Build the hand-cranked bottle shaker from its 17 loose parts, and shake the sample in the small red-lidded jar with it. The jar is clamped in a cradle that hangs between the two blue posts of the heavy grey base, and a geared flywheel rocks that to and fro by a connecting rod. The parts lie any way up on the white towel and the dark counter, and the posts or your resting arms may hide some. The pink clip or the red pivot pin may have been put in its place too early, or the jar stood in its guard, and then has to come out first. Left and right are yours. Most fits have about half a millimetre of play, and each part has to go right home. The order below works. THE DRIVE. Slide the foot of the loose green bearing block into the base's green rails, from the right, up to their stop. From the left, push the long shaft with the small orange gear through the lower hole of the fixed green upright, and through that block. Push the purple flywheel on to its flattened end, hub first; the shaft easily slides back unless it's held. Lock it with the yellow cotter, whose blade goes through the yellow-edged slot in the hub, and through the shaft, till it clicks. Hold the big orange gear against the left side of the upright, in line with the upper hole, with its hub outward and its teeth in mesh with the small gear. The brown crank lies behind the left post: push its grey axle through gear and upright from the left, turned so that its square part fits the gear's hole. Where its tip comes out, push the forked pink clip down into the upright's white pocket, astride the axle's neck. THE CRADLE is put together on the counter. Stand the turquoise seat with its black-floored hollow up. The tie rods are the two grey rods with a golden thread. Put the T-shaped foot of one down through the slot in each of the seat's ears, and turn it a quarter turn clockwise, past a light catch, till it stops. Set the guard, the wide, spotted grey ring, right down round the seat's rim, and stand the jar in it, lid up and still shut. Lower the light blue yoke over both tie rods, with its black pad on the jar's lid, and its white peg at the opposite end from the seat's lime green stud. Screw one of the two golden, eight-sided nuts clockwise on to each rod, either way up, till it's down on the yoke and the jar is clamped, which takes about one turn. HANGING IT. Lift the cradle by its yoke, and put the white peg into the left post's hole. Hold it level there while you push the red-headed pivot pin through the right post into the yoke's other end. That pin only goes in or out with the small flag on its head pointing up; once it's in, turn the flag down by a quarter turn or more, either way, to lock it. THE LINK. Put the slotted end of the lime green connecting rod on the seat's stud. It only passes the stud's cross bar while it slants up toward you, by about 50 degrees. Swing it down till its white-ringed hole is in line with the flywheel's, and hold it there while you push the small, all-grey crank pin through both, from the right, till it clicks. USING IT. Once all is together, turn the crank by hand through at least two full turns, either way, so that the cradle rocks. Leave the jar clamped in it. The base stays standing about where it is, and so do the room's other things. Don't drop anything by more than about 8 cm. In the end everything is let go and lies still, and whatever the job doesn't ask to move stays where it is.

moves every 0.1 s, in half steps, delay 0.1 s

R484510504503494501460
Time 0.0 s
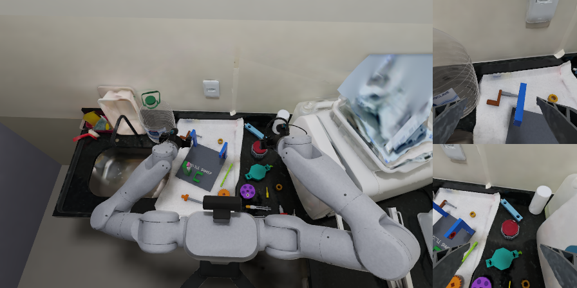C562 R553711371494580559599500511082e596649265 L455749399512560579598503483083e394739300

R466520508504490504460
R432544512509480509466
R411558518512472510486
R398570511510468511495
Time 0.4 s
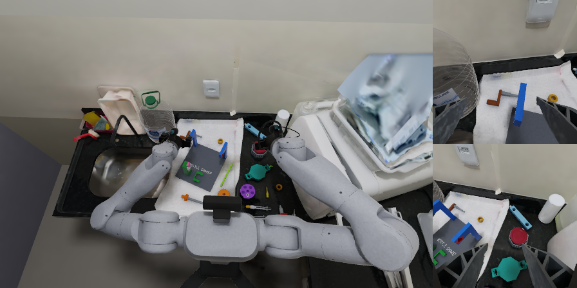C562 R542717374482574565597502524036e598650272 L455749399512560579598503483083e394739300

R397572509511468512500
R395574501511468512500
R396574499510468511500
R395576492510466511500
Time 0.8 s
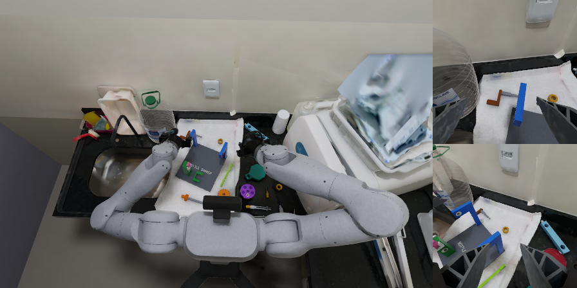C562 R520728378461563567589506546035e598651291 L455749399512560579598503483083e394739300

R396578490510466511500
R397580482509466509500
R396578481511466508500
R397576474512464510500
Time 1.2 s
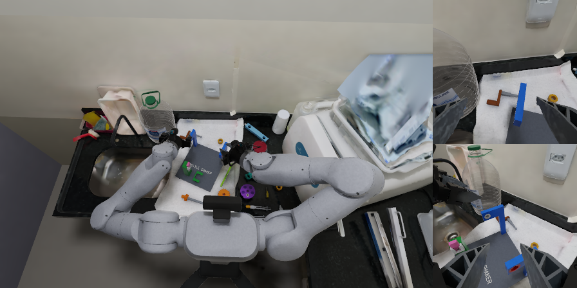C562 R499740376440551562574505567035e589654314 L455749399512560579598503483083e394739300

R399578468512464510500
R404578465512466510500
R404576461512464510500
R421566464510470506500
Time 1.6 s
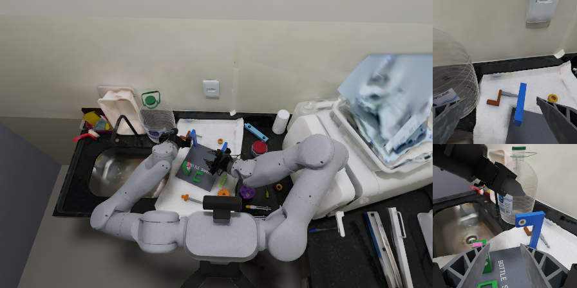C562 R478753371422538549554502584035e575664334 L455749399512560579598503483083e394739300

R436554467509476504500
R457536477504484504500
R472524485502490504500
R486510494
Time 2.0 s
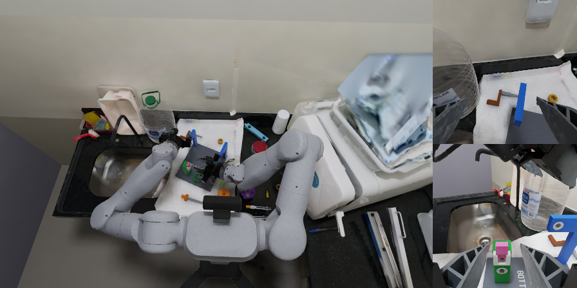C562 R469760366415533541543499590035e566672342 L455749399512560579598503483083e394739300

R495506498e509512504
Re512510501
hold
hold
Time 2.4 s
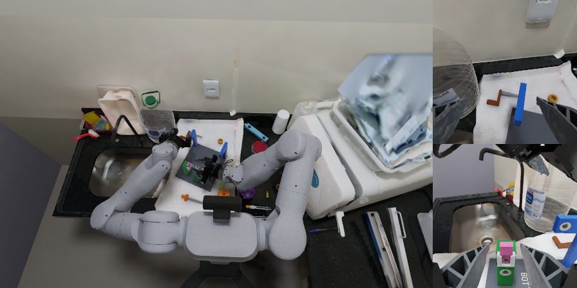C562 R468761366415533540542499591035e565675344 L455749399512560579598503483083e394739300

hold
R496510504
R488520508
R479530508499498498500
R478534509
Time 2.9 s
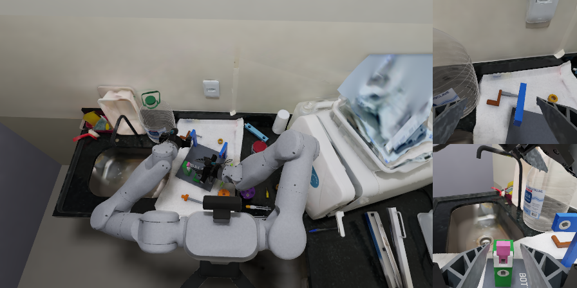C562 R467764368415533541543499590035e564677345 L455749399512560579598503483083e394739300

R480530505e487532513
R483526502e490528512
R489516501
R493512499
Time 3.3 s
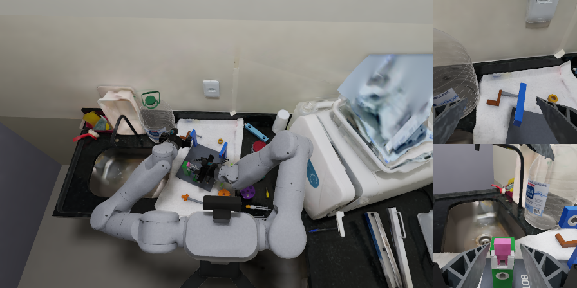C562 R464769369415534540543499590035e562682347 L455749399512560579598503483083e394739300

R495506498500498500466
R496502497500498500466
R498500501500500500480
R500500500500500500482
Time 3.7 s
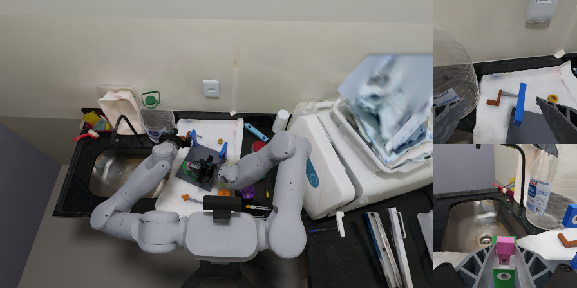C562 R463770369415534539542499591019e561682347 L455749399512560579598503483083e394739300

R500500500500500500482
R500500500500500500482
R500500500
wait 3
R500494500
R500486500
R500480500
R500480500
R500480500
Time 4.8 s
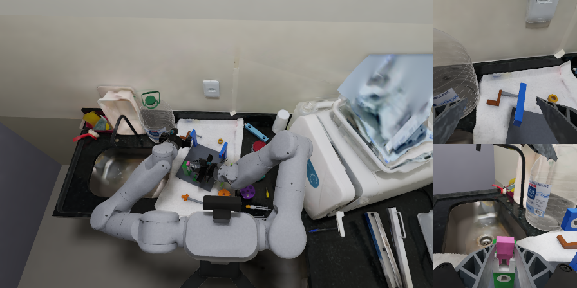C562 R463767369415534540542499591019e562681346 L455749399512560579598503483083e394739300

R500478500
R500478500
R500478500
R500480500
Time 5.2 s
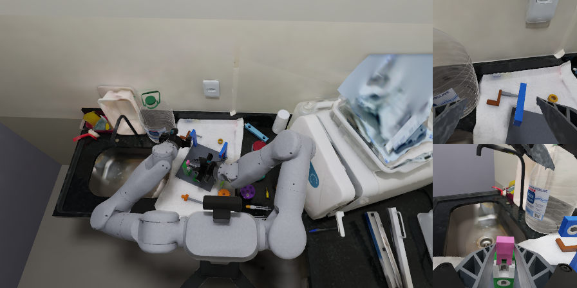C562 R463763369415534540542499591019e563678345 L455749399512560579598503483083e394739300

R500480500
R499488498
R499494498
hold
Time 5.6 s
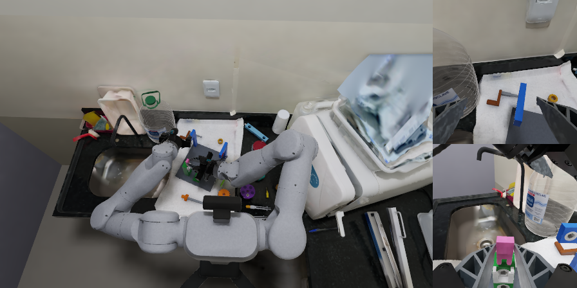C562 R463761369415534540542499591019e565675344 L455749399512560579598503483083e394739300

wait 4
R519500497503494492490
R535500494504490485490
R571498494506484468490
R597498489509476455490
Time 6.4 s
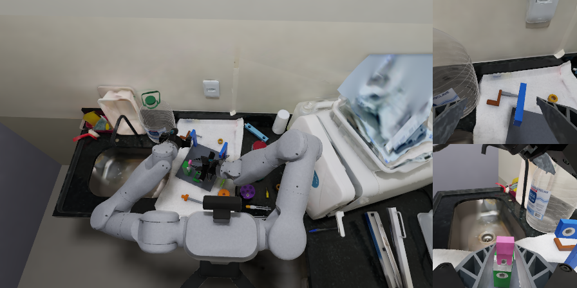C562 R470762366417545532533494594019e567669339 L455749399512560579598503483083e394739300

R613492497511474452490
R614492496513472451490
R614492496513472451490
R614496494513474451490
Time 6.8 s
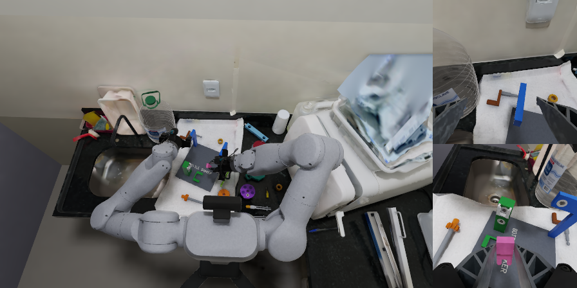C562 R493763363432570520507480598019e570652326 L455749399512560579598503483083e394739300

R611504493513474451490
R607514491511472450490
R607526491509474451490
R605536490510474453490
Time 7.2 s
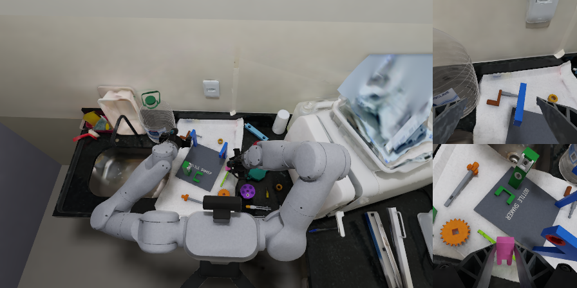C562 R515766361457589515480475595019e565643317 L455749399512560579598503483083e394739300

R603548486508474453490
R600556485507476456490
R598560486507476456490
R598564482504476455490
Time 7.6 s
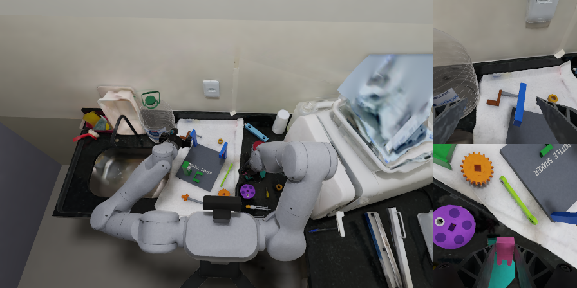C562 R536776359484597516455478587019e555643318 L455749399512560579598503483083e394739300

R597564480504476455490
R599564479504476455490
R598564477503476453490
R597566476503474453490
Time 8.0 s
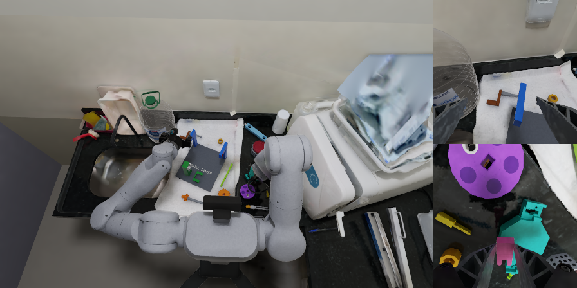C562 R556788357513597521437491577019e545649326 L455749399512560579598503483083e394739300

R563556479501482470490e483556551
R531546482497492486490e512544541
R510532493
R500524496
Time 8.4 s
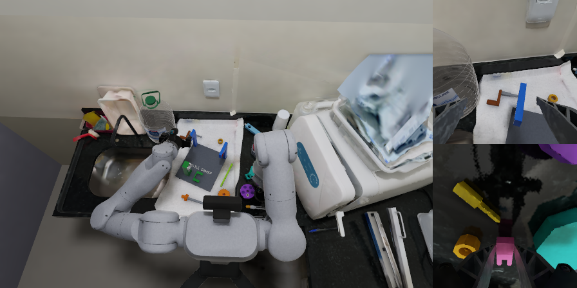C562 R565797355525594524430500571019e541658334 L455749399512560579598503483083e394739300

R499516498
R500510500
R501506502e513504504
Re513502503
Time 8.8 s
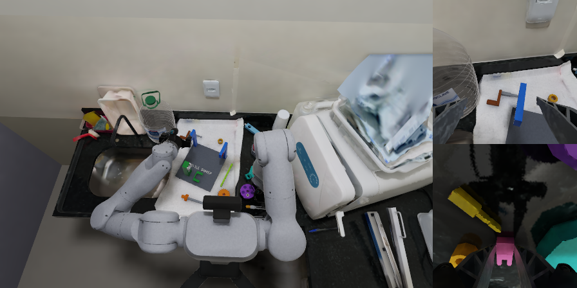C562 R565799355525594524430501571019e542660336 L455749399512560579598503483083e394739300

hold
hold
hold
R497502499498500501514
R500502500498500501512
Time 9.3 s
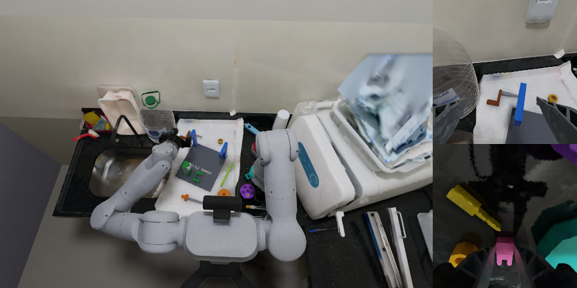C562 R565799355525594524430501572020e543660336 L455749399512560579598503483083e394739300

R500500500500500500509
hold
R498474496
R495450494
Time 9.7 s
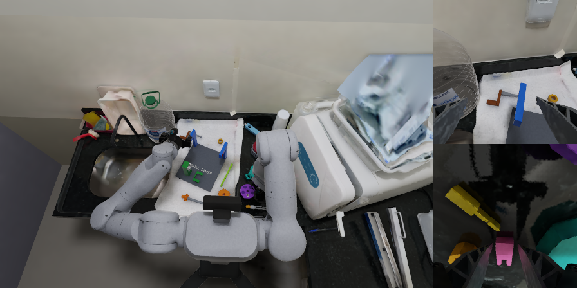C562 R565797354525594523430501572030e543657334 L455749399512560579598503483083e394739300

R467430505501508506512
R441420512500518513512
R415426514501526520507
R403436507500530522500
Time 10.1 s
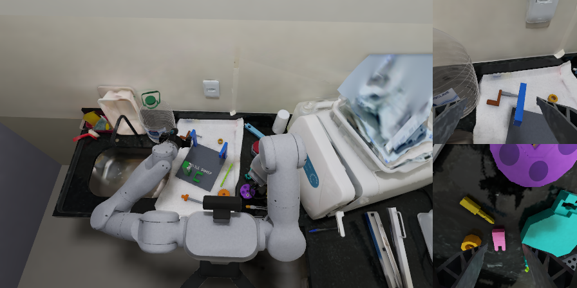C562 R554784353520596518440498580041e544647324 L455749399512560579598503483083e394739300

R393460487498530523500
R391476470498532523500
R396496449496530522500
R400510439495526521500
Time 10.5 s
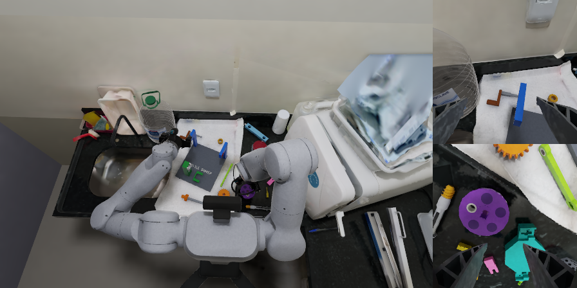C562 R533779348507599513463491592041e546643319 L455749399512560579598503483083e394739300

R409524427494524519500
R416534422494522519500
R426542416494520514500
R434548413493516513500
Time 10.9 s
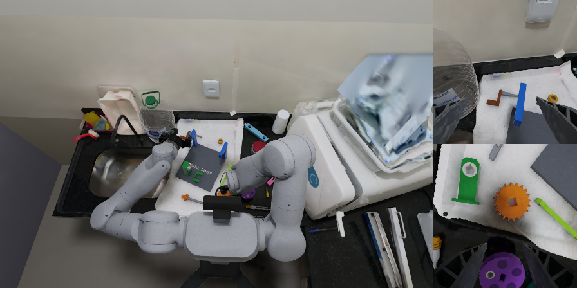C562 R513786332495599510484489598041e544649326 L455749399512560579598503483083e394739300

R447544421494512510500
R457538432495510507500
R471526452496506504500
R483516466
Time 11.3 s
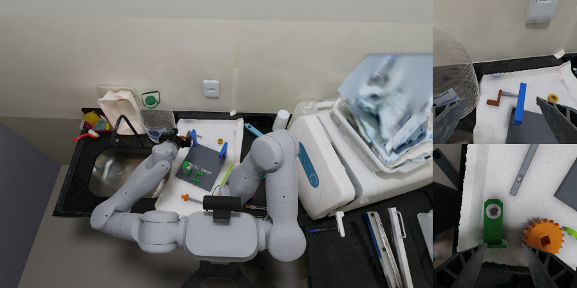C562 R505792322490599509491491599041e540655332 L455749399512560579598503483083e394739300

R495508485
R499504494e506508508
Re510506506
hold
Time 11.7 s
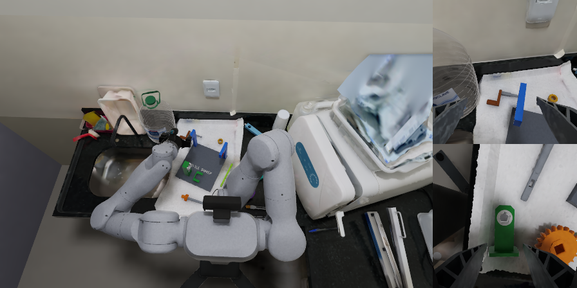C562 R505793320491599508491491599041e538658334 L455749399512560579598503483083e394739300

hold
hold
R498512501
R499526503
R503540501
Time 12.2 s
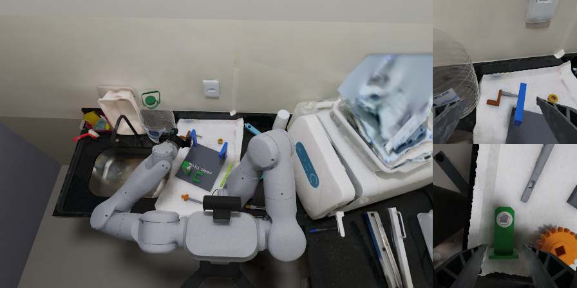C562 R504795320490599508491491599041e538660336 L455749399512560579598503483083e394739300

R503546501498500501500e495550534
R502540499e505548531
R501530497
R501520497
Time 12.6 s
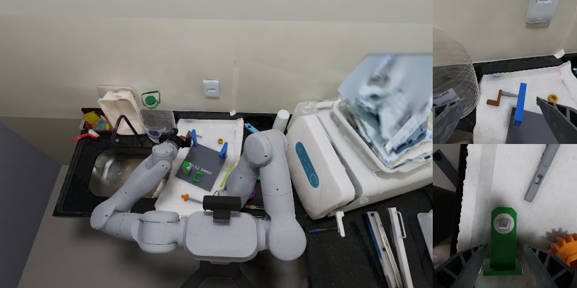C562 R504802321489599508491491599041e537668340 L455749399512560579598503483083e394739300

R502514499
R502506499500500500460e512516510
R500502500500500500460e513512509
R499500498500502500473
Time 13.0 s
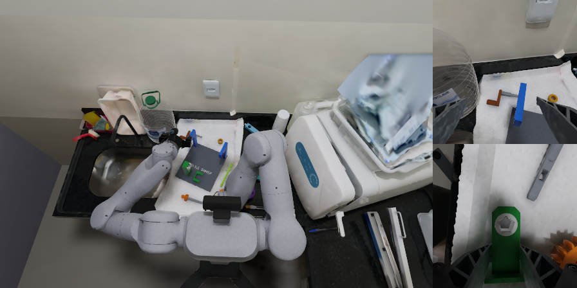C562 R504804321490599508491491599028e537670342 L455749399512560579598503483083e394739300

R500500500500500500473
R502502499500500500473
R500500500
hold
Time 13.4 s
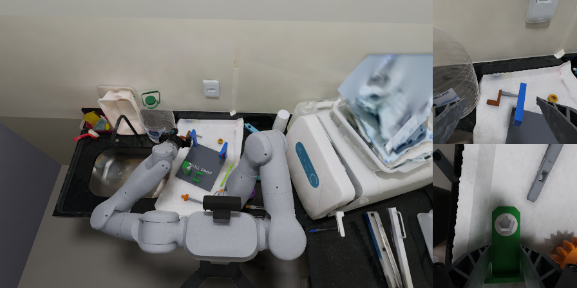C562 R504804321489599508491491599028e538671342 L455749399512560579598503483083e394739300

hold
hold
R500490500
R500480500
R502460513
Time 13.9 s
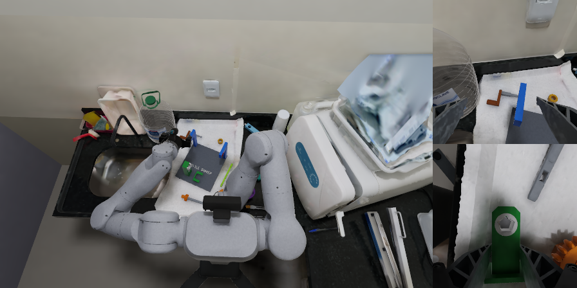C562 R504802320490599508491491599028e540668341 L455749399512560579598503483083e394739300

R505444524500498500490
R516444563503494501490
R526448597505490502490
R533452613505492502490
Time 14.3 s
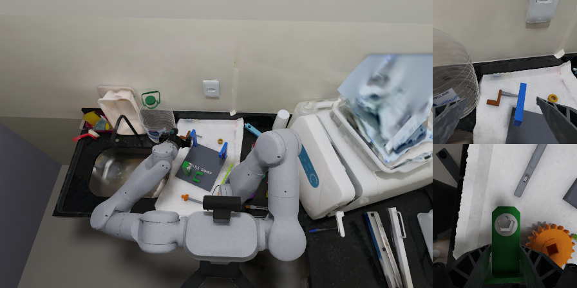C562 R508792329490599506485493599028e547659335 L455749399512560579598503483083e394739300

R533452613505492502490
R534456613506490504490
R538460611506488504490
R545468612505488502490
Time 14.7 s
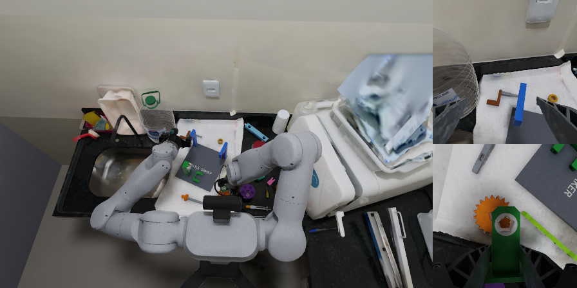C562 R516783352487599506474491596028e557652330 L455749399512560579598503483083e394739300

R547474611505486502490
R551484606505484502490
R555494604505482502490
R560514593505480502490
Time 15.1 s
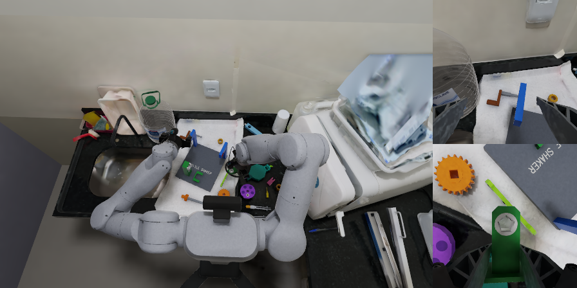C562 R525781371485599507462488592028e560654331 L455749399512560579598503483083e394739300

R565528584505478502490
R568554560503478501490
R569572544503478501490
R546566520500486500490
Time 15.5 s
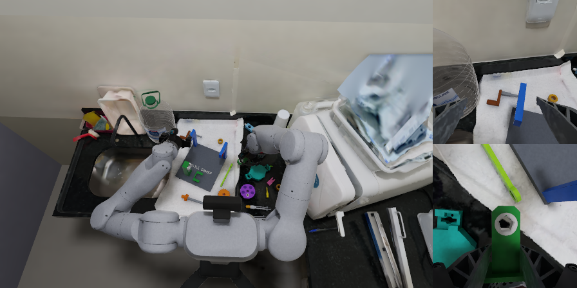C562 R537790384483598508446484583028e563662337 L455749399512560579598503483083e394739300

R524550508500494500490
R505532502
R504524498
R503514501
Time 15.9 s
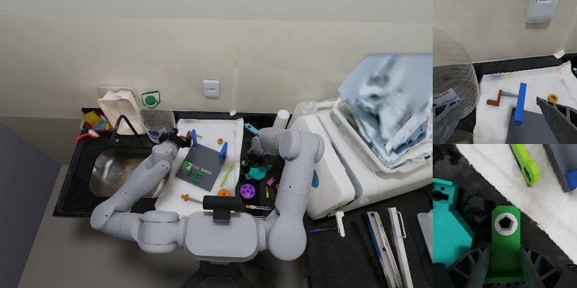C562 R540797385482598507444484581028e564668341 L455749399512560579598503483083e394739300

R503510501
R501504502
hold
hold
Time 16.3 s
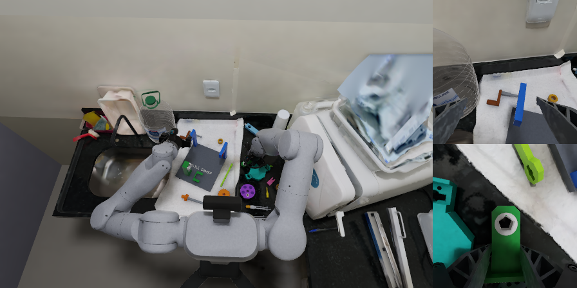C562 R540798385483598507444484581028e564669341 L455749399512560579598503483083e394739300

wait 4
R501500502500500500514
R501500502500500500512
R500500500500500500510
hold
hold
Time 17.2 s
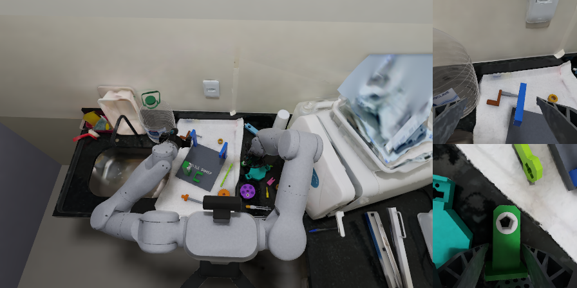C562 R540798385483598508444484581039e564669341 L455749399512560579598503483083e394739300

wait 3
R491490491
R485478483
R478464482506502490500
R477456485512504480500
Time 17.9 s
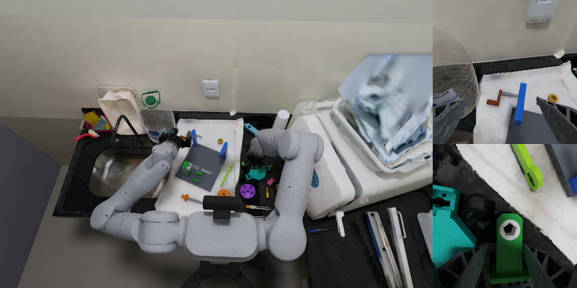C562 R539795383486599509445485582039e560665339 L455749399512560579598503483083e394739300

R485464492520502465500
R500476504527504451500
R502484504526502449500
R500486504526500449500
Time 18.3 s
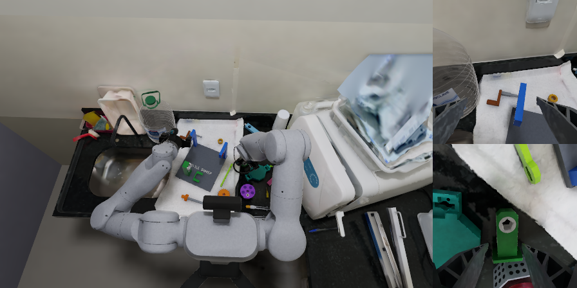C562 R539790383517595526444488582039e546660336 L455749399512560579598503483083e394739300

R500488504521502458500
R495492503517500467500
R498496501512500478500e482518509
R495500498505500488500e509516513
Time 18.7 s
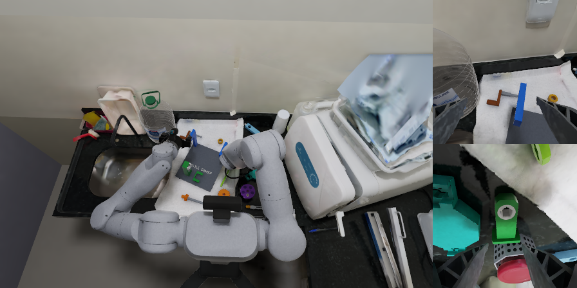C562 R540787384541583538442492581039e533661335 L455749399512560579598503483083e394739300

R496502497
R496502502
hold
hold
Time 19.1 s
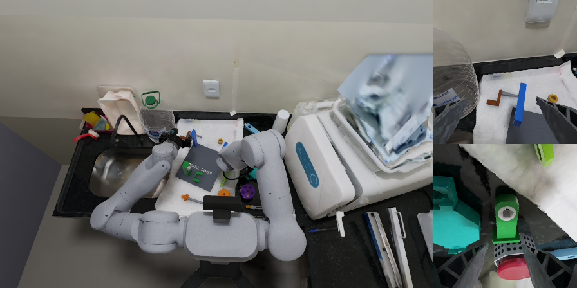C562 R540788384543582538443492582039e533663337 L455749399512560579598503483083e394739300

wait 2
R500512504496500497500
R504526507496500496500
R505538509496500496500
R508546507493502495500e513546529
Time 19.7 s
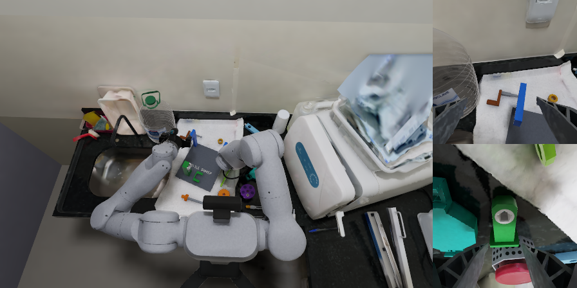C562 R540792385544582536443495582039e533667339 L455749399512560579598503483083e394739300

R507538505e523542529
R504534500
R503522501
R504512503
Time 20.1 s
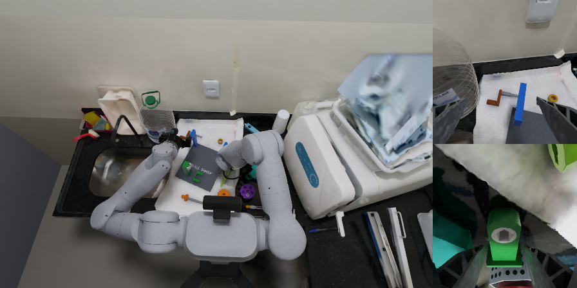C562 R541798386546582533444498583039e535673343 L455749399512560579598503483083e394739300

R504504503500500500461
R501502502500500500461e513504504
R500502500500500500474e513502503
R499502498501500502474
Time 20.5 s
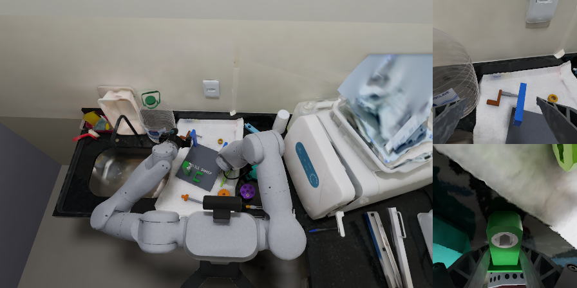C562 R542798386546582534444498583028e536674343 L455749399512560579598503483083e394739300

R499502498500500500474
hold
hold
hold
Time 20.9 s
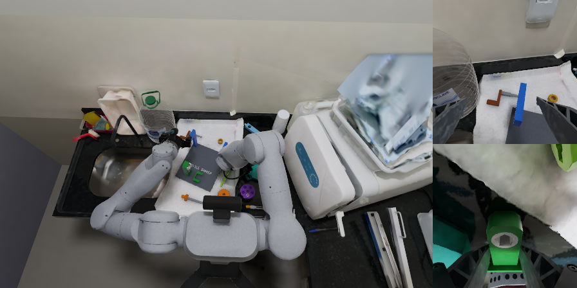C562 R542798387546582534444497583028e536674343 L455749399512560579598503483083e394739300

hold
R499490498
R499480498
R500448500499498503490
R501426502498498505490
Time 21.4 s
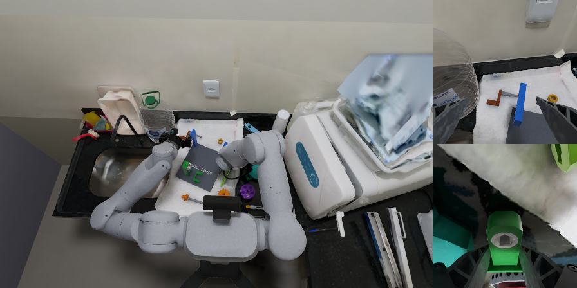C562 R541795385545583532443499582028e538669341 L455749399512560579598503483083e394739300

R500398504495498512490
R498384501490498516490
R496378502492498520490
R493380499491498522490
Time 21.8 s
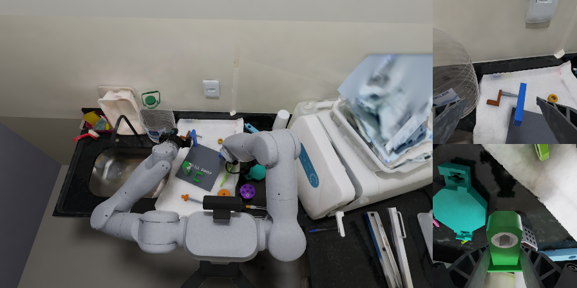C562 R540775383536590526441500581028e545655332 L455749399512560579598503483083e394739300

R479396490488502529490
R467410488484504535490
R446434478479510542490
R432450472475514548490
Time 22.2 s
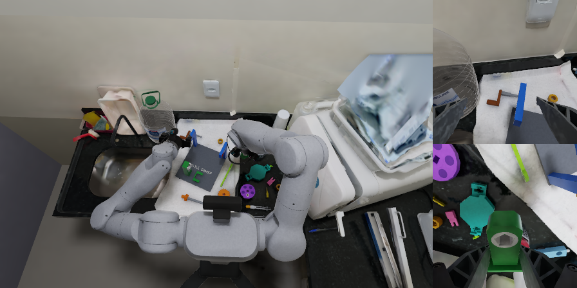C562 R533758378513598511444498583028e558646323 L455749399512560579598503483083e394739300

R421462464475516553490
R418468461476520555490
R413472456478526554490
R408476455480530553490e548514494
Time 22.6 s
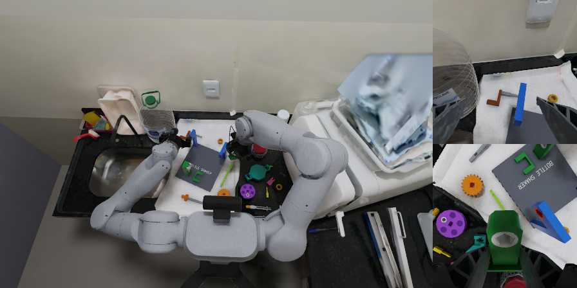C562 R515751370475597495458494591028e571648321 L455749399512560579598503483083e394739300

R403480450484534548490e542510490
R407486448489538544490
R404492448493542539490
R405498445494546537490
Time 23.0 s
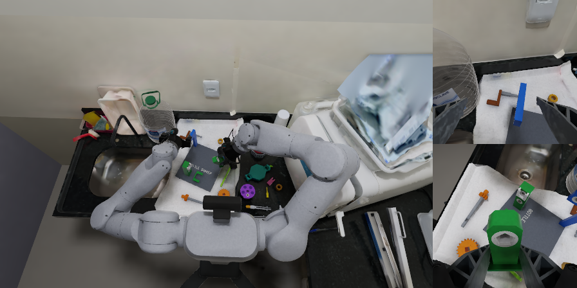C562 R494748361443582500489492599028e579652321 L455749399512560579598503483083e394739300

R420520453496540531490
R436542463496536527490
R461574481496530522490
R483598493496522520490
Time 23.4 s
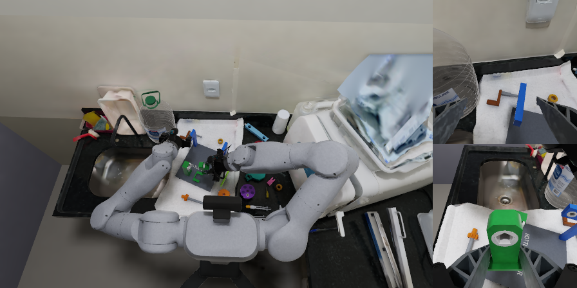C562 R480755356429568519519493598028e581660327 L455749399512560579598503483083e394739300

R496616502496520518490
R500622504496520518490
R502620508496520515490
R503618505496518515490e461606556
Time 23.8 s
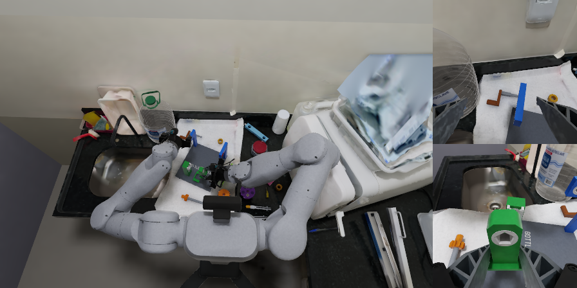C562 R480776360424557531535496594028e577678340 L455749399512560579598503483083e394739300

R499598503496514513490e458588541
R500586500497510508490
R498554501498506505490
R501536497497504504490e466522513
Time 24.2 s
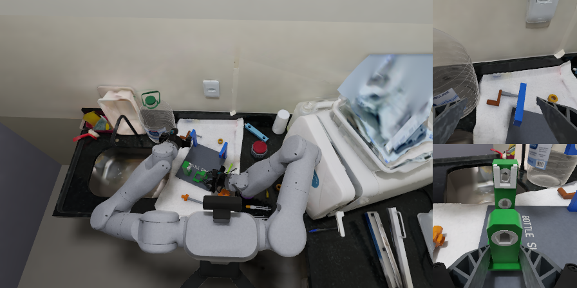C562 R480792361422551537543501590028e571692347 L455749399512560579598503483083e394739300

R500514500e471502508
R499508498
hold
hold
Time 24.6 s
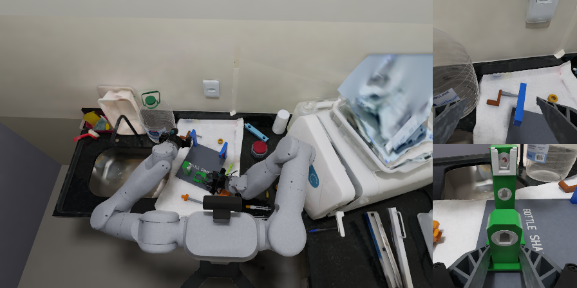C562 R480794361422550537544502590028e568695348 L455749399512560579598503483083e394739300

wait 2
R500504500
R502508499498498501490
R503508496
R503506501e471490505
R503506501e465486506
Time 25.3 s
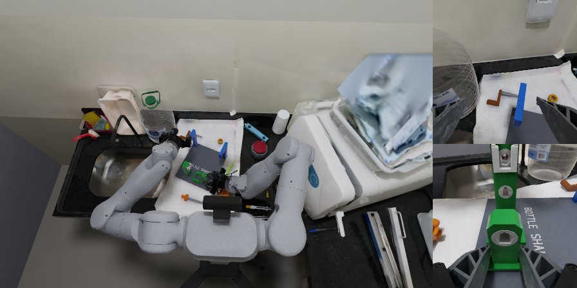C562 R480795361422550537544503590028e567695348 L455749399512560579598503483083e394739300

R498506496
R499506498
R501506502
R500506500
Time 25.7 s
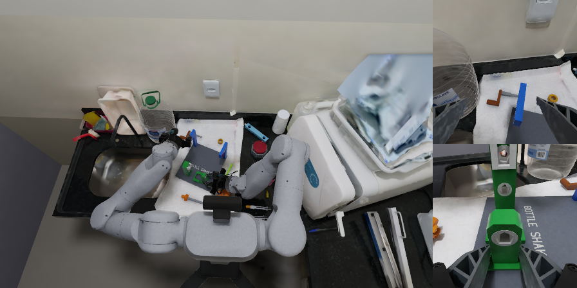C562 R480796361421550536543502590028e563694349 L455749399512560579598503483083e394739300

R499504498e486496503
R501504497e486494503
R501504497
R500500500
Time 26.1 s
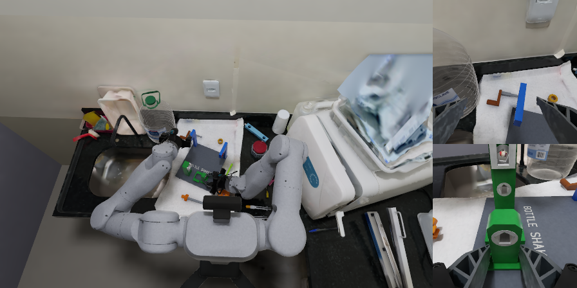C562 R480796361421550536543503590028e562694349 L455749399512560579598503483083e394739300

hold
R500498500
hold
hold
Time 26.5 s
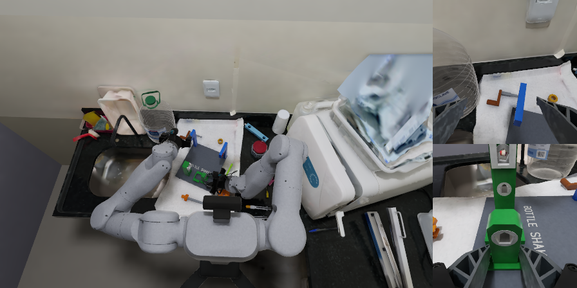C562 R480796361421550536543502590028e562693349 L455749399512560579598503483083e394739300

R496498500
R492498502
R488498504
R487498505
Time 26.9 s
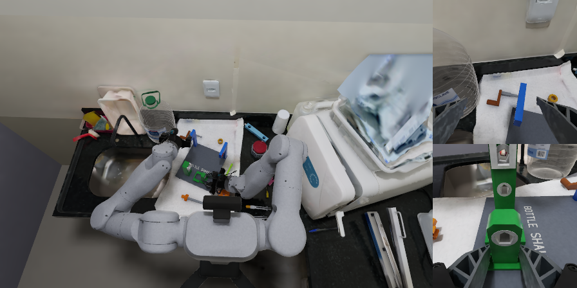C562 R479796362422550536543502590028e561693349 L455749399512560579598503483083e394739300

R485498505
R482500505
R481498507e477498503
R481498507e474496502
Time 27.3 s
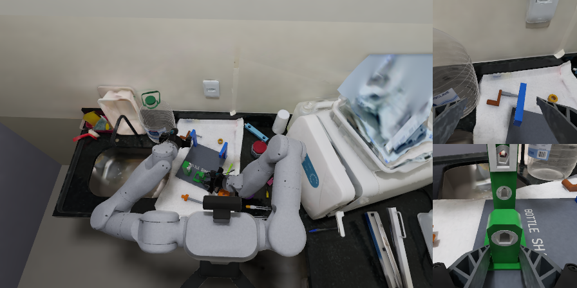C562 R476796363422550537544503590028e559693350 L455749399512560579598503483083e394739300

R483498506
R485498505
R487498505
R490498503
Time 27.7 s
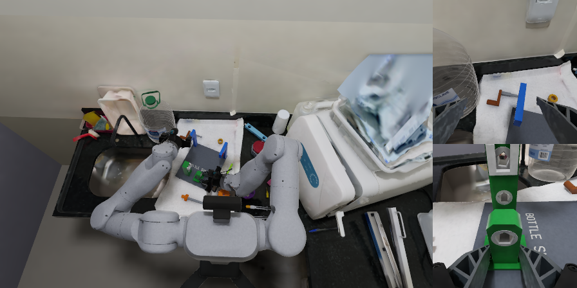C562 R474796364422551536543502590028e557693350 L455749399512560579598503483083e394739300

R490498503
R488498504e480496501
R487498505e476494501
R488498504
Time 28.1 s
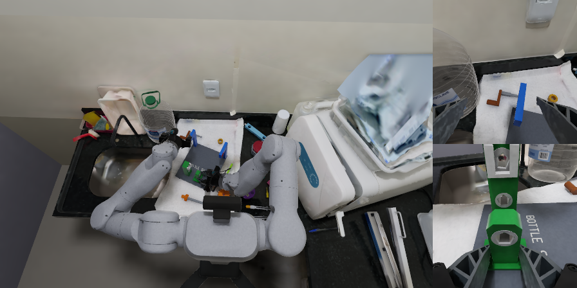C562 R472796365422550536544503590028e555693350 L455749399512560579598503483083e394739300

R492498502
R494498501
R500500500
hold
hold
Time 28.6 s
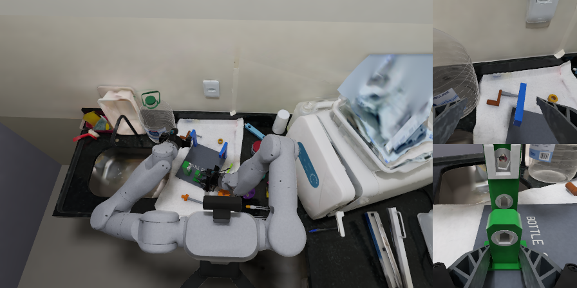C562 R472796365422550536543503590028e554693350 L455749399512560579598503483083e393738300

hold
Le485474501
Le471448501
Le468434503
Le470428502
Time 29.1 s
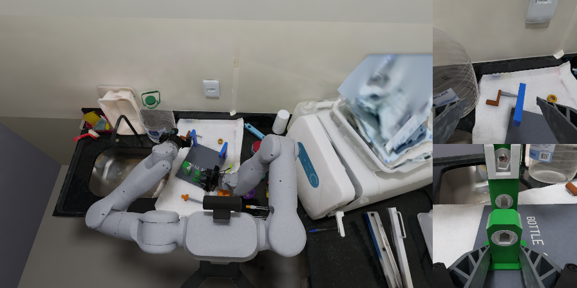C562 R472796365421550536543503590028e554693350 L455749399512560579598502483083e390732300

Le470420504
L494500501e471412501
L489500501e474406502
L487500500e478404500
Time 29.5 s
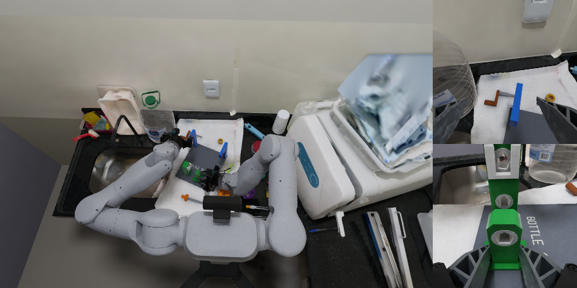C562 R472796365421550536543503590028e554693350 L457748399513560579598503481083e387721302

L483502502e483404497
L484502499e486398498
L484502499e488388499
L480504501499494498500e490374498
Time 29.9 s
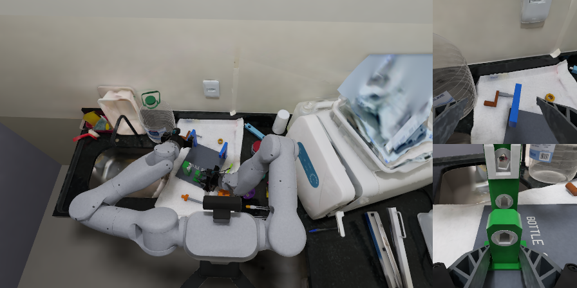C562 R472796365421550536543503590028e554693350 L458748399514560579598504480083e385715303

L476504501499492498500e492356497
L473504500498492496500e496334497
L469504500500490496500e503312496
L465504502500490496500e510290497
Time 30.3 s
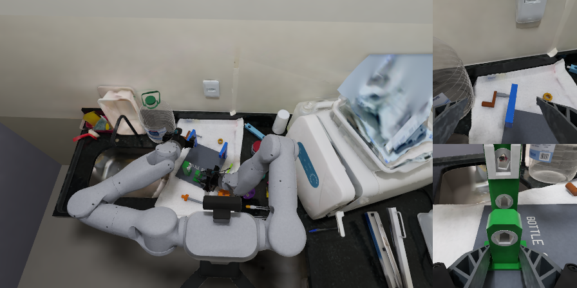C562 R472796365421550536543503590028e554693350 L460748399515560578597505478083e385711304

L462504501500488496500e520268499
L460504500500488496500e531248500
L458504501499488494500e544228503
L456504502499486494500e558208504
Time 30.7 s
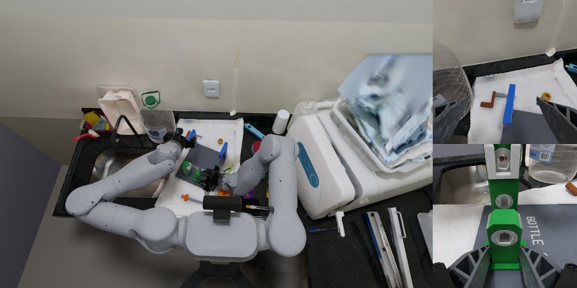C562 R472796365421550536543503590028e554693350 L459748399515561578598504478083e385707305

L462500501500490496500e575194511
L470500502501492497500e593182520
L471500501501492497500e611168525
L473500500499492498500e632156530
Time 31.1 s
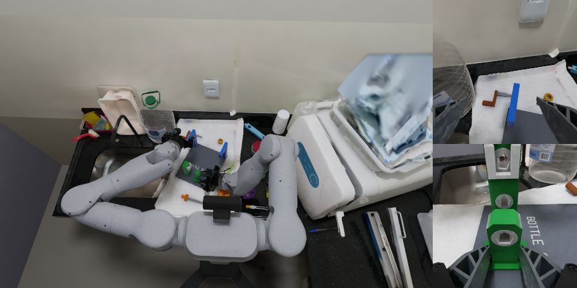C562 R472796365421550536543503590028e554693350 L458749399514560578598503480083e385702304

L473500500500492500500e653144533
L470498502500492500500e672132534
L463498503500492500500e694124534
L457496504501490502500e716118532
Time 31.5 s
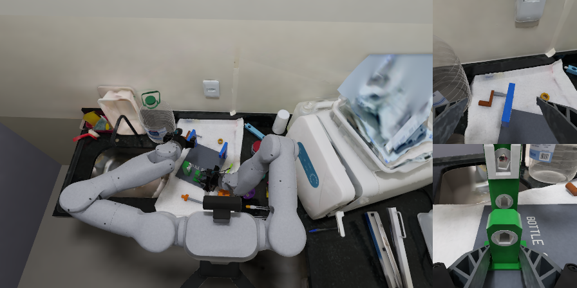C562 R472796365421550536543503590028e554693350 L462749399517561577597501478083e386696307

L446496505502488504500e737114531
L434492506503486505500e759114526
L418490510504482507500e779118521
L400484515506478508500e798128513
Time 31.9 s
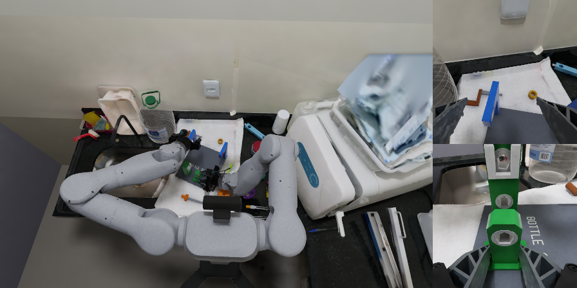C562 R472796365421550536543503590028e554693350 L470751397524563574596497472083e390685312

L379478523508474512500e814144505
L357468532512468514500e828168494
L336456543518464518500e835196481
L320442555523460520500e832232469
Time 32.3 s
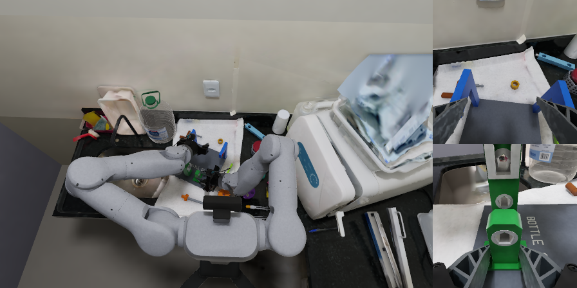C562 R472796365421550536543503590028e554693350 L479758391531568566593490466083e404667318

L309426570530458520500e796276456
L303408581537458524500e750322445
L312394588541460524500e697368439
L331392583540466522500e638408437
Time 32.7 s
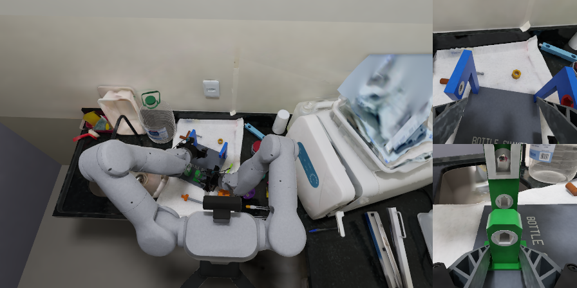C562 R472796365421550536543503590028e554693350 L472760391525569567596492472083e426649320

L365404566533474517500
L402430541521480510500
L421440533516482505500
L422440532518482504500
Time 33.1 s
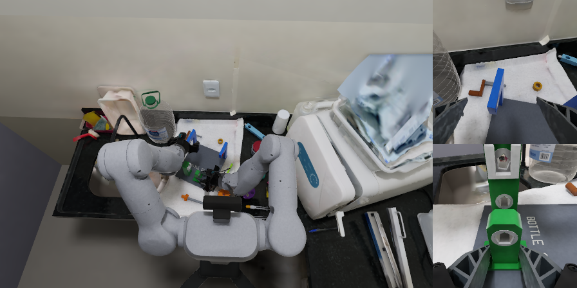C562 R472796365421550536543503590028e554693350 L464756395519566573597499476083e439641317

L423440534518482504500
L422442532517482503500
L438454524513486503500
L456470515508490503500
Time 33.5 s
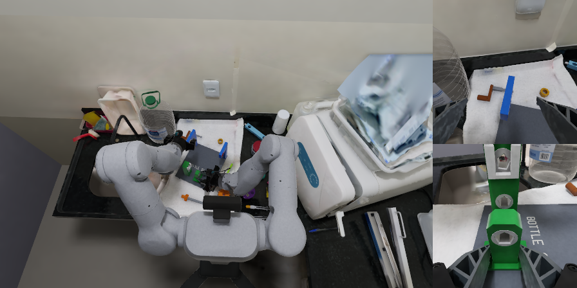C562 R472796365421550536543503590028e554693350 L458751398514562577598501481083e439640315

L473482509505494502500
L485490505
L490494503
L494496501
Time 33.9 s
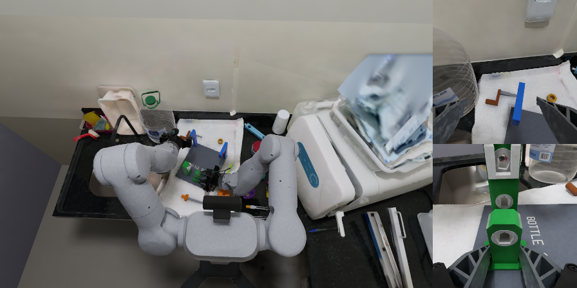C562 R472796365421550536543503590028e554693350 L455749399512560579599502483083e439639314

hold
hold
hold
hold
L501506488497510504460
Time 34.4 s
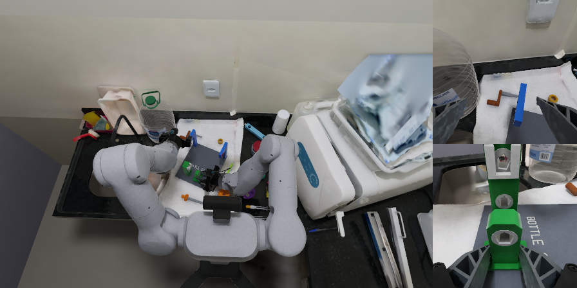C562 R472796365421550536543503590028e554693350 L455748399512560579599502483083e439639313

L502512477494518510460
L497524454488532517462
L497532437485546523481
L490538427483550529492
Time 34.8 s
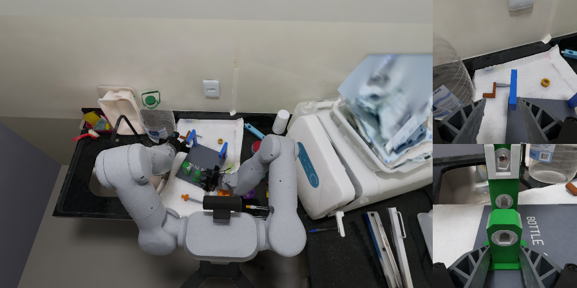C562 R472796365421550536543503590028e554693350 L456753391523568570591511459032e443638312

L492538426481552530500
L493538428481552530500
L494538429483550529500
L493538428483552529500
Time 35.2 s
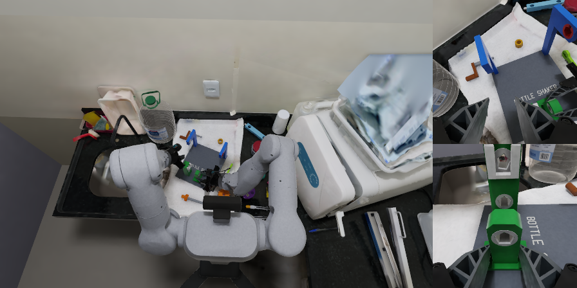C562 R472796365421550536543503590028e554693350 L455761375531581550565520426031e451638313

L493540425480552528500
L494540427480552528500
L494538427483554529500
L494538427483552529500
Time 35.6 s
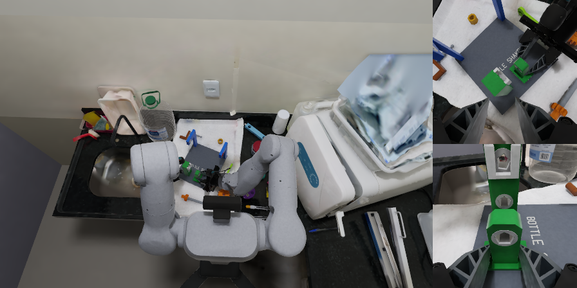C562 R472796365421550536543503590028e554693350 L454768360528592526526519405031e462640316

L495538424480552528500
L498538425480554528500e529510503
L498540425483554529500e516506501
L508548440486544521500
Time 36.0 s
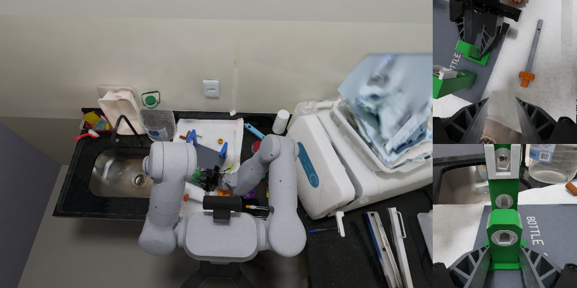C562 R472796365421550536543503590028e554693350 L453776345514599505485507401031e470643318

L506556450488534515500
L504562469491520509500e481532555
L505564484495506503500e457532562
L511546495
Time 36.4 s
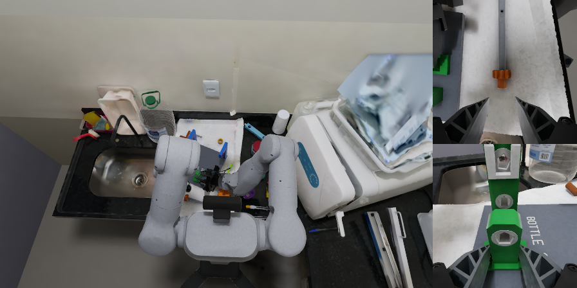C562 R472796365421550536543503590028e554693350 L453788339506600499470501405031e471648325

L506530495
L502514499
L503506501e483500506
Le483498502
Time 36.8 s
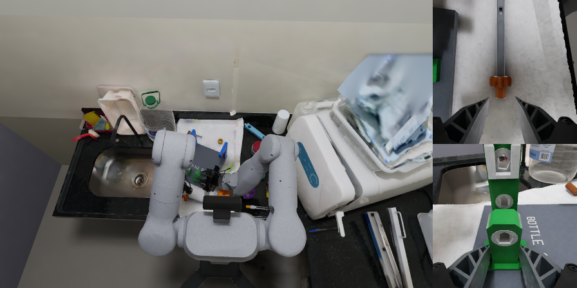C562 R472796365421550536543503590028e554693350 L453792338506600498470500405031e467651330

L504500500
hold
hold
L503514501
L504526503501502502500
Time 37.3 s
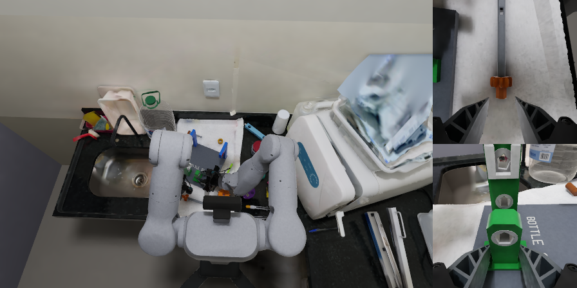C562 R472796365421550536543503590028e554693350 L454792338507600498470500405031e466652332

L503538501
L502544499e485536537
L501538497e480532532
L505528497
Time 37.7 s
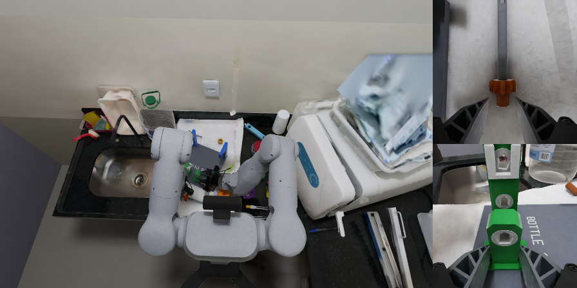C562 R472796365421550536543503590028e554693350 L454800338506600498469500405031e465657337

L502518499
L500512500
L501506502500502500470
L501504502500502500470
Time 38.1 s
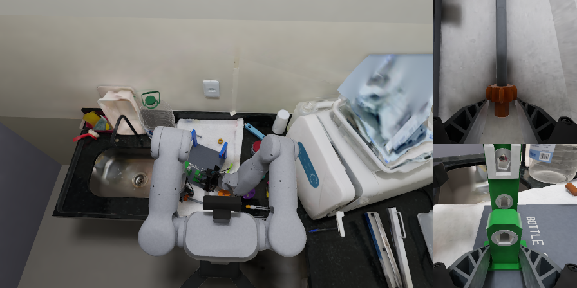C562 R472796365421550536543503590028e554693350 L455803338506600498469500405017e464660339

L500502500500500500484
L500502500500500500485
L500500500500500500485
L500500500500500500485
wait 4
L500490500
L500478500
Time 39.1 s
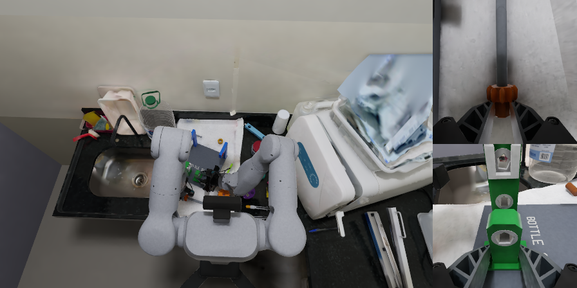C562 R472796365421550536543503590028e554693350 L455802338506600498468500405016e464659338

L491458509
L483446520502504499490
L456446551504510496490
L435452571504514496490
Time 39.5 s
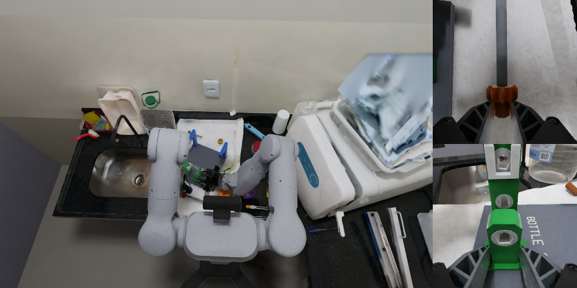C562 R472796365421550536543503590028e554693350 L451793342508600497463500407016e462653334

L423456588505510497490
L428458588503508496490
L430458591501508497490
L431460591500506500490
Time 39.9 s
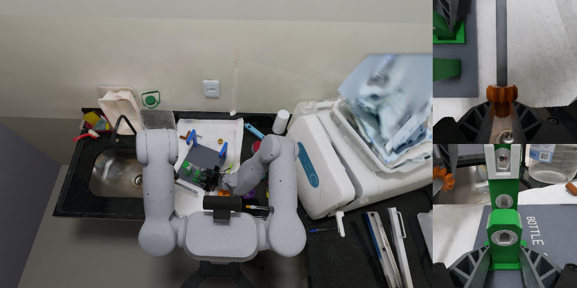C562 R472796365421550536543503590028e554693350 L437784359510599496456501410016e454651333

L431464591500506500490
L429466590501506497490
L431474586500502496490
L434482583502500495490
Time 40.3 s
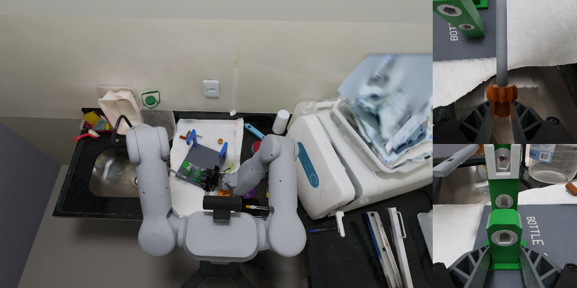C562 R472796365421550536543503590028e554693350 L424778376512599495452501412016e445656336

L460516567504498494490e437542523
L482548549505494493490e442548523
L508564529504494491490
L513564518504492494490
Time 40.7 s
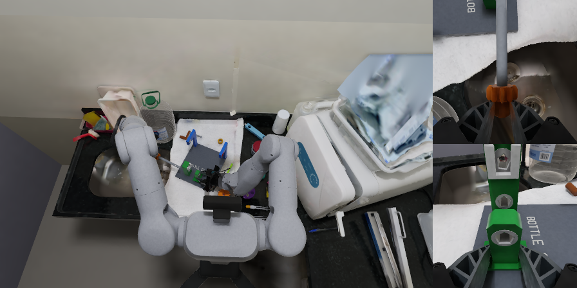C562 R472796365421550536543503590028e554693350 L419784387517599499455506411016e437664340

L513546509502494495490
L509528504
L503512505e484508499
L502504504e485502496
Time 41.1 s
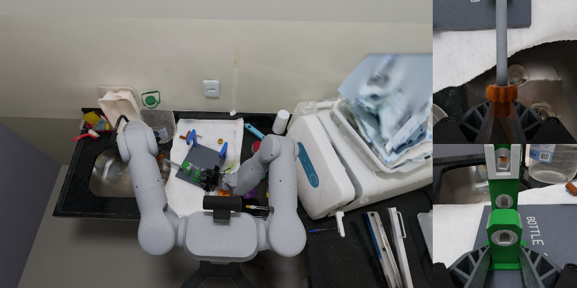C562 R472796365421550536543503590028e554693350 L421791389518598500457508410016e435669343

hold
hold
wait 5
L503500496
L505502493498498501490
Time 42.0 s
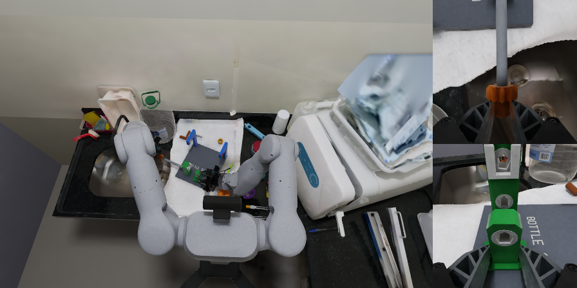C562 R472796365421550536543502590028e554693350 L421791389519598500457508410016e433669343

L512502492
L514502493
L517500494
L517500494
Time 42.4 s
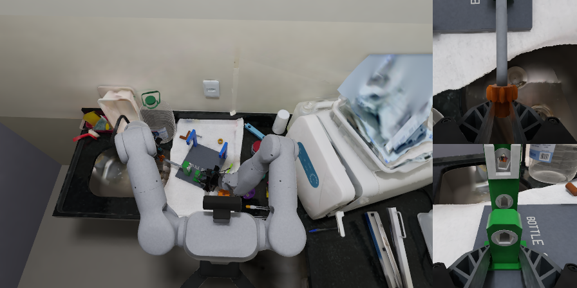C562 R472796365421550536543502590028e554693350 L422791387518598499458507410016e434668343

L519500493
L519500493
L521500492
L521502492
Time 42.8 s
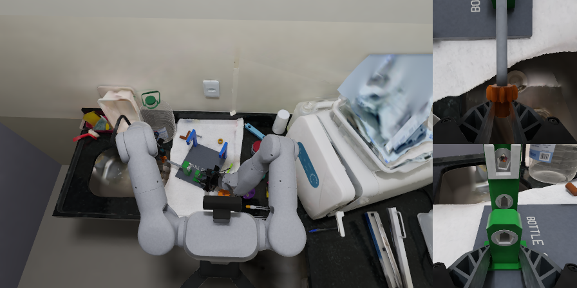C562 R472796365421550536543502590028e554693350 L426791386518598499458507410016e436666342

L522502491
L522500491
L522500491
L521500492
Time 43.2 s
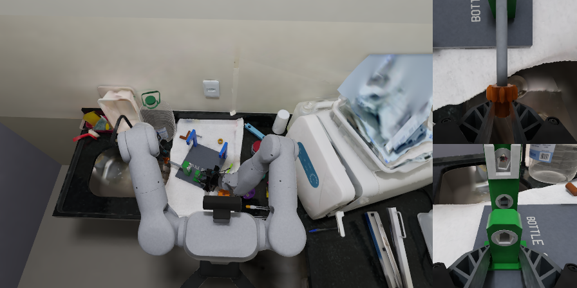C562 R472796365421550536543502590028e554693350 L429791384518598499458507410016e438665342

L521500492
L521500492
L522502491
L522502491
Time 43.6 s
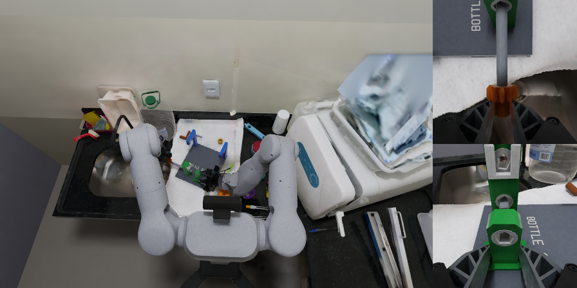C562 R472796365421550536543502590028e554693350 L433791383518598499458507410016e439664341

L520500490
L521500489
L520500490
L522500491
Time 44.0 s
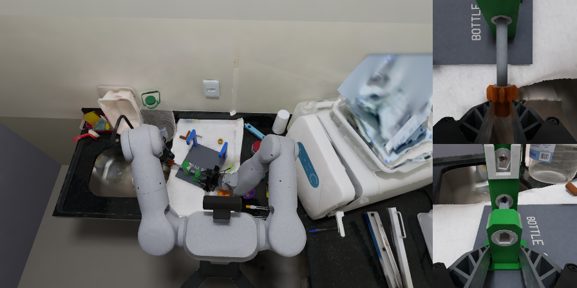C562 R472796365421550536543502590028e554693350 L436791381518598499458507410016e441663341

L521500492
L520502490
L520502490
L521500489
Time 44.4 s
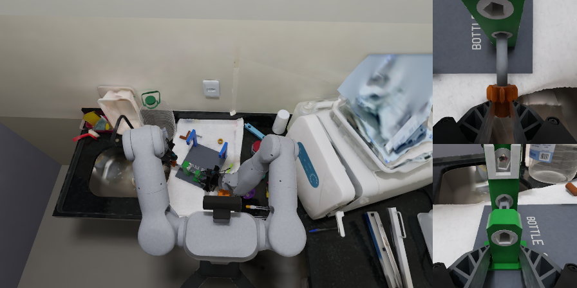C562 R472796365421550536543502590028e554693350 L440791380518598500458507410016e443661340

L521500489
L520500490
L520502490
L521502489
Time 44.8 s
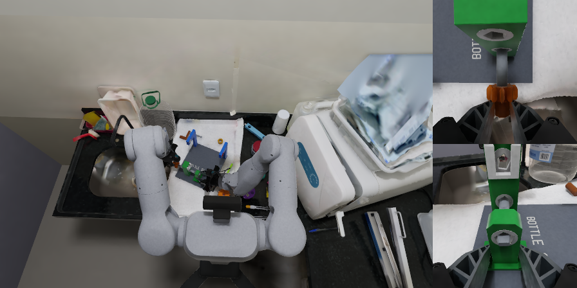C562 R472796365421550536543502590028e554693350 L443791378518598500458507410016e445660340

L521500489
L521500489
L520500490
L520502490
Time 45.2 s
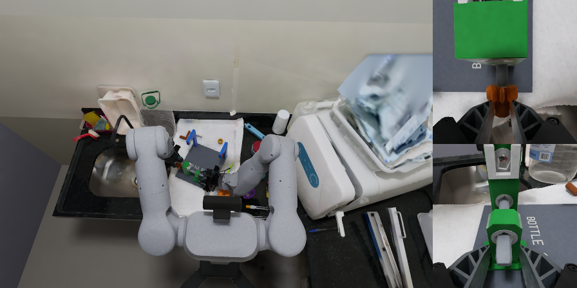C562 R472796365421550536543502590028e554693350 L447791377518598499458507410016e446659339

L520502490
L518500491
L516500492
L514502493
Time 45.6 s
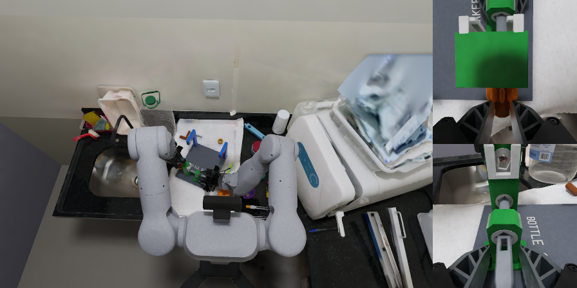C562 R472796365421550536543502590028e554693350 L450791375518598500458507410016e448659339

L514502493
L514500493
L513500494
L507502496
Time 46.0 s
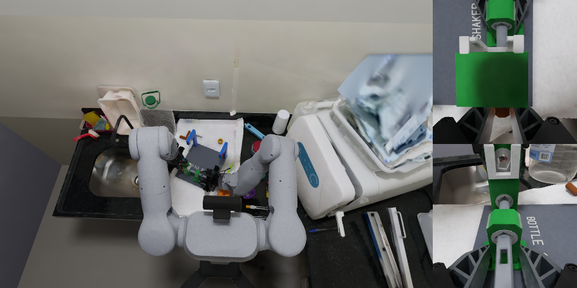C562 R472796365421550536543502590028e554693350 L451791375518598500458507410016e449658339

L507502496
L505502497
L505502497
L507502496
L505502497
L505502497
L505502497
R500500500499500498514 L505502497
R500500500499500498512 L505502497
R500500500500500500509 L505502497
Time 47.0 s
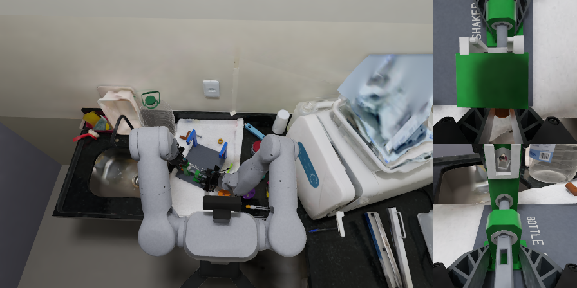C562 R472796365422551536543502590038e554693350 L451791375518598500458507410016e449658339

R500498500 L505502497
R513490494 L505502497
R527484486 L505502497
R551474481501496488540 L505502497
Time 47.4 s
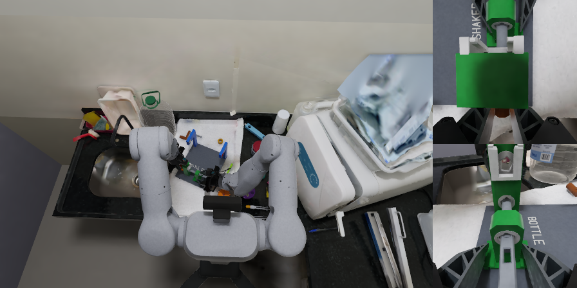C562 R474795363421550536543503590038e554688349 L451791375518598500458507410016e449658339

R566468476503488479540 L505502497
R570464478508478462531 L505502497
R569468481511472450511 L505502497
R563466484511470447500 L505502497
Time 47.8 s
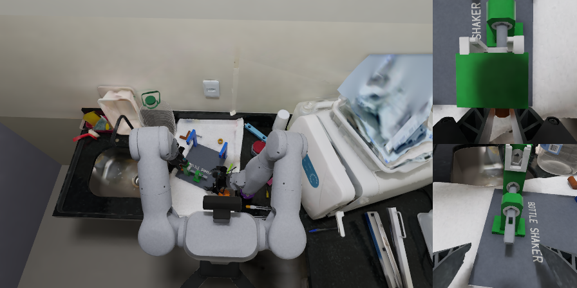C562 R487790357432569527528491595082e554672343 L451791375518598500458507410016e449658339

R565466483511470445500 L505502497
R565470483511468445500 L505502497
R563472482511468447500 L505502497
R564476481511468445500 L505500497
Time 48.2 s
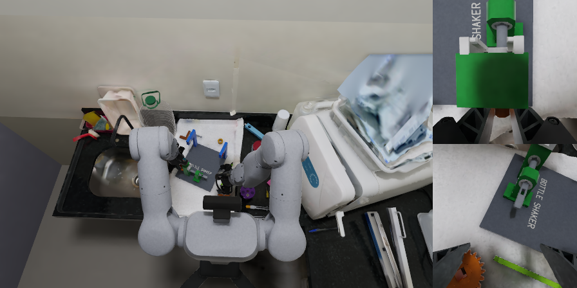C562 R501785352459589519501480598082e544653330 L451791375518598500458507410016e449658339

R563480479511466445500 L505500497
R563484479511466445500 L505502497
R565488478511468445500e458476452 L505502497
R565492478511466445500e468488467 L505502497
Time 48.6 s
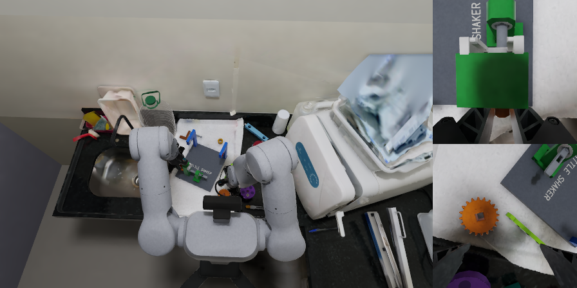C562 R515782348493598519469479593082e532645318 L451791375518598500458507410016e449658339

R559494475507468447500 L505502497
R559498475507470447500 L505502497
R560498477508470449500e459514494 L505500497
R552498478505474457500e481516512 L505500497
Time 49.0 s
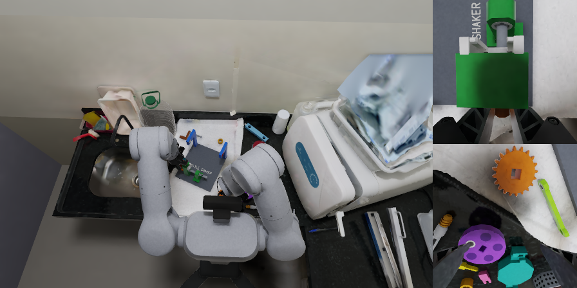C562 R529781344526592528443491582082e523645313 L451791375518598500458507410016e449658339

R535502476500480469500 L505502497
R523504484501486479500 L505502497
R518502491502492486500e508512525 L505500497
R509500495501496493500e521508528 L505500497
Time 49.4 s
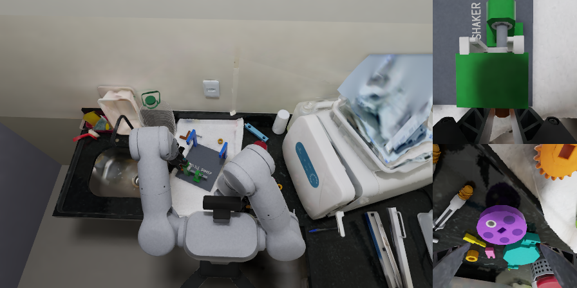C562 R535781342539586534434500575082e520648314 L451791375518598500458507410016e449658339

R497504490 L505502497
R498502496 L505502497
L505500497
L505500497
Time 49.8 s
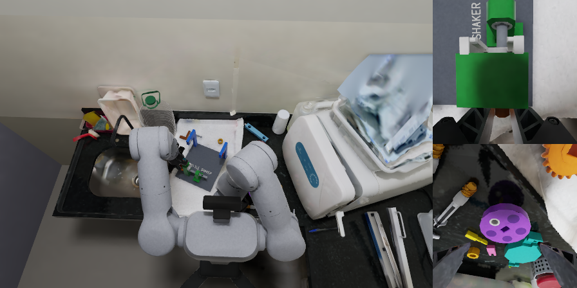C562 R534781340538587532434501575082e522649318 L451791375518598500458507410016e449658339

L505502497
L505502497
L505500497
R504512503 L505500497
R507526505 L505502497
R510538506e514540558 L505502497
R512544505e523548569 L505500497
R505542497 L505500497
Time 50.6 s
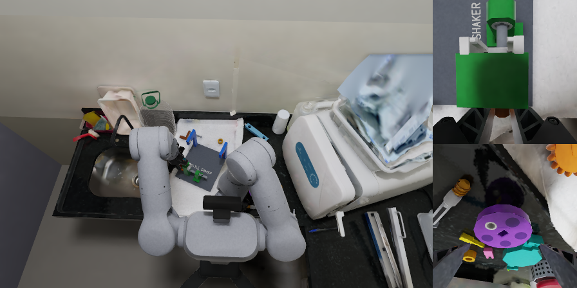C562 R536788342538586534434500575082e523654324 L451791375518598500458507410016e449658339

R505532497 L505502497
R504520500e524526535 L505502497
R503514501e533522535 L505500497
R498510496499504503460 L505500497
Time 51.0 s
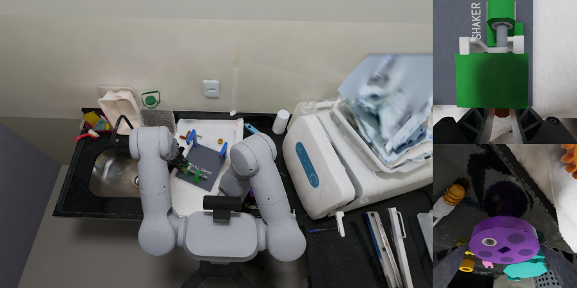C562 R537792343538586533434501575082e526659331 L451791375518598500458507410016e449658339

R499504498498502501460 L505502497
R500500500500500500460 L505502497
R500500500500500500460 L505500497
R500500500500500500460 L505500497
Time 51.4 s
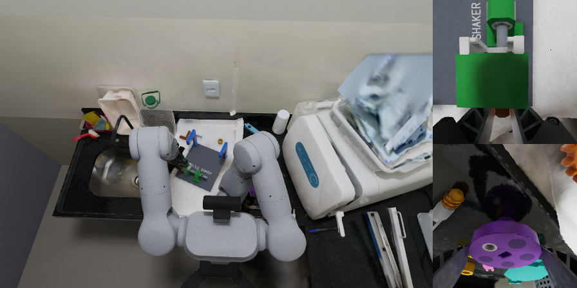C562 R536792342538586533434501575072e528660333 L451791375518598500458507410016e449658339

L505502497
L505502497
L505500497
L505500497
L505502497
L505502497
L505500497
L505500497
R500488500 L505502497
R500478500 L505502497
R496448504503508501490 L505500497
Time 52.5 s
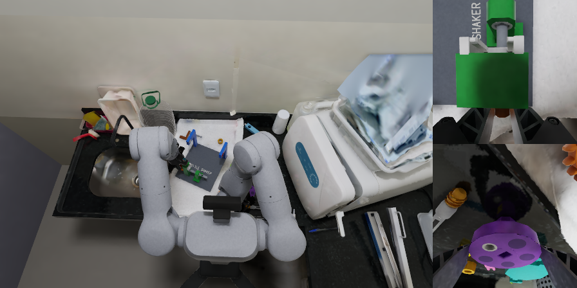C562 R537791342539587532434502575072e529657330 L451791375518598500458507410016e449658339

R495422507505516502490 L505500497
R486398516510530502490 L505502497
R479384517513544500490 L505502497
R468386525515550504490e509434406 L505500497
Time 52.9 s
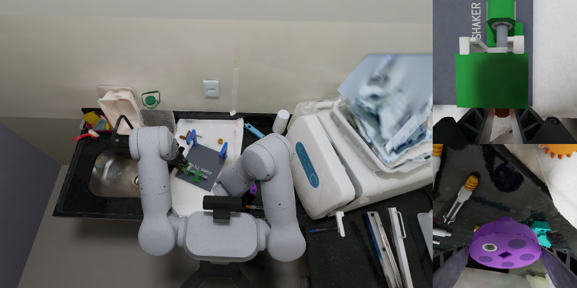C562 R536772342547585525453500588072e534646320 L451791375518598500458507410016e449658339

R468394525514550506490e492446403 L505500497
R467408532511548508490 L505502497
R465424529505550513490 L505502497
R459450530500554522490e496490475 L505500497
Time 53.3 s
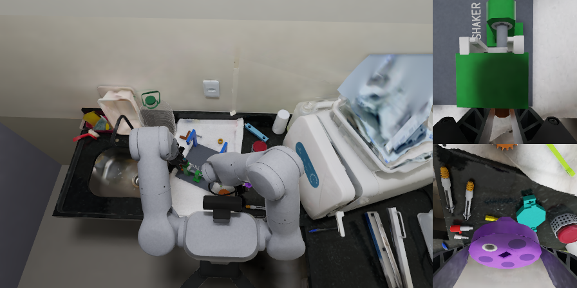C562 R529754344548587510488496599072e535638307 L451791375518598500458507410016e449658339

R456466529497556529490e490496485 L505500497
R458474532495556530490 L505502497
R456482529492556533490 L505502497
R456482524494554537490e513500509 L505500497
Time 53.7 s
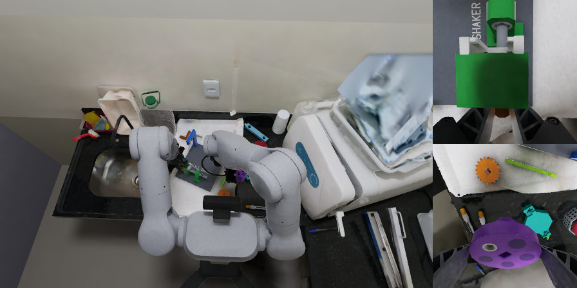C562 R519749349527596488530503595072e536637305 L451791375518598500458507410016e449658339

R458480519497550538490e510494493 L505500497
R469468514509542540490 L505502497
R472460503519536546490 L505502497
R473472496520530553490 L505500497
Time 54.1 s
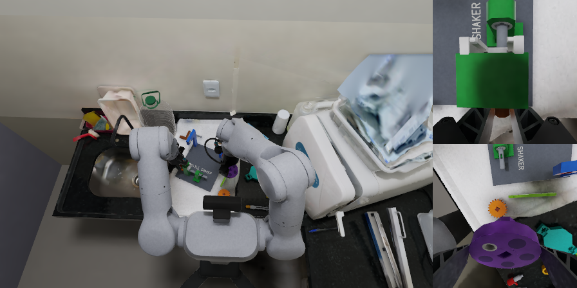C562 R511744351491599489556514582072e543636303 L451791375518598500458507410016e449658339

R471494497517526556490 L505500497
R470524497510522560490 L505502497
R468546498506520562490 L504502496
R470570495500516558490 L505500497
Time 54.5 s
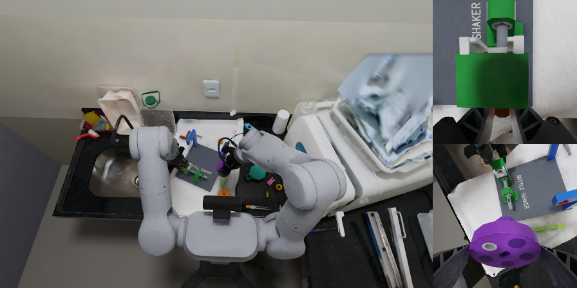C562 R503747353450586505558529576072e558637304 L451791375518598500458507410016e449658339

R472584494496512554490 L505500497
R478602496490508547490 L505502497
R480616496489506544490 L505502497
R481620498488504542490 L505500497
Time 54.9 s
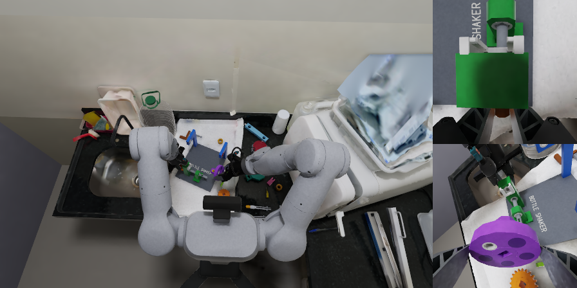C562 R497765354423563508547549573072e570654326 L451791375518598500458507410016e449658339

R484620495487504540490 L505500497
R487604497489504532490 L505502497
R489588496490502525490 L505502497
R492556497495502516490 L505500497
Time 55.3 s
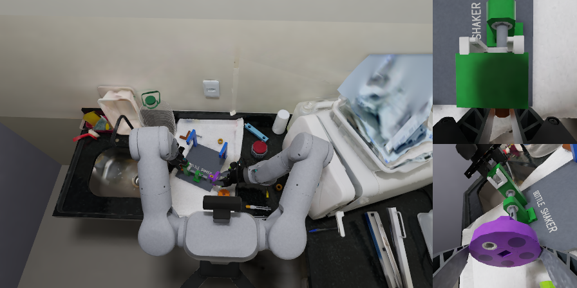C562 R494784354410543505534563570072e576681342 L451791375518598500458507410016e449658339

R496538497496502511490 L505500497
R496514500499500507490 L505502497
R498506501 L505502497
L505500497
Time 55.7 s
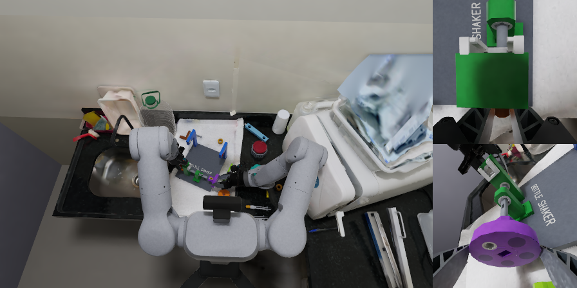C562 R494789354408539506532565569072e577691345 L451791375518598500458507410016e449658339

L505500497
L505502497
L505502497
L505500497
L505500497
R496500502504500498490 L505502497
R494502501509500495490 L505502497
R488500499507498496490 L505500497
R487500500 L505500497
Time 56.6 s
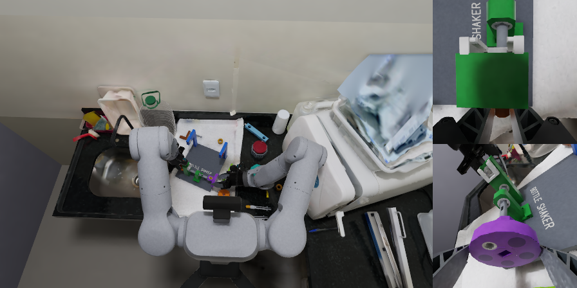C562 R493789355409540507533562571072e576691345 L451791375518598500458507410016e449658339

R487500505 L505502497
R485500505 L505502497
R483502506e473498509 L505500497
R482500509e471498510 L505500497
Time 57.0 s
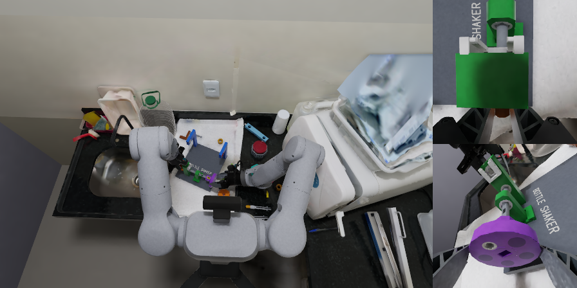C562 R490789356408540507533562571072e574690346 L451791375518598500458507410016e449658339

R482502509 L505502497
R482500509 L505502497
R482500509 L505500497
R482500509 L505500497
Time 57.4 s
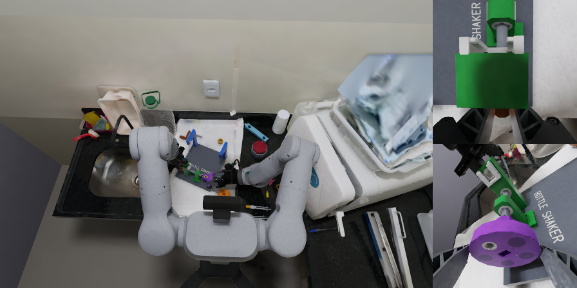C562 R486789357409540507532562571072e570690347 L451791375518598500458507410016e449658339

R482500509e474500506 L505500497
R484500508e472498507 L505500497
R487502506 L505502497
R495502503 L505502497
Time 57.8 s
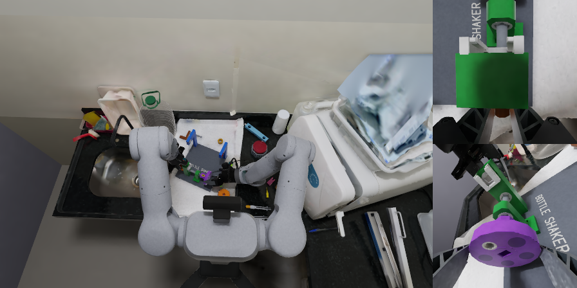C562 R483789358409540507532562571072e567690348 L451791375518598500458507410016e449658339

R495500503 L505500497
R491500505 L505500497
R489500505 L505500497
R489500505e478498505 L505500497
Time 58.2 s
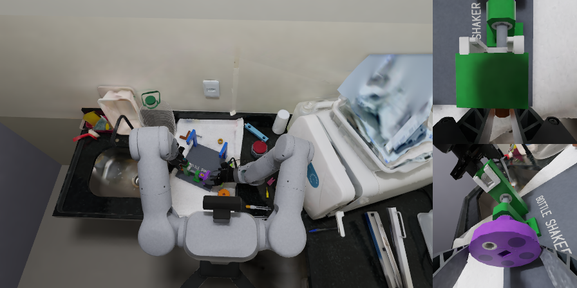C562 R482789359409540507532562571072e565690348 L451791375518598500458507410016e449658339

R493500504e479496504 L505502497
R495500503 L505502497
R497500504 L505500497
R497500504 L505500497
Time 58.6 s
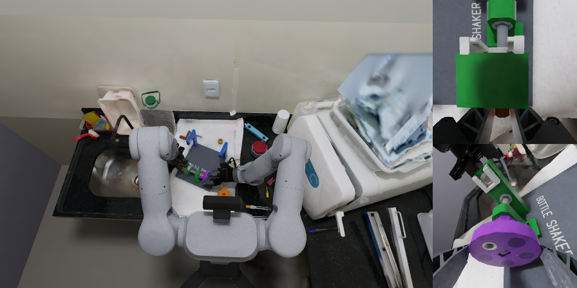C562 R482789359409540507532562571072e564690348 L451791375518598500458507409016e449658339

R497500504 L505502497
R496500504 L504502496
R496500504 L504500496
R497500504 L505500497
R497500504500502500514 L505502497
R497500504500502500512 L505502497
R499500503500500500510 L505502497
R502502499 L504502496
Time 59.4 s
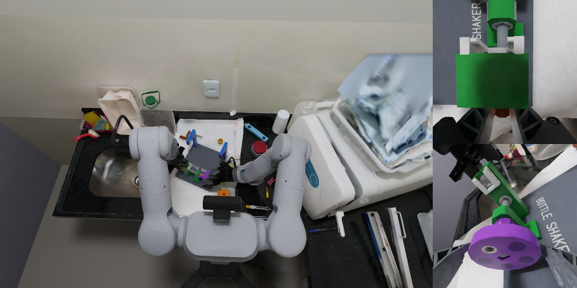C562 R481789360408540507532562571082e564689348 L451791375518598500458507410016e449658339

R517488503 L504502496
R534474505e507468492 L505502497
R565472505496512488460e517436480 L505502497
R586478497492522475460 L504502496
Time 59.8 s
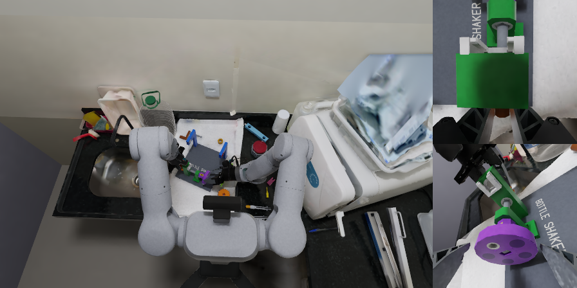C562 R488786360410543509536562569069e565683346 L451791375518598500458507410016e449658339

R600486481486532462460 L504502496
R607494473485540456475 L505502497
R610498465481538454488 L505502497
R611498462479536454500 L504502496
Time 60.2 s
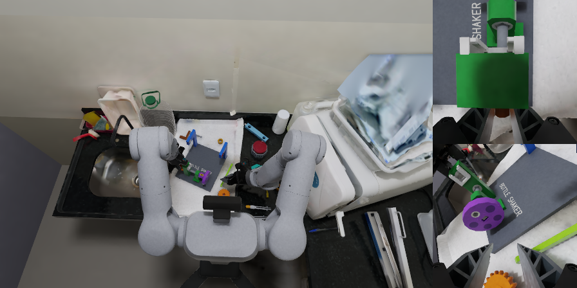C562 R510786355432570523570553548025e566666338 L451791375518598500458507410016e449658339

R610498465479534454500e498424443 L504502496
R609498463477532455500e501434444 L505502497
R606496467478530460500 L505502497
R608498466475528459500 L504502496
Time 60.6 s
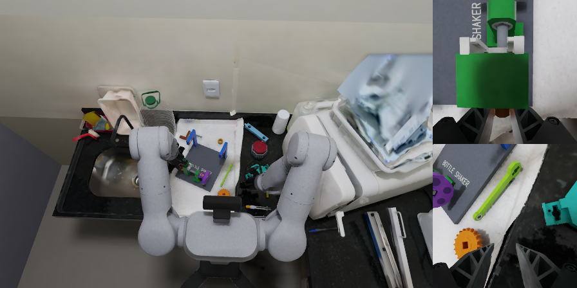C562 R533787347464591521593532520025e565652328 L451791375518598500458507410016e449658339

R606500467476524461500 L504502496
R603500468475520463500e511480472 L505502497
R588500474478514469500e529490481 L505502497
R564498485483512479500 L504502496
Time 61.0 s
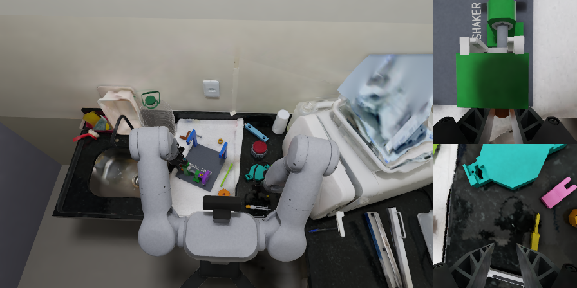C562 R554788339493600506600507502025e563647323 L451791375518598500458507410016e449658339

R544500489489510488500 L504502496
R530500494494506492500 L505502497
R513500495496502496500e522502495 L505502497
R504500500e522502495 L504502496
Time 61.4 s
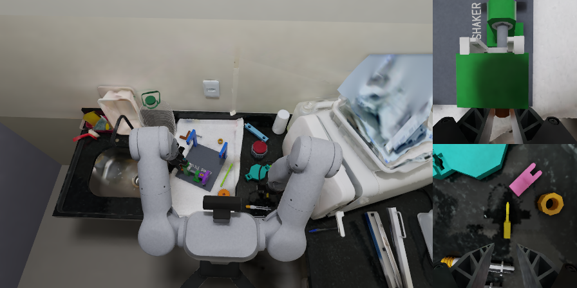C562 R562788337501600499600499498025e565647322 L451791375518598500458507410016e449658339

R495500503 L504502496
L505502497
L505502497
L504502496
L504502496
L505502497
R500512500 L505502497
R500526500 L504502496
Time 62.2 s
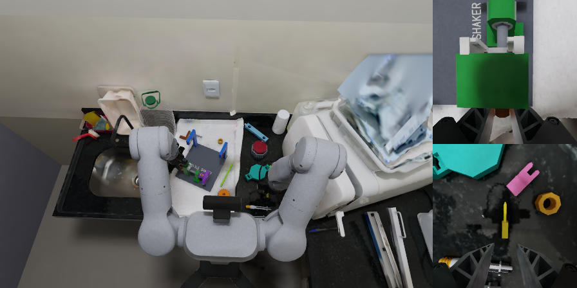C562 R561789338500600500600500498025e568649323 L451791375518598500458507410016e449658339

R498540496 L504502496
R500546496e540546531 L505502497
R500540496e549542522 L505502497
R494532496 L504502496
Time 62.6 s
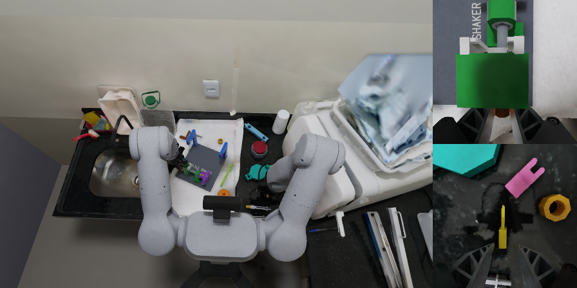C562 R561796338501600500600499498025e571654328 L451791375518598500458507410016e449658339

R496520497 L504502496
R500512496 L505502497
R501506497499500498475e525512496 L505502497
R500504500501500497475e524508495 L504502496
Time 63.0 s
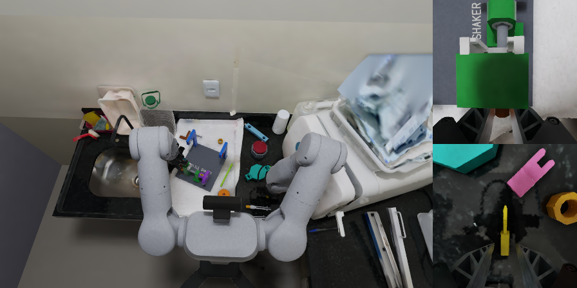C562 R561799338501600500600499498012e575658330 L451791375518598500458507410016e449658339

R496502500501500502489 L504502496
R497502499501500502492 L505502497
R497502499501500502492 L505502497
R497502499501500502492 L504502496
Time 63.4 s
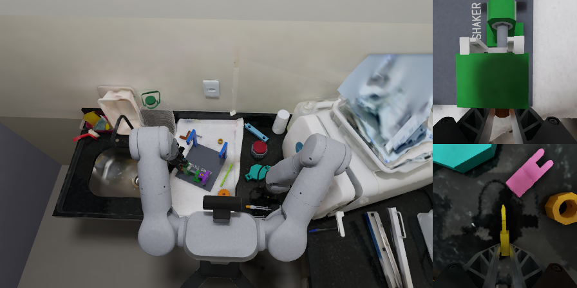C562 R561799338501600500600499498009e577658329 L451791375518598500458507410016e449658339

L504502496
L505502497
L505502497
L504502496
L504502496
L505502497
L505502497
L504502496
R497490499 L504502496
R497480499 L505502497
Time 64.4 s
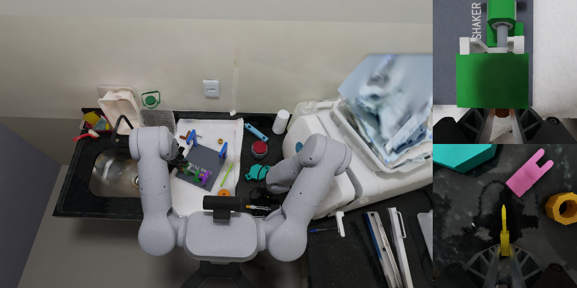C562 R561798338500600500600500498009e577657328 L451791375518598500458507410016e449658339

R489466496500494500492 L505502497
R479456495500486500492e510468462 L504502496
R450470489500462500492e496482484 L504502496
R420488484502444504492 L505502497
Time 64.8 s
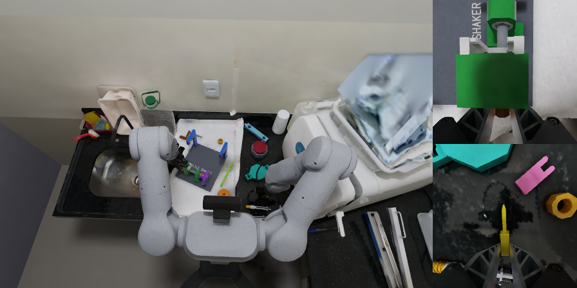C562 R556792337500600501599500512009e576653325 L451791375518598500458507410016e449658339

R410500473501436502492 L505502497
R413502470500436500492 L504502496
R413502470498434501492 L504502496
R414502472498434501492 L505502497
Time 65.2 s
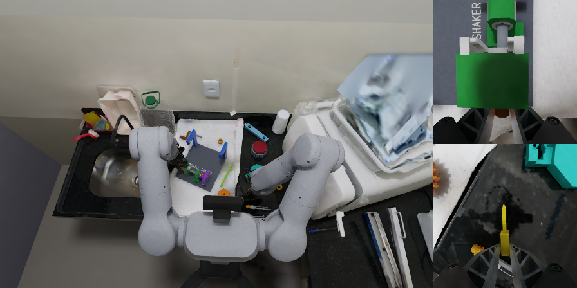C562 R538791333498600501583501555009e566654329 L451791375518598500458507410016e449658339

R412504473500434500492 L505500497
R412504473500434500492 L504502496
R412510473500434500492 L504502496
R413518474501436502492 L505502497
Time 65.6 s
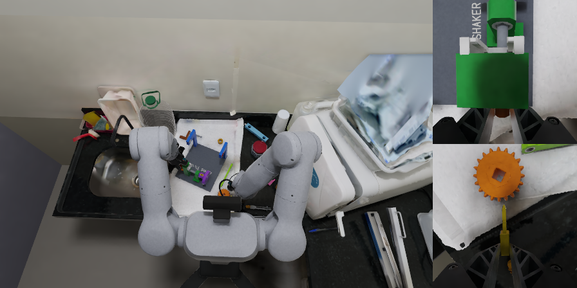C562 R520792328497600501549501587009e552656333 L451791375518598500458507410016e449658339

R412530473501436502492 L505502497
R414540472500436500492 L504502496
R442540478497458499492 L504502496
R472538485497480499492e477546525 L505500497
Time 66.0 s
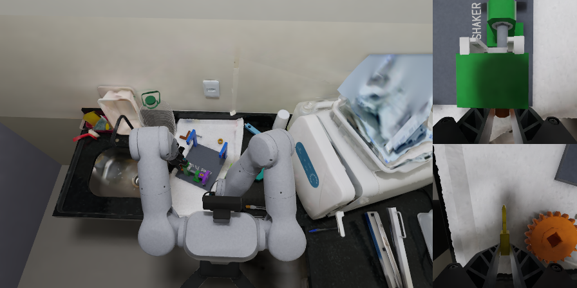C562 R503798324495600500511501599009e539662337 L451791375518598500458507410016e449658339

R492530493500492500492e502540526 L505500497
R495524491 L504502496
R500514496 L504502496
R501510497 L505502497
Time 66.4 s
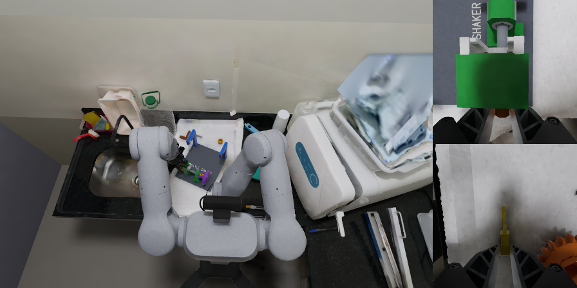C562 R502803324495600500508501600009e537668340 L451791375518598500458507410016e449658339

R501506497e512514510 L505502497
R501504497e512512510 L504502496
R498500496 L504502496
L505502497
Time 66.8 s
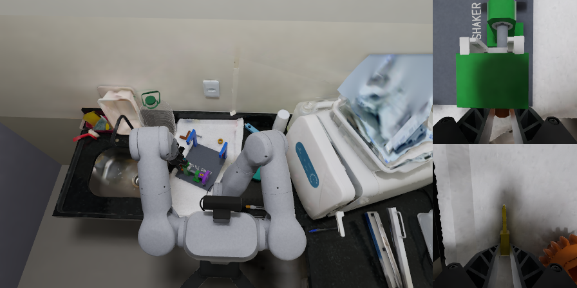C562 R503803323496600500508501600009e538669341 L451791375518598500458507410016e449658339

L505502497
L504502496
L504502496
L505500497
R500500500499500498514 L505500497
R500502500499500498512 L504502496
R500502500500500500509 L504502496
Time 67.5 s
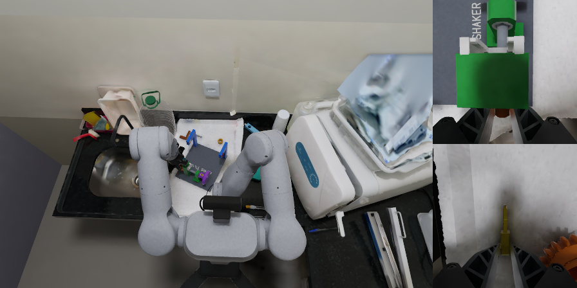C562 R502803324496600500508501600019e538670341 L451791375518598500458507410016e449658339

L505502497
L505502497
L504502496
L504500496
L505502497
R500476500 L505502497
R500454500 L504502496
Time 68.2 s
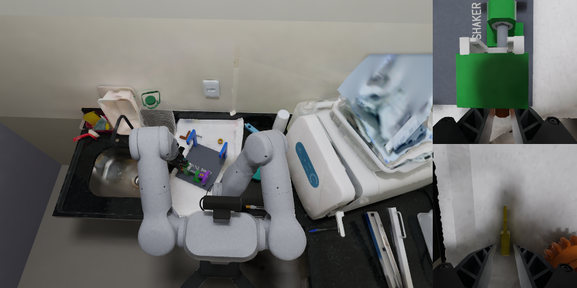C562 R503802323496600499507501600020e540668341 L451791375518598500458507410016e449658339

R502450504501500520505 L504502496
R505460506504500538505 L505502497
R519476502502502553500 L505502497
R520490499502502562500 L504502496
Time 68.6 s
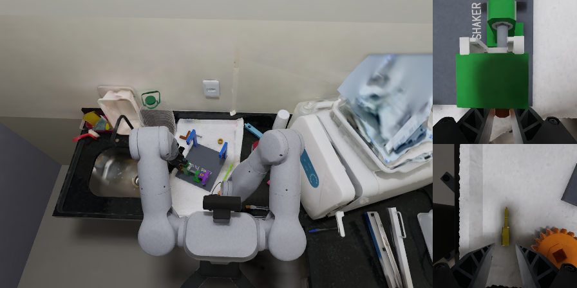C562 R502794324471596501503499600024e553665339 L451791375518598500458507410016e449658339

R524498495498504564500 L504502496
R526500494498504562500 L505502497
R524502499497504548500 L505502497
R521506503499506538500 L504502496
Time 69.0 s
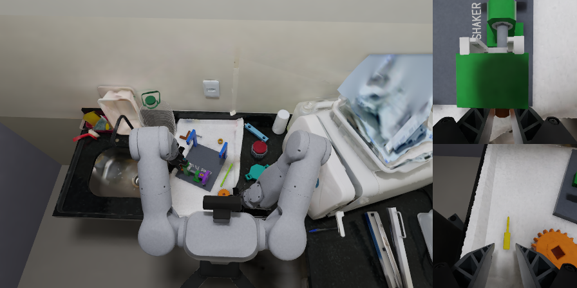C562 R506793323430572501501500600024e574674340 L451791375518598500458507410016e449658339

R513504504500504527500 L504502496
R513506503499504516500 L505502497
R504502503499502507500 L505502497
R502502504 L504502496
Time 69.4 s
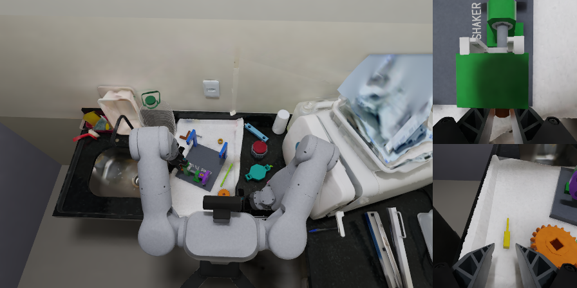C562 R508794323424564501502500600024e581680340 L451791375518598500458507410016e449658339

L504502496
L505502497
L505502497
L504502496
L504502496
L505502497
L505502497
R494512501501502502500 L504502496
R487524502501504502500 L504502496
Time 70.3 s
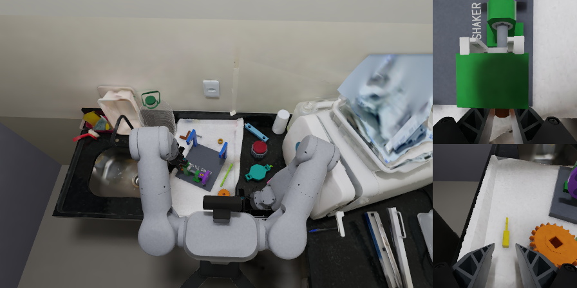C562 R507794324423564503503500600024e581682340 L451791375518598500458507410016e449658339

R485536496500504500500 L505502497
R482542496498504501500 L505502497
R483536493 L504502496
R487530493 L504502496
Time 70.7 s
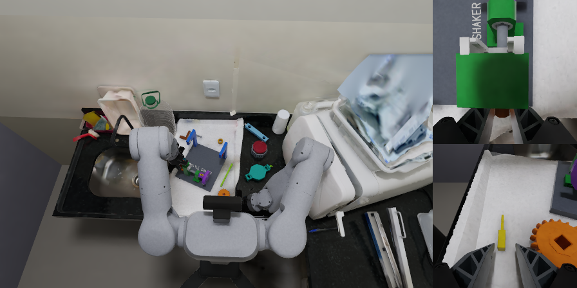C562 R504801324423563505507500600024e580689343 L451791375518598500458507410016e449658339

R491520496 L505502497
R496514496e477510512 L505502497
R498506496499500498476e479502508 L504502496
R501504493501498497476 L504502496
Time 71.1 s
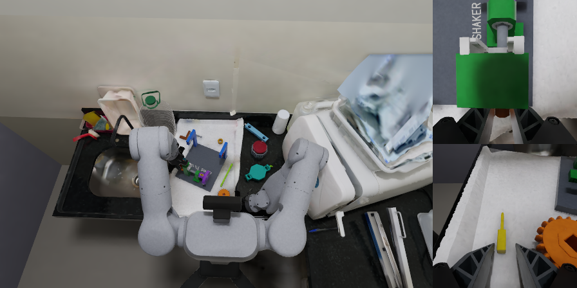C562 R503804324423563505507501600011e578693344 L451791375518598500458507410016e449658339

R500502496500498500490 L505502497
R500502496500498500492 L505502497
R501502497499500498492 L504502496
R501502497499500498492 L504502496
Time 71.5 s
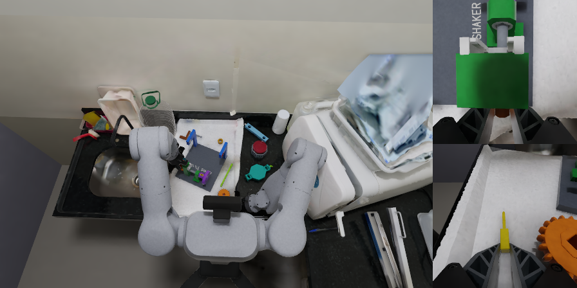C562 R502804324423563505507500600010e577693345 L451791375518598500458507410016e449658339

L505500497
L505502497
L504502496
L504500496
L505502497
L505502497
L504502496
L504502496
R500488500 L505502497
R500478500 L505502497
R496450504505494502492 L504502496
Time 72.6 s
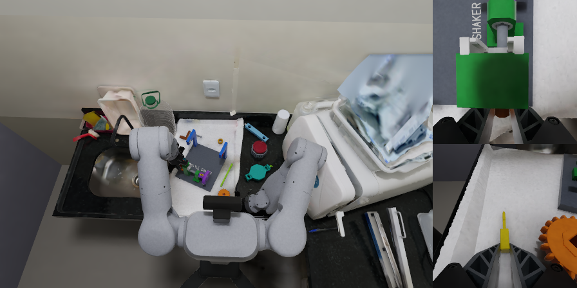C562 R503802323423564504506501600010e577689344 L451791375518598500458507410016e449658339

R491428509508490503492 L504502496
R480406522519474506492 L505502497
R471398531528458506492 L505502497
R467408537536450504492 L504502496
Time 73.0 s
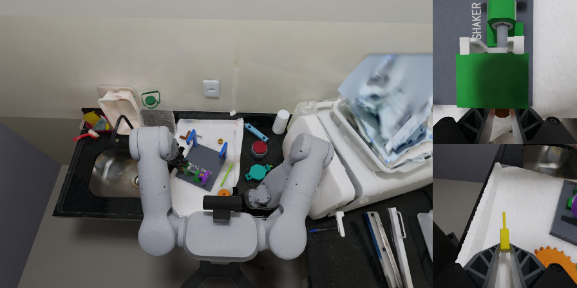C562 R500786325422562496488491599010e575674340 L451791375518598500458508410016e449658339

R469422536537450502492 L504502496
R472446537535448498492 L505502497
R471462539537446497492 L505502497
R472472537538446495492 L504502496
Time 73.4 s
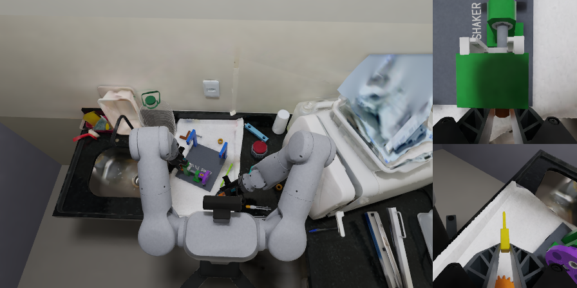C562 R494775331427566483452469582009e567660334 L451791375518598500458507410016e449658339

R472474534538446495492 L504502496
R474476533538446495492 L505502497
R474480533539448494492 L505502497
R473484531539448494492 L504502496
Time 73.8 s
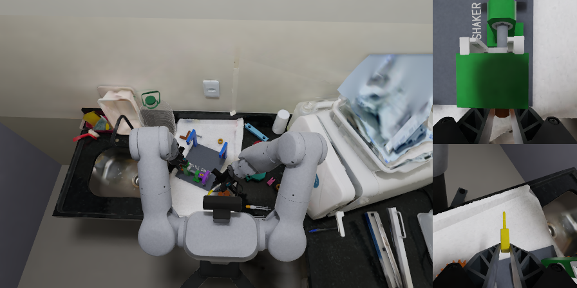C562 R490771338439575475425454547009e558654331 L451791375518598500458508410016e449658339

R475484530542448494492 L504502496
R478486531542450494492 L505502497
R477488530542452494492 L505502497
R477490530545454495492 L504502496
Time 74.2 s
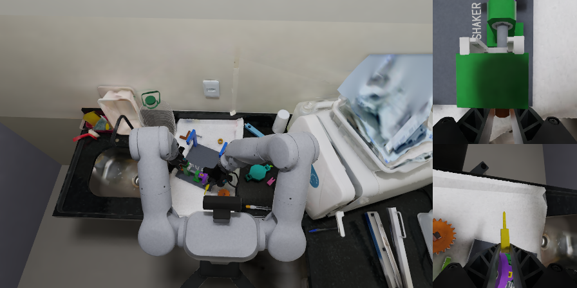C562 R486769344452585480413451501009e551650328 L451791375518598500458508410016e449658339

R478490527545454495492 L504502496
R479488524544454498492 L505502497
R480488526545456500492 L505502497
R482490522545458500492 L504502496
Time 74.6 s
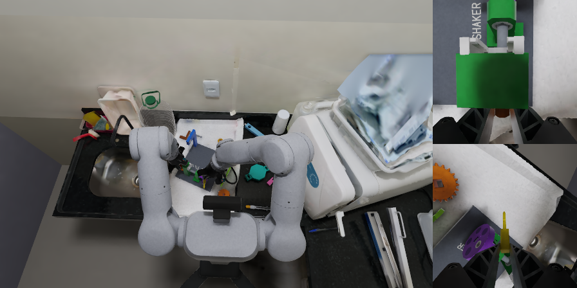C562 R482767351458591496419460458009e546647324 L451791375518598500458508410016e449658339

R485492519547458501492 L504502496
R487492518548458503492 L505502497
R488492517547458503492 L505502497
R488494517544460503492 L504502496
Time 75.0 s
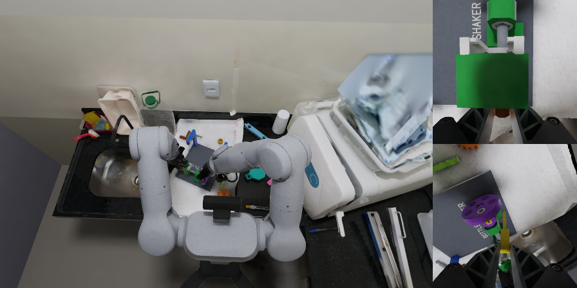C562 R479765357454587515438481424009e542644320 L451791375518598500458508410016e449658339

R491496518543462501492e465492480 L504502496
R497516513538472503492e465506497 L505502497
R505534506530480505492 L505500497
R509540495515486504492 L504502496
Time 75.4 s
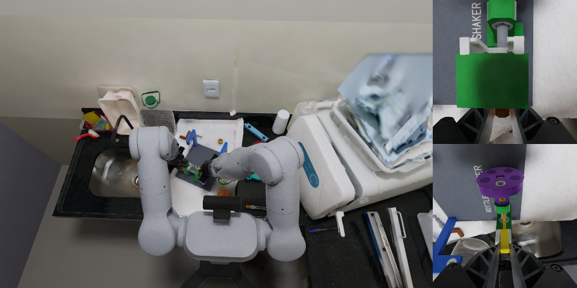C562 R477767361445578530456503410009e537645320 L451791375518598500458508410016e449658339

R509534495508492503492 L504502496
R507520496e504514521 L505502497
R505512493e511506512 L505502497
R500502496 L504502496
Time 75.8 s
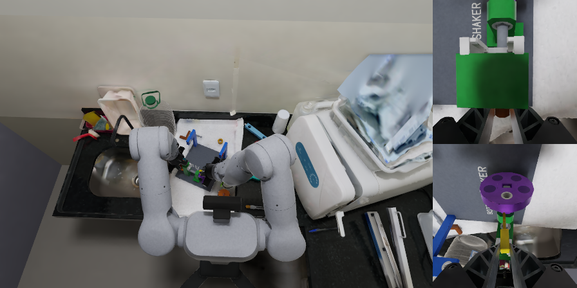C562 R478771361444576531459507409009e534648323 L451791375518598500458508410016e449658339

R498500496 L504502496
L505500497
L505500497
L504502496
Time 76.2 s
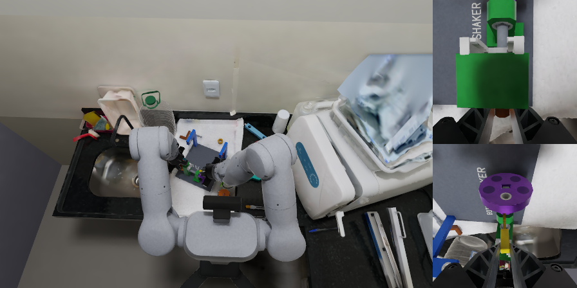C562 R478771361443577531459506409009e535648324 L451791375518598500458508410016e449658339

L505502497
R502504499499500503492 L505502497
R502508499496500506492 L504502496
R503512501 L504502496
R502512504 L505502497
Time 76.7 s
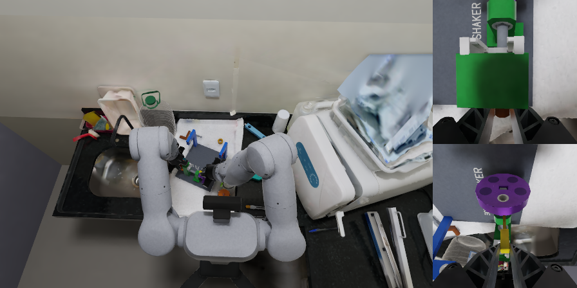C562 R478772360441576529459503409009e536650326 L451791375518598500458508410016e449658339

R501512502e514514520 L505502497
R501516502e515516521 L504502496
R499514503 L504502496
R501516502 L505502497
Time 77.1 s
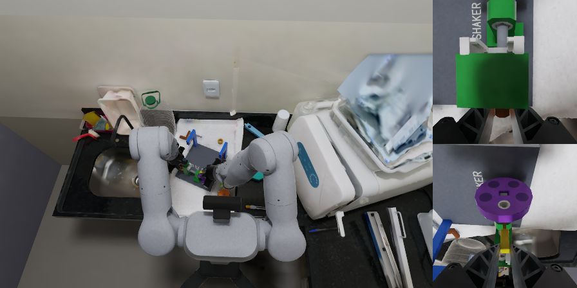C562 R478775361441576529459504409009e538652329 L451791375518598500458508410016e449658339

R501518502 L505502497
R501520502 L504502496
R500518500e507518519 L504502496
R500516500e512516519 L505500497
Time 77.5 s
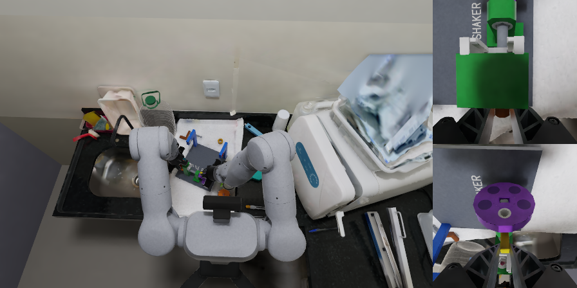C562 R478778361441576529459504409009e537655331 L451791375518598500458508410016e449658339

R500512500 L505500497
R500512500 L504502496
R500512500 L505502497
R500512500 L505502497
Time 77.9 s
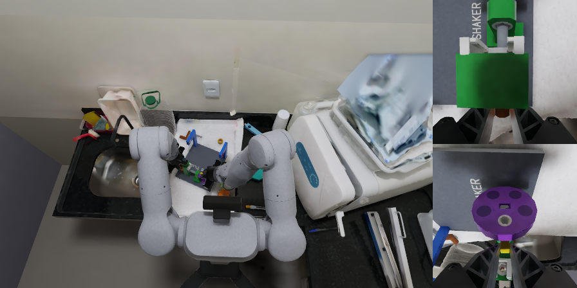C562 R478780361441575529459504409009e539657333 L451791375518598500458508410016e449658339

R500510500e510512511 L504502496
R500508500e512508510 L504502496
R500500500500500500492 L505500497
L505500497
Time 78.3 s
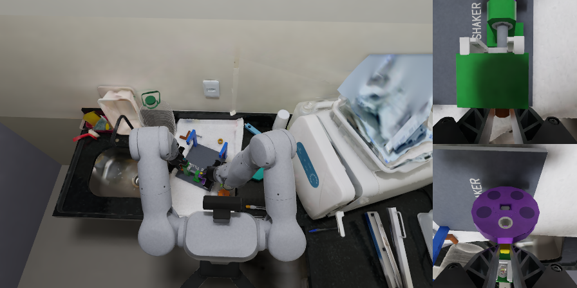C562 R478781362441575530459504409009e540658335 L451791375518598500458508410016e449658339

L504502496
L505502497
R500502500500500500514 L505500497499502498514
R500502500500500500512 L504500498499502498512
R500500500500500500509 L500500500500500500509
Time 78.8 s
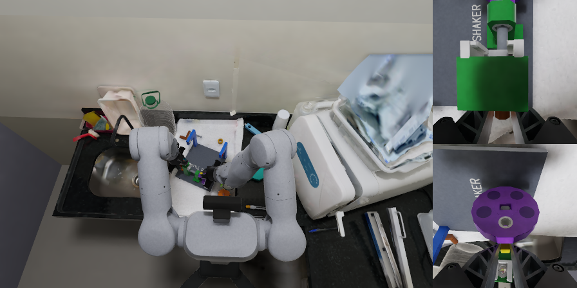C562 R478781361441575530459504409020e540658334 L453791374519598499457508410026e449658339

L490500503
R505484497 L488480504
R511468495e525474483 L486460503
R529466483497496495540 L478432491
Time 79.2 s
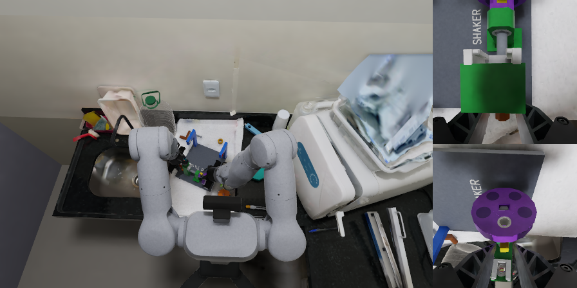C562 R480778359442576528460504408027e542655332 L452786374519598499457507410027e448653334

R546472470495492489540 L470412477
R565504456492486479540 L462402465
R577532448491482473524 L460402455
R579544444490480471512e468492485 L458406452
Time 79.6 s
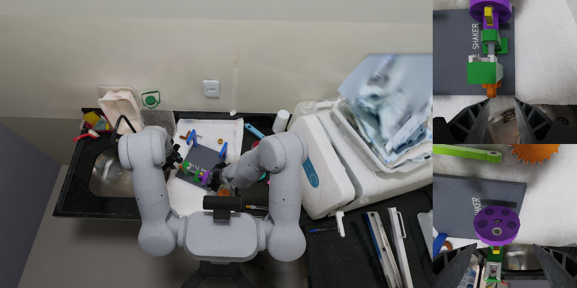C562 R491779351450584519470503405075e543650328 L447769366519598498457507410027e448644322

R576544442488480472500e463498489 L460408453
R566538453490484476500 L465424462
R553532462492488479500 L469438471
R534520474495492487500 L478458480e509484455
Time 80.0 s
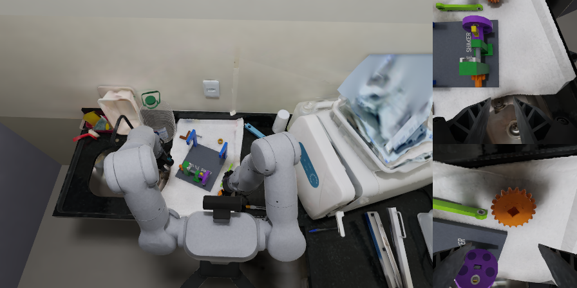C562 R505787341464593507483500402077e539650327 L441753357519598499457508410027e447635307

R521514480496494493500e509506509 L484472490
R512506492e515504508 L488488495
L493496499
L495498498
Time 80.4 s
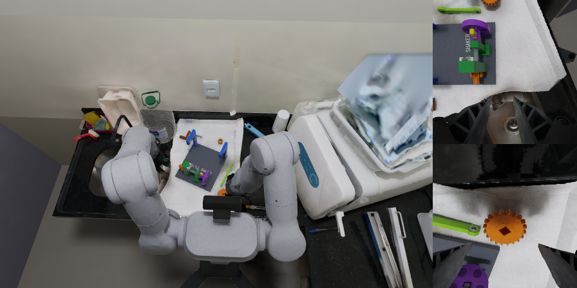C562 R507789339466594505485500401077e538651327 L440751356519598499457508410027e448634303

L494498501
L494498501
L494500501
L496500500
L496498502
hold
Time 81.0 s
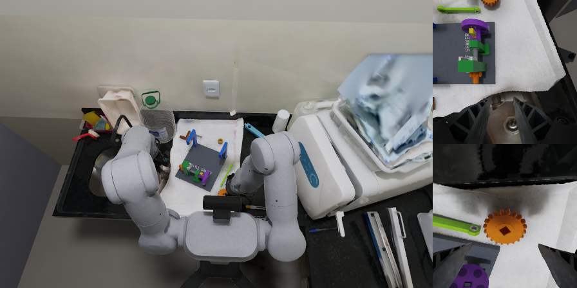C562 R507789339466594505484500401077e538652328 L439751356519598500458508410027e448634303

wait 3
R498514501
R496528500
R493538499501498497500
R493544499
R493538499e509540536
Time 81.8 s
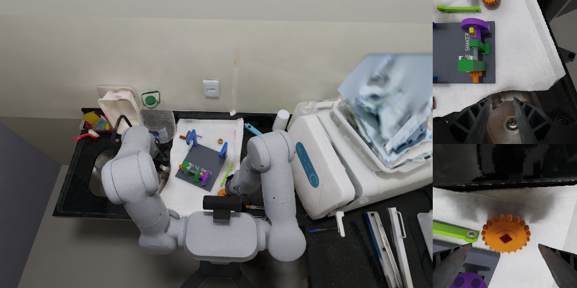C562 R506795340467594506485501401077e537656332 L439751356519598500458508410027e448634303

R495532498e521534532
R490518498
R495512498
R496504500500500500460
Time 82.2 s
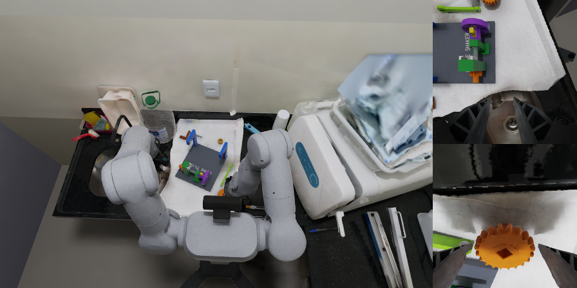C562 R505800339467594505485500401077e538661337 L439751356519598500458508410027e448634303

R498502501500500500460e509504504
R498500501501500502460e509502504
R498500501501500502460
R500500500500500500460
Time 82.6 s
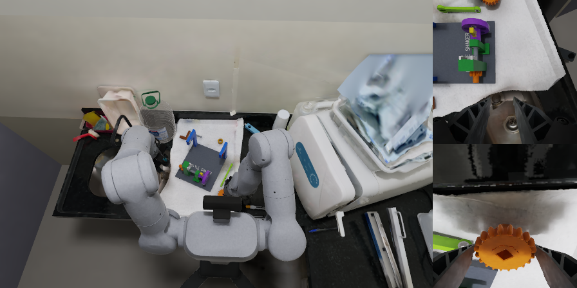C562 R505800339467594505485500401063e539662337 L439751356519598500458508410027e448634303

R500500500500500500460
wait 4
R500488500
R500478500
R490450507506496499490
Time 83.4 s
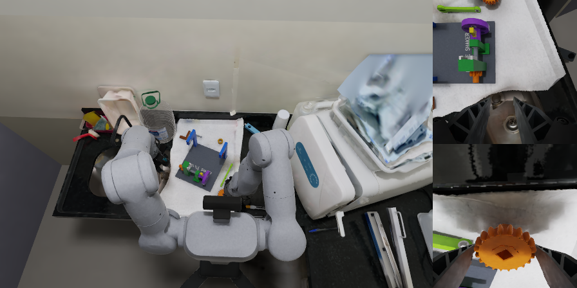C562 R505798339467594505485500401063e539659334 L439751356519598500458508410027e448634303

R482430513513490498490
R460414531530476496490
R446408543543466496490
R441418543549458495490
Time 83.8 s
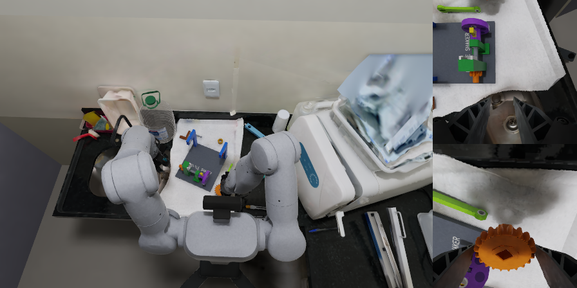C562 R498782344467593517500518402063e538649324 L439751356519598500458508410027e448634303

R445428541548458494490
R445446537546456494490e477480458
R446456539549456495490e480494479
R449468532547456496490
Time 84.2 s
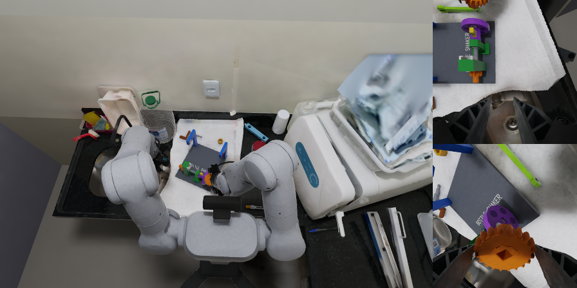C562 R487770353462584538530550419063e531643314 L439751356519598500458508410027e448634303

R451474531546454497490
R454482532546454494490e462518505
R455486536546456494490e469524518
R454492530546456497490
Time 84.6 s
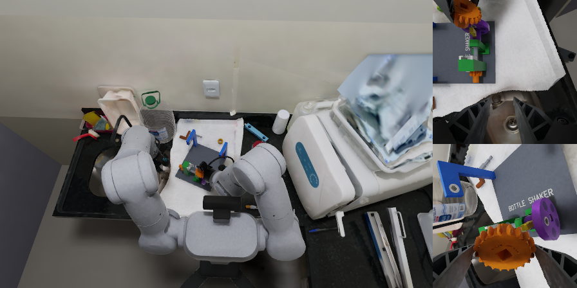C562 R476765360448569550553572455063e524645313 L439751356519598500458508410027e448634303

R458496532546456494490
R479504517526474494490e488524526 Le504500498
R478502518527474495490e502524535
R461492524538464499490
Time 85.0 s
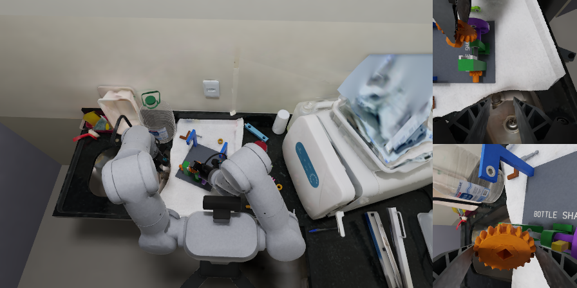C562 R469763365436557552562578491063e517652317 L439751356518598500458507410027e448634303

R455494527546458493490
R456498524548458489490e501538542
R457494526547460492490e513536547
R459492525545460495490
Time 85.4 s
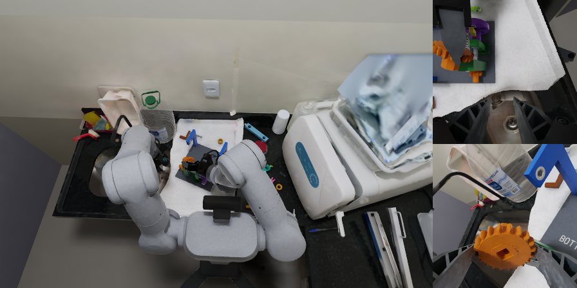C562 R460761370424543548562569538063e516658324 L439751356518598500458507410027e448634303

R458496523546460494490
R459506521546460490490e507540537
R466536517537466493490e511558548
R476558519529474499490
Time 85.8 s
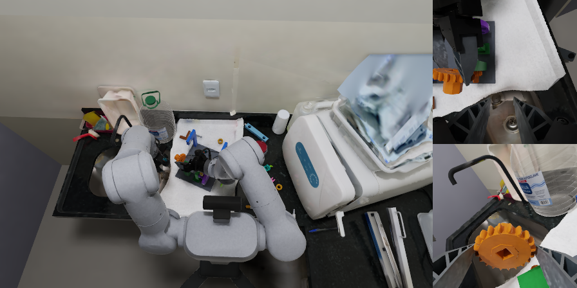C562 R451762374413534536549547574063e517667331 L439751356518598500458508410027e448634303

R484574508519480497490
R487576500512484496490
R491552500506490499490
R496534500504494500490
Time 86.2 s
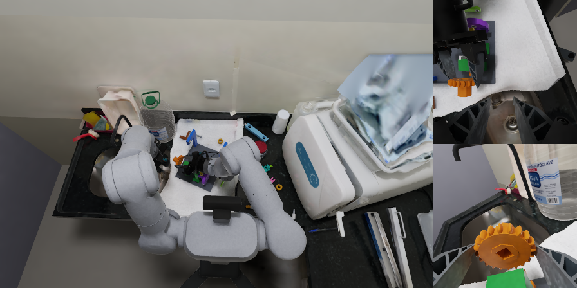C562 R449775375410532529540538583063e517679338 L439751356518598500458508410027e448634303

R497516499
R499506498
hold
hold
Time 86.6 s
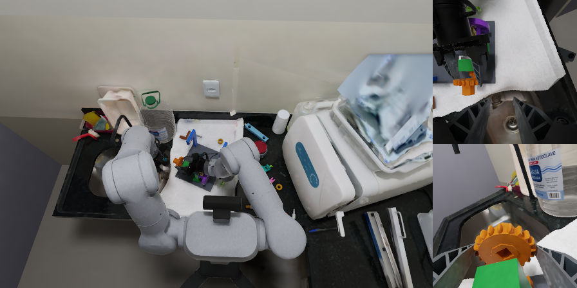C562 R449777375409531528539537584063e517683339 L439751356518598500458508410027e448634303

R501502497497498499490
R504504496493498499490
R507502496
R509498500
R508500498
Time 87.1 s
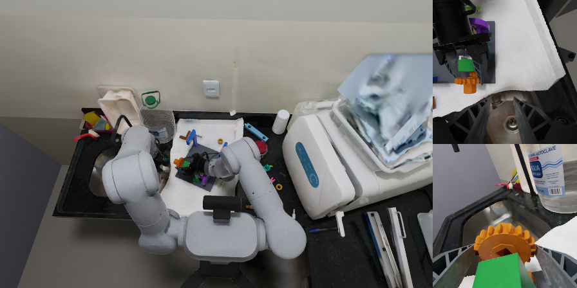C562 R449778374409533526539539583063e518682340 L439751356518598500458508410027e448634303

R508498498
R510498497e493498495
R510500497e491500496
R507502496
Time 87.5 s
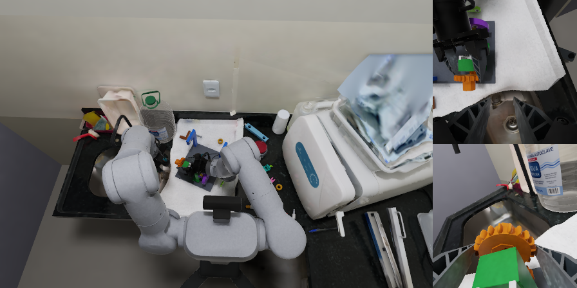C562 R451778374409532527539540583063e518682339 L439751356518598500458508410027e448634303

R507500496
R510498497
R508498498
R505498502
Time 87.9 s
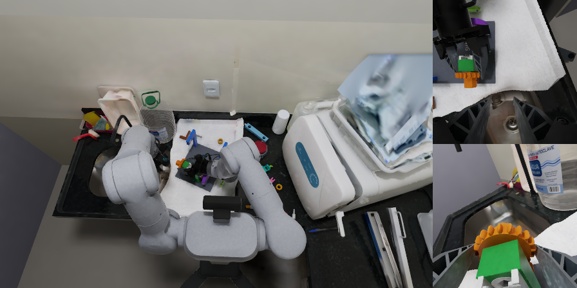C562 R452778373409533526538539584063e517682339 L439751356518598500458508410027e448634303

hold
hold
hold
hold
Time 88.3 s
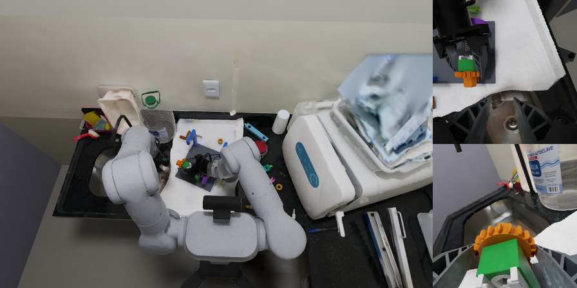C562 R452778373409533526538539584063e517682339 L439751356518598500458508410027e448634303

hold
hold
hold
L503508514502498504540
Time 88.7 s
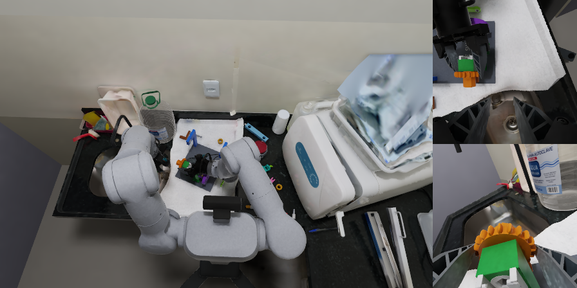C562 R453778373409532526538539584063e518682339 L439751356518598500458508410027e449634304

L508514529503498505540
L517526561502500508535
L524536587501498511516
L528542596500498513506
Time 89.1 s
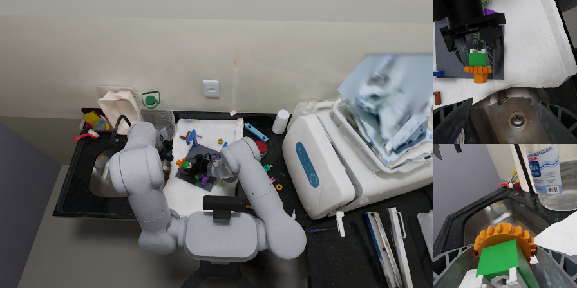C562 R453778373409532526538539584063e518682339 L442755368513599503460508409074e452638312

L526544597502500513500
L527546598502500513500
L526546597500498513500
L529546597502498513500
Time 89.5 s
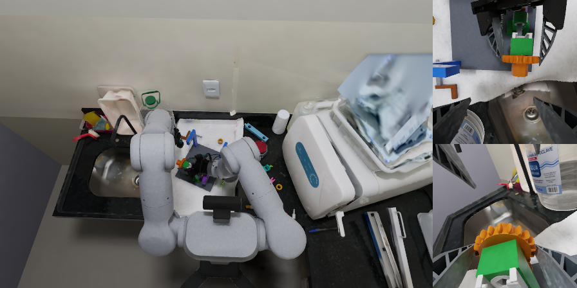C562 R453778373409532526538539584063e518682339 L447763389504600504462505408075e457648328

L530546599502498513500
L530546599502498513500
L530546599502500513500
L530546599502498513500
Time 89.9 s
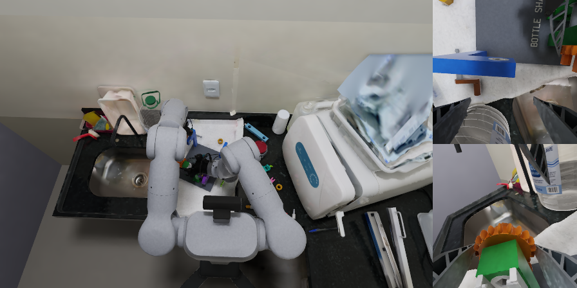C562 R453778373409532526538539584063e518682339 L452772409494600506463504407075e461664341

L531546601504498512500
L524556582503500510500
L517566565502498508500
L505570536
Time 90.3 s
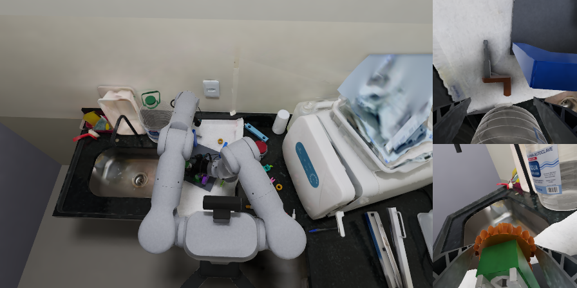C562 R453778373409532526538539584063e518682339 L456782427486599508465503407075e463684350

L496568515
L487548502
L489530501
L494512501
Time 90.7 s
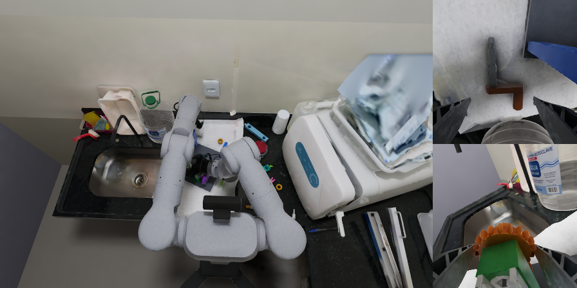C562 R453778373409532526538539584063e518682339 L456792429486599508465503407075e462696353

L496504500
L496500500
L496500500
L496500500
L496500500
L496500500
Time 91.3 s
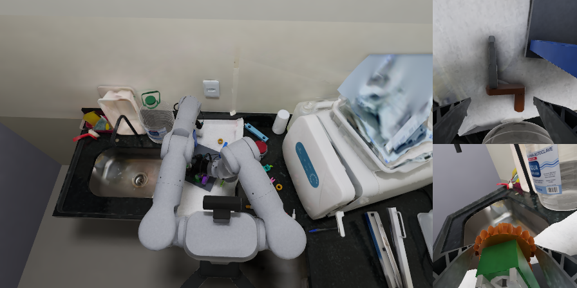C562 R453778373409532526538539584063e518682339 L456792429486599508465503406075e462697353

hold
hold
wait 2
L496512497
L494524496
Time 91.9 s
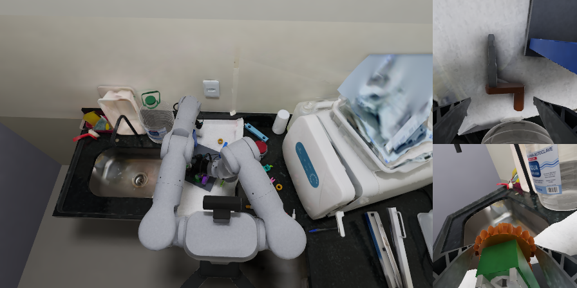C562 R453778373409532526538539584063e518682339 L455793429486599508465503406075e462698353

L494538496
L495544498502498499500
L496538500
L498530501
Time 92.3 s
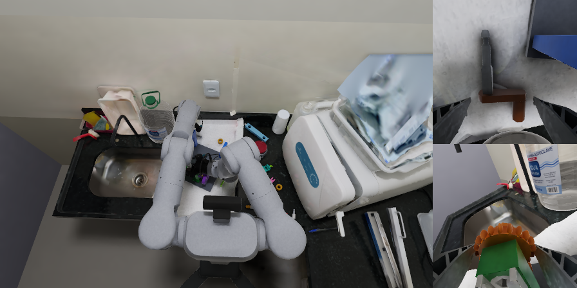C562 R453778373409532526538539584063e518682339 L454801428486599508466503406075e461702354

L499518503
L500512500
L501504502500500500460
L500502500500500500460
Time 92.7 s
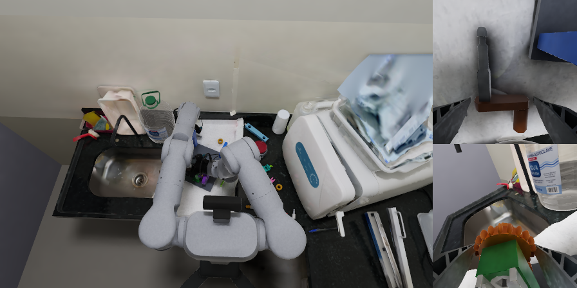C562 R453778373409532526538539584063e518682339 L454803429486599508466503406062e461706354

L500502500500500500460
L500500500500500500460
L500500500500500500460
hold
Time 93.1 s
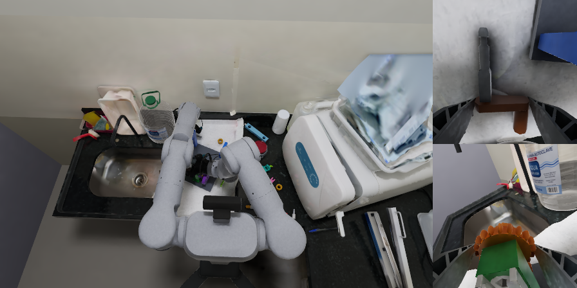C562 R453778373409532526538539584063e518682339 L454803429486599508466503406062e461705354

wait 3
L500488500
L500476500
L501444502
L503420501499498498490
L501394502498492496490
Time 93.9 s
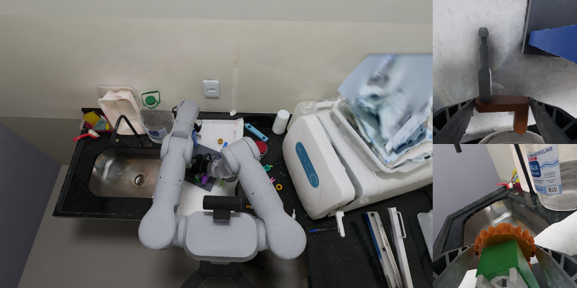C562 R453778373409532526538539584063e518682339 L453794428486599507467502406062e461697353

L498382496496488497490
L496376496496486497490
L496376497496488497490
L487394482495486498490
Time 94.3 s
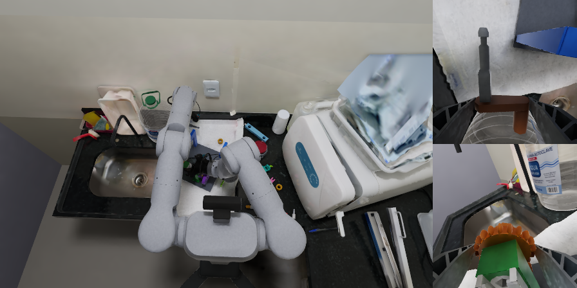C562 R453778373409532526538539584063e518682339 L452771426487599501476498403062e460683351

L478408469493484499490
L457440437491484500490
L444464416492486502490
L437488402496494500490
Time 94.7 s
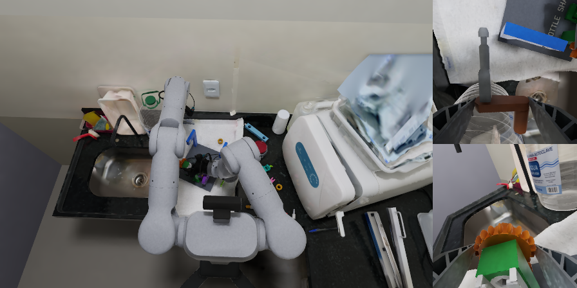C562 R453778373409532526538539584063e518682339 L444758414486599494486492401062e458669345

L440498403503504496490e499410440
L442520399512514492490e501416435
L446538406520520490490
L457558410521522489490
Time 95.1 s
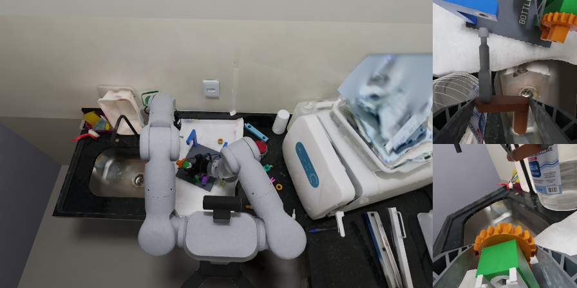C562 R453778373409532526538539584063e518682339 L432763397491599505476502403062e456654335

L463568418524522490490
L475566432520518490490
L481560445516514492490
L488542468511510495490
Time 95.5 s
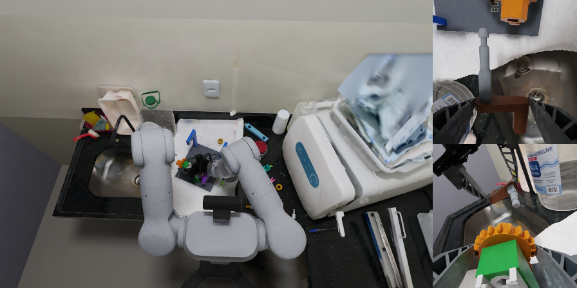C562 R453778373409532526538539584063e518682339 L426775385499597523462521410062e453649331

L494528474505504497490
L496512493
L499506494
hold
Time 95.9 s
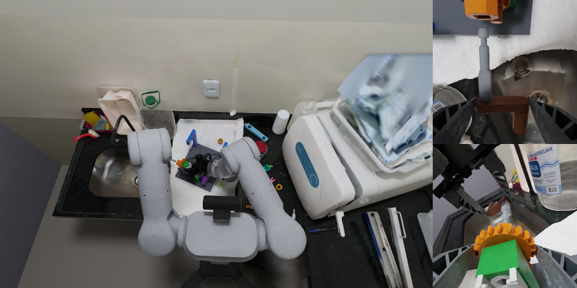C562 R453778373409532526538539584063e518682339 L425779381501597525460523411062e451650331

hold
hold
R503500501501502502490
hold
hold
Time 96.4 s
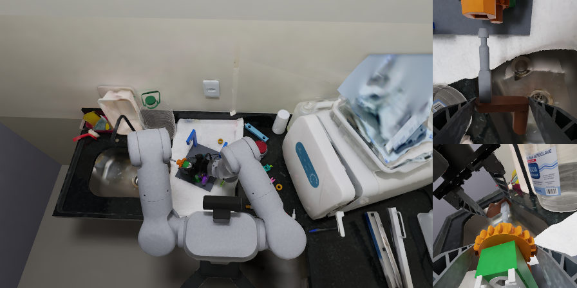C562 R453777373409531528539539584063e518682339 L425779381501597525460523411062e451650331

R499504498
R499504498
R500504496
R501504497
R501504497
R499504498
R499504498 L504498498497500499490
R500504496 L509498495496500500490
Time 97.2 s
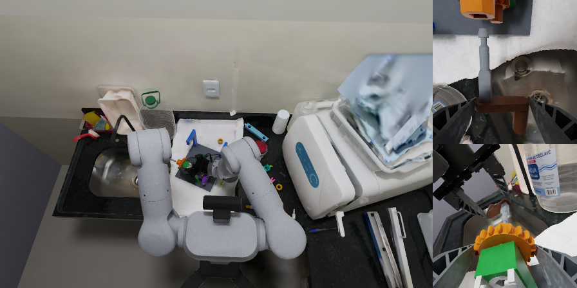C562 R453777373409531528539539584063e518682340 L425779381501597524461522411062e451650331

R501504497 L513498498
R499502498 L514498497
L513500494
R501502497 L515500495
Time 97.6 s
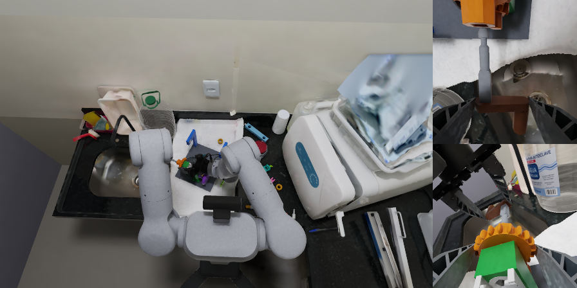C562 R453777373409531528539539584063e518682340 L427779380500597523461521411062e452650331

R501502497 L517498494
R499502498 L521500492
R499502498 L521500489
L520500490
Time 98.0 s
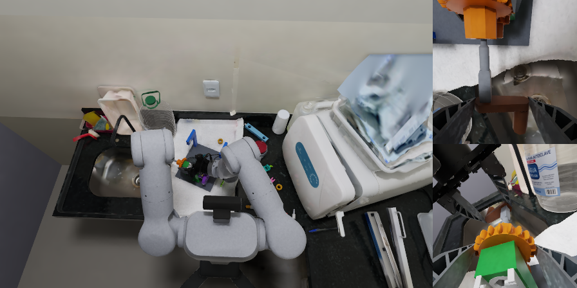C562 R453777373409531528539539584063e518682340 L431779379501597523461522411062e454649330

L518500491
L518500491
L519500488
L520500490
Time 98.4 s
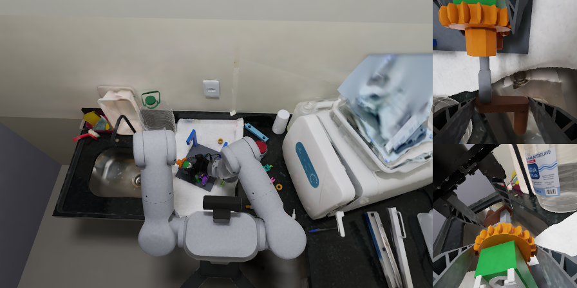C562 R453777373409531528539539584063e518682340 L434779378501597524461522411062e456648329

L520500490
L517500489
L518500491
L520500490
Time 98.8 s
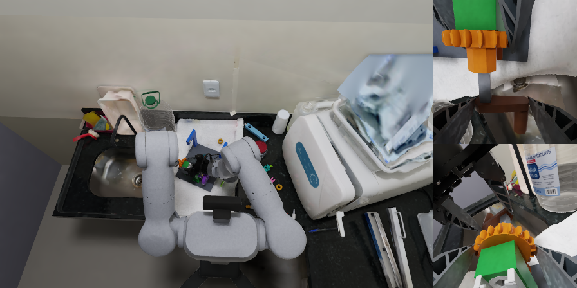C562 R453777373409531528539539583063e518682340 L437779376500597524461522411062e457648328

L523500488
L527502486
L529502486
L525502487
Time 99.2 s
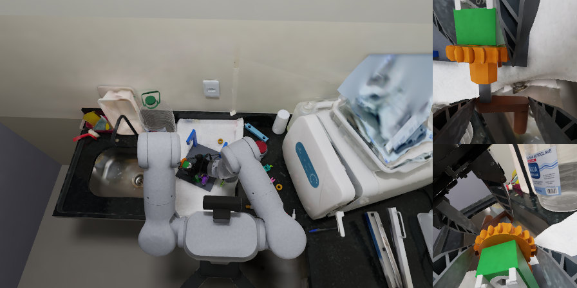C562 R453778373409531527539539583063e518682340 L440779375500597524461522411062e459647327

L523502488
L520502490
L518502491
L518502491
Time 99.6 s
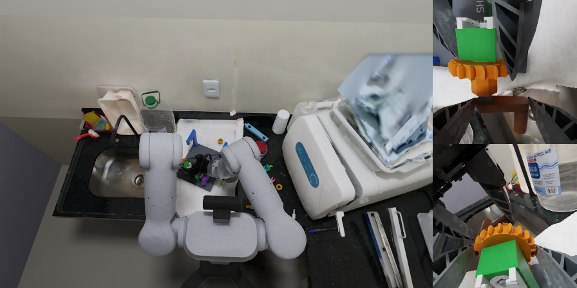C562 R453778373409532527539539583063e518682340 L442779373500597524461522411062e461646326

L520502490
L521502489
L518502491
L513502494
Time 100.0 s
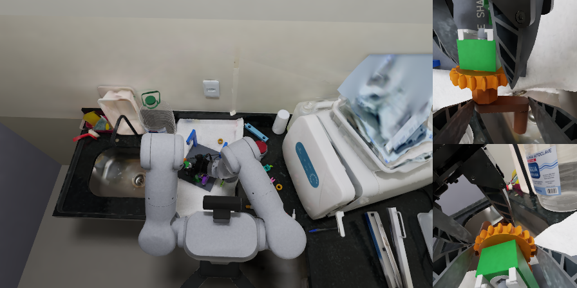C562 R453778373409532527539539583063e518682340 L444779373500597524461522411062e461646326

L509502495
L507500496
L507500496
L507502496
L505502497
L505500497
L505500497
R500502500500500500514 L505502497
R500502500500500500512 L505502497
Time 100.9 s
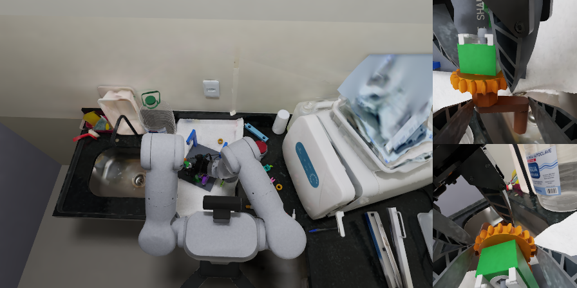C562 R453778373409532527539539583064e518682340 L445779373500597524461522411062e462646326

R500500500500500500510 L505500497
L505500497
R519490493 L505500497
R540484486 L505500497
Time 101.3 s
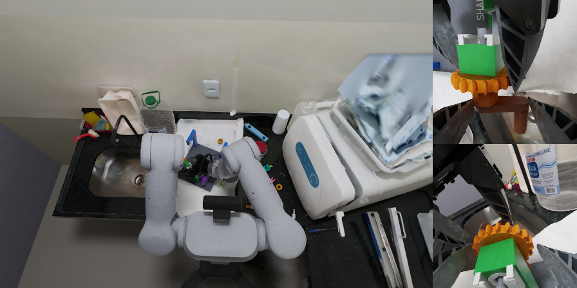C562 R454777372409532527539540583074e519681340 L445779372500597524461522411062e462646326

R559474493495520503460e513468495 L505500497
R569466499489538505460e521458494 L505500497
R565466496485550505474 L505500497
R561462505483560506493 L505500497
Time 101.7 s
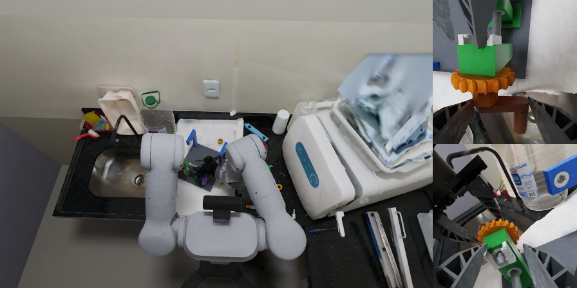C562 R468772372418532547557546569036e523675339 L445779372500597524461522411062e462646326

R557460502480562510500 L505500497
R557460502481562512500 L505500497
R553464498483558511500 L505500497
R549464495483558511500 L505500497
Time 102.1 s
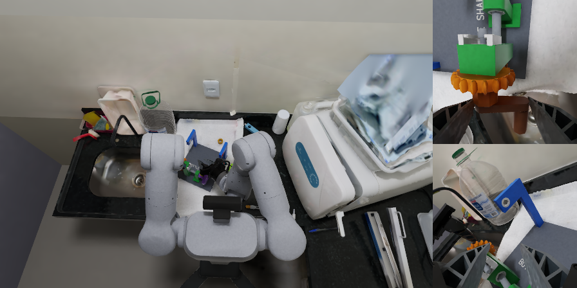C562 R481765374446536576577557528035e527667337 L445779372500597524461522411062e462646326

R547466496482558513500 L505500497
R546468497484556517500 L505500497
R547472499483558520500e512472485 L505500497
R547476499484558522500e503468476 L505500497
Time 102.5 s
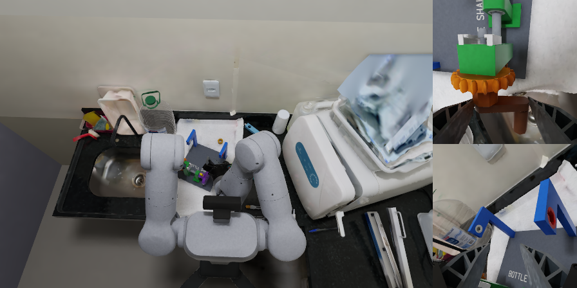C562 R494760374480544588573566484035e530660333 L445779372500597524461522411062e462646326

R542476499488556524500 L505500497
R542478499488556524500 L505500497
R544484498488556526500e500466469 L505500497
R542486499490558530500e497464463 L505500497
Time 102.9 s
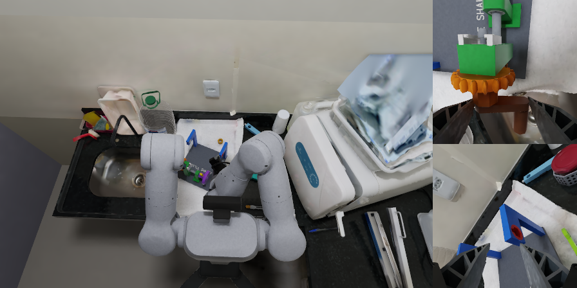C562 R505758373510553584546573449035e532655330 L445779372500597524461522411062e462646326

R540486500492556529500 L505500497
R541492497493556530500 L505500497
R545496495494558532500 L505500497
R543500496494556532500 L505500497
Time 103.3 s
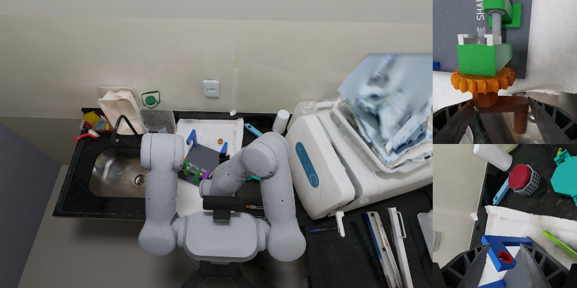C562 R515757371532563571504574433035e535651326 L445779372500597524461522411062e462646326

R545504495496556531500 L505500497
R548508494498560532500 L505500497
R546510493499558534500 L505500497
R546514493501558533500 L505500497
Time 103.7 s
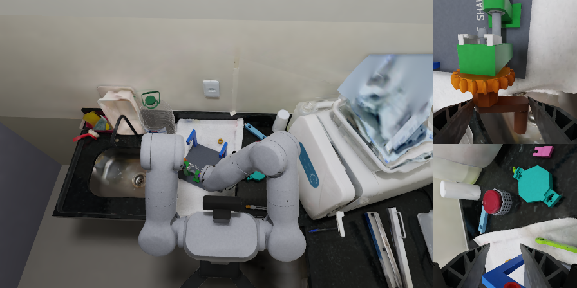C562 R525760368542574553459567438035e541649326 L445779372500597524461522411062e462646326

R548518489501560533500e537494497 L505500497
R547522487503558532500e539494498 L505500497
R548522489505558531500 L505502497
R548528485505558531500 L505502497
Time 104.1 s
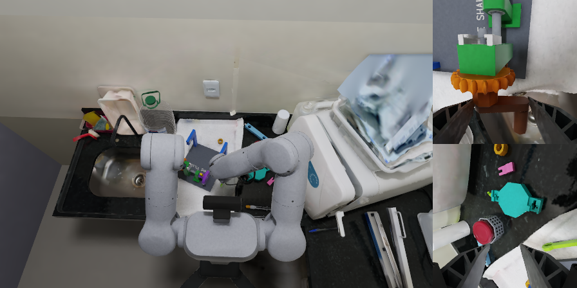C562 R535764365542583536423554465035e551649327 L445779372500597524461522411062e462646326

R552532483505560531500 L505500497
R553536480505560531500 L505500497
R554538479505560531500e565510496 L505502497
R554542477504560530500e565512492 L505500497
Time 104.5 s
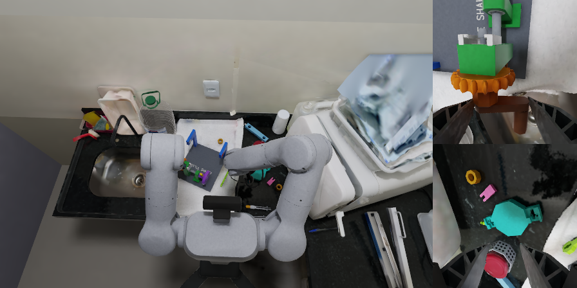C562 R545772361534591522406534505035e565651327 L445779372500597524461522411062e462646326

R557540480507560528500 L505500497
R556544478507562528500 L505502497
R554546475505562527500 L505502497
R554546477505560527500 L505500497
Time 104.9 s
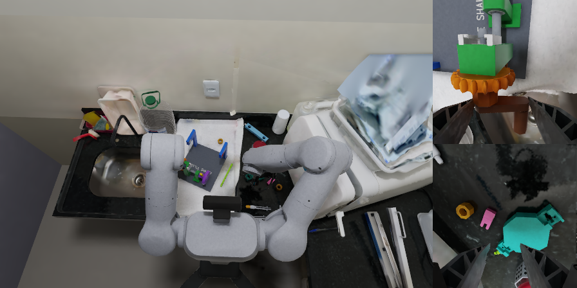C562 R556780358524596515413514547035e579655324 L445779372500597524461522411062e462646326

R546540479505550524500e564524477 L505500497
R538532481505540520500e551520477 L505502497
R526518489503526510500 L505502497
R515512495501518506500 L505500497
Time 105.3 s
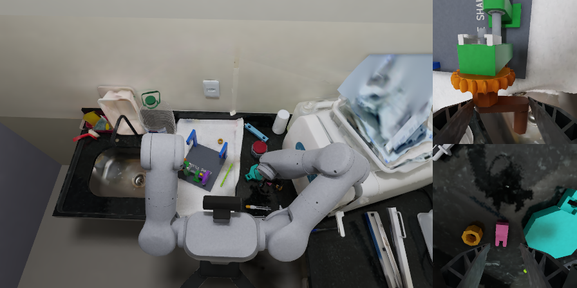C562 R564787354514598512429502571035e590660321 L445779372500597524461522411062e462646326

R507506501502508504500 L505500497
R504502500 L505500497
L505502497
L505502497
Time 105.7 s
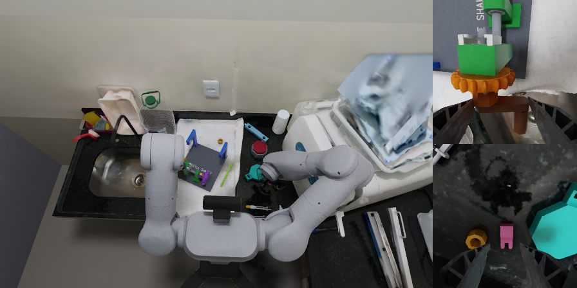C562 R564787354513598512432500573035e592661321 L445779372500597524461522411062e462646326

L505500497
L505500497
L505502497
L505502497
R500514504 L505500497
R500528504 L505500497
R502540504497498499500 L505502497
R502544504 L505502497
R501538502 L505500497
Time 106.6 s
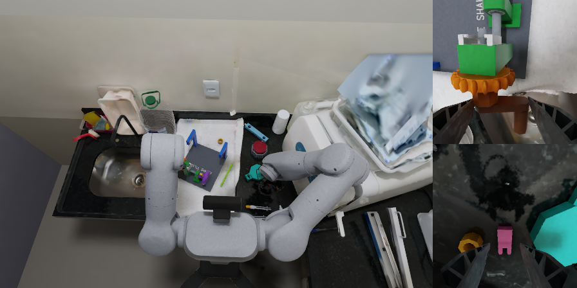C562 R565795355513598512432500573035e592665325 L445779372500597524461522411062e462646326

R502532499 L505500497
R500520500 L505502497
R500512500 L505502497
R499506503500498500466 L505500497
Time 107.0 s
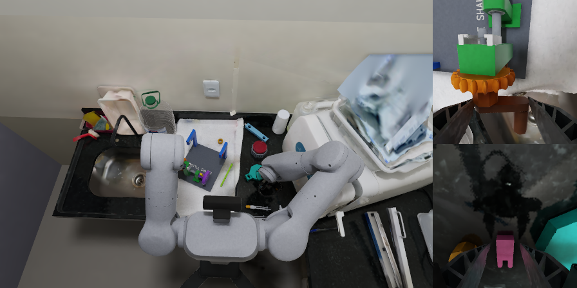C562 R565799355513598511431501573035e591668327 L445779372500597524461522411062e462646326

R499502503500498500466 L505500497
R498500501500500500480 L505502497
R500500500500500500482 L505502497
R500500500500500500482 L505500497
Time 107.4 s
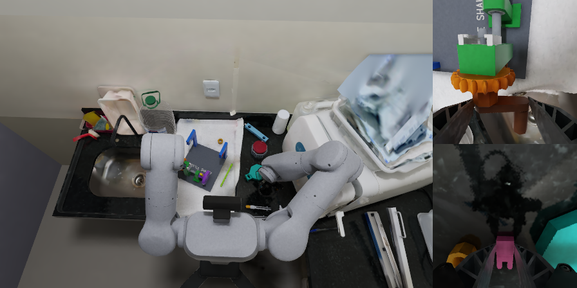C562 R565799355513598512431501572019e589667328 L445779372500597524461522411062e462646326

R500500500500500500482 L505500497
L505502497
L505502497
L505500497
L505500497
L505502497
L505502497
L505500497
L505500497
Re476486510 L505502497
Re449472519 L505502497
Re435468522 L505500497
Re432472521 L505500497
Re431476519 L505502497
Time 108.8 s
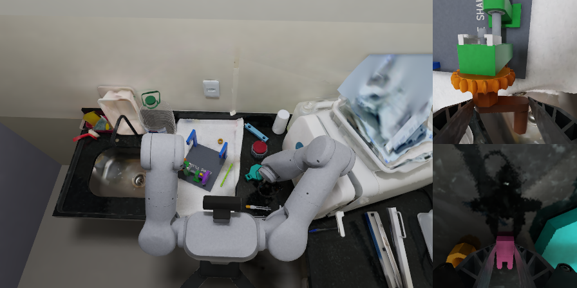C562 R565799355513599512432500573019e580663331 L445779372500597524461522411062e462646326

Re429480518 L505502497
Re428482516 L505500497
Re427486515 L505500497
L505502497
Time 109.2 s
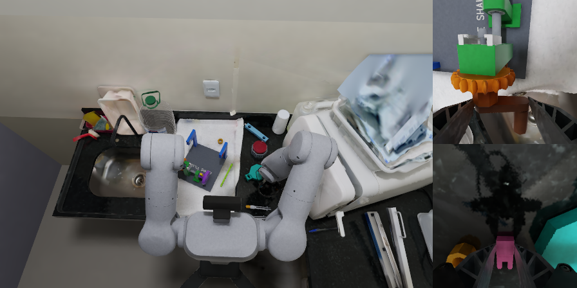C562 R565799355512599512432500573019e568659334 L445779372500597524461522411062e462646326

L505502497
L505500497
L505500497
L505502497
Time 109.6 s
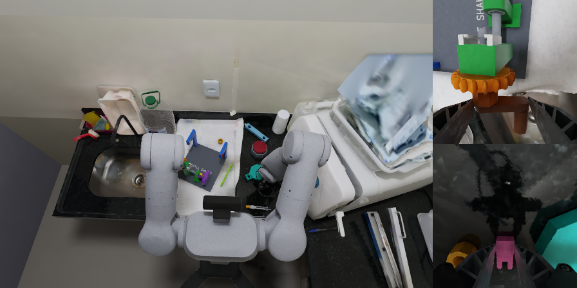C562 R565799355513598512431500573019e564659334 L445779372500597524461522411062e462646326

L505502497
L505500497
L505500497
L505502497
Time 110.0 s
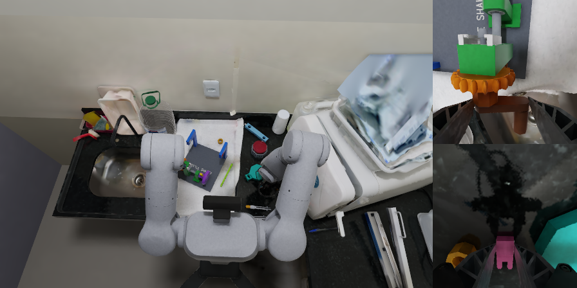C562 R565799355513598512431501572019e564658334 L445779372500597524461522411062e462646326

L505502497
R500490500 L505500497
R500480500 L505500497
R491458505500500504490 L505502497
R480440505498502510490 L505502497
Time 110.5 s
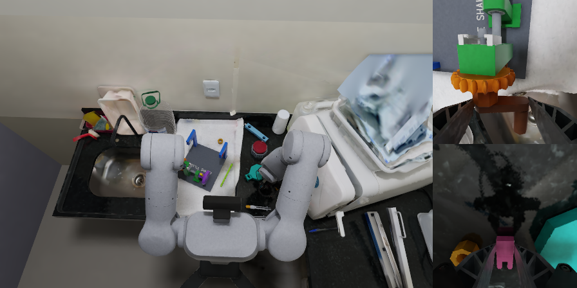C562 R564795354512599510431501572019e565655331 L445779372500597524461522411062e462646326

R449432514497508524490 L505500497
R420430520494512537490 L505500497
R410428525495514543490 L505502497
R410430525495514543490 L505502497
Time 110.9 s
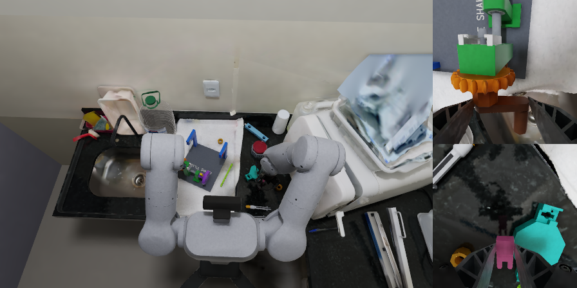C562 R550782355489599503438491578019e570649322 L445779372500597524461522411062e462646326

R409430524495514543490 L505500497
R409430524495514543490 L505500497
R411430523493514544490 L505502497
R412432520493514544490 L505502497
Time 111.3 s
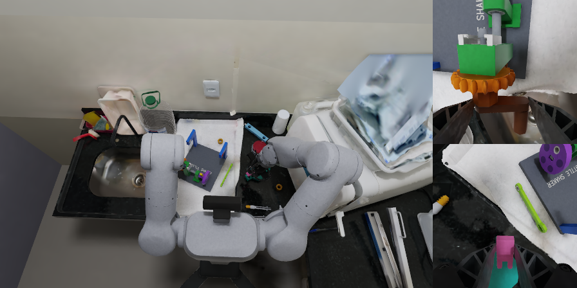C562 R531768358460591500451479585019e578648317 L445779372500597524461522411062e462646326

R409442519493518544490 L505500497
R406450518493520544490 L505500497
R403466516490522543490 L505502497
R400478515487526545490 L505502497
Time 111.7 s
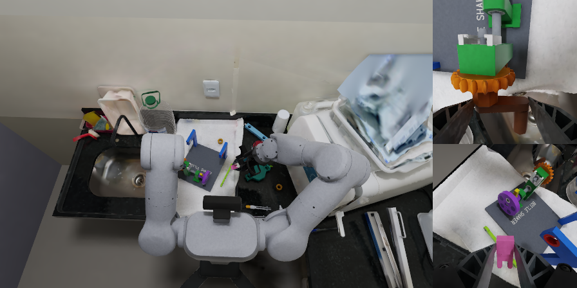C562 R511758362433574503472472592019e584653319 L445779372500597524461522411062e462646326

R396494512485530546490 L505500497
R394506511485532546490 L505500497
R394514507483534547490 L505502497
R393518505480536546490 L505502497
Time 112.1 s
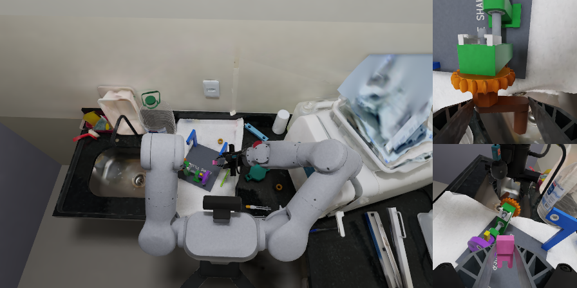C562 R489757367414549517506476597019e585666329 L445779372500597524461522411062e462646326

R395522501481534543490 L505500497
R396522499483530542490 L505500497
R413522497484524535490 L505502497
R429520498487520527490 L505502497
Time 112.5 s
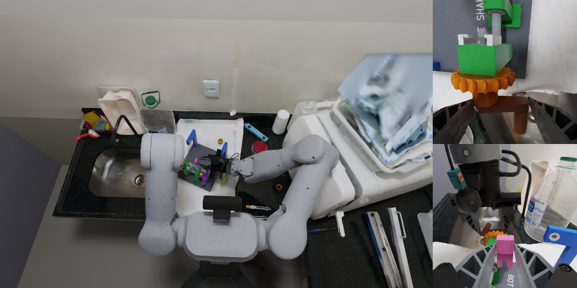C562 R469760369410523536536494593019e578683342 L445779372500597524461522411062e462646326

R453512499491512518490e448540531 L505500497
R469508496495506512490e454516519 L505500497
R486506498 L505502497
R494504496 L505502497
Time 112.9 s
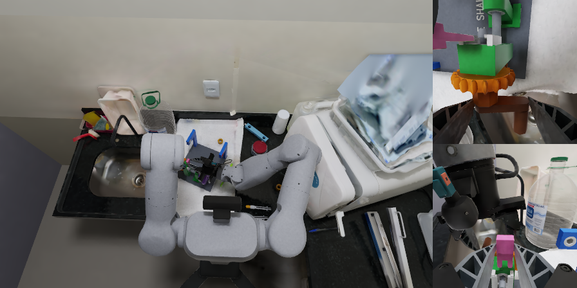C562 R463761369410518540540500592019e572690346 L445779372500597524461522411062e462646326

L505500497
L505500497
L505502497
L505502497
L505500497
L505500497
L505502497
R500502500 L505502497
R501506502499502498490 L505500497
R500510500 L505500497
R500512500 L505502497
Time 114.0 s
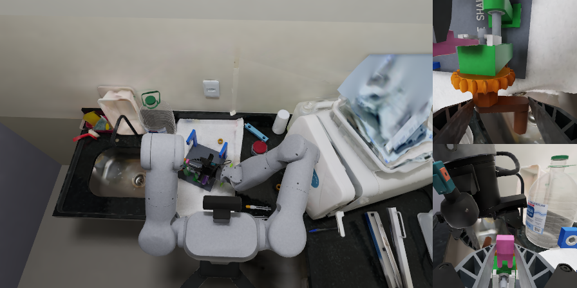C562 R463762369410518541541500591019e570690347 L445779372500597524461522411062e462646326

R499510498e484496504 L505502497
R500510500e482494505 L505500497
R500510500 L505500497
R501510502 L505502497
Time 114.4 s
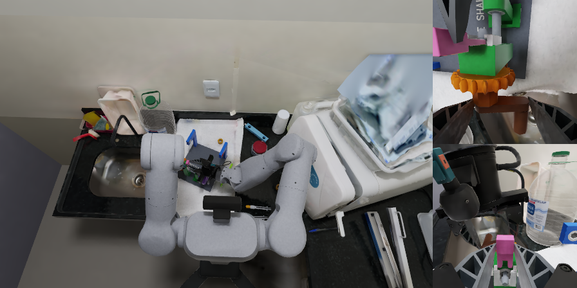C562 R463764369410518540541500591019e568690347 L445779372500597524461522411062e462646326

R500510500 L505502497
R500514500 L505500497
R500500500500500500490 L505500497
L505502497
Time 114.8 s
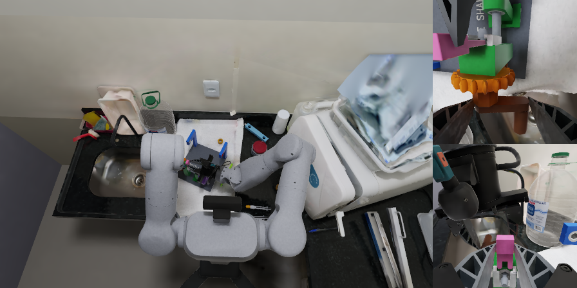C562 R463764369410517540541500591019e568691348 L445779372500597524461522411062e462646326

L505502497
L505500497
L505500497
R501496502 L505502497
R500490500 L505502497
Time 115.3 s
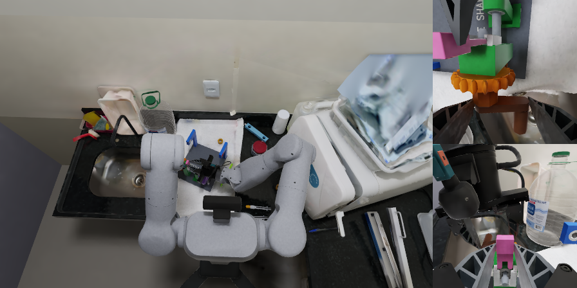C562 R463764369410518540541500591019e568690347 L445779372500597524461522411062e462646326

R500486500 L505500497
R498486501 L505500497
R499490503 L505502497
R500496500 L505502497
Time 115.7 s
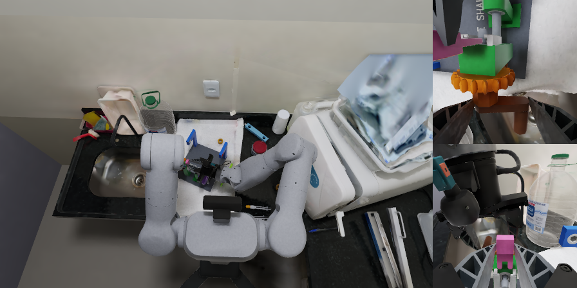C562 R463762369410518540541500591019e569689347 L445779372500597524461522411062e462646326

L505502497
L505502497
L505500497
L505500497
L505502497
L505502497
R500502500501502506490 L505502497
R502506499503502510490 L505502497
R502514499 L505500497
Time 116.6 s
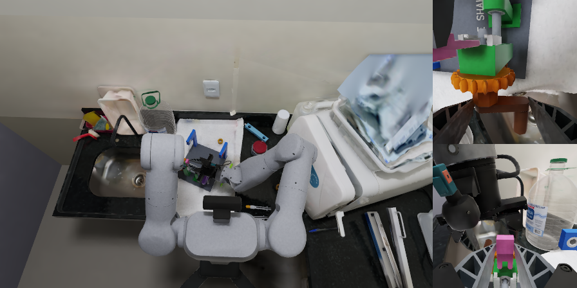C562 R463761369410513541542500591019e569690347 L445779372500597524461522411062e462646326

R500516500 L505500497
R498510501 L505502497
R499510498 L505502497
R499510498 L505502497
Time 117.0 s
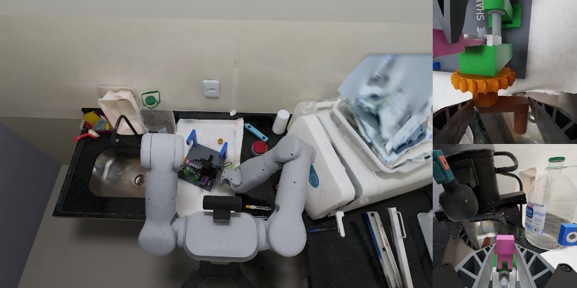C562 R463763369410513542542500591019e568693348 L445779372500597524461522411062e462646326

R499510498 L505502497
R497510499 L505500497
R498512501 L505500497
R500512500 L505502497
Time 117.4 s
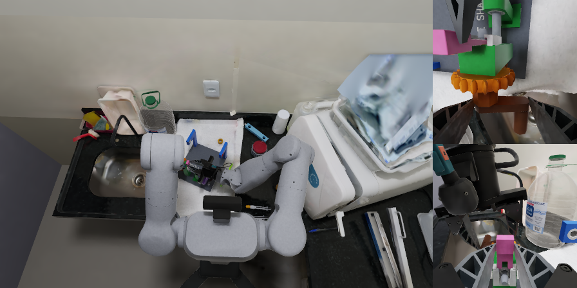C562 R463765369410513542542500591019e568694348 L445779372500597524461522411062e462646326

R499512498 L505502497
R499512498 L505502497
R498512501 L505502497
R498510501 L505500497
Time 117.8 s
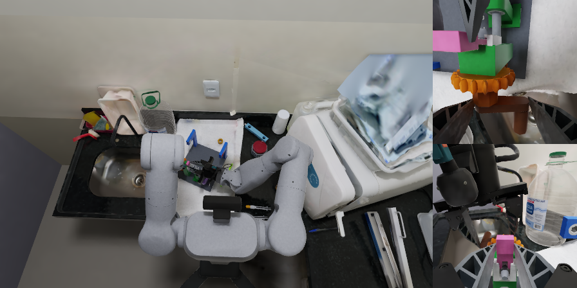C562 R463767369410513542542500591019e567696348 L445779372500597524461522411062e462646326

R500510500 L505500497
R499510498 L505502497
R497512499 L505502497
R497510499 L505502497
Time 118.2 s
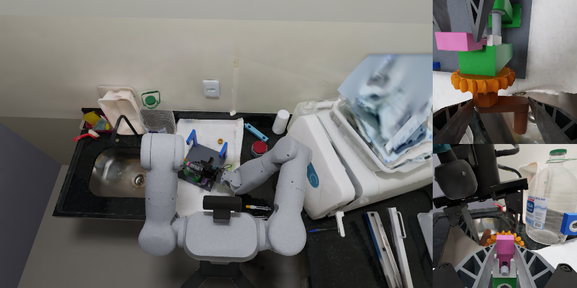C562 R463769369410513542542500591019e567697349 L445779372500597524461522411062e462646326

R498510501 L505502497
R498510501 L505502497
R497512499 L505500497
R500500500 L505500497
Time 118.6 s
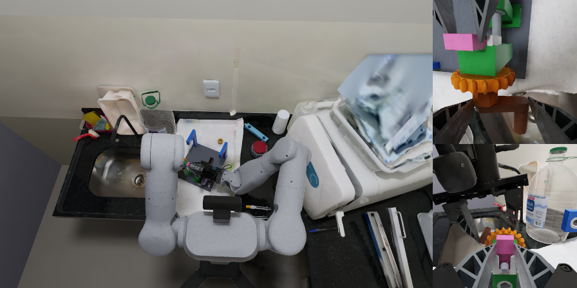C562 R463770369410512541542501591019e566699349 L445779372500597524461522411062e462646326

R500500500500500500490 L505502497
L505502497
L505502497
L505502497
L505500497
R500502500500500500514 L504500498497500499514
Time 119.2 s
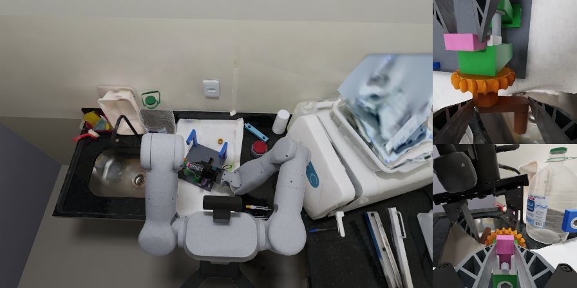C562 R463770369410512541542501591020e566699349 L445779372500597523461521411062e462646326

R500502500500500500512 L504502498499500498512
R500500500500500500510 L503500501500502500510
L493500504
R513484494 L491482500
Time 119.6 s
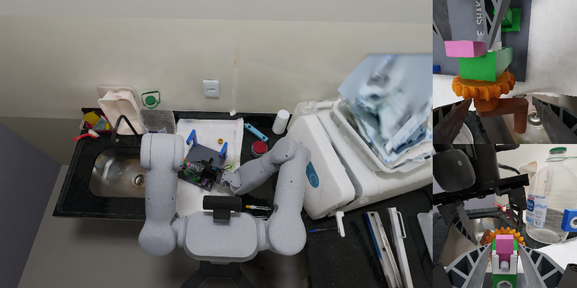C562 R463770369410512542542501591030e567697348 L446779372501597523460521411072e462645324

R525468487 L491466496
R558458495497496486500 L513448494503494496472
R582456503495494471500 L533438490500490491472
R606452523495492460500 L570444492498484483484
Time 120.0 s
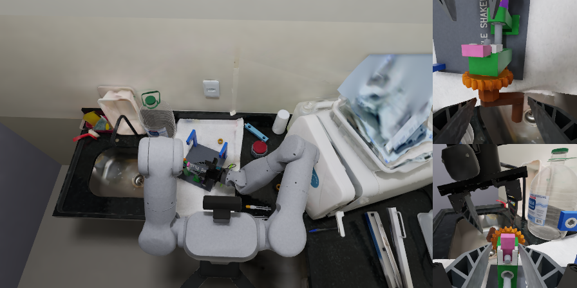C562 R473765366410524537538500592030e574685343 L449770369503598522464521409047e462641318

R613458528492488453500e574368407 L594456495497478477500
R617456537493488450500e559380399 L606462493495480476500
R615454536494488449500 L605462494494480474500
R613456537494488449500 L604466497495480473500
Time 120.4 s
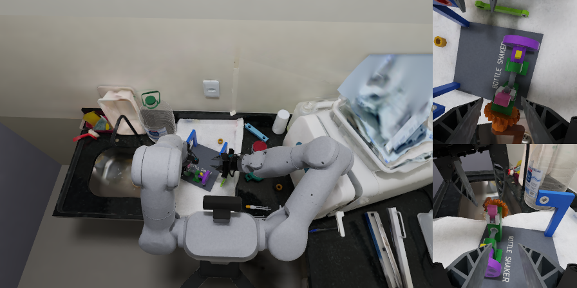C562 R496761369423559523526497596030e583662328 L469763367517597519484522404045e461637310

R613456537494488449500 L603470495496480475500
R612460535494488447500 L602486493495480476500
R613464533494486447500 L599500493495480476500
R610468532494486447500 L595522493495482476500
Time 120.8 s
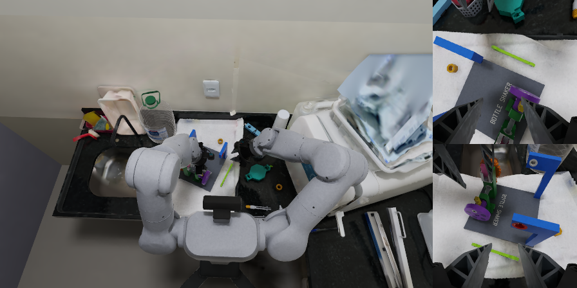C562 R523753374452587509513497599030e578648316 L493760366533592520506519402045e461637311

R607470529492486448500 L594536491494482479500
R586474524494488456500 L590552488494482479500
R572480522495492464500 L589564489494482479500
R547486512497494477500 L588570487492482479500
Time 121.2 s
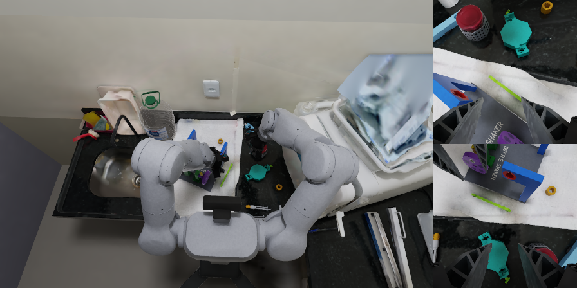C562 R539749378477597502505500600030e570644315 L509769365544587522521514403045e463643320

R530490510498496487500 L589570486492482479500
R514496502499498494500 L587568485492484479500
R504500503 L580568486492484479500
L567556491494486483500
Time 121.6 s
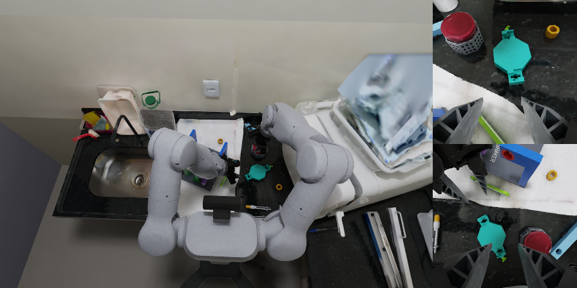C562 R542748379483598501503500600030e568643315 L527782363554580525535505407045e468655333

L555546490495490487500
L538530496498492492500
L523520497498496496500e490532525
L510508502e484518517
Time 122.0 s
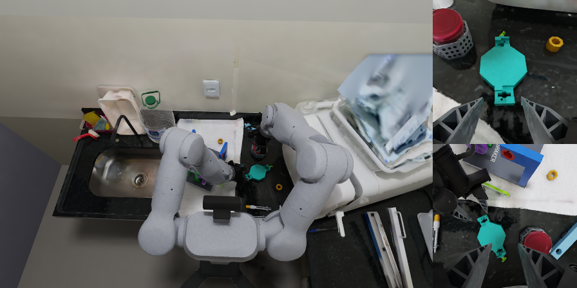C562 R542748379483598501503500600030e567643315 L535788361557578526540501408045e471664340

L502502504
L500500504
L500500504
L500500504
hold
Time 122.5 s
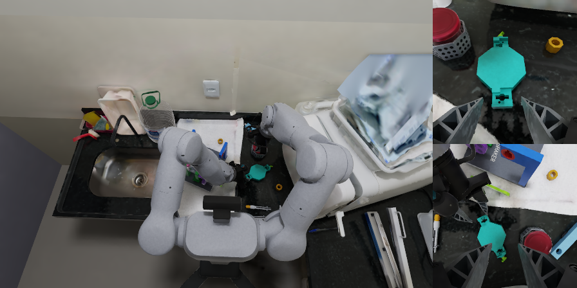C562 R542748379483599501503500600030e567643315 L536789362558577526541501409045e470666342

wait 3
L504512503
L507524505500498500500
L513536504
L515542504500498500500
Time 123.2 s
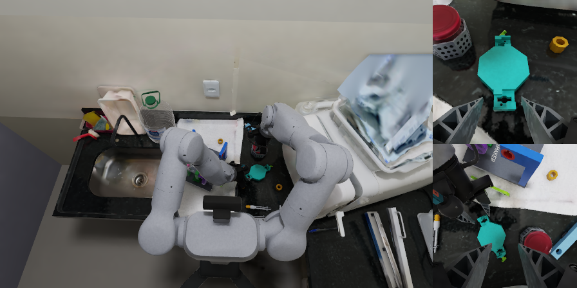C562 R542748379483599501503500600030e567643315 L537793363558577527542501409045e471669343

L513538503e497544521
L507530501e488538522
L507516501
L506510499
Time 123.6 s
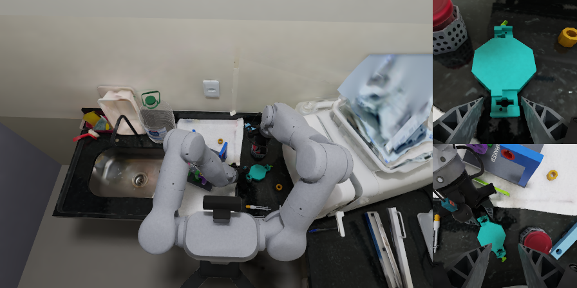C562 R542748379483599501503500600030e567643315 L539798364557577528542501409045e471675346

L504506498500500500460
L501502497500500500460e493506504
L501500497500500500470e491504505
L501500497500500500471
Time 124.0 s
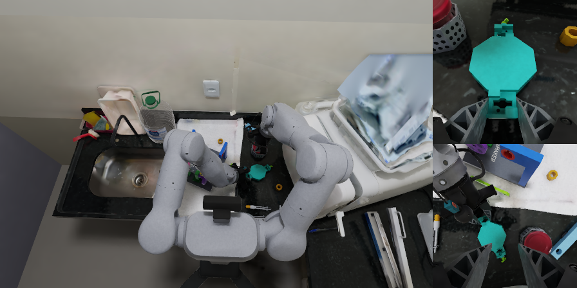C562 R542748379483599501503500600030e567643316 L539799364557577528543501410030e471677347

L501500497500500500471
L501500497500500500471
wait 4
R500496513 L499490498
R501494529 L499480498
R504490561 L496456500495498494490
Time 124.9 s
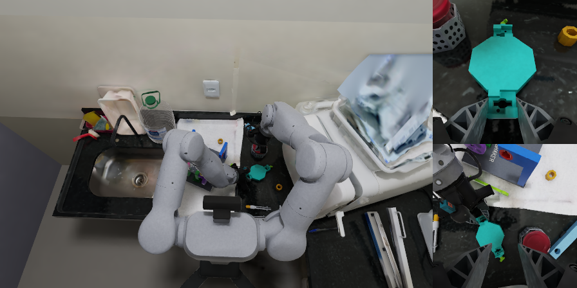C562 R542748382483599501504500600030e567645318 L539798363557577528542501409030e468675347

R505486585 L491438500489498488490
R503486595 L474428497475494472490
R501490591 L462428490461492459490
R502494575 L447432493458488456490
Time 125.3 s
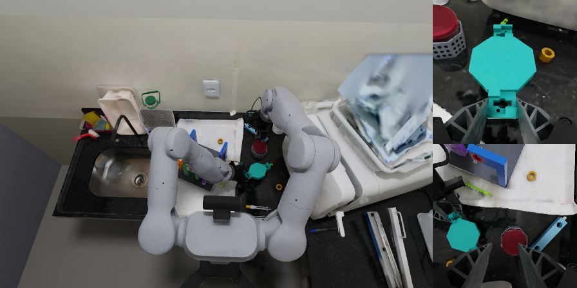C562 R543744400483599501503500600030e564651327 L535785360570570515541477412030e453671346

R502496562 L446432491457488455490
R500496540 L448432490457488455490
R499498525 L446434491457488455490
R499500512 L448434490457488455490
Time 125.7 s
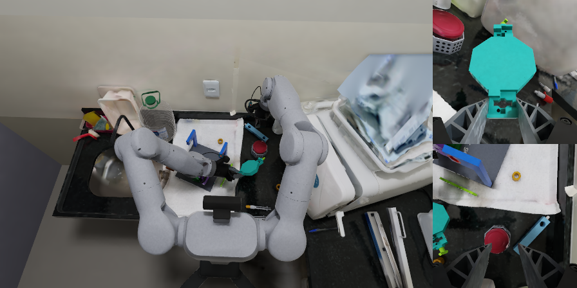C562 R544743409483599501504500600030e562658334 L526770355589545500531438428030e428676343

R499502503 L447436493455488455490
L446436491455488455490
L445436492457488455490
L446436491457490455490
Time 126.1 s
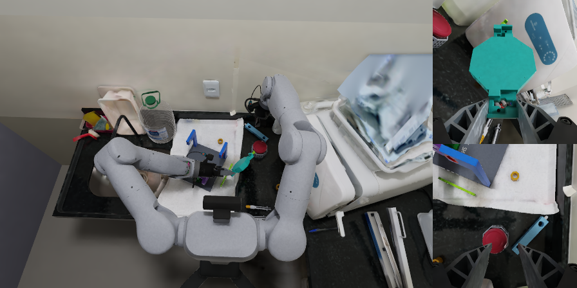C562 R544743409483599501504500600030e561659335 L515756352599513496510411455030e411684337

L446438491455490455490
L448440490459490458490
L449442488459490458490
L461450489464492464490
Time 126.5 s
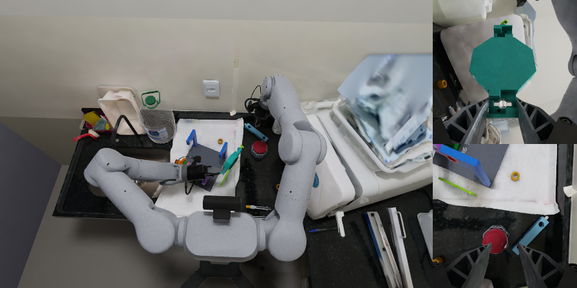C562 R544743409483599501503500600030e561659335 L505742349598481503482403484030e402691331

L466462490472494471490
L477472494482496482490
L485484496488496490490
L493490499495498494490e486512485
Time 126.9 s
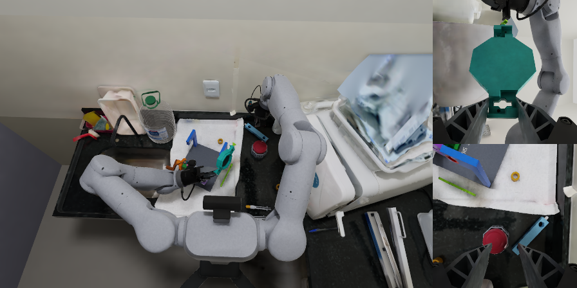C562 R544743409483599501503500600030e561659335 L501737347594469510469405498030e398694327

L496496502e490510489
L497498504
hold
hold
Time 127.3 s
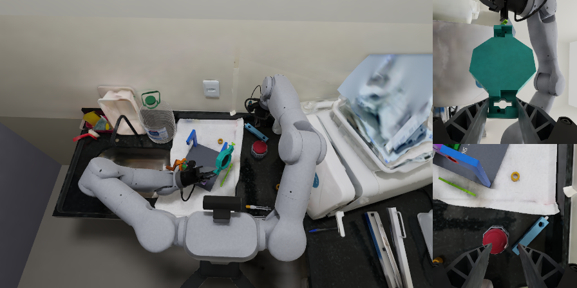C562 R544743409483599501503500600030e561658334 L500736348594467510467405499030e396695326

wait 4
R496494493507496496514
R493490486514490493514
R486478469528478484508
R481470458540470478500
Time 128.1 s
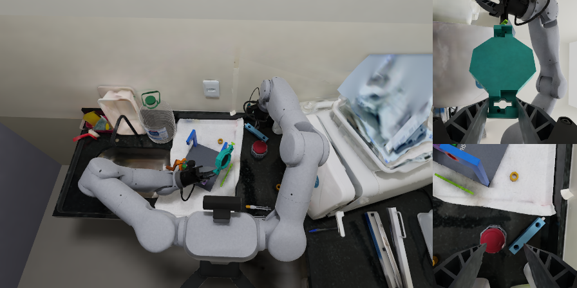C562 R542742407488599511495488599044e560651327 L500736348594467510467406498030e396695326

R475460446544468476500
R474460444546466475500
R475464446546466479500
R477468445543466483500
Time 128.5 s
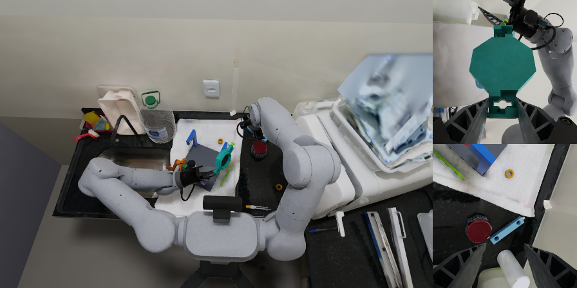C562 R537735398497591542468459585044e557637307 L500736348594467510467406498030e396695326

R477472445538466492500
R476476447538464499500
R477482449533460508500
R477486446527458513500
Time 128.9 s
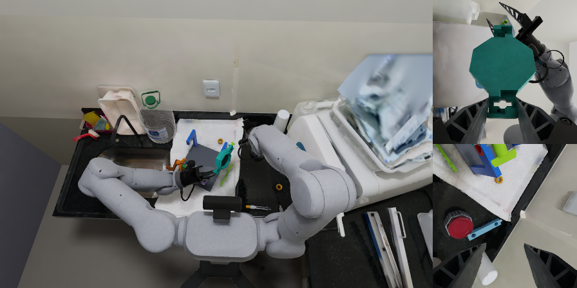C562 R531730388483575564447439558044e561633291 L500736348594467510467406498030e396695326

R479490450522458522500
R477494451519456529500
R480498452517456534500
R481500454515456535500
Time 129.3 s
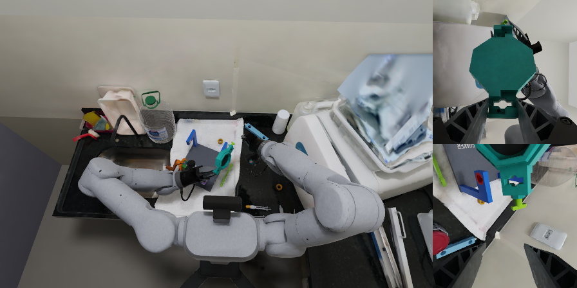C562 R526728378449558563444422527044e576636285 L500736348594467510467406498030e396695326

R483502457511456535500
R483502462511458535500e596562530
R488502472510468529500e580558529
R490502476507474523500
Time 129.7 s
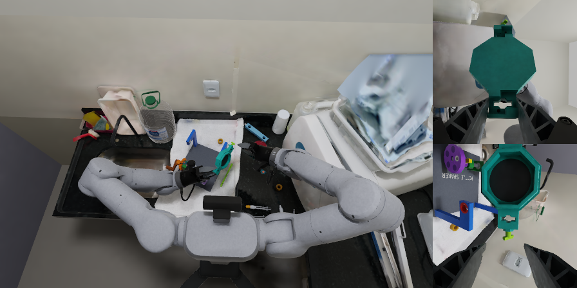C562 R521728369420539547458409503044e592645289 L500736348594467510467406498030e396695326

R495502485505482515500
R499504494503490510500
hold
hold
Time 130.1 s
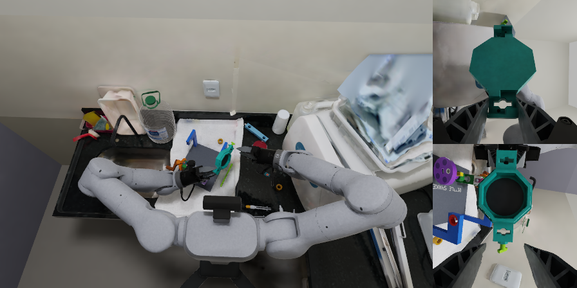C562 R520728367414531540465406497044e598651292 L500736348594467510467406498030e396695326

hold
hold
R488506508498502501500
R476510514
R466516517499502503500
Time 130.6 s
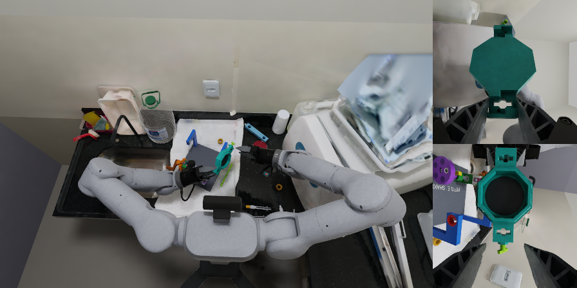C562 R518728368414530540466406498044e599652295 L500736348594467510467406498030e396695326

R461520520
R465520515
R473516509
R483510506
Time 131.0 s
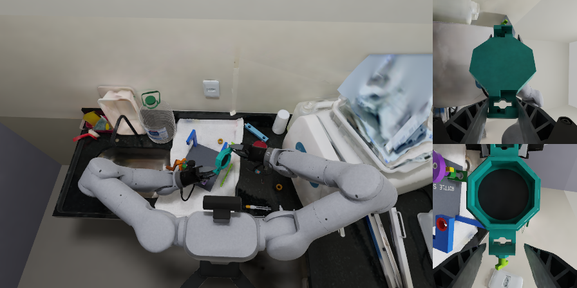C562 R511731372413529541467406498044e598654302 L500736348594467510467406498030e396695326

R491508505
R497504504500500500460
R499504503498500501460
R498500501500500500471
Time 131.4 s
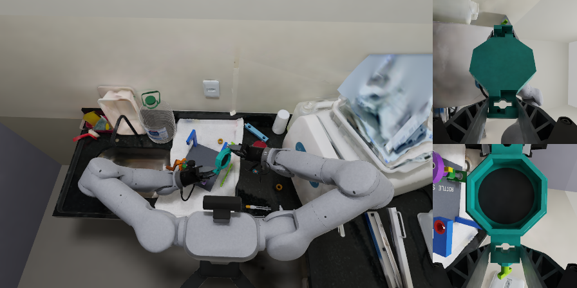C562 R510732372413529540467406498030e597654305 L500736348594467510467406498030e396695326

R500500500500502500472
R500500500500502500472
hold
hold
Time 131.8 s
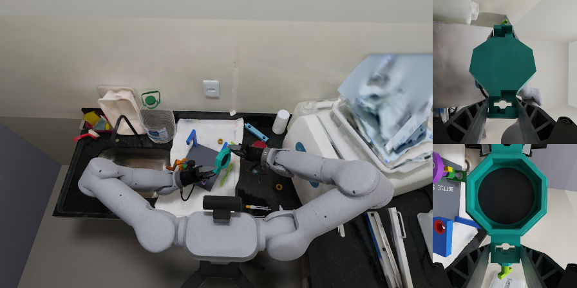C562 R510732372414529541467405498030e597654305 L500736348594467510467406498030e396695326

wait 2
L502502499500500500514
L500502500500500500512
L500500500500500500510
Le489508488
L486504498e482512478
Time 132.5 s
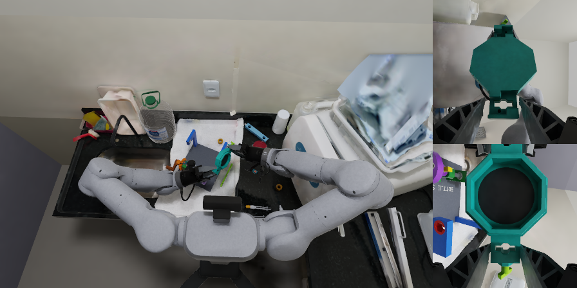C562 R510732372414529541467405499030e597654305 L501736348594468510468405498041e395696325

L470508499
L449518497
L436524494
L447520497
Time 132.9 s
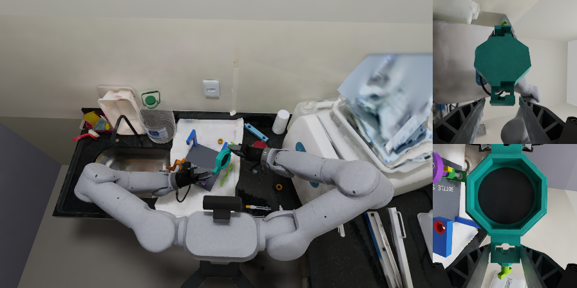C562 R510732372414529541467405499030e597654305 L492739346594467510467406498041e392698320

L466514499e479514463
L484506499e485514474
L493502504
hold
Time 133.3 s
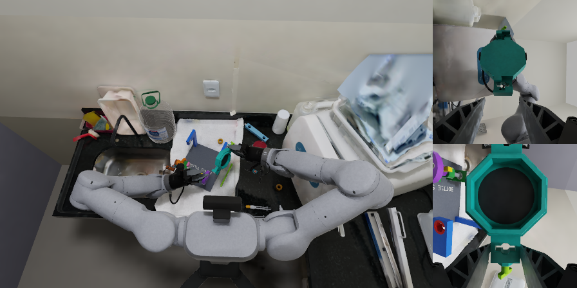C562 R510732372414529541467405499030e596653305 L487740346594467510467406498041e389699316

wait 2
Re478484509
Re453468517
R502504499e438462520
R500504500e433464523
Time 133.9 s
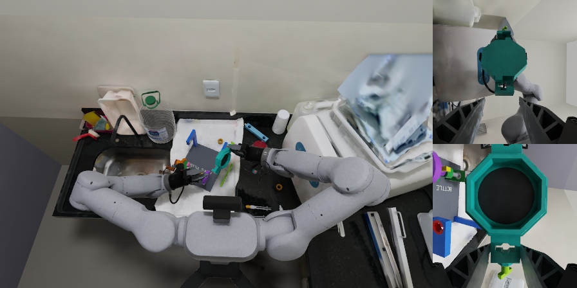C562 R510732372413529541468405498030e590650307 L487740346594467510467406498041e389699315

Re425464524
Re417466526
Re412468524
Re407472524
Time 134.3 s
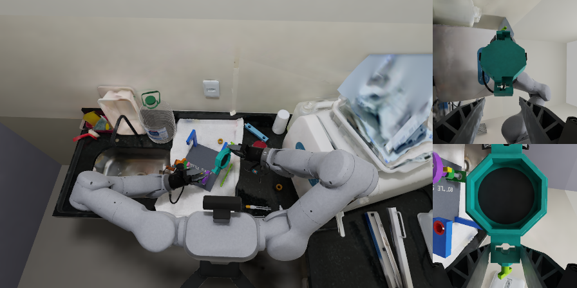C562 R510732372413529541468405499030e580645310 L487740346594467510467406498041e389699315

Re403476526
hold
hold
R501494502
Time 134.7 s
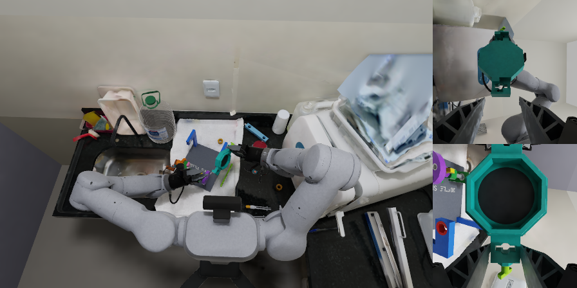C562 R510733372414530541467406499030e570642313 L487740346594467510467406498041e389699315

R501494502
hold
hold
hold
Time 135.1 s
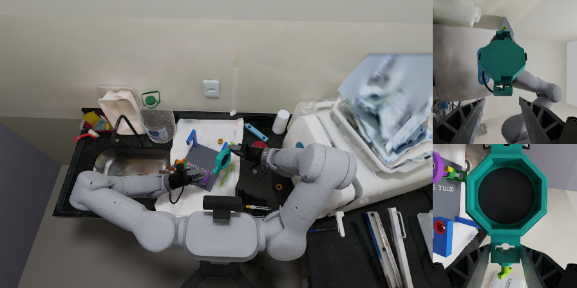C562 R510732372414529541467406498030e568642313 L487740346594467510467406498041e389699315

hold
hold
hold
R509512509493506499490
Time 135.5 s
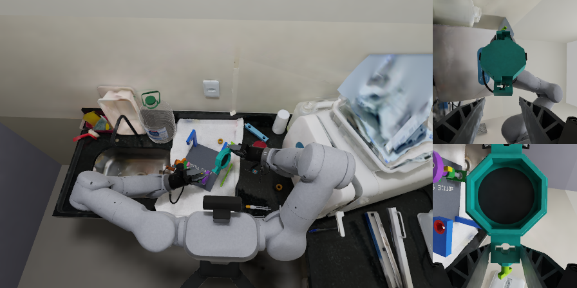C562 R510732373414530541467405500030e567642314 L487740346594467510467406498041e389699315

R520526517486514498490
R539550532471528497490
R551570544460540496490
R558578540455544496490
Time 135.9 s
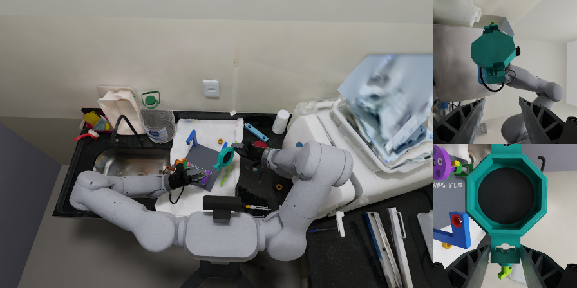C562 R517741379424540551468408524030e566643316 L487740346594467510467406498041e389699315

R559580533455542496490
R563582522454542494490
R563584513454544494490
R564582502455544496490
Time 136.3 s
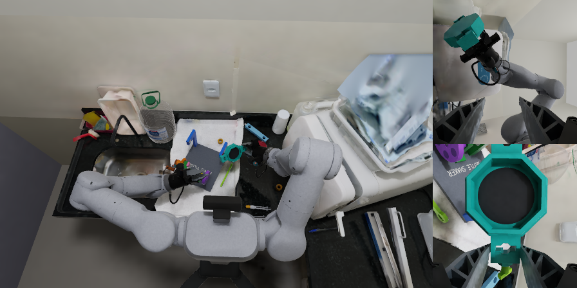C562 R531758385444560557481424562030e562646321 L487740346594467510467406498041e389699315

R563580493455542496490
R563578482454542494490
R559574475454542494490
R556570465455542496490
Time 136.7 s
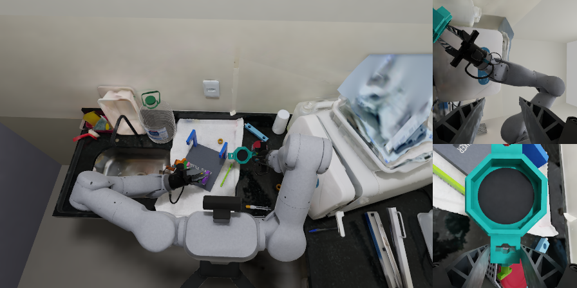C562 R544774381464580548504450587030e560649326 L487740346594467510467406498041e389699315

R553566458455544496490
R548560449455544496490
R541554444455542496490
R538550438456544497490
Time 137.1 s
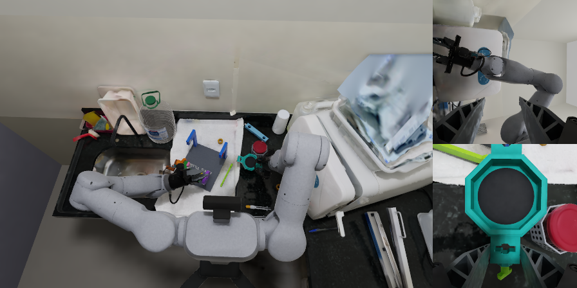C562 R555787371480594528533480592030e561653330 L487740346594467510467406498041e389699315

R534546434456544497490
R520540454470528499490
R507534479485514501490
R502528490493506499490
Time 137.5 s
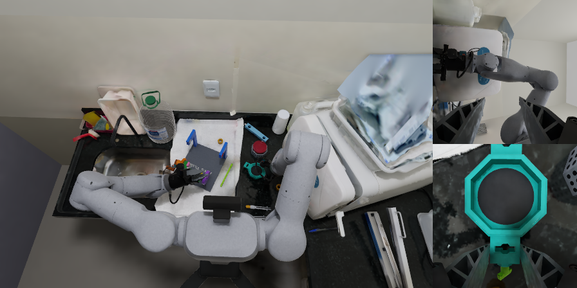C562 R560795361486598510553499585030e563657333 L487740346594467510467406498041e389699315

R500524496
R499516498
R498510501
R498504501
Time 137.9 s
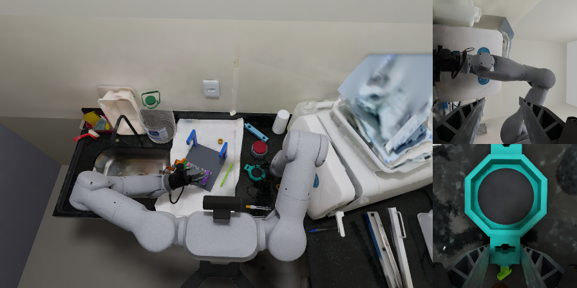C562 R561799361487599509554499584030e564660335 L487740346594467510467406498041e389699316

hold
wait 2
Le513484522
Le527470545
Le537464555
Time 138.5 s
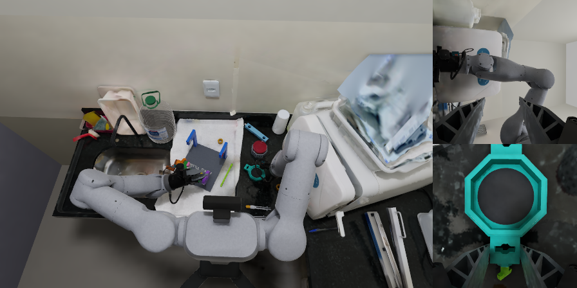C562 R561799361487599509554499584030e564660335 L487740346594467511467406498041e392697319

Le544464556
Le550464560
Le558462562
Le551468553
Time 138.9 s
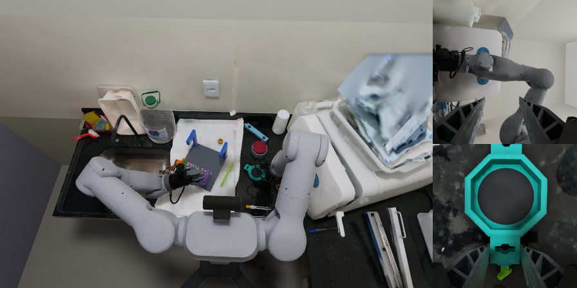C562 R561799361487599509554499584030e564660335 L488740346594466511466406499041e397692327

hold
L496500502
L497498504
hold
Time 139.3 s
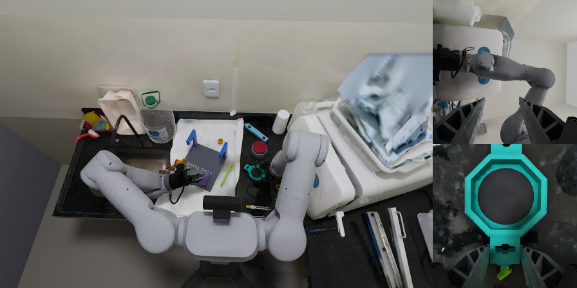C562 R561799361487599509554499584030e564660335 L488740346594467510467406499041e401690331

hold
hold
hold
hold
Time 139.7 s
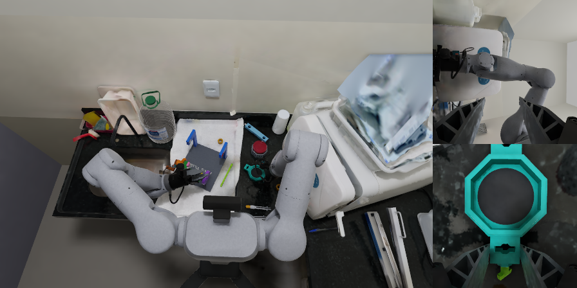C562 R561799361487599509554499584030e564660335 L487740346594467510467406498041e403689332

hold
hold
R500500500500500500514 L511512495511502504491
R500500500500500500512 L521522489521502507491
R500500500499500503510 L546542479538504512494e494536501
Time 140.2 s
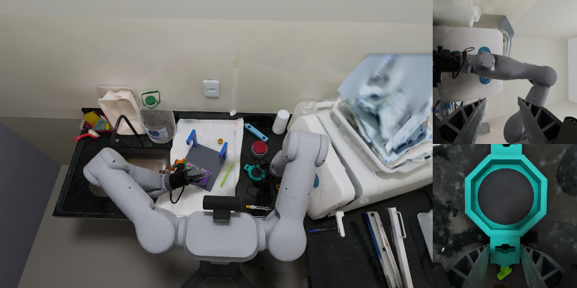C562 R560799361486599509554499584040e564660335 L489742345595469507469405491033e403691333

R501500497 L562558471553506516500e498544505
R506478499 L564562477560504517500
R505456497 L569566472559506519500
R509422500504504498500 L570564469559508519500
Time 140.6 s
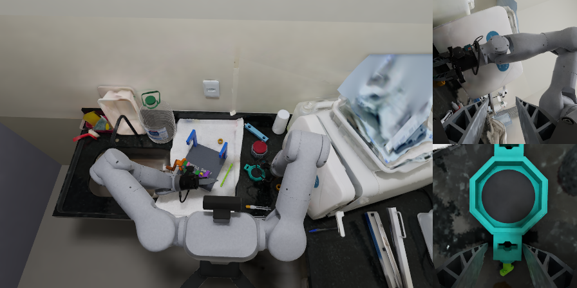C562 R561795360485599508554501584040e564656331 L502756339598483493481414452032e407696337

R513398500504508496500 L571564467561508519500e554510540
R516384505509514495500 L569564468561508519500e561504541
R519378506511516495500 L571562467558508518500
R518376504512518496500 L571562464558508518500
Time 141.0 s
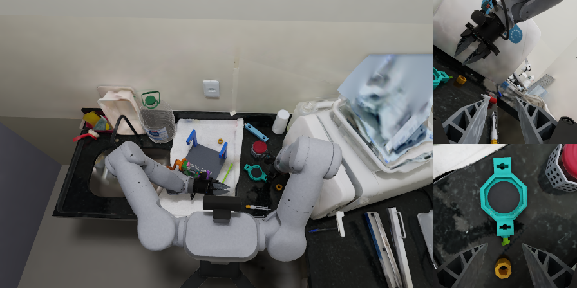C562 R564774359489599512561497579040e563643315 L517770334599502486490443419032e421697346

R519376506513518498500 L570564460559510519500
R519378506514520502500 L565564460557510520500e609492530
R519378506515520504500 L566564462557508520500e587506517
R518378504513520509500 L561552469550506515500
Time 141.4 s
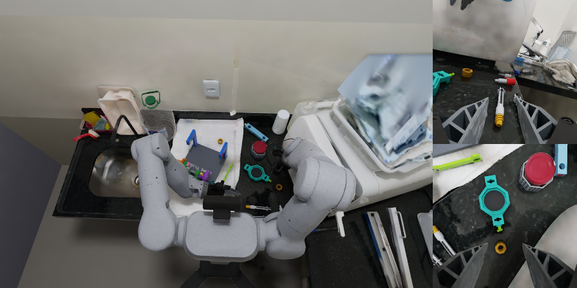C562 R567751359491597521571492570040e559633293 L529783329596523486491479403032e440696353

R519376506514522511500 L556542469545506513500e535526507
R520376508517522512500 L537526475526506507500e496528502
R519376506516520514500 L521510489513500503500
R519378506518518518500 L511506499505498502500
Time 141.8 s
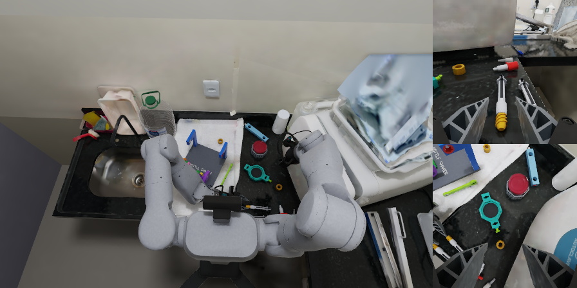C562 R570727358485594530582494558040e558631274 L537790325594533490489501401032e445699354

R519382506519516520500 L504498496
R515402504515514517500 Le476514497
R513418503513512516500 Le471514497
R509446500508508512500
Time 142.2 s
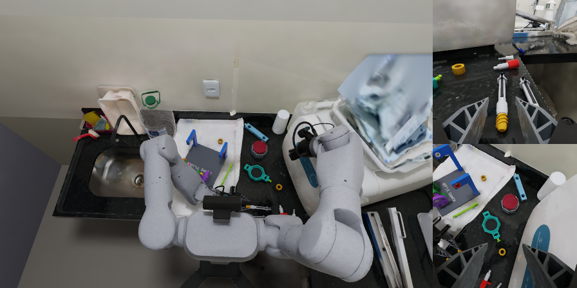C562 R573707359478589541587500549040e558633264 L537790325594533490489502401032e444700354

R507464501505504506500
R503482501
R501492502
hold
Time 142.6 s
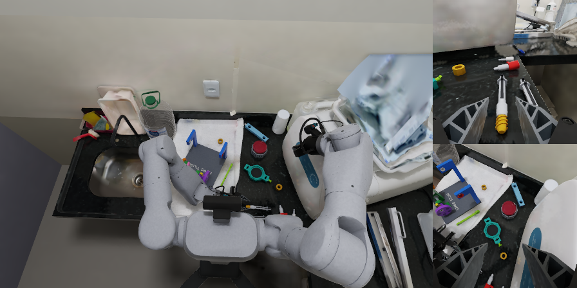C562 R574703359476587543588500547040e559633261 L537790325594533490489501401032e443701353

hold
hold
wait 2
L506510499
L515520499
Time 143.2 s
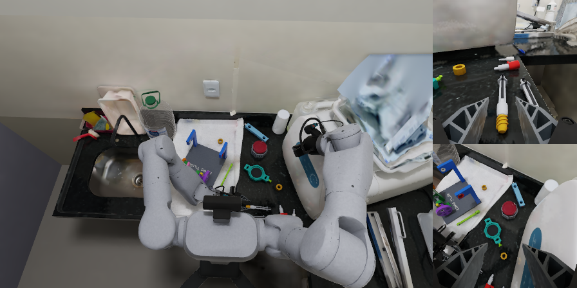C562 R574703359476587543588501547040e559633261 L538790324594532490489501401032e443702353

L521530498
L524532499
L521528501
L517524503e502528499
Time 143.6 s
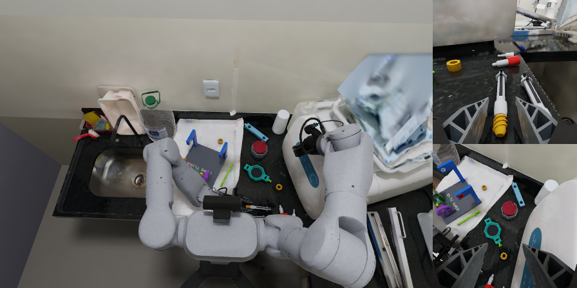C562 R574703359476587543588501547040e559633261 L542796324594532490489501401032e446707354

L512516501e496522497
L507508501
L504504503503500501469
L502502504503500501469
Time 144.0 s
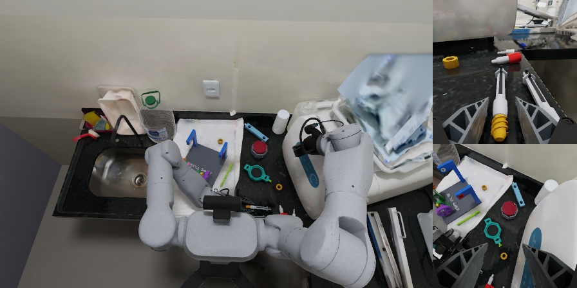C562 R574703359476587543588501547040e559633261 L543798323594533490489501401018e446710353

L502500504500500500483
L502500504500500500485
L502500504500500500485
L499500503500500500485
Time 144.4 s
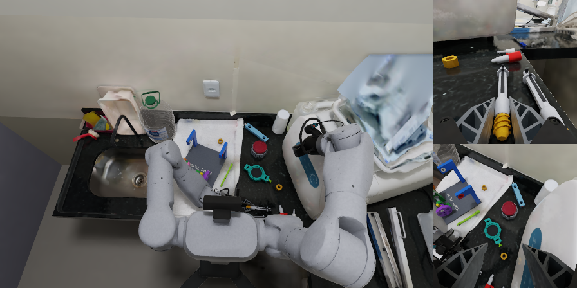C562 R574703359476587543588501547040e559633261 L543798324594533490488502401017e446709353

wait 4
L500490500
L500480500
L502460504504506500490
L505446506509514500490
L511442517522530500490
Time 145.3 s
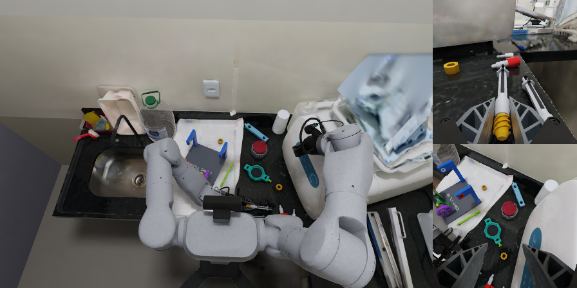C562 R574703359476587543588501547040e559633261 L543791324593533486484504401017e447703354

L514448524531544500490
L517452534537550502490
L518454536538552501490
L518452536538552499490
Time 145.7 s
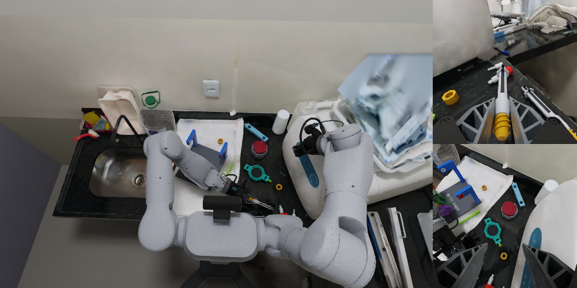C562 R574703359476587543588501547040e559633261 L546782329584540463451525417017e451688353

L518454536538552501490e529456487
L521458537539550503490e528464488
L523456537538548501490
L522462536539548503490
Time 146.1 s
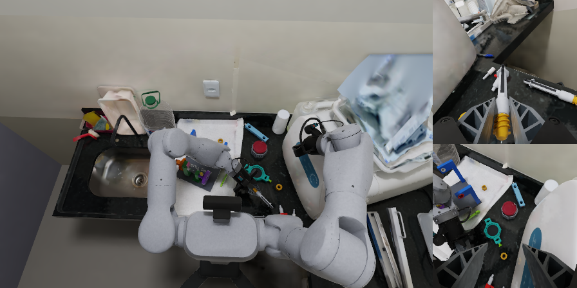C562 R574703359476587543588501547040e559633261 L548773335565554447424542450017e459679350

L520470535541544506490
L522478534544540507490e537476484
L522482534547538508490e530480485
L524484535547534508490
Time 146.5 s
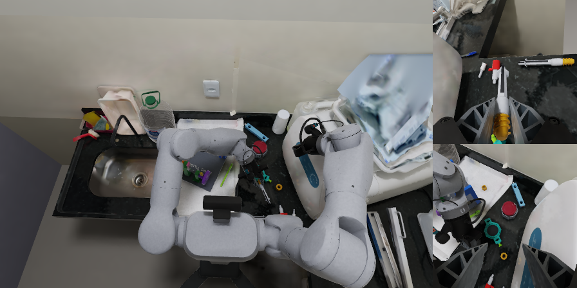C562 R574703359476587543588501547040e559633261 L551769342545574450412546490017e467673346

L522490536549530509490
L521500537555526511490
L522502536556524510490e532476475
L522508531557524511490e530482476
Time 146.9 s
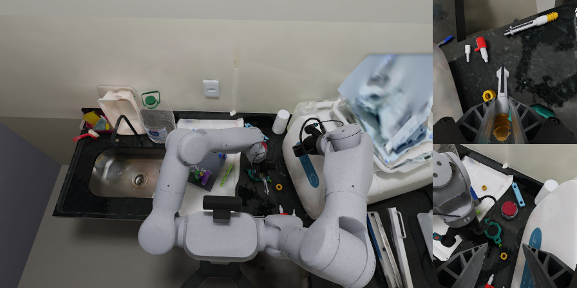C562 R574703359476587543588501547040e559633261 L555769352530592476410536524017e476667340

L523510529555522511490
L520512526555520511490
L518512527553518511490
L514512520543516510490e528506488
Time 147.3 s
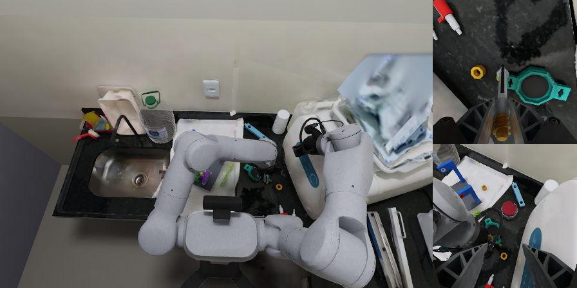C562 R574703359476587543588501547040e559633261 L559771359522597512413514546017e483664335

L511510517536514509490e513518504
L511510504520508504490
L508508498513506503490
L502504499505504502490e496512511
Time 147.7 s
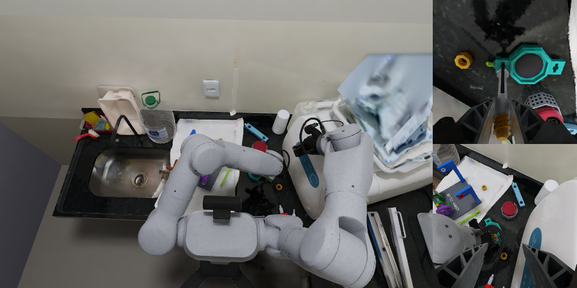C562 R574703359476587543588501547040e559633261 L561773362519594528416501554017e486665334

Le490512516
L502502495
L501500497
L501500497
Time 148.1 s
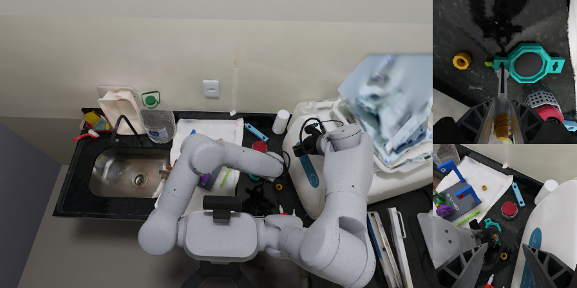C562 R574703359476587543588501547040e559633261 L561773362519594529416500554017e486667335

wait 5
L500504500502500499490
L500508500504502498490
L499512498e487522522
L497514499e483530529
L501514493
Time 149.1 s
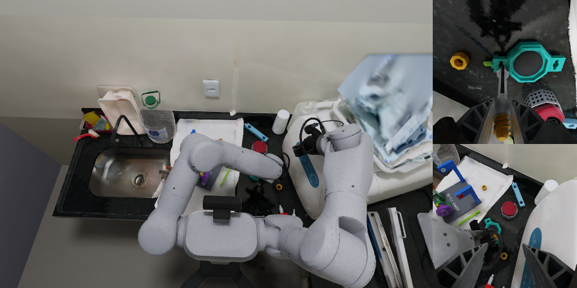C562 R574703359476587543588501547040e559633261 L560774363520593531417500555017e485668337

L500516496
L500500500500500500490
L500500500
hold
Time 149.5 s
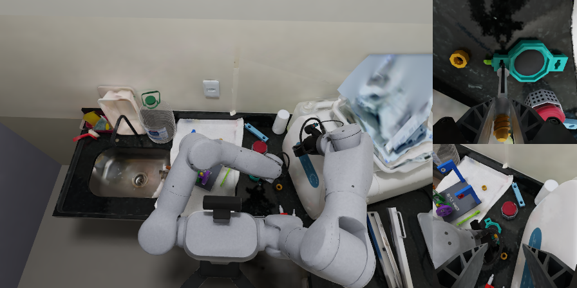C562 R574703359476587543588501547040e559633261 L561774363521593531416500555017e484670338

hold
hold
L500498500
L500494500
L500492500
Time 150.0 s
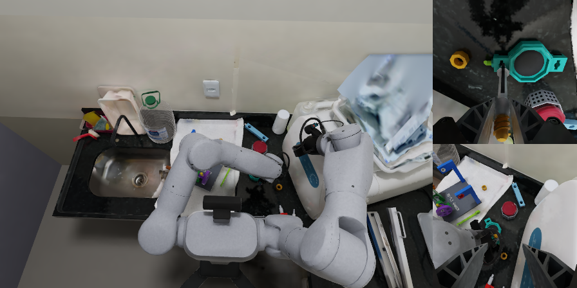C562 R574703359476587543588501547040e559633261 L561774363520593531416500555017e483670339

L500490500e482516518
L500492500e482518518
L503498496
hold
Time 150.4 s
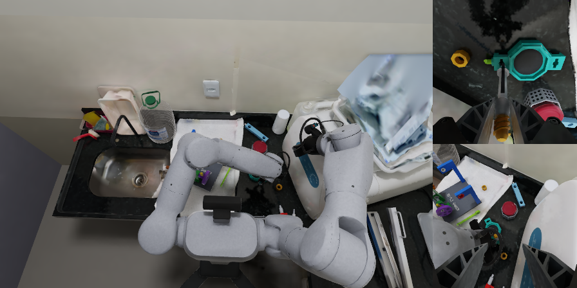C562 R574703359476587543588501547040e559633261 L561773363520593531417500555017e482672340

hold
hold
L499500498501498497490
L498504496503496496490
L498506492
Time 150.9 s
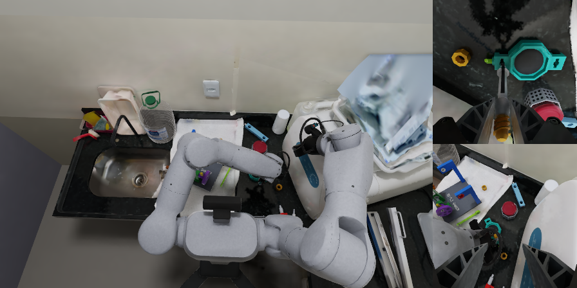C562 R574703359476587543588501547040e559633261 L561773363521592532416501554017e481672341

L498508492502498499490e489520514
L499510494e489526519
L500514491
L500508496
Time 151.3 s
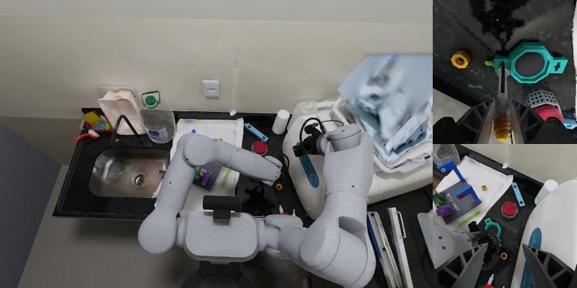C562 R574703359476587543588501547040e559633261 L561775362521592533415501553017e480675343

L499508498
L498512501e493522513
L500510500e490526516
L501510497
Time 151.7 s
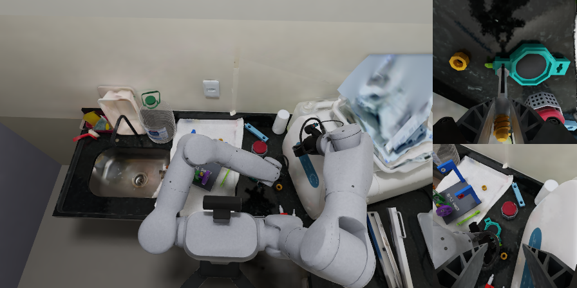C562 R574703359476587543588501547040e559633261 L560776362521592533415500553017e480678344

L502510499
L500510500
L500512500
L500512500e495526512
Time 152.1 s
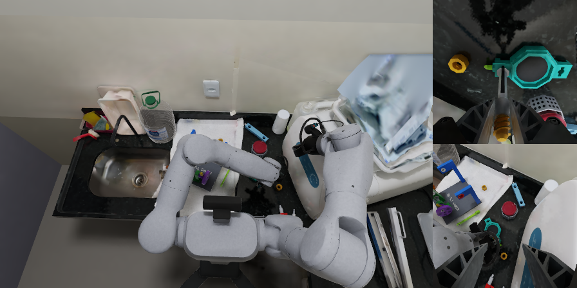C562 R574703359476587543588501547040e559633261 L560778362521592533415501553017e479681345

L500514500e493530513
L501510497
L501506497
L500500500
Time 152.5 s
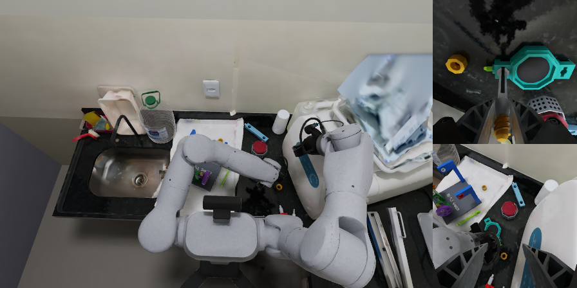C562 R574703359476587543588501547040e559633261 L561779362522592534415501553017e478683347

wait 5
L500504500
hold
hold
hold
L499518498502516499490
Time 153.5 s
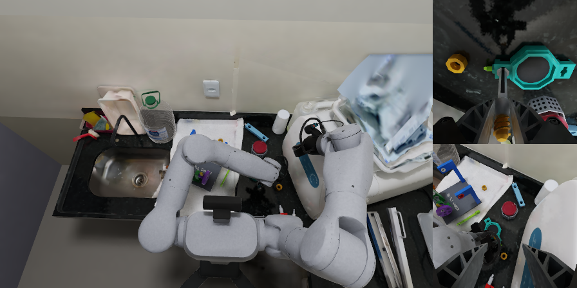C562 R574703359476587543588501547040e559633261 L561779363521592533415501553017e478683347

L500522500502532499490
L493522495499538503490
L488518490496538506490
L487516488496538506490
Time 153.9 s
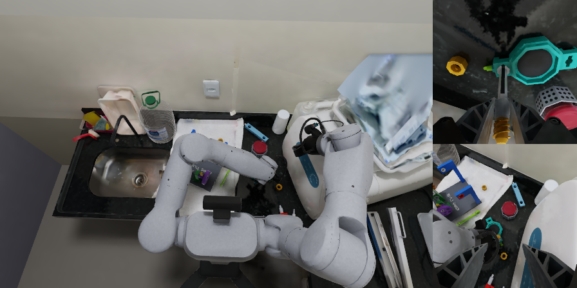C562 R574703359476587543588501547040e559633261 L562780364530591529431500572017e475683348

L490514489497538504490e474508511
L490514489497538504490e474510511
L491516491497536504490
L491518491497538504490
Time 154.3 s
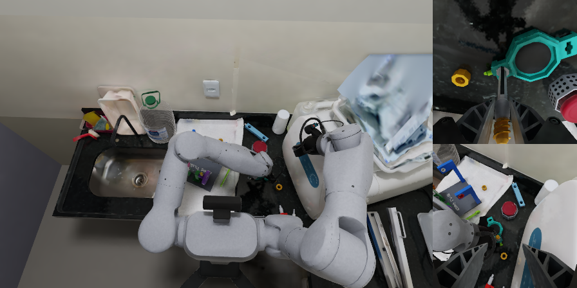C562 R574703359476587543588501547040e559633261 L562780363536591520454499589017e471683349

L489518492497538504490
L487518491497536504490
L487516491498536505490
L487518491496538506490
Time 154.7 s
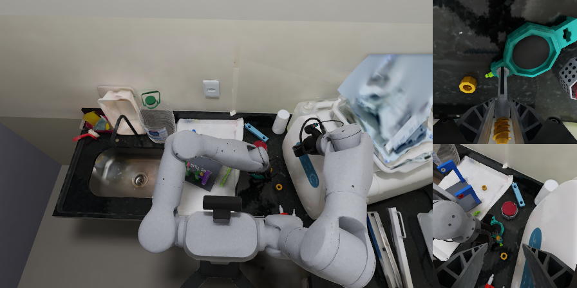C562 R574703359476587543588501547040e559633261 L563780363541591509480499598017e469682349

L487518493496538506490
L487520493498536505490
L487520493501538506490
L486522494501538506490
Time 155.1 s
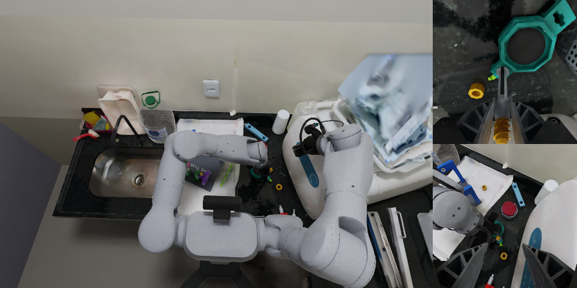C562 R574703359476587543588501547040e559633261 L563780363541591498508499600017e470682349

L486522494499538507490
L486520494499538507490
L484520495501538506490
L484520495501538506490
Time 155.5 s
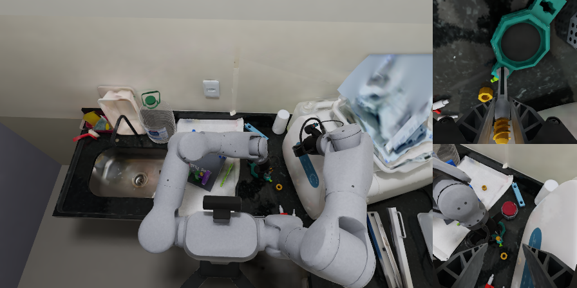C562 R574703359476587543588501547040e559633261 L563780362539591487536498593017e473681348

L485520496501538506490
L487522496501538506490
L487522496501538506490
L487522496501522506490
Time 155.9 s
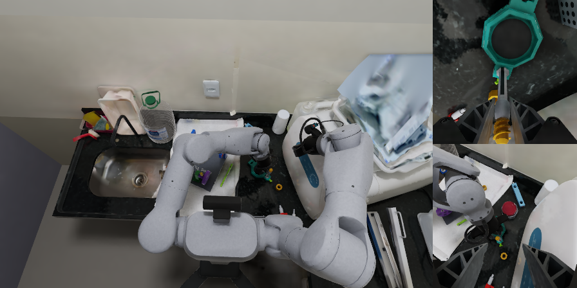C562 R574703359476587543588501547040e559633261 L563780362534591477560498580017e477683347

L487522497501506506490
L487522496501502506490
L487520496501502506490
L500500500500500500490
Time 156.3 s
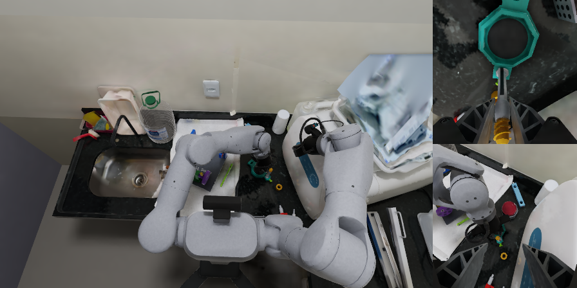C562 R574703359476587543588501547040e559633261 L563780362533592477561498579017e479684346

hold
L497500499
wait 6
L500504500
hold
hold
hold
L500518500500516500490
L500524500500532500490
L500524500501534502490
L496524497502534504490
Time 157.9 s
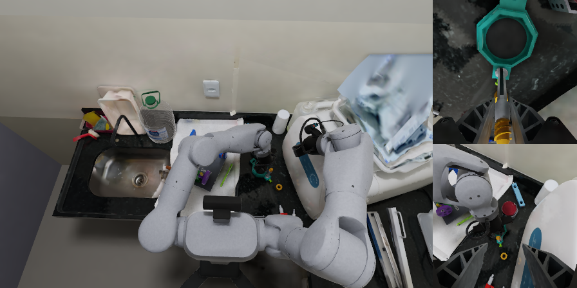C562 R574703359476587543588501547040e559633261 L564780363530591471574497567017e482687346

L494522496503536505490
L491520496501538506490e528550493
L491520496500522504490e514538497
L493520495
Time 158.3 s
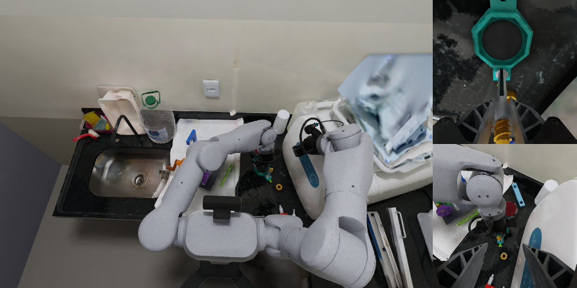C562 R574703359476587543588501547040e559633261 L564780363522591466587497549017e487693345

L491518496
L491516496
L500500500500500500490
hold
L499500498
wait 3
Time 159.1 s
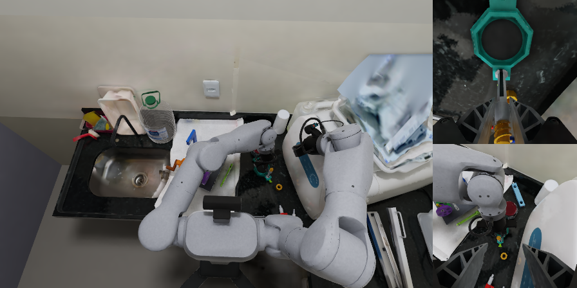C562 R574703359476587543588501547040e559633261 L564780363522591466587497549017e488695344

hold
hold
hold
L500504500
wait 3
L500518500500510500490
L500522500500520500490
L500522500501522502490
L497520499501522502490
L496518497501514502490
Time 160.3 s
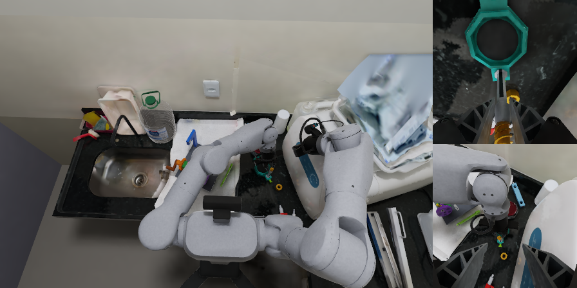C562 R574703359476587543588501547040e559633261 L564781363518591463594496535017e491699343

L498516496
L497522499e507520496
L500520496
L500500500
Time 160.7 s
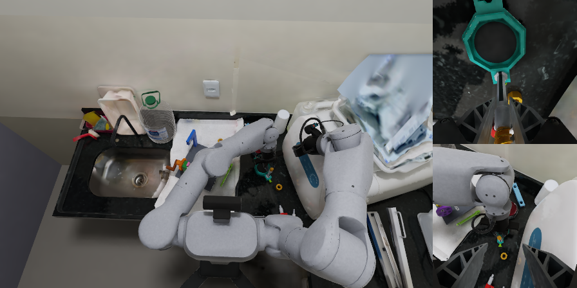C562 R574703359476587543588501547040e559633261 L564782363517591463594496533017e492702342

L500500500
hold
hold
hold
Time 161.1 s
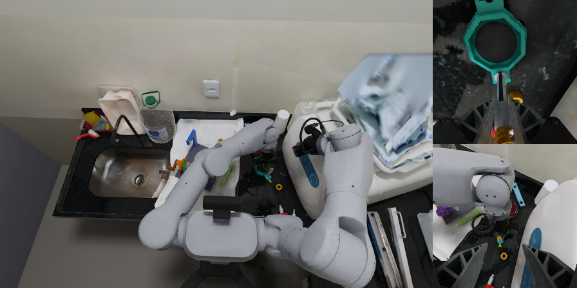C562 R574703359476587543588501547040e559633261 L564782363516591463594497533017e493703342

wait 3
R502484495 L500502500499500498514
R504466489 L500502500499500498512
R510434484 L501500497500500500509
R512412478 L500498500
R512426485 L497484508
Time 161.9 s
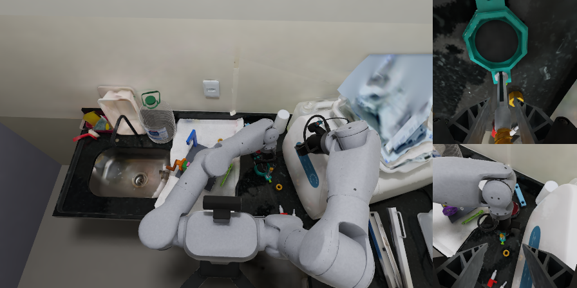C562 R574692355475587542588502548040e558634259 L564782363516591462594497533027e492702342

R509450491 L496468513
R504478496 L493436517502496499500
R504492498 L492412515
Re511504490 L491394505501494502500
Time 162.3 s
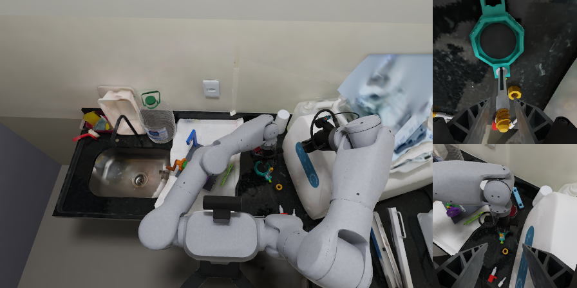C562 R575686354476587543588501547040e557634257 L562771365517591463594497534027e490695343

Re514504488 L493388490502490504500
L490404471504482507500
L484422459505476509500
L473456433507464514500
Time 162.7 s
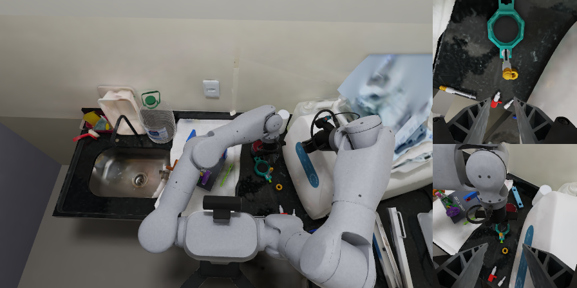C562 R575686354476587543588501547040e558635256 L560752358518593468586501551027e481676341

L467478416508452521500e452390463
L461494401509448522500e463400454
L458504407512446523500
Re516506492 L459514402511448521500
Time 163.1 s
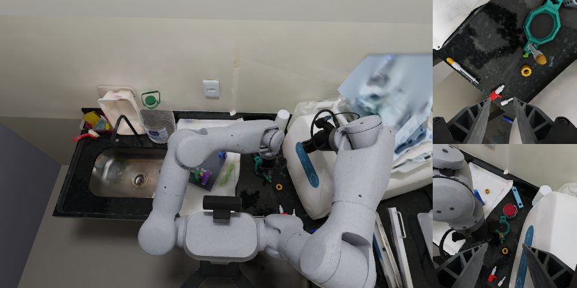C562 R575685354476587543588501547040e559635256 L555751342515597479561508579027e475661337

Re518506491 L467522403512450519500
L469544408512454514500
L473562415511458512500e531474460
L473580424506464513500e559476448
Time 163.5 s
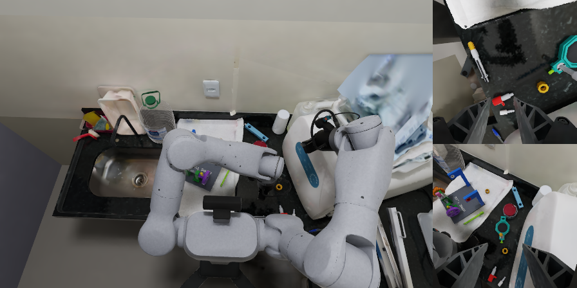C562 R575685354476587543588501547040e560635255 L550759324512599489528507596027e476656331

L472594445512468514500
L475600459510476511500
L480598465506482508500
L482584473504486507500e541552520
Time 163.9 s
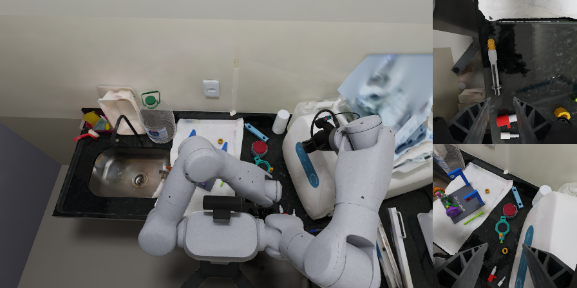C562 R575685354476587543588501547040e561635255 L548778315508600498507502600027e487657326

Re513504494 L485570474504490507500e526560534
Re514506493 L491546473497492504500
L494528483
L496512497e500522518
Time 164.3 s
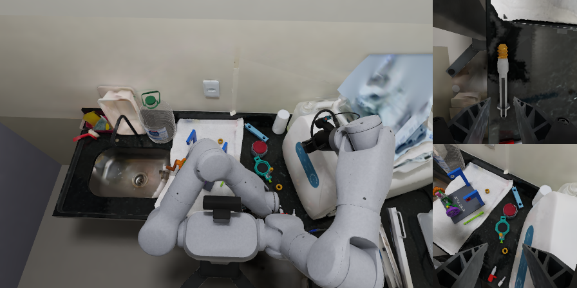C562 R575685354476587543588501547040e562636255 L546788311505600499502501600027e492665329

L497506499e497516517
hold
hold
hold
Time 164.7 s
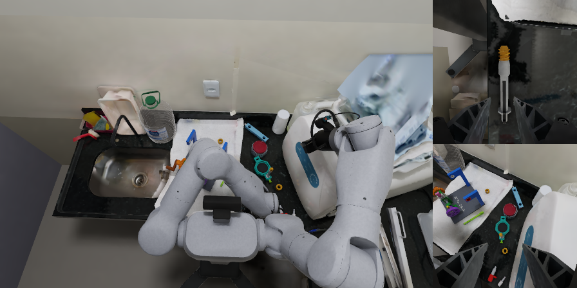C562 R575685354476587543588501547040e562636255 L545789311505600499502501600027e492668331

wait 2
L501510502501500502500
L502522504
L499538503e500558536
L499544498501500502500e497570542
L498538492
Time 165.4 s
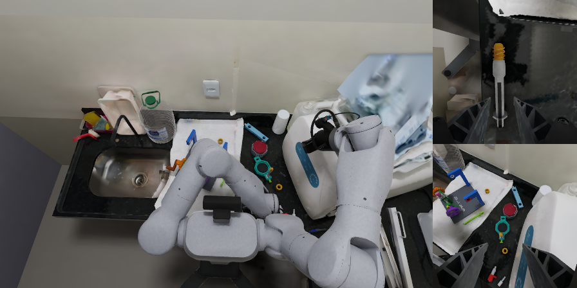C562 R575685354476587543588501547040e563636254 L546795312504600501502499600027e492674335

L498528492
L497520499e489542523
L497514499e483548529
L501506493496498500473
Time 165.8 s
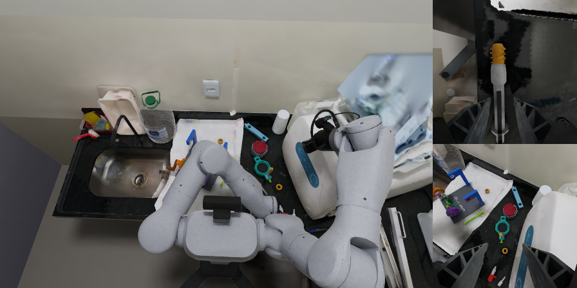C562 R575685354476587543588501547040e563636254 L545799312504600501502499600027e492682339

L502500495498500501473
L502500499500500500486
L499500498500500500489
L499500498500500500489
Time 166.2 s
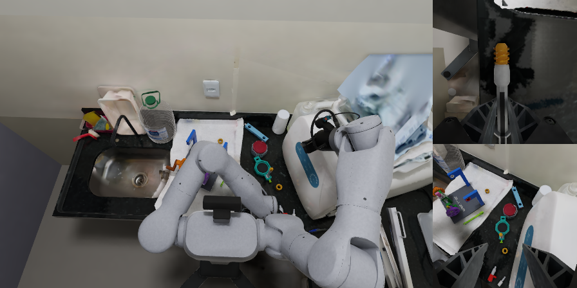C562 R575685354476587543588501547040e563636254 L546799312504600500502500600012e490684341

L499500498500500500489
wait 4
L500488500
L500478500
L498462501492494502490e470502520
L495450498484486504490e459502525
L495456494469470505490
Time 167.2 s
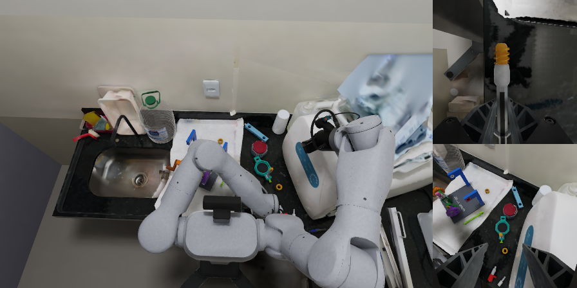C562 R575685354476587543588501547040e563636254 L545792311502600494497506600012e486683343

L488468495458460510490
L488472499454454510490
L487474502454454510490
L487476505453454508490
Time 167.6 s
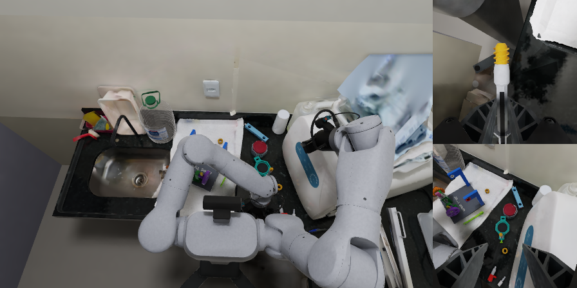C562 R575685354476587543588501547040e563636254 L542785308500593463467535587012e476685348

L487476506454452507490
L487476509454450506490
L487476513455452505490
L485478519455450505490
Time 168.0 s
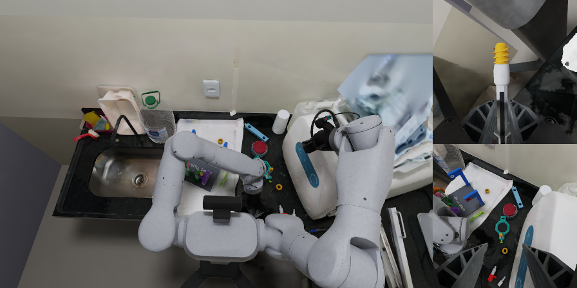C562 R575685354476587543588501547040e563636254 L540780308514576436440558555012e463689352

L486478521456448502490
L485478523456448502490e412538508
L485478523456448502490e411540502
L485478528457448499490
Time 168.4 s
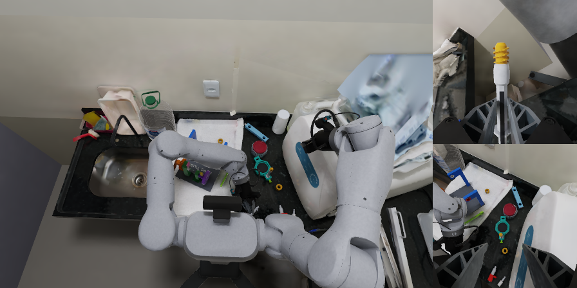C562 R575685354476587543588501547040e563636254 L537774313540553425427567509012e448694353

L486478530457448499490
L485478537460446500490
L486478539460446500490
L485478541460444500490e409534470
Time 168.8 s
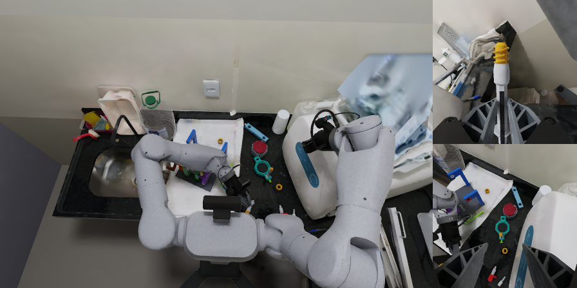C562 R575685354476587543588501547040e563636254 L536769320568531434433563461012e431699350

L484480544462444499490e410536463
L485476546462444499490
L485476550462444499490
L484478553462446501490
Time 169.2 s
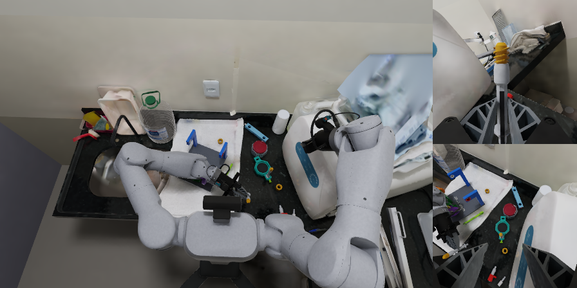C562 R575685354476587543588501547040e563636254 L533764330590516460457547423012e415703343

L485478555462444501490
L485476559465444502490
L483478560465444502490
L484478562465446502490
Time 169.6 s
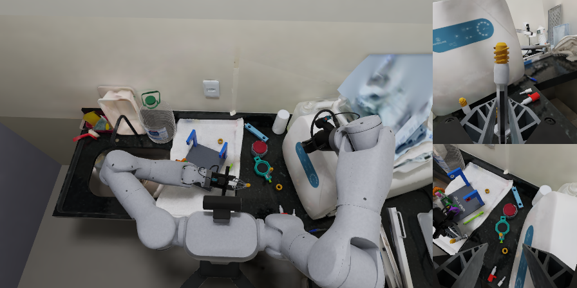C562 R575685354476587543588501547040e563636254 L531759343599512497494523403012e405704336

L485478559465448502490
L489478548474456502490
L492480538480466501490
L495486525487478500490
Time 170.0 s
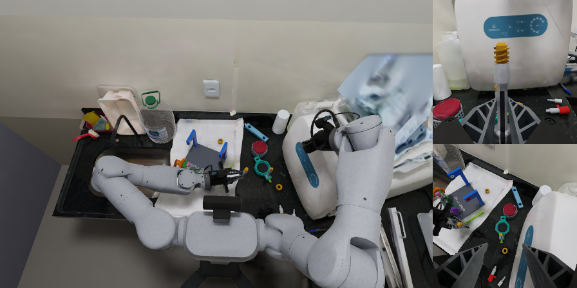C562 R575685354476587543588501547040e563636254 L528756353595517526526502403012e400703331

L496490518491486500490
L496496511496492500490
L498496505
L499498503
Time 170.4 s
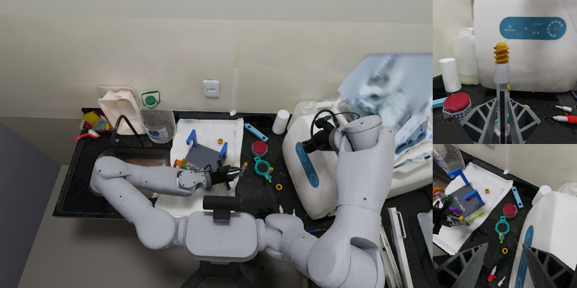C562 R575685354476587543588501547040e562636254 L528755355593518531532498405012e400703330

hold
R496496502504494491491
R492492502507490483491
R483484502512480465495
R478478505516472452500
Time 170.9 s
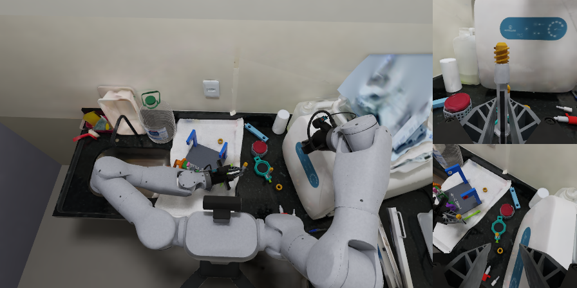C562 R574684355484587546583487554032e560637252 L528755356593518531532498405012e400703330

R471472505518468446500
R472472503517466444500
R472474503518466446500
R471474505518468446500
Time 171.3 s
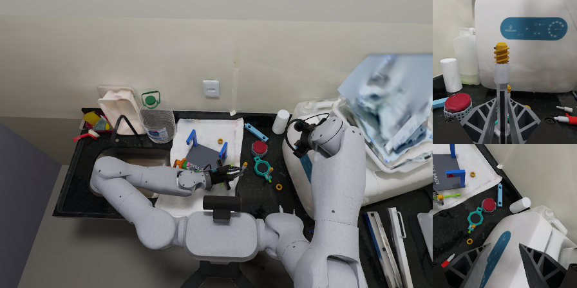C562 R569679356506583556556451567032e553639245 L528755356593518531532498405012e400703330

R470476504519466448500
R470478504519464448500e489528456
R472480503517464449500
R470482504516460452500
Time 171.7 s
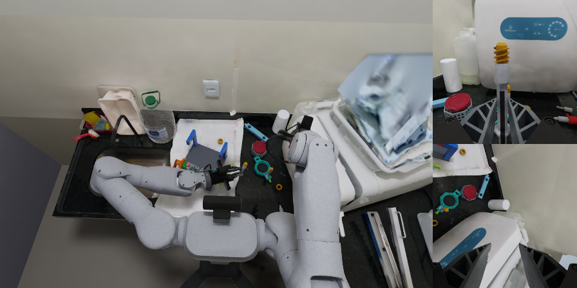C562 R564674358520569569514428568032e549644237 L528755356593518531532498405012e400703330

R471486505517460453500
R470488504515458454500
R472490503513456455500
R473490505513456455500
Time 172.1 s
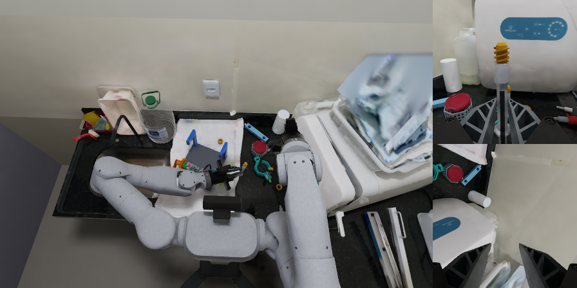C562 R559671359518554582467424557032e552649231 L528755356593518531532498405012e400703330

R470496504512456458500
R470498504512454458500
R472502503511452459500
R474508502510452462500
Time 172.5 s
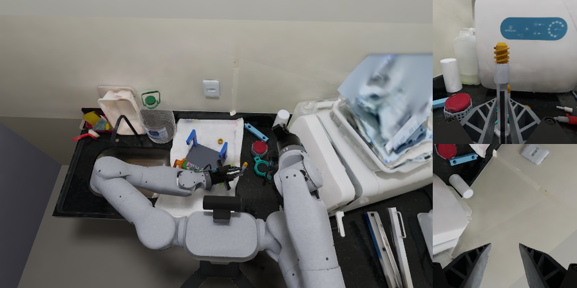C562 R553669361504542591428438532032e560654227 L528755356593518531532498405012e400703330

R472514503506452463500
R471520501504450464500
R473526500503448465500
R472530498501448466500
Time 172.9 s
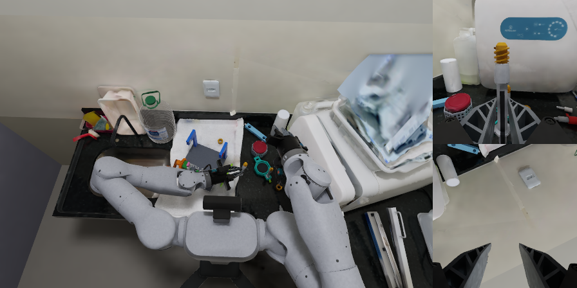C562 R548672361484539590407464499032e574658228 L528755356593518531532498405012e400703330

R470536499499446467500
R470540499497446468500
R471544501494446470500e588518563
R473548500494446470500e581516571
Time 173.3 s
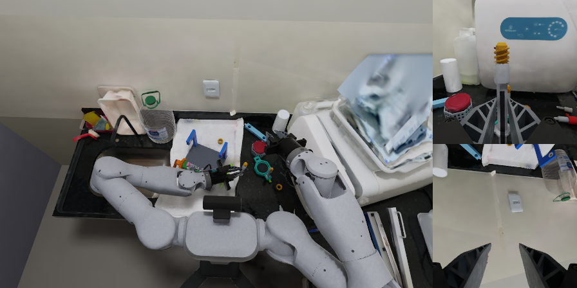C562 R543680361462548579408490462032e593662238 L528755356593518531532498405012e400703330

R475552499494446470500
R472554498491446469500
R471558497489446470500e542496584
R474564497489446470500e515476575
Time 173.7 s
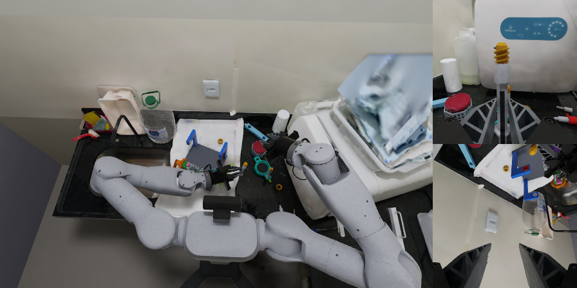C562 R538691360449563559430509429032e605663254 L528755356593518531532498405012e400703330

R480574496487448466500
R480578496485448465500
R479584495482448464500
R484590495482450464500
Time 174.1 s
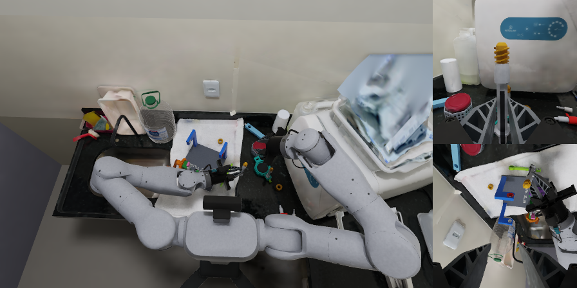C562 R534706359449580533467517407032e604656269 L528755356593518531532498405012e400703330

R486596494483450462500
R485596492482450460500e431438593
R484594490482452460500e421444596
R487592491483452462500
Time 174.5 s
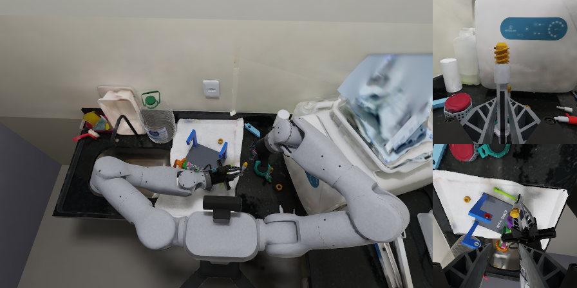C562 R530723357466594508506511401032e593646286 L528755356593518531532498405012e400703330

R487578493486460469500
R488564495489468474500
R493542495491478482500
R496528497494486487500
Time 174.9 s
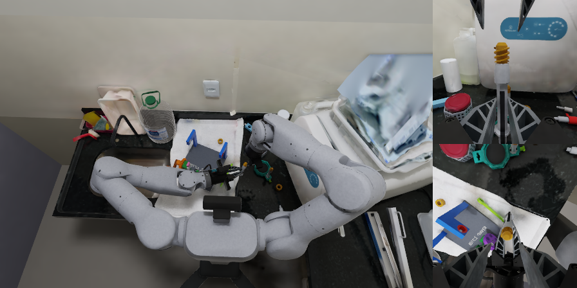C562 R528736356483598494531500405032e582641300 L528755356593518531532498405012e400703330

R498514501497494495500
R499506498
hold
hold
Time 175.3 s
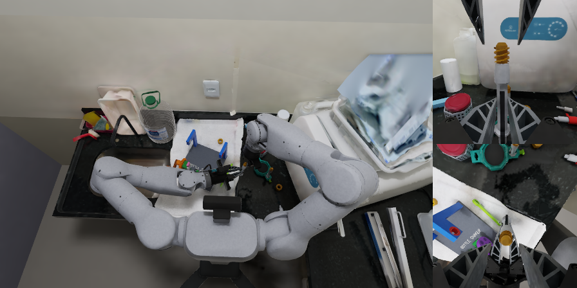C562 R528737356485599493534498406032e580641303 L528755356593518531532498405012e400703330

R500514500
R499526498
R500538496
R499544494497500499500
R499538494
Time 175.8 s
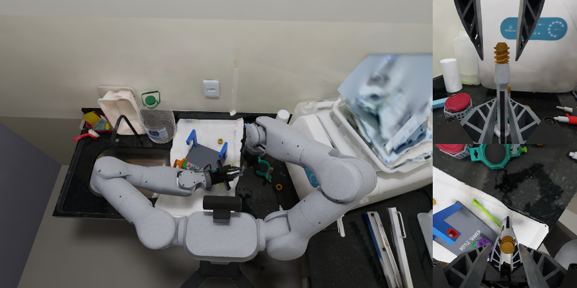C562 R527743356485599493534499406032e579642305 L528755356593518531532498405012e400703330

R499530494
R500520496
R503514496
R502508499500502500468
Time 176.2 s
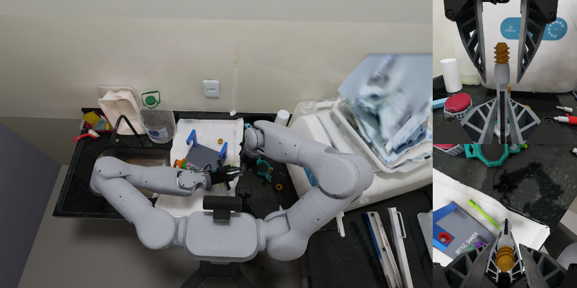C562 R527747355485599492534498406032e579643308 L528755356593518531532498405012e400703330

R502504499500502500468
R502502499497500499483
R502502499497500499485
R502502499500502500485
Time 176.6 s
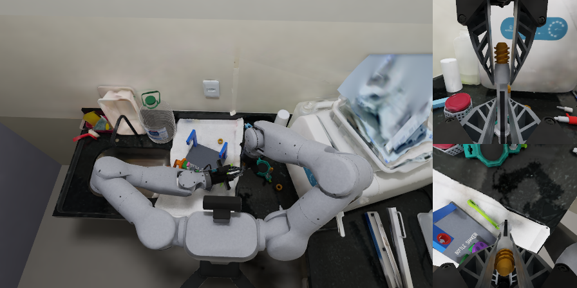C562 R527748355485598492534497406017e579643308 L528755356593518531532498405012e400703330

R502502499500500500485
hold
hold
hold
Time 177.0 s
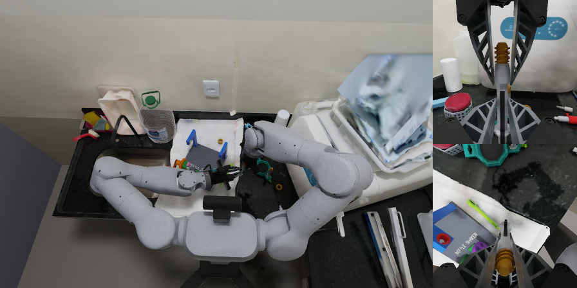C562 R527748355485598492534498406017e579643308 L528755356593518531532498405012e400703330

hold
L500500500500500500514
L500500500500500500512
L500500500500500500509
R496498500
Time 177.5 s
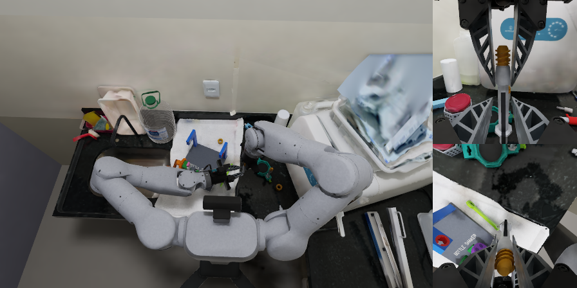C562 R527748355485599492534497406017e579643308 L528754356593517531532498405022e399703330

R496498500 L489490496
L481478494
L469462491
L459450489
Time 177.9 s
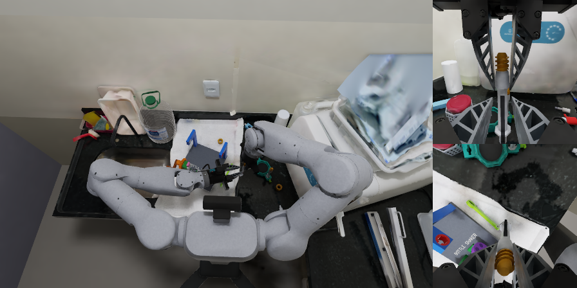C562 R527748355485599492534497406017e579643308 L525750354594518531531498405022e396701325

L465458493
L476472497
L489488496
L496496500
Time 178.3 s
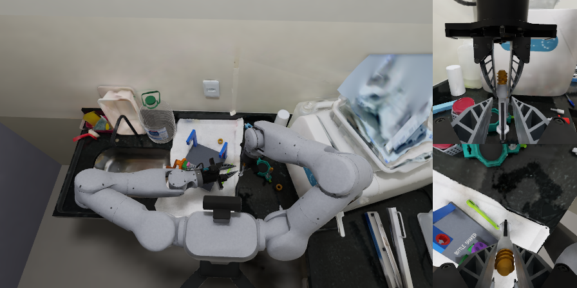C562 R527748355485598492534497406017e579643308 L520744353593517531532499405022e390699317

hold
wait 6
R511510512501500497490
R519520524
R538540548502498495490
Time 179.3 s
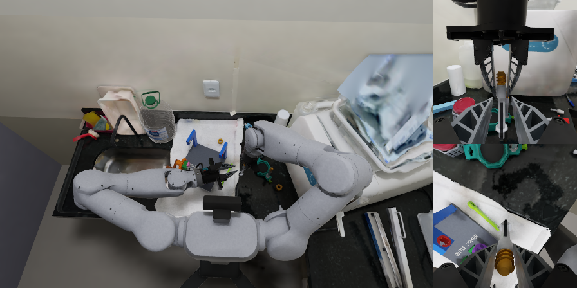C562 R529749357486599493534498406017e578645311 L519744353593518531532498405022e390699316

R552554568504496491490
R559562573504496489490
R559564573502496490490
R559566573503496492490
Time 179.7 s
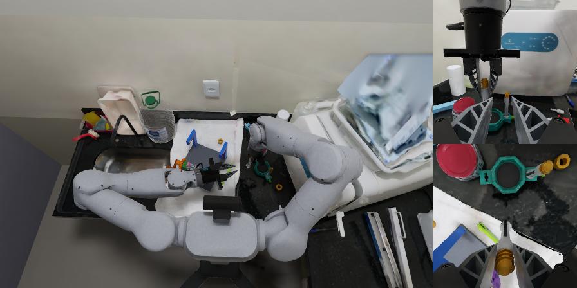C562 R539760372492600496537499407017e577650320 L519744353593518531532498405022e390699316

R558564571503496492490
R548554556503498492490e480534546
R541544546501498493490e480528537
R529528530499498494490
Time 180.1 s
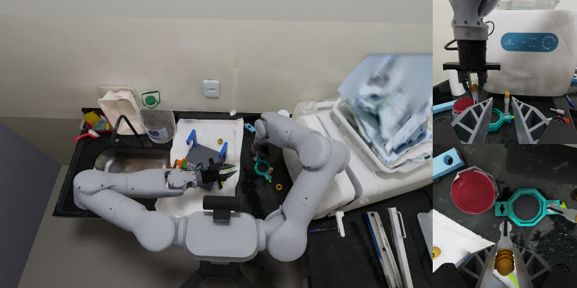C562 R549771385497600498540499408017e574656328 L519744353593518531532498405022e390699316

R519520520
R508510507
R507504501
R504502500
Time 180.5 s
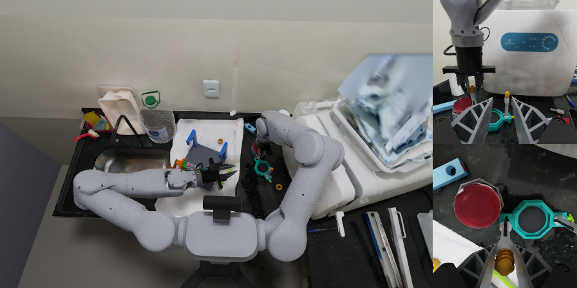C562 R551773387498600498539499408017e573659331 L519744353593518531532498405022e390699316

R504502500
hold
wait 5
R500500500502496499490
R499500498502492499490
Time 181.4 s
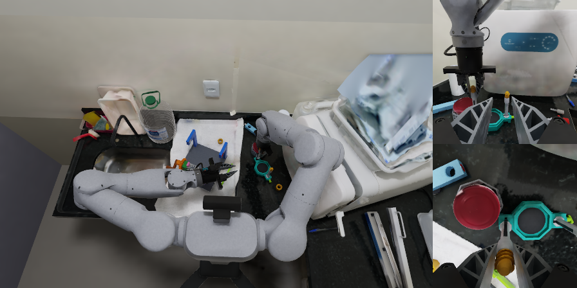C562 R552773387499600498541499409017e573659331 L519744353593518531532498405022e390699316

R498500496502492499490
R499498498504492498490
R497498499502494499490
hold
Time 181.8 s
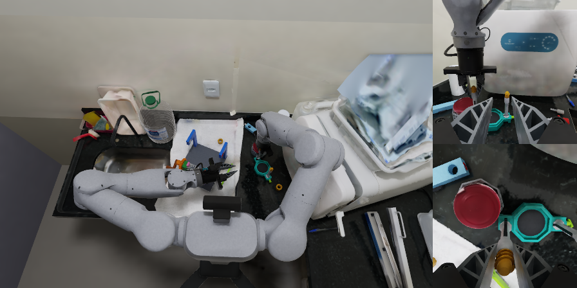C562 R551773387500600499545499411017e573658331 L519744353593518531532498405022e390699316

hold
hold
R501504502
R501508502502502499490
R500510500
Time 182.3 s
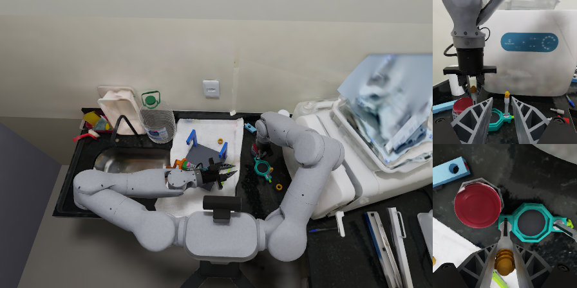C562 R551774387500600500545500411017e573658331 L519744353593518531532498405022e390699316

R501512497
R501510497
R499510498
R499510498
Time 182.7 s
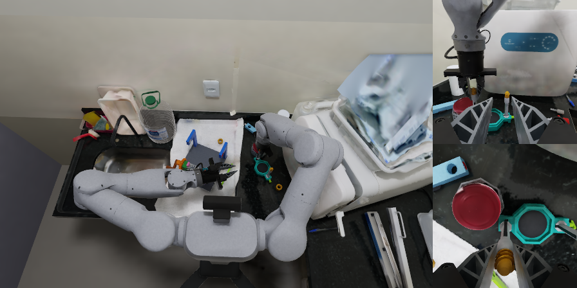C562 R551775387500600500544500410017e573659332 L519744353593518531532498405022e390699316

R500512500
R500512500
R500512500
R502510499
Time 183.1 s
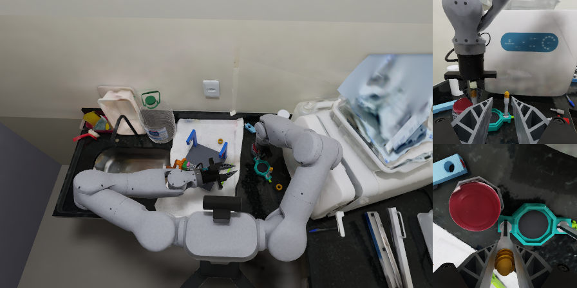C562 R551777387500600500544500410017e573660333 L519744353593518531532498405022e390699316

R502508499
R502510499
R500512500
R500512500
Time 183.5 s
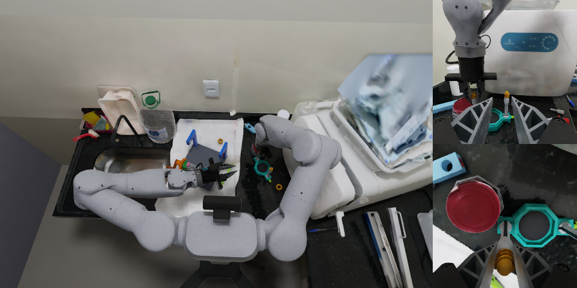C562 R551779387500600500544500410017e572661333 L519744353593518531532498405022e390699316

R501510502
R501506502
R502504499
R500500500
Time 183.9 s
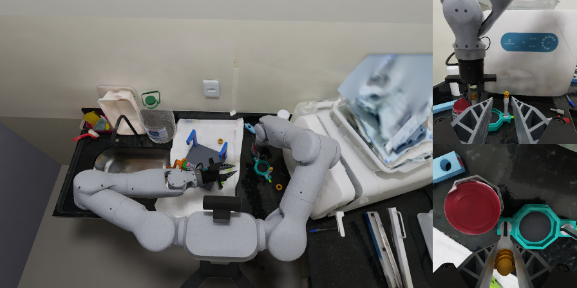C562 R551780387500600500544500410017e572662334 L519744353593518531532498405022e390699316

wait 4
R500504500
R500504500
hold
hold
R500514500500528500490
R500516500500556500490
R499514498498566501490
R502512495498566501490
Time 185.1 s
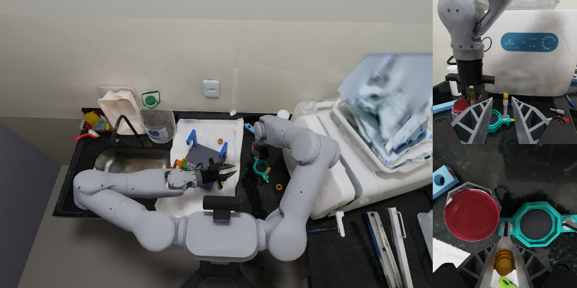C562 R551780388500600501512501401017e573662334 L519744353593518531532498405022e390699316

R503510492498564501490
R503510492498566501490
R503510492498566501490e504508503
R503510492498564501490e504508503
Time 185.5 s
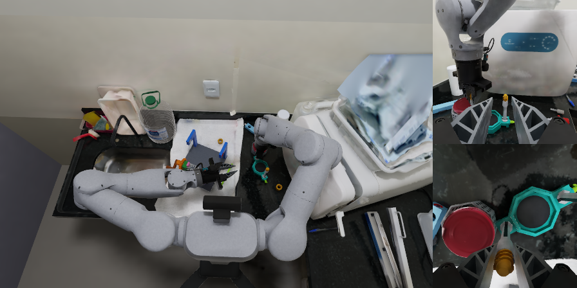C562 R551780389499600501463501407017e575664334 L519744353593518531532498405022e390699316

R505510493497564499490
R504510494497566499490
R504510494496564502490
R504512491496564502490e476492505
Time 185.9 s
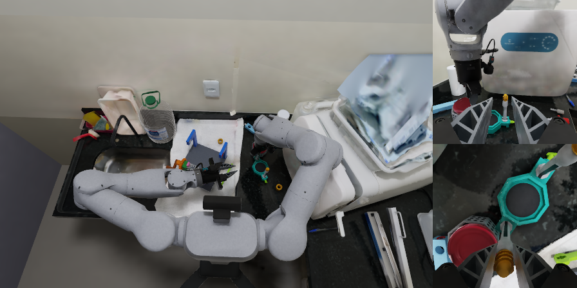C562 R551780389499600501420500440017e574664335 L519744353593518531532498405022e390699316

R505512493498566501490e456484506
R507508492498564496490
R508508489496534497490
R506508490496506497490
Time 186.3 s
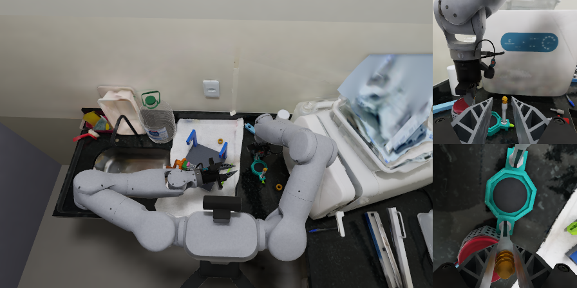C562 R551780389499600501405499470017e570662335 L519744353593518531532498405022e390698316

R506510490
R506512490
R500500500500500500490
hold
R501500497
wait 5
Le510474515
Le521450528
Le528440533
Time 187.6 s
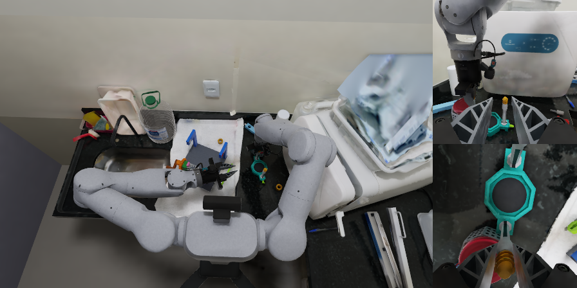C562 R551780389499600501405499470017e570662335 L519744353593517531532498405022e391695318

Le532436533
Le539430534
L496502504e547426535
L494502505e553422534
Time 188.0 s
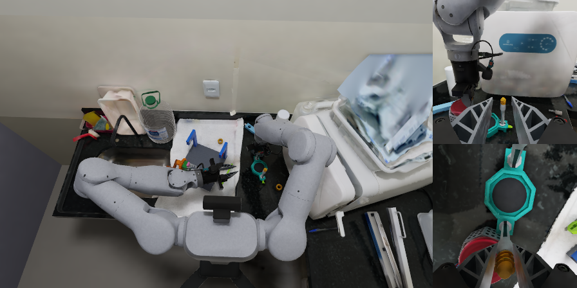C562 R551780389499600501405499470017e570662335 L520743352594517530531498405022e397685324

L492504506e558422531
L493504508e564424528
L493502508e568426528
L493502508e573428524
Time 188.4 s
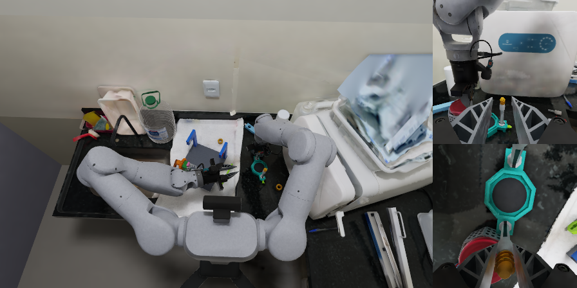C562 R551780389499600501405499470017e570662335 L520744352594517530531497405022e406675329

L493502508e577432524
L494502505e581436522
L495500507e583440519
L496500504e587444517
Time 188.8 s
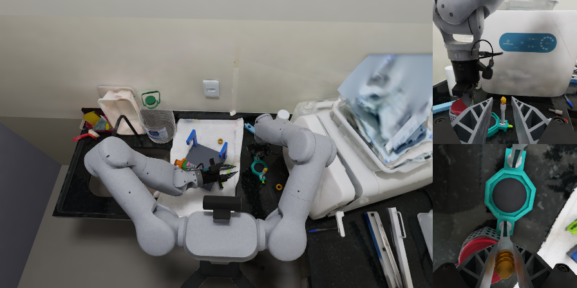C562 R551780389499600501405499470017e570662335 L520744352594517530531498405022e417666333

L496500504e590450515
L496500504e584458511
L497500504
L497498504
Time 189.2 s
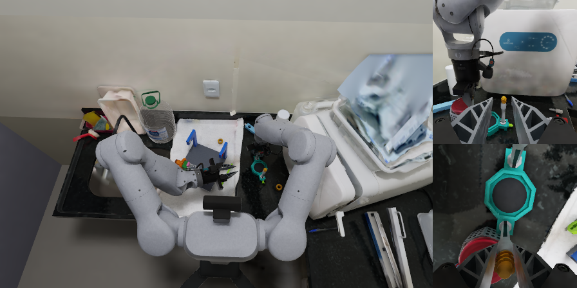C562 R551780389499600501405499470017e570662335 L520744353593518531531498405022e427661334

L497496504
hold
hold
hold
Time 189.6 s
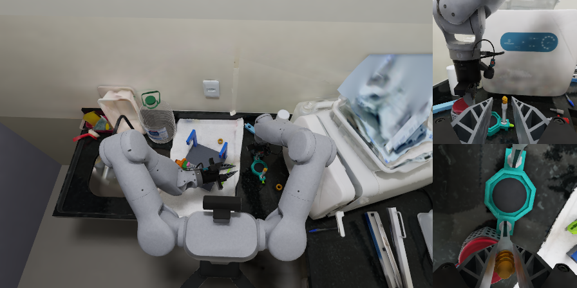C562 R551780389499600501405499470017e570662335 L520744353593518531532498405022e430659335

hold
L508514503500500504486
L516530505498502510486
L534560510496506518493e502538530
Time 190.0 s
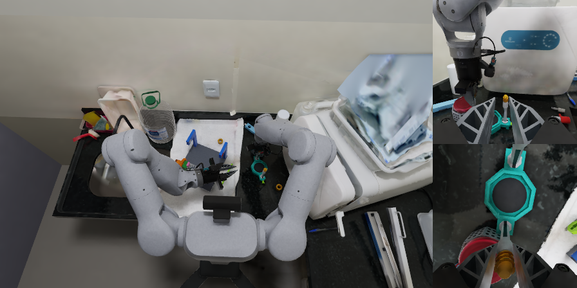C562 R551780389499600501405499470017e570662335 L521747354593521531532499405008e432661337

L548582511496508522500e506554539
L556586517493508521500
L556592514492510524500
L560594512495512525500e560548539
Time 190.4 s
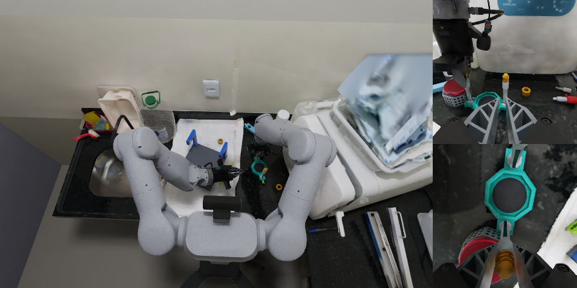C562 R551780389499600501405499470017e570662335 L530765357588540525527500404008e438669344

L559594511495510525500e565550535
L560592512494510523500
L559594511495512525500
L554584513496508522500
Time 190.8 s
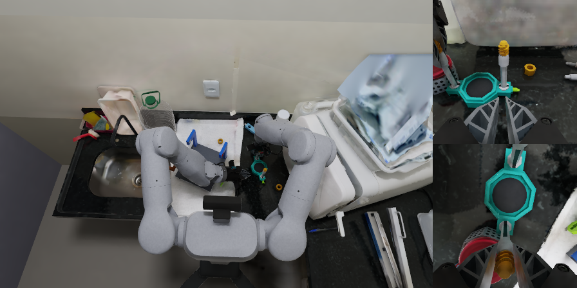C562 R551780389499600501405499470017e570662335 L541785360580557517521501402008e451678350

L550572511496508518500
L538546505497506508500
L530522503
L520514499
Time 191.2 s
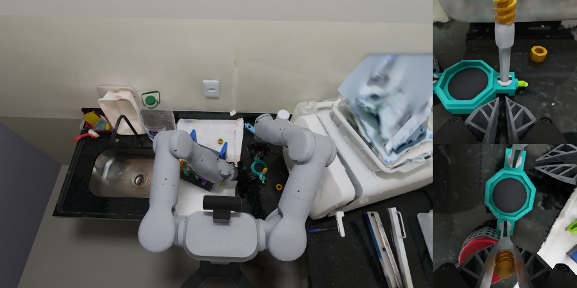C562 R551780389499600501405499470017e570662335 L548796362576564514518500402008e460685352

L516512501
L511508499
L508504498
L506502499
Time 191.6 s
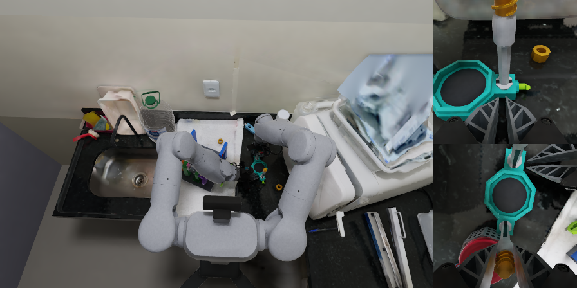C562 R551780389499600501405499470017e570662335 L550797362576564514517500402008e462688352

L504500500
hold
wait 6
R501500502500528500490
R501500502500556500490
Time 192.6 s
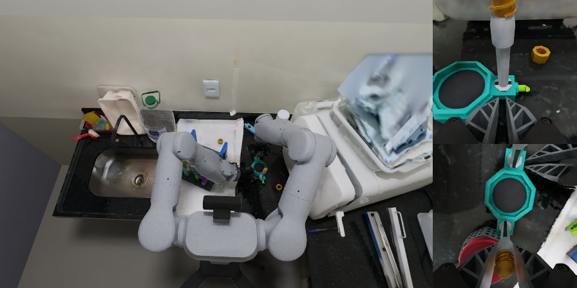C562 R551780389498600501402499479017e569662335 L551797362576563513517500401008e462688352

R501500502500534500490
hold
hold
hold
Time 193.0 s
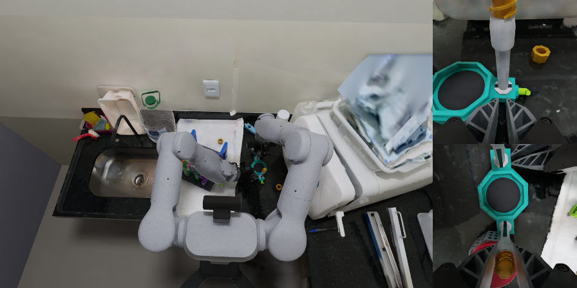C562 R551780389499600501400499494017e567661335 L551797362576564513517500401008e462687352

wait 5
R498500501500500500514 L488490499
R498500501500500500512 L476480497
R500500500500500500509 L448458499497492504500
L426440504496486506500
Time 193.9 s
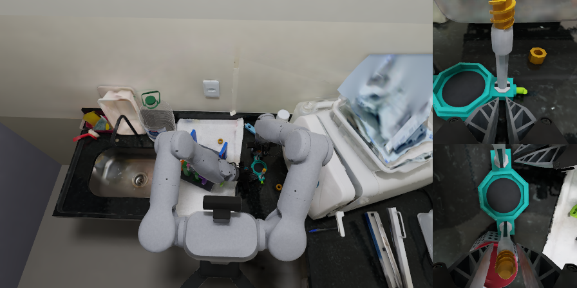C562 R551780389499600501400499494027e567661335 L546793361576564514519499402008e458682350

R499490512 L414424516496478509500
R500482522 L411420523495470512500
R499474538502510499540 L412416524495468512500
R498468546504520498540 L412416522495470512500
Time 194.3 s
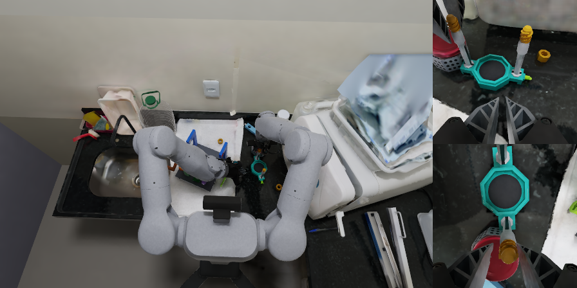C562 R551777392498600501400498498041e565661336 L529778364567570524537496407008e444666343

R505482538509538495540 L413414524495470512500
R509500522512554492522 L413414524494470510500
R513506513509556491510 L413414524496470509500
R511506512510556493500 L413414524496470511500
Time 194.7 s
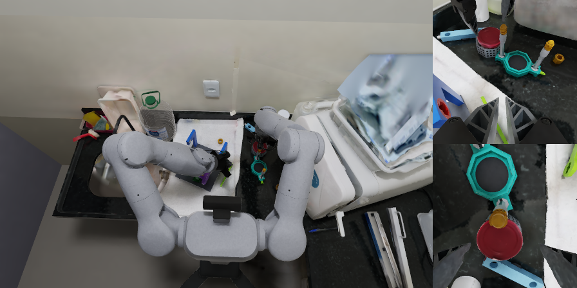C562 R552776398503600507405501533082e559661337 L511762368554577533557495418008e431652327

R512506514510554493500e466500504 L415414523495470512500
R510506511508552494500e469502505 L416412524496470509500
R510504511507542492500 L416414524496470509500
R506504508506534495500 L417418522496470509500
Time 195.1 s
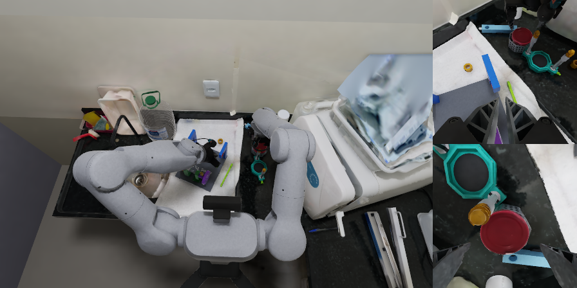C562 R554777401511599511425501566082e555661337 L493746372539584538574496433008e421644309

R504504504504522498500 L433428523497474508500
R502502504502512499500 L443440520499480507500
R501500502502506499500 L460460514500486504500
L474476511500490504500
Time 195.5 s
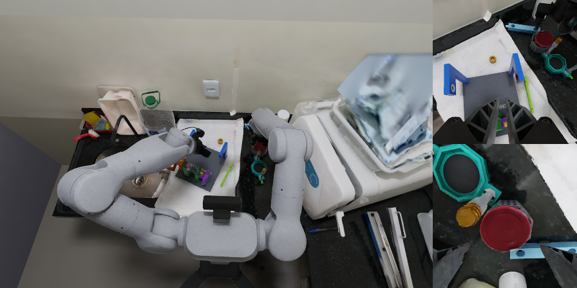C562 R555778401513598511433500574082e554661338 L481734375529586541583499445008e419641297

L487490505
L493496504
L496500500
L496500500
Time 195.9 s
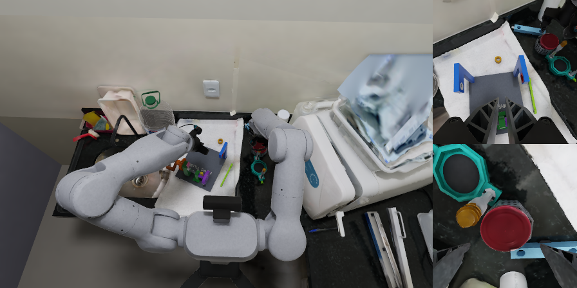C562 R555778401513598511433500574082e553661338 L480733376528587542584499446008e419641295

L496500500
L496502500
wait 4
R500514500
R500526500
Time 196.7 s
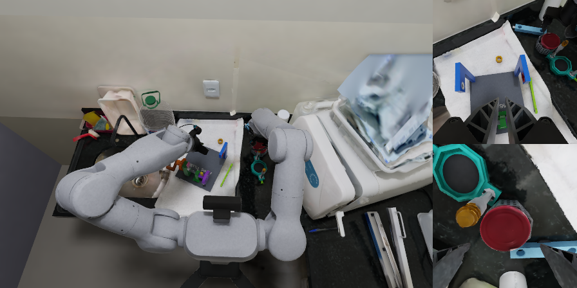C562 R555778401513598512433500574082e553662338 L480733376527587542584500446008e419641295

R502540499
R504546500
R506540499
R506532499
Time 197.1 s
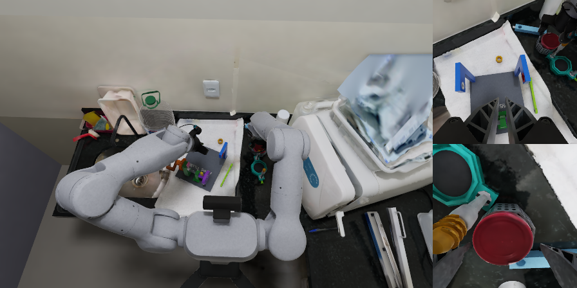C562 R555786401513599512433500574082e553666341 L480733376527587542584500446008e419641295

R505520502
R504514500
R505506502499500498460
R504504500499500498460
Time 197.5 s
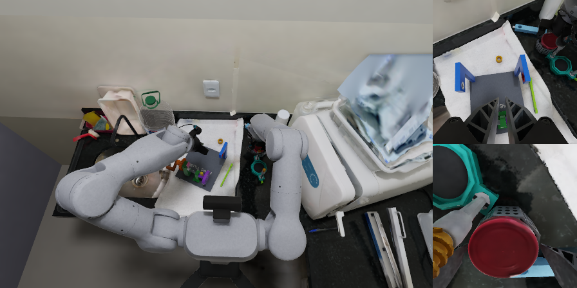C562 R555789402513598512433500574072e553668342 L480733376527587542584500446008e419641295

R503502501500500500460
R502502499500500500460
R504502498500500500460
hold
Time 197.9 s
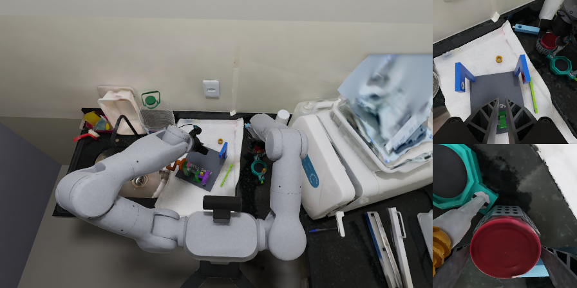C562 R555789402513598512433500574072e553668342 L480733376527587542584500446008e419641295

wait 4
R502490499
R502480499
R503456501
R501436502
R498422505
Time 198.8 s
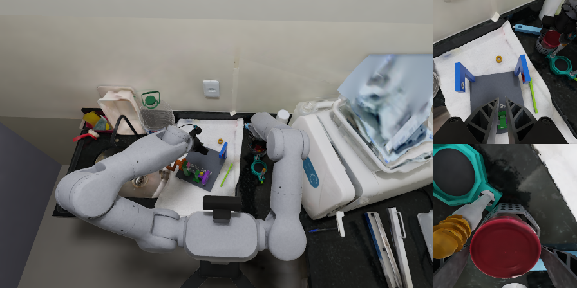C562 R556782401514599511433501574072e553664339 L480733376527587542584500446008e419641295

R494416505
R488402504504502500490
R485390501
R481384498504502500490
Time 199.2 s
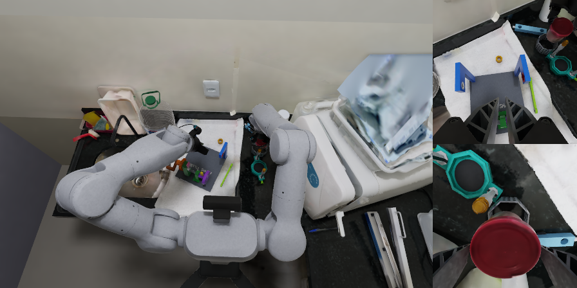C562 R554764400514598511434501575072e553654332 L480733376527587542584500446008e419641295

R480384496
R478414473505502502490
R471440452
R468476418497500504490
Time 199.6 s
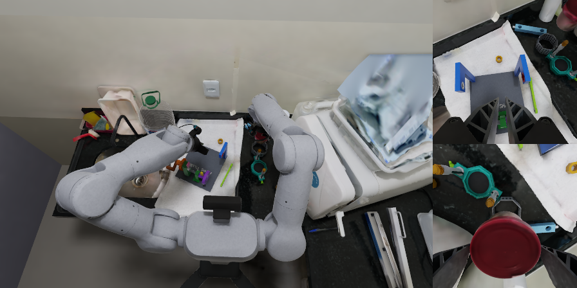C562 R550747395513598513435499576072e553645321 L480733376527587542584500446008e419641295

R467496403496500504490
R471508394494500505490
R473510393494498505490
R478528399496498504490
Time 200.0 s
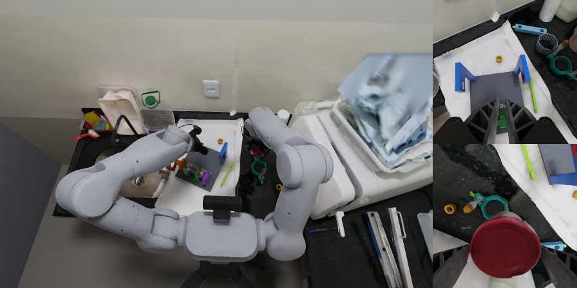C562 R544748374510599509435500576072e553638310 L480733376527587542584500446008e419641295

R481542404
R484562412501498497490
R486574420502496495490
R489586425500496496490
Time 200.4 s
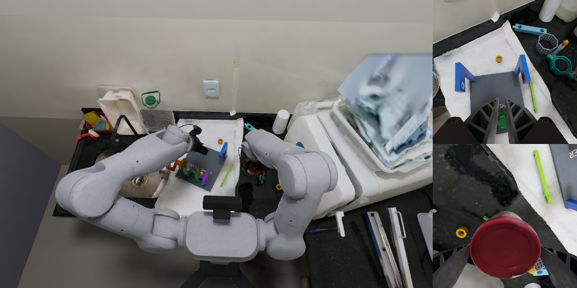C562 R540760357510599511434499575072e550636307 L480733376527587542584500446008e419641295

R490592431500496496490
R492598435499496494490e452534560
R490602436497496495490e450548574
R497580454
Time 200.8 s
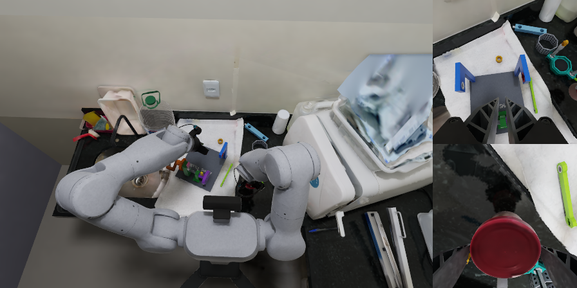C562 R538779346512598514433498574072e544641315 L480733376527587542584500446008e419641295

R498556470
R499534489
R500524496
R501516502
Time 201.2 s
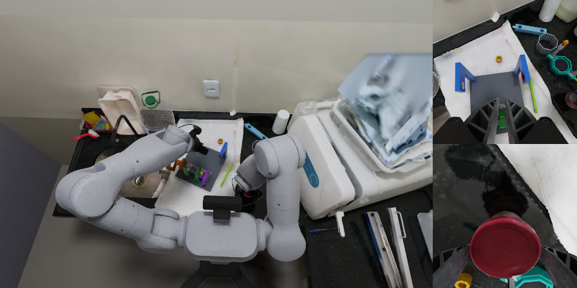C562 R538787342513599512432500573072e540647324 L480733376527587542584500446008e419641295

R502510499
R501504502e511504508
Re512502505
hold
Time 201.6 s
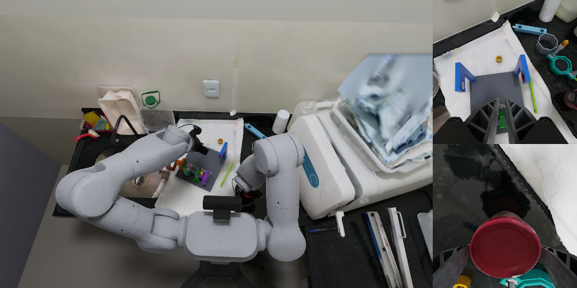C562 R538788343513598512432500573072e541648325 L480733376527587542584500446008e419641295

hold
hold
R499502498500500500514
R499502498500500500512
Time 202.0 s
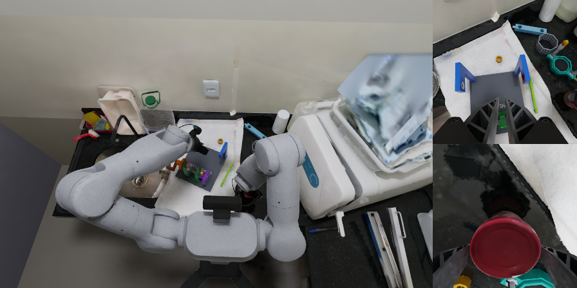C562 R538788343513598512432500574073e541648325 L480733376527587542584500446008e419641295

R500500500500500500510
hold
R490484494
R482466487
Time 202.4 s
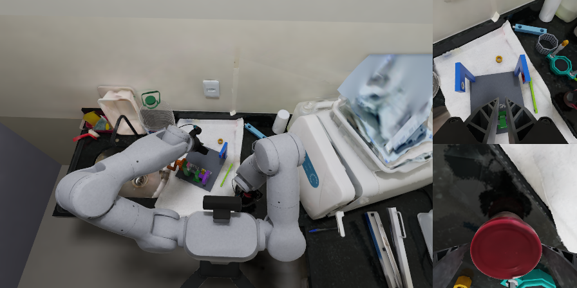C562 R537788342513598511432501574082e542647324 L480733376527587542584500446008e419641295

R483450511500500504460
R489444539499500507460
R499446583501502511460
R508450606499502512468
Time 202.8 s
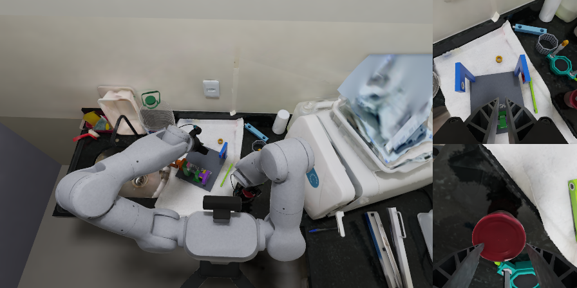C562 R535778347509599509432500573037e546643319 L480733376527587542584500446008e419641295

R516454615498504514480
R516458615498504514493
R517464614497504513500
R517470614499502512500
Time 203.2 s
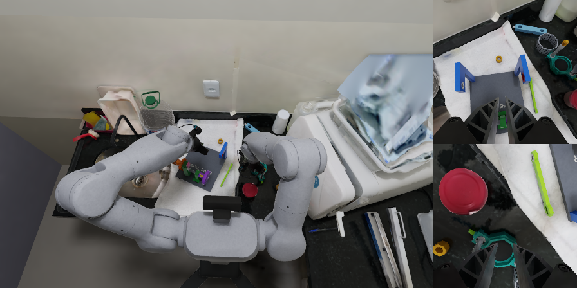C562 R538769369500600505433496574017e553645321 L480733376527587542584500446008e419641295

R520480615498502510500
R522486614496502511500
R525506613497502508500
R528522609497502504500
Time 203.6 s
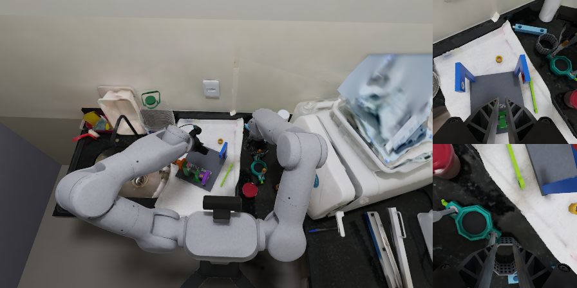C562 R542766392494600504433493574017e557654331 L480733376527587542584500446008e419641295

R528550587495502498500
R527568571497502495500
R521574541495500491500
R516570523495500491500
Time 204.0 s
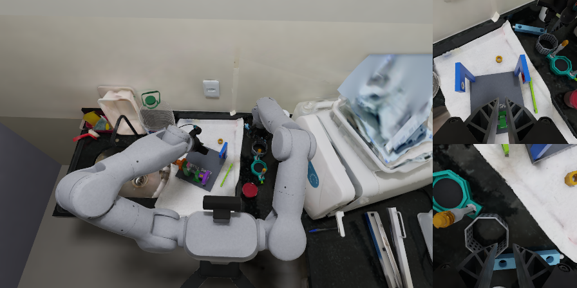C562 R548777407497600501434497575017e557669342 L480733376527587542584500446008e419641295

R509550513496500493500
R506532508
R503514505
R503506501
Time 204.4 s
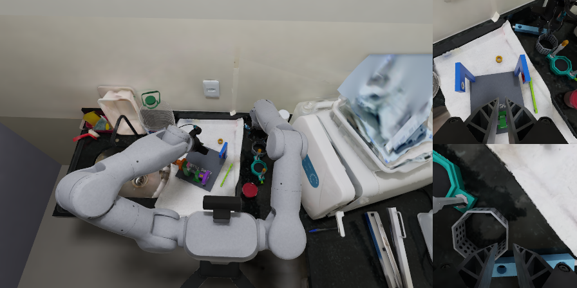C562 R549784409499600499434500575017e556677346 L480733376527587542584500446008e419641295

hold
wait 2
R500512504
R500526509
R501540506
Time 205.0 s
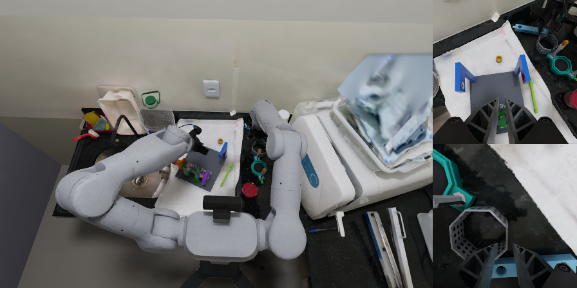C562 R549786410500600500434500575017e556679347 L480733376527587542584500446008e419641295

R500546504
R501540502
R500530500
R500518500
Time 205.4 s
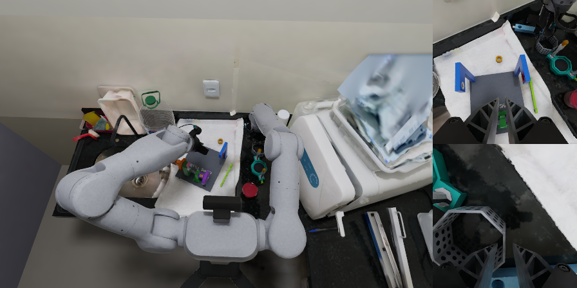C562 R549794411500600499434500575017e555684348 L480733376527587542584500446008e419641295

R500512500
R500506500501500497483
R500502500501500497483
R499500498500500500495
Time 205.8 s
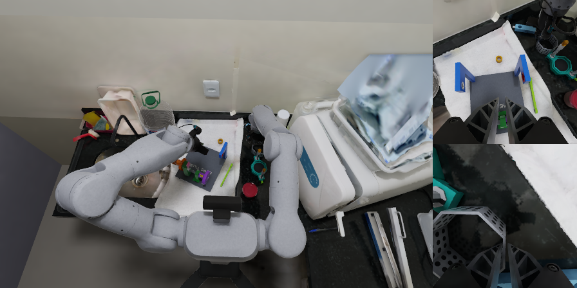C562 R550795411501600500434501575002e555686349 L480733376527587542584500446008e419641295

hold
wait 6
R500488500
R498478501
R499448507
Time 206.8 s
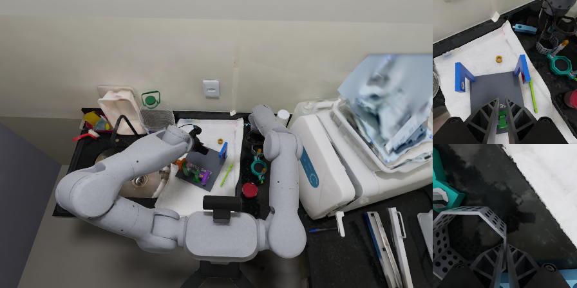C562 R550794410501600500434501575002e555683348 L480733376527587542584500446008e419641295

R498424510500496500499
R496400522503494501499
R492388529503492501499
R492386511503488501499
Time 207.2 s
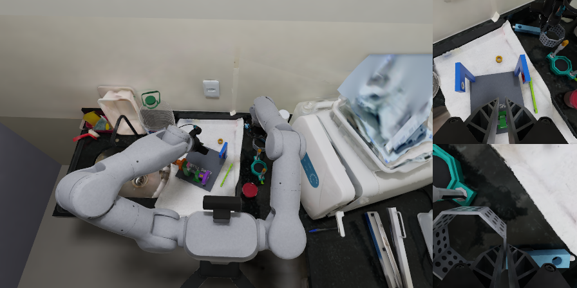C562 R549776413501600498431502572002e555675345 L480733376527587542584500446008e419641295

R489390488503486501499
R490416445502486499499
R490440418504486498499
R492478399502488499499
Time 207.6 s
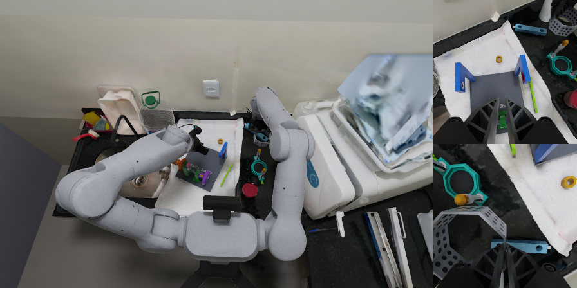C562 R547760403501600500424501565002e556661337 L480733376527587542584500446008e419641295

R494504395500490500499
R495516406497494499499
R496514426500496500499
R498510452
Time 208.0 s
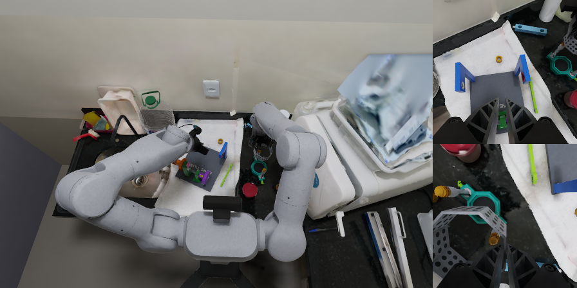C562 R545762385500600501421500561002e557650327 L480733376527587542584500446008e419641295

R500506469499498498499
R501502488
hold
hold
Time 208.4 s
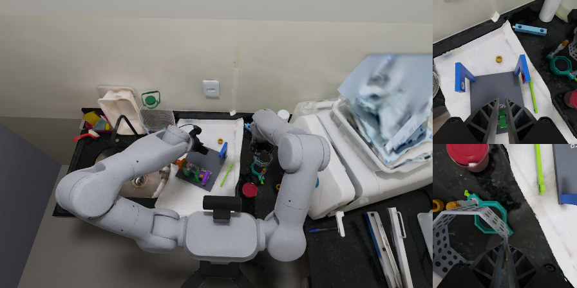C562 R546763381501600500420501561002e557648325 L480733376527587542584500446008e419641295

hold
R500504500
R500508500
R500522500
R499536498
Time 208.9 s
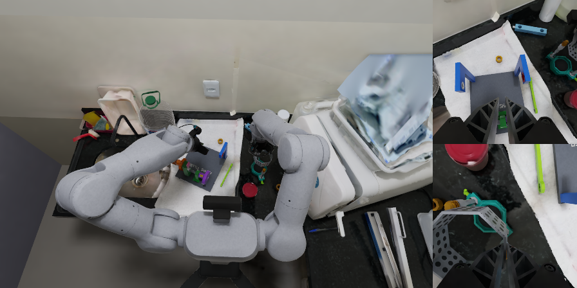C562 R545765382501600501420500560002e557648326 L480733376527587542584500446008e419641295

R501546497
R501552497
R503556496
R503556496
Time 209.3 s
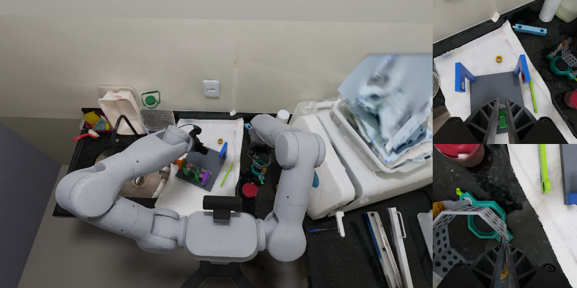C562 R545774382501600501420500560002e556653330 L480733376527587542584500446008e419641295

R501554497
R501552497
R501544497
R501536497
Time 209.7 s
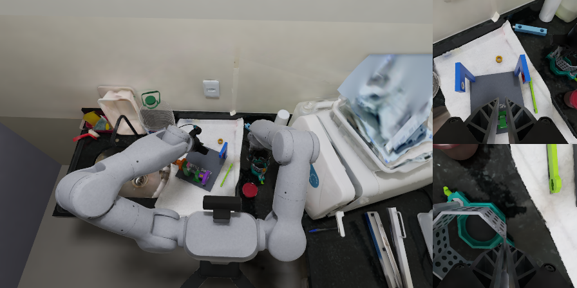C562 R545784382501600501420500560002e556658335 L480733376527587542584500446008e419641295

R502524499
R502516499
R503508501
hold
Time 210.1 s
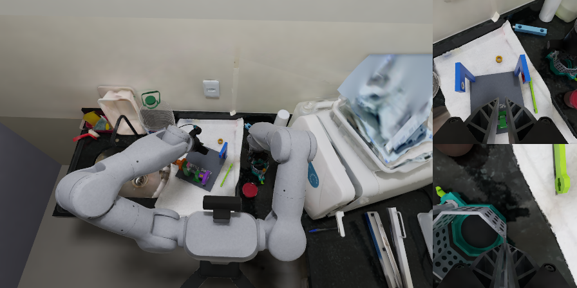C562 R545787381501600500420501560002e555660337 L480733376527587542584500446008e419641295

hold
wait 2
R500504500499500503499
R500508500
R502510499
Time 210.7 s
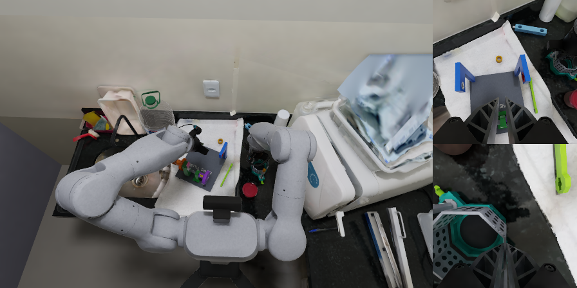C562 R546788382500600500420500560002e556661337 L480733376527587542584500446008e419641295

R499510498
R500508500
R500510500
R500510500
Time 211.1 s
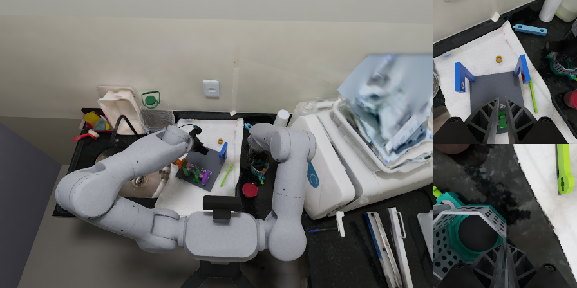C562 R546790381500600500420500560002e556662338 L480733376527587542584500446008e419641295

R500510500
R500506500
R500500500
hold
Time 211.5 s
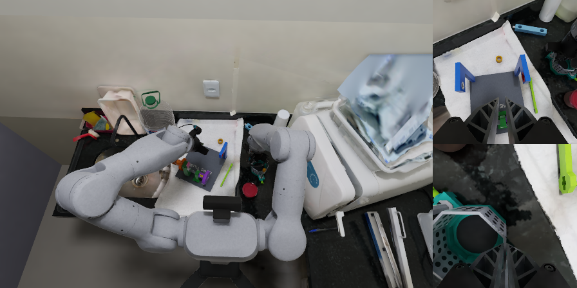C562 R546790382500600500420500560002e556662338 L480733376527587542584500446008e419641295

R500498500
hold
R500500500500500500514
R500500500500500500510
R500498500500500500506
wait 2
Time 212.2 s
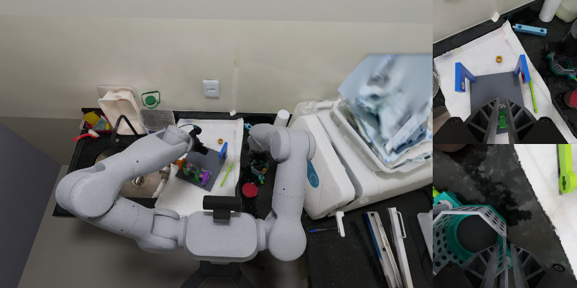C562 R546790382500600500420500560012e556662338 L480733376527587542584500446008e419641295

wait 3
R499488498
R499474498
R511456490500496500540
R521444480500490500540
R549458455499480498540
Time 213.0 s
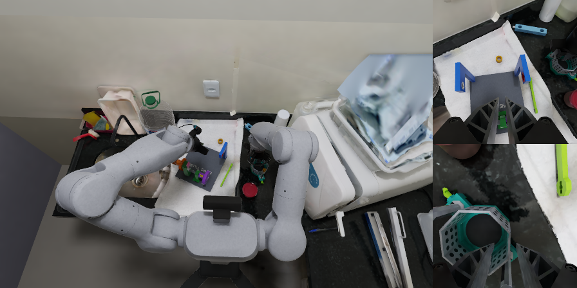C562 R548783379501600499418501557045e557657334 L480733376527587542584500446008e419641295

R566478435499472498538
R552488413497466499526
R528486405497460499510
R485486404498456501500
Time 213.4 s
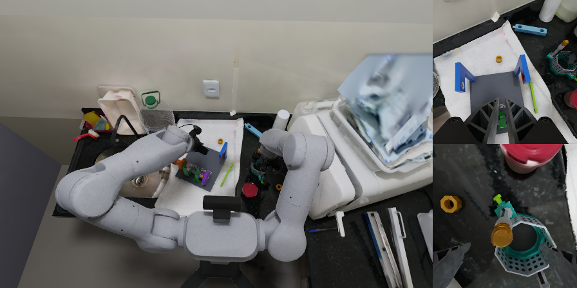C562 R558779363503600498406504533082e562649325 L480733376527587542584500446008e419641295

R455486411499456503500
R432488427500460504500
R423490440502464504500
R433492456501472502500e460484482
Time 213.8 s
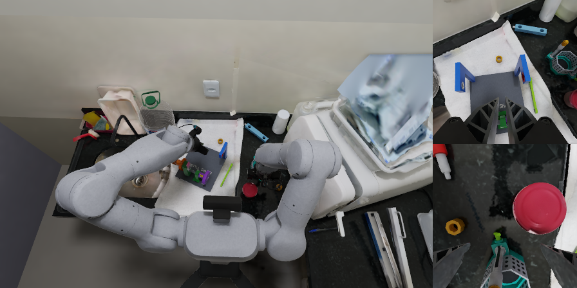C562 R547777348502600499400502505082e560643318 L480733376527587542584500446008e419641295

R444494464501478502500e462488488
R464498478503484501500
R477498485500490500500
R488498495
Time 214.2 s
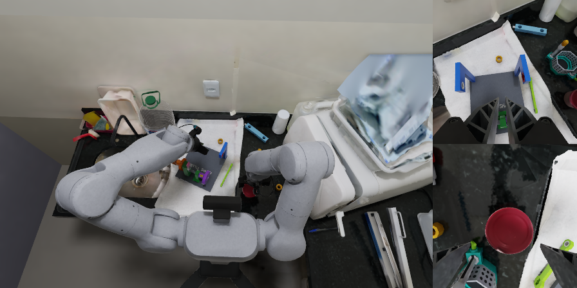C562 R538776342501600500400501493082e555641316 L480733376527587542584500446008e419641295

R495500498
hold
hold
R498514501
R498526501502500504500
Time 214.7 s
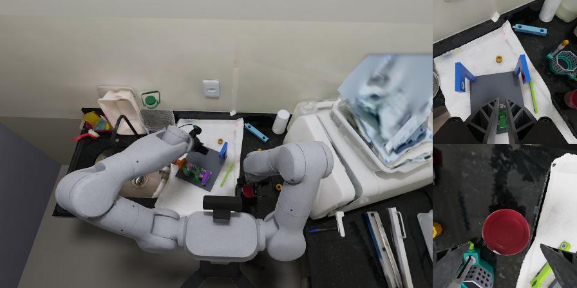C562 R538777342501600500400501493082e554642317 L480733376527587542584500446008e419641295

R497540499
R498546496
R500540496
R501530497
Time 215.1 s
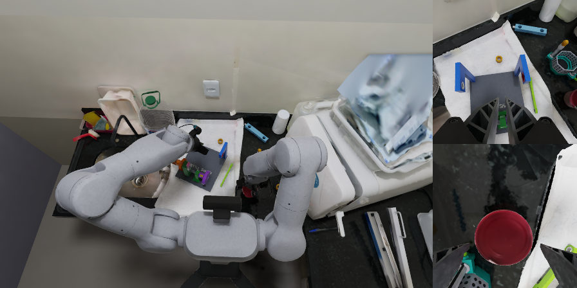C562 R538785343500600501400500493082e554646323 L480733376527587542584500446008e419641295

R500520500
R500514500
R500508500501500502460
R500502500501500502460
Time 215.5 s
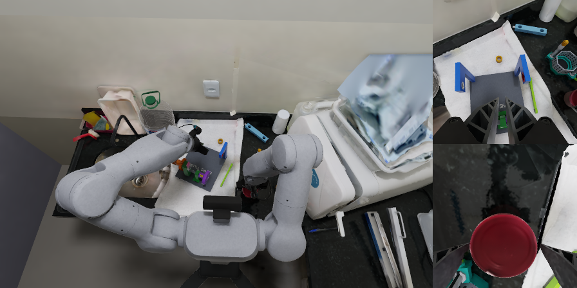C562 R538788343499600501400500493074e553648326 L480733376527587542584500446008e419641295

R500500500500500500460
R500502500500500500460
R500502500500500500460
hold
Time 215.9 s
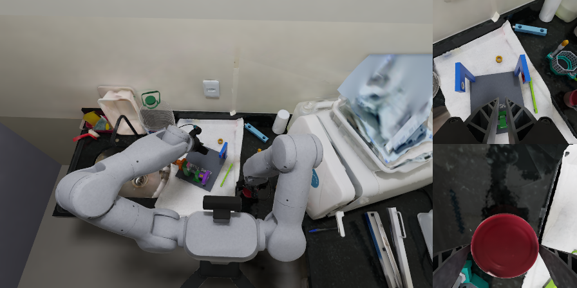C562 R538788343499600501400499493074e553648325 L480733376527587542584500446008e419641295

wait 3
R500490500
R500480500
R500456513
R501438524
R503430563503504501490
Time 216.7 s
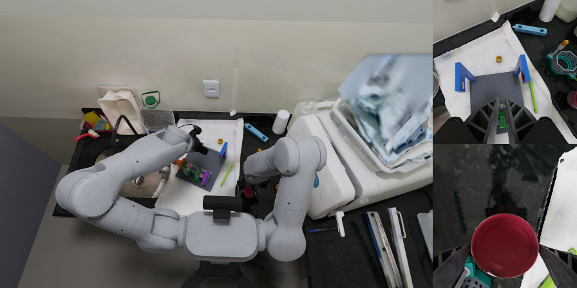C562 R538780343500600499400500493074e554645321 L480733376527587542584500446008e419641295

R506430591503506501490
R513430605505508502490
R520432602504508500490
R528434596503508501490
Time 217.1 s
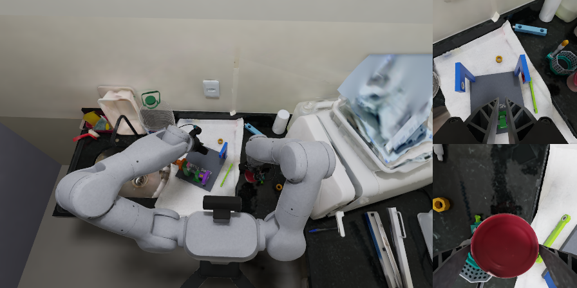C562 R541767361500600499400500497074e557641316 L480733376527587542584500446008e419641295

R533436588503508501490
R543452563503508501490e509502500
R546466542502508499490e513500498
R539480519500506500490
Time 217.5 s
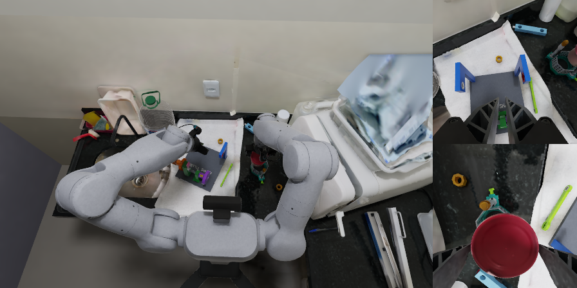C562 R549756374501600499400501502074e559642316 L480733376527587542584500446008e419641295

R526488512
R513496503
R504498503
hold
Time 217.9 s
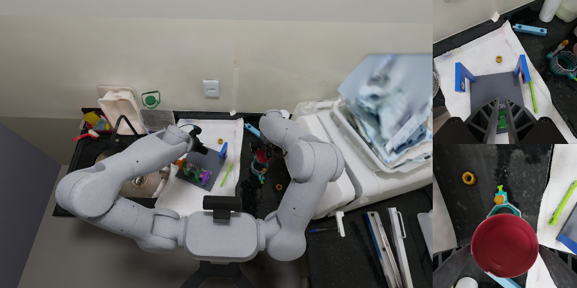C562 R552755375500600499400500503074e561642316 L480733376527587542584500446008e419641295

hold
R499504503502502499490
R499508503
R499530498
R499550498
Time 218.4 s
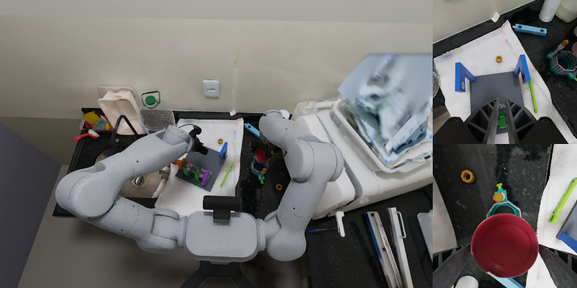C562 R552757376500600501400500504074e561643317 L480733376527587542584500446008e419641295

R499562494
R500566496
R499566494
R497564495
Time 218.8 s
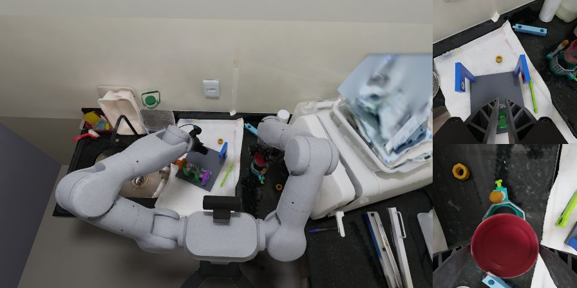C562 R552769376501600501400501504074e561647323 L480733376527587542584500446008e419641295

R497554495
R498544496
R499530498
R499520498
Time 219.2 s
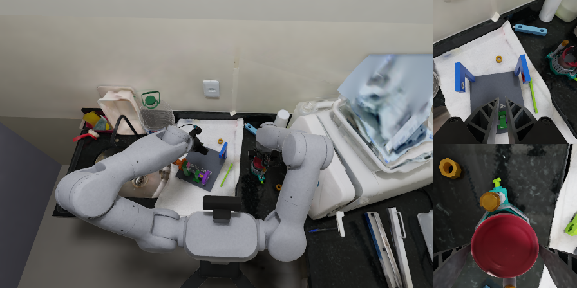C562 R552778375501600500400501504074e561651328 L480733376527587542584500446008e419641295

R498510501
R498504501
hold
hold
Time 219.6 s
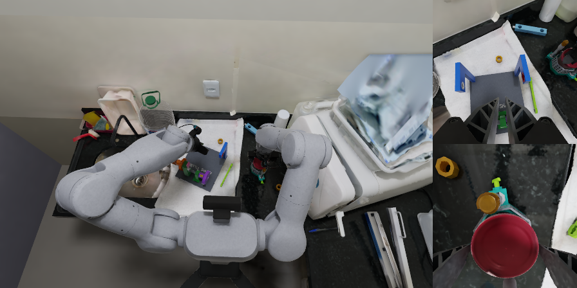C562 R552779375500600500400500504074e561653330 L480733376527587542584500446008e419641295

hold
R498504501
R498508501
R500510500
R500510500
R500508500
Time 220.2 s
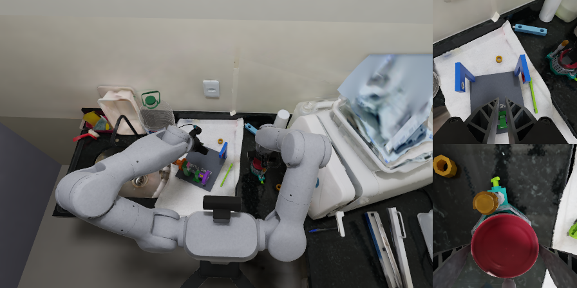C562 R552781375500600500400500504074e561654330 L480733376527587542584500446008e419641295

R500508500
R500508500
R499506498
R499508498
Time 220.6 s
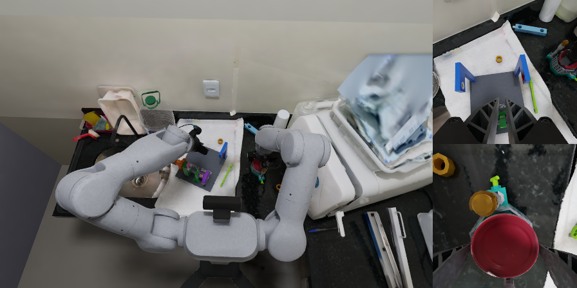C562 R552782375500600500400500504074e561654331 L480733376527587542584500446008e419641295

R500510500
R499512498
R500506500
hold
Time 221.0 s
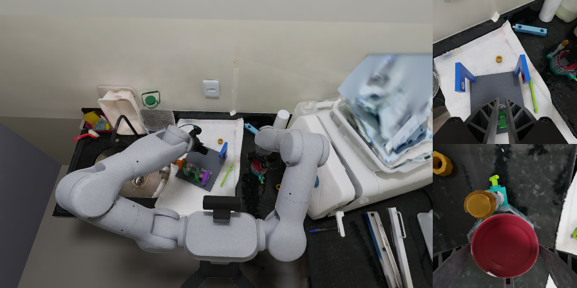C562 R552784375500600500400500504074e561655332 L480733376527587542584500446008e419641295

R500500500
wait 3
R500500500500500500514
R500500500500500500510
R500500500500500500508
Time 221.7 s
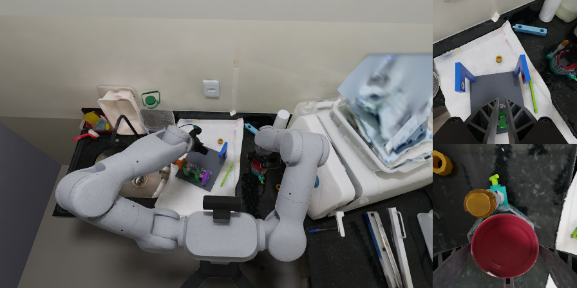C562 R552784375500600500400500504081e561655332 L480733376527587542584500446008e419641295

hold
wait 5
R500482500
R500466500
R501438502
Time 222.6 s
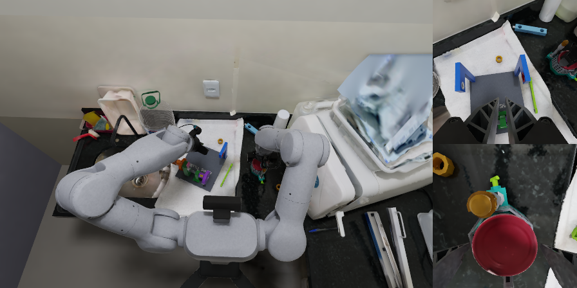C562 R552781375500600500400500504082e561653330 L480733376527587542584500446008e419641295

R501420502
R499448538508488503460
R498486572513474504460
R494516590515466508474
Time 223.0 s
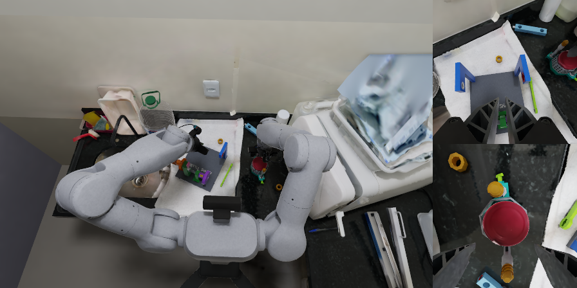C562 R552771382500600505400500493049e563651328 L480733376527587542584500446008e419641295

R494530599513462509493
R495538601513462509500e516564550
R495538601515462508500e506566548
R498538602515460508500
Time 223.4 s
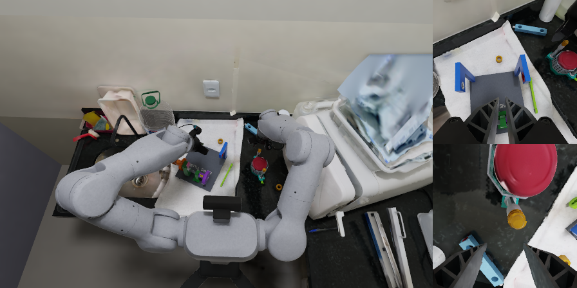C562 R551776403492599515407498463043e567663336 L480733376527587542584500446008e419641295

R496538603515462508500
R499540599515464508500
R498538593514464506500
R498532577511470504500
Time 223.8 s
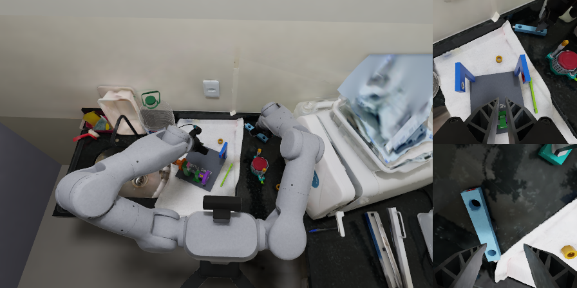C562 R550783424481596521422498437043e566678344 L480733376527587542584500446008e419641295

R498528564508476503500
R501520542505484502500
R502516526504492500500
R501510511
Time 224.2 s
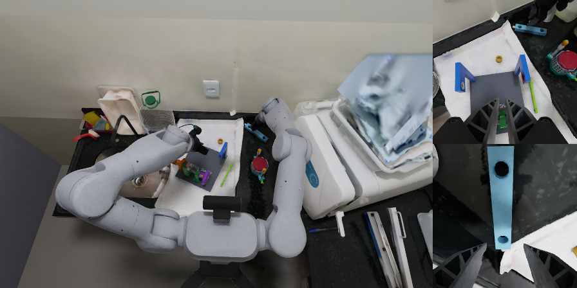C562 R549786434476594523430500428043e564689348 L480733376527587542584500446008e419641295

R501504502
hold
hold
R499514503
R497528504
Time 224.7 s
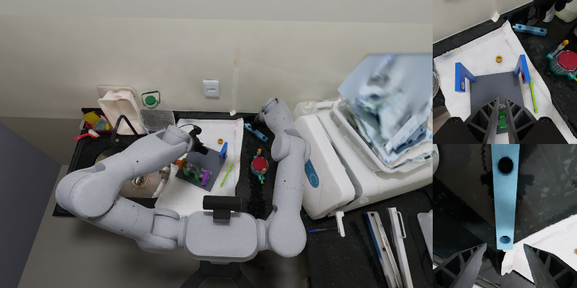C562 R549787434476594523431501428043e563692349 L480733376527587542584500446008e419641295

R495542503501498502500
R493548504
R495542503
R494532501
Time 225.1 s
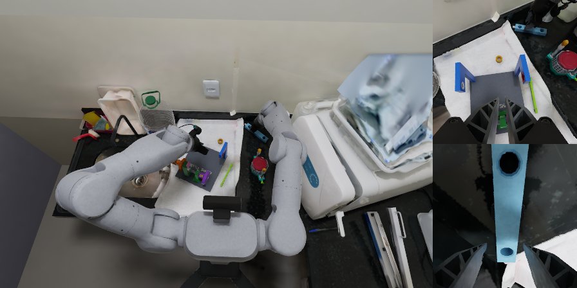C562 R549795435476594524431501427043e562698350 L480733376527587542584500446008e419641295

R495520503
R494514501
R496506500498502501460
R497502499498502501460
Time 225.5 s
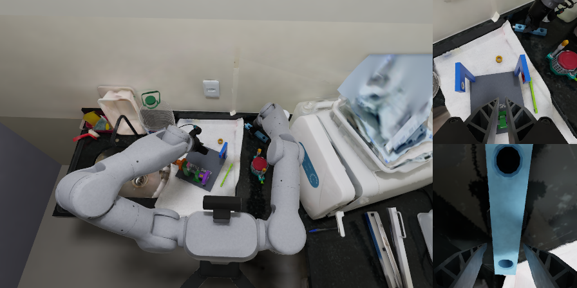C562 R548798435476594523431500428028e561702350 L480733376527587542584500446008e419641295

R498500501501500502473
R498500501501500502475
R498500501501500502475
R498500501500500500475
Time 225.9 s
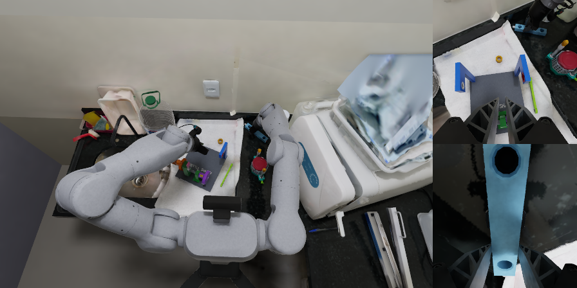C562 R548798435476594523431500428027e561701350 L480733376527587542584500446008e419641295

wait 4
R500490500
R500478500
R502452495500504500490
R504432487500506500490
R506412463503514501490
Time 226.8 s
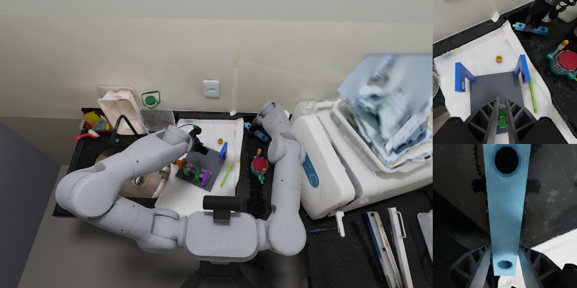C562 R548791433476594523430500429027e563692348 L480733376527587542584500446008e419641295

R507404443503522501490
R505398430501526502490
R506398432501526502490e519378436
R504408428501524502490e511392432
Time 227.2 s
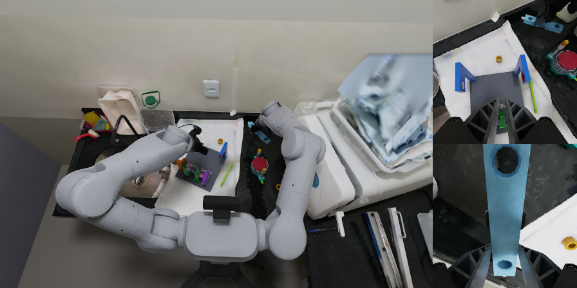C562 R548774420480594527418499443027e569669339 L480733376527587542584500446008e419641295

R510418426501524497490
R508442418502528499490
R507462411502532499490
R508492404500532500490
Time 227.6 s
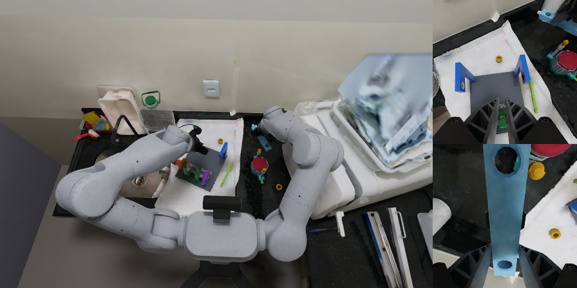C562 R550763404488594531408501462027e571653326 L480733376527587542584500446008e419641295

R507508402500532500490
R508516413500528500490
R505514430500522500490
R503510453500514500490
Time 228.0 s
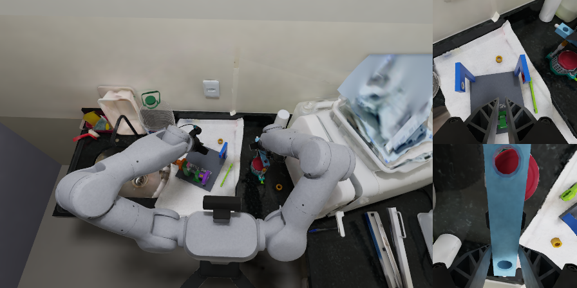C562 R551766387495594534402501482027e571646318 L480733376527587542584500446008e419641295

R501506470500508500490e490490489
R501502488e491494496
R503500496
hold
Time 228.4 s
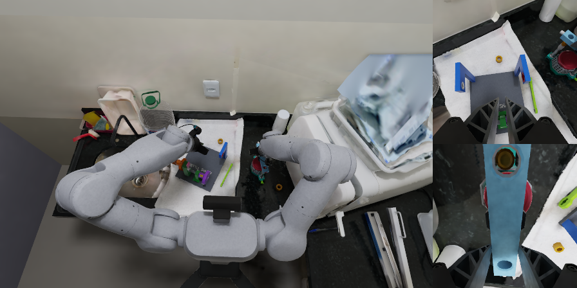C562 R551767384496594534401501485027e570645317 L480733376527587542584500446008e419641295

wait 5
R502502499499500498490
R502506499498502496490
R502510499
R498512501
R498510501
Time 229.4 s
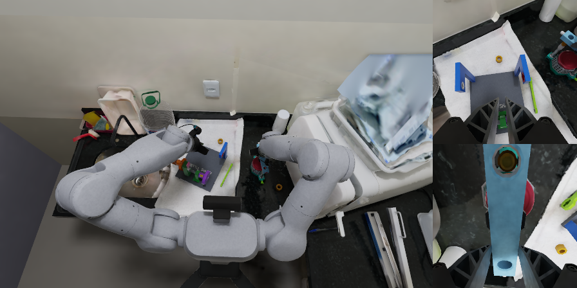C562 R552768383497594533401502486027e570645318 L480733376527587542584500446008e419641295

R500508500
R500510500
R500510500
R500510500
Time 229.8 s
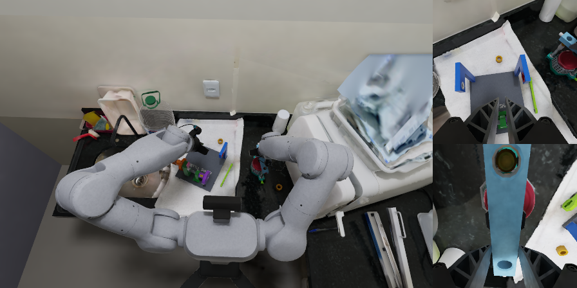C562 R552770383497594533401502486027e570646319 L480733376527587542584500446008e419641295

R501510502
R501512502
R500508500
R500508500
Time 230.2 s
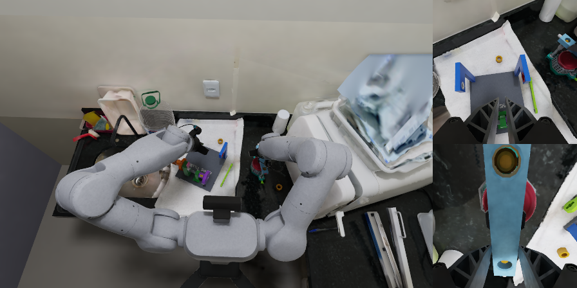C562 R552771383497594533401502486027e570647320 L480733376527587542584500446008e419641295

R500510500
R500512500
R500510500
R501508502
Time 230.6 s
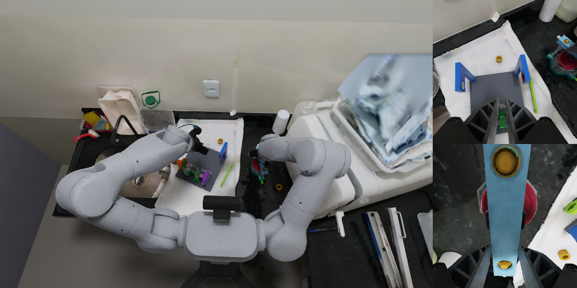C562 R552773383497594533401502486027e570648321 L480733376527587542584500446008e419641295

R501510502
R501512502
R500510500
R500508500
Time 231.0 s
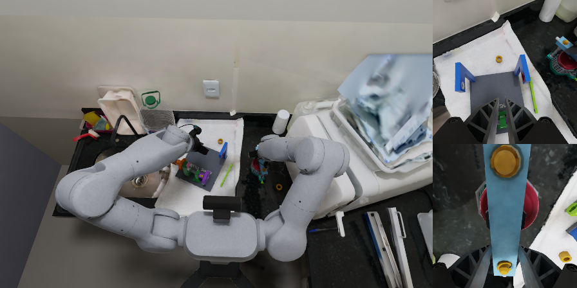C562 R552775383497594533401502486027e570649323 L480733376527587542584500446008e419641295

R500510500
R500512500
R500510500
R501510502
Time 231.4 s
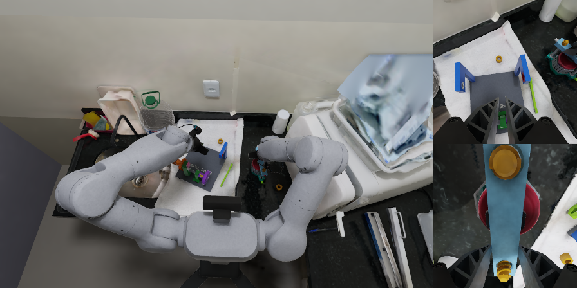C562 R552777383497594533401502486027e569650324 L480733376527587542584500446008e419641295

R501510502
R500512500
R500510500
R500506500
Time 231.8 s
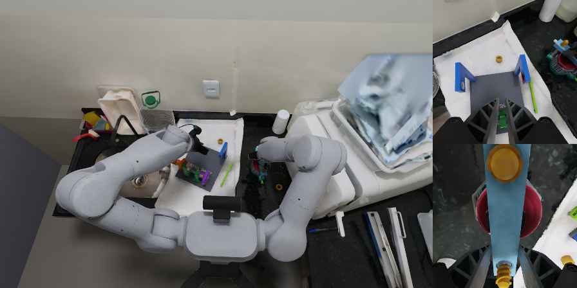C562 R552778383497594533401502486027e569651325 L480733376527587542584500446008e419641295

hold
R500500500
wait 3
R500500500500500500514
R500500500500500500512
R500500500500500500510
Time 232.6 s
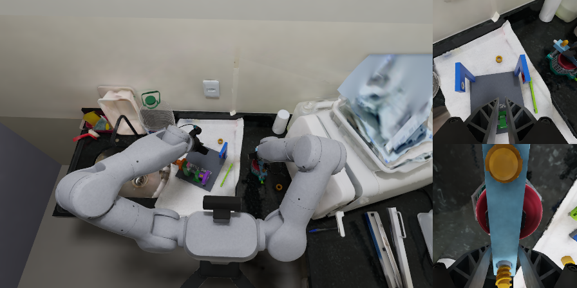C562 R552778383497594533401502486037e569651325 L480733376527587542584500446008e419641295

hold
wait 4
R501484497
R499468494
R495452516500496500506
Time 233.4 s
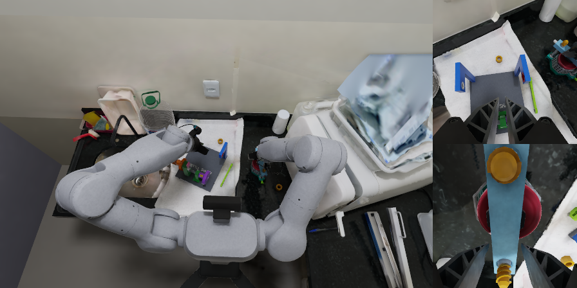C562 R552775383497595532401502485039e569649324 L480733376527587542584500446008e419641295

R489446537500490500506
R482460576504482498500
R477478601503476496500
R466496607497474495500
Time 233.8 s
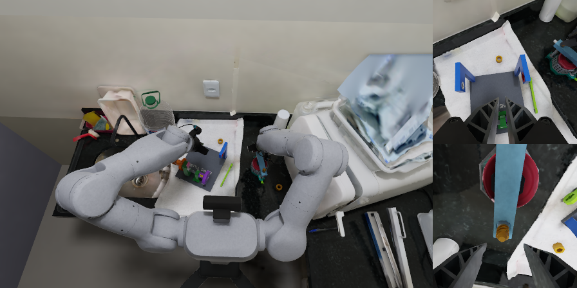C562 R549768396495594532404504474043e566650325 L480733376527587542584500446008e419641295

R459506601497472495500e455548561
R445520591496470496500
R436530582493468495500
R422540566493466495500
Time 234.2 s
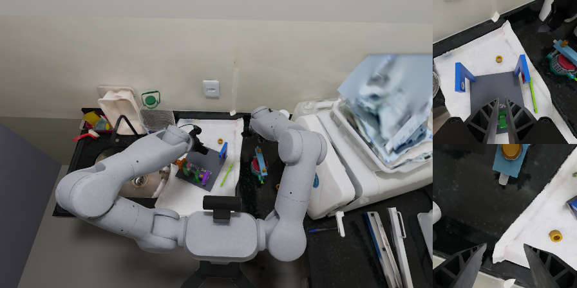C562 R538770415491596527412506453043e558661336 L480733376527587542584500446008e419641295

R414550552491466496500
R407558529489470496500
R404562515490472498500
R405564494490474498500
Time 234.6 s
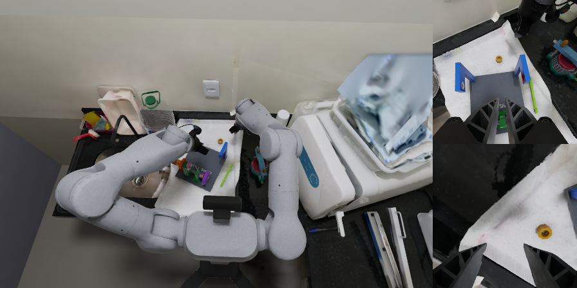C562 R521780422489598519425504434043e547676345 L480733376527587542584500446008e419641295

R412564482493478499500
R426554477493482499500
R439544481493486499500e457542504
R461528489496492500500
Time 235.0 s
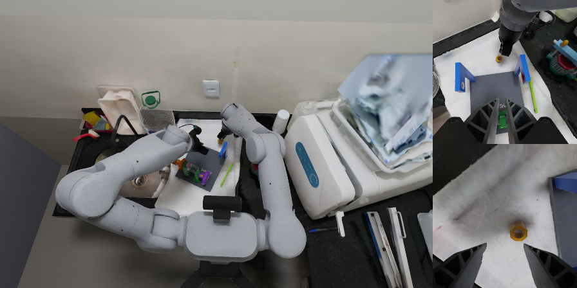C562 R506790419487598512434501425043e539686348 L480733376527587542584500446008e419641295

R476520492497494499500
R489508496
R496504497
hold
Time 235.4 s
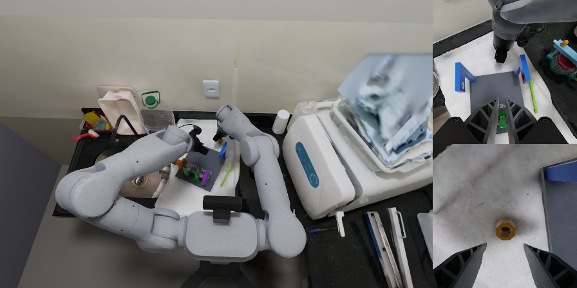C562 R503792418487599511436500423043e536690348 L480733376527587542584500446008e419641295

hold
R500514500
R500528500500496500500
R497540499
R496546500500496500500
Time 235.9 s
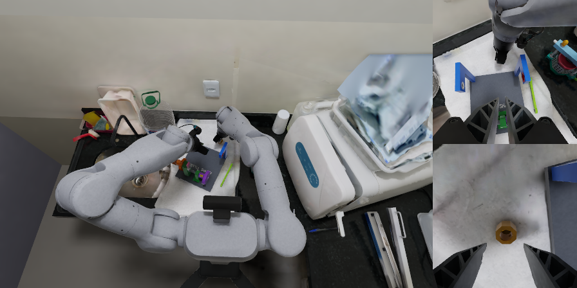C562 R503798418487599511437500422043e535694348 L480733376527587542584500446008e419641295

R496540500
R497534499
R498520501
R499514498
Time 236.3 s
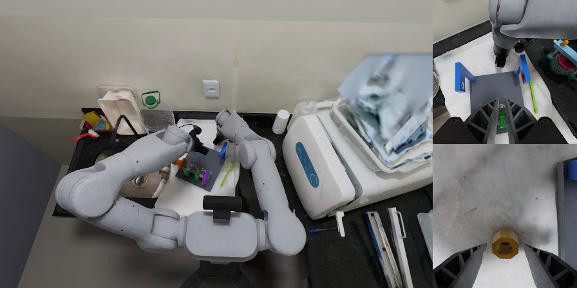C562 R502803418487599511438500422043e535699349 L480733376527587542584500446008e419641295

R500506500500500500460
R500502500500500500460
R500500500500500500472
R500500500500500500473
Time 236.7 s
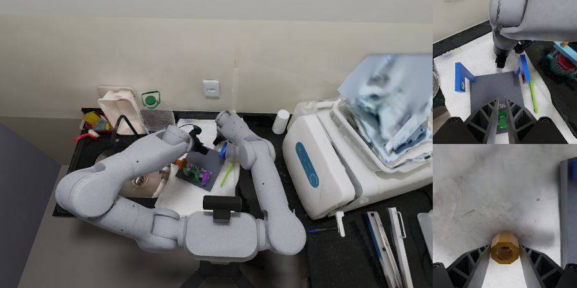C562 R502804419487599511438500422029e534699349 L480733376527587542584500446008e419641295

R500500500500500500473
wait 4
R500488500
R500478500
R502448499
R504424498
R513396498
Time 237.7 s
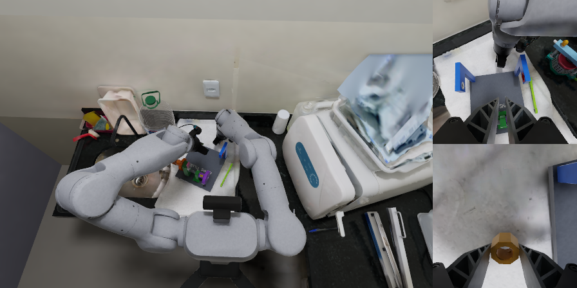C562 R503796417487599510438500421029e535691348 L480733376527587542584500446008e419641295

R518384495
R529388487503494501490
R540398482503486501490
R563420470500476500490
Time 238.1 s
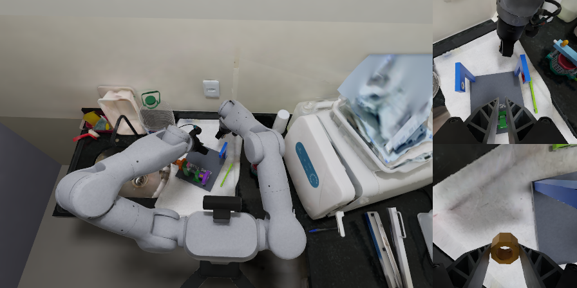C562 R509774413486599509445500416029e541672343 L480733376527587542584500446008e419641295

R579434462502468499490
R595450452500464500490
R597454449500460500490
R602458449500460500490
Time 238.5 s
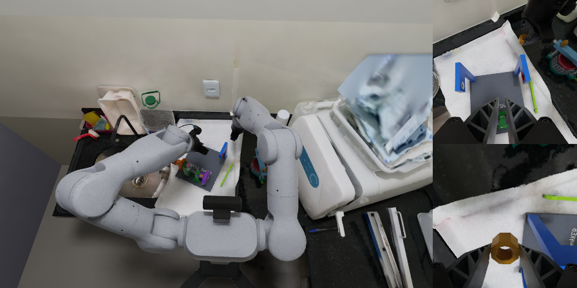C562 R525766404485599505469500405029e548660336 L480733376527587542584500446008e419641295

R599456448500460500490
R599458448500460500490
R596458447499458503490
R579480456499466503490
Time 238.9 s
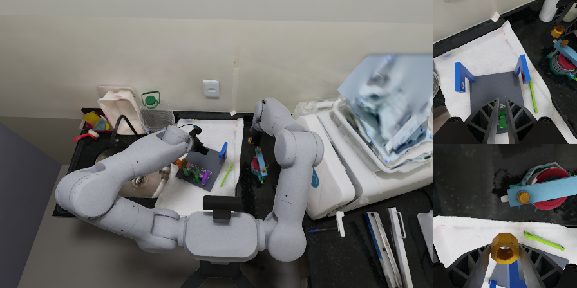C562 R544758393485599499502499400029e557652329 L480733376527587542584500446008e419641295

R562500464501474502490e523486479
R528532479500486500490e505502502
R507550492
R492546493
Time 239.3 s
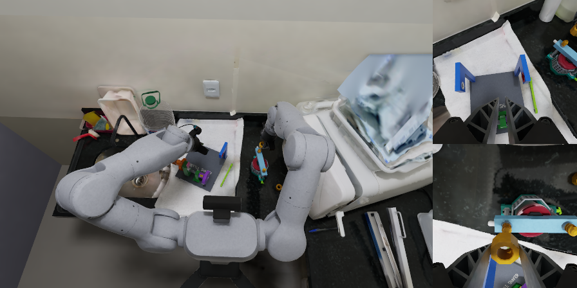C562 R552763389485599498513500401029e562650327 L480733376527587542584500446008e419641295

R495532494
R497516499
R497506499
hold
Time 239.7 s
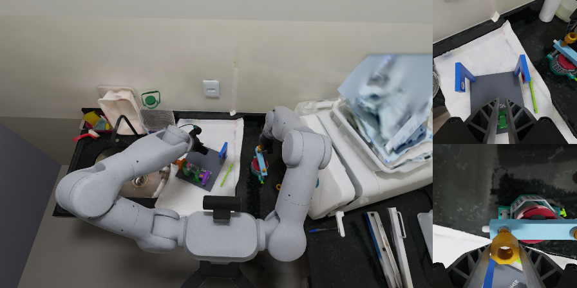C562 R551767388485599497513499401029e561653329 L480733376527587542584500446008e419641295

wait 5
R500504500
R499508503501500502490
R500510500
R500510500
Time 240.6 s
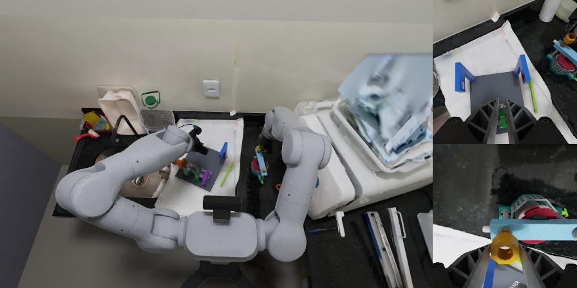C562 R551768388484599498513500401029e561653330 L480733376527587542584500446008e419641295

R500508500
R499508498
R500510500
R502508499
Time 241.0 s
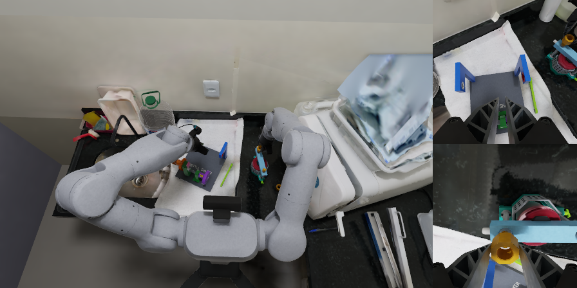C562 R551770388484599498513500401029e561654331 L480733376527587542584500446008e419641295

R501508497
R500510500
R500510500
R502508499
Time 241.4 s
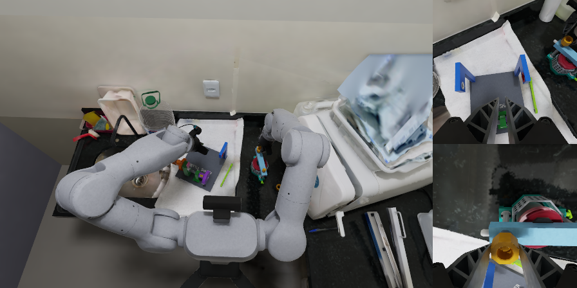C562 R551772388484599498513500401029e561655331 L480733376527587542584500446008e419641295

R502508499
R501512497
R501508497
R500500500
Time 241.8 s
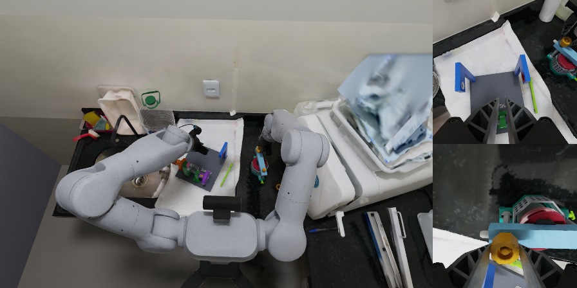C562 R551772389484599498513500401029e561655332 L480733376527587542584500446008e419641295

hold
hold
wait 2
R500500500500500500518
R500500500500500500518
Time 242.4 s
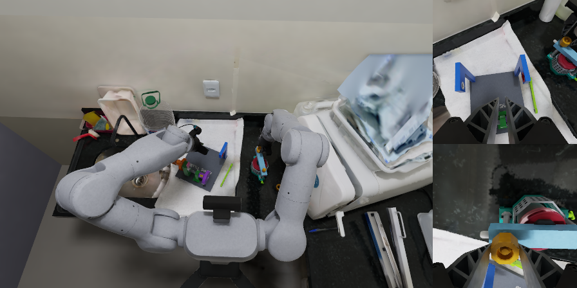C562 R551772389484599498513500401030e561655332 L480733376527587542584500446008e419641295

R500500500500500500515
hold
hold
hold
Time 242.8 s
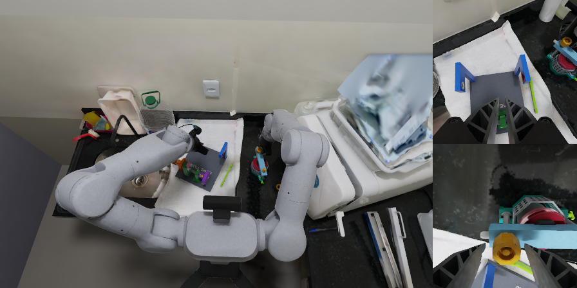C562 R551772389484599498513500401045e560655332 L480733376527587542584500446008e419641295

hold
R500500500507456492500
R499500498514410484500
R496500497512396480500
R497498495507398479500
R496498497503442487500
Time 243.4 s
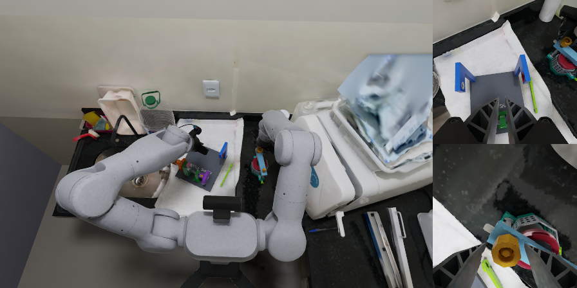C562 R551773389499600500577501436045e555654332 L480733376527587542584500446008e419641295

R495498498501484497500
R500500500500498500460
R501500497500500500460
R501500497500500500470
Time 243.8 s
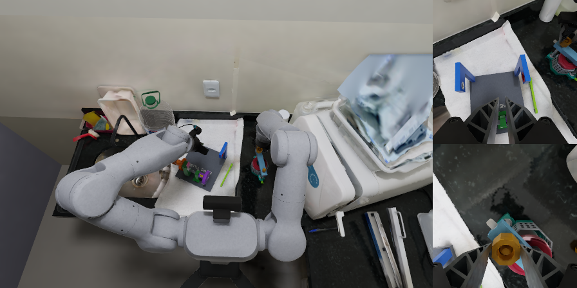C562 R551773388500600500579501439029e553653331 L480733376527587542584500446008e419641295

R500500500500500500473
R500500500500500500473
R500500500500500500473
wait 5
R500502500
hold
hold
hold
R500510500500528500490
R500512500500558500490
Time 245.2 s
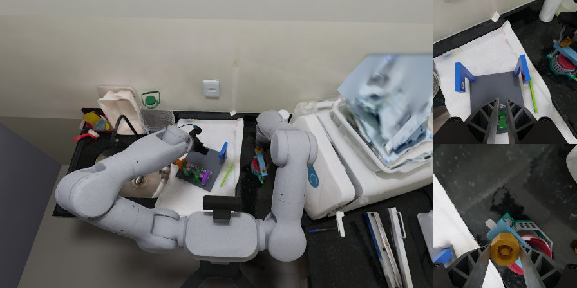C562 R550773389499600501574501432029e553653331 L480733376527587542584500446008e419641295

R502510495497566499490
R501506493497564499490
R497504495498564501490
R497504495498564501490
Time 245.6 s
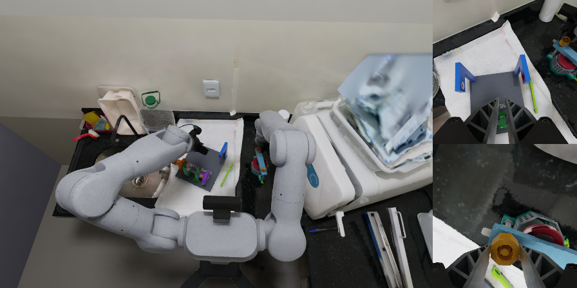C562 R551773389500600501532501405029e552654332 L480733376527587542584500446008e419641295

R497502495498564501490
R497502495498566501490
R498504496498566501490
R497504499498564501490
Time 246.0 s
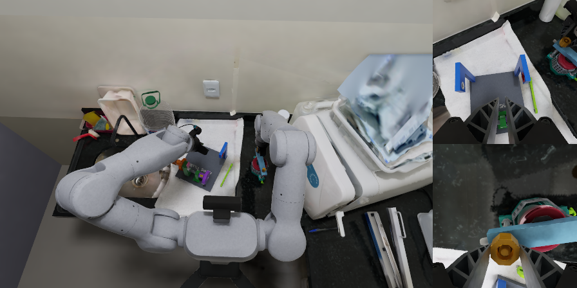C562 R551773389500600501483501401029e552654332 L480733376527587542584500446008e419641295

R497504499499566503490
R497504499501566502490
R497504499498564501490e490502503
R496504497498564501490e488504504
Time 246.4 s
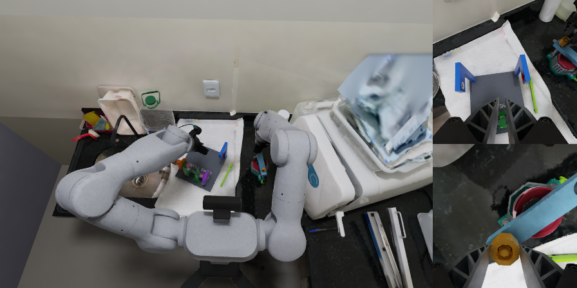C562 R551773389500600500438500422029e553654332 L480733376527587542584500446008e419641295

R499504498500564500490
R498504496500564500490
R498504496498564501490
R499504498498564501490
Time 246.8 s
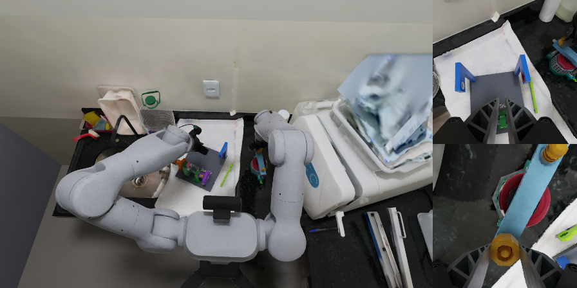C562 R551773389500600501408500461029e550655333 L480733376527587542584500446008e419641295

R502504499500564500490
R502504499499564498490e449506501
R501502497499564498490e447510502
R502502499499562498490
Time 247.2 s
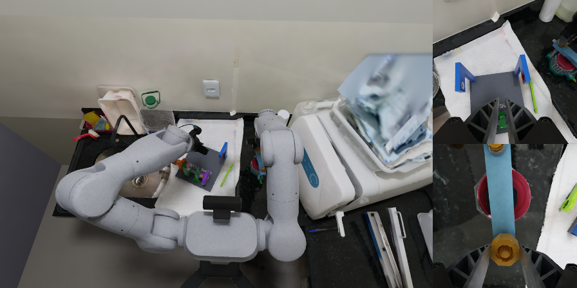C562 R550774389499600501401499510029e542656333 L480733376527587542584500446008e419641295

R503504496499564498490
R504504498499564498490
R504504498496564497490e506502504
R505506497497564499490e527498504
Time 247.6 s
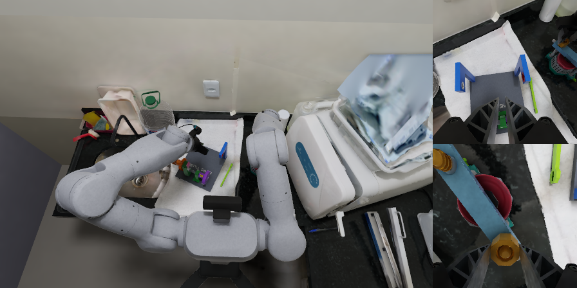C562 R551774389501600500417501556029e536657333 L480733376527587542584500446008e419641295

R498504496500566504490
R500502496500566500490
R502502495497566499490
R500502496498564501490e530494501
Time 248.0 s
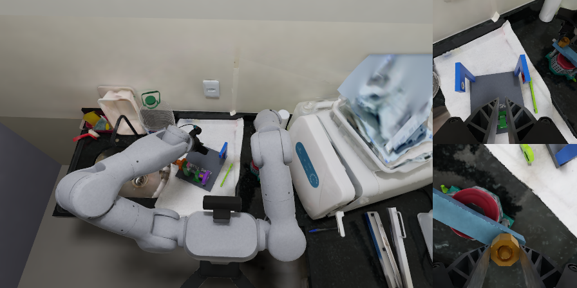C562 R551774389500600500454500589029e539657333 L480733376527587542584500446008e419641295

R499504498501564502490e534494501
R498502496499566503490
R500502496498566501490
R501502497500566500490
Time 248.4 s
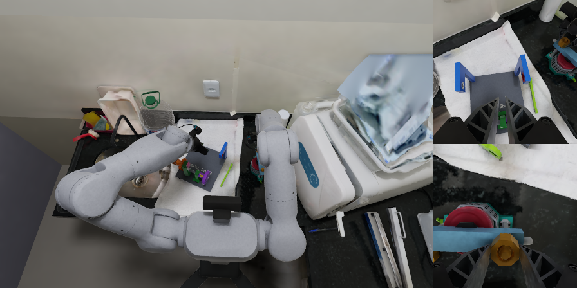C562 R551774389500600500502500600029e543656333 L480733376527587542584500446008e419641295

R501504497501566502490
R500504496499566503490e521498501
R500504496498566501490
R500502496498566501490
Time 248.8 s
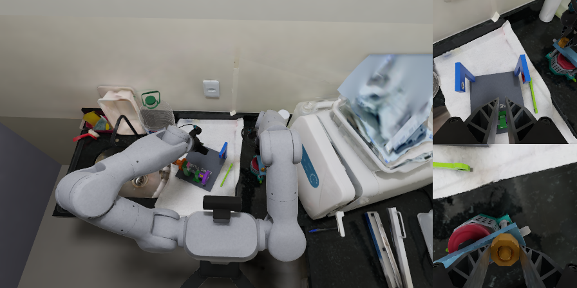C562 R551774389500600501550499587029e545656333 L480733376527587542584500446008e419641295

R500502496498564501490
R500504496500564500490
R500504496500566500490
R499502494498564501490e508496498
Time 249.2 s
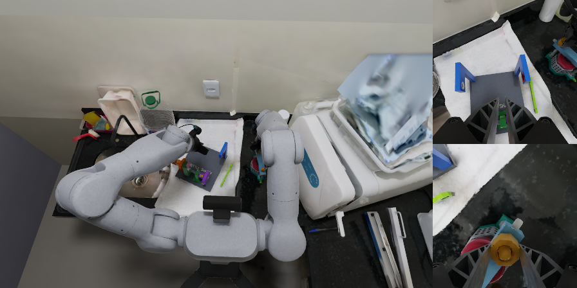C562 R551775389500600501585500552029e545656333 L480733376527587542584500446008e419641295

R499502494498564501490e504498498
R499502494498566501490
R502502495500536500490
R503502496499506498490
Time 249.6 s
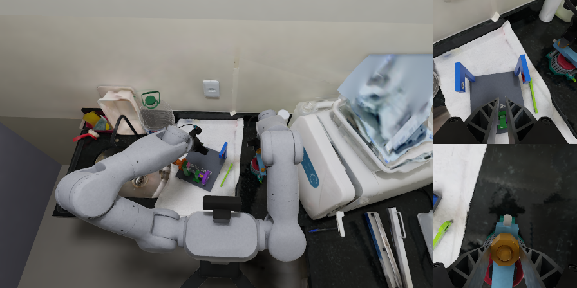C562 R551775389499600501599501514029e545656333 L480733376527587542584500446008e419641295

R501502497
hold
R500500500
hold
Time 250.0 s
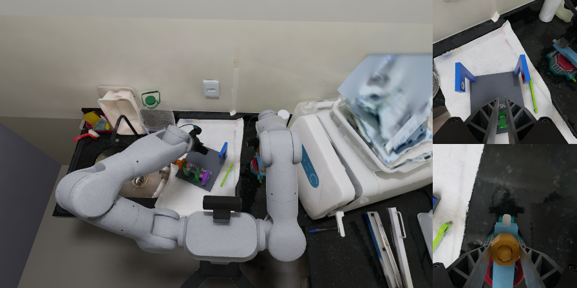C562 R551775389499600500599500514029e544656333 L480733376527587542584500446008e419641295

hold
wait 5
R500500500500500500518
R500500500500500500518
R500500500500500500514
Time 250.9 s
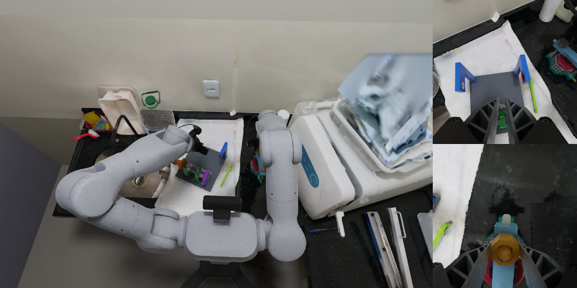C562 R551775389500600500599500514044e544656333 L480733376527587542584500446008e419641295

hold
hold
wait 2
R500500500502456499500
R500500500502410499500
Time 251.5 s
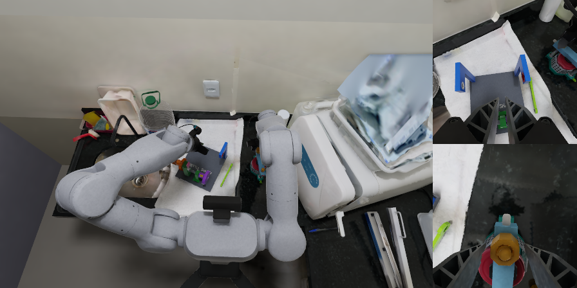C562 R552775389502600500596498528045e546656333 L480733376527587542584500446008e419641295

R494498501500398504500
R494498501500394504500
R496498502499440503500e525502501
R497500499499488503500e516502501
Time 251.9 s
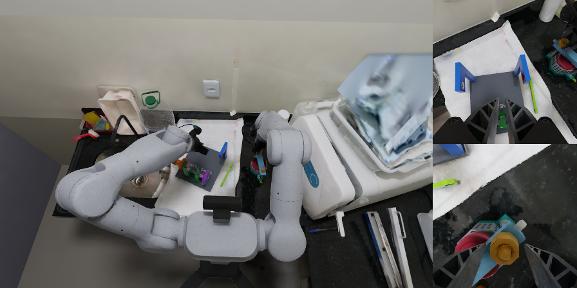C562 R551775388500600500559500580045e551655333 L480733376527587542584500446008e419641295

R497500504501502502460
R498500501500500500460
R500500500500500500470
R500500500500500500473
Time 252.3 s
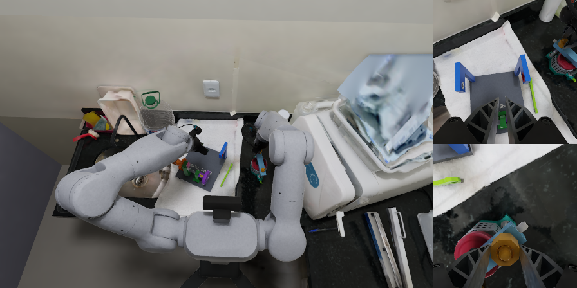C562 R551775389500600500560500580029e552655333 L480733376527587542584500446008e419641295

R501500502500500500473
R500500500500500500473
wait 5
R500502500
hold
hold
hold
R500506500500522500490
R500508500500544500490
R501506497498550501490
R500504496498548501490
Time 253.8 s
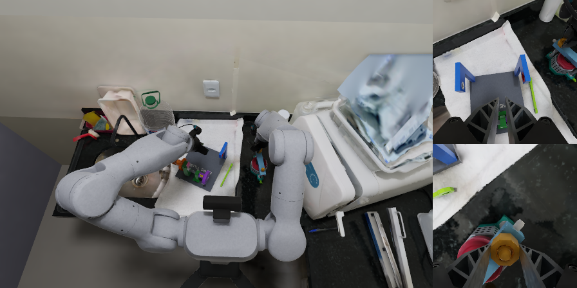C562 R551775389500600501578500562029e552656333 L480733376527587542584500446008e419641295

R500502496498548501490
R502502495498550501490
R503500496500550500490
R503500496499548498490
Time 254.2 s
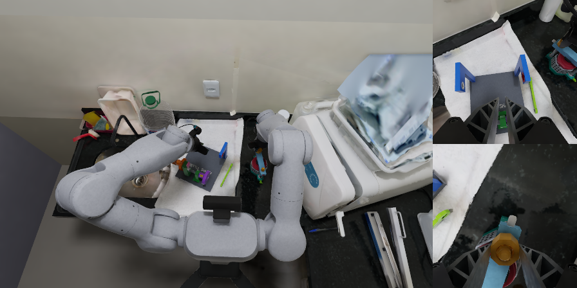C562 R551775389499600501596501528029e550655333 L480733376527587542584500446008e419641295

R501500497499526498490
Re506500499
R501502497e512500501
hold
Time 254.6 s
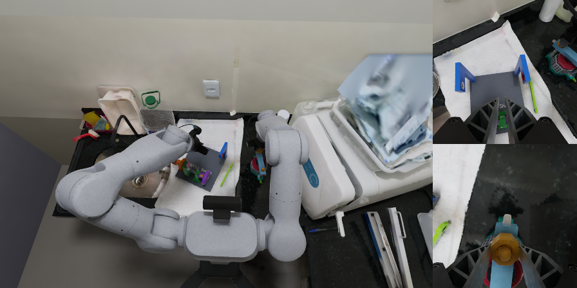C562 R551775389500600501599500517029e549655333 L480733376527587542584500446008e419641295

R500500500
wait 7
R500500500500500500514
R500500500500500500514
R500500500500500500511
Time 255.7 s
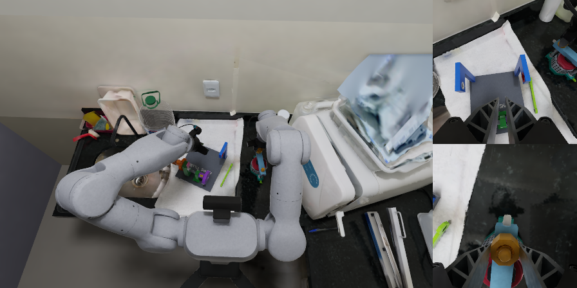C562 R551775389500600501599500517040e550655333 L480733376527587542584500446008e419641295

hold
hold
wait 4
R500482500
R500462500
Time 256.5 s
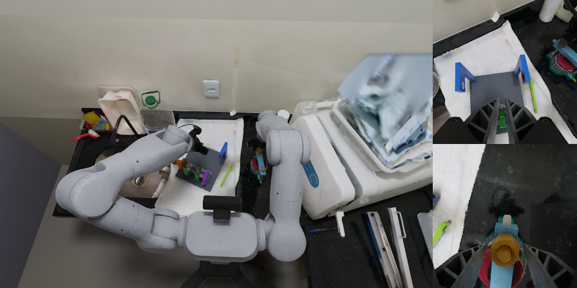C562 R551774389500600500599500517041e550654332 L480733376527587542584500446008e419641295

R509460487501482497500
R517466471500464496500
R523482457496450497500
R527492451496442497500
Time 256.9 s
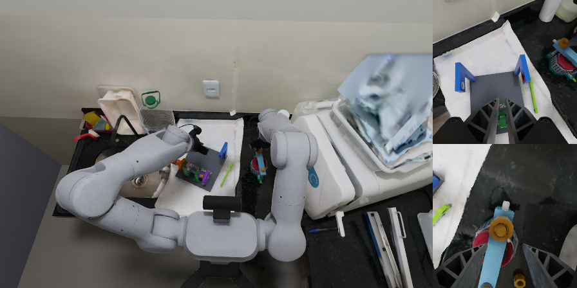C562 R555768384504600500591497541041e554650327 L480733376527587542584500446008e419641295

R528500445496440497500
R527502446496440496500
R528510444496440496500
R530516444496440496500
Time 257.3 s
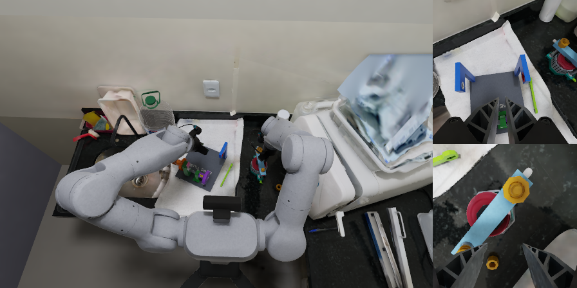C562 R561769373508600500562495578041e559646323 L480733376527587542584500446008e419641295

R531524442495440494500
R531532442495440494500
R530542440495440494500e515502499
R531548442495440494500e514508506
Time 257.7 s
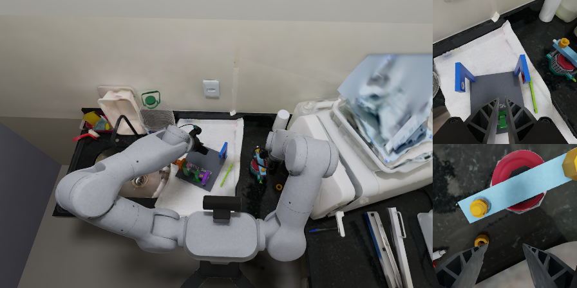C562 R568775363514599502520495598041e561645321 L480733376527587542584500446008e419641295

R528552441494442496500
R530552440493446495500
R526544449493456495500
R520538456494462496500
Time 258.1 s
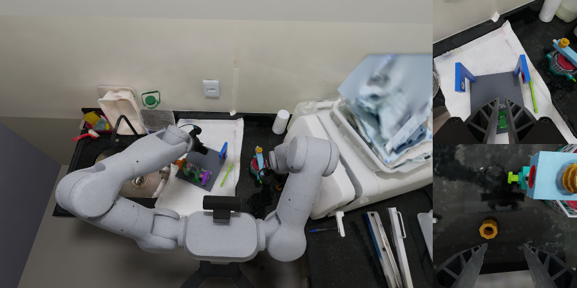C562 R574785353515599505480498598041e562647324 L480733376527587542584500446008e419641295

R514526470496474497500
R509516478496486497500
R504508489499494498500
R502504495
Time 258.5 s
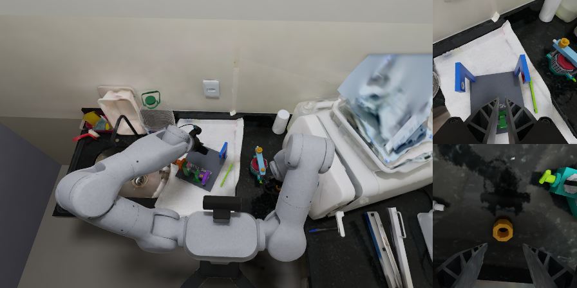C562 R576788349516599506467499594041e561649326 L480733376527587542584500446008e419641295

R503500496
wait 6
R502512499499502498500
R503524501
R503538501499502498500
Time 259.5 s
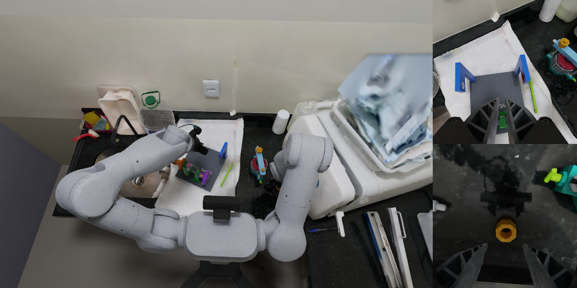C562 R576790348517598506468500595041e561651328 L480733376527587542584500446008e419641295

R504544500
R501538497
R501530497
R500520500
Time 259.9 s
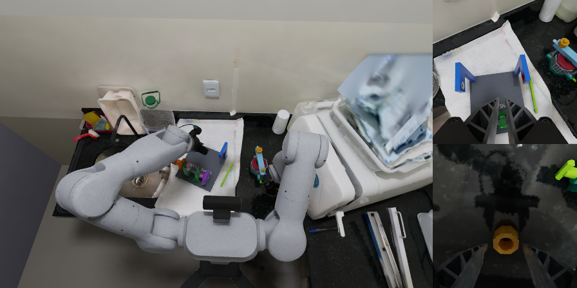C562 R577797349518598505468501595041e562656333 L480733376527587542584500446008e419641295

R500514500
R498508501500502500460
R498504501500502500460
R498502501498500501473
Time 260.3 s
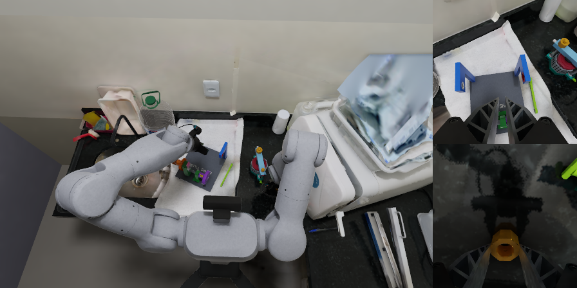C562 R577799349518598505469501595029e562658334 L480733376527587542584500446008e419641295

R498502501498500501473
R498502501500500500473
hold
hold
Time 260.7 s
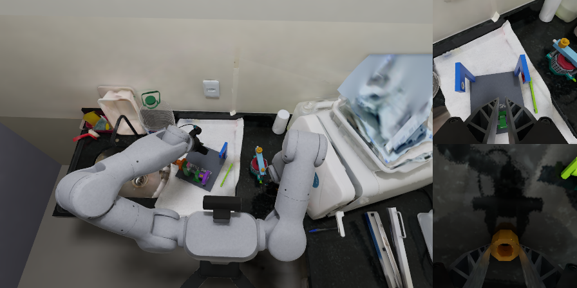C562 R577799349518598505469501595029e562658334 L480733376527587542584500446008e419641295

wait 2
R497492499
R497482499
R495454503500496500490
R493432508500492500490
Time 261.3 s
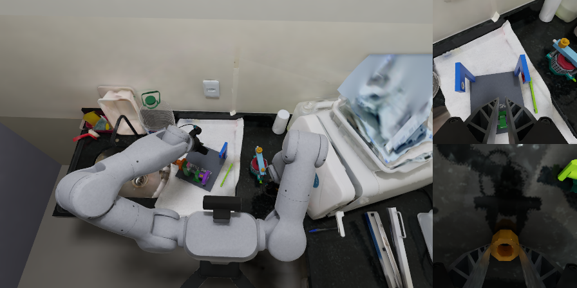C562 R577795348518598504468502595029e561654330 L480733376527587542584500446008e419641295

R482410518503480501490
R471398526503468501490
R466392531502464499490
R465392533504464498490
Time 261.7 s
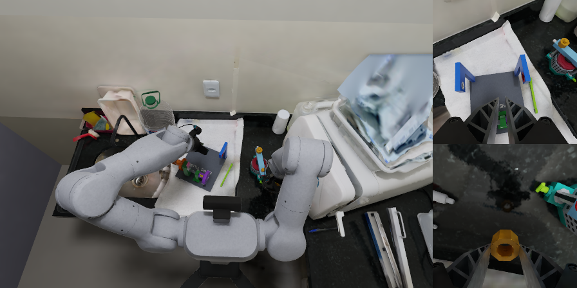C562 R571776351516599506451503587029e557643317 L480733376527587542584500446008e419641295

R462410535504460500490
R457426535503456501490
R454464537503454501490
R451496540503450501490
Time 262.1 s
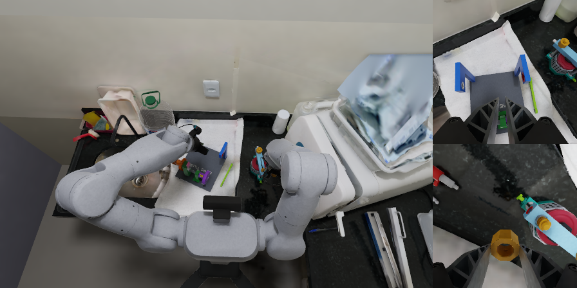C562 R563762358512598512426501567029e553636307 L480733376527587542584500446008e419641295

R454516528498456501490
R460522522498462501490
R474518515498474501490
R484512508498486501490
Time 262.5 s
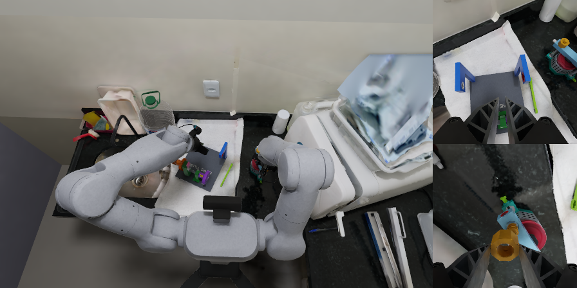C562 R555766363508599514410501545029e552637310 L480733376527587542584500446008e419641295

R493506504500494500490
R496502502
hold
hold
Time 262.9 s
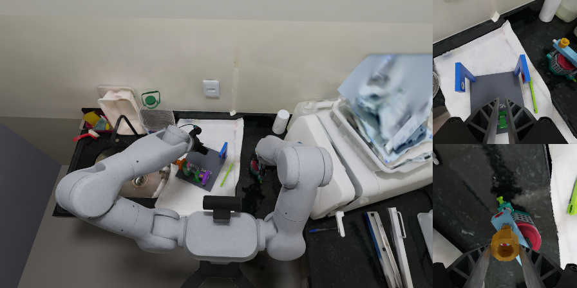C562 R554766363507599515409500542029e552638311 L480733376527587542584500446008e419641295

hold
R500504500
R501508502502498499490
R501510502
R499510498
R499508498
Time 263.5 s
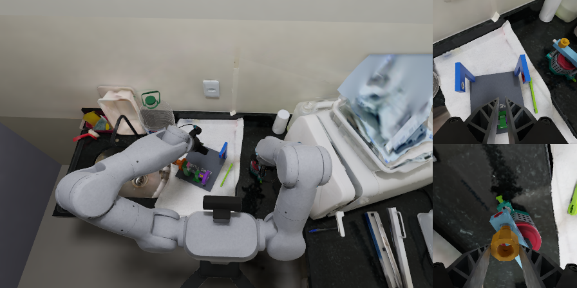C562 R554768364507598516409500542029e552639312 L480733376527587542584500446008e419641295

R500510500
R500510500
R502508499
R500508500
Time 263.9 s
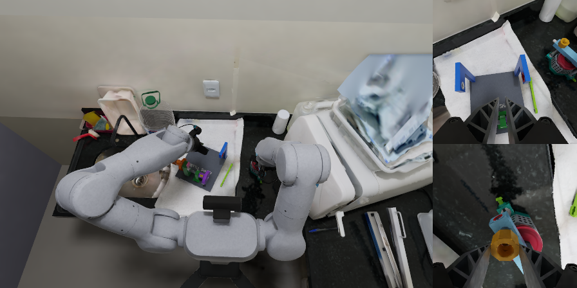C562 R554770363507599515409500541029e552640314 L480733376527587542584500446008e419641295

R500510500
R502508499
R502508499
R500510500
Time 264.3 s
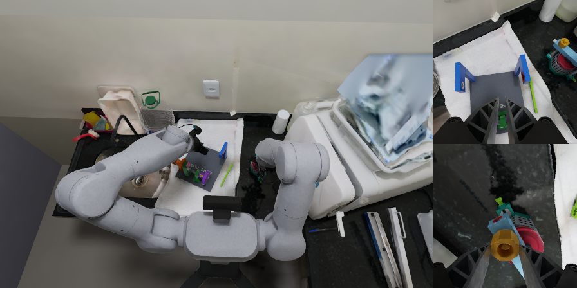C562 R554771363507599516409500541029e552640315 L480733376527587542584500446008e419641295

R502510499
R500500500
R500500500
R500498500
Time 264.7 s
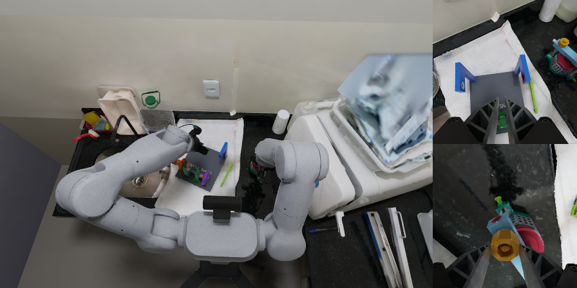C562 R554772364507598516409500541029e552641316 L480733376527587542584500446008e419641295

hold
R500500500502500499518
R500500500502500499518
R499500498500500500515
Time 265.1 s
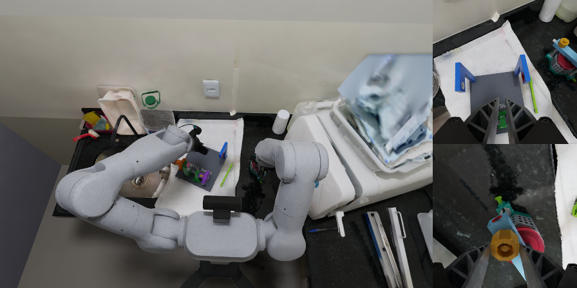C562 R554772364508598516409501541044e552641316 L480733376527587542584500446008e419641295

hold
hold
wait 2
R500500500494456496500
R499500498487412491500
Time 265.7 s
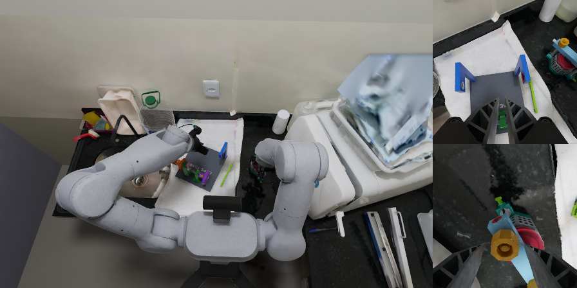C562 R554772364507599515404502528045e553641316 L480733376527587542584500446008e419641295

R500500500485400492500
R497502499486400494500
R497504499487400496500
R496504497487400496500e522508509
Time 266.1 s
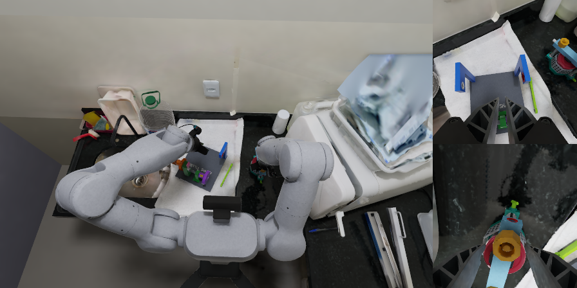C562 R554772364505600509412508452045e556641317 L480733376527587542584500446008e419641295

R496502497488398499500e515506508
R497502499489398501500
R501502497489400501500
R501502497491400500500
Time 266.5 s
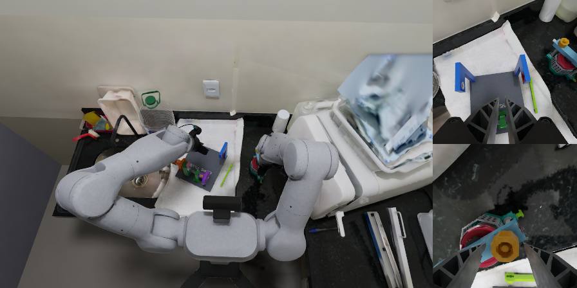C562 R553772363501600503472503404045e559642318 L480733376527587542584500446008e419641295

R502502499496398500500
R504502498497398499500
R504502498497398499500
R504502498499398498500
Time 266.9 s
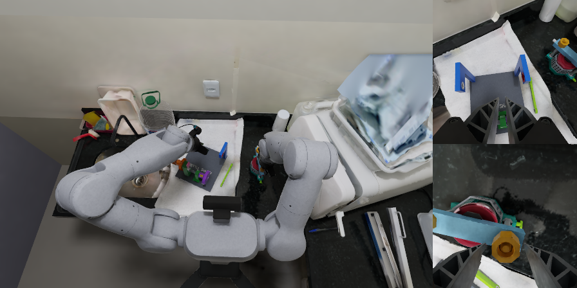C562 R553772363500600500548500412045e559643318 L480733376527587542584500446008e419641295

R504502498500398500500
R503502496498398501500
R502500499498444501500
R498500501500490500500e498500501
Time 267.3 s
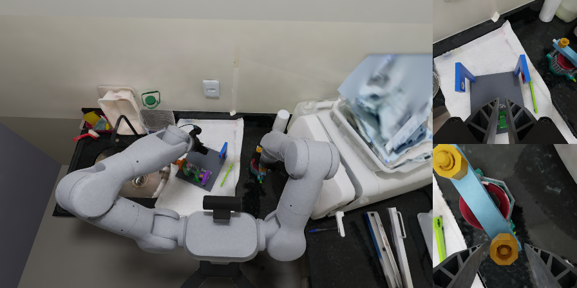C562 R553772363500600500591500459045e560643318 L480733376527587542584500446008e419641295

R500502500500500500460
R502502499500500500460
R502502499500500500470
R501502497500500500472
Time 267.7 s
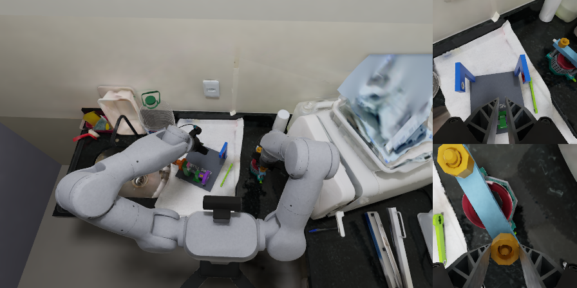C562 R553772363500600500591500459029e559643318 L480733376527587542584500446008e419641295

R501502497500500500472
R502502499500500500472
R502502499
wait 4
R501500497
R501500497
R500502500
R500502500
R500502500500528500490
R499502498500556500490
R502502499499564498490
R503500496499566498490
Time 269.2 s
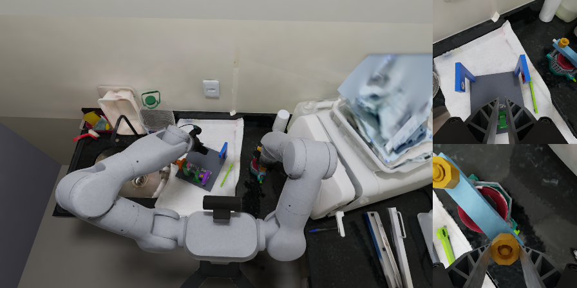C562 R553772363500600501572501431029e558643318 L480733376527587542584500446008e419641295

R501500497500566500490
R501500497500564500490
R501500497498564501490
R499500498498564501490
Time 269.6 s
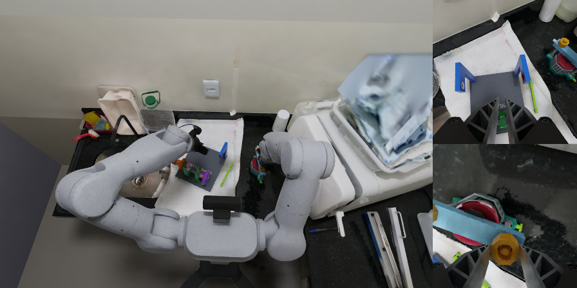C562 R553772363500600500530501405029e557643318 L480733376527587542584500446008e419641295

R498504501500564500490
R496506502500564500490
R496506502500564500490
R496504500500564500490
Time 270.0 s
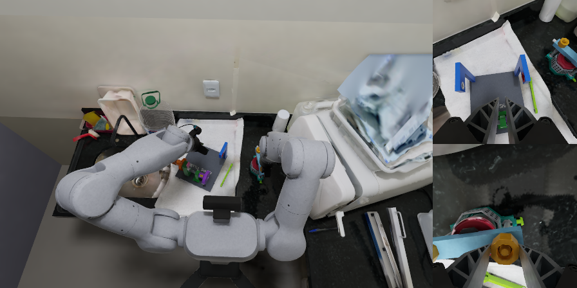C562 R553772363501600501481501402029e558643319 L480733376527587542584500446008e419641295

R496502497498566501490
R498498496499566503490
R497498499501564502490e489498501
R498500501500564500490e483500502
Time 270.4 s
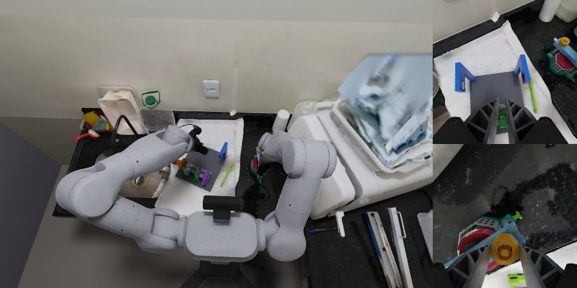C562 R553773363499600500436500423029e558643319 L480733376527587542584500446008e419641295

R503504501499564498490
R502506504500564500490
R501506502500564500490
R500504500499564498490
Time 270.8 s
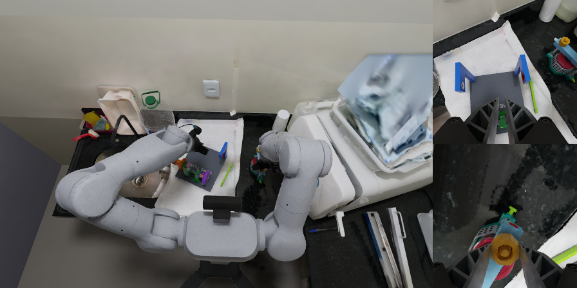C562 R553773363499600501407499462029e554643320 L480733376527587542584500446008e419641295

R502500499499564498490
R503498501499564498490
R504500500499564498490
R504504503501564497490
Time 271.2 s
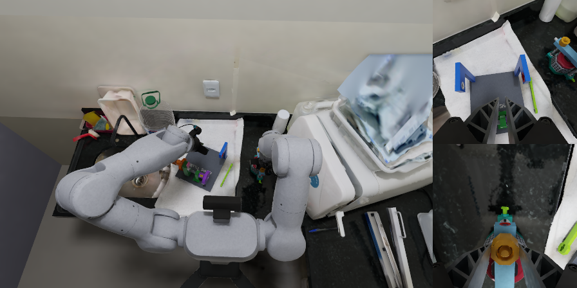C562 R553773363499600500402499518029e548644320 L480733376527587542584500446008e419641295

R504506503501564497490
R504506500501562497490
R504504498499564498490
R504502498499564498490
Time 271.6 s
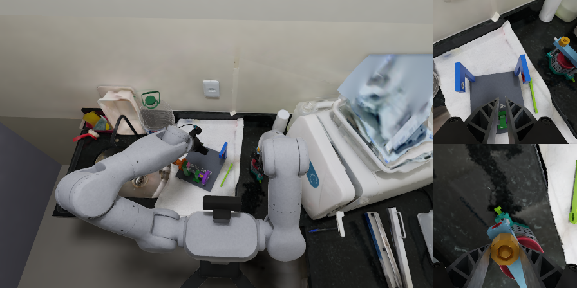C562 R553773363499600501418499557029e542645321 L480733376527587542584500446008e419641295

R504500498499564498490
R502500499499564498490
R503502501499564498490
R503502501500564500490e521498503
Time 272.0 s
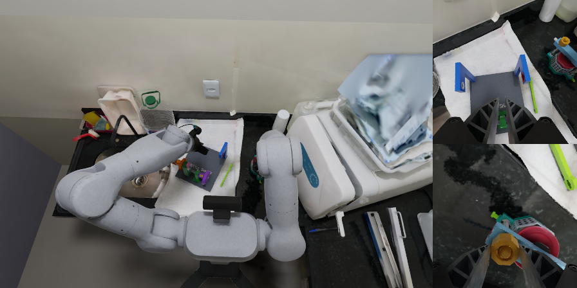C562 R553773363500600500455500589029e540645321 L480733376527587542584500446008e419641295

R503504501500566500490e528496502
R500502500500566500490
R500500500500566500490
R499500498500566500490
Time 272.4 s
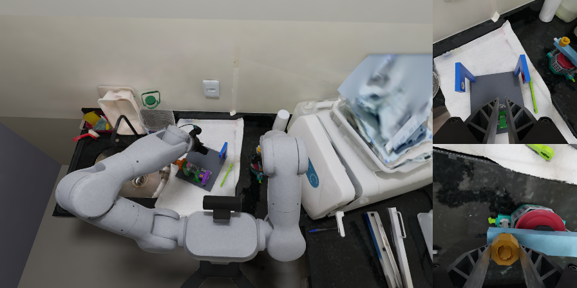C562 R553774363500600500503500600029e543645321 L480733376527587542584500446008e419641295

R499500498500564500490
R499502498500564500490
R499502498500566500490
R499502498500566500490e520498499
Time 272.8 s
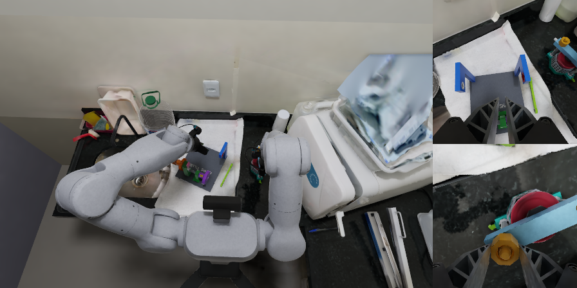C562 R554774363500600500551500586029e545645321 L480733376527587542584500446008e419641295

R499502498500564500490e521498498
R497500499501564502490
R499500498500564500490
R499500498500566500490
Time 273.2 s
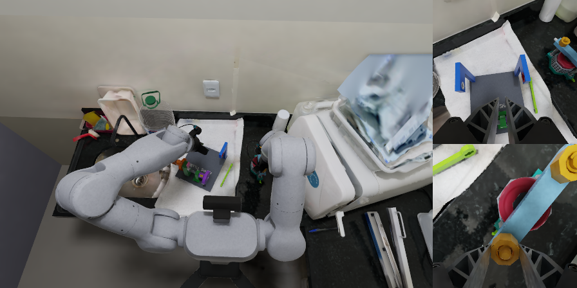C562 R553774363499600501589500546029e546644321 L480733376527587542584500446008e419641295

R502500499500564500490
R504500498499564498490
R504500498499536498490
R502504499499506498490e509498500
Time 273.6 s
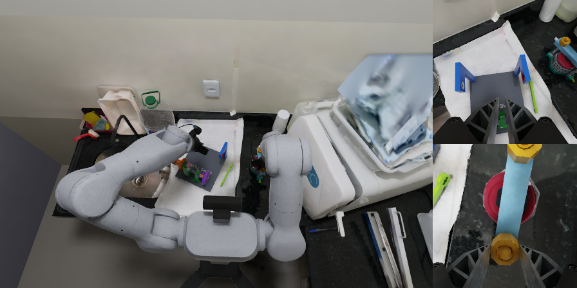C562 R553774363500600500599500514029e545644321 L480733376527587542584500446008e419641295

R502506499e513498500
R497506499
R500500500
hold
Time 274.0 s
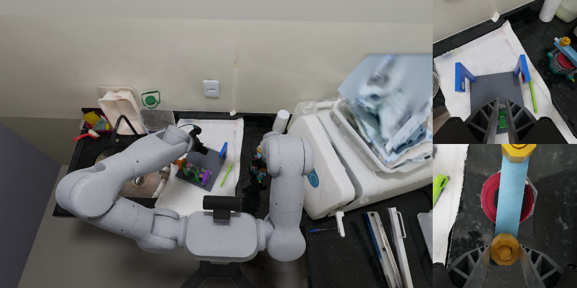C562 R553774363500600500599500514029e546644321 L480733376527587542584500446008e419641295

R500498500
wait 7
R500500500500500500518
R500500500500500500518
R500500500500500500514
hold
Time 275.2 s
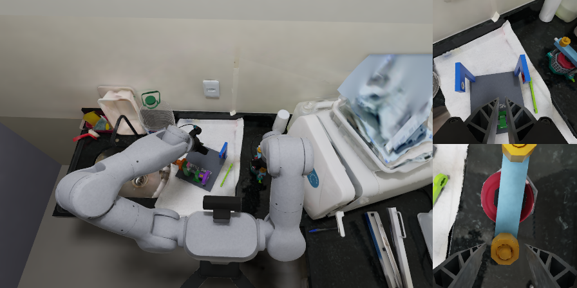C562 R553774363500600500599500514045e546644321 L480733376527587542584500446008e419641295

hold
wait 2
R500500500500456500500
R498500501500410500500
R492500502502400504500
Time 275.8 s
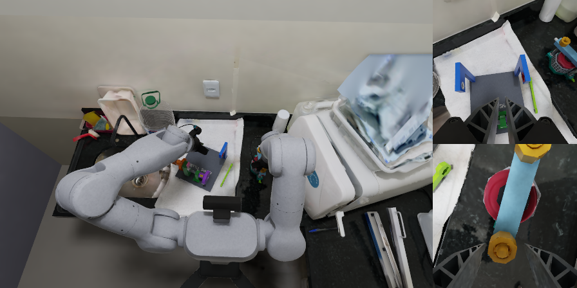C562 R554774363501600500589499546045e548644321 L480733376527587542584500446008e419641295

R493500499502400504500
R494500496499444503500e524500499
R496500497498488501500e516502501
R497502499500500500460
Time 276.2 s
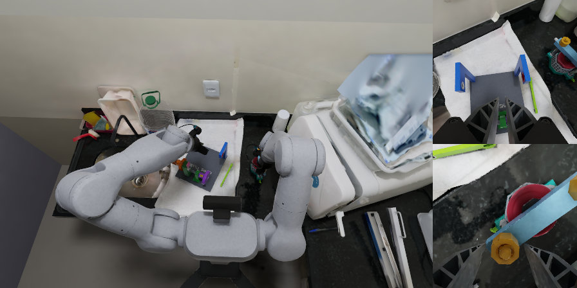C562 R553774363500600501560500580045e553644321 L480733376527587542584500446008e419641295

R500502500500500500460
R499502498498500501470
R501502497498500501473
R501502497500500500473
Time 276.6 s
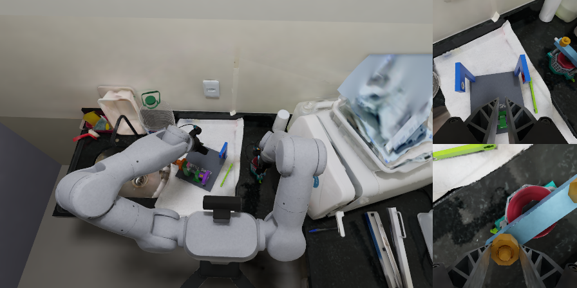C562 R553774363500600501560500580029e553644321 L480733376527587542584500446008e419641295

R501502497500500500473
hold
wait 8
R501500497500528500490
R502500499498554501490
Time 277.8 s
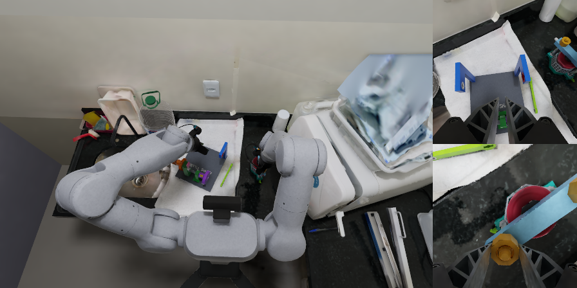C562 R553774363500600501567499574029e553644321 L480733376527587542584500446008e419641295

R502502499498560501490
R503504501500560500490
R504502498499532498490
R504502496499506498490
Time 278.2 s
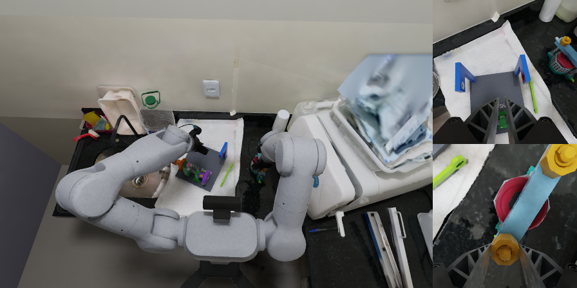C562 R553774364499600501590500545029e553644321 L480733376527587542584500446008e419641295

R503502496
R503502496
R500500500
hold
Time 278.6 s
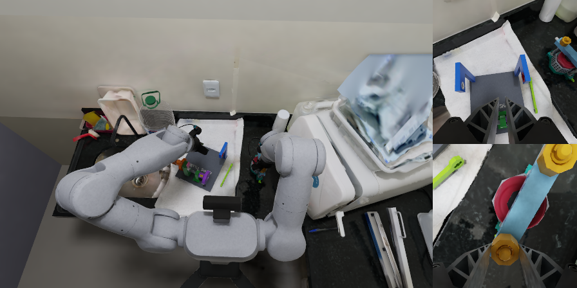C562 R553774364500600501590500545029e553644321 L480733376527587542584500446008e419641296

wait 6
R500500500501500502514 L511504499501510502535
R500500500501500502514 L520508499503520505535
R500500500500500500512 L542518499504538512522
L558528500505552518500
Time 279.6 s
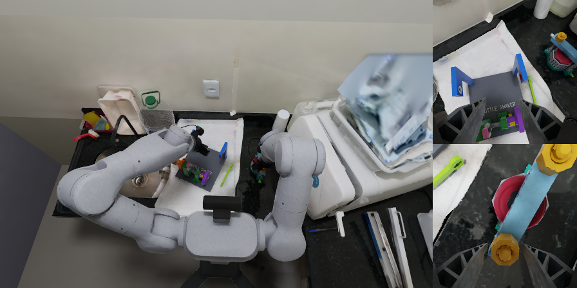C562 R553774363500600501590500545041e553644320 L484735376529587540574505433041e421641300

R500484500 L564534499505558522500
R500468500 L566534498505560522500
R509440487504486503500 L566532498504560521500
R519422470504472504500 L567532500504558521500
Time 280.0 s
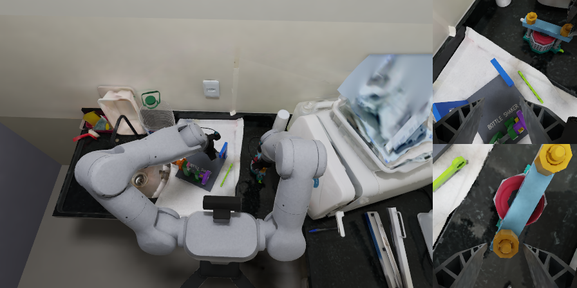C562 R554768362499600500587501549042e554641314 L497741376530590530537518409042e429642311

R528414454506460508500 L567532500506558521500
R532414444507450510500 L567532500506560521500
R532414439508450512500 L567534500505560522500
R533414441510450511500 L567534500506560521500
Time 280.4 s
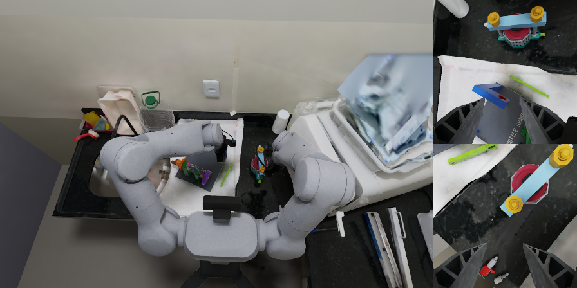C562 R561752350494600501564503576042e562634294 L510747376527594522492525403042e443643321

R533416441510448511500e547498367 L569532499506560521500
R531416442510448511500e542510371 L566532498505558522500
R529418447510452511500 L567532500506560521500
R532422448509454509500 L567534500506560521500
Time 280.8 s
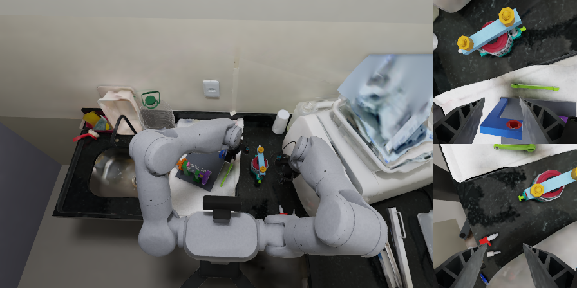C562 R568734334486599500525503597042e570635268 L525754376519597515443524422042e462648327

R527434460508462507500 L567534500506558521500
R521446467508468507500 L568532502506560521500
R514464479506478504500 L569532499506560521500
R509478491505488502500 L569532499506558521500
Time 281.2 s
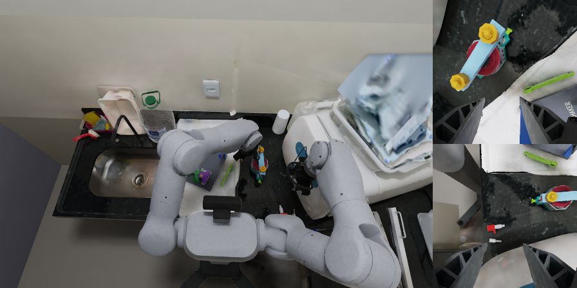C562 R572725328483598500506501600042e573638257 L537760377511598514415516450042e476655330

R503490496 L566532498506558521500e557558520
R502496499 L564532499505556520500e548564525
L560528494503546514500
Re485492505 L547522496504536512500
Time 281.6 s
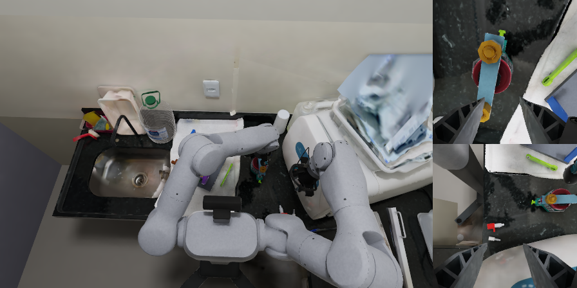C562 R573724328482598501504500600042e573639254 L549765377502599516401504488042e487664333

Re483492506 L530514498502524508500e516538514
L518510500501514506500e500534522
L513506494
L505502497
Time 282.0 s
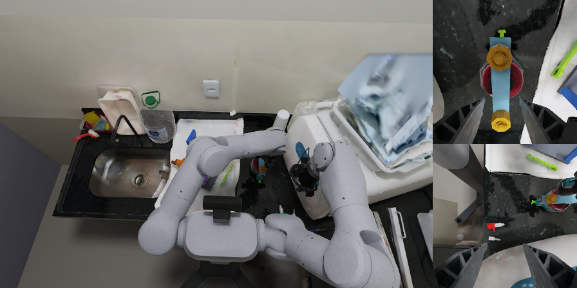C562 R573724327482598501503500600042e572638254 L553767376499599517400499501042e491670334

hold
hold
hold
hold
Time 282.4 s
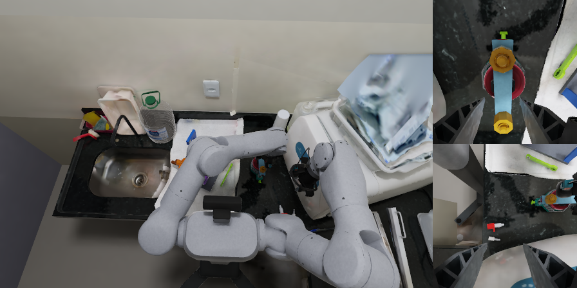C562 R573724328482598501504500600042e572638255 L553767376499599517400499501042e491671335

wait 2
L501512502
L499526503502500499500
L499538503
L498546501e489538528
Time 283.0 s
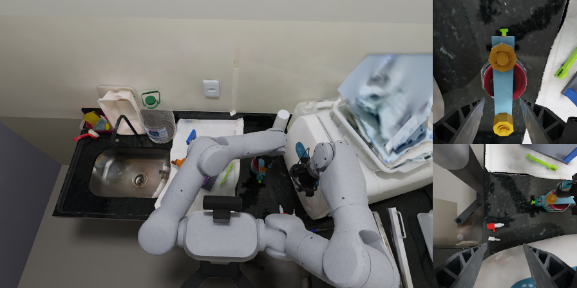C562 R573724328482598501503500600042e571638255 L553772378499598518400499501042e490674337

L501540502e485542532
L504532494
L503518496
L501512502
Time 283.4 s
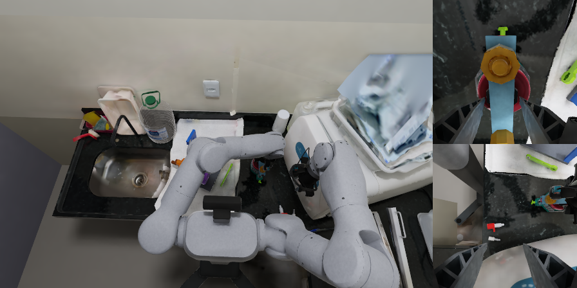C562 R573724328482598501503500600042e571638255 L553778378500599517400499501042e489679340

L501506502502500499460e488516515
L502504499502500499460e488514513
L503504492497500499473
L501504493497500499474
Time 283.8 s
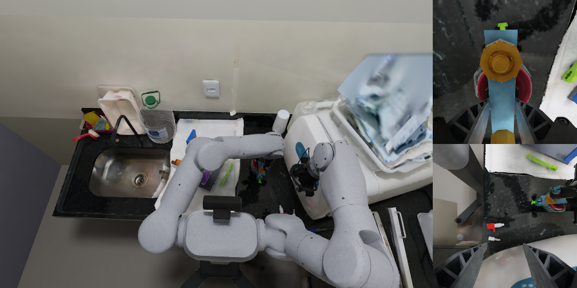C562 R573724328482598501503500600042e571638255 L553778379500598519400500500027e488681341

L503504492497500499474
L503504492498500501474
L502504495
L502502495
L502502495
L502502495
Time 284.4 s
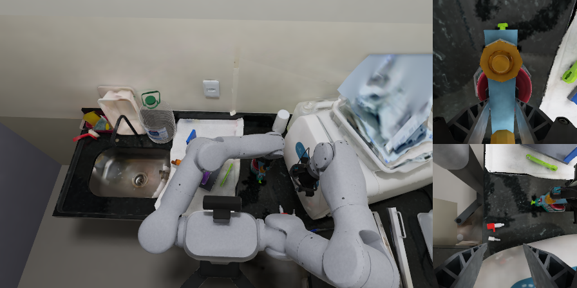C562 R573724328482598501503500600042e571638255 L553778379499598518400499500027e488681341

L502502495
L502502495
L502502495
L502502495
L502492495
L502480495
L496446497
L491418505503498501490e472466503
L481394507507494505490e471456497
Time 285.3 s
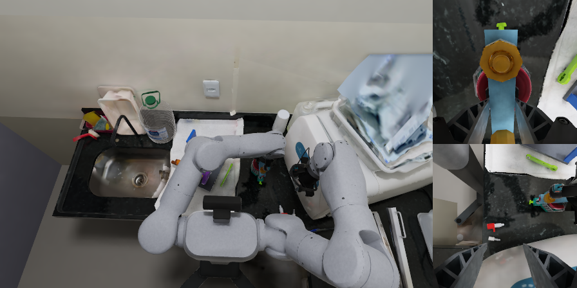C562 R573724328482598501503500600042e571638255 L551770377498598517400498500027e486676340

L475384499506490508490
L461388502506486508490
L447396506505482506490
L420418511504472503490
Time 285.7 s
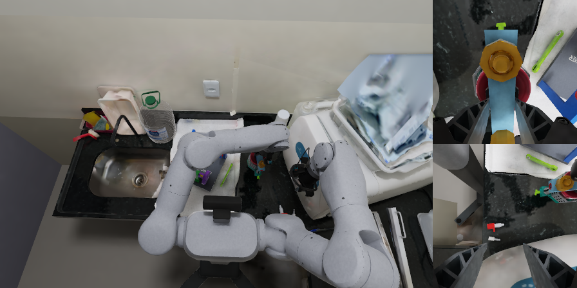C562 R573724328482598501503500600042e571638255 L543749376489598518401491491027e479667338

L404434515503464501490
L389450516503458501490e435436472
L386462517502456499490e437436464
L378470524504454500490
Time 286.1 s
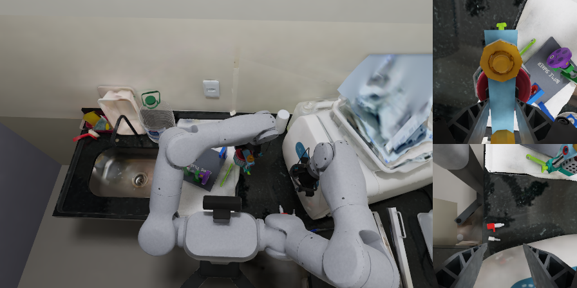C562 R573724328482598501503500600042e571638255 L520740377484598514409491459027e464655335

L378478521505452497490
L380484516505450497490
L379488514505450497490e436464463
L387500512504452496490e447468462
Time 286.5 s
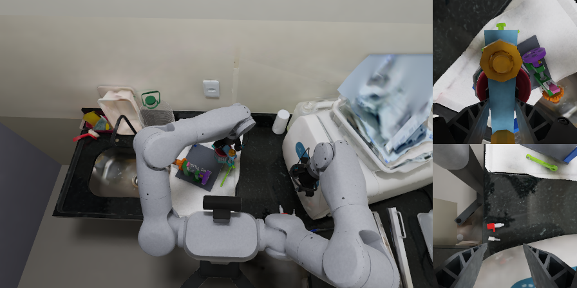C562 R573724328482598501503500600042e571638255 L499738379483598510426493433027e452650331

L389508516506454499490
L417538513504464498490
L443566511504472498490
L465592506499478498490
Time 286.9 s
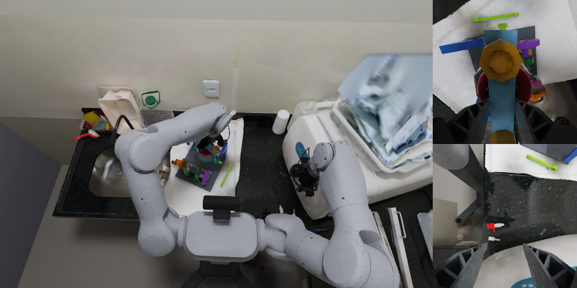C562 R573724328482598501503500600042e571638255 L481748382481598508448497414027e445650331

L479604506497482499490
L487592505498486501490e516534537
L488576504498490501490e519528529
L490548507
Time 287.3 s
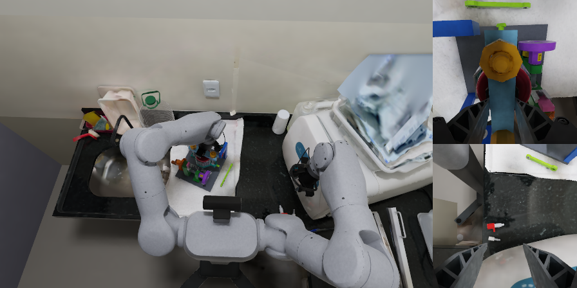C562 R573724328482598501503500600042e571638255 L479765382482598505456496411027e445656336

L492528506501496502490
L496510506
L499500507
L499496507
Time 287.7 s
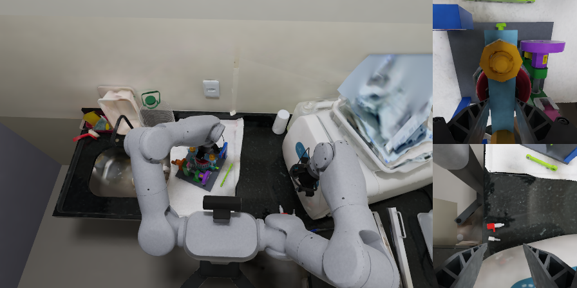C562 R573724328482598501503500600042e571638255 L478769382481598504457495410027e446658338

L499496507
L499496507
L499496507
L500498504
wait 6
L502500504504500498490
L503500505504500496490
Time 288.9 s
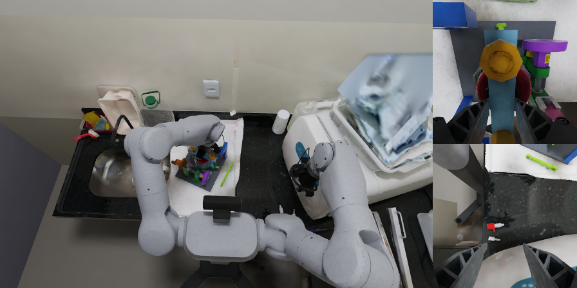C562 R573724328482598501504500600042e571638255 L478768384481598506457497410027e446658338

L505500511
L510500520503500496490
L514502527
L515502526
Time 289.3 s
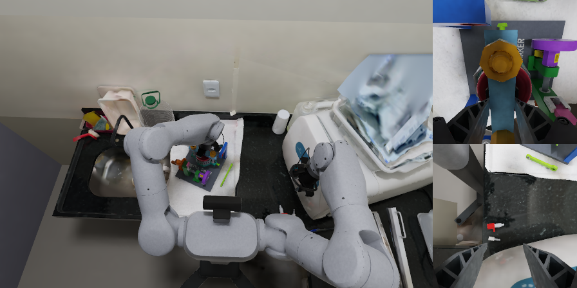C562 R573724328482598501504500600042e571638255 L480768388483598508458500409027e446659339

L513502522
L514500527
L508502512
L505502506
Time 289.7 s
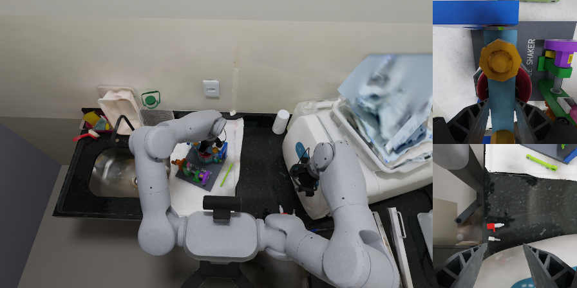C562 R573724328482598501504500600042e571638255 L482768392483598509458501409027e449661341

hold
hold
hold
hold
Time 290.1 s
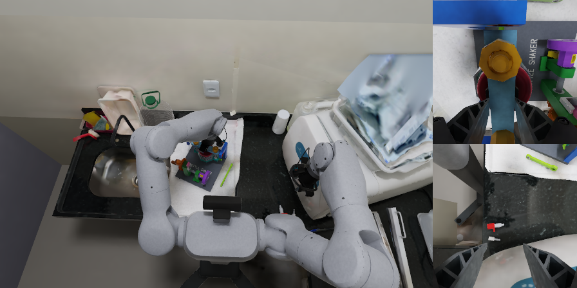C562 R573724328482598501504500600042e571638255 L482769392483598508457500410027e449661341

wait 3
L497500499
L494498501502502499490
L490498503
L487498506
L487500506
L487498506
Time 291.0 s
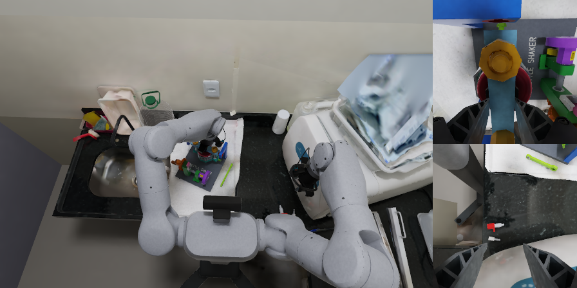C562 R573724328482598501504500600042e571638255 L481769392484598509456501410027e448661341

L487498506
L487498506
L491498505
L496498504
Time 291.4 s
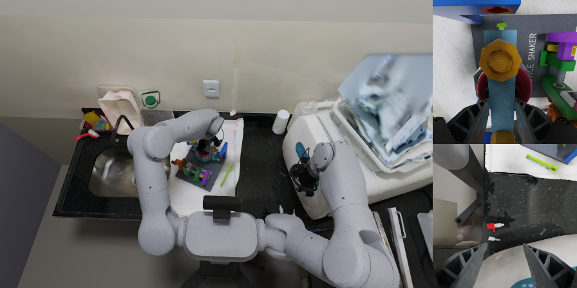C562 R573724328482598501504500600042e571638255 L479768393484598509456501410027e447661341

L497500504
L496500502
L496500502
L496500502
L496500502
L496500502
R499512498496510497495 L496500502
R498524496495518494495
R499548489488532486500
R500568487485546479500
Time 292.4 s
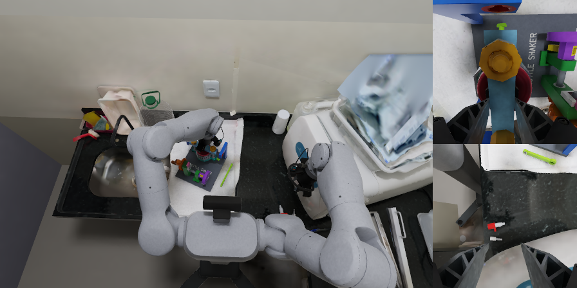C562 R573729328487599500518502598038e568636259 L479768393484598509456501410027e447661341

R500578482479552477500
R501580479478554478500
R503584479478554480500
R502586477478554482500
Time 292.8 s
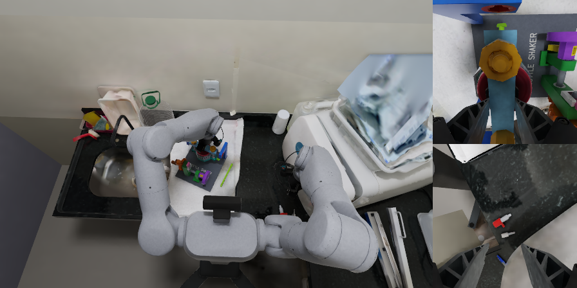C562 R573745326500600491557507582038e561632273 L479768393484598509456501410027e447661341

R501592470478554484500
R501596466480554483500
R503600458483548484500
R506602454485542488500
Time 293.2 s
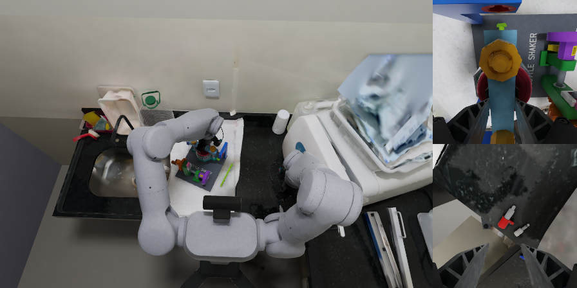C562 R574763322506598480585505552038e561634296 L479768393484598509456501410027e447661341

R507600452488536490500
R509596451492528493500
R507580456494522496500
R505566462495518498500
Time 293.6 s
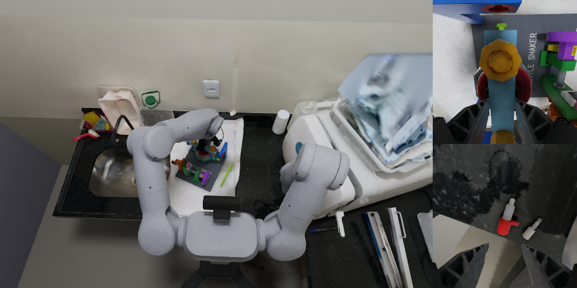C562 R576782315507597475595501532038e565642315 L479768393484598509456501410027e447661341

R503544474495512498500
R500528482496508500500
R499514494
R498504496
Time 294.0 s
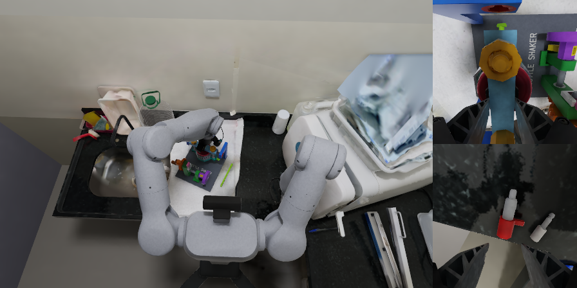C562 R576788311507596473596501527038e568648323 L479768393484598509456501410027e447661341

hold
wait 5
R500512500
R501524497
R502536495
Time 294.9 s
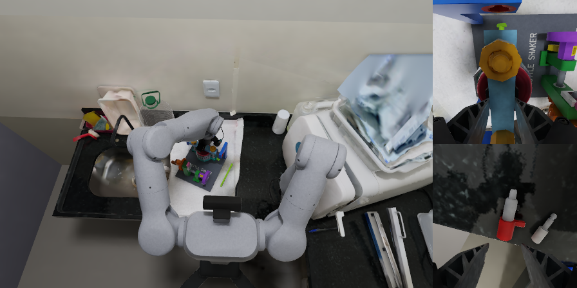C562 R577790311507596473597501526038e569651325 L479768393484598509456501410027e447661341

R501542493
R500538491
R498530492
R497518495
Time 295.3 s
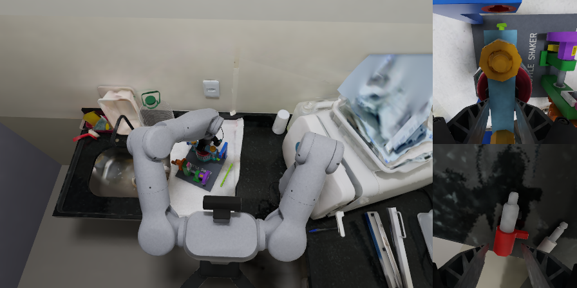C562 R577798310507596473597501526038e572657330 L479768393484598509456501410027e447661341

R498512496
R500506500499500498463
R498502501499500498463
R498500501500500500478
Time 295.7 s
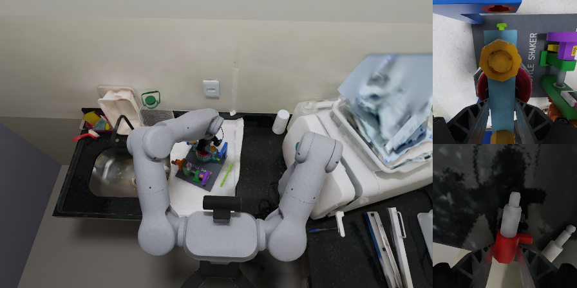C562 R577799310507596473597500526023e573659332 L479768393484598509456501410027e447661341

R500500500500500500479
R500500500500500500479
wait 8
R500490500
R500478500
R490466507498498496490
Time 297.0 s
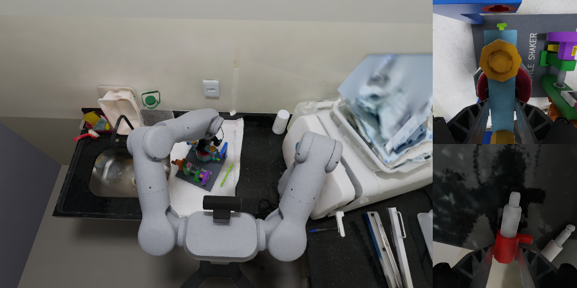C562 R576797310506596472597501525023e571657330 L479768393484598509456501410027e447661341

R479458515499496494490
R466476557504496494490
R461496591504496494490
R467506613504496498490
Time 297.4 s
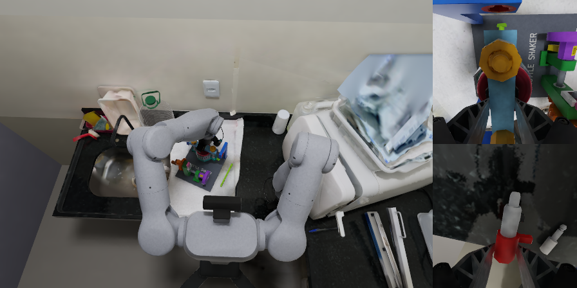C562 R570792319511595472597497526023e565653329 L479768393484598509456501410027e447661341

R474506614503498501490e495520521
R481504617504502503490e505524520
R479504618503504505490
R483506616503504505490
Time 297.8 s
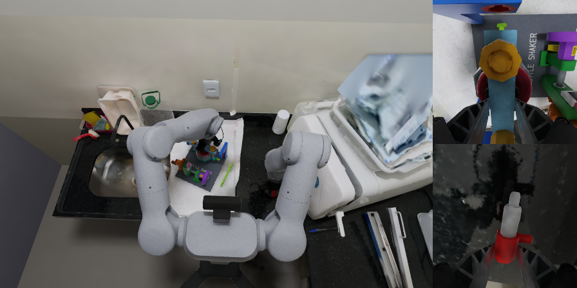C562 R566793342509596473597498525023e563658334 L479768393484598509456501410027e447661341

R484506615503504505490
R486504615500504504490
R489504615500502504490
R493516580
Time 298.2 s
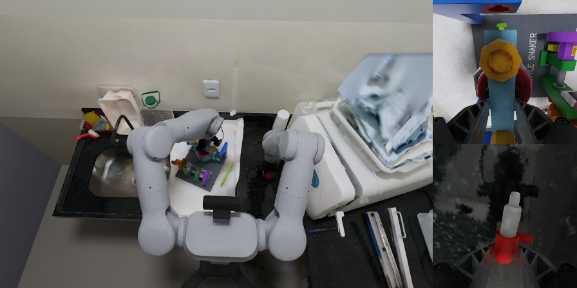C562 R563793366505596473597502523023e563665339 L479768393484598509456501410027e447661341

R497526542
R498526510
R499522503
R498514501e479508506
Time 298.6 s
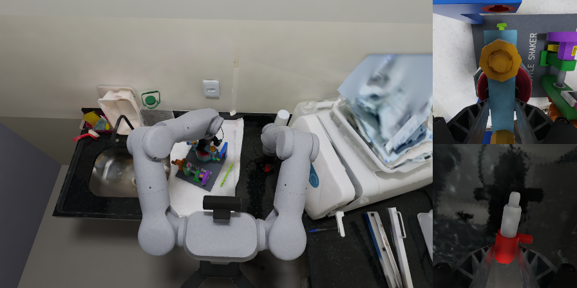C562 R563798371504596473597502523023e562671343 L479768393484598509456501410027e447661341

R498508501e474504506
R503504501
hold
hold
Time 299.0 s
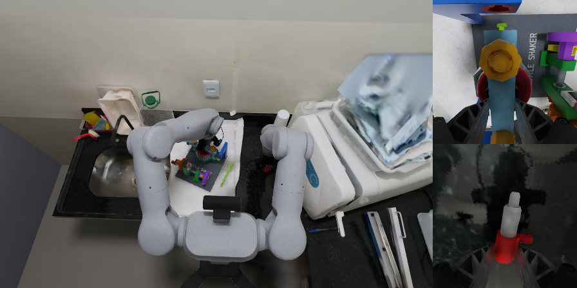C562 R563799371504596473597502523023e559672343 L479768393484598509456501410027e447661341

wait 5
R500500500501502502514
R500500500501502502512
R501500497500500500509
hold
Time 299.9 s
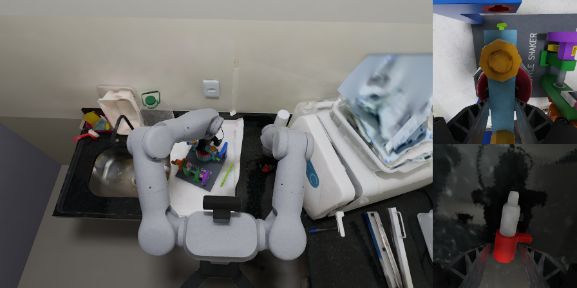C562 R562799371504596474597502522033e559672343 L479768393484598509456501410027e447661341

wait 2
R500498500
hold
R500476504
R499452507
R499446507515486495500
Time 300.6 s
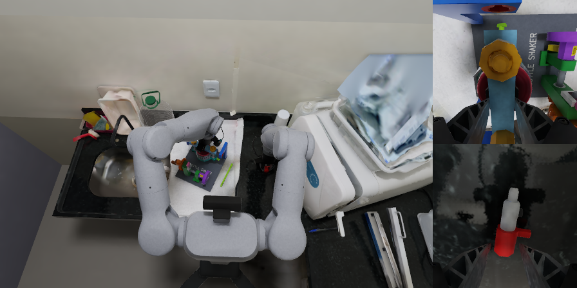C562 R563793372505597476597501524033e558666340 L479768393484598509456501410027e447661341

R498454501530474489500
R494462487538464483500e450422449
R495470485544458480500e447430448
R497480481546458479500
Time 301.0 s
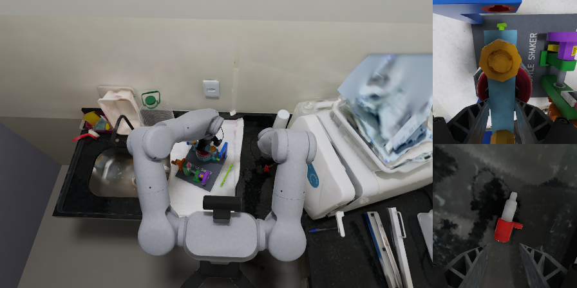C562 R563788372518598504589482543033e553656334 L479768393484598509456501410027e447661341

R496484479548460480500
R496492475550466484500
R496496475553472489500
R495504473553486503500
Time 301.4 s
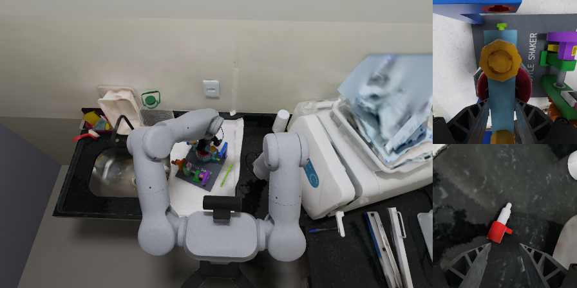C562 R562784371522585549573453549033e545654331 L479768393484598509456501410027e447661341

R497512468552496514500
R497522468544508525500
R497528468536516531500e522616570
R499526476526520529500e597594550
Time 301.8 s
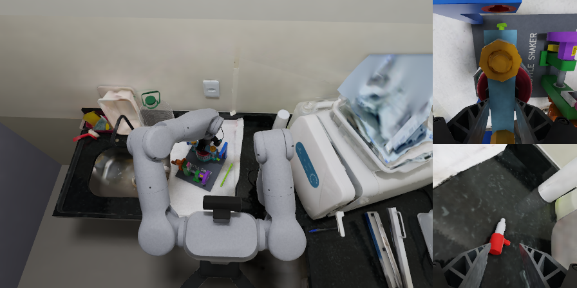C562 R559784369511562577582451528033e546669341 L479768393484598509456501410027e447661341

R504526480519522529500
R504518491513518522500
R507514492507514514500e572540502
R503506496504506507500e544518498
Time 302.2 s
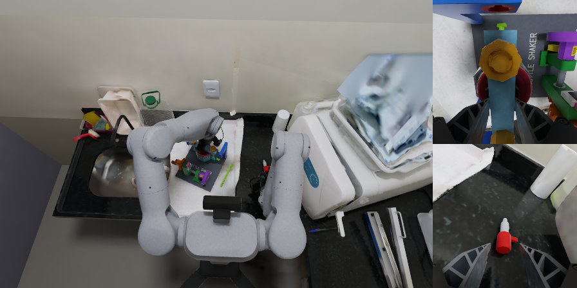C562 R559787367511555583591461514033e561681346 L479768393484598509456501410027e447661341

R503504496
hold
hold
hold
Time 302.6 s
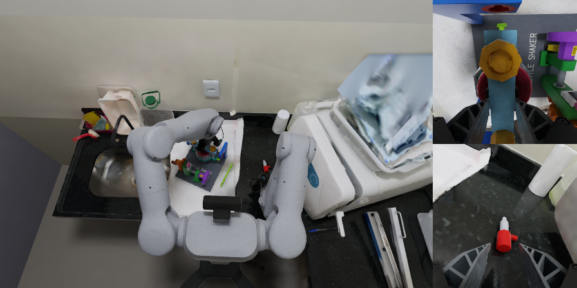C562 R560788367511555583592463513033e566684346 L479768393484598509456501410027e447661341

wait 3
R503512510
R506524517499500498500
R513534522e555526493
R513538525499500498500e568532488
R518532518
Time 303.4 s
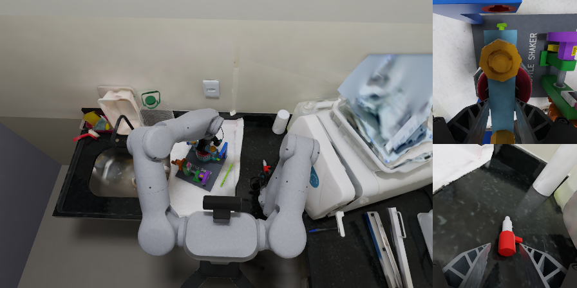C562 R561794371511555582591461514033e571687346 L479768393484598509456501410027e447661341

R511526512
R506518508e544518485
R505510506e553514480
R508504503499504503467
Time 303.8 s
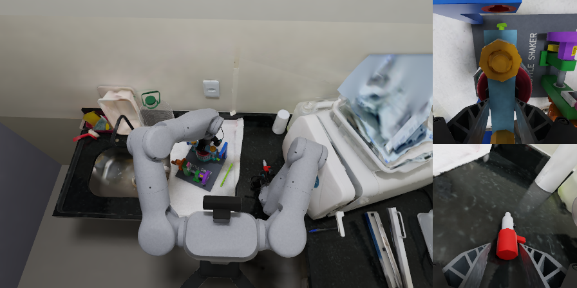C562 R562797373512555582591461513033e578691344 L479768393484598509456501410027e447661341

R503502501499500503467
R502500499500500500478
R502500499500500500478
R500500500500500500478
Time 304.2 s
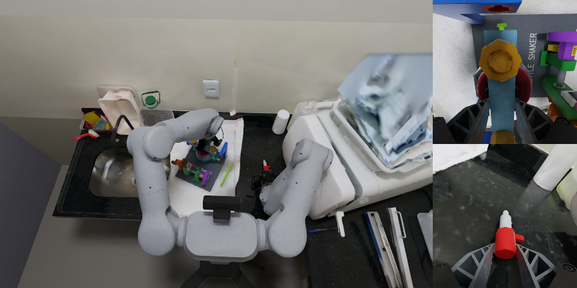C562 R563797373512556582591462513023e581691343 L479768393484598509456501410027e447661341

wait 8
R500490500
R500478500
R487464493500492500490
R477454485500484500490e529462474
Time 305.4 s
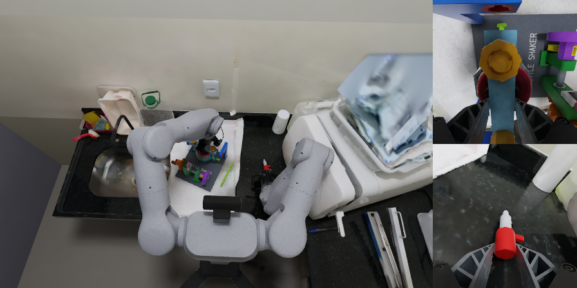C562 R562794373510556582591462515023e582688342 L479768393484598509456501410027e447661341

R444470464500460500490e522480482
R422490447501444502490
R416504435499438498490
R412506432498436496490e496506504
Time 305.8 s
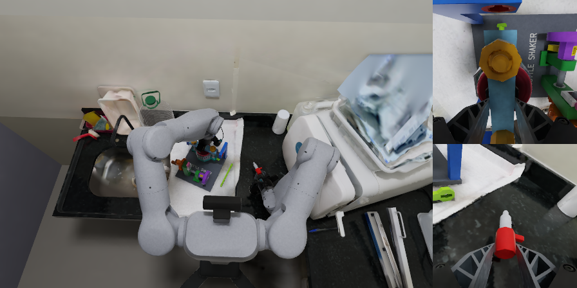C562 R543790362473555579576461552023e582685341 L479768393484598509456501410027e447661341

R412508432496436497490e501504502
R415508438498440501490
R413510439500438500490
R410516438499436498490
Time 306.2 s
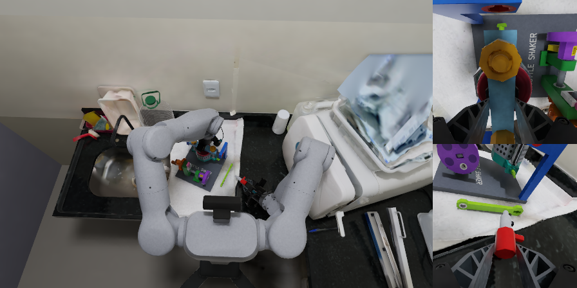C562 R527791350444555562549462578023e578686343 L479768393484598509456501410027e447661341

R409520436500434500490
R405520436502432499490e446508521
R408522437502434499490e439506517
R406518438501434502490
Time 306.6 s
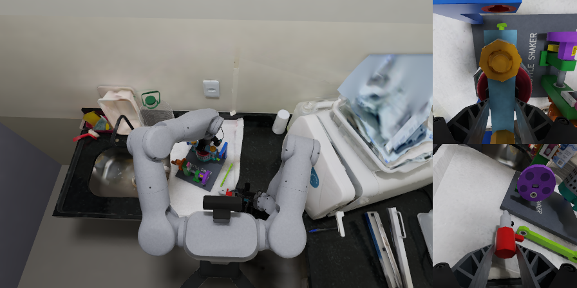C562 R508795337422556529507462592023e567687347 L479768393484598509456501410027e447661341

R435524456500456500490
R464526478501476502490
R486526489500490500490
R494522496
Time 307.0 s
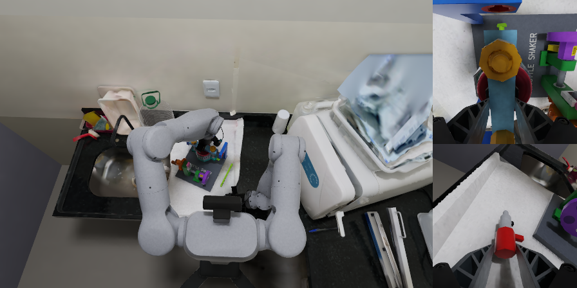C562 R499800331418555511487462592023e559690349 L479768393484598509456501410027e447661341

R498514496
R499508498
R497504499
hold
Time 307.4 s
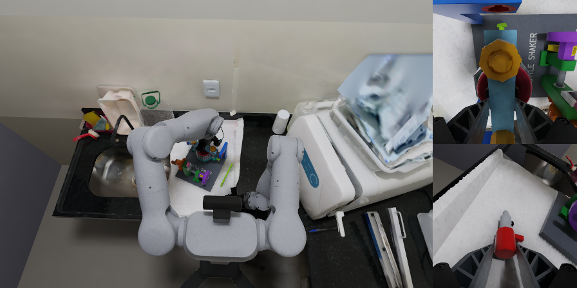C562 R499802330418556511487462592023e559692350 L479768393484598509456501410027e447661341

hold
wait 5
R500500500500500500514
R500500500500500500512
R500500500500500500510
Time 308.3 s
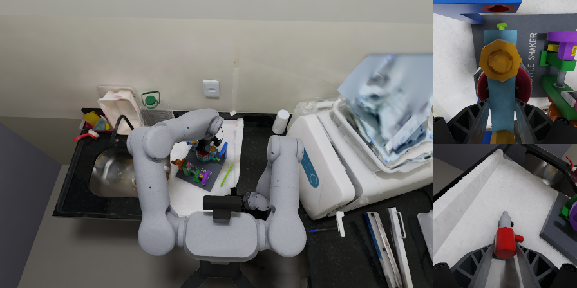C562 R499802330418556511487462592033e559692349 L479768393484598509456501410027e447661341

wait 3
R502500499
R502498499
R514478493
R527458486
R526460498478504496500
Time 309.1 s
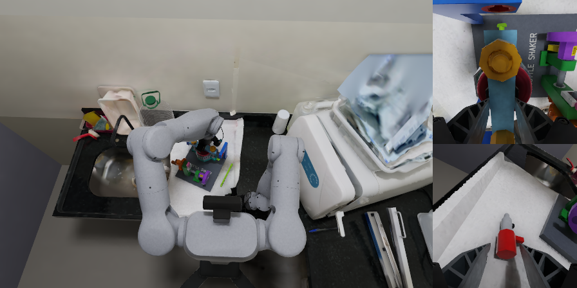C562 R501798328417556510486462591034e558688349 L479768393484598509456501410027e447661341

R521470510456506493500
R511480521451504491500
R505490524448504490500
R503494523446502491500e494478492
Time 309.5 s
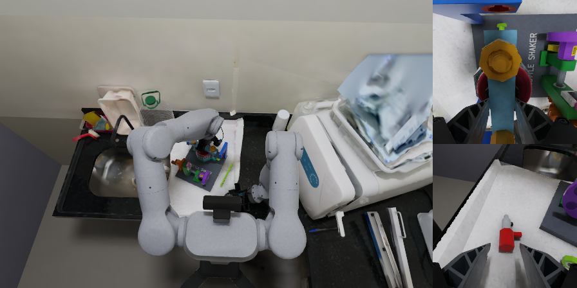C562 R504794330422561490491504599034e555679347 L479768393484598509456501410027e447661341

R504494521441500489500e564492494
R498486528441508494500e589502495
R496480531443510498500e577514497
R495482525460508500500e551516499
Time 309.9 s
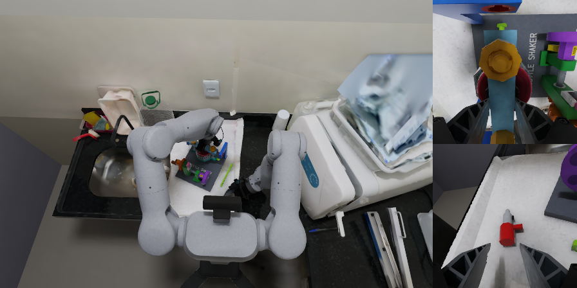C562 R505794332426560470493538592034e558678346 L479768393484598509456501410027e447661341

R496492520482506500500
R499498507493502499500
hold
hold
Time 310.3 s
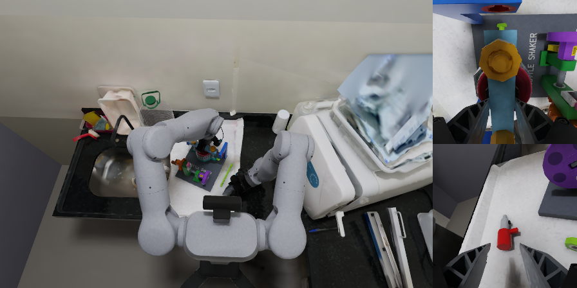C562 R505793335425558467495545589034e562680346 L479768393484598509456501410027e447661341

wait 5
R494510492
R488520486
R483530479
R479536477
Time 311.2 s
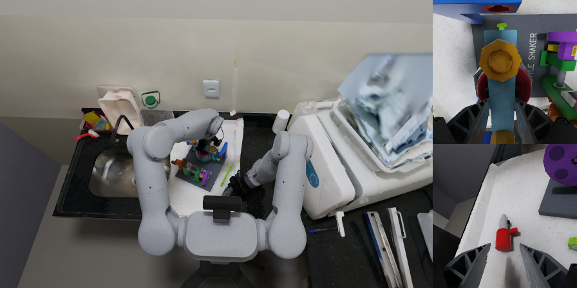C562 R503796333425558468496545589034e561683347 L479768393484598509456501410027e447661341

R482530478
R487522482
R492514488
R494510492
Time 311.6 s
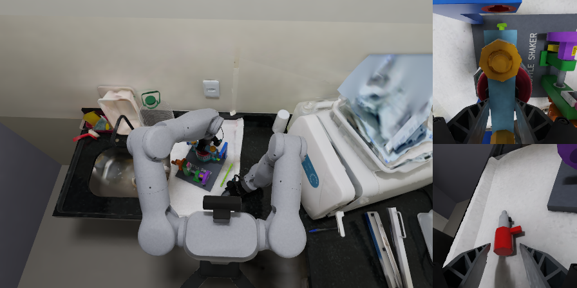C562 R500801330425557468496545589034e559687349 L479768393484598509456501410027e447661341

R497506495500500500467
R499502498500500500467
R499500498500498500478
R499500498500498500478
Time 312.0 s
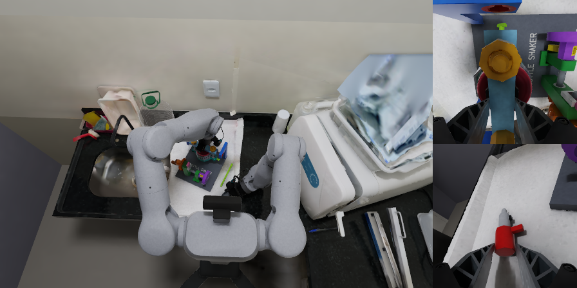C562 R500802330425557468496545589023e559688349 L479768393484598509456501410027e447661341

R499500498500500500478
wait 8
R500490500
R500478500
R510456506
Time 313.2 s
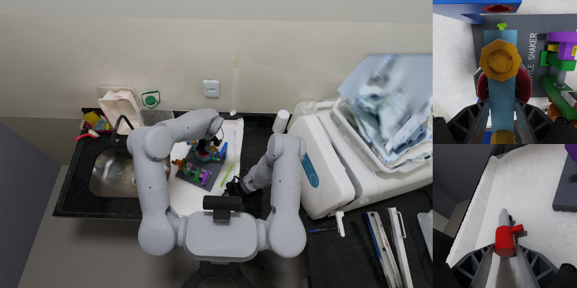C562 R499800329425557467496545589023e559685348 L479768393484598509456501410027e447661341

R520440512
R543438532509502500490
R561442545515504499490
R550454555534510496490
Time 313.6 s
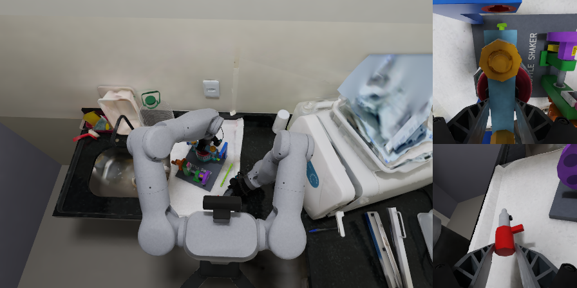C562 R507789333425559470496542591023e562674344 L479768393484598509456501410027e447661341

R531464561552514496490
R519468555558514495490e507436461
R519470555559516493490e517448462
R515466557560518494490
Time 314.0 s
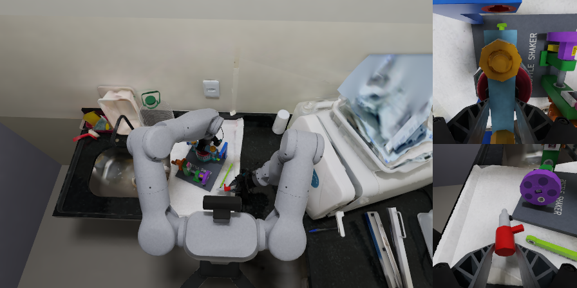C562 R512783346426567505507501600023e564663338 L479768393484598509456501410027e447661341

R514466555560516494490
R514470551559514493490e531494486
R517472552559516493490e545510495
R514466555560518499490
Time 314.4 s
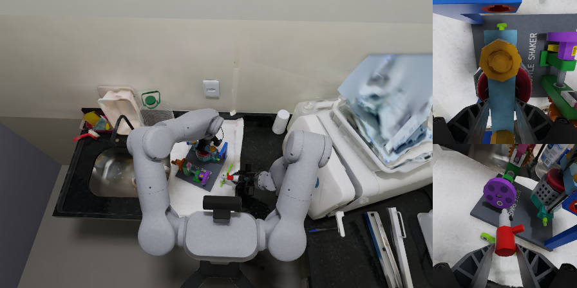C562 R516775360433557547517450585023e568662336 L479768393484598509456501410027e447661341

R514472549557516498490
R514476545554514495490
R513478543552514496490
R512484537544512498490
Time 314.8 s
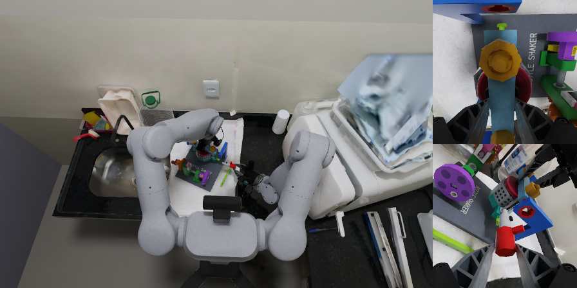C562 R519769370440537571522422559023e574670338 L479768393484598509456501410027e447661341

R510492529535510498490e546562511
R505496520523506497490e556546496
R508496516513506500490
R507496510505504502490
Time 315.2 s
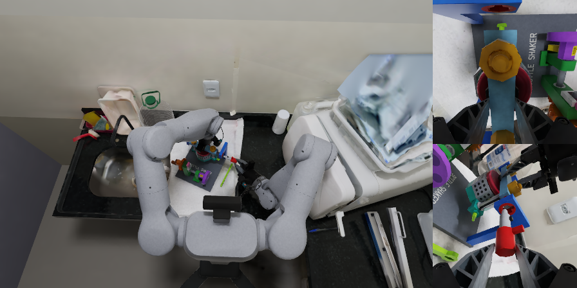C562 R520768374444524579523412542023e579679340 L479768393484598509456501410027e447661341

R502498504e517506494
Re515504495
hold
hold
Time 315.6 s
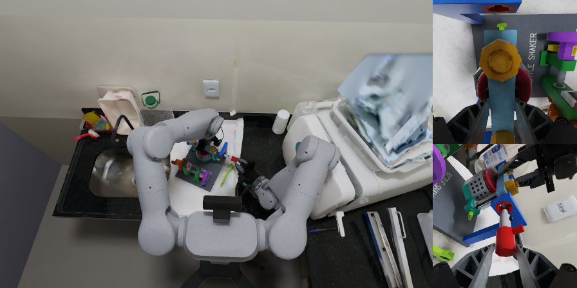C562 R520768374444523580524412542023e582680340 L479768393484598509456501410027e447661341

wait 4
L496500502501498502490
hold
hold
hold
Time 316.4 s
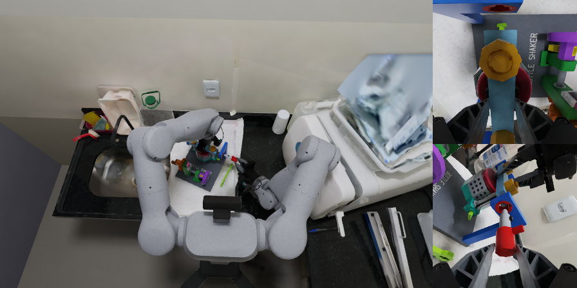C562 R520768374444523580524412542023e582680339 L479768393484598509457501410027e447661341

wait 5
R497502504499498498490
R494504505497496499490
R490500507e527506486
R487498506e535512485
R494496510
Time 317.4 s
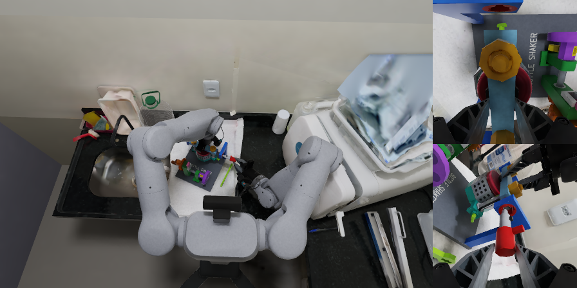C562 R518768375443524578522413543023e584680339 L479768393484598509457501410027e447661341

R490498507
R487500506
R483500506e512514496
R481502507e514514497
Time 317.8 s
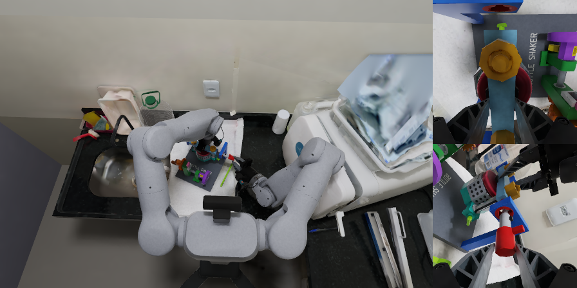C562 R515768377443524578522413543023e586682338 L479768393484598509457501410027e447661341

R485498510
R484500508
R484500508
R484500508
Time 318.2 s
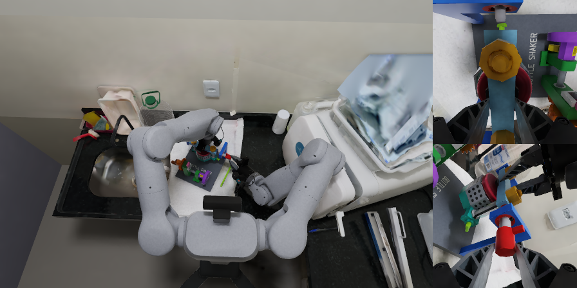C562 R512768378443524579523413543023e586684338 L479768393484598509457501410027e447661341

R486500507
R489500505
R493500504
R493500504
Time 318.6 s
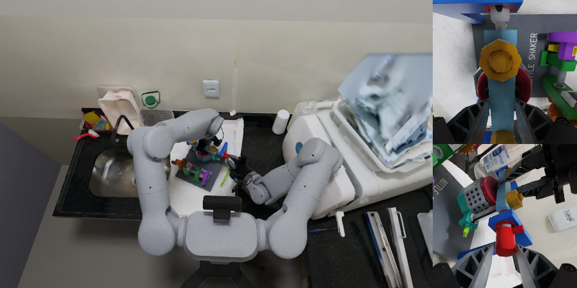C562 R510768379443524579523413543023e585684339 L479768393484598509457501410027e447661341

R491500505
R491500505
R491500505
R500500500
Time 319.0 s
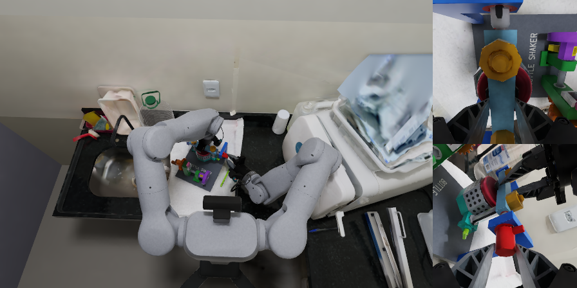C562 R509768380444524579523413543023e585685339 L479768393484598509457501410027e447661341

hold
hold
hold
hold
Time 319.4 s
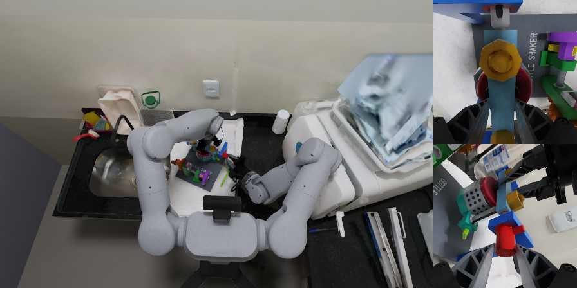C562 R509768380443524579523413543023e585684339 L479768393484598509457501410027e447661341

R498500501489500505490
R498500501480502510490
R498500501462502517490
R498500501446500523490
R498498501443498524490
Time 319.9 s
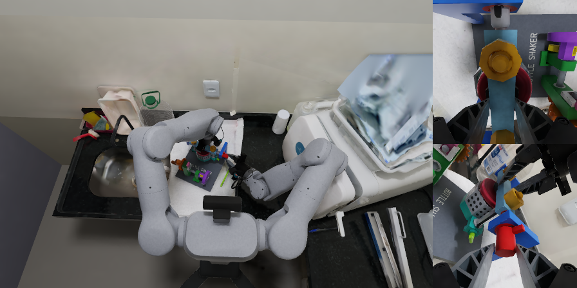C562 R509769380440537571533431564023e589679334 L479768393484598509457501410027e447661341

R497496499442500527490
R499496498444500526490
R499496498447500524490
R500496500462500519490
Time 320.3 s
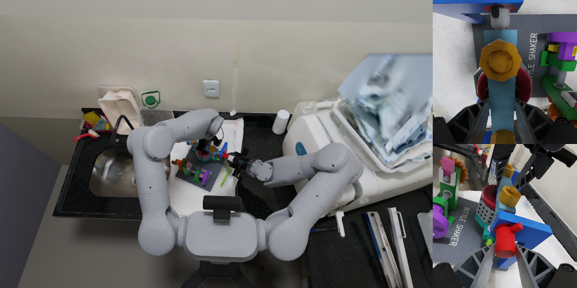C562 R509769380432551552543470585022e595673327 L479768393484598509457501410027e447661341

R500496500477500512490
R500496500489500505514
R500498500498500501513
R500498500500502500510
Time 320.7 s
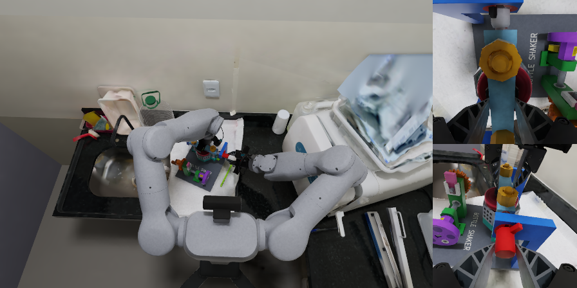C562 R509768380429553546543481588032e596673326 L479768393484598509457501410027e447661341

hold
hold
hold
R500500500510502488500
R500500500520504477500
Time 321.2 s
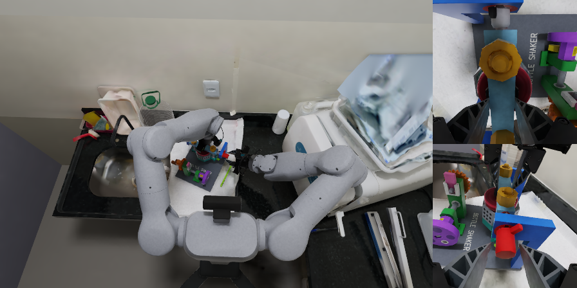C562 R510768380432554550545477586033e594671326 L479768393484598509457501410027e447661341

R495500494528504463500
R495500494536508455500
R491498491537508454500
R491502491537510457500e405492552
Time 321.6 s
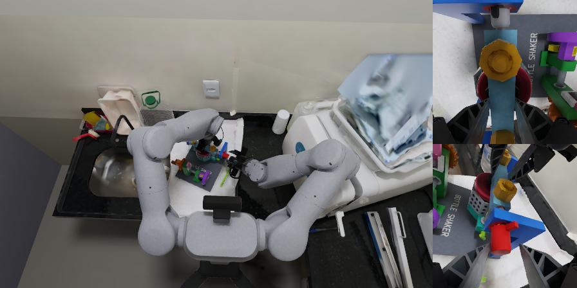C562 R510768381457556571538440571034e583668332 L479768393484598509457501410027e447661341

R491504491527508469500e420504545
R488506490516504478500
R492506493506500490467
R492506493501498497467
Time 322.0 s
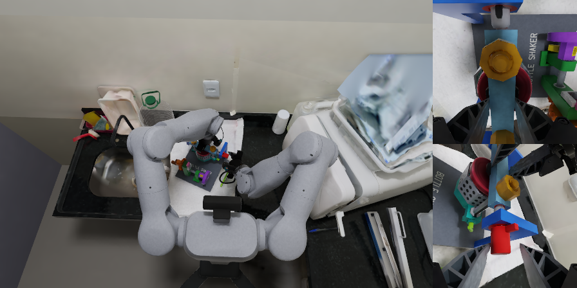C562 R509768380466553578532429563023e574668337 L479768393484598509457501410027e447661341

R499500498502500499479
R499502498500500500479
R499502498500500500479
R499502498489500505490
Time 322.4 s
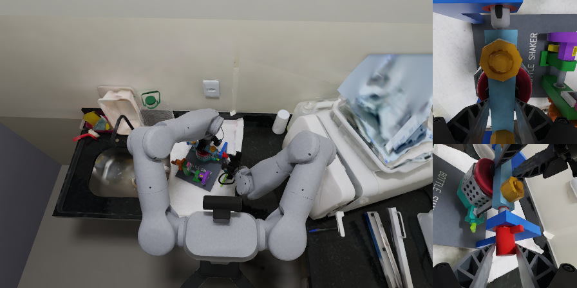C562 R509768380466552578532428562022e574667337 L479768393484598509457501410027e447661341

R499502498479500508490
R500498500463500516490
R497498499451500523490
R498496501446500527490
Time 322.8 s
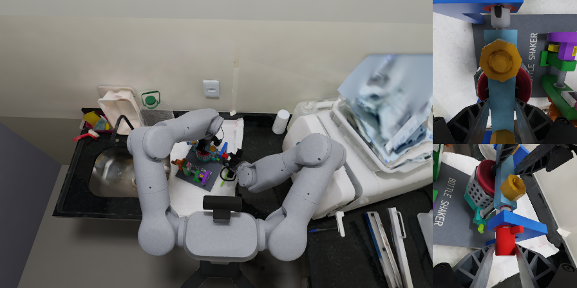C562 R509769380460567563538450577022e581664331 L479768393484598509457501410027e447661341

R500496500446502527490
R500496500446502527490
R498496501446502527490
R498496501448502526490
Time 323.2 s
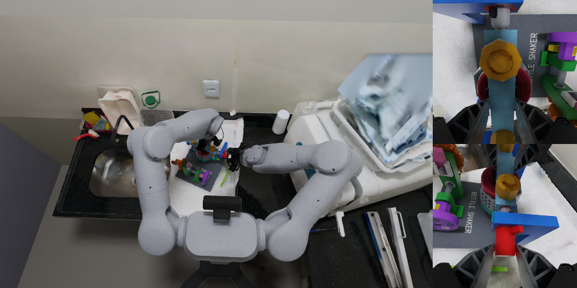C562 R509769379446578534544492589022e589665326 L479768393484598509457501410027e447661341

R500498500448500526490
R501498502455500523490
R499500503460502518490
R498500501472502512490
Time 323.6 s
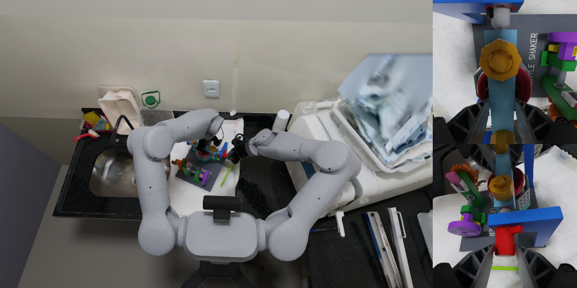C562 R509768379434575508543529585022e591669329 L479768393484598509457501410027e447661341

R499500503486500507490
R499500503493500504490
hold
hold
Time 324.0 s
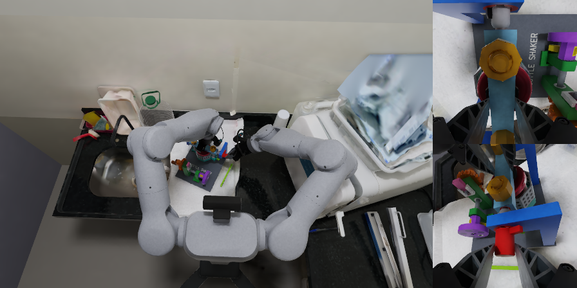C562 R509768379432573502542537583022e589671331 L479768393484598509457501410027e447661341

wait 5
Re479480504
Re454462507
Re440454510
Re437456507
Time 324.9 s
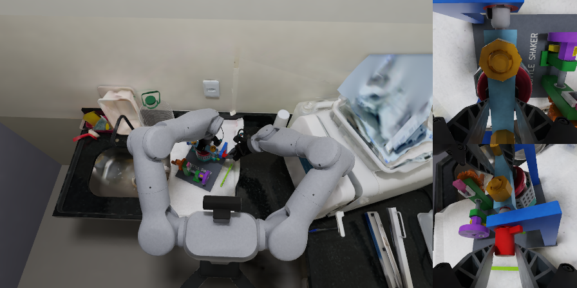C562 R509768379431572502542538582022e583667332 L479768393484598509457501410027e447661341

Re435462508
Re432466507
Re429470506
Re427474506
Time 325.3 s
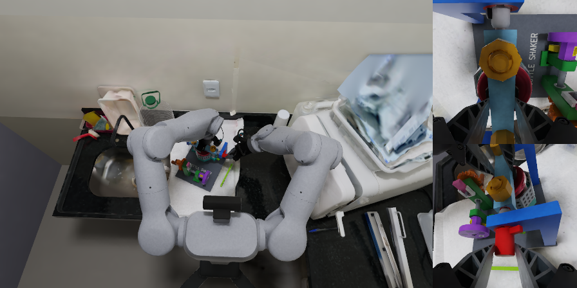C562 R509768379431572502542538582022e570661333 L479768393484598509457501410027e447661341

Re424480505
hold
hold
hold
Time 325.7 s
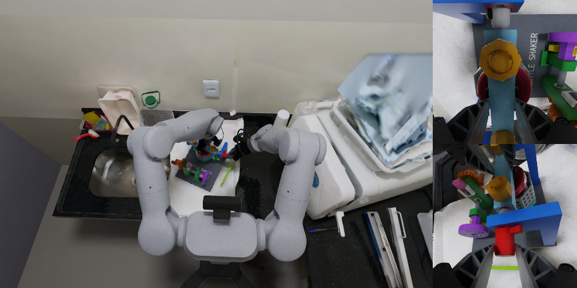C562 R509768379432573502542537583022e561658334 L479768393484598509457501410027e447661341

hold
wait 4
R500500500493500504490
R500500500484500508490
R500500500464500518490
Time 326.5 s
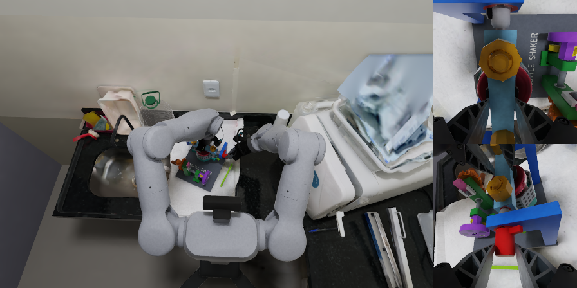C562 R509768379430572498541542581022e562661337 L479768393484598509457501410027e447661341

R500500500449502523490
R498500501445502528490
R498500501446500527490
R500502500455500523490
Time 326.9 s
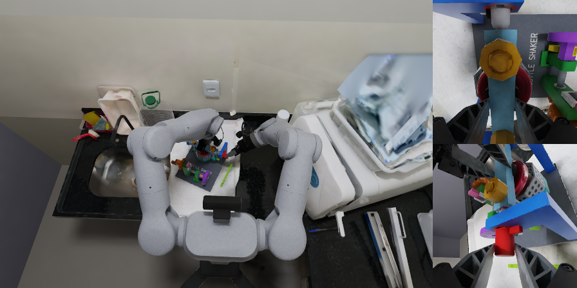C562 R509768379420554474531575558022e565675343 L479769393484598509457501410027e447661341

R500502500462500519490
R498502501476500514490e523556511
R498502501487500509490e528538502
R500500500494502505490
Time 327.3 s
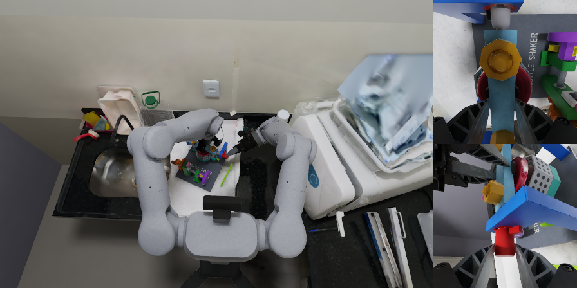C562 R509768379415540465523587542022e567687347 L479769393484598509457501410027e447661341

hold
hold
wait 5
R500500500500500500514 L496500502500500500514
R500500500500500500512 L498500501500500500512
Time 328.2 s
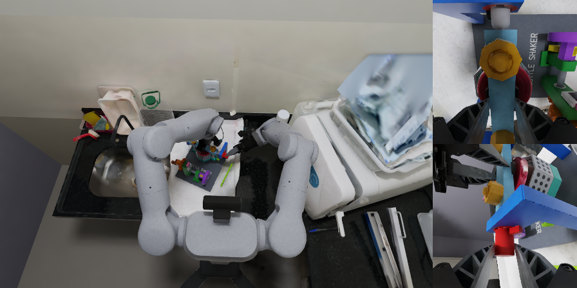C562 R509768379415539465523588542022e569689347 L479769393484598509457501410028e447661341

R500500500500500500509 L498500501500500500510
L504502496
R505492515e517512498 L506480495
R509484531e517518498 L507458492
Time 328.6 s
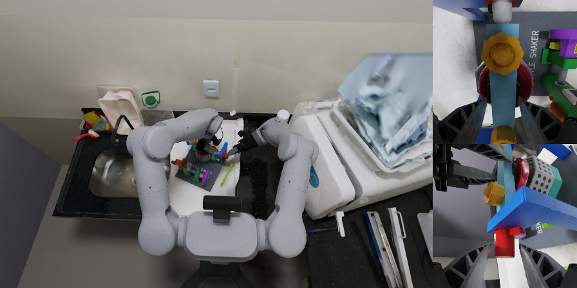C562 R509767379415539464523588541032e569689347 L478767394483598509457501410038e445659339

R506462544512492496511 L490434485498492492500
R504450538520480490511 L469422473496484484500
R490430525533466486507 L445418467495476476500
R485426510542458481500 L431422461493470472500
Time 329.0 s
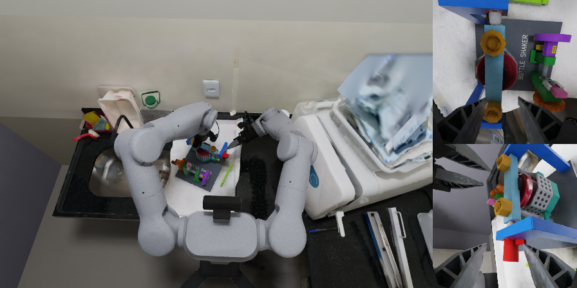C562 R510759386423549459522581555043e567686347 L473753389492600505467502406038e436654331

R480422505546454484500 L426424459493468472500
R479428504545454486500e497456486 L430426459493468472500e412484419
R478440505542454490500 L443438466495474478500e434490430
R480452505542454490500 L451450473495480482500
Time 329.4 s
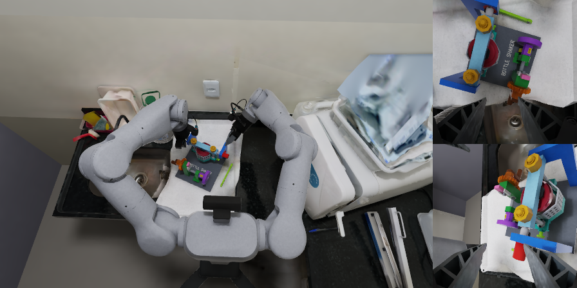C562 R507746386445570456507557582043e563677345 L459738381510600500488501401038e419650318

R481470503542450490500 L470468480495486487500
R480482501540450491500 L481480489498492492500
R482492500538450492500 L493490495
R481496498538448492500
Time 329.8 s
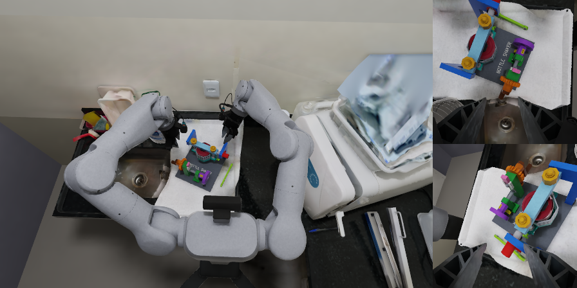C562 R504743387465586463477531592043e557669342 L454733378516599499495500400038e413651312

R481498498537446493500
R480496496535446494500
R481496498531444495500
R481496498530444496500
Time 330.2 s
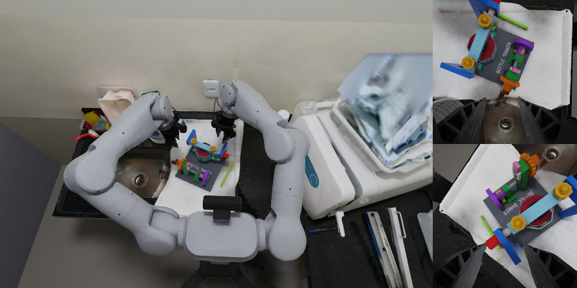C562 R501743387481595475443510581043e551663339 L454733378516599499495500400038e413651311

R481506498530444496500e463468476
R482512496527442495500e463468476 Le509492495
R487524497522440491500 Le509490495
R483532497521440492500
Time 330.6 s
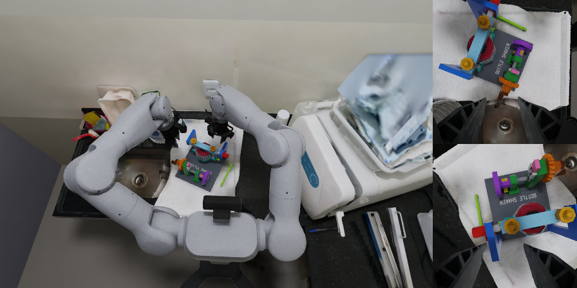C562 R497747388492599490411497546043e545658335 L454733378516599498495499400038e413650311

R482542496517442494500
R483546493514442493500
R487542496510452493500
R487536493506462495500
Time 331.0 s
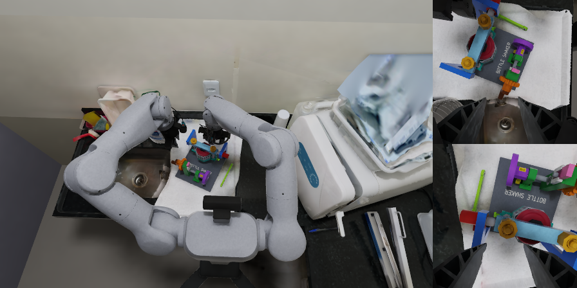C562 R494754387498600497401498513043e541658335 L454733378516599499495500400038e414650311

R492524497504474496500
R496516496503484496500
R496508497502492499500
R498504496
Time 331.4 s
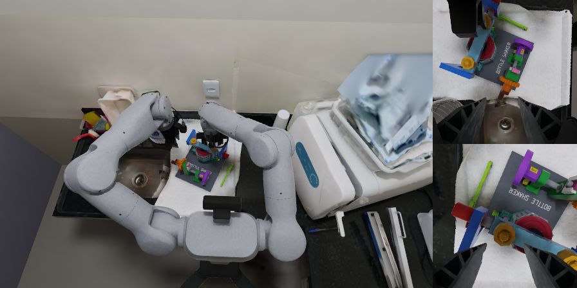C562 R493757387499600500400499500043e539659335 L454733378516599499495500400038e414650311

hold
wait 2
R502512499501492497500
R504524498501484497500
R501534497499490498500
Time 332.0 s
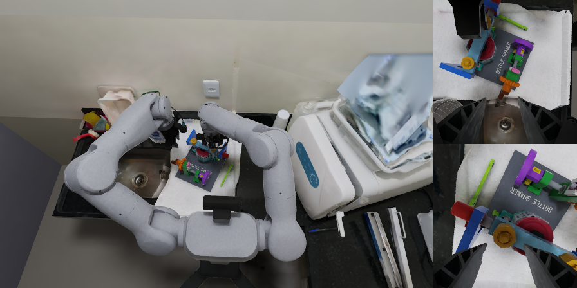C562 R493760387501600501400501494043e539660336 L454733378516599499495500400038e414650311

R501538497
R502528499e511522517
R502518499e514518515
R500508500498502501460
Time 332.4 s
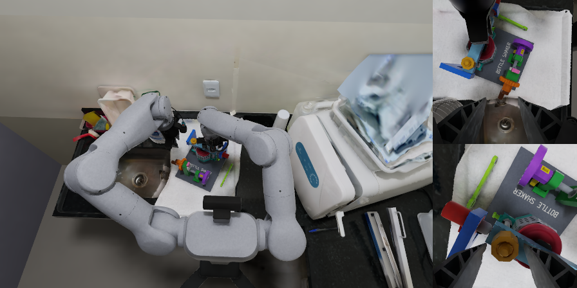C562 R493765387501600500400501492043e539663338 L454733378516599499495500400038e414650311

R501502502500500500460
R499498503501500502472
R501498502501500502473
R501498502500502500473
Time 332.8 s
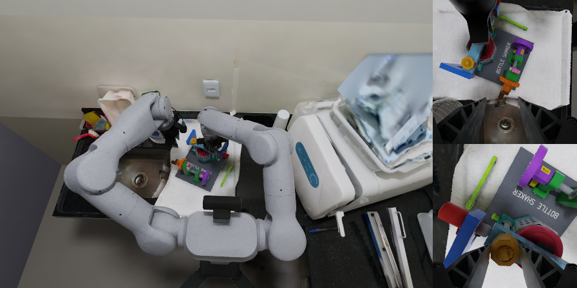C562 R493766387501600500400501492029e540664339 L454733378516599499495500400038e414650311

hold
hold
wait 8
R500500500500524500490
R500500500500550500490
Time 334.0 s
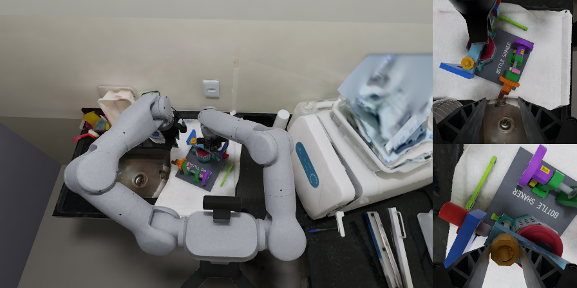C562 R493766387501600500400501501029e540664339 L454733378516599499495500400038e414650311

R501500502502556499490
R501500502502556499490
R501498502500556500490
R501498502500556500490
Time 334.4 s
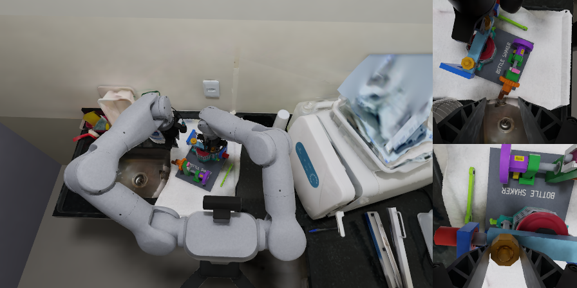C562 R493766387501600499410501543029e539664338 L454733378516599499495500400038e414650311

R501500502502556499490
R503500501502558499490
R503500501502532499490
R504500503500506500490
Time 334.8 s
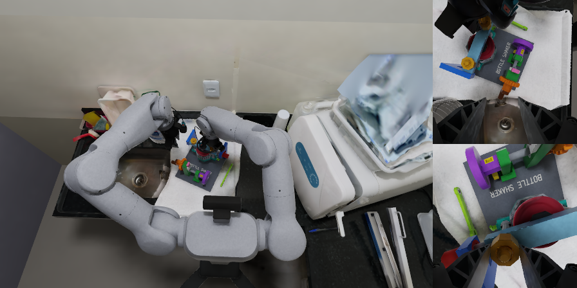C562 R493766386501600499430501572029e539663338 L454733378516599499495500400038e414650311

hold
hold
hold
hold
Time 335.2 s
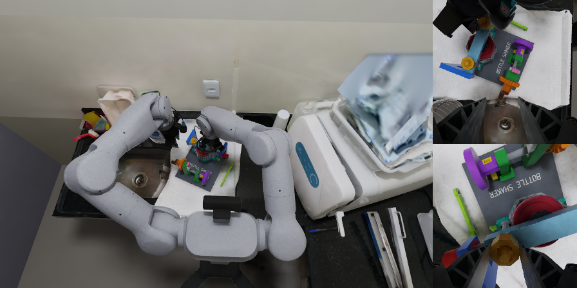C562 R493766387501600499430501571029e539663338 L454733378516599499495500400038e414650311

R503500501502500499514
R503500501502500499514
R503500501500500500511
hold
R499476498
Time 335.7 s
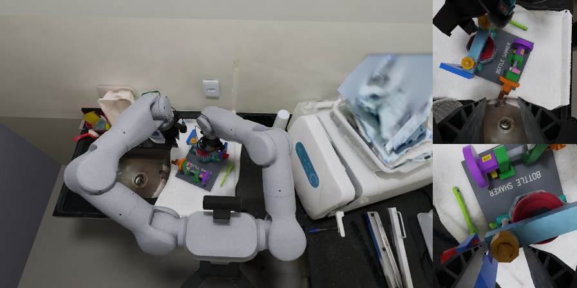C562 R494765387501600500430501572041e539662338 L454733378516599499495500400038e414650311

R499452498
R539452498504512494521
R581466497507524487521
R610482487504530482512
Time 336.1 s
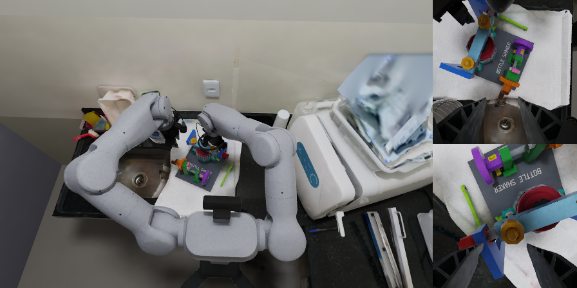C562 R502758386506600501436503577060e542658334 L454733378516599499495500400038e414650311

R614488483506532481500
R613498472506530481500
R611504462504528482500
R606512449504528482500
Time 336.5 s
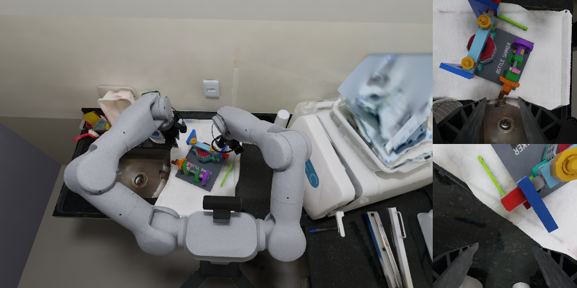C562 R525758381521598502456507589062e549651329 L454733378516599499495500400038e414650311

R603518442504528482500
R598522433504528485500
R595526430504528485500
R589528424504526485500e511482477
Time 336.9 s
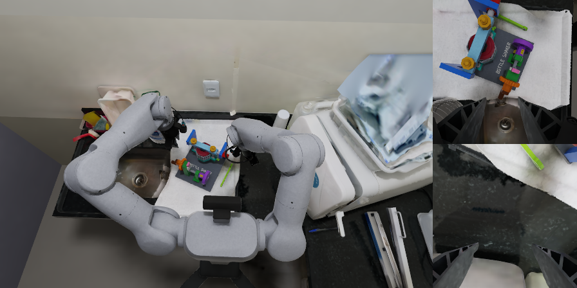C562 R546763369533594501476508597062e554646324 L454733378516599499495500400038e414650311

R586532421504524485500e506486481
R584532417503522483500
R579536413501522484500
R573540409502522486500
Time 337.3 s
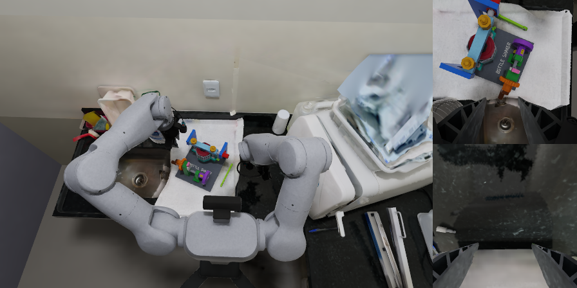C562 R563769354543590498494506600062e558645322 L454733378516599499495500400038e414650311

R569544407503522487500
R564548401501520488500
R559550399499520489500e497522529
R556552398497518490500e480528537
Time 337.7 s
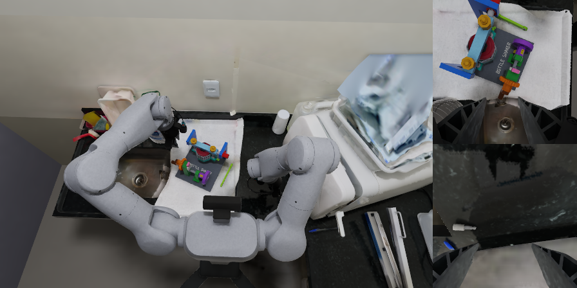C562 R576779335549587493510502599062e563649325 L454733378516599499495500400038e414650311

R561546404500516487500
R549540415499514489500
R537534427496512493500e492540538
R524524450497508495500e481528530
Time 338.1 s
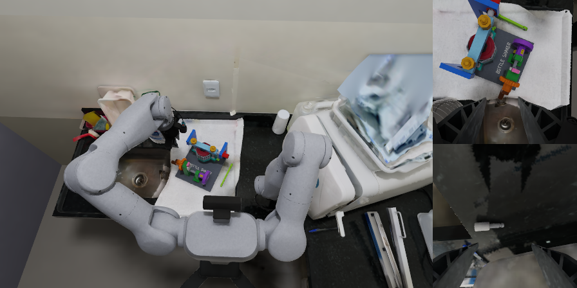C562 R586787320554583489521499598062e562655332 L454733378516599499495500400038e414650311

R520512468497504495500
R508506485
R503502492
hold
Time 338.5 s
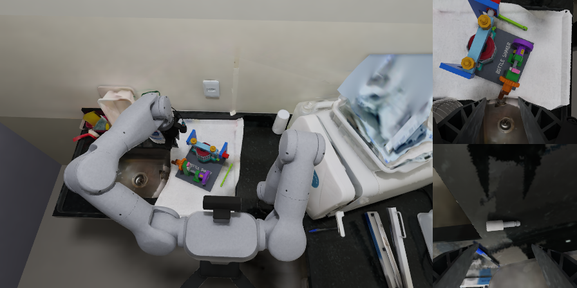C562 R589789316556582487522500598062e561659335 L454733378516599499495500400038e414650311

hold
R503510496
R504522496
R508534494
R510540493498502501500
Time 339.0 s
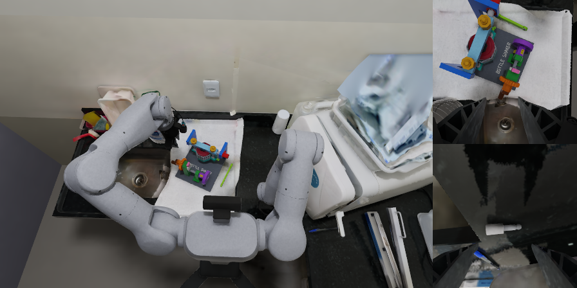C562 R590793316556582488522499598062e561663338 L454733378516599499495500400038e414650311

R509534491
R509528495
R505518497
R504512498
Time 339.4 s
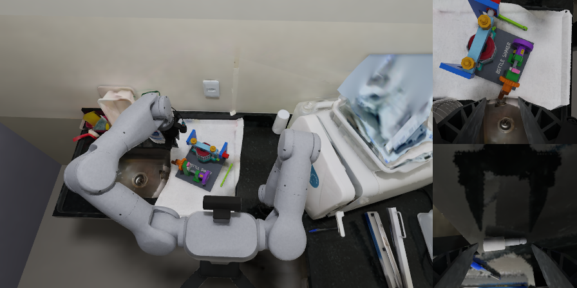C562 R591798315556582486523501597062e563669341 L454733378516599499495500400038e414650311

R500506500500500500460
R500502500500500500460
R500500500502500499460
R498500501502500499460
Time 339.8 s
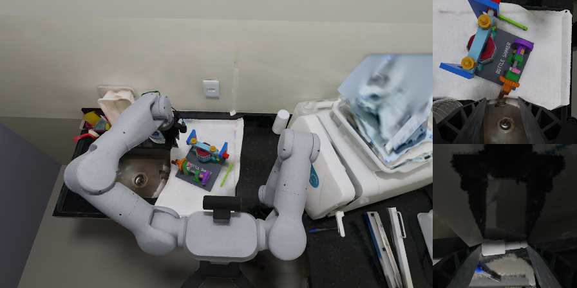C562 R592799315556582487523500597050e563670342 L454733378516599499495500400038e414650311

R497500499500500500460
hold
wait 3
R500490500
R500478500
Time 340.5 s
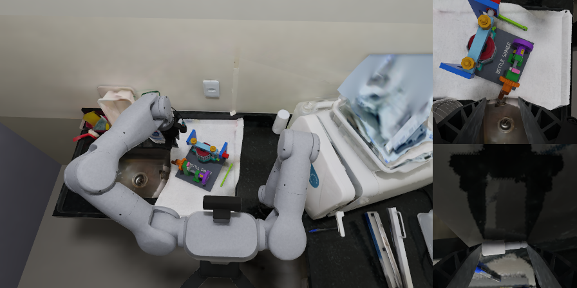C562 R591798315556582487523500597050e562668341 L454733378516599499495500400038e414650311

R492462511498492501490
R484452522495486503490
R459462552491464509490
R436476577488446513490
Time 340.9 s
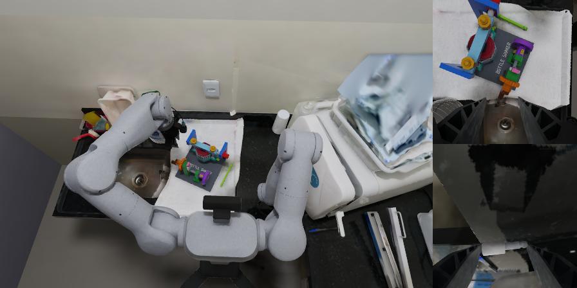C562 R587791319554583490509506599050e558661337 L454733378516599499495500400038e414650311

R426484580488440513490
R422488577488440513490
R417492566487440513490e430476477
R413494564487438513490e435480477
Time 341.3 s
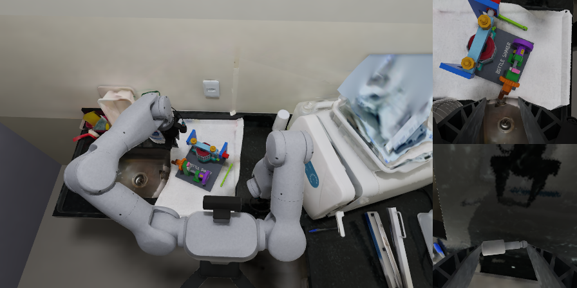C562 R570789333546589502465516592050e548655332 L454733378516599499495500400038e414650311

R413498553486438512490
R406502545486440512490
R404504535487440513490
R403506529487440513490
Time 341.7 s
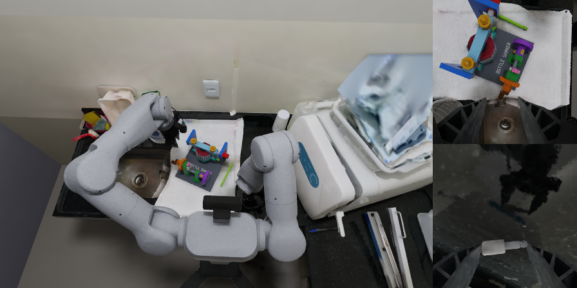C562 R550790342534594510427519565050e538653329 L454733378516599499495500400038e414650311

R401510516484440513490e490506503
R398512511485440514490e498510510
R394516495484442517490
R398518489485442514490
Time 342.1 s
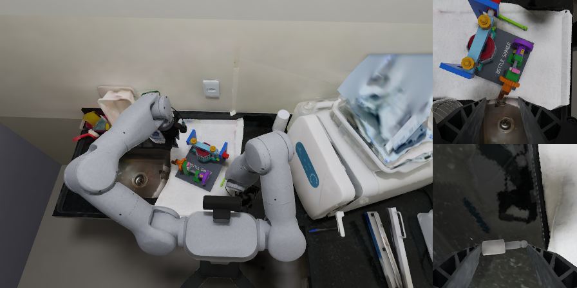C562 R530792343519598511404516524049e535654330 L454733378516599499495500400038e414650311

R399520477484440513490e489524519
R401522472484440513490e497532526
R397526460481442516490
R401526458483444515490
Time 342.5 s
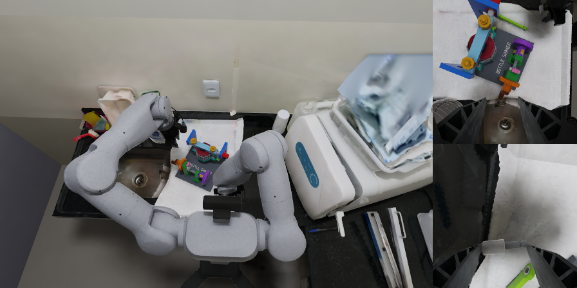C562 R509796338505600505402506479049e532659333 L454733378516599499495500400038e414650311

R435528470489462510490e497542529
R468530485494482505490e514546536
R487526491495496503490
R494522496
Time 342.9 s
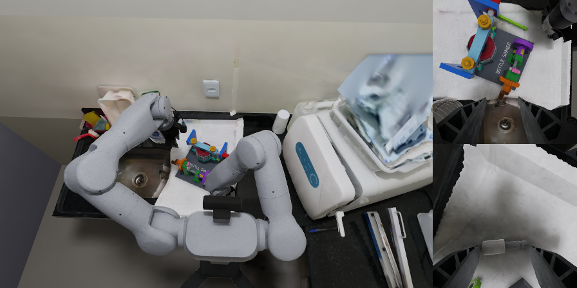C562 R500802333500600500408500461049e531666338 L454733378516599499495500400038e414650311

R501514502e522528522
R501510502e530526525
R496504500
hold
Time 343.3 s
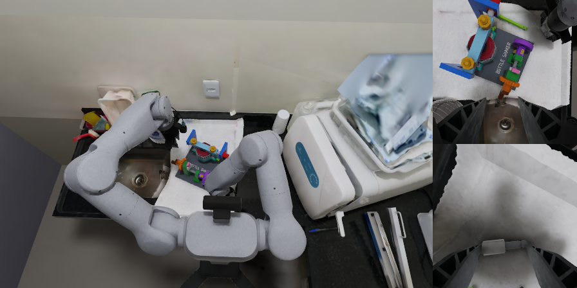C562 R500804333501600499408500460049e533670341 L454733378516599499495500400038e414650311

hold
hold
Re478488487
Re454476472
R506500504e441472463
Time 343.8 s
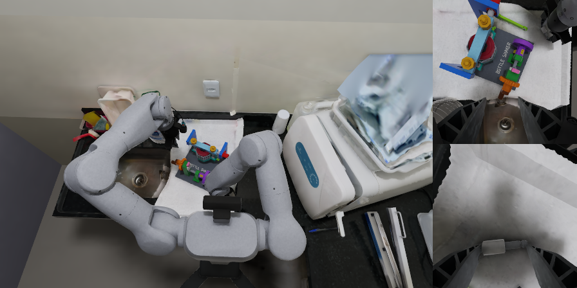C562 R499804333500600499408499461049e531669339 L454733378516599499495500400038e414650311

R504500503e436474458
Re433476451
Re427478445
R504500504
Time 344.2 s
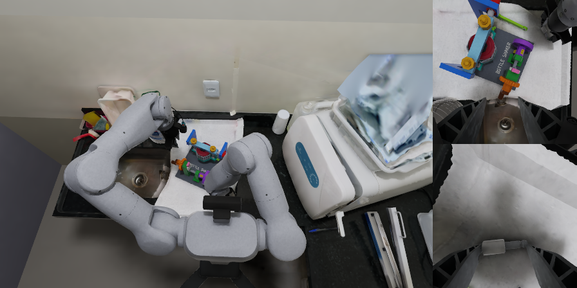C562 R499804333500600499408500460049e522665333 L454733378516599499495500400038e414650311

R503500505
hold
hold
hold
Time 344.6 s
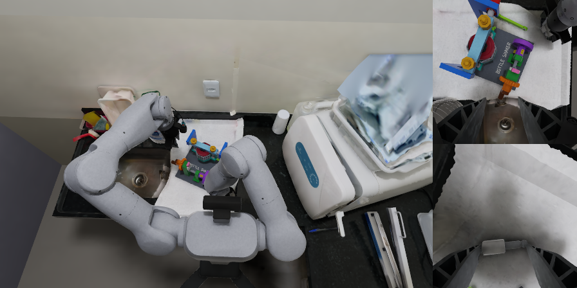C562 R500804333501600499408500461049e518664330 L454733378516599499495500400038e414650311

hold
hold
hold
hold
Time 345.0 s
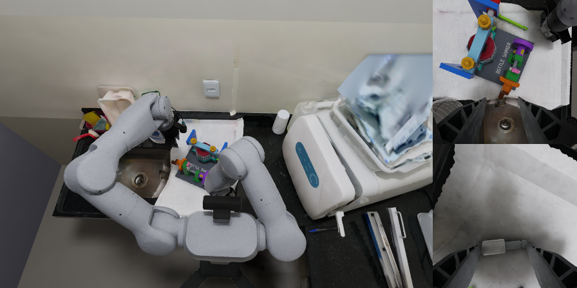C562 R500804334500600499408500461049e517664329 L454733378516599499495500400038e414650311

R500500500500500500514
R500500500500500500512
R500500500500500500510e533508526
Re545512536
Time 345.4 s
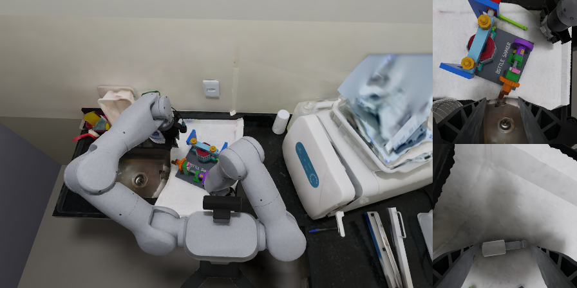C562 R501804334502600500408502460060e518664330 L454733378516599499495500400038e414650311

R489490505
R488480520
R494466528491516505468e579496532
R499460525481532507468e608500542
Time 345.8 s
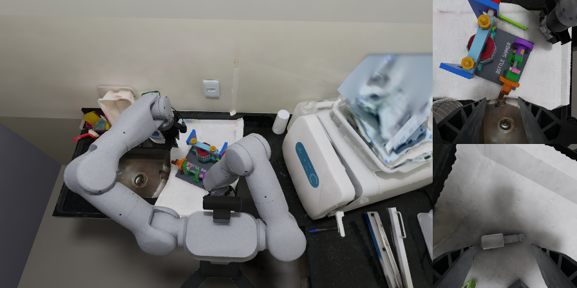C562 R499800335500600496407499464048e526664334 L454733378516599499495500400038e414650311

R504460516472546512481
R511464508469550514500
R520468508468552512500
R521472507465552511500
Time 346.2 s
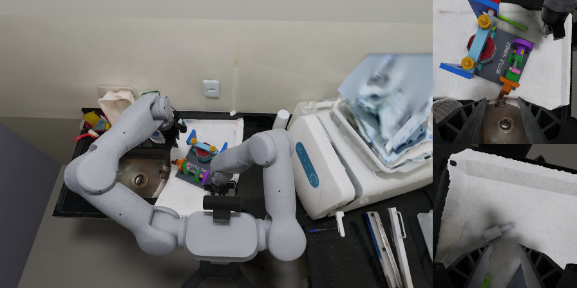C562 R499792336485596475401485500029e543663338 L454733378516599499495500400038e414650311

R523480506465550511500
R524488503465550511500
R527498500464550509500
R528506497464548509500
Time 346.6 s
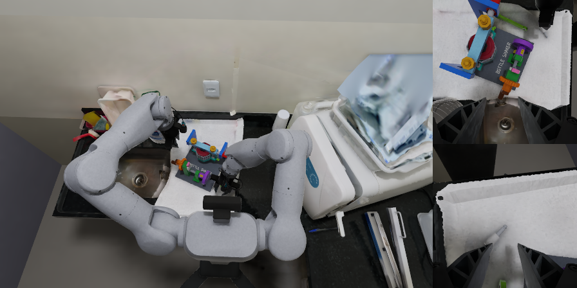C562 R500788337464585462411481541029e557667341 L454733378516599499495500400038e414650311

R529514495462548510500
R529520492462548510500
R529524490462546510500
R527526486462544510500
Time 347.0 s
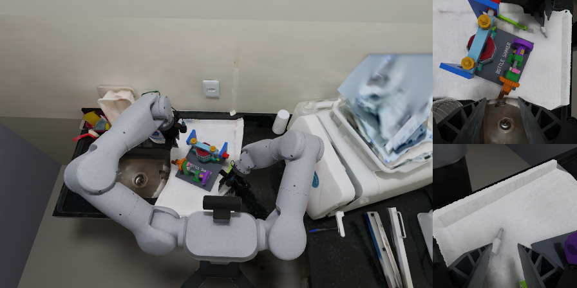C562 R503789338442571459433487573029e569675343 L454733378516599499495500400038e414650311

R526524485468536507500
R523522484473528505500
R519516484481516503500
R518512482487508502500
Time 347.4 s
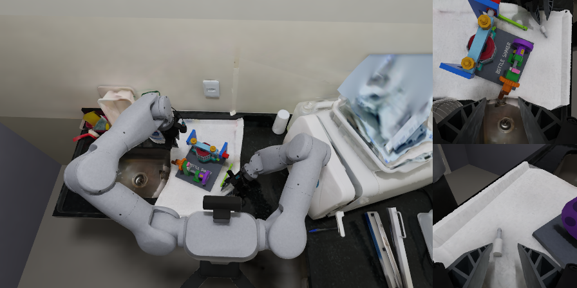C562 R505792339430561464452497588029e576682343 L454733378516599499495500400038e414650311

R513508482492502502500
R512508483e504508500
R512506483e501504502
R511508481496496497500
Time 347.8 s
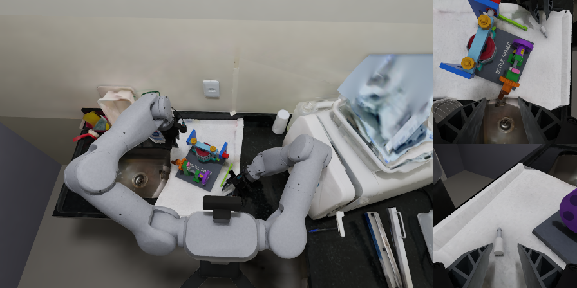C562 R505793339428559465455498589029e577684343 L454733378516599499495500400038e414650311

R509506482496496497500
R506504486
R504502491
R503500496
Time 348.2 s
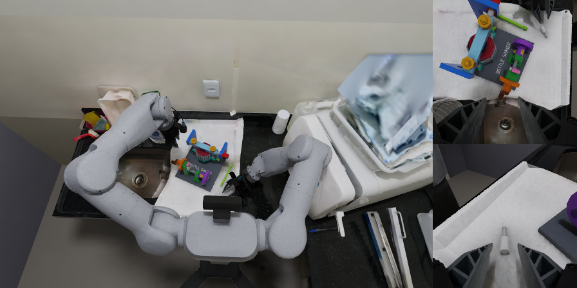C562 R506793337429560463454500589029e577684343 L454733378516599499495500400038e414650311

R501500497
hold
hold
R495512498500498500500
R489524496499496498500
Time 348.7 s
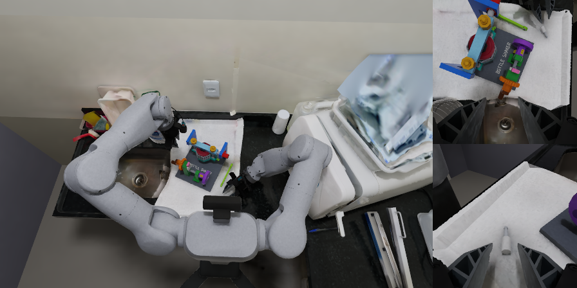C562 R506794336429560462453500588029e577685343 L454733378516599499495500400038e414650311

R483536493501496497500
R479540493502496499500
R484534490
R487528491e471518513
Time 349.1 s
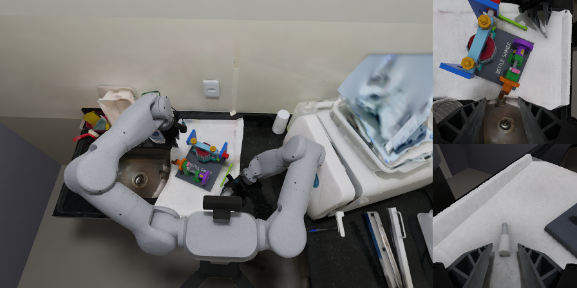C562 R503801335430560461451500587029e573690346 L454733378516599499495500400038e414650311

R491518496e471508510
R496512496
R497506499499500498472
R500502500499500498472
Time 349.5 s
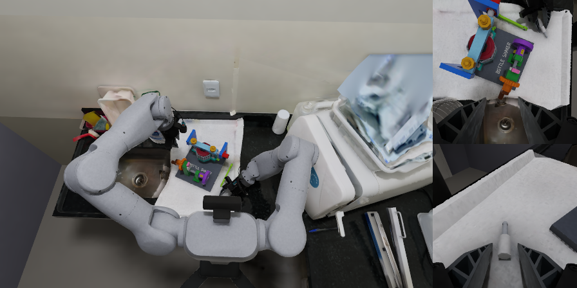C562 R501803334430560461451500587015e570692347 L454733378516599499495500400038e414650311

R501502502500498500486
R501502502502500499488
R500502500502500499488
R502500499500500500488
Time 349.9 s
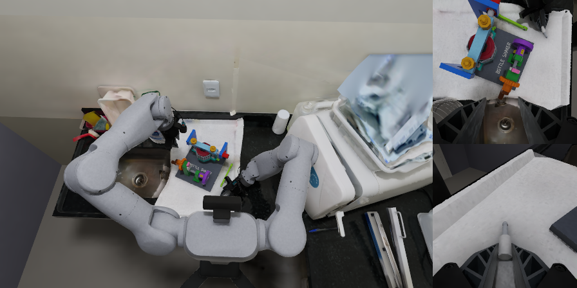C562 R501803335430560461451500587013e570692347 L454733378516599499495500400038e414650311

hold
hold
hold
hold
R500488500 L504506498503510501483
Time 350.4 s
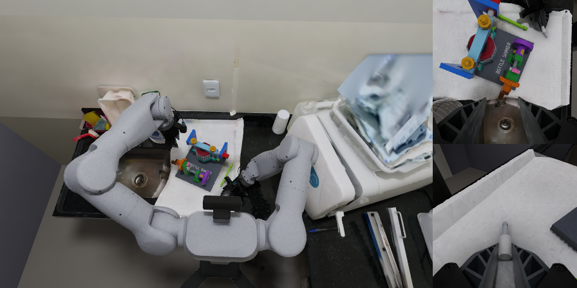C562 R502803334431560461451500587013e570691347 L454733378516599499495500400038e414650311

R500478500 L507510496504520500483
R510458511500508496490 L517520494507538501490
R522444522500516491490 L522530491510554502500
R552442545504536480490 L528534488510560502500
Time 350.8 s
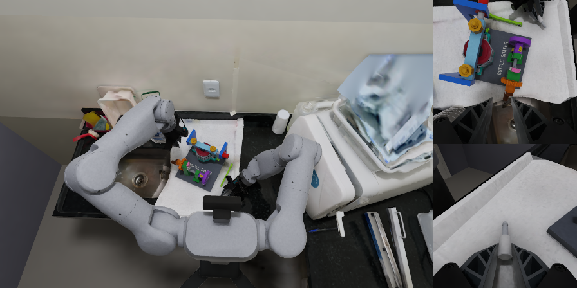C562 R504797336431563464456503590013e573683344 L457737377515599500468505405022e413650312

R574450563504554473490 L529534487509560500500
R583450568503560471490 L529534487507562501500
R584450569505560470490e527408433 L527534486508562503500e511500512
R581450567505556470490e513414433 L527534491512560501500e510500511
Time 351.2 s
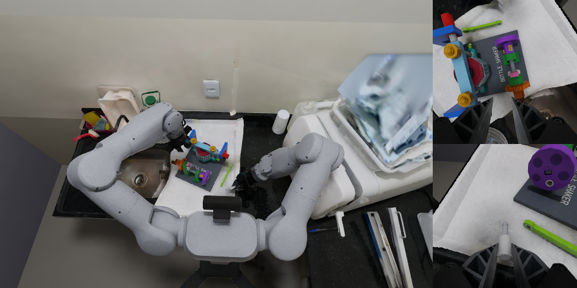C562 R521788349438578493497506600013e580667333 L463744376514599501430511430022e414652315

R581450562503554471490 L526536494512560501500
R565456554504544478490 L527538504514560497500
R552464545504536482490 L527538513517558494500
R532476529503524487490 L530538516520554490500
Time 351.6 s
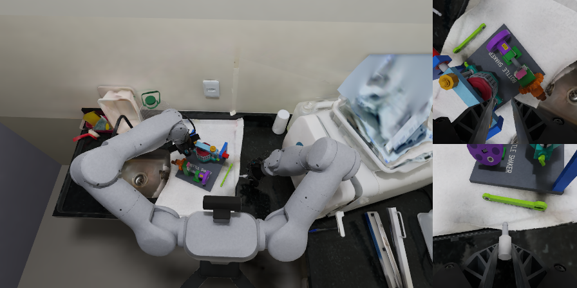C562 R535781360454588513532502595013e581655323 L467751377516598507406518469022e413654317

R520484517503514492490 L536536518523552488500
R508492507502506495490 L547530508533544486500
L555526499538536483500
L567520486544532480500e462532488
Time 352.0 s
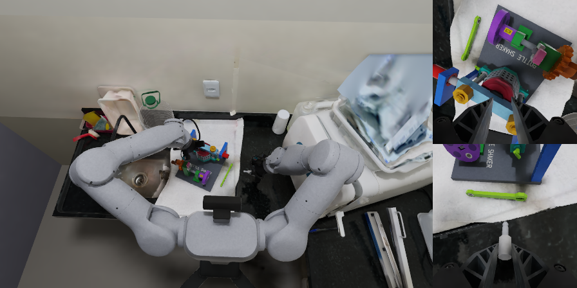C562 R538779362459589517537500593013e580652320 L476757381529593524404528508022e407661319

L571516482547526478500e469530491
L569524472546522484500
L566536467541518488500
L561552460532512497500
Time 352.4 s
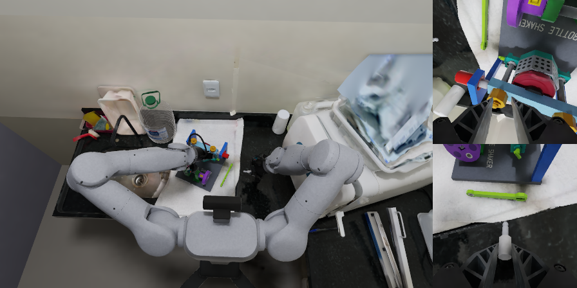C562 R538779362459589517537500593013e580651320 L490760380545574550411531534022e406667322

L556568456527508504500
L552582452520502512500
L548596444513498518500
L550596443511496521500
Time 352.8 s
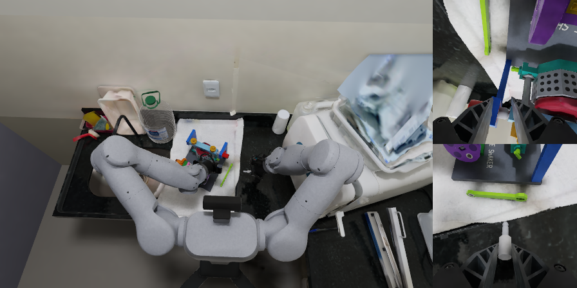C562 R538779362459589517537500593013e580651320 L500774374539566564409518538022e424674339

L548598444509494522500
L545580452509496518500
L538566461505498515500
L524542477505498511500e557558511
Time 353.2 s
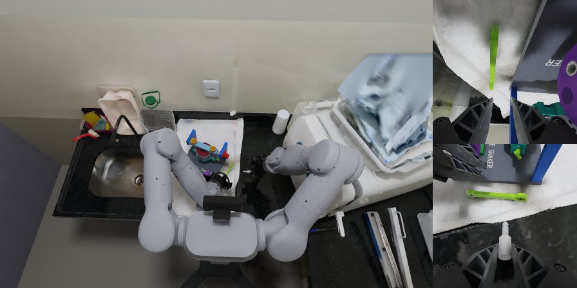C562 R538779362459589517537500593013e580651320 L506790365526566570406502533022e451687352

L517526485503500505500e521550507
L507516492
L504504498
hold
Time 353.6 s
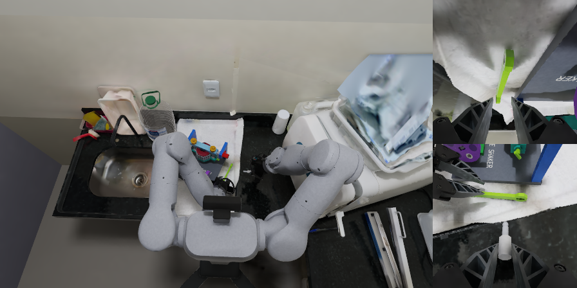C562 R538779362459589517537500593013e580651320 L509793363525566571406500533022e457694353

hold
L503512505
L505522511503498501500
L505534515
L505538515e488550504
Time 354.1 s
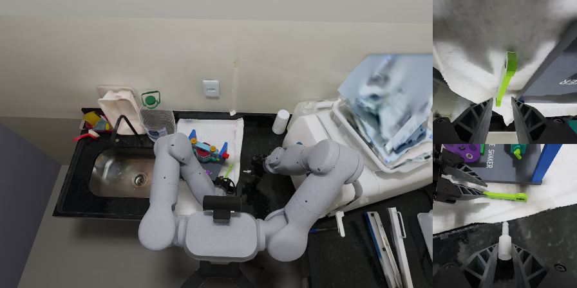C562 R538779362459589517537500593013e580651320 L510797365524565572405499532022e457697354

L505534513e479548504
L499528512
L502516508
L500510504
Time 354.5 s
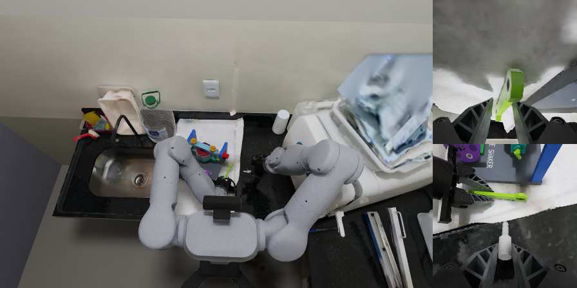C562 R538779362459589517537500593013e580651320 L511802367524565572405499532022e456703354

L499506503502498499479e485520501
L499504503502498499479e485516501
L496504500498498501492
L497502499498500501493
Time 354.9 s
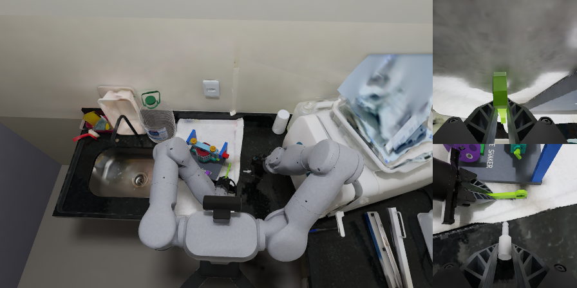C562 R538779362459589517537500593013e580651320 L511802368524564573405499532008e454705354

L497502499500500500494
L496502500500500500494
L497502499
hold
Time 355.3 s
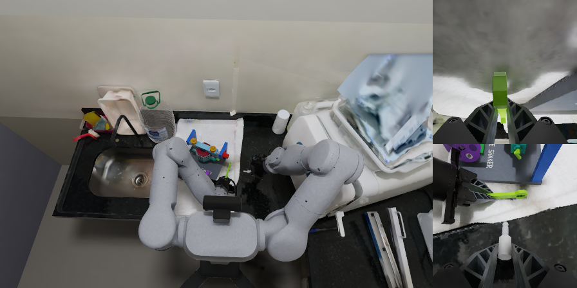C562 R538779362459589517537500593014e580651320 L511802368524564573405499532008e454704354

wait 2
L497492499
L498482501
L499460503498498505494
L501444506496498511494
L496442513488498526494
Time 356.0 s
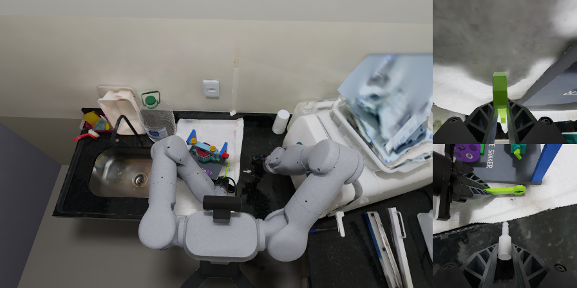C562 R538779362459589517537500593014e580651320 L509797367519568571405494531008e452699354

L487448518482496540494
L489446523472496539494
L490450525463494532494e485432488
L492448529454496516494e465434484
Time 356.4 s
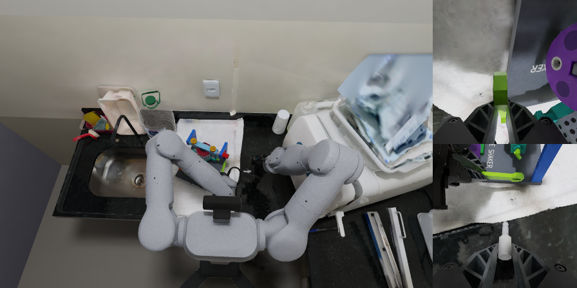C562 R538779362459589517537500593014e580651320 L503790368492586551410472533008e448689352

L493446530452498506494
L487452531453498497494
L491458527454500489494
L491468522462500488494
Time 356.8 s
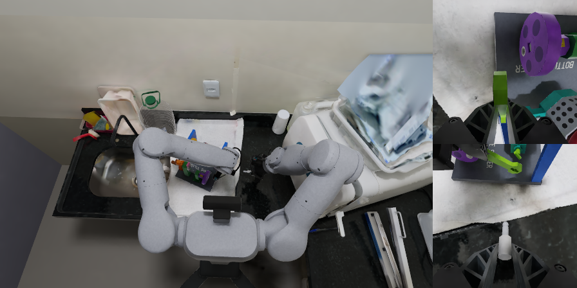C562 R538779362459589517537500593014e580651320 L500782370492599512411488544008e438682349

L495472521471500488494
L496482515482500491494
L500488513490498494494
L503494505496498496494
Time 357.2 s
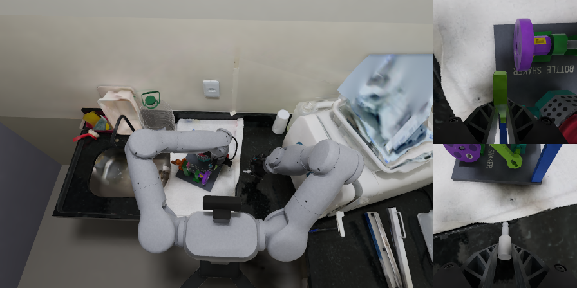C562 R538779362459589517537500593014e580651320 L498779372497600498411498545008e434682348

L504494507
L504496504
L504496504
L504496504
L504496504
L503498505
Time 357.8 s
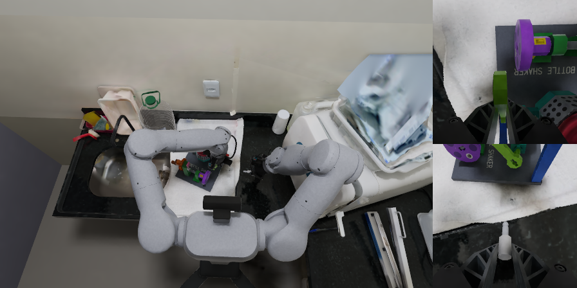C562 R538779362459589517537500593014e580651320 L498779372498600498411499545008e433682348

L502498504
hold
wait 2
L497500504500502500494
L495500507502504499494
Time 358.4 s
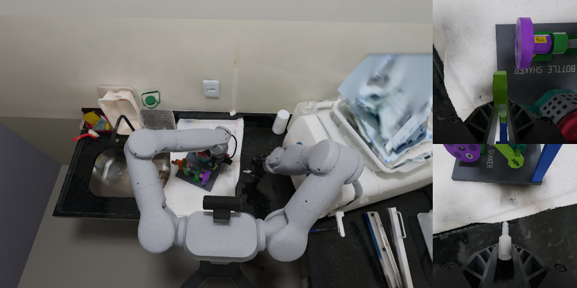C562 R538779362459589517537500593014e580651320 L499778373498600499411499545008e433682348

L493500508
L490500503
L494500501
L492502502
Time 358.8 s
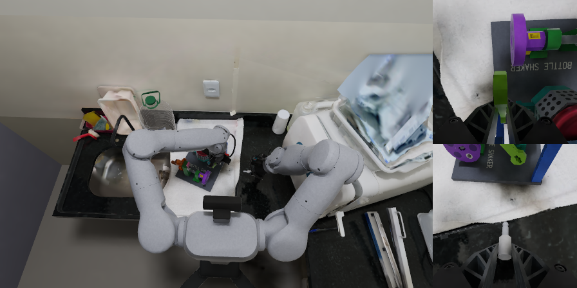C562 R538779362459589517537500593014e580651320 L497778374499600499411500546008e432682348

L488502504
L487502505
L485502505
L481502507
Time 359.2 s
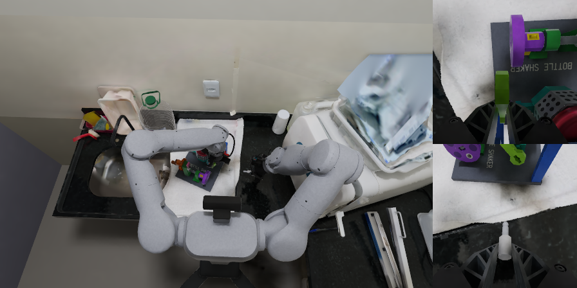C562 R538779362459589517537500593014e580651320 L497778374500600498411501546008e431682348

L500500500500500500494
L500500500
hold
hold
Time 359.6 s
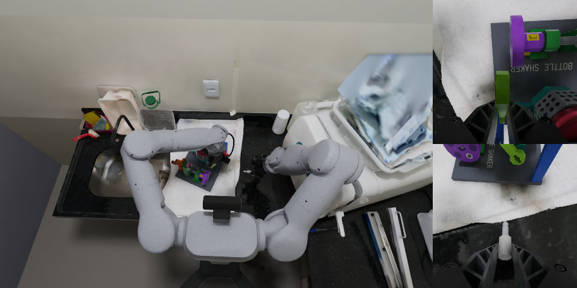C562 R538779362459589517537500593014e580651320 L497778374501600498411501546008e430682348

hold
L503500496
L509500495
L507500496
L505500497
hold
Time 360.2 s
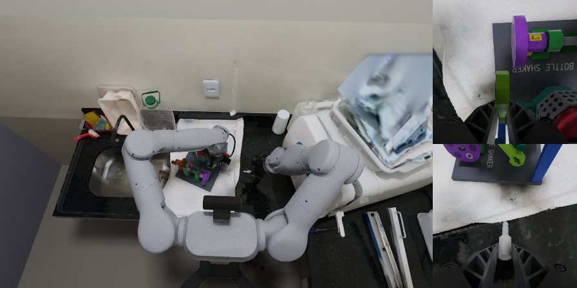C562 R538779362459589517537500593014e580651320 L498778374500600499411501546008e431682348

hold
L498500501496496502494
L494502501495490503494
L491502505498494501494
L489502505
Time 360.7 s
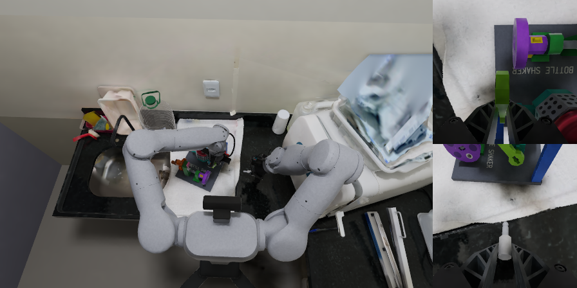C562 R538779362459589517537500593014e580651320 L497778374499600497410501543008e432682348

L489500505
L490500503
L487500506
L484502508
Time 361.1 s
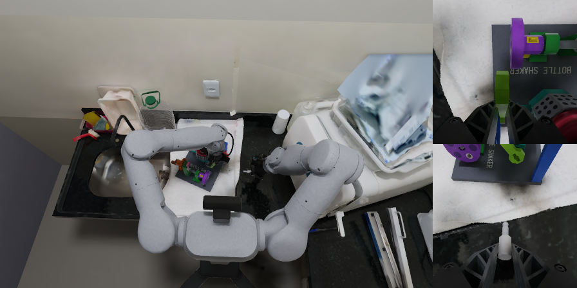C562 R538779362459589517537500593014e580651320 L496778374500600496410502543008e430682348

L500500500500500500494
L500500500
hold
hold
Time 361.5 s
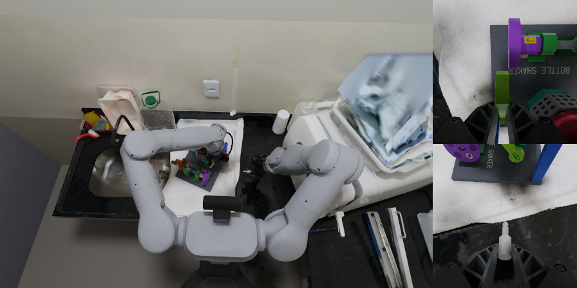C562 R538779362459589517537500593014e580651320 L495778374500600496410502543008e430682347

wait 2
L496500502501500502494
L493500504502500504494
L491500505
L493500504
L495498503
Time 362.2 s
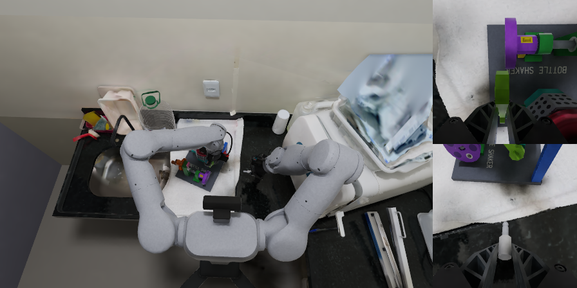C562 R538779362459589517537500593014e580651320 L494778375499600497410500543008e430682347

hold
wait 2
L498506496504500500509
L497512490510500497500
L497518486511500495500
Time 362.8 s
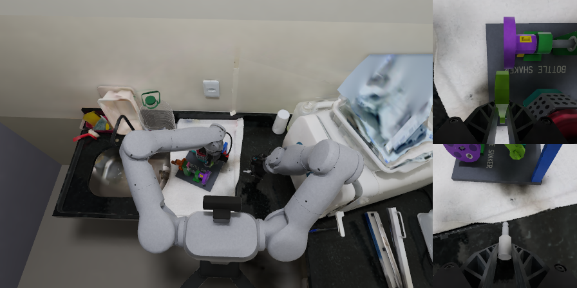C562 R538779362459589517537500593014e580651320 L494779375500600501410499543008e428683347

L497520481511500495500
L497522481511500495500
L498524483508502494500
L498516487
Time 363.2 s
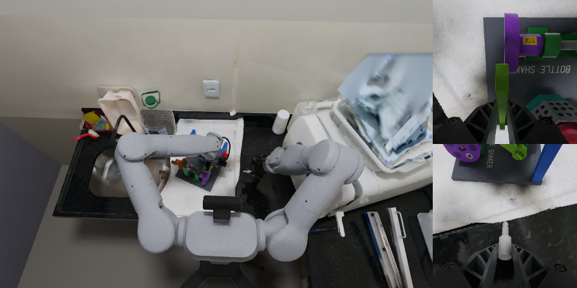C562 R538779362459589517537500593014e580651320 L493783374504599510410499543008e424684346

L498514487503500496500
L502514490507500496500
L500516487505500497500
L501512488
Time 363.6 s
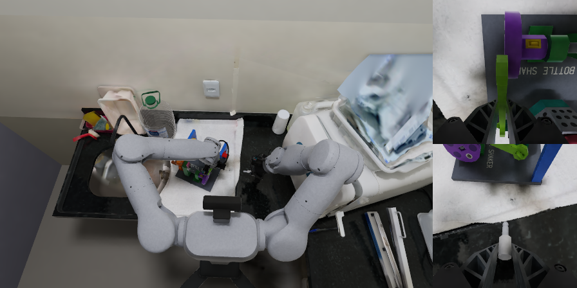C562 R538779362459589517537500593014e580651320 L493784373506599515409499542008e422686345

L498514487499500498500
L499518489503500496500
L498520487503500496500
L498518487502502499500
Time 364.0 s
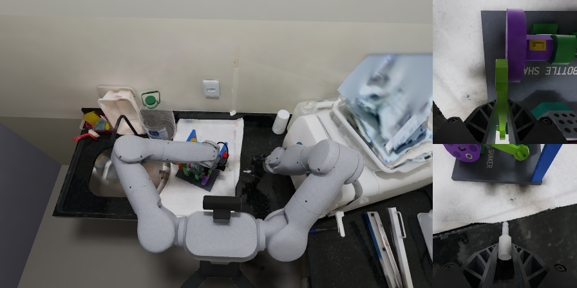C562 R538779362459589517537500593014e580651320 L493787372508598518409500542008e421687345

L501510493
L501506493
L501504493
L501502493
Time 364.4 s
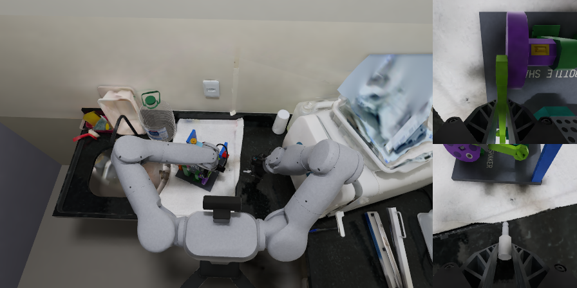C562 R538779362459589517537500593014e580651320 L493787372508598518410499543008e420688345

L502502495
L501502497
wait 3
R487500497507496501490
R473500496515492499490
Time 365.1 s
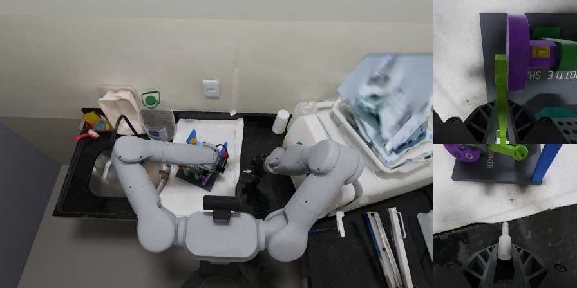C562 R537779362458589519537497593014e579651321 L493788372508598518410500543008e420688345

R439500486530484498490
R414498481545476500490
R398500466543478514490
R394504464539482528490
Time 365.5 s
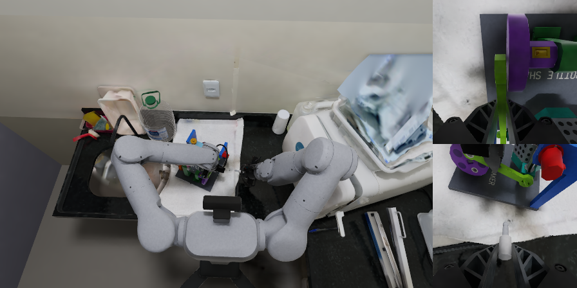C562 R522777362452579539525469592014e576655326 L493788372508598518410500543008e420688345

R401514463531490538490
R408522464520498544490
R428530469509504540490
R444534477502506535490
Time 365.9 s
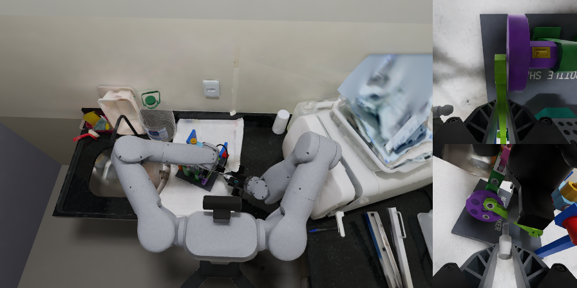C562 R503779357432552551532459585013e576672338 L493788372508598518410500543008e420688345

R465528484498506523490
R478520488498504514490
R491510496499502507490
R499506498e493506504
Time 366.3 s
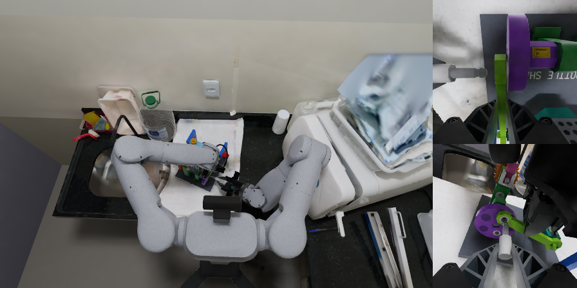C562 R497783355428544553539463584013e577686344 L493788372508598518410500543008e420688345

R501500502e492498502
hold
hold
hold
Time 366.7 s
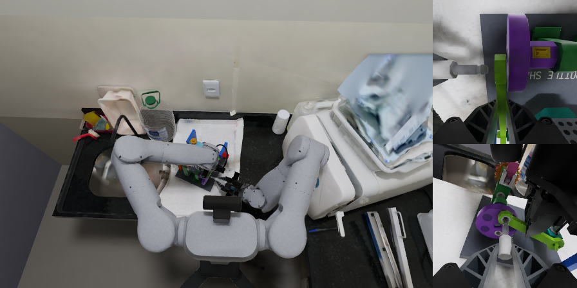C562 R497783355427544553539463584014e576686344 L493788371508598518410500543008e420688345

R498500501501500497490
R495498503500500496490
R489496501
R487496502
R489498501e479492506
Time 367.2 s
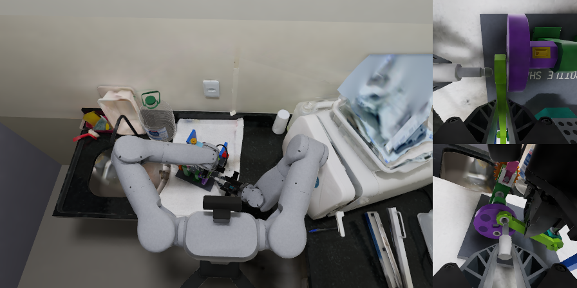C562 R496782355429546553539463584014e574685344 L493788371508598518410500543008e420688345

R490500503e474492506
R488500504
R490500503
R493498504
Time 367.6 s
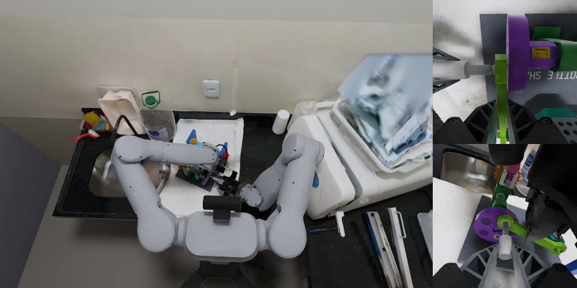C562 R495782356428546553539463584014e572685345 L493788372508598518410500543008e420688345

hold
hold
hold
L500500500500500500514
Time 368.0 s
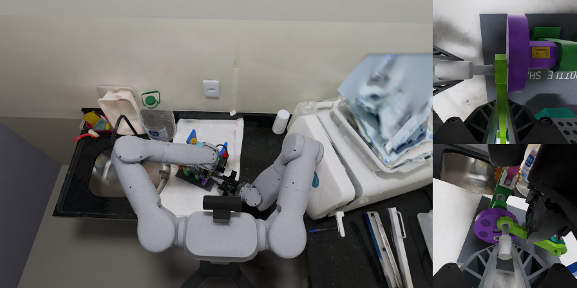C562 R494782356428546553539463584014e571685345 L493788372508598518410500543008e420688345

L500500500500500500510
L500498500500500500505
L499496498
R500504500e482496505 L499476498
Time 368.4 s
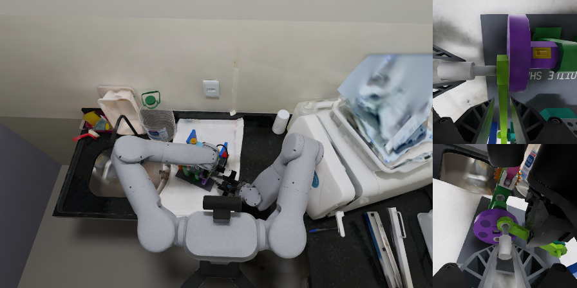C562 R494782356428545553539463584014e571685346 L493788371508598517410500543019e420687344

R502508499e479500506 L496456497
R502516499 L496432500
R502520499 L496418500
R501522497 L497434504
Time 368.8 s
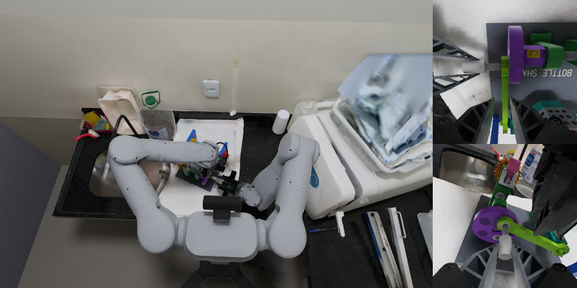C562 R494784357428545553539462584014e568686347 L493776369508598516410500543019e418683342

R501522497 L497456504
R501522497e479514508 L496480502
R502522499e475512508 L497490504
R501524497 L496498502
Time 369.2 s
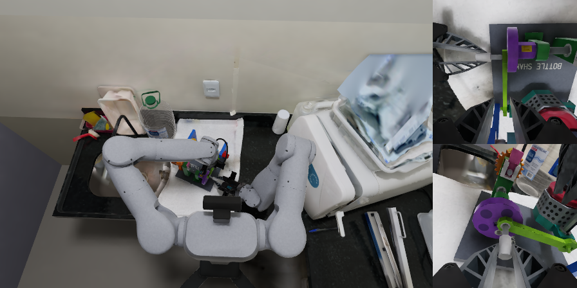C562 R494788357428545553539462584014e566689348 L493771369509598517410500543019e417679340

R503522496 L496498502
R503520496
R501520497497500499490e479512506
R501516497e474506506
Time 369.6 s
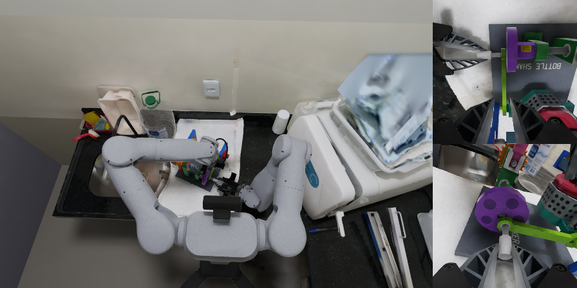C562 R495792357429546553539463584014e564692349 L492770370508598518410500543019e417679340

R501512497
R501508497
R501504497
hold
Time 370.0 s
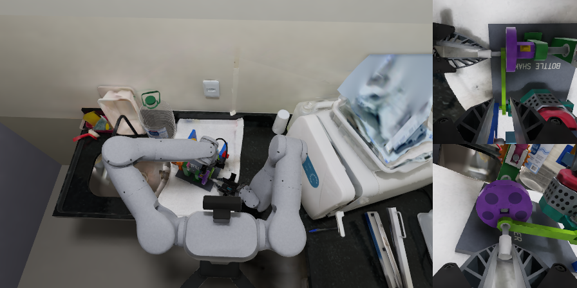C562 R494793357429546553538463584014e561693349 L492770370508598518410500543019e417679340

hold
R497502499
R494502501
R490500503
R488500504e474498502
R490500503e470496504
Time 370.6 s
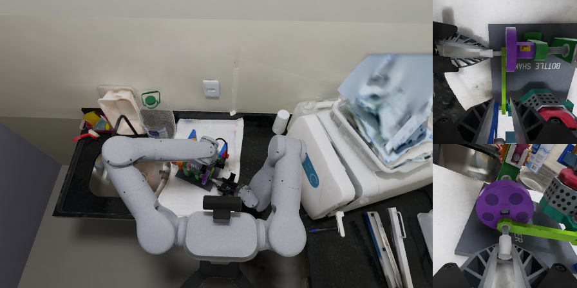C562 R493794357429546553539463584014e560693349 L492770370508598518410500543019e417679340

R490500503
R491500505
R491498505
R491498505e474496502
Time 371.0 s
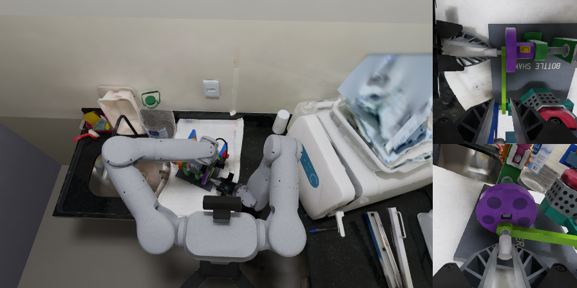C562 R491794358429546553539463585014e556692350 L492770370508598518410500543019e417679340

R492500506e469496500
R489500505
R491500505
R495498503
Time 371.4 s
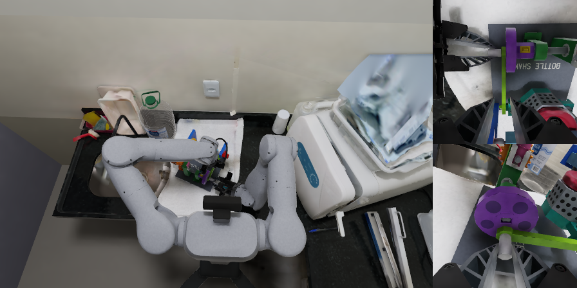C562 R490794359429546553539463585014e552691350 L492770370508598518410500543019e417679340

hold
hold
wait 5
R498500501502502499514 L485498510494490501514
R498500501502502499512 L469498518487482502514
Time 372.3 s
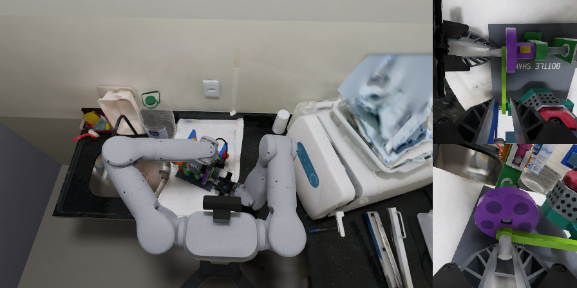C562 R490794359429546553539463584015e552691350 L491770370508598516409501541024e416679339

R497500499500500500509 L438494538479464506508
R502502499 L414494548469450509500
R508490494e486486498 L407492551471442505500
R512480487498500501500e487476496 L410494543472440503500
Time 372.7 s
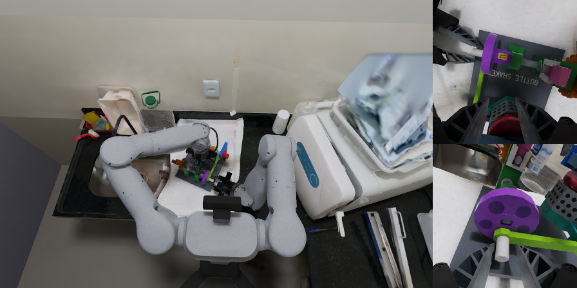C562 R490793359429546554540463584024e552689349 L476769377501600497401502510032e415678338

R528466475491498496500 L415498536475438499500
R546454472487500493500 L421500535479436497500e493492490
R579462487474504484500 L430504531481436494500e494492492
R602476498460506478500 L435504535484436495500
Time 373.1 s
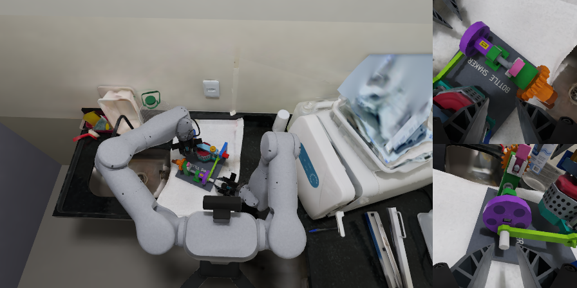C562 R499788352432558545536473589024e554677345 L461769382509598481406502465032e412679336

R604472510462506479500e565380429 L439512526485436492500
R598472513463506480500e566402426 L439520517484436490500
R581474515470508486500 L438534498481438485500
R564478517480504488500 L436548485481442480500e459526472
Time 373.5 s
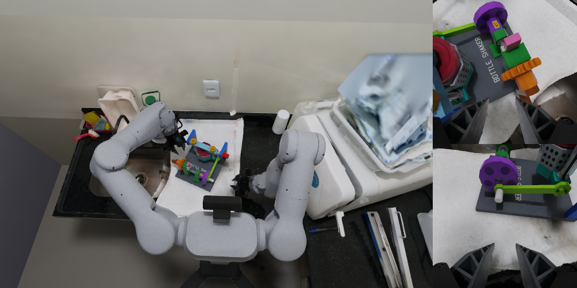C562 R519784352443578527537495593024e562658334 L450772385527594477431502428032e407682333

R543488510487502491500 L442550478484452481500e462524470
R528492511493502495500 L445546476488460486500
R513496504 L467532483492472488500
R506498504 L478522488495484494500
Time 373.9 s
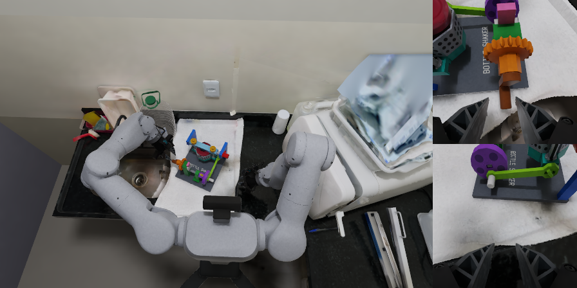C562 R525783353447582521537500593024e564653329 L440781381544587479455501411032e400687328

L492508497498492496500
L496504500
hold
hold
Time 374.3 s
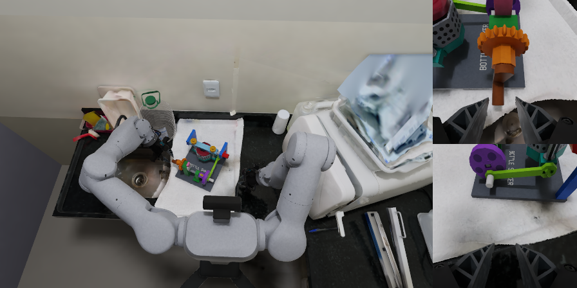C562 R525783353447582521537500593024e565653329 L439782381546586480458501409032e398688327

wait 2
L504506503
L509512504501500502500
L516522501
L517526498
L515524495
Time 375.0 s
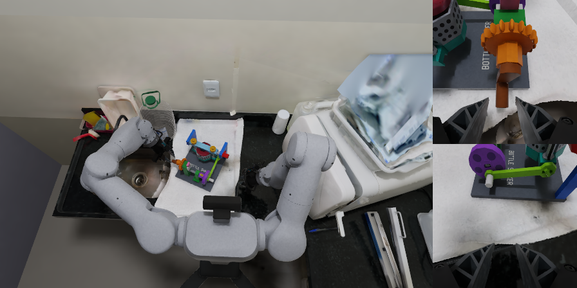C562 R525783353447582521537500593024e565653329 L442786381546587481458502409032e399689328

L513520495
L511518495
L509514495
L507512496
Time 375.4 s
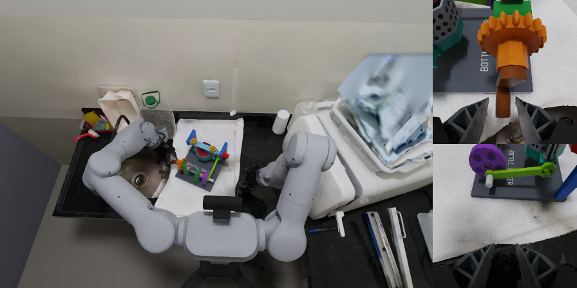C562 R525783353447582521537500593024e565653329 L443789381546587480458501409032e400690329

L507512496
L506508495
L506508495
L505510497
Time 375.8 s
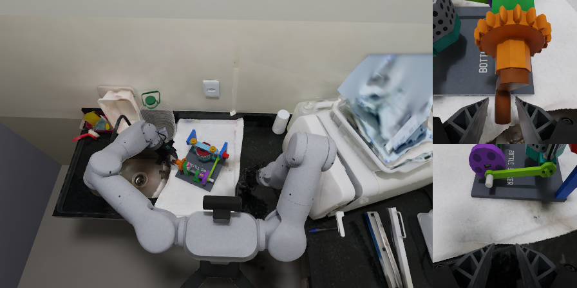C562 R525783353447582521537500593024e565653329 L445790380546587480458501409032e401691330

L505508497
L504504498499502503495
L502502499499502503495
L501500497500502500495
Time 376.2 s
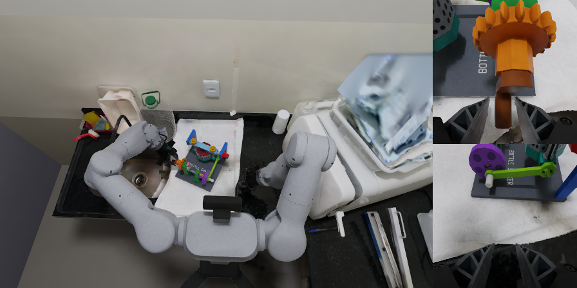C562 R525783353447582521537500593024e565653329 L445791380545587480458501409027e401691330

L499500498500500500495
L499500498500500500495
L500500500500500500495
L500500500500500500495
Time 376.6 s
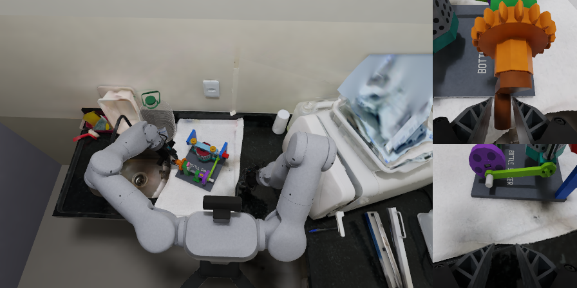C562 R525783353447582521537500593024e565653329 L445791380545587480458501409022e401691330

L500500500500500500495
L500500500500500500495
L500500500500500500495
L500500500500500500495
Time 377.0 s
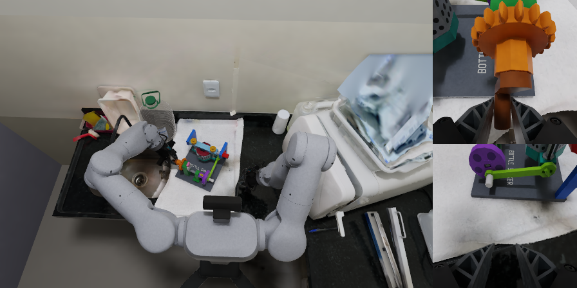C562 R525783353447582521537500593024e565653329 L445791380545587480458501409018e401691330

L500500500500500500495
L500500500500500500508
hold
hold
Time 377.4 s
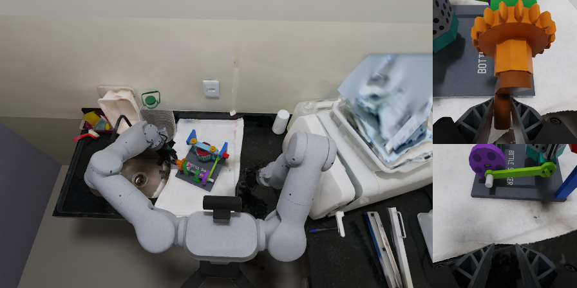C562 R525783353447582521537500593024e565653329 L445791380545587480458501409018e401691331

hold
L503498505
L505496511
L510490520
L512484528
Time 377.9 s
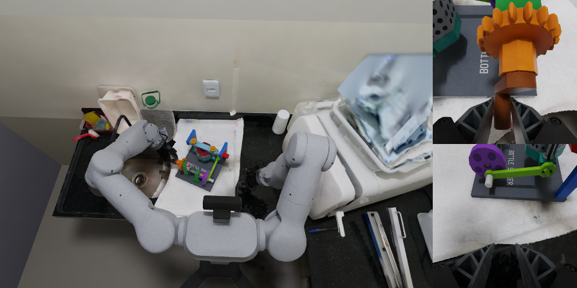C562 R525783353447582521537500593024e565653329 L446791381545587480458500409018e402691332

L515472530
L515462530
L512452523
L509446513
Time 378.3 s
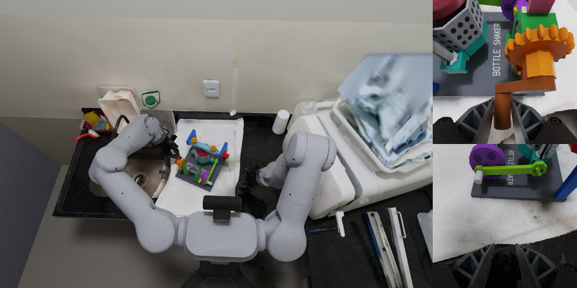C562 R525783353447582521537500593024e565653329 L448784387545587480458500409018e404689333

L501446497
L497448486
L491456473
L486464464e478472466
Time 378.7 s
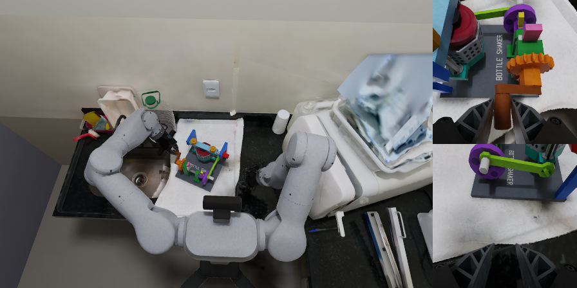C562 R525783353447582521537500593024e565653329 L447774385545587481458501409018e401685329

L482476455e476476461
L479486450
L479502450
L482514451
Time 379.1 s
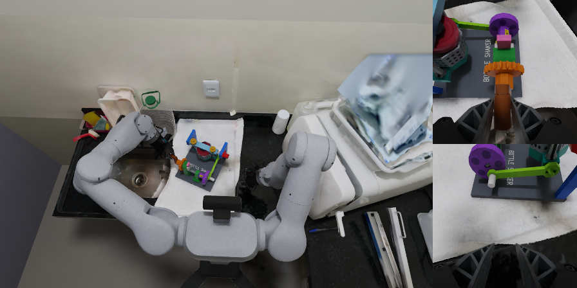C562 R525783353447582521537500593024e565653329 L442771375544587480457501410018e396683321

L486528458
L487536466
L493544477e496506496
L496548484e504506507
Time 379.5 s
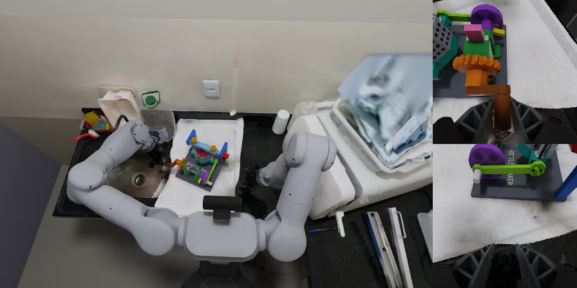C562 R525783353447582521537500593024e565653329 L440778369545587480458501409018e393685317

L501550497
L505550506
L511546521
L514540529
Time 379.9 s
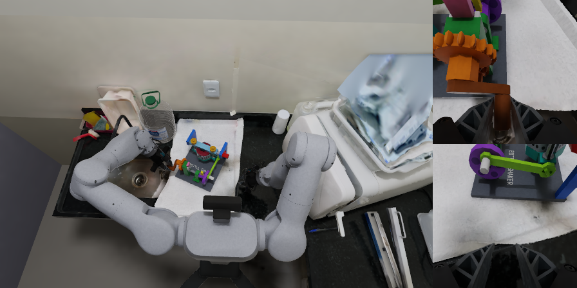C562 R525783353447582521537500593024e565653329 L441787370545587480458501409018e396686322

L517528538
L520520544
L523504549
L524494548
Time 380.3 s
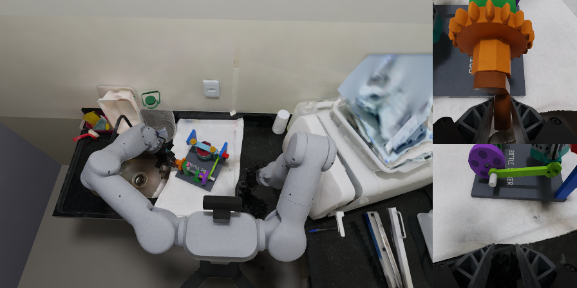C562 R525783353447582521537500593024e565653329 L444791379545587480458501409018e401688330

L522478543
L519470538
L513458529
L512452523
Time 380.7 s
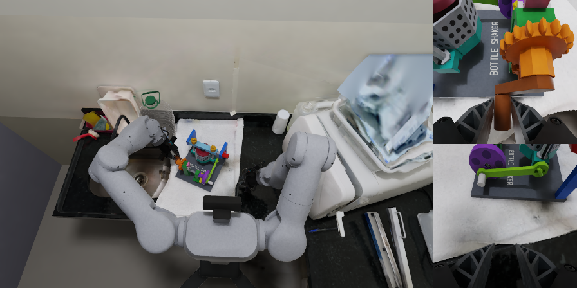C562 R525783353447582521537500593024e565653329 L447786386545587480458500409018e406687334

L505446509
L502446499
L494450483e488466477
L488456472e483468471
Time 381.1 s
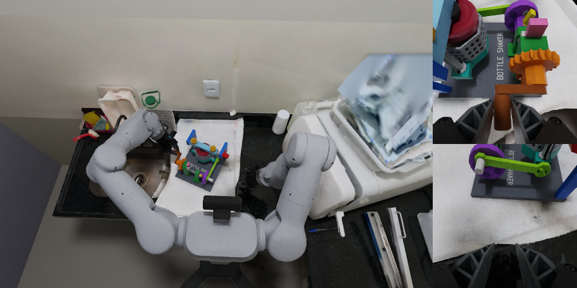C562 R525783353447582521537500593024e565653329 L448776386545587480458501409018e404683331

L483466462
L482476455
L480492452
L479502450
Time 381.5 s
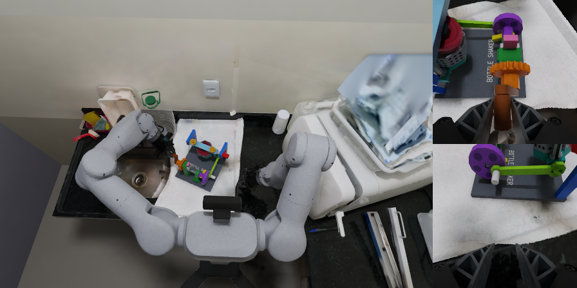C562 R525783353447582521537500593024e565653329 L444771378545587480458501409018e399679324

L481516454
L484528459
L489538470
L492544475
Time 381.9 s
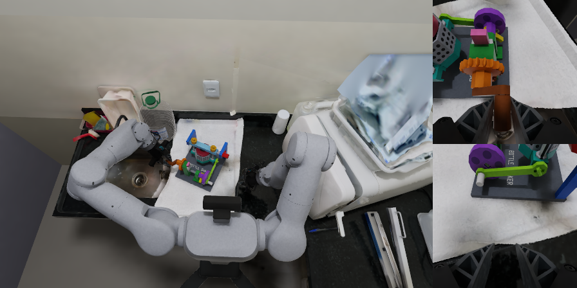C562 R525783353447582521537500593024e565653329 L440776370545587480457501409018e395681319

L496548488
L501552497e514508527
L506550513e525506541
L511546521
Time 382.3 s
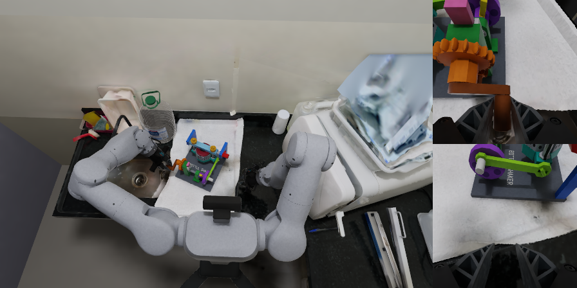C562 R525783353447582521537500593024e565653329 L440786369545587480458501409018e396684322

L514538533
L518530540
L521514546
L522504547
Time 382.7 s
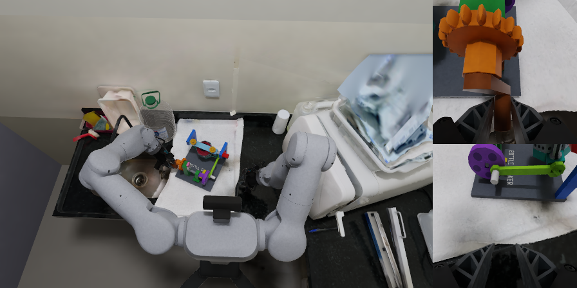C562 R525783353447582521537500593024e565653329 L444791377545587480458501409018e402686330

L521490546
L522478543
L518466536
L515458530
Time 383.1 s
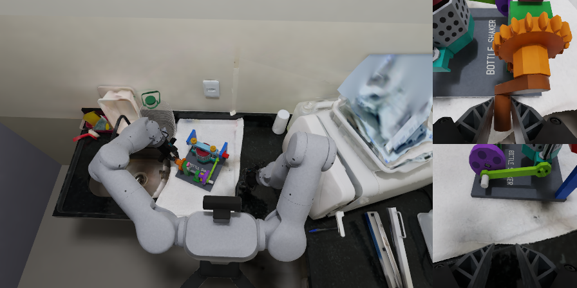C562 R525783353447582521537500593024e565653329 L447788385545587479458500409018e407686335

L508456521
L505458511
L502470504
L500480500
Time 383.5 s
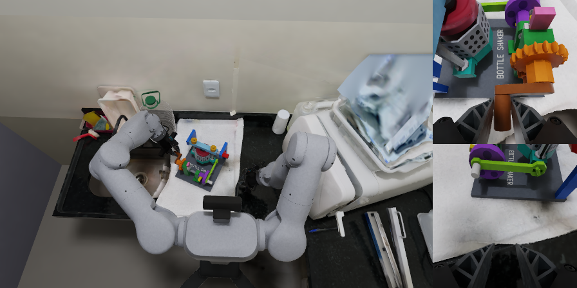C562 R525783353447582521537500593024e565653329 L448780387545587480458501409018e408684335

L499490498
L502496499
L502498499
hold
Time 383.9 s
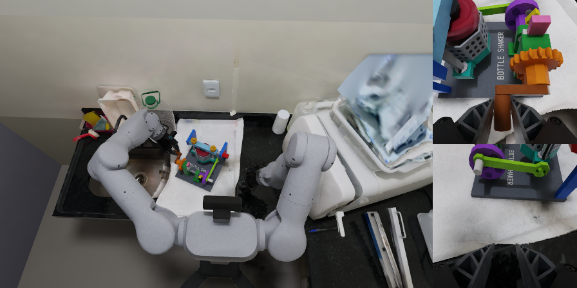C562 R525783353447582521537500593024e565653329 L448779387545587480458501409018e407683334

hold
L500498500500500500516
L500500500500500500516
L500500500500500500510
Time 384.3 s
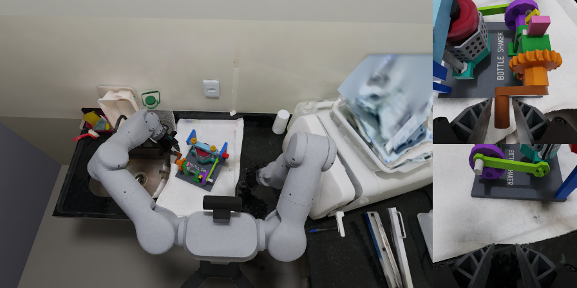C562 R525783353447582521537500593024e565653329 L448779387545587480458501409032e407683334

L500498500
L496486502
L493476504
L488454508
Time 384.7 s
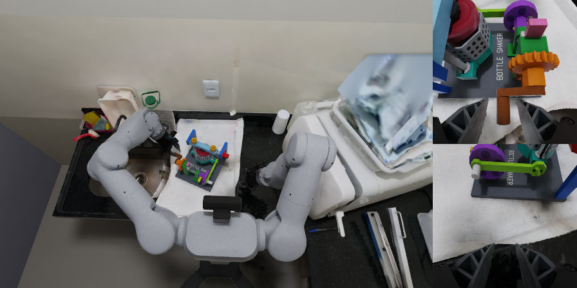C562 R525783353447582521537500593024e565653329 L448777387545587479457500410033e407682334

L483438511
L483428515
L482430513
L488448511
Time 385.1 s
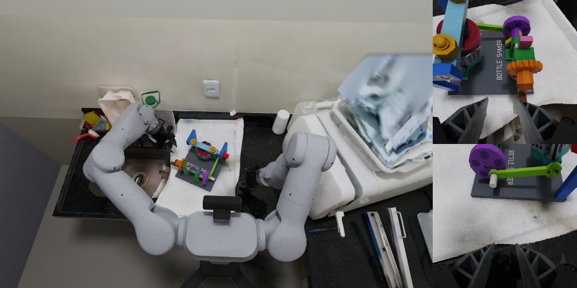C562 R525783353447582521537500593024e565653329 L444763388545587479457500410033e407677331

L491466509e513476498
L496486504e513482503
L494496505
L497500504
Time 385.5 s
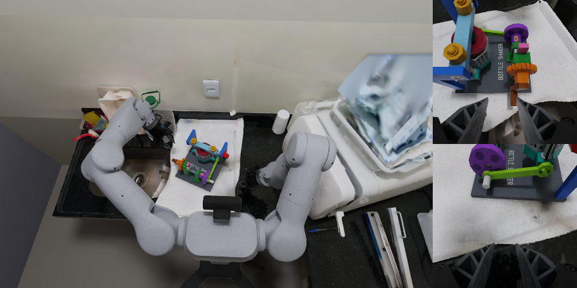C562 R525783353447582521537500593024e565653329 L444760389545587480458501409033e407675330

hold
hold
hold
hold
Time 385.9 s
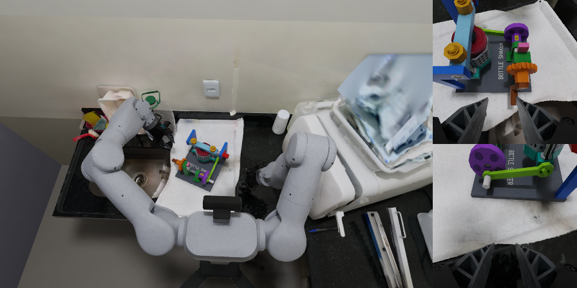C562 R525783353447582521537500593024e565653329 L443759389545587480458501409033e407675330

hold
hold
hold
hold
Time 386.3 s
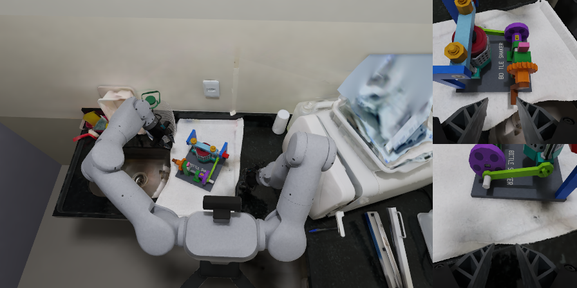C562 R525783353447582521537500593024e565653329 L443759389545587480458501409033e407675330

hold
hold
hold
hold
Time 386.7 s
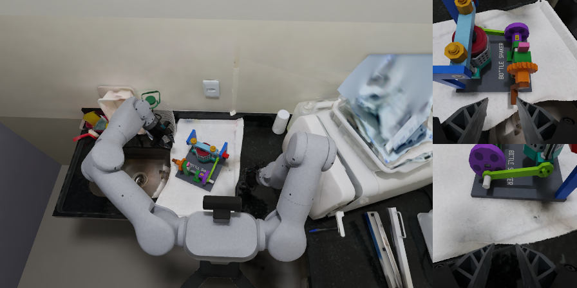C562 R525783353447582521537500593024e565653329 L443759389545587480458501409033e407675330

done
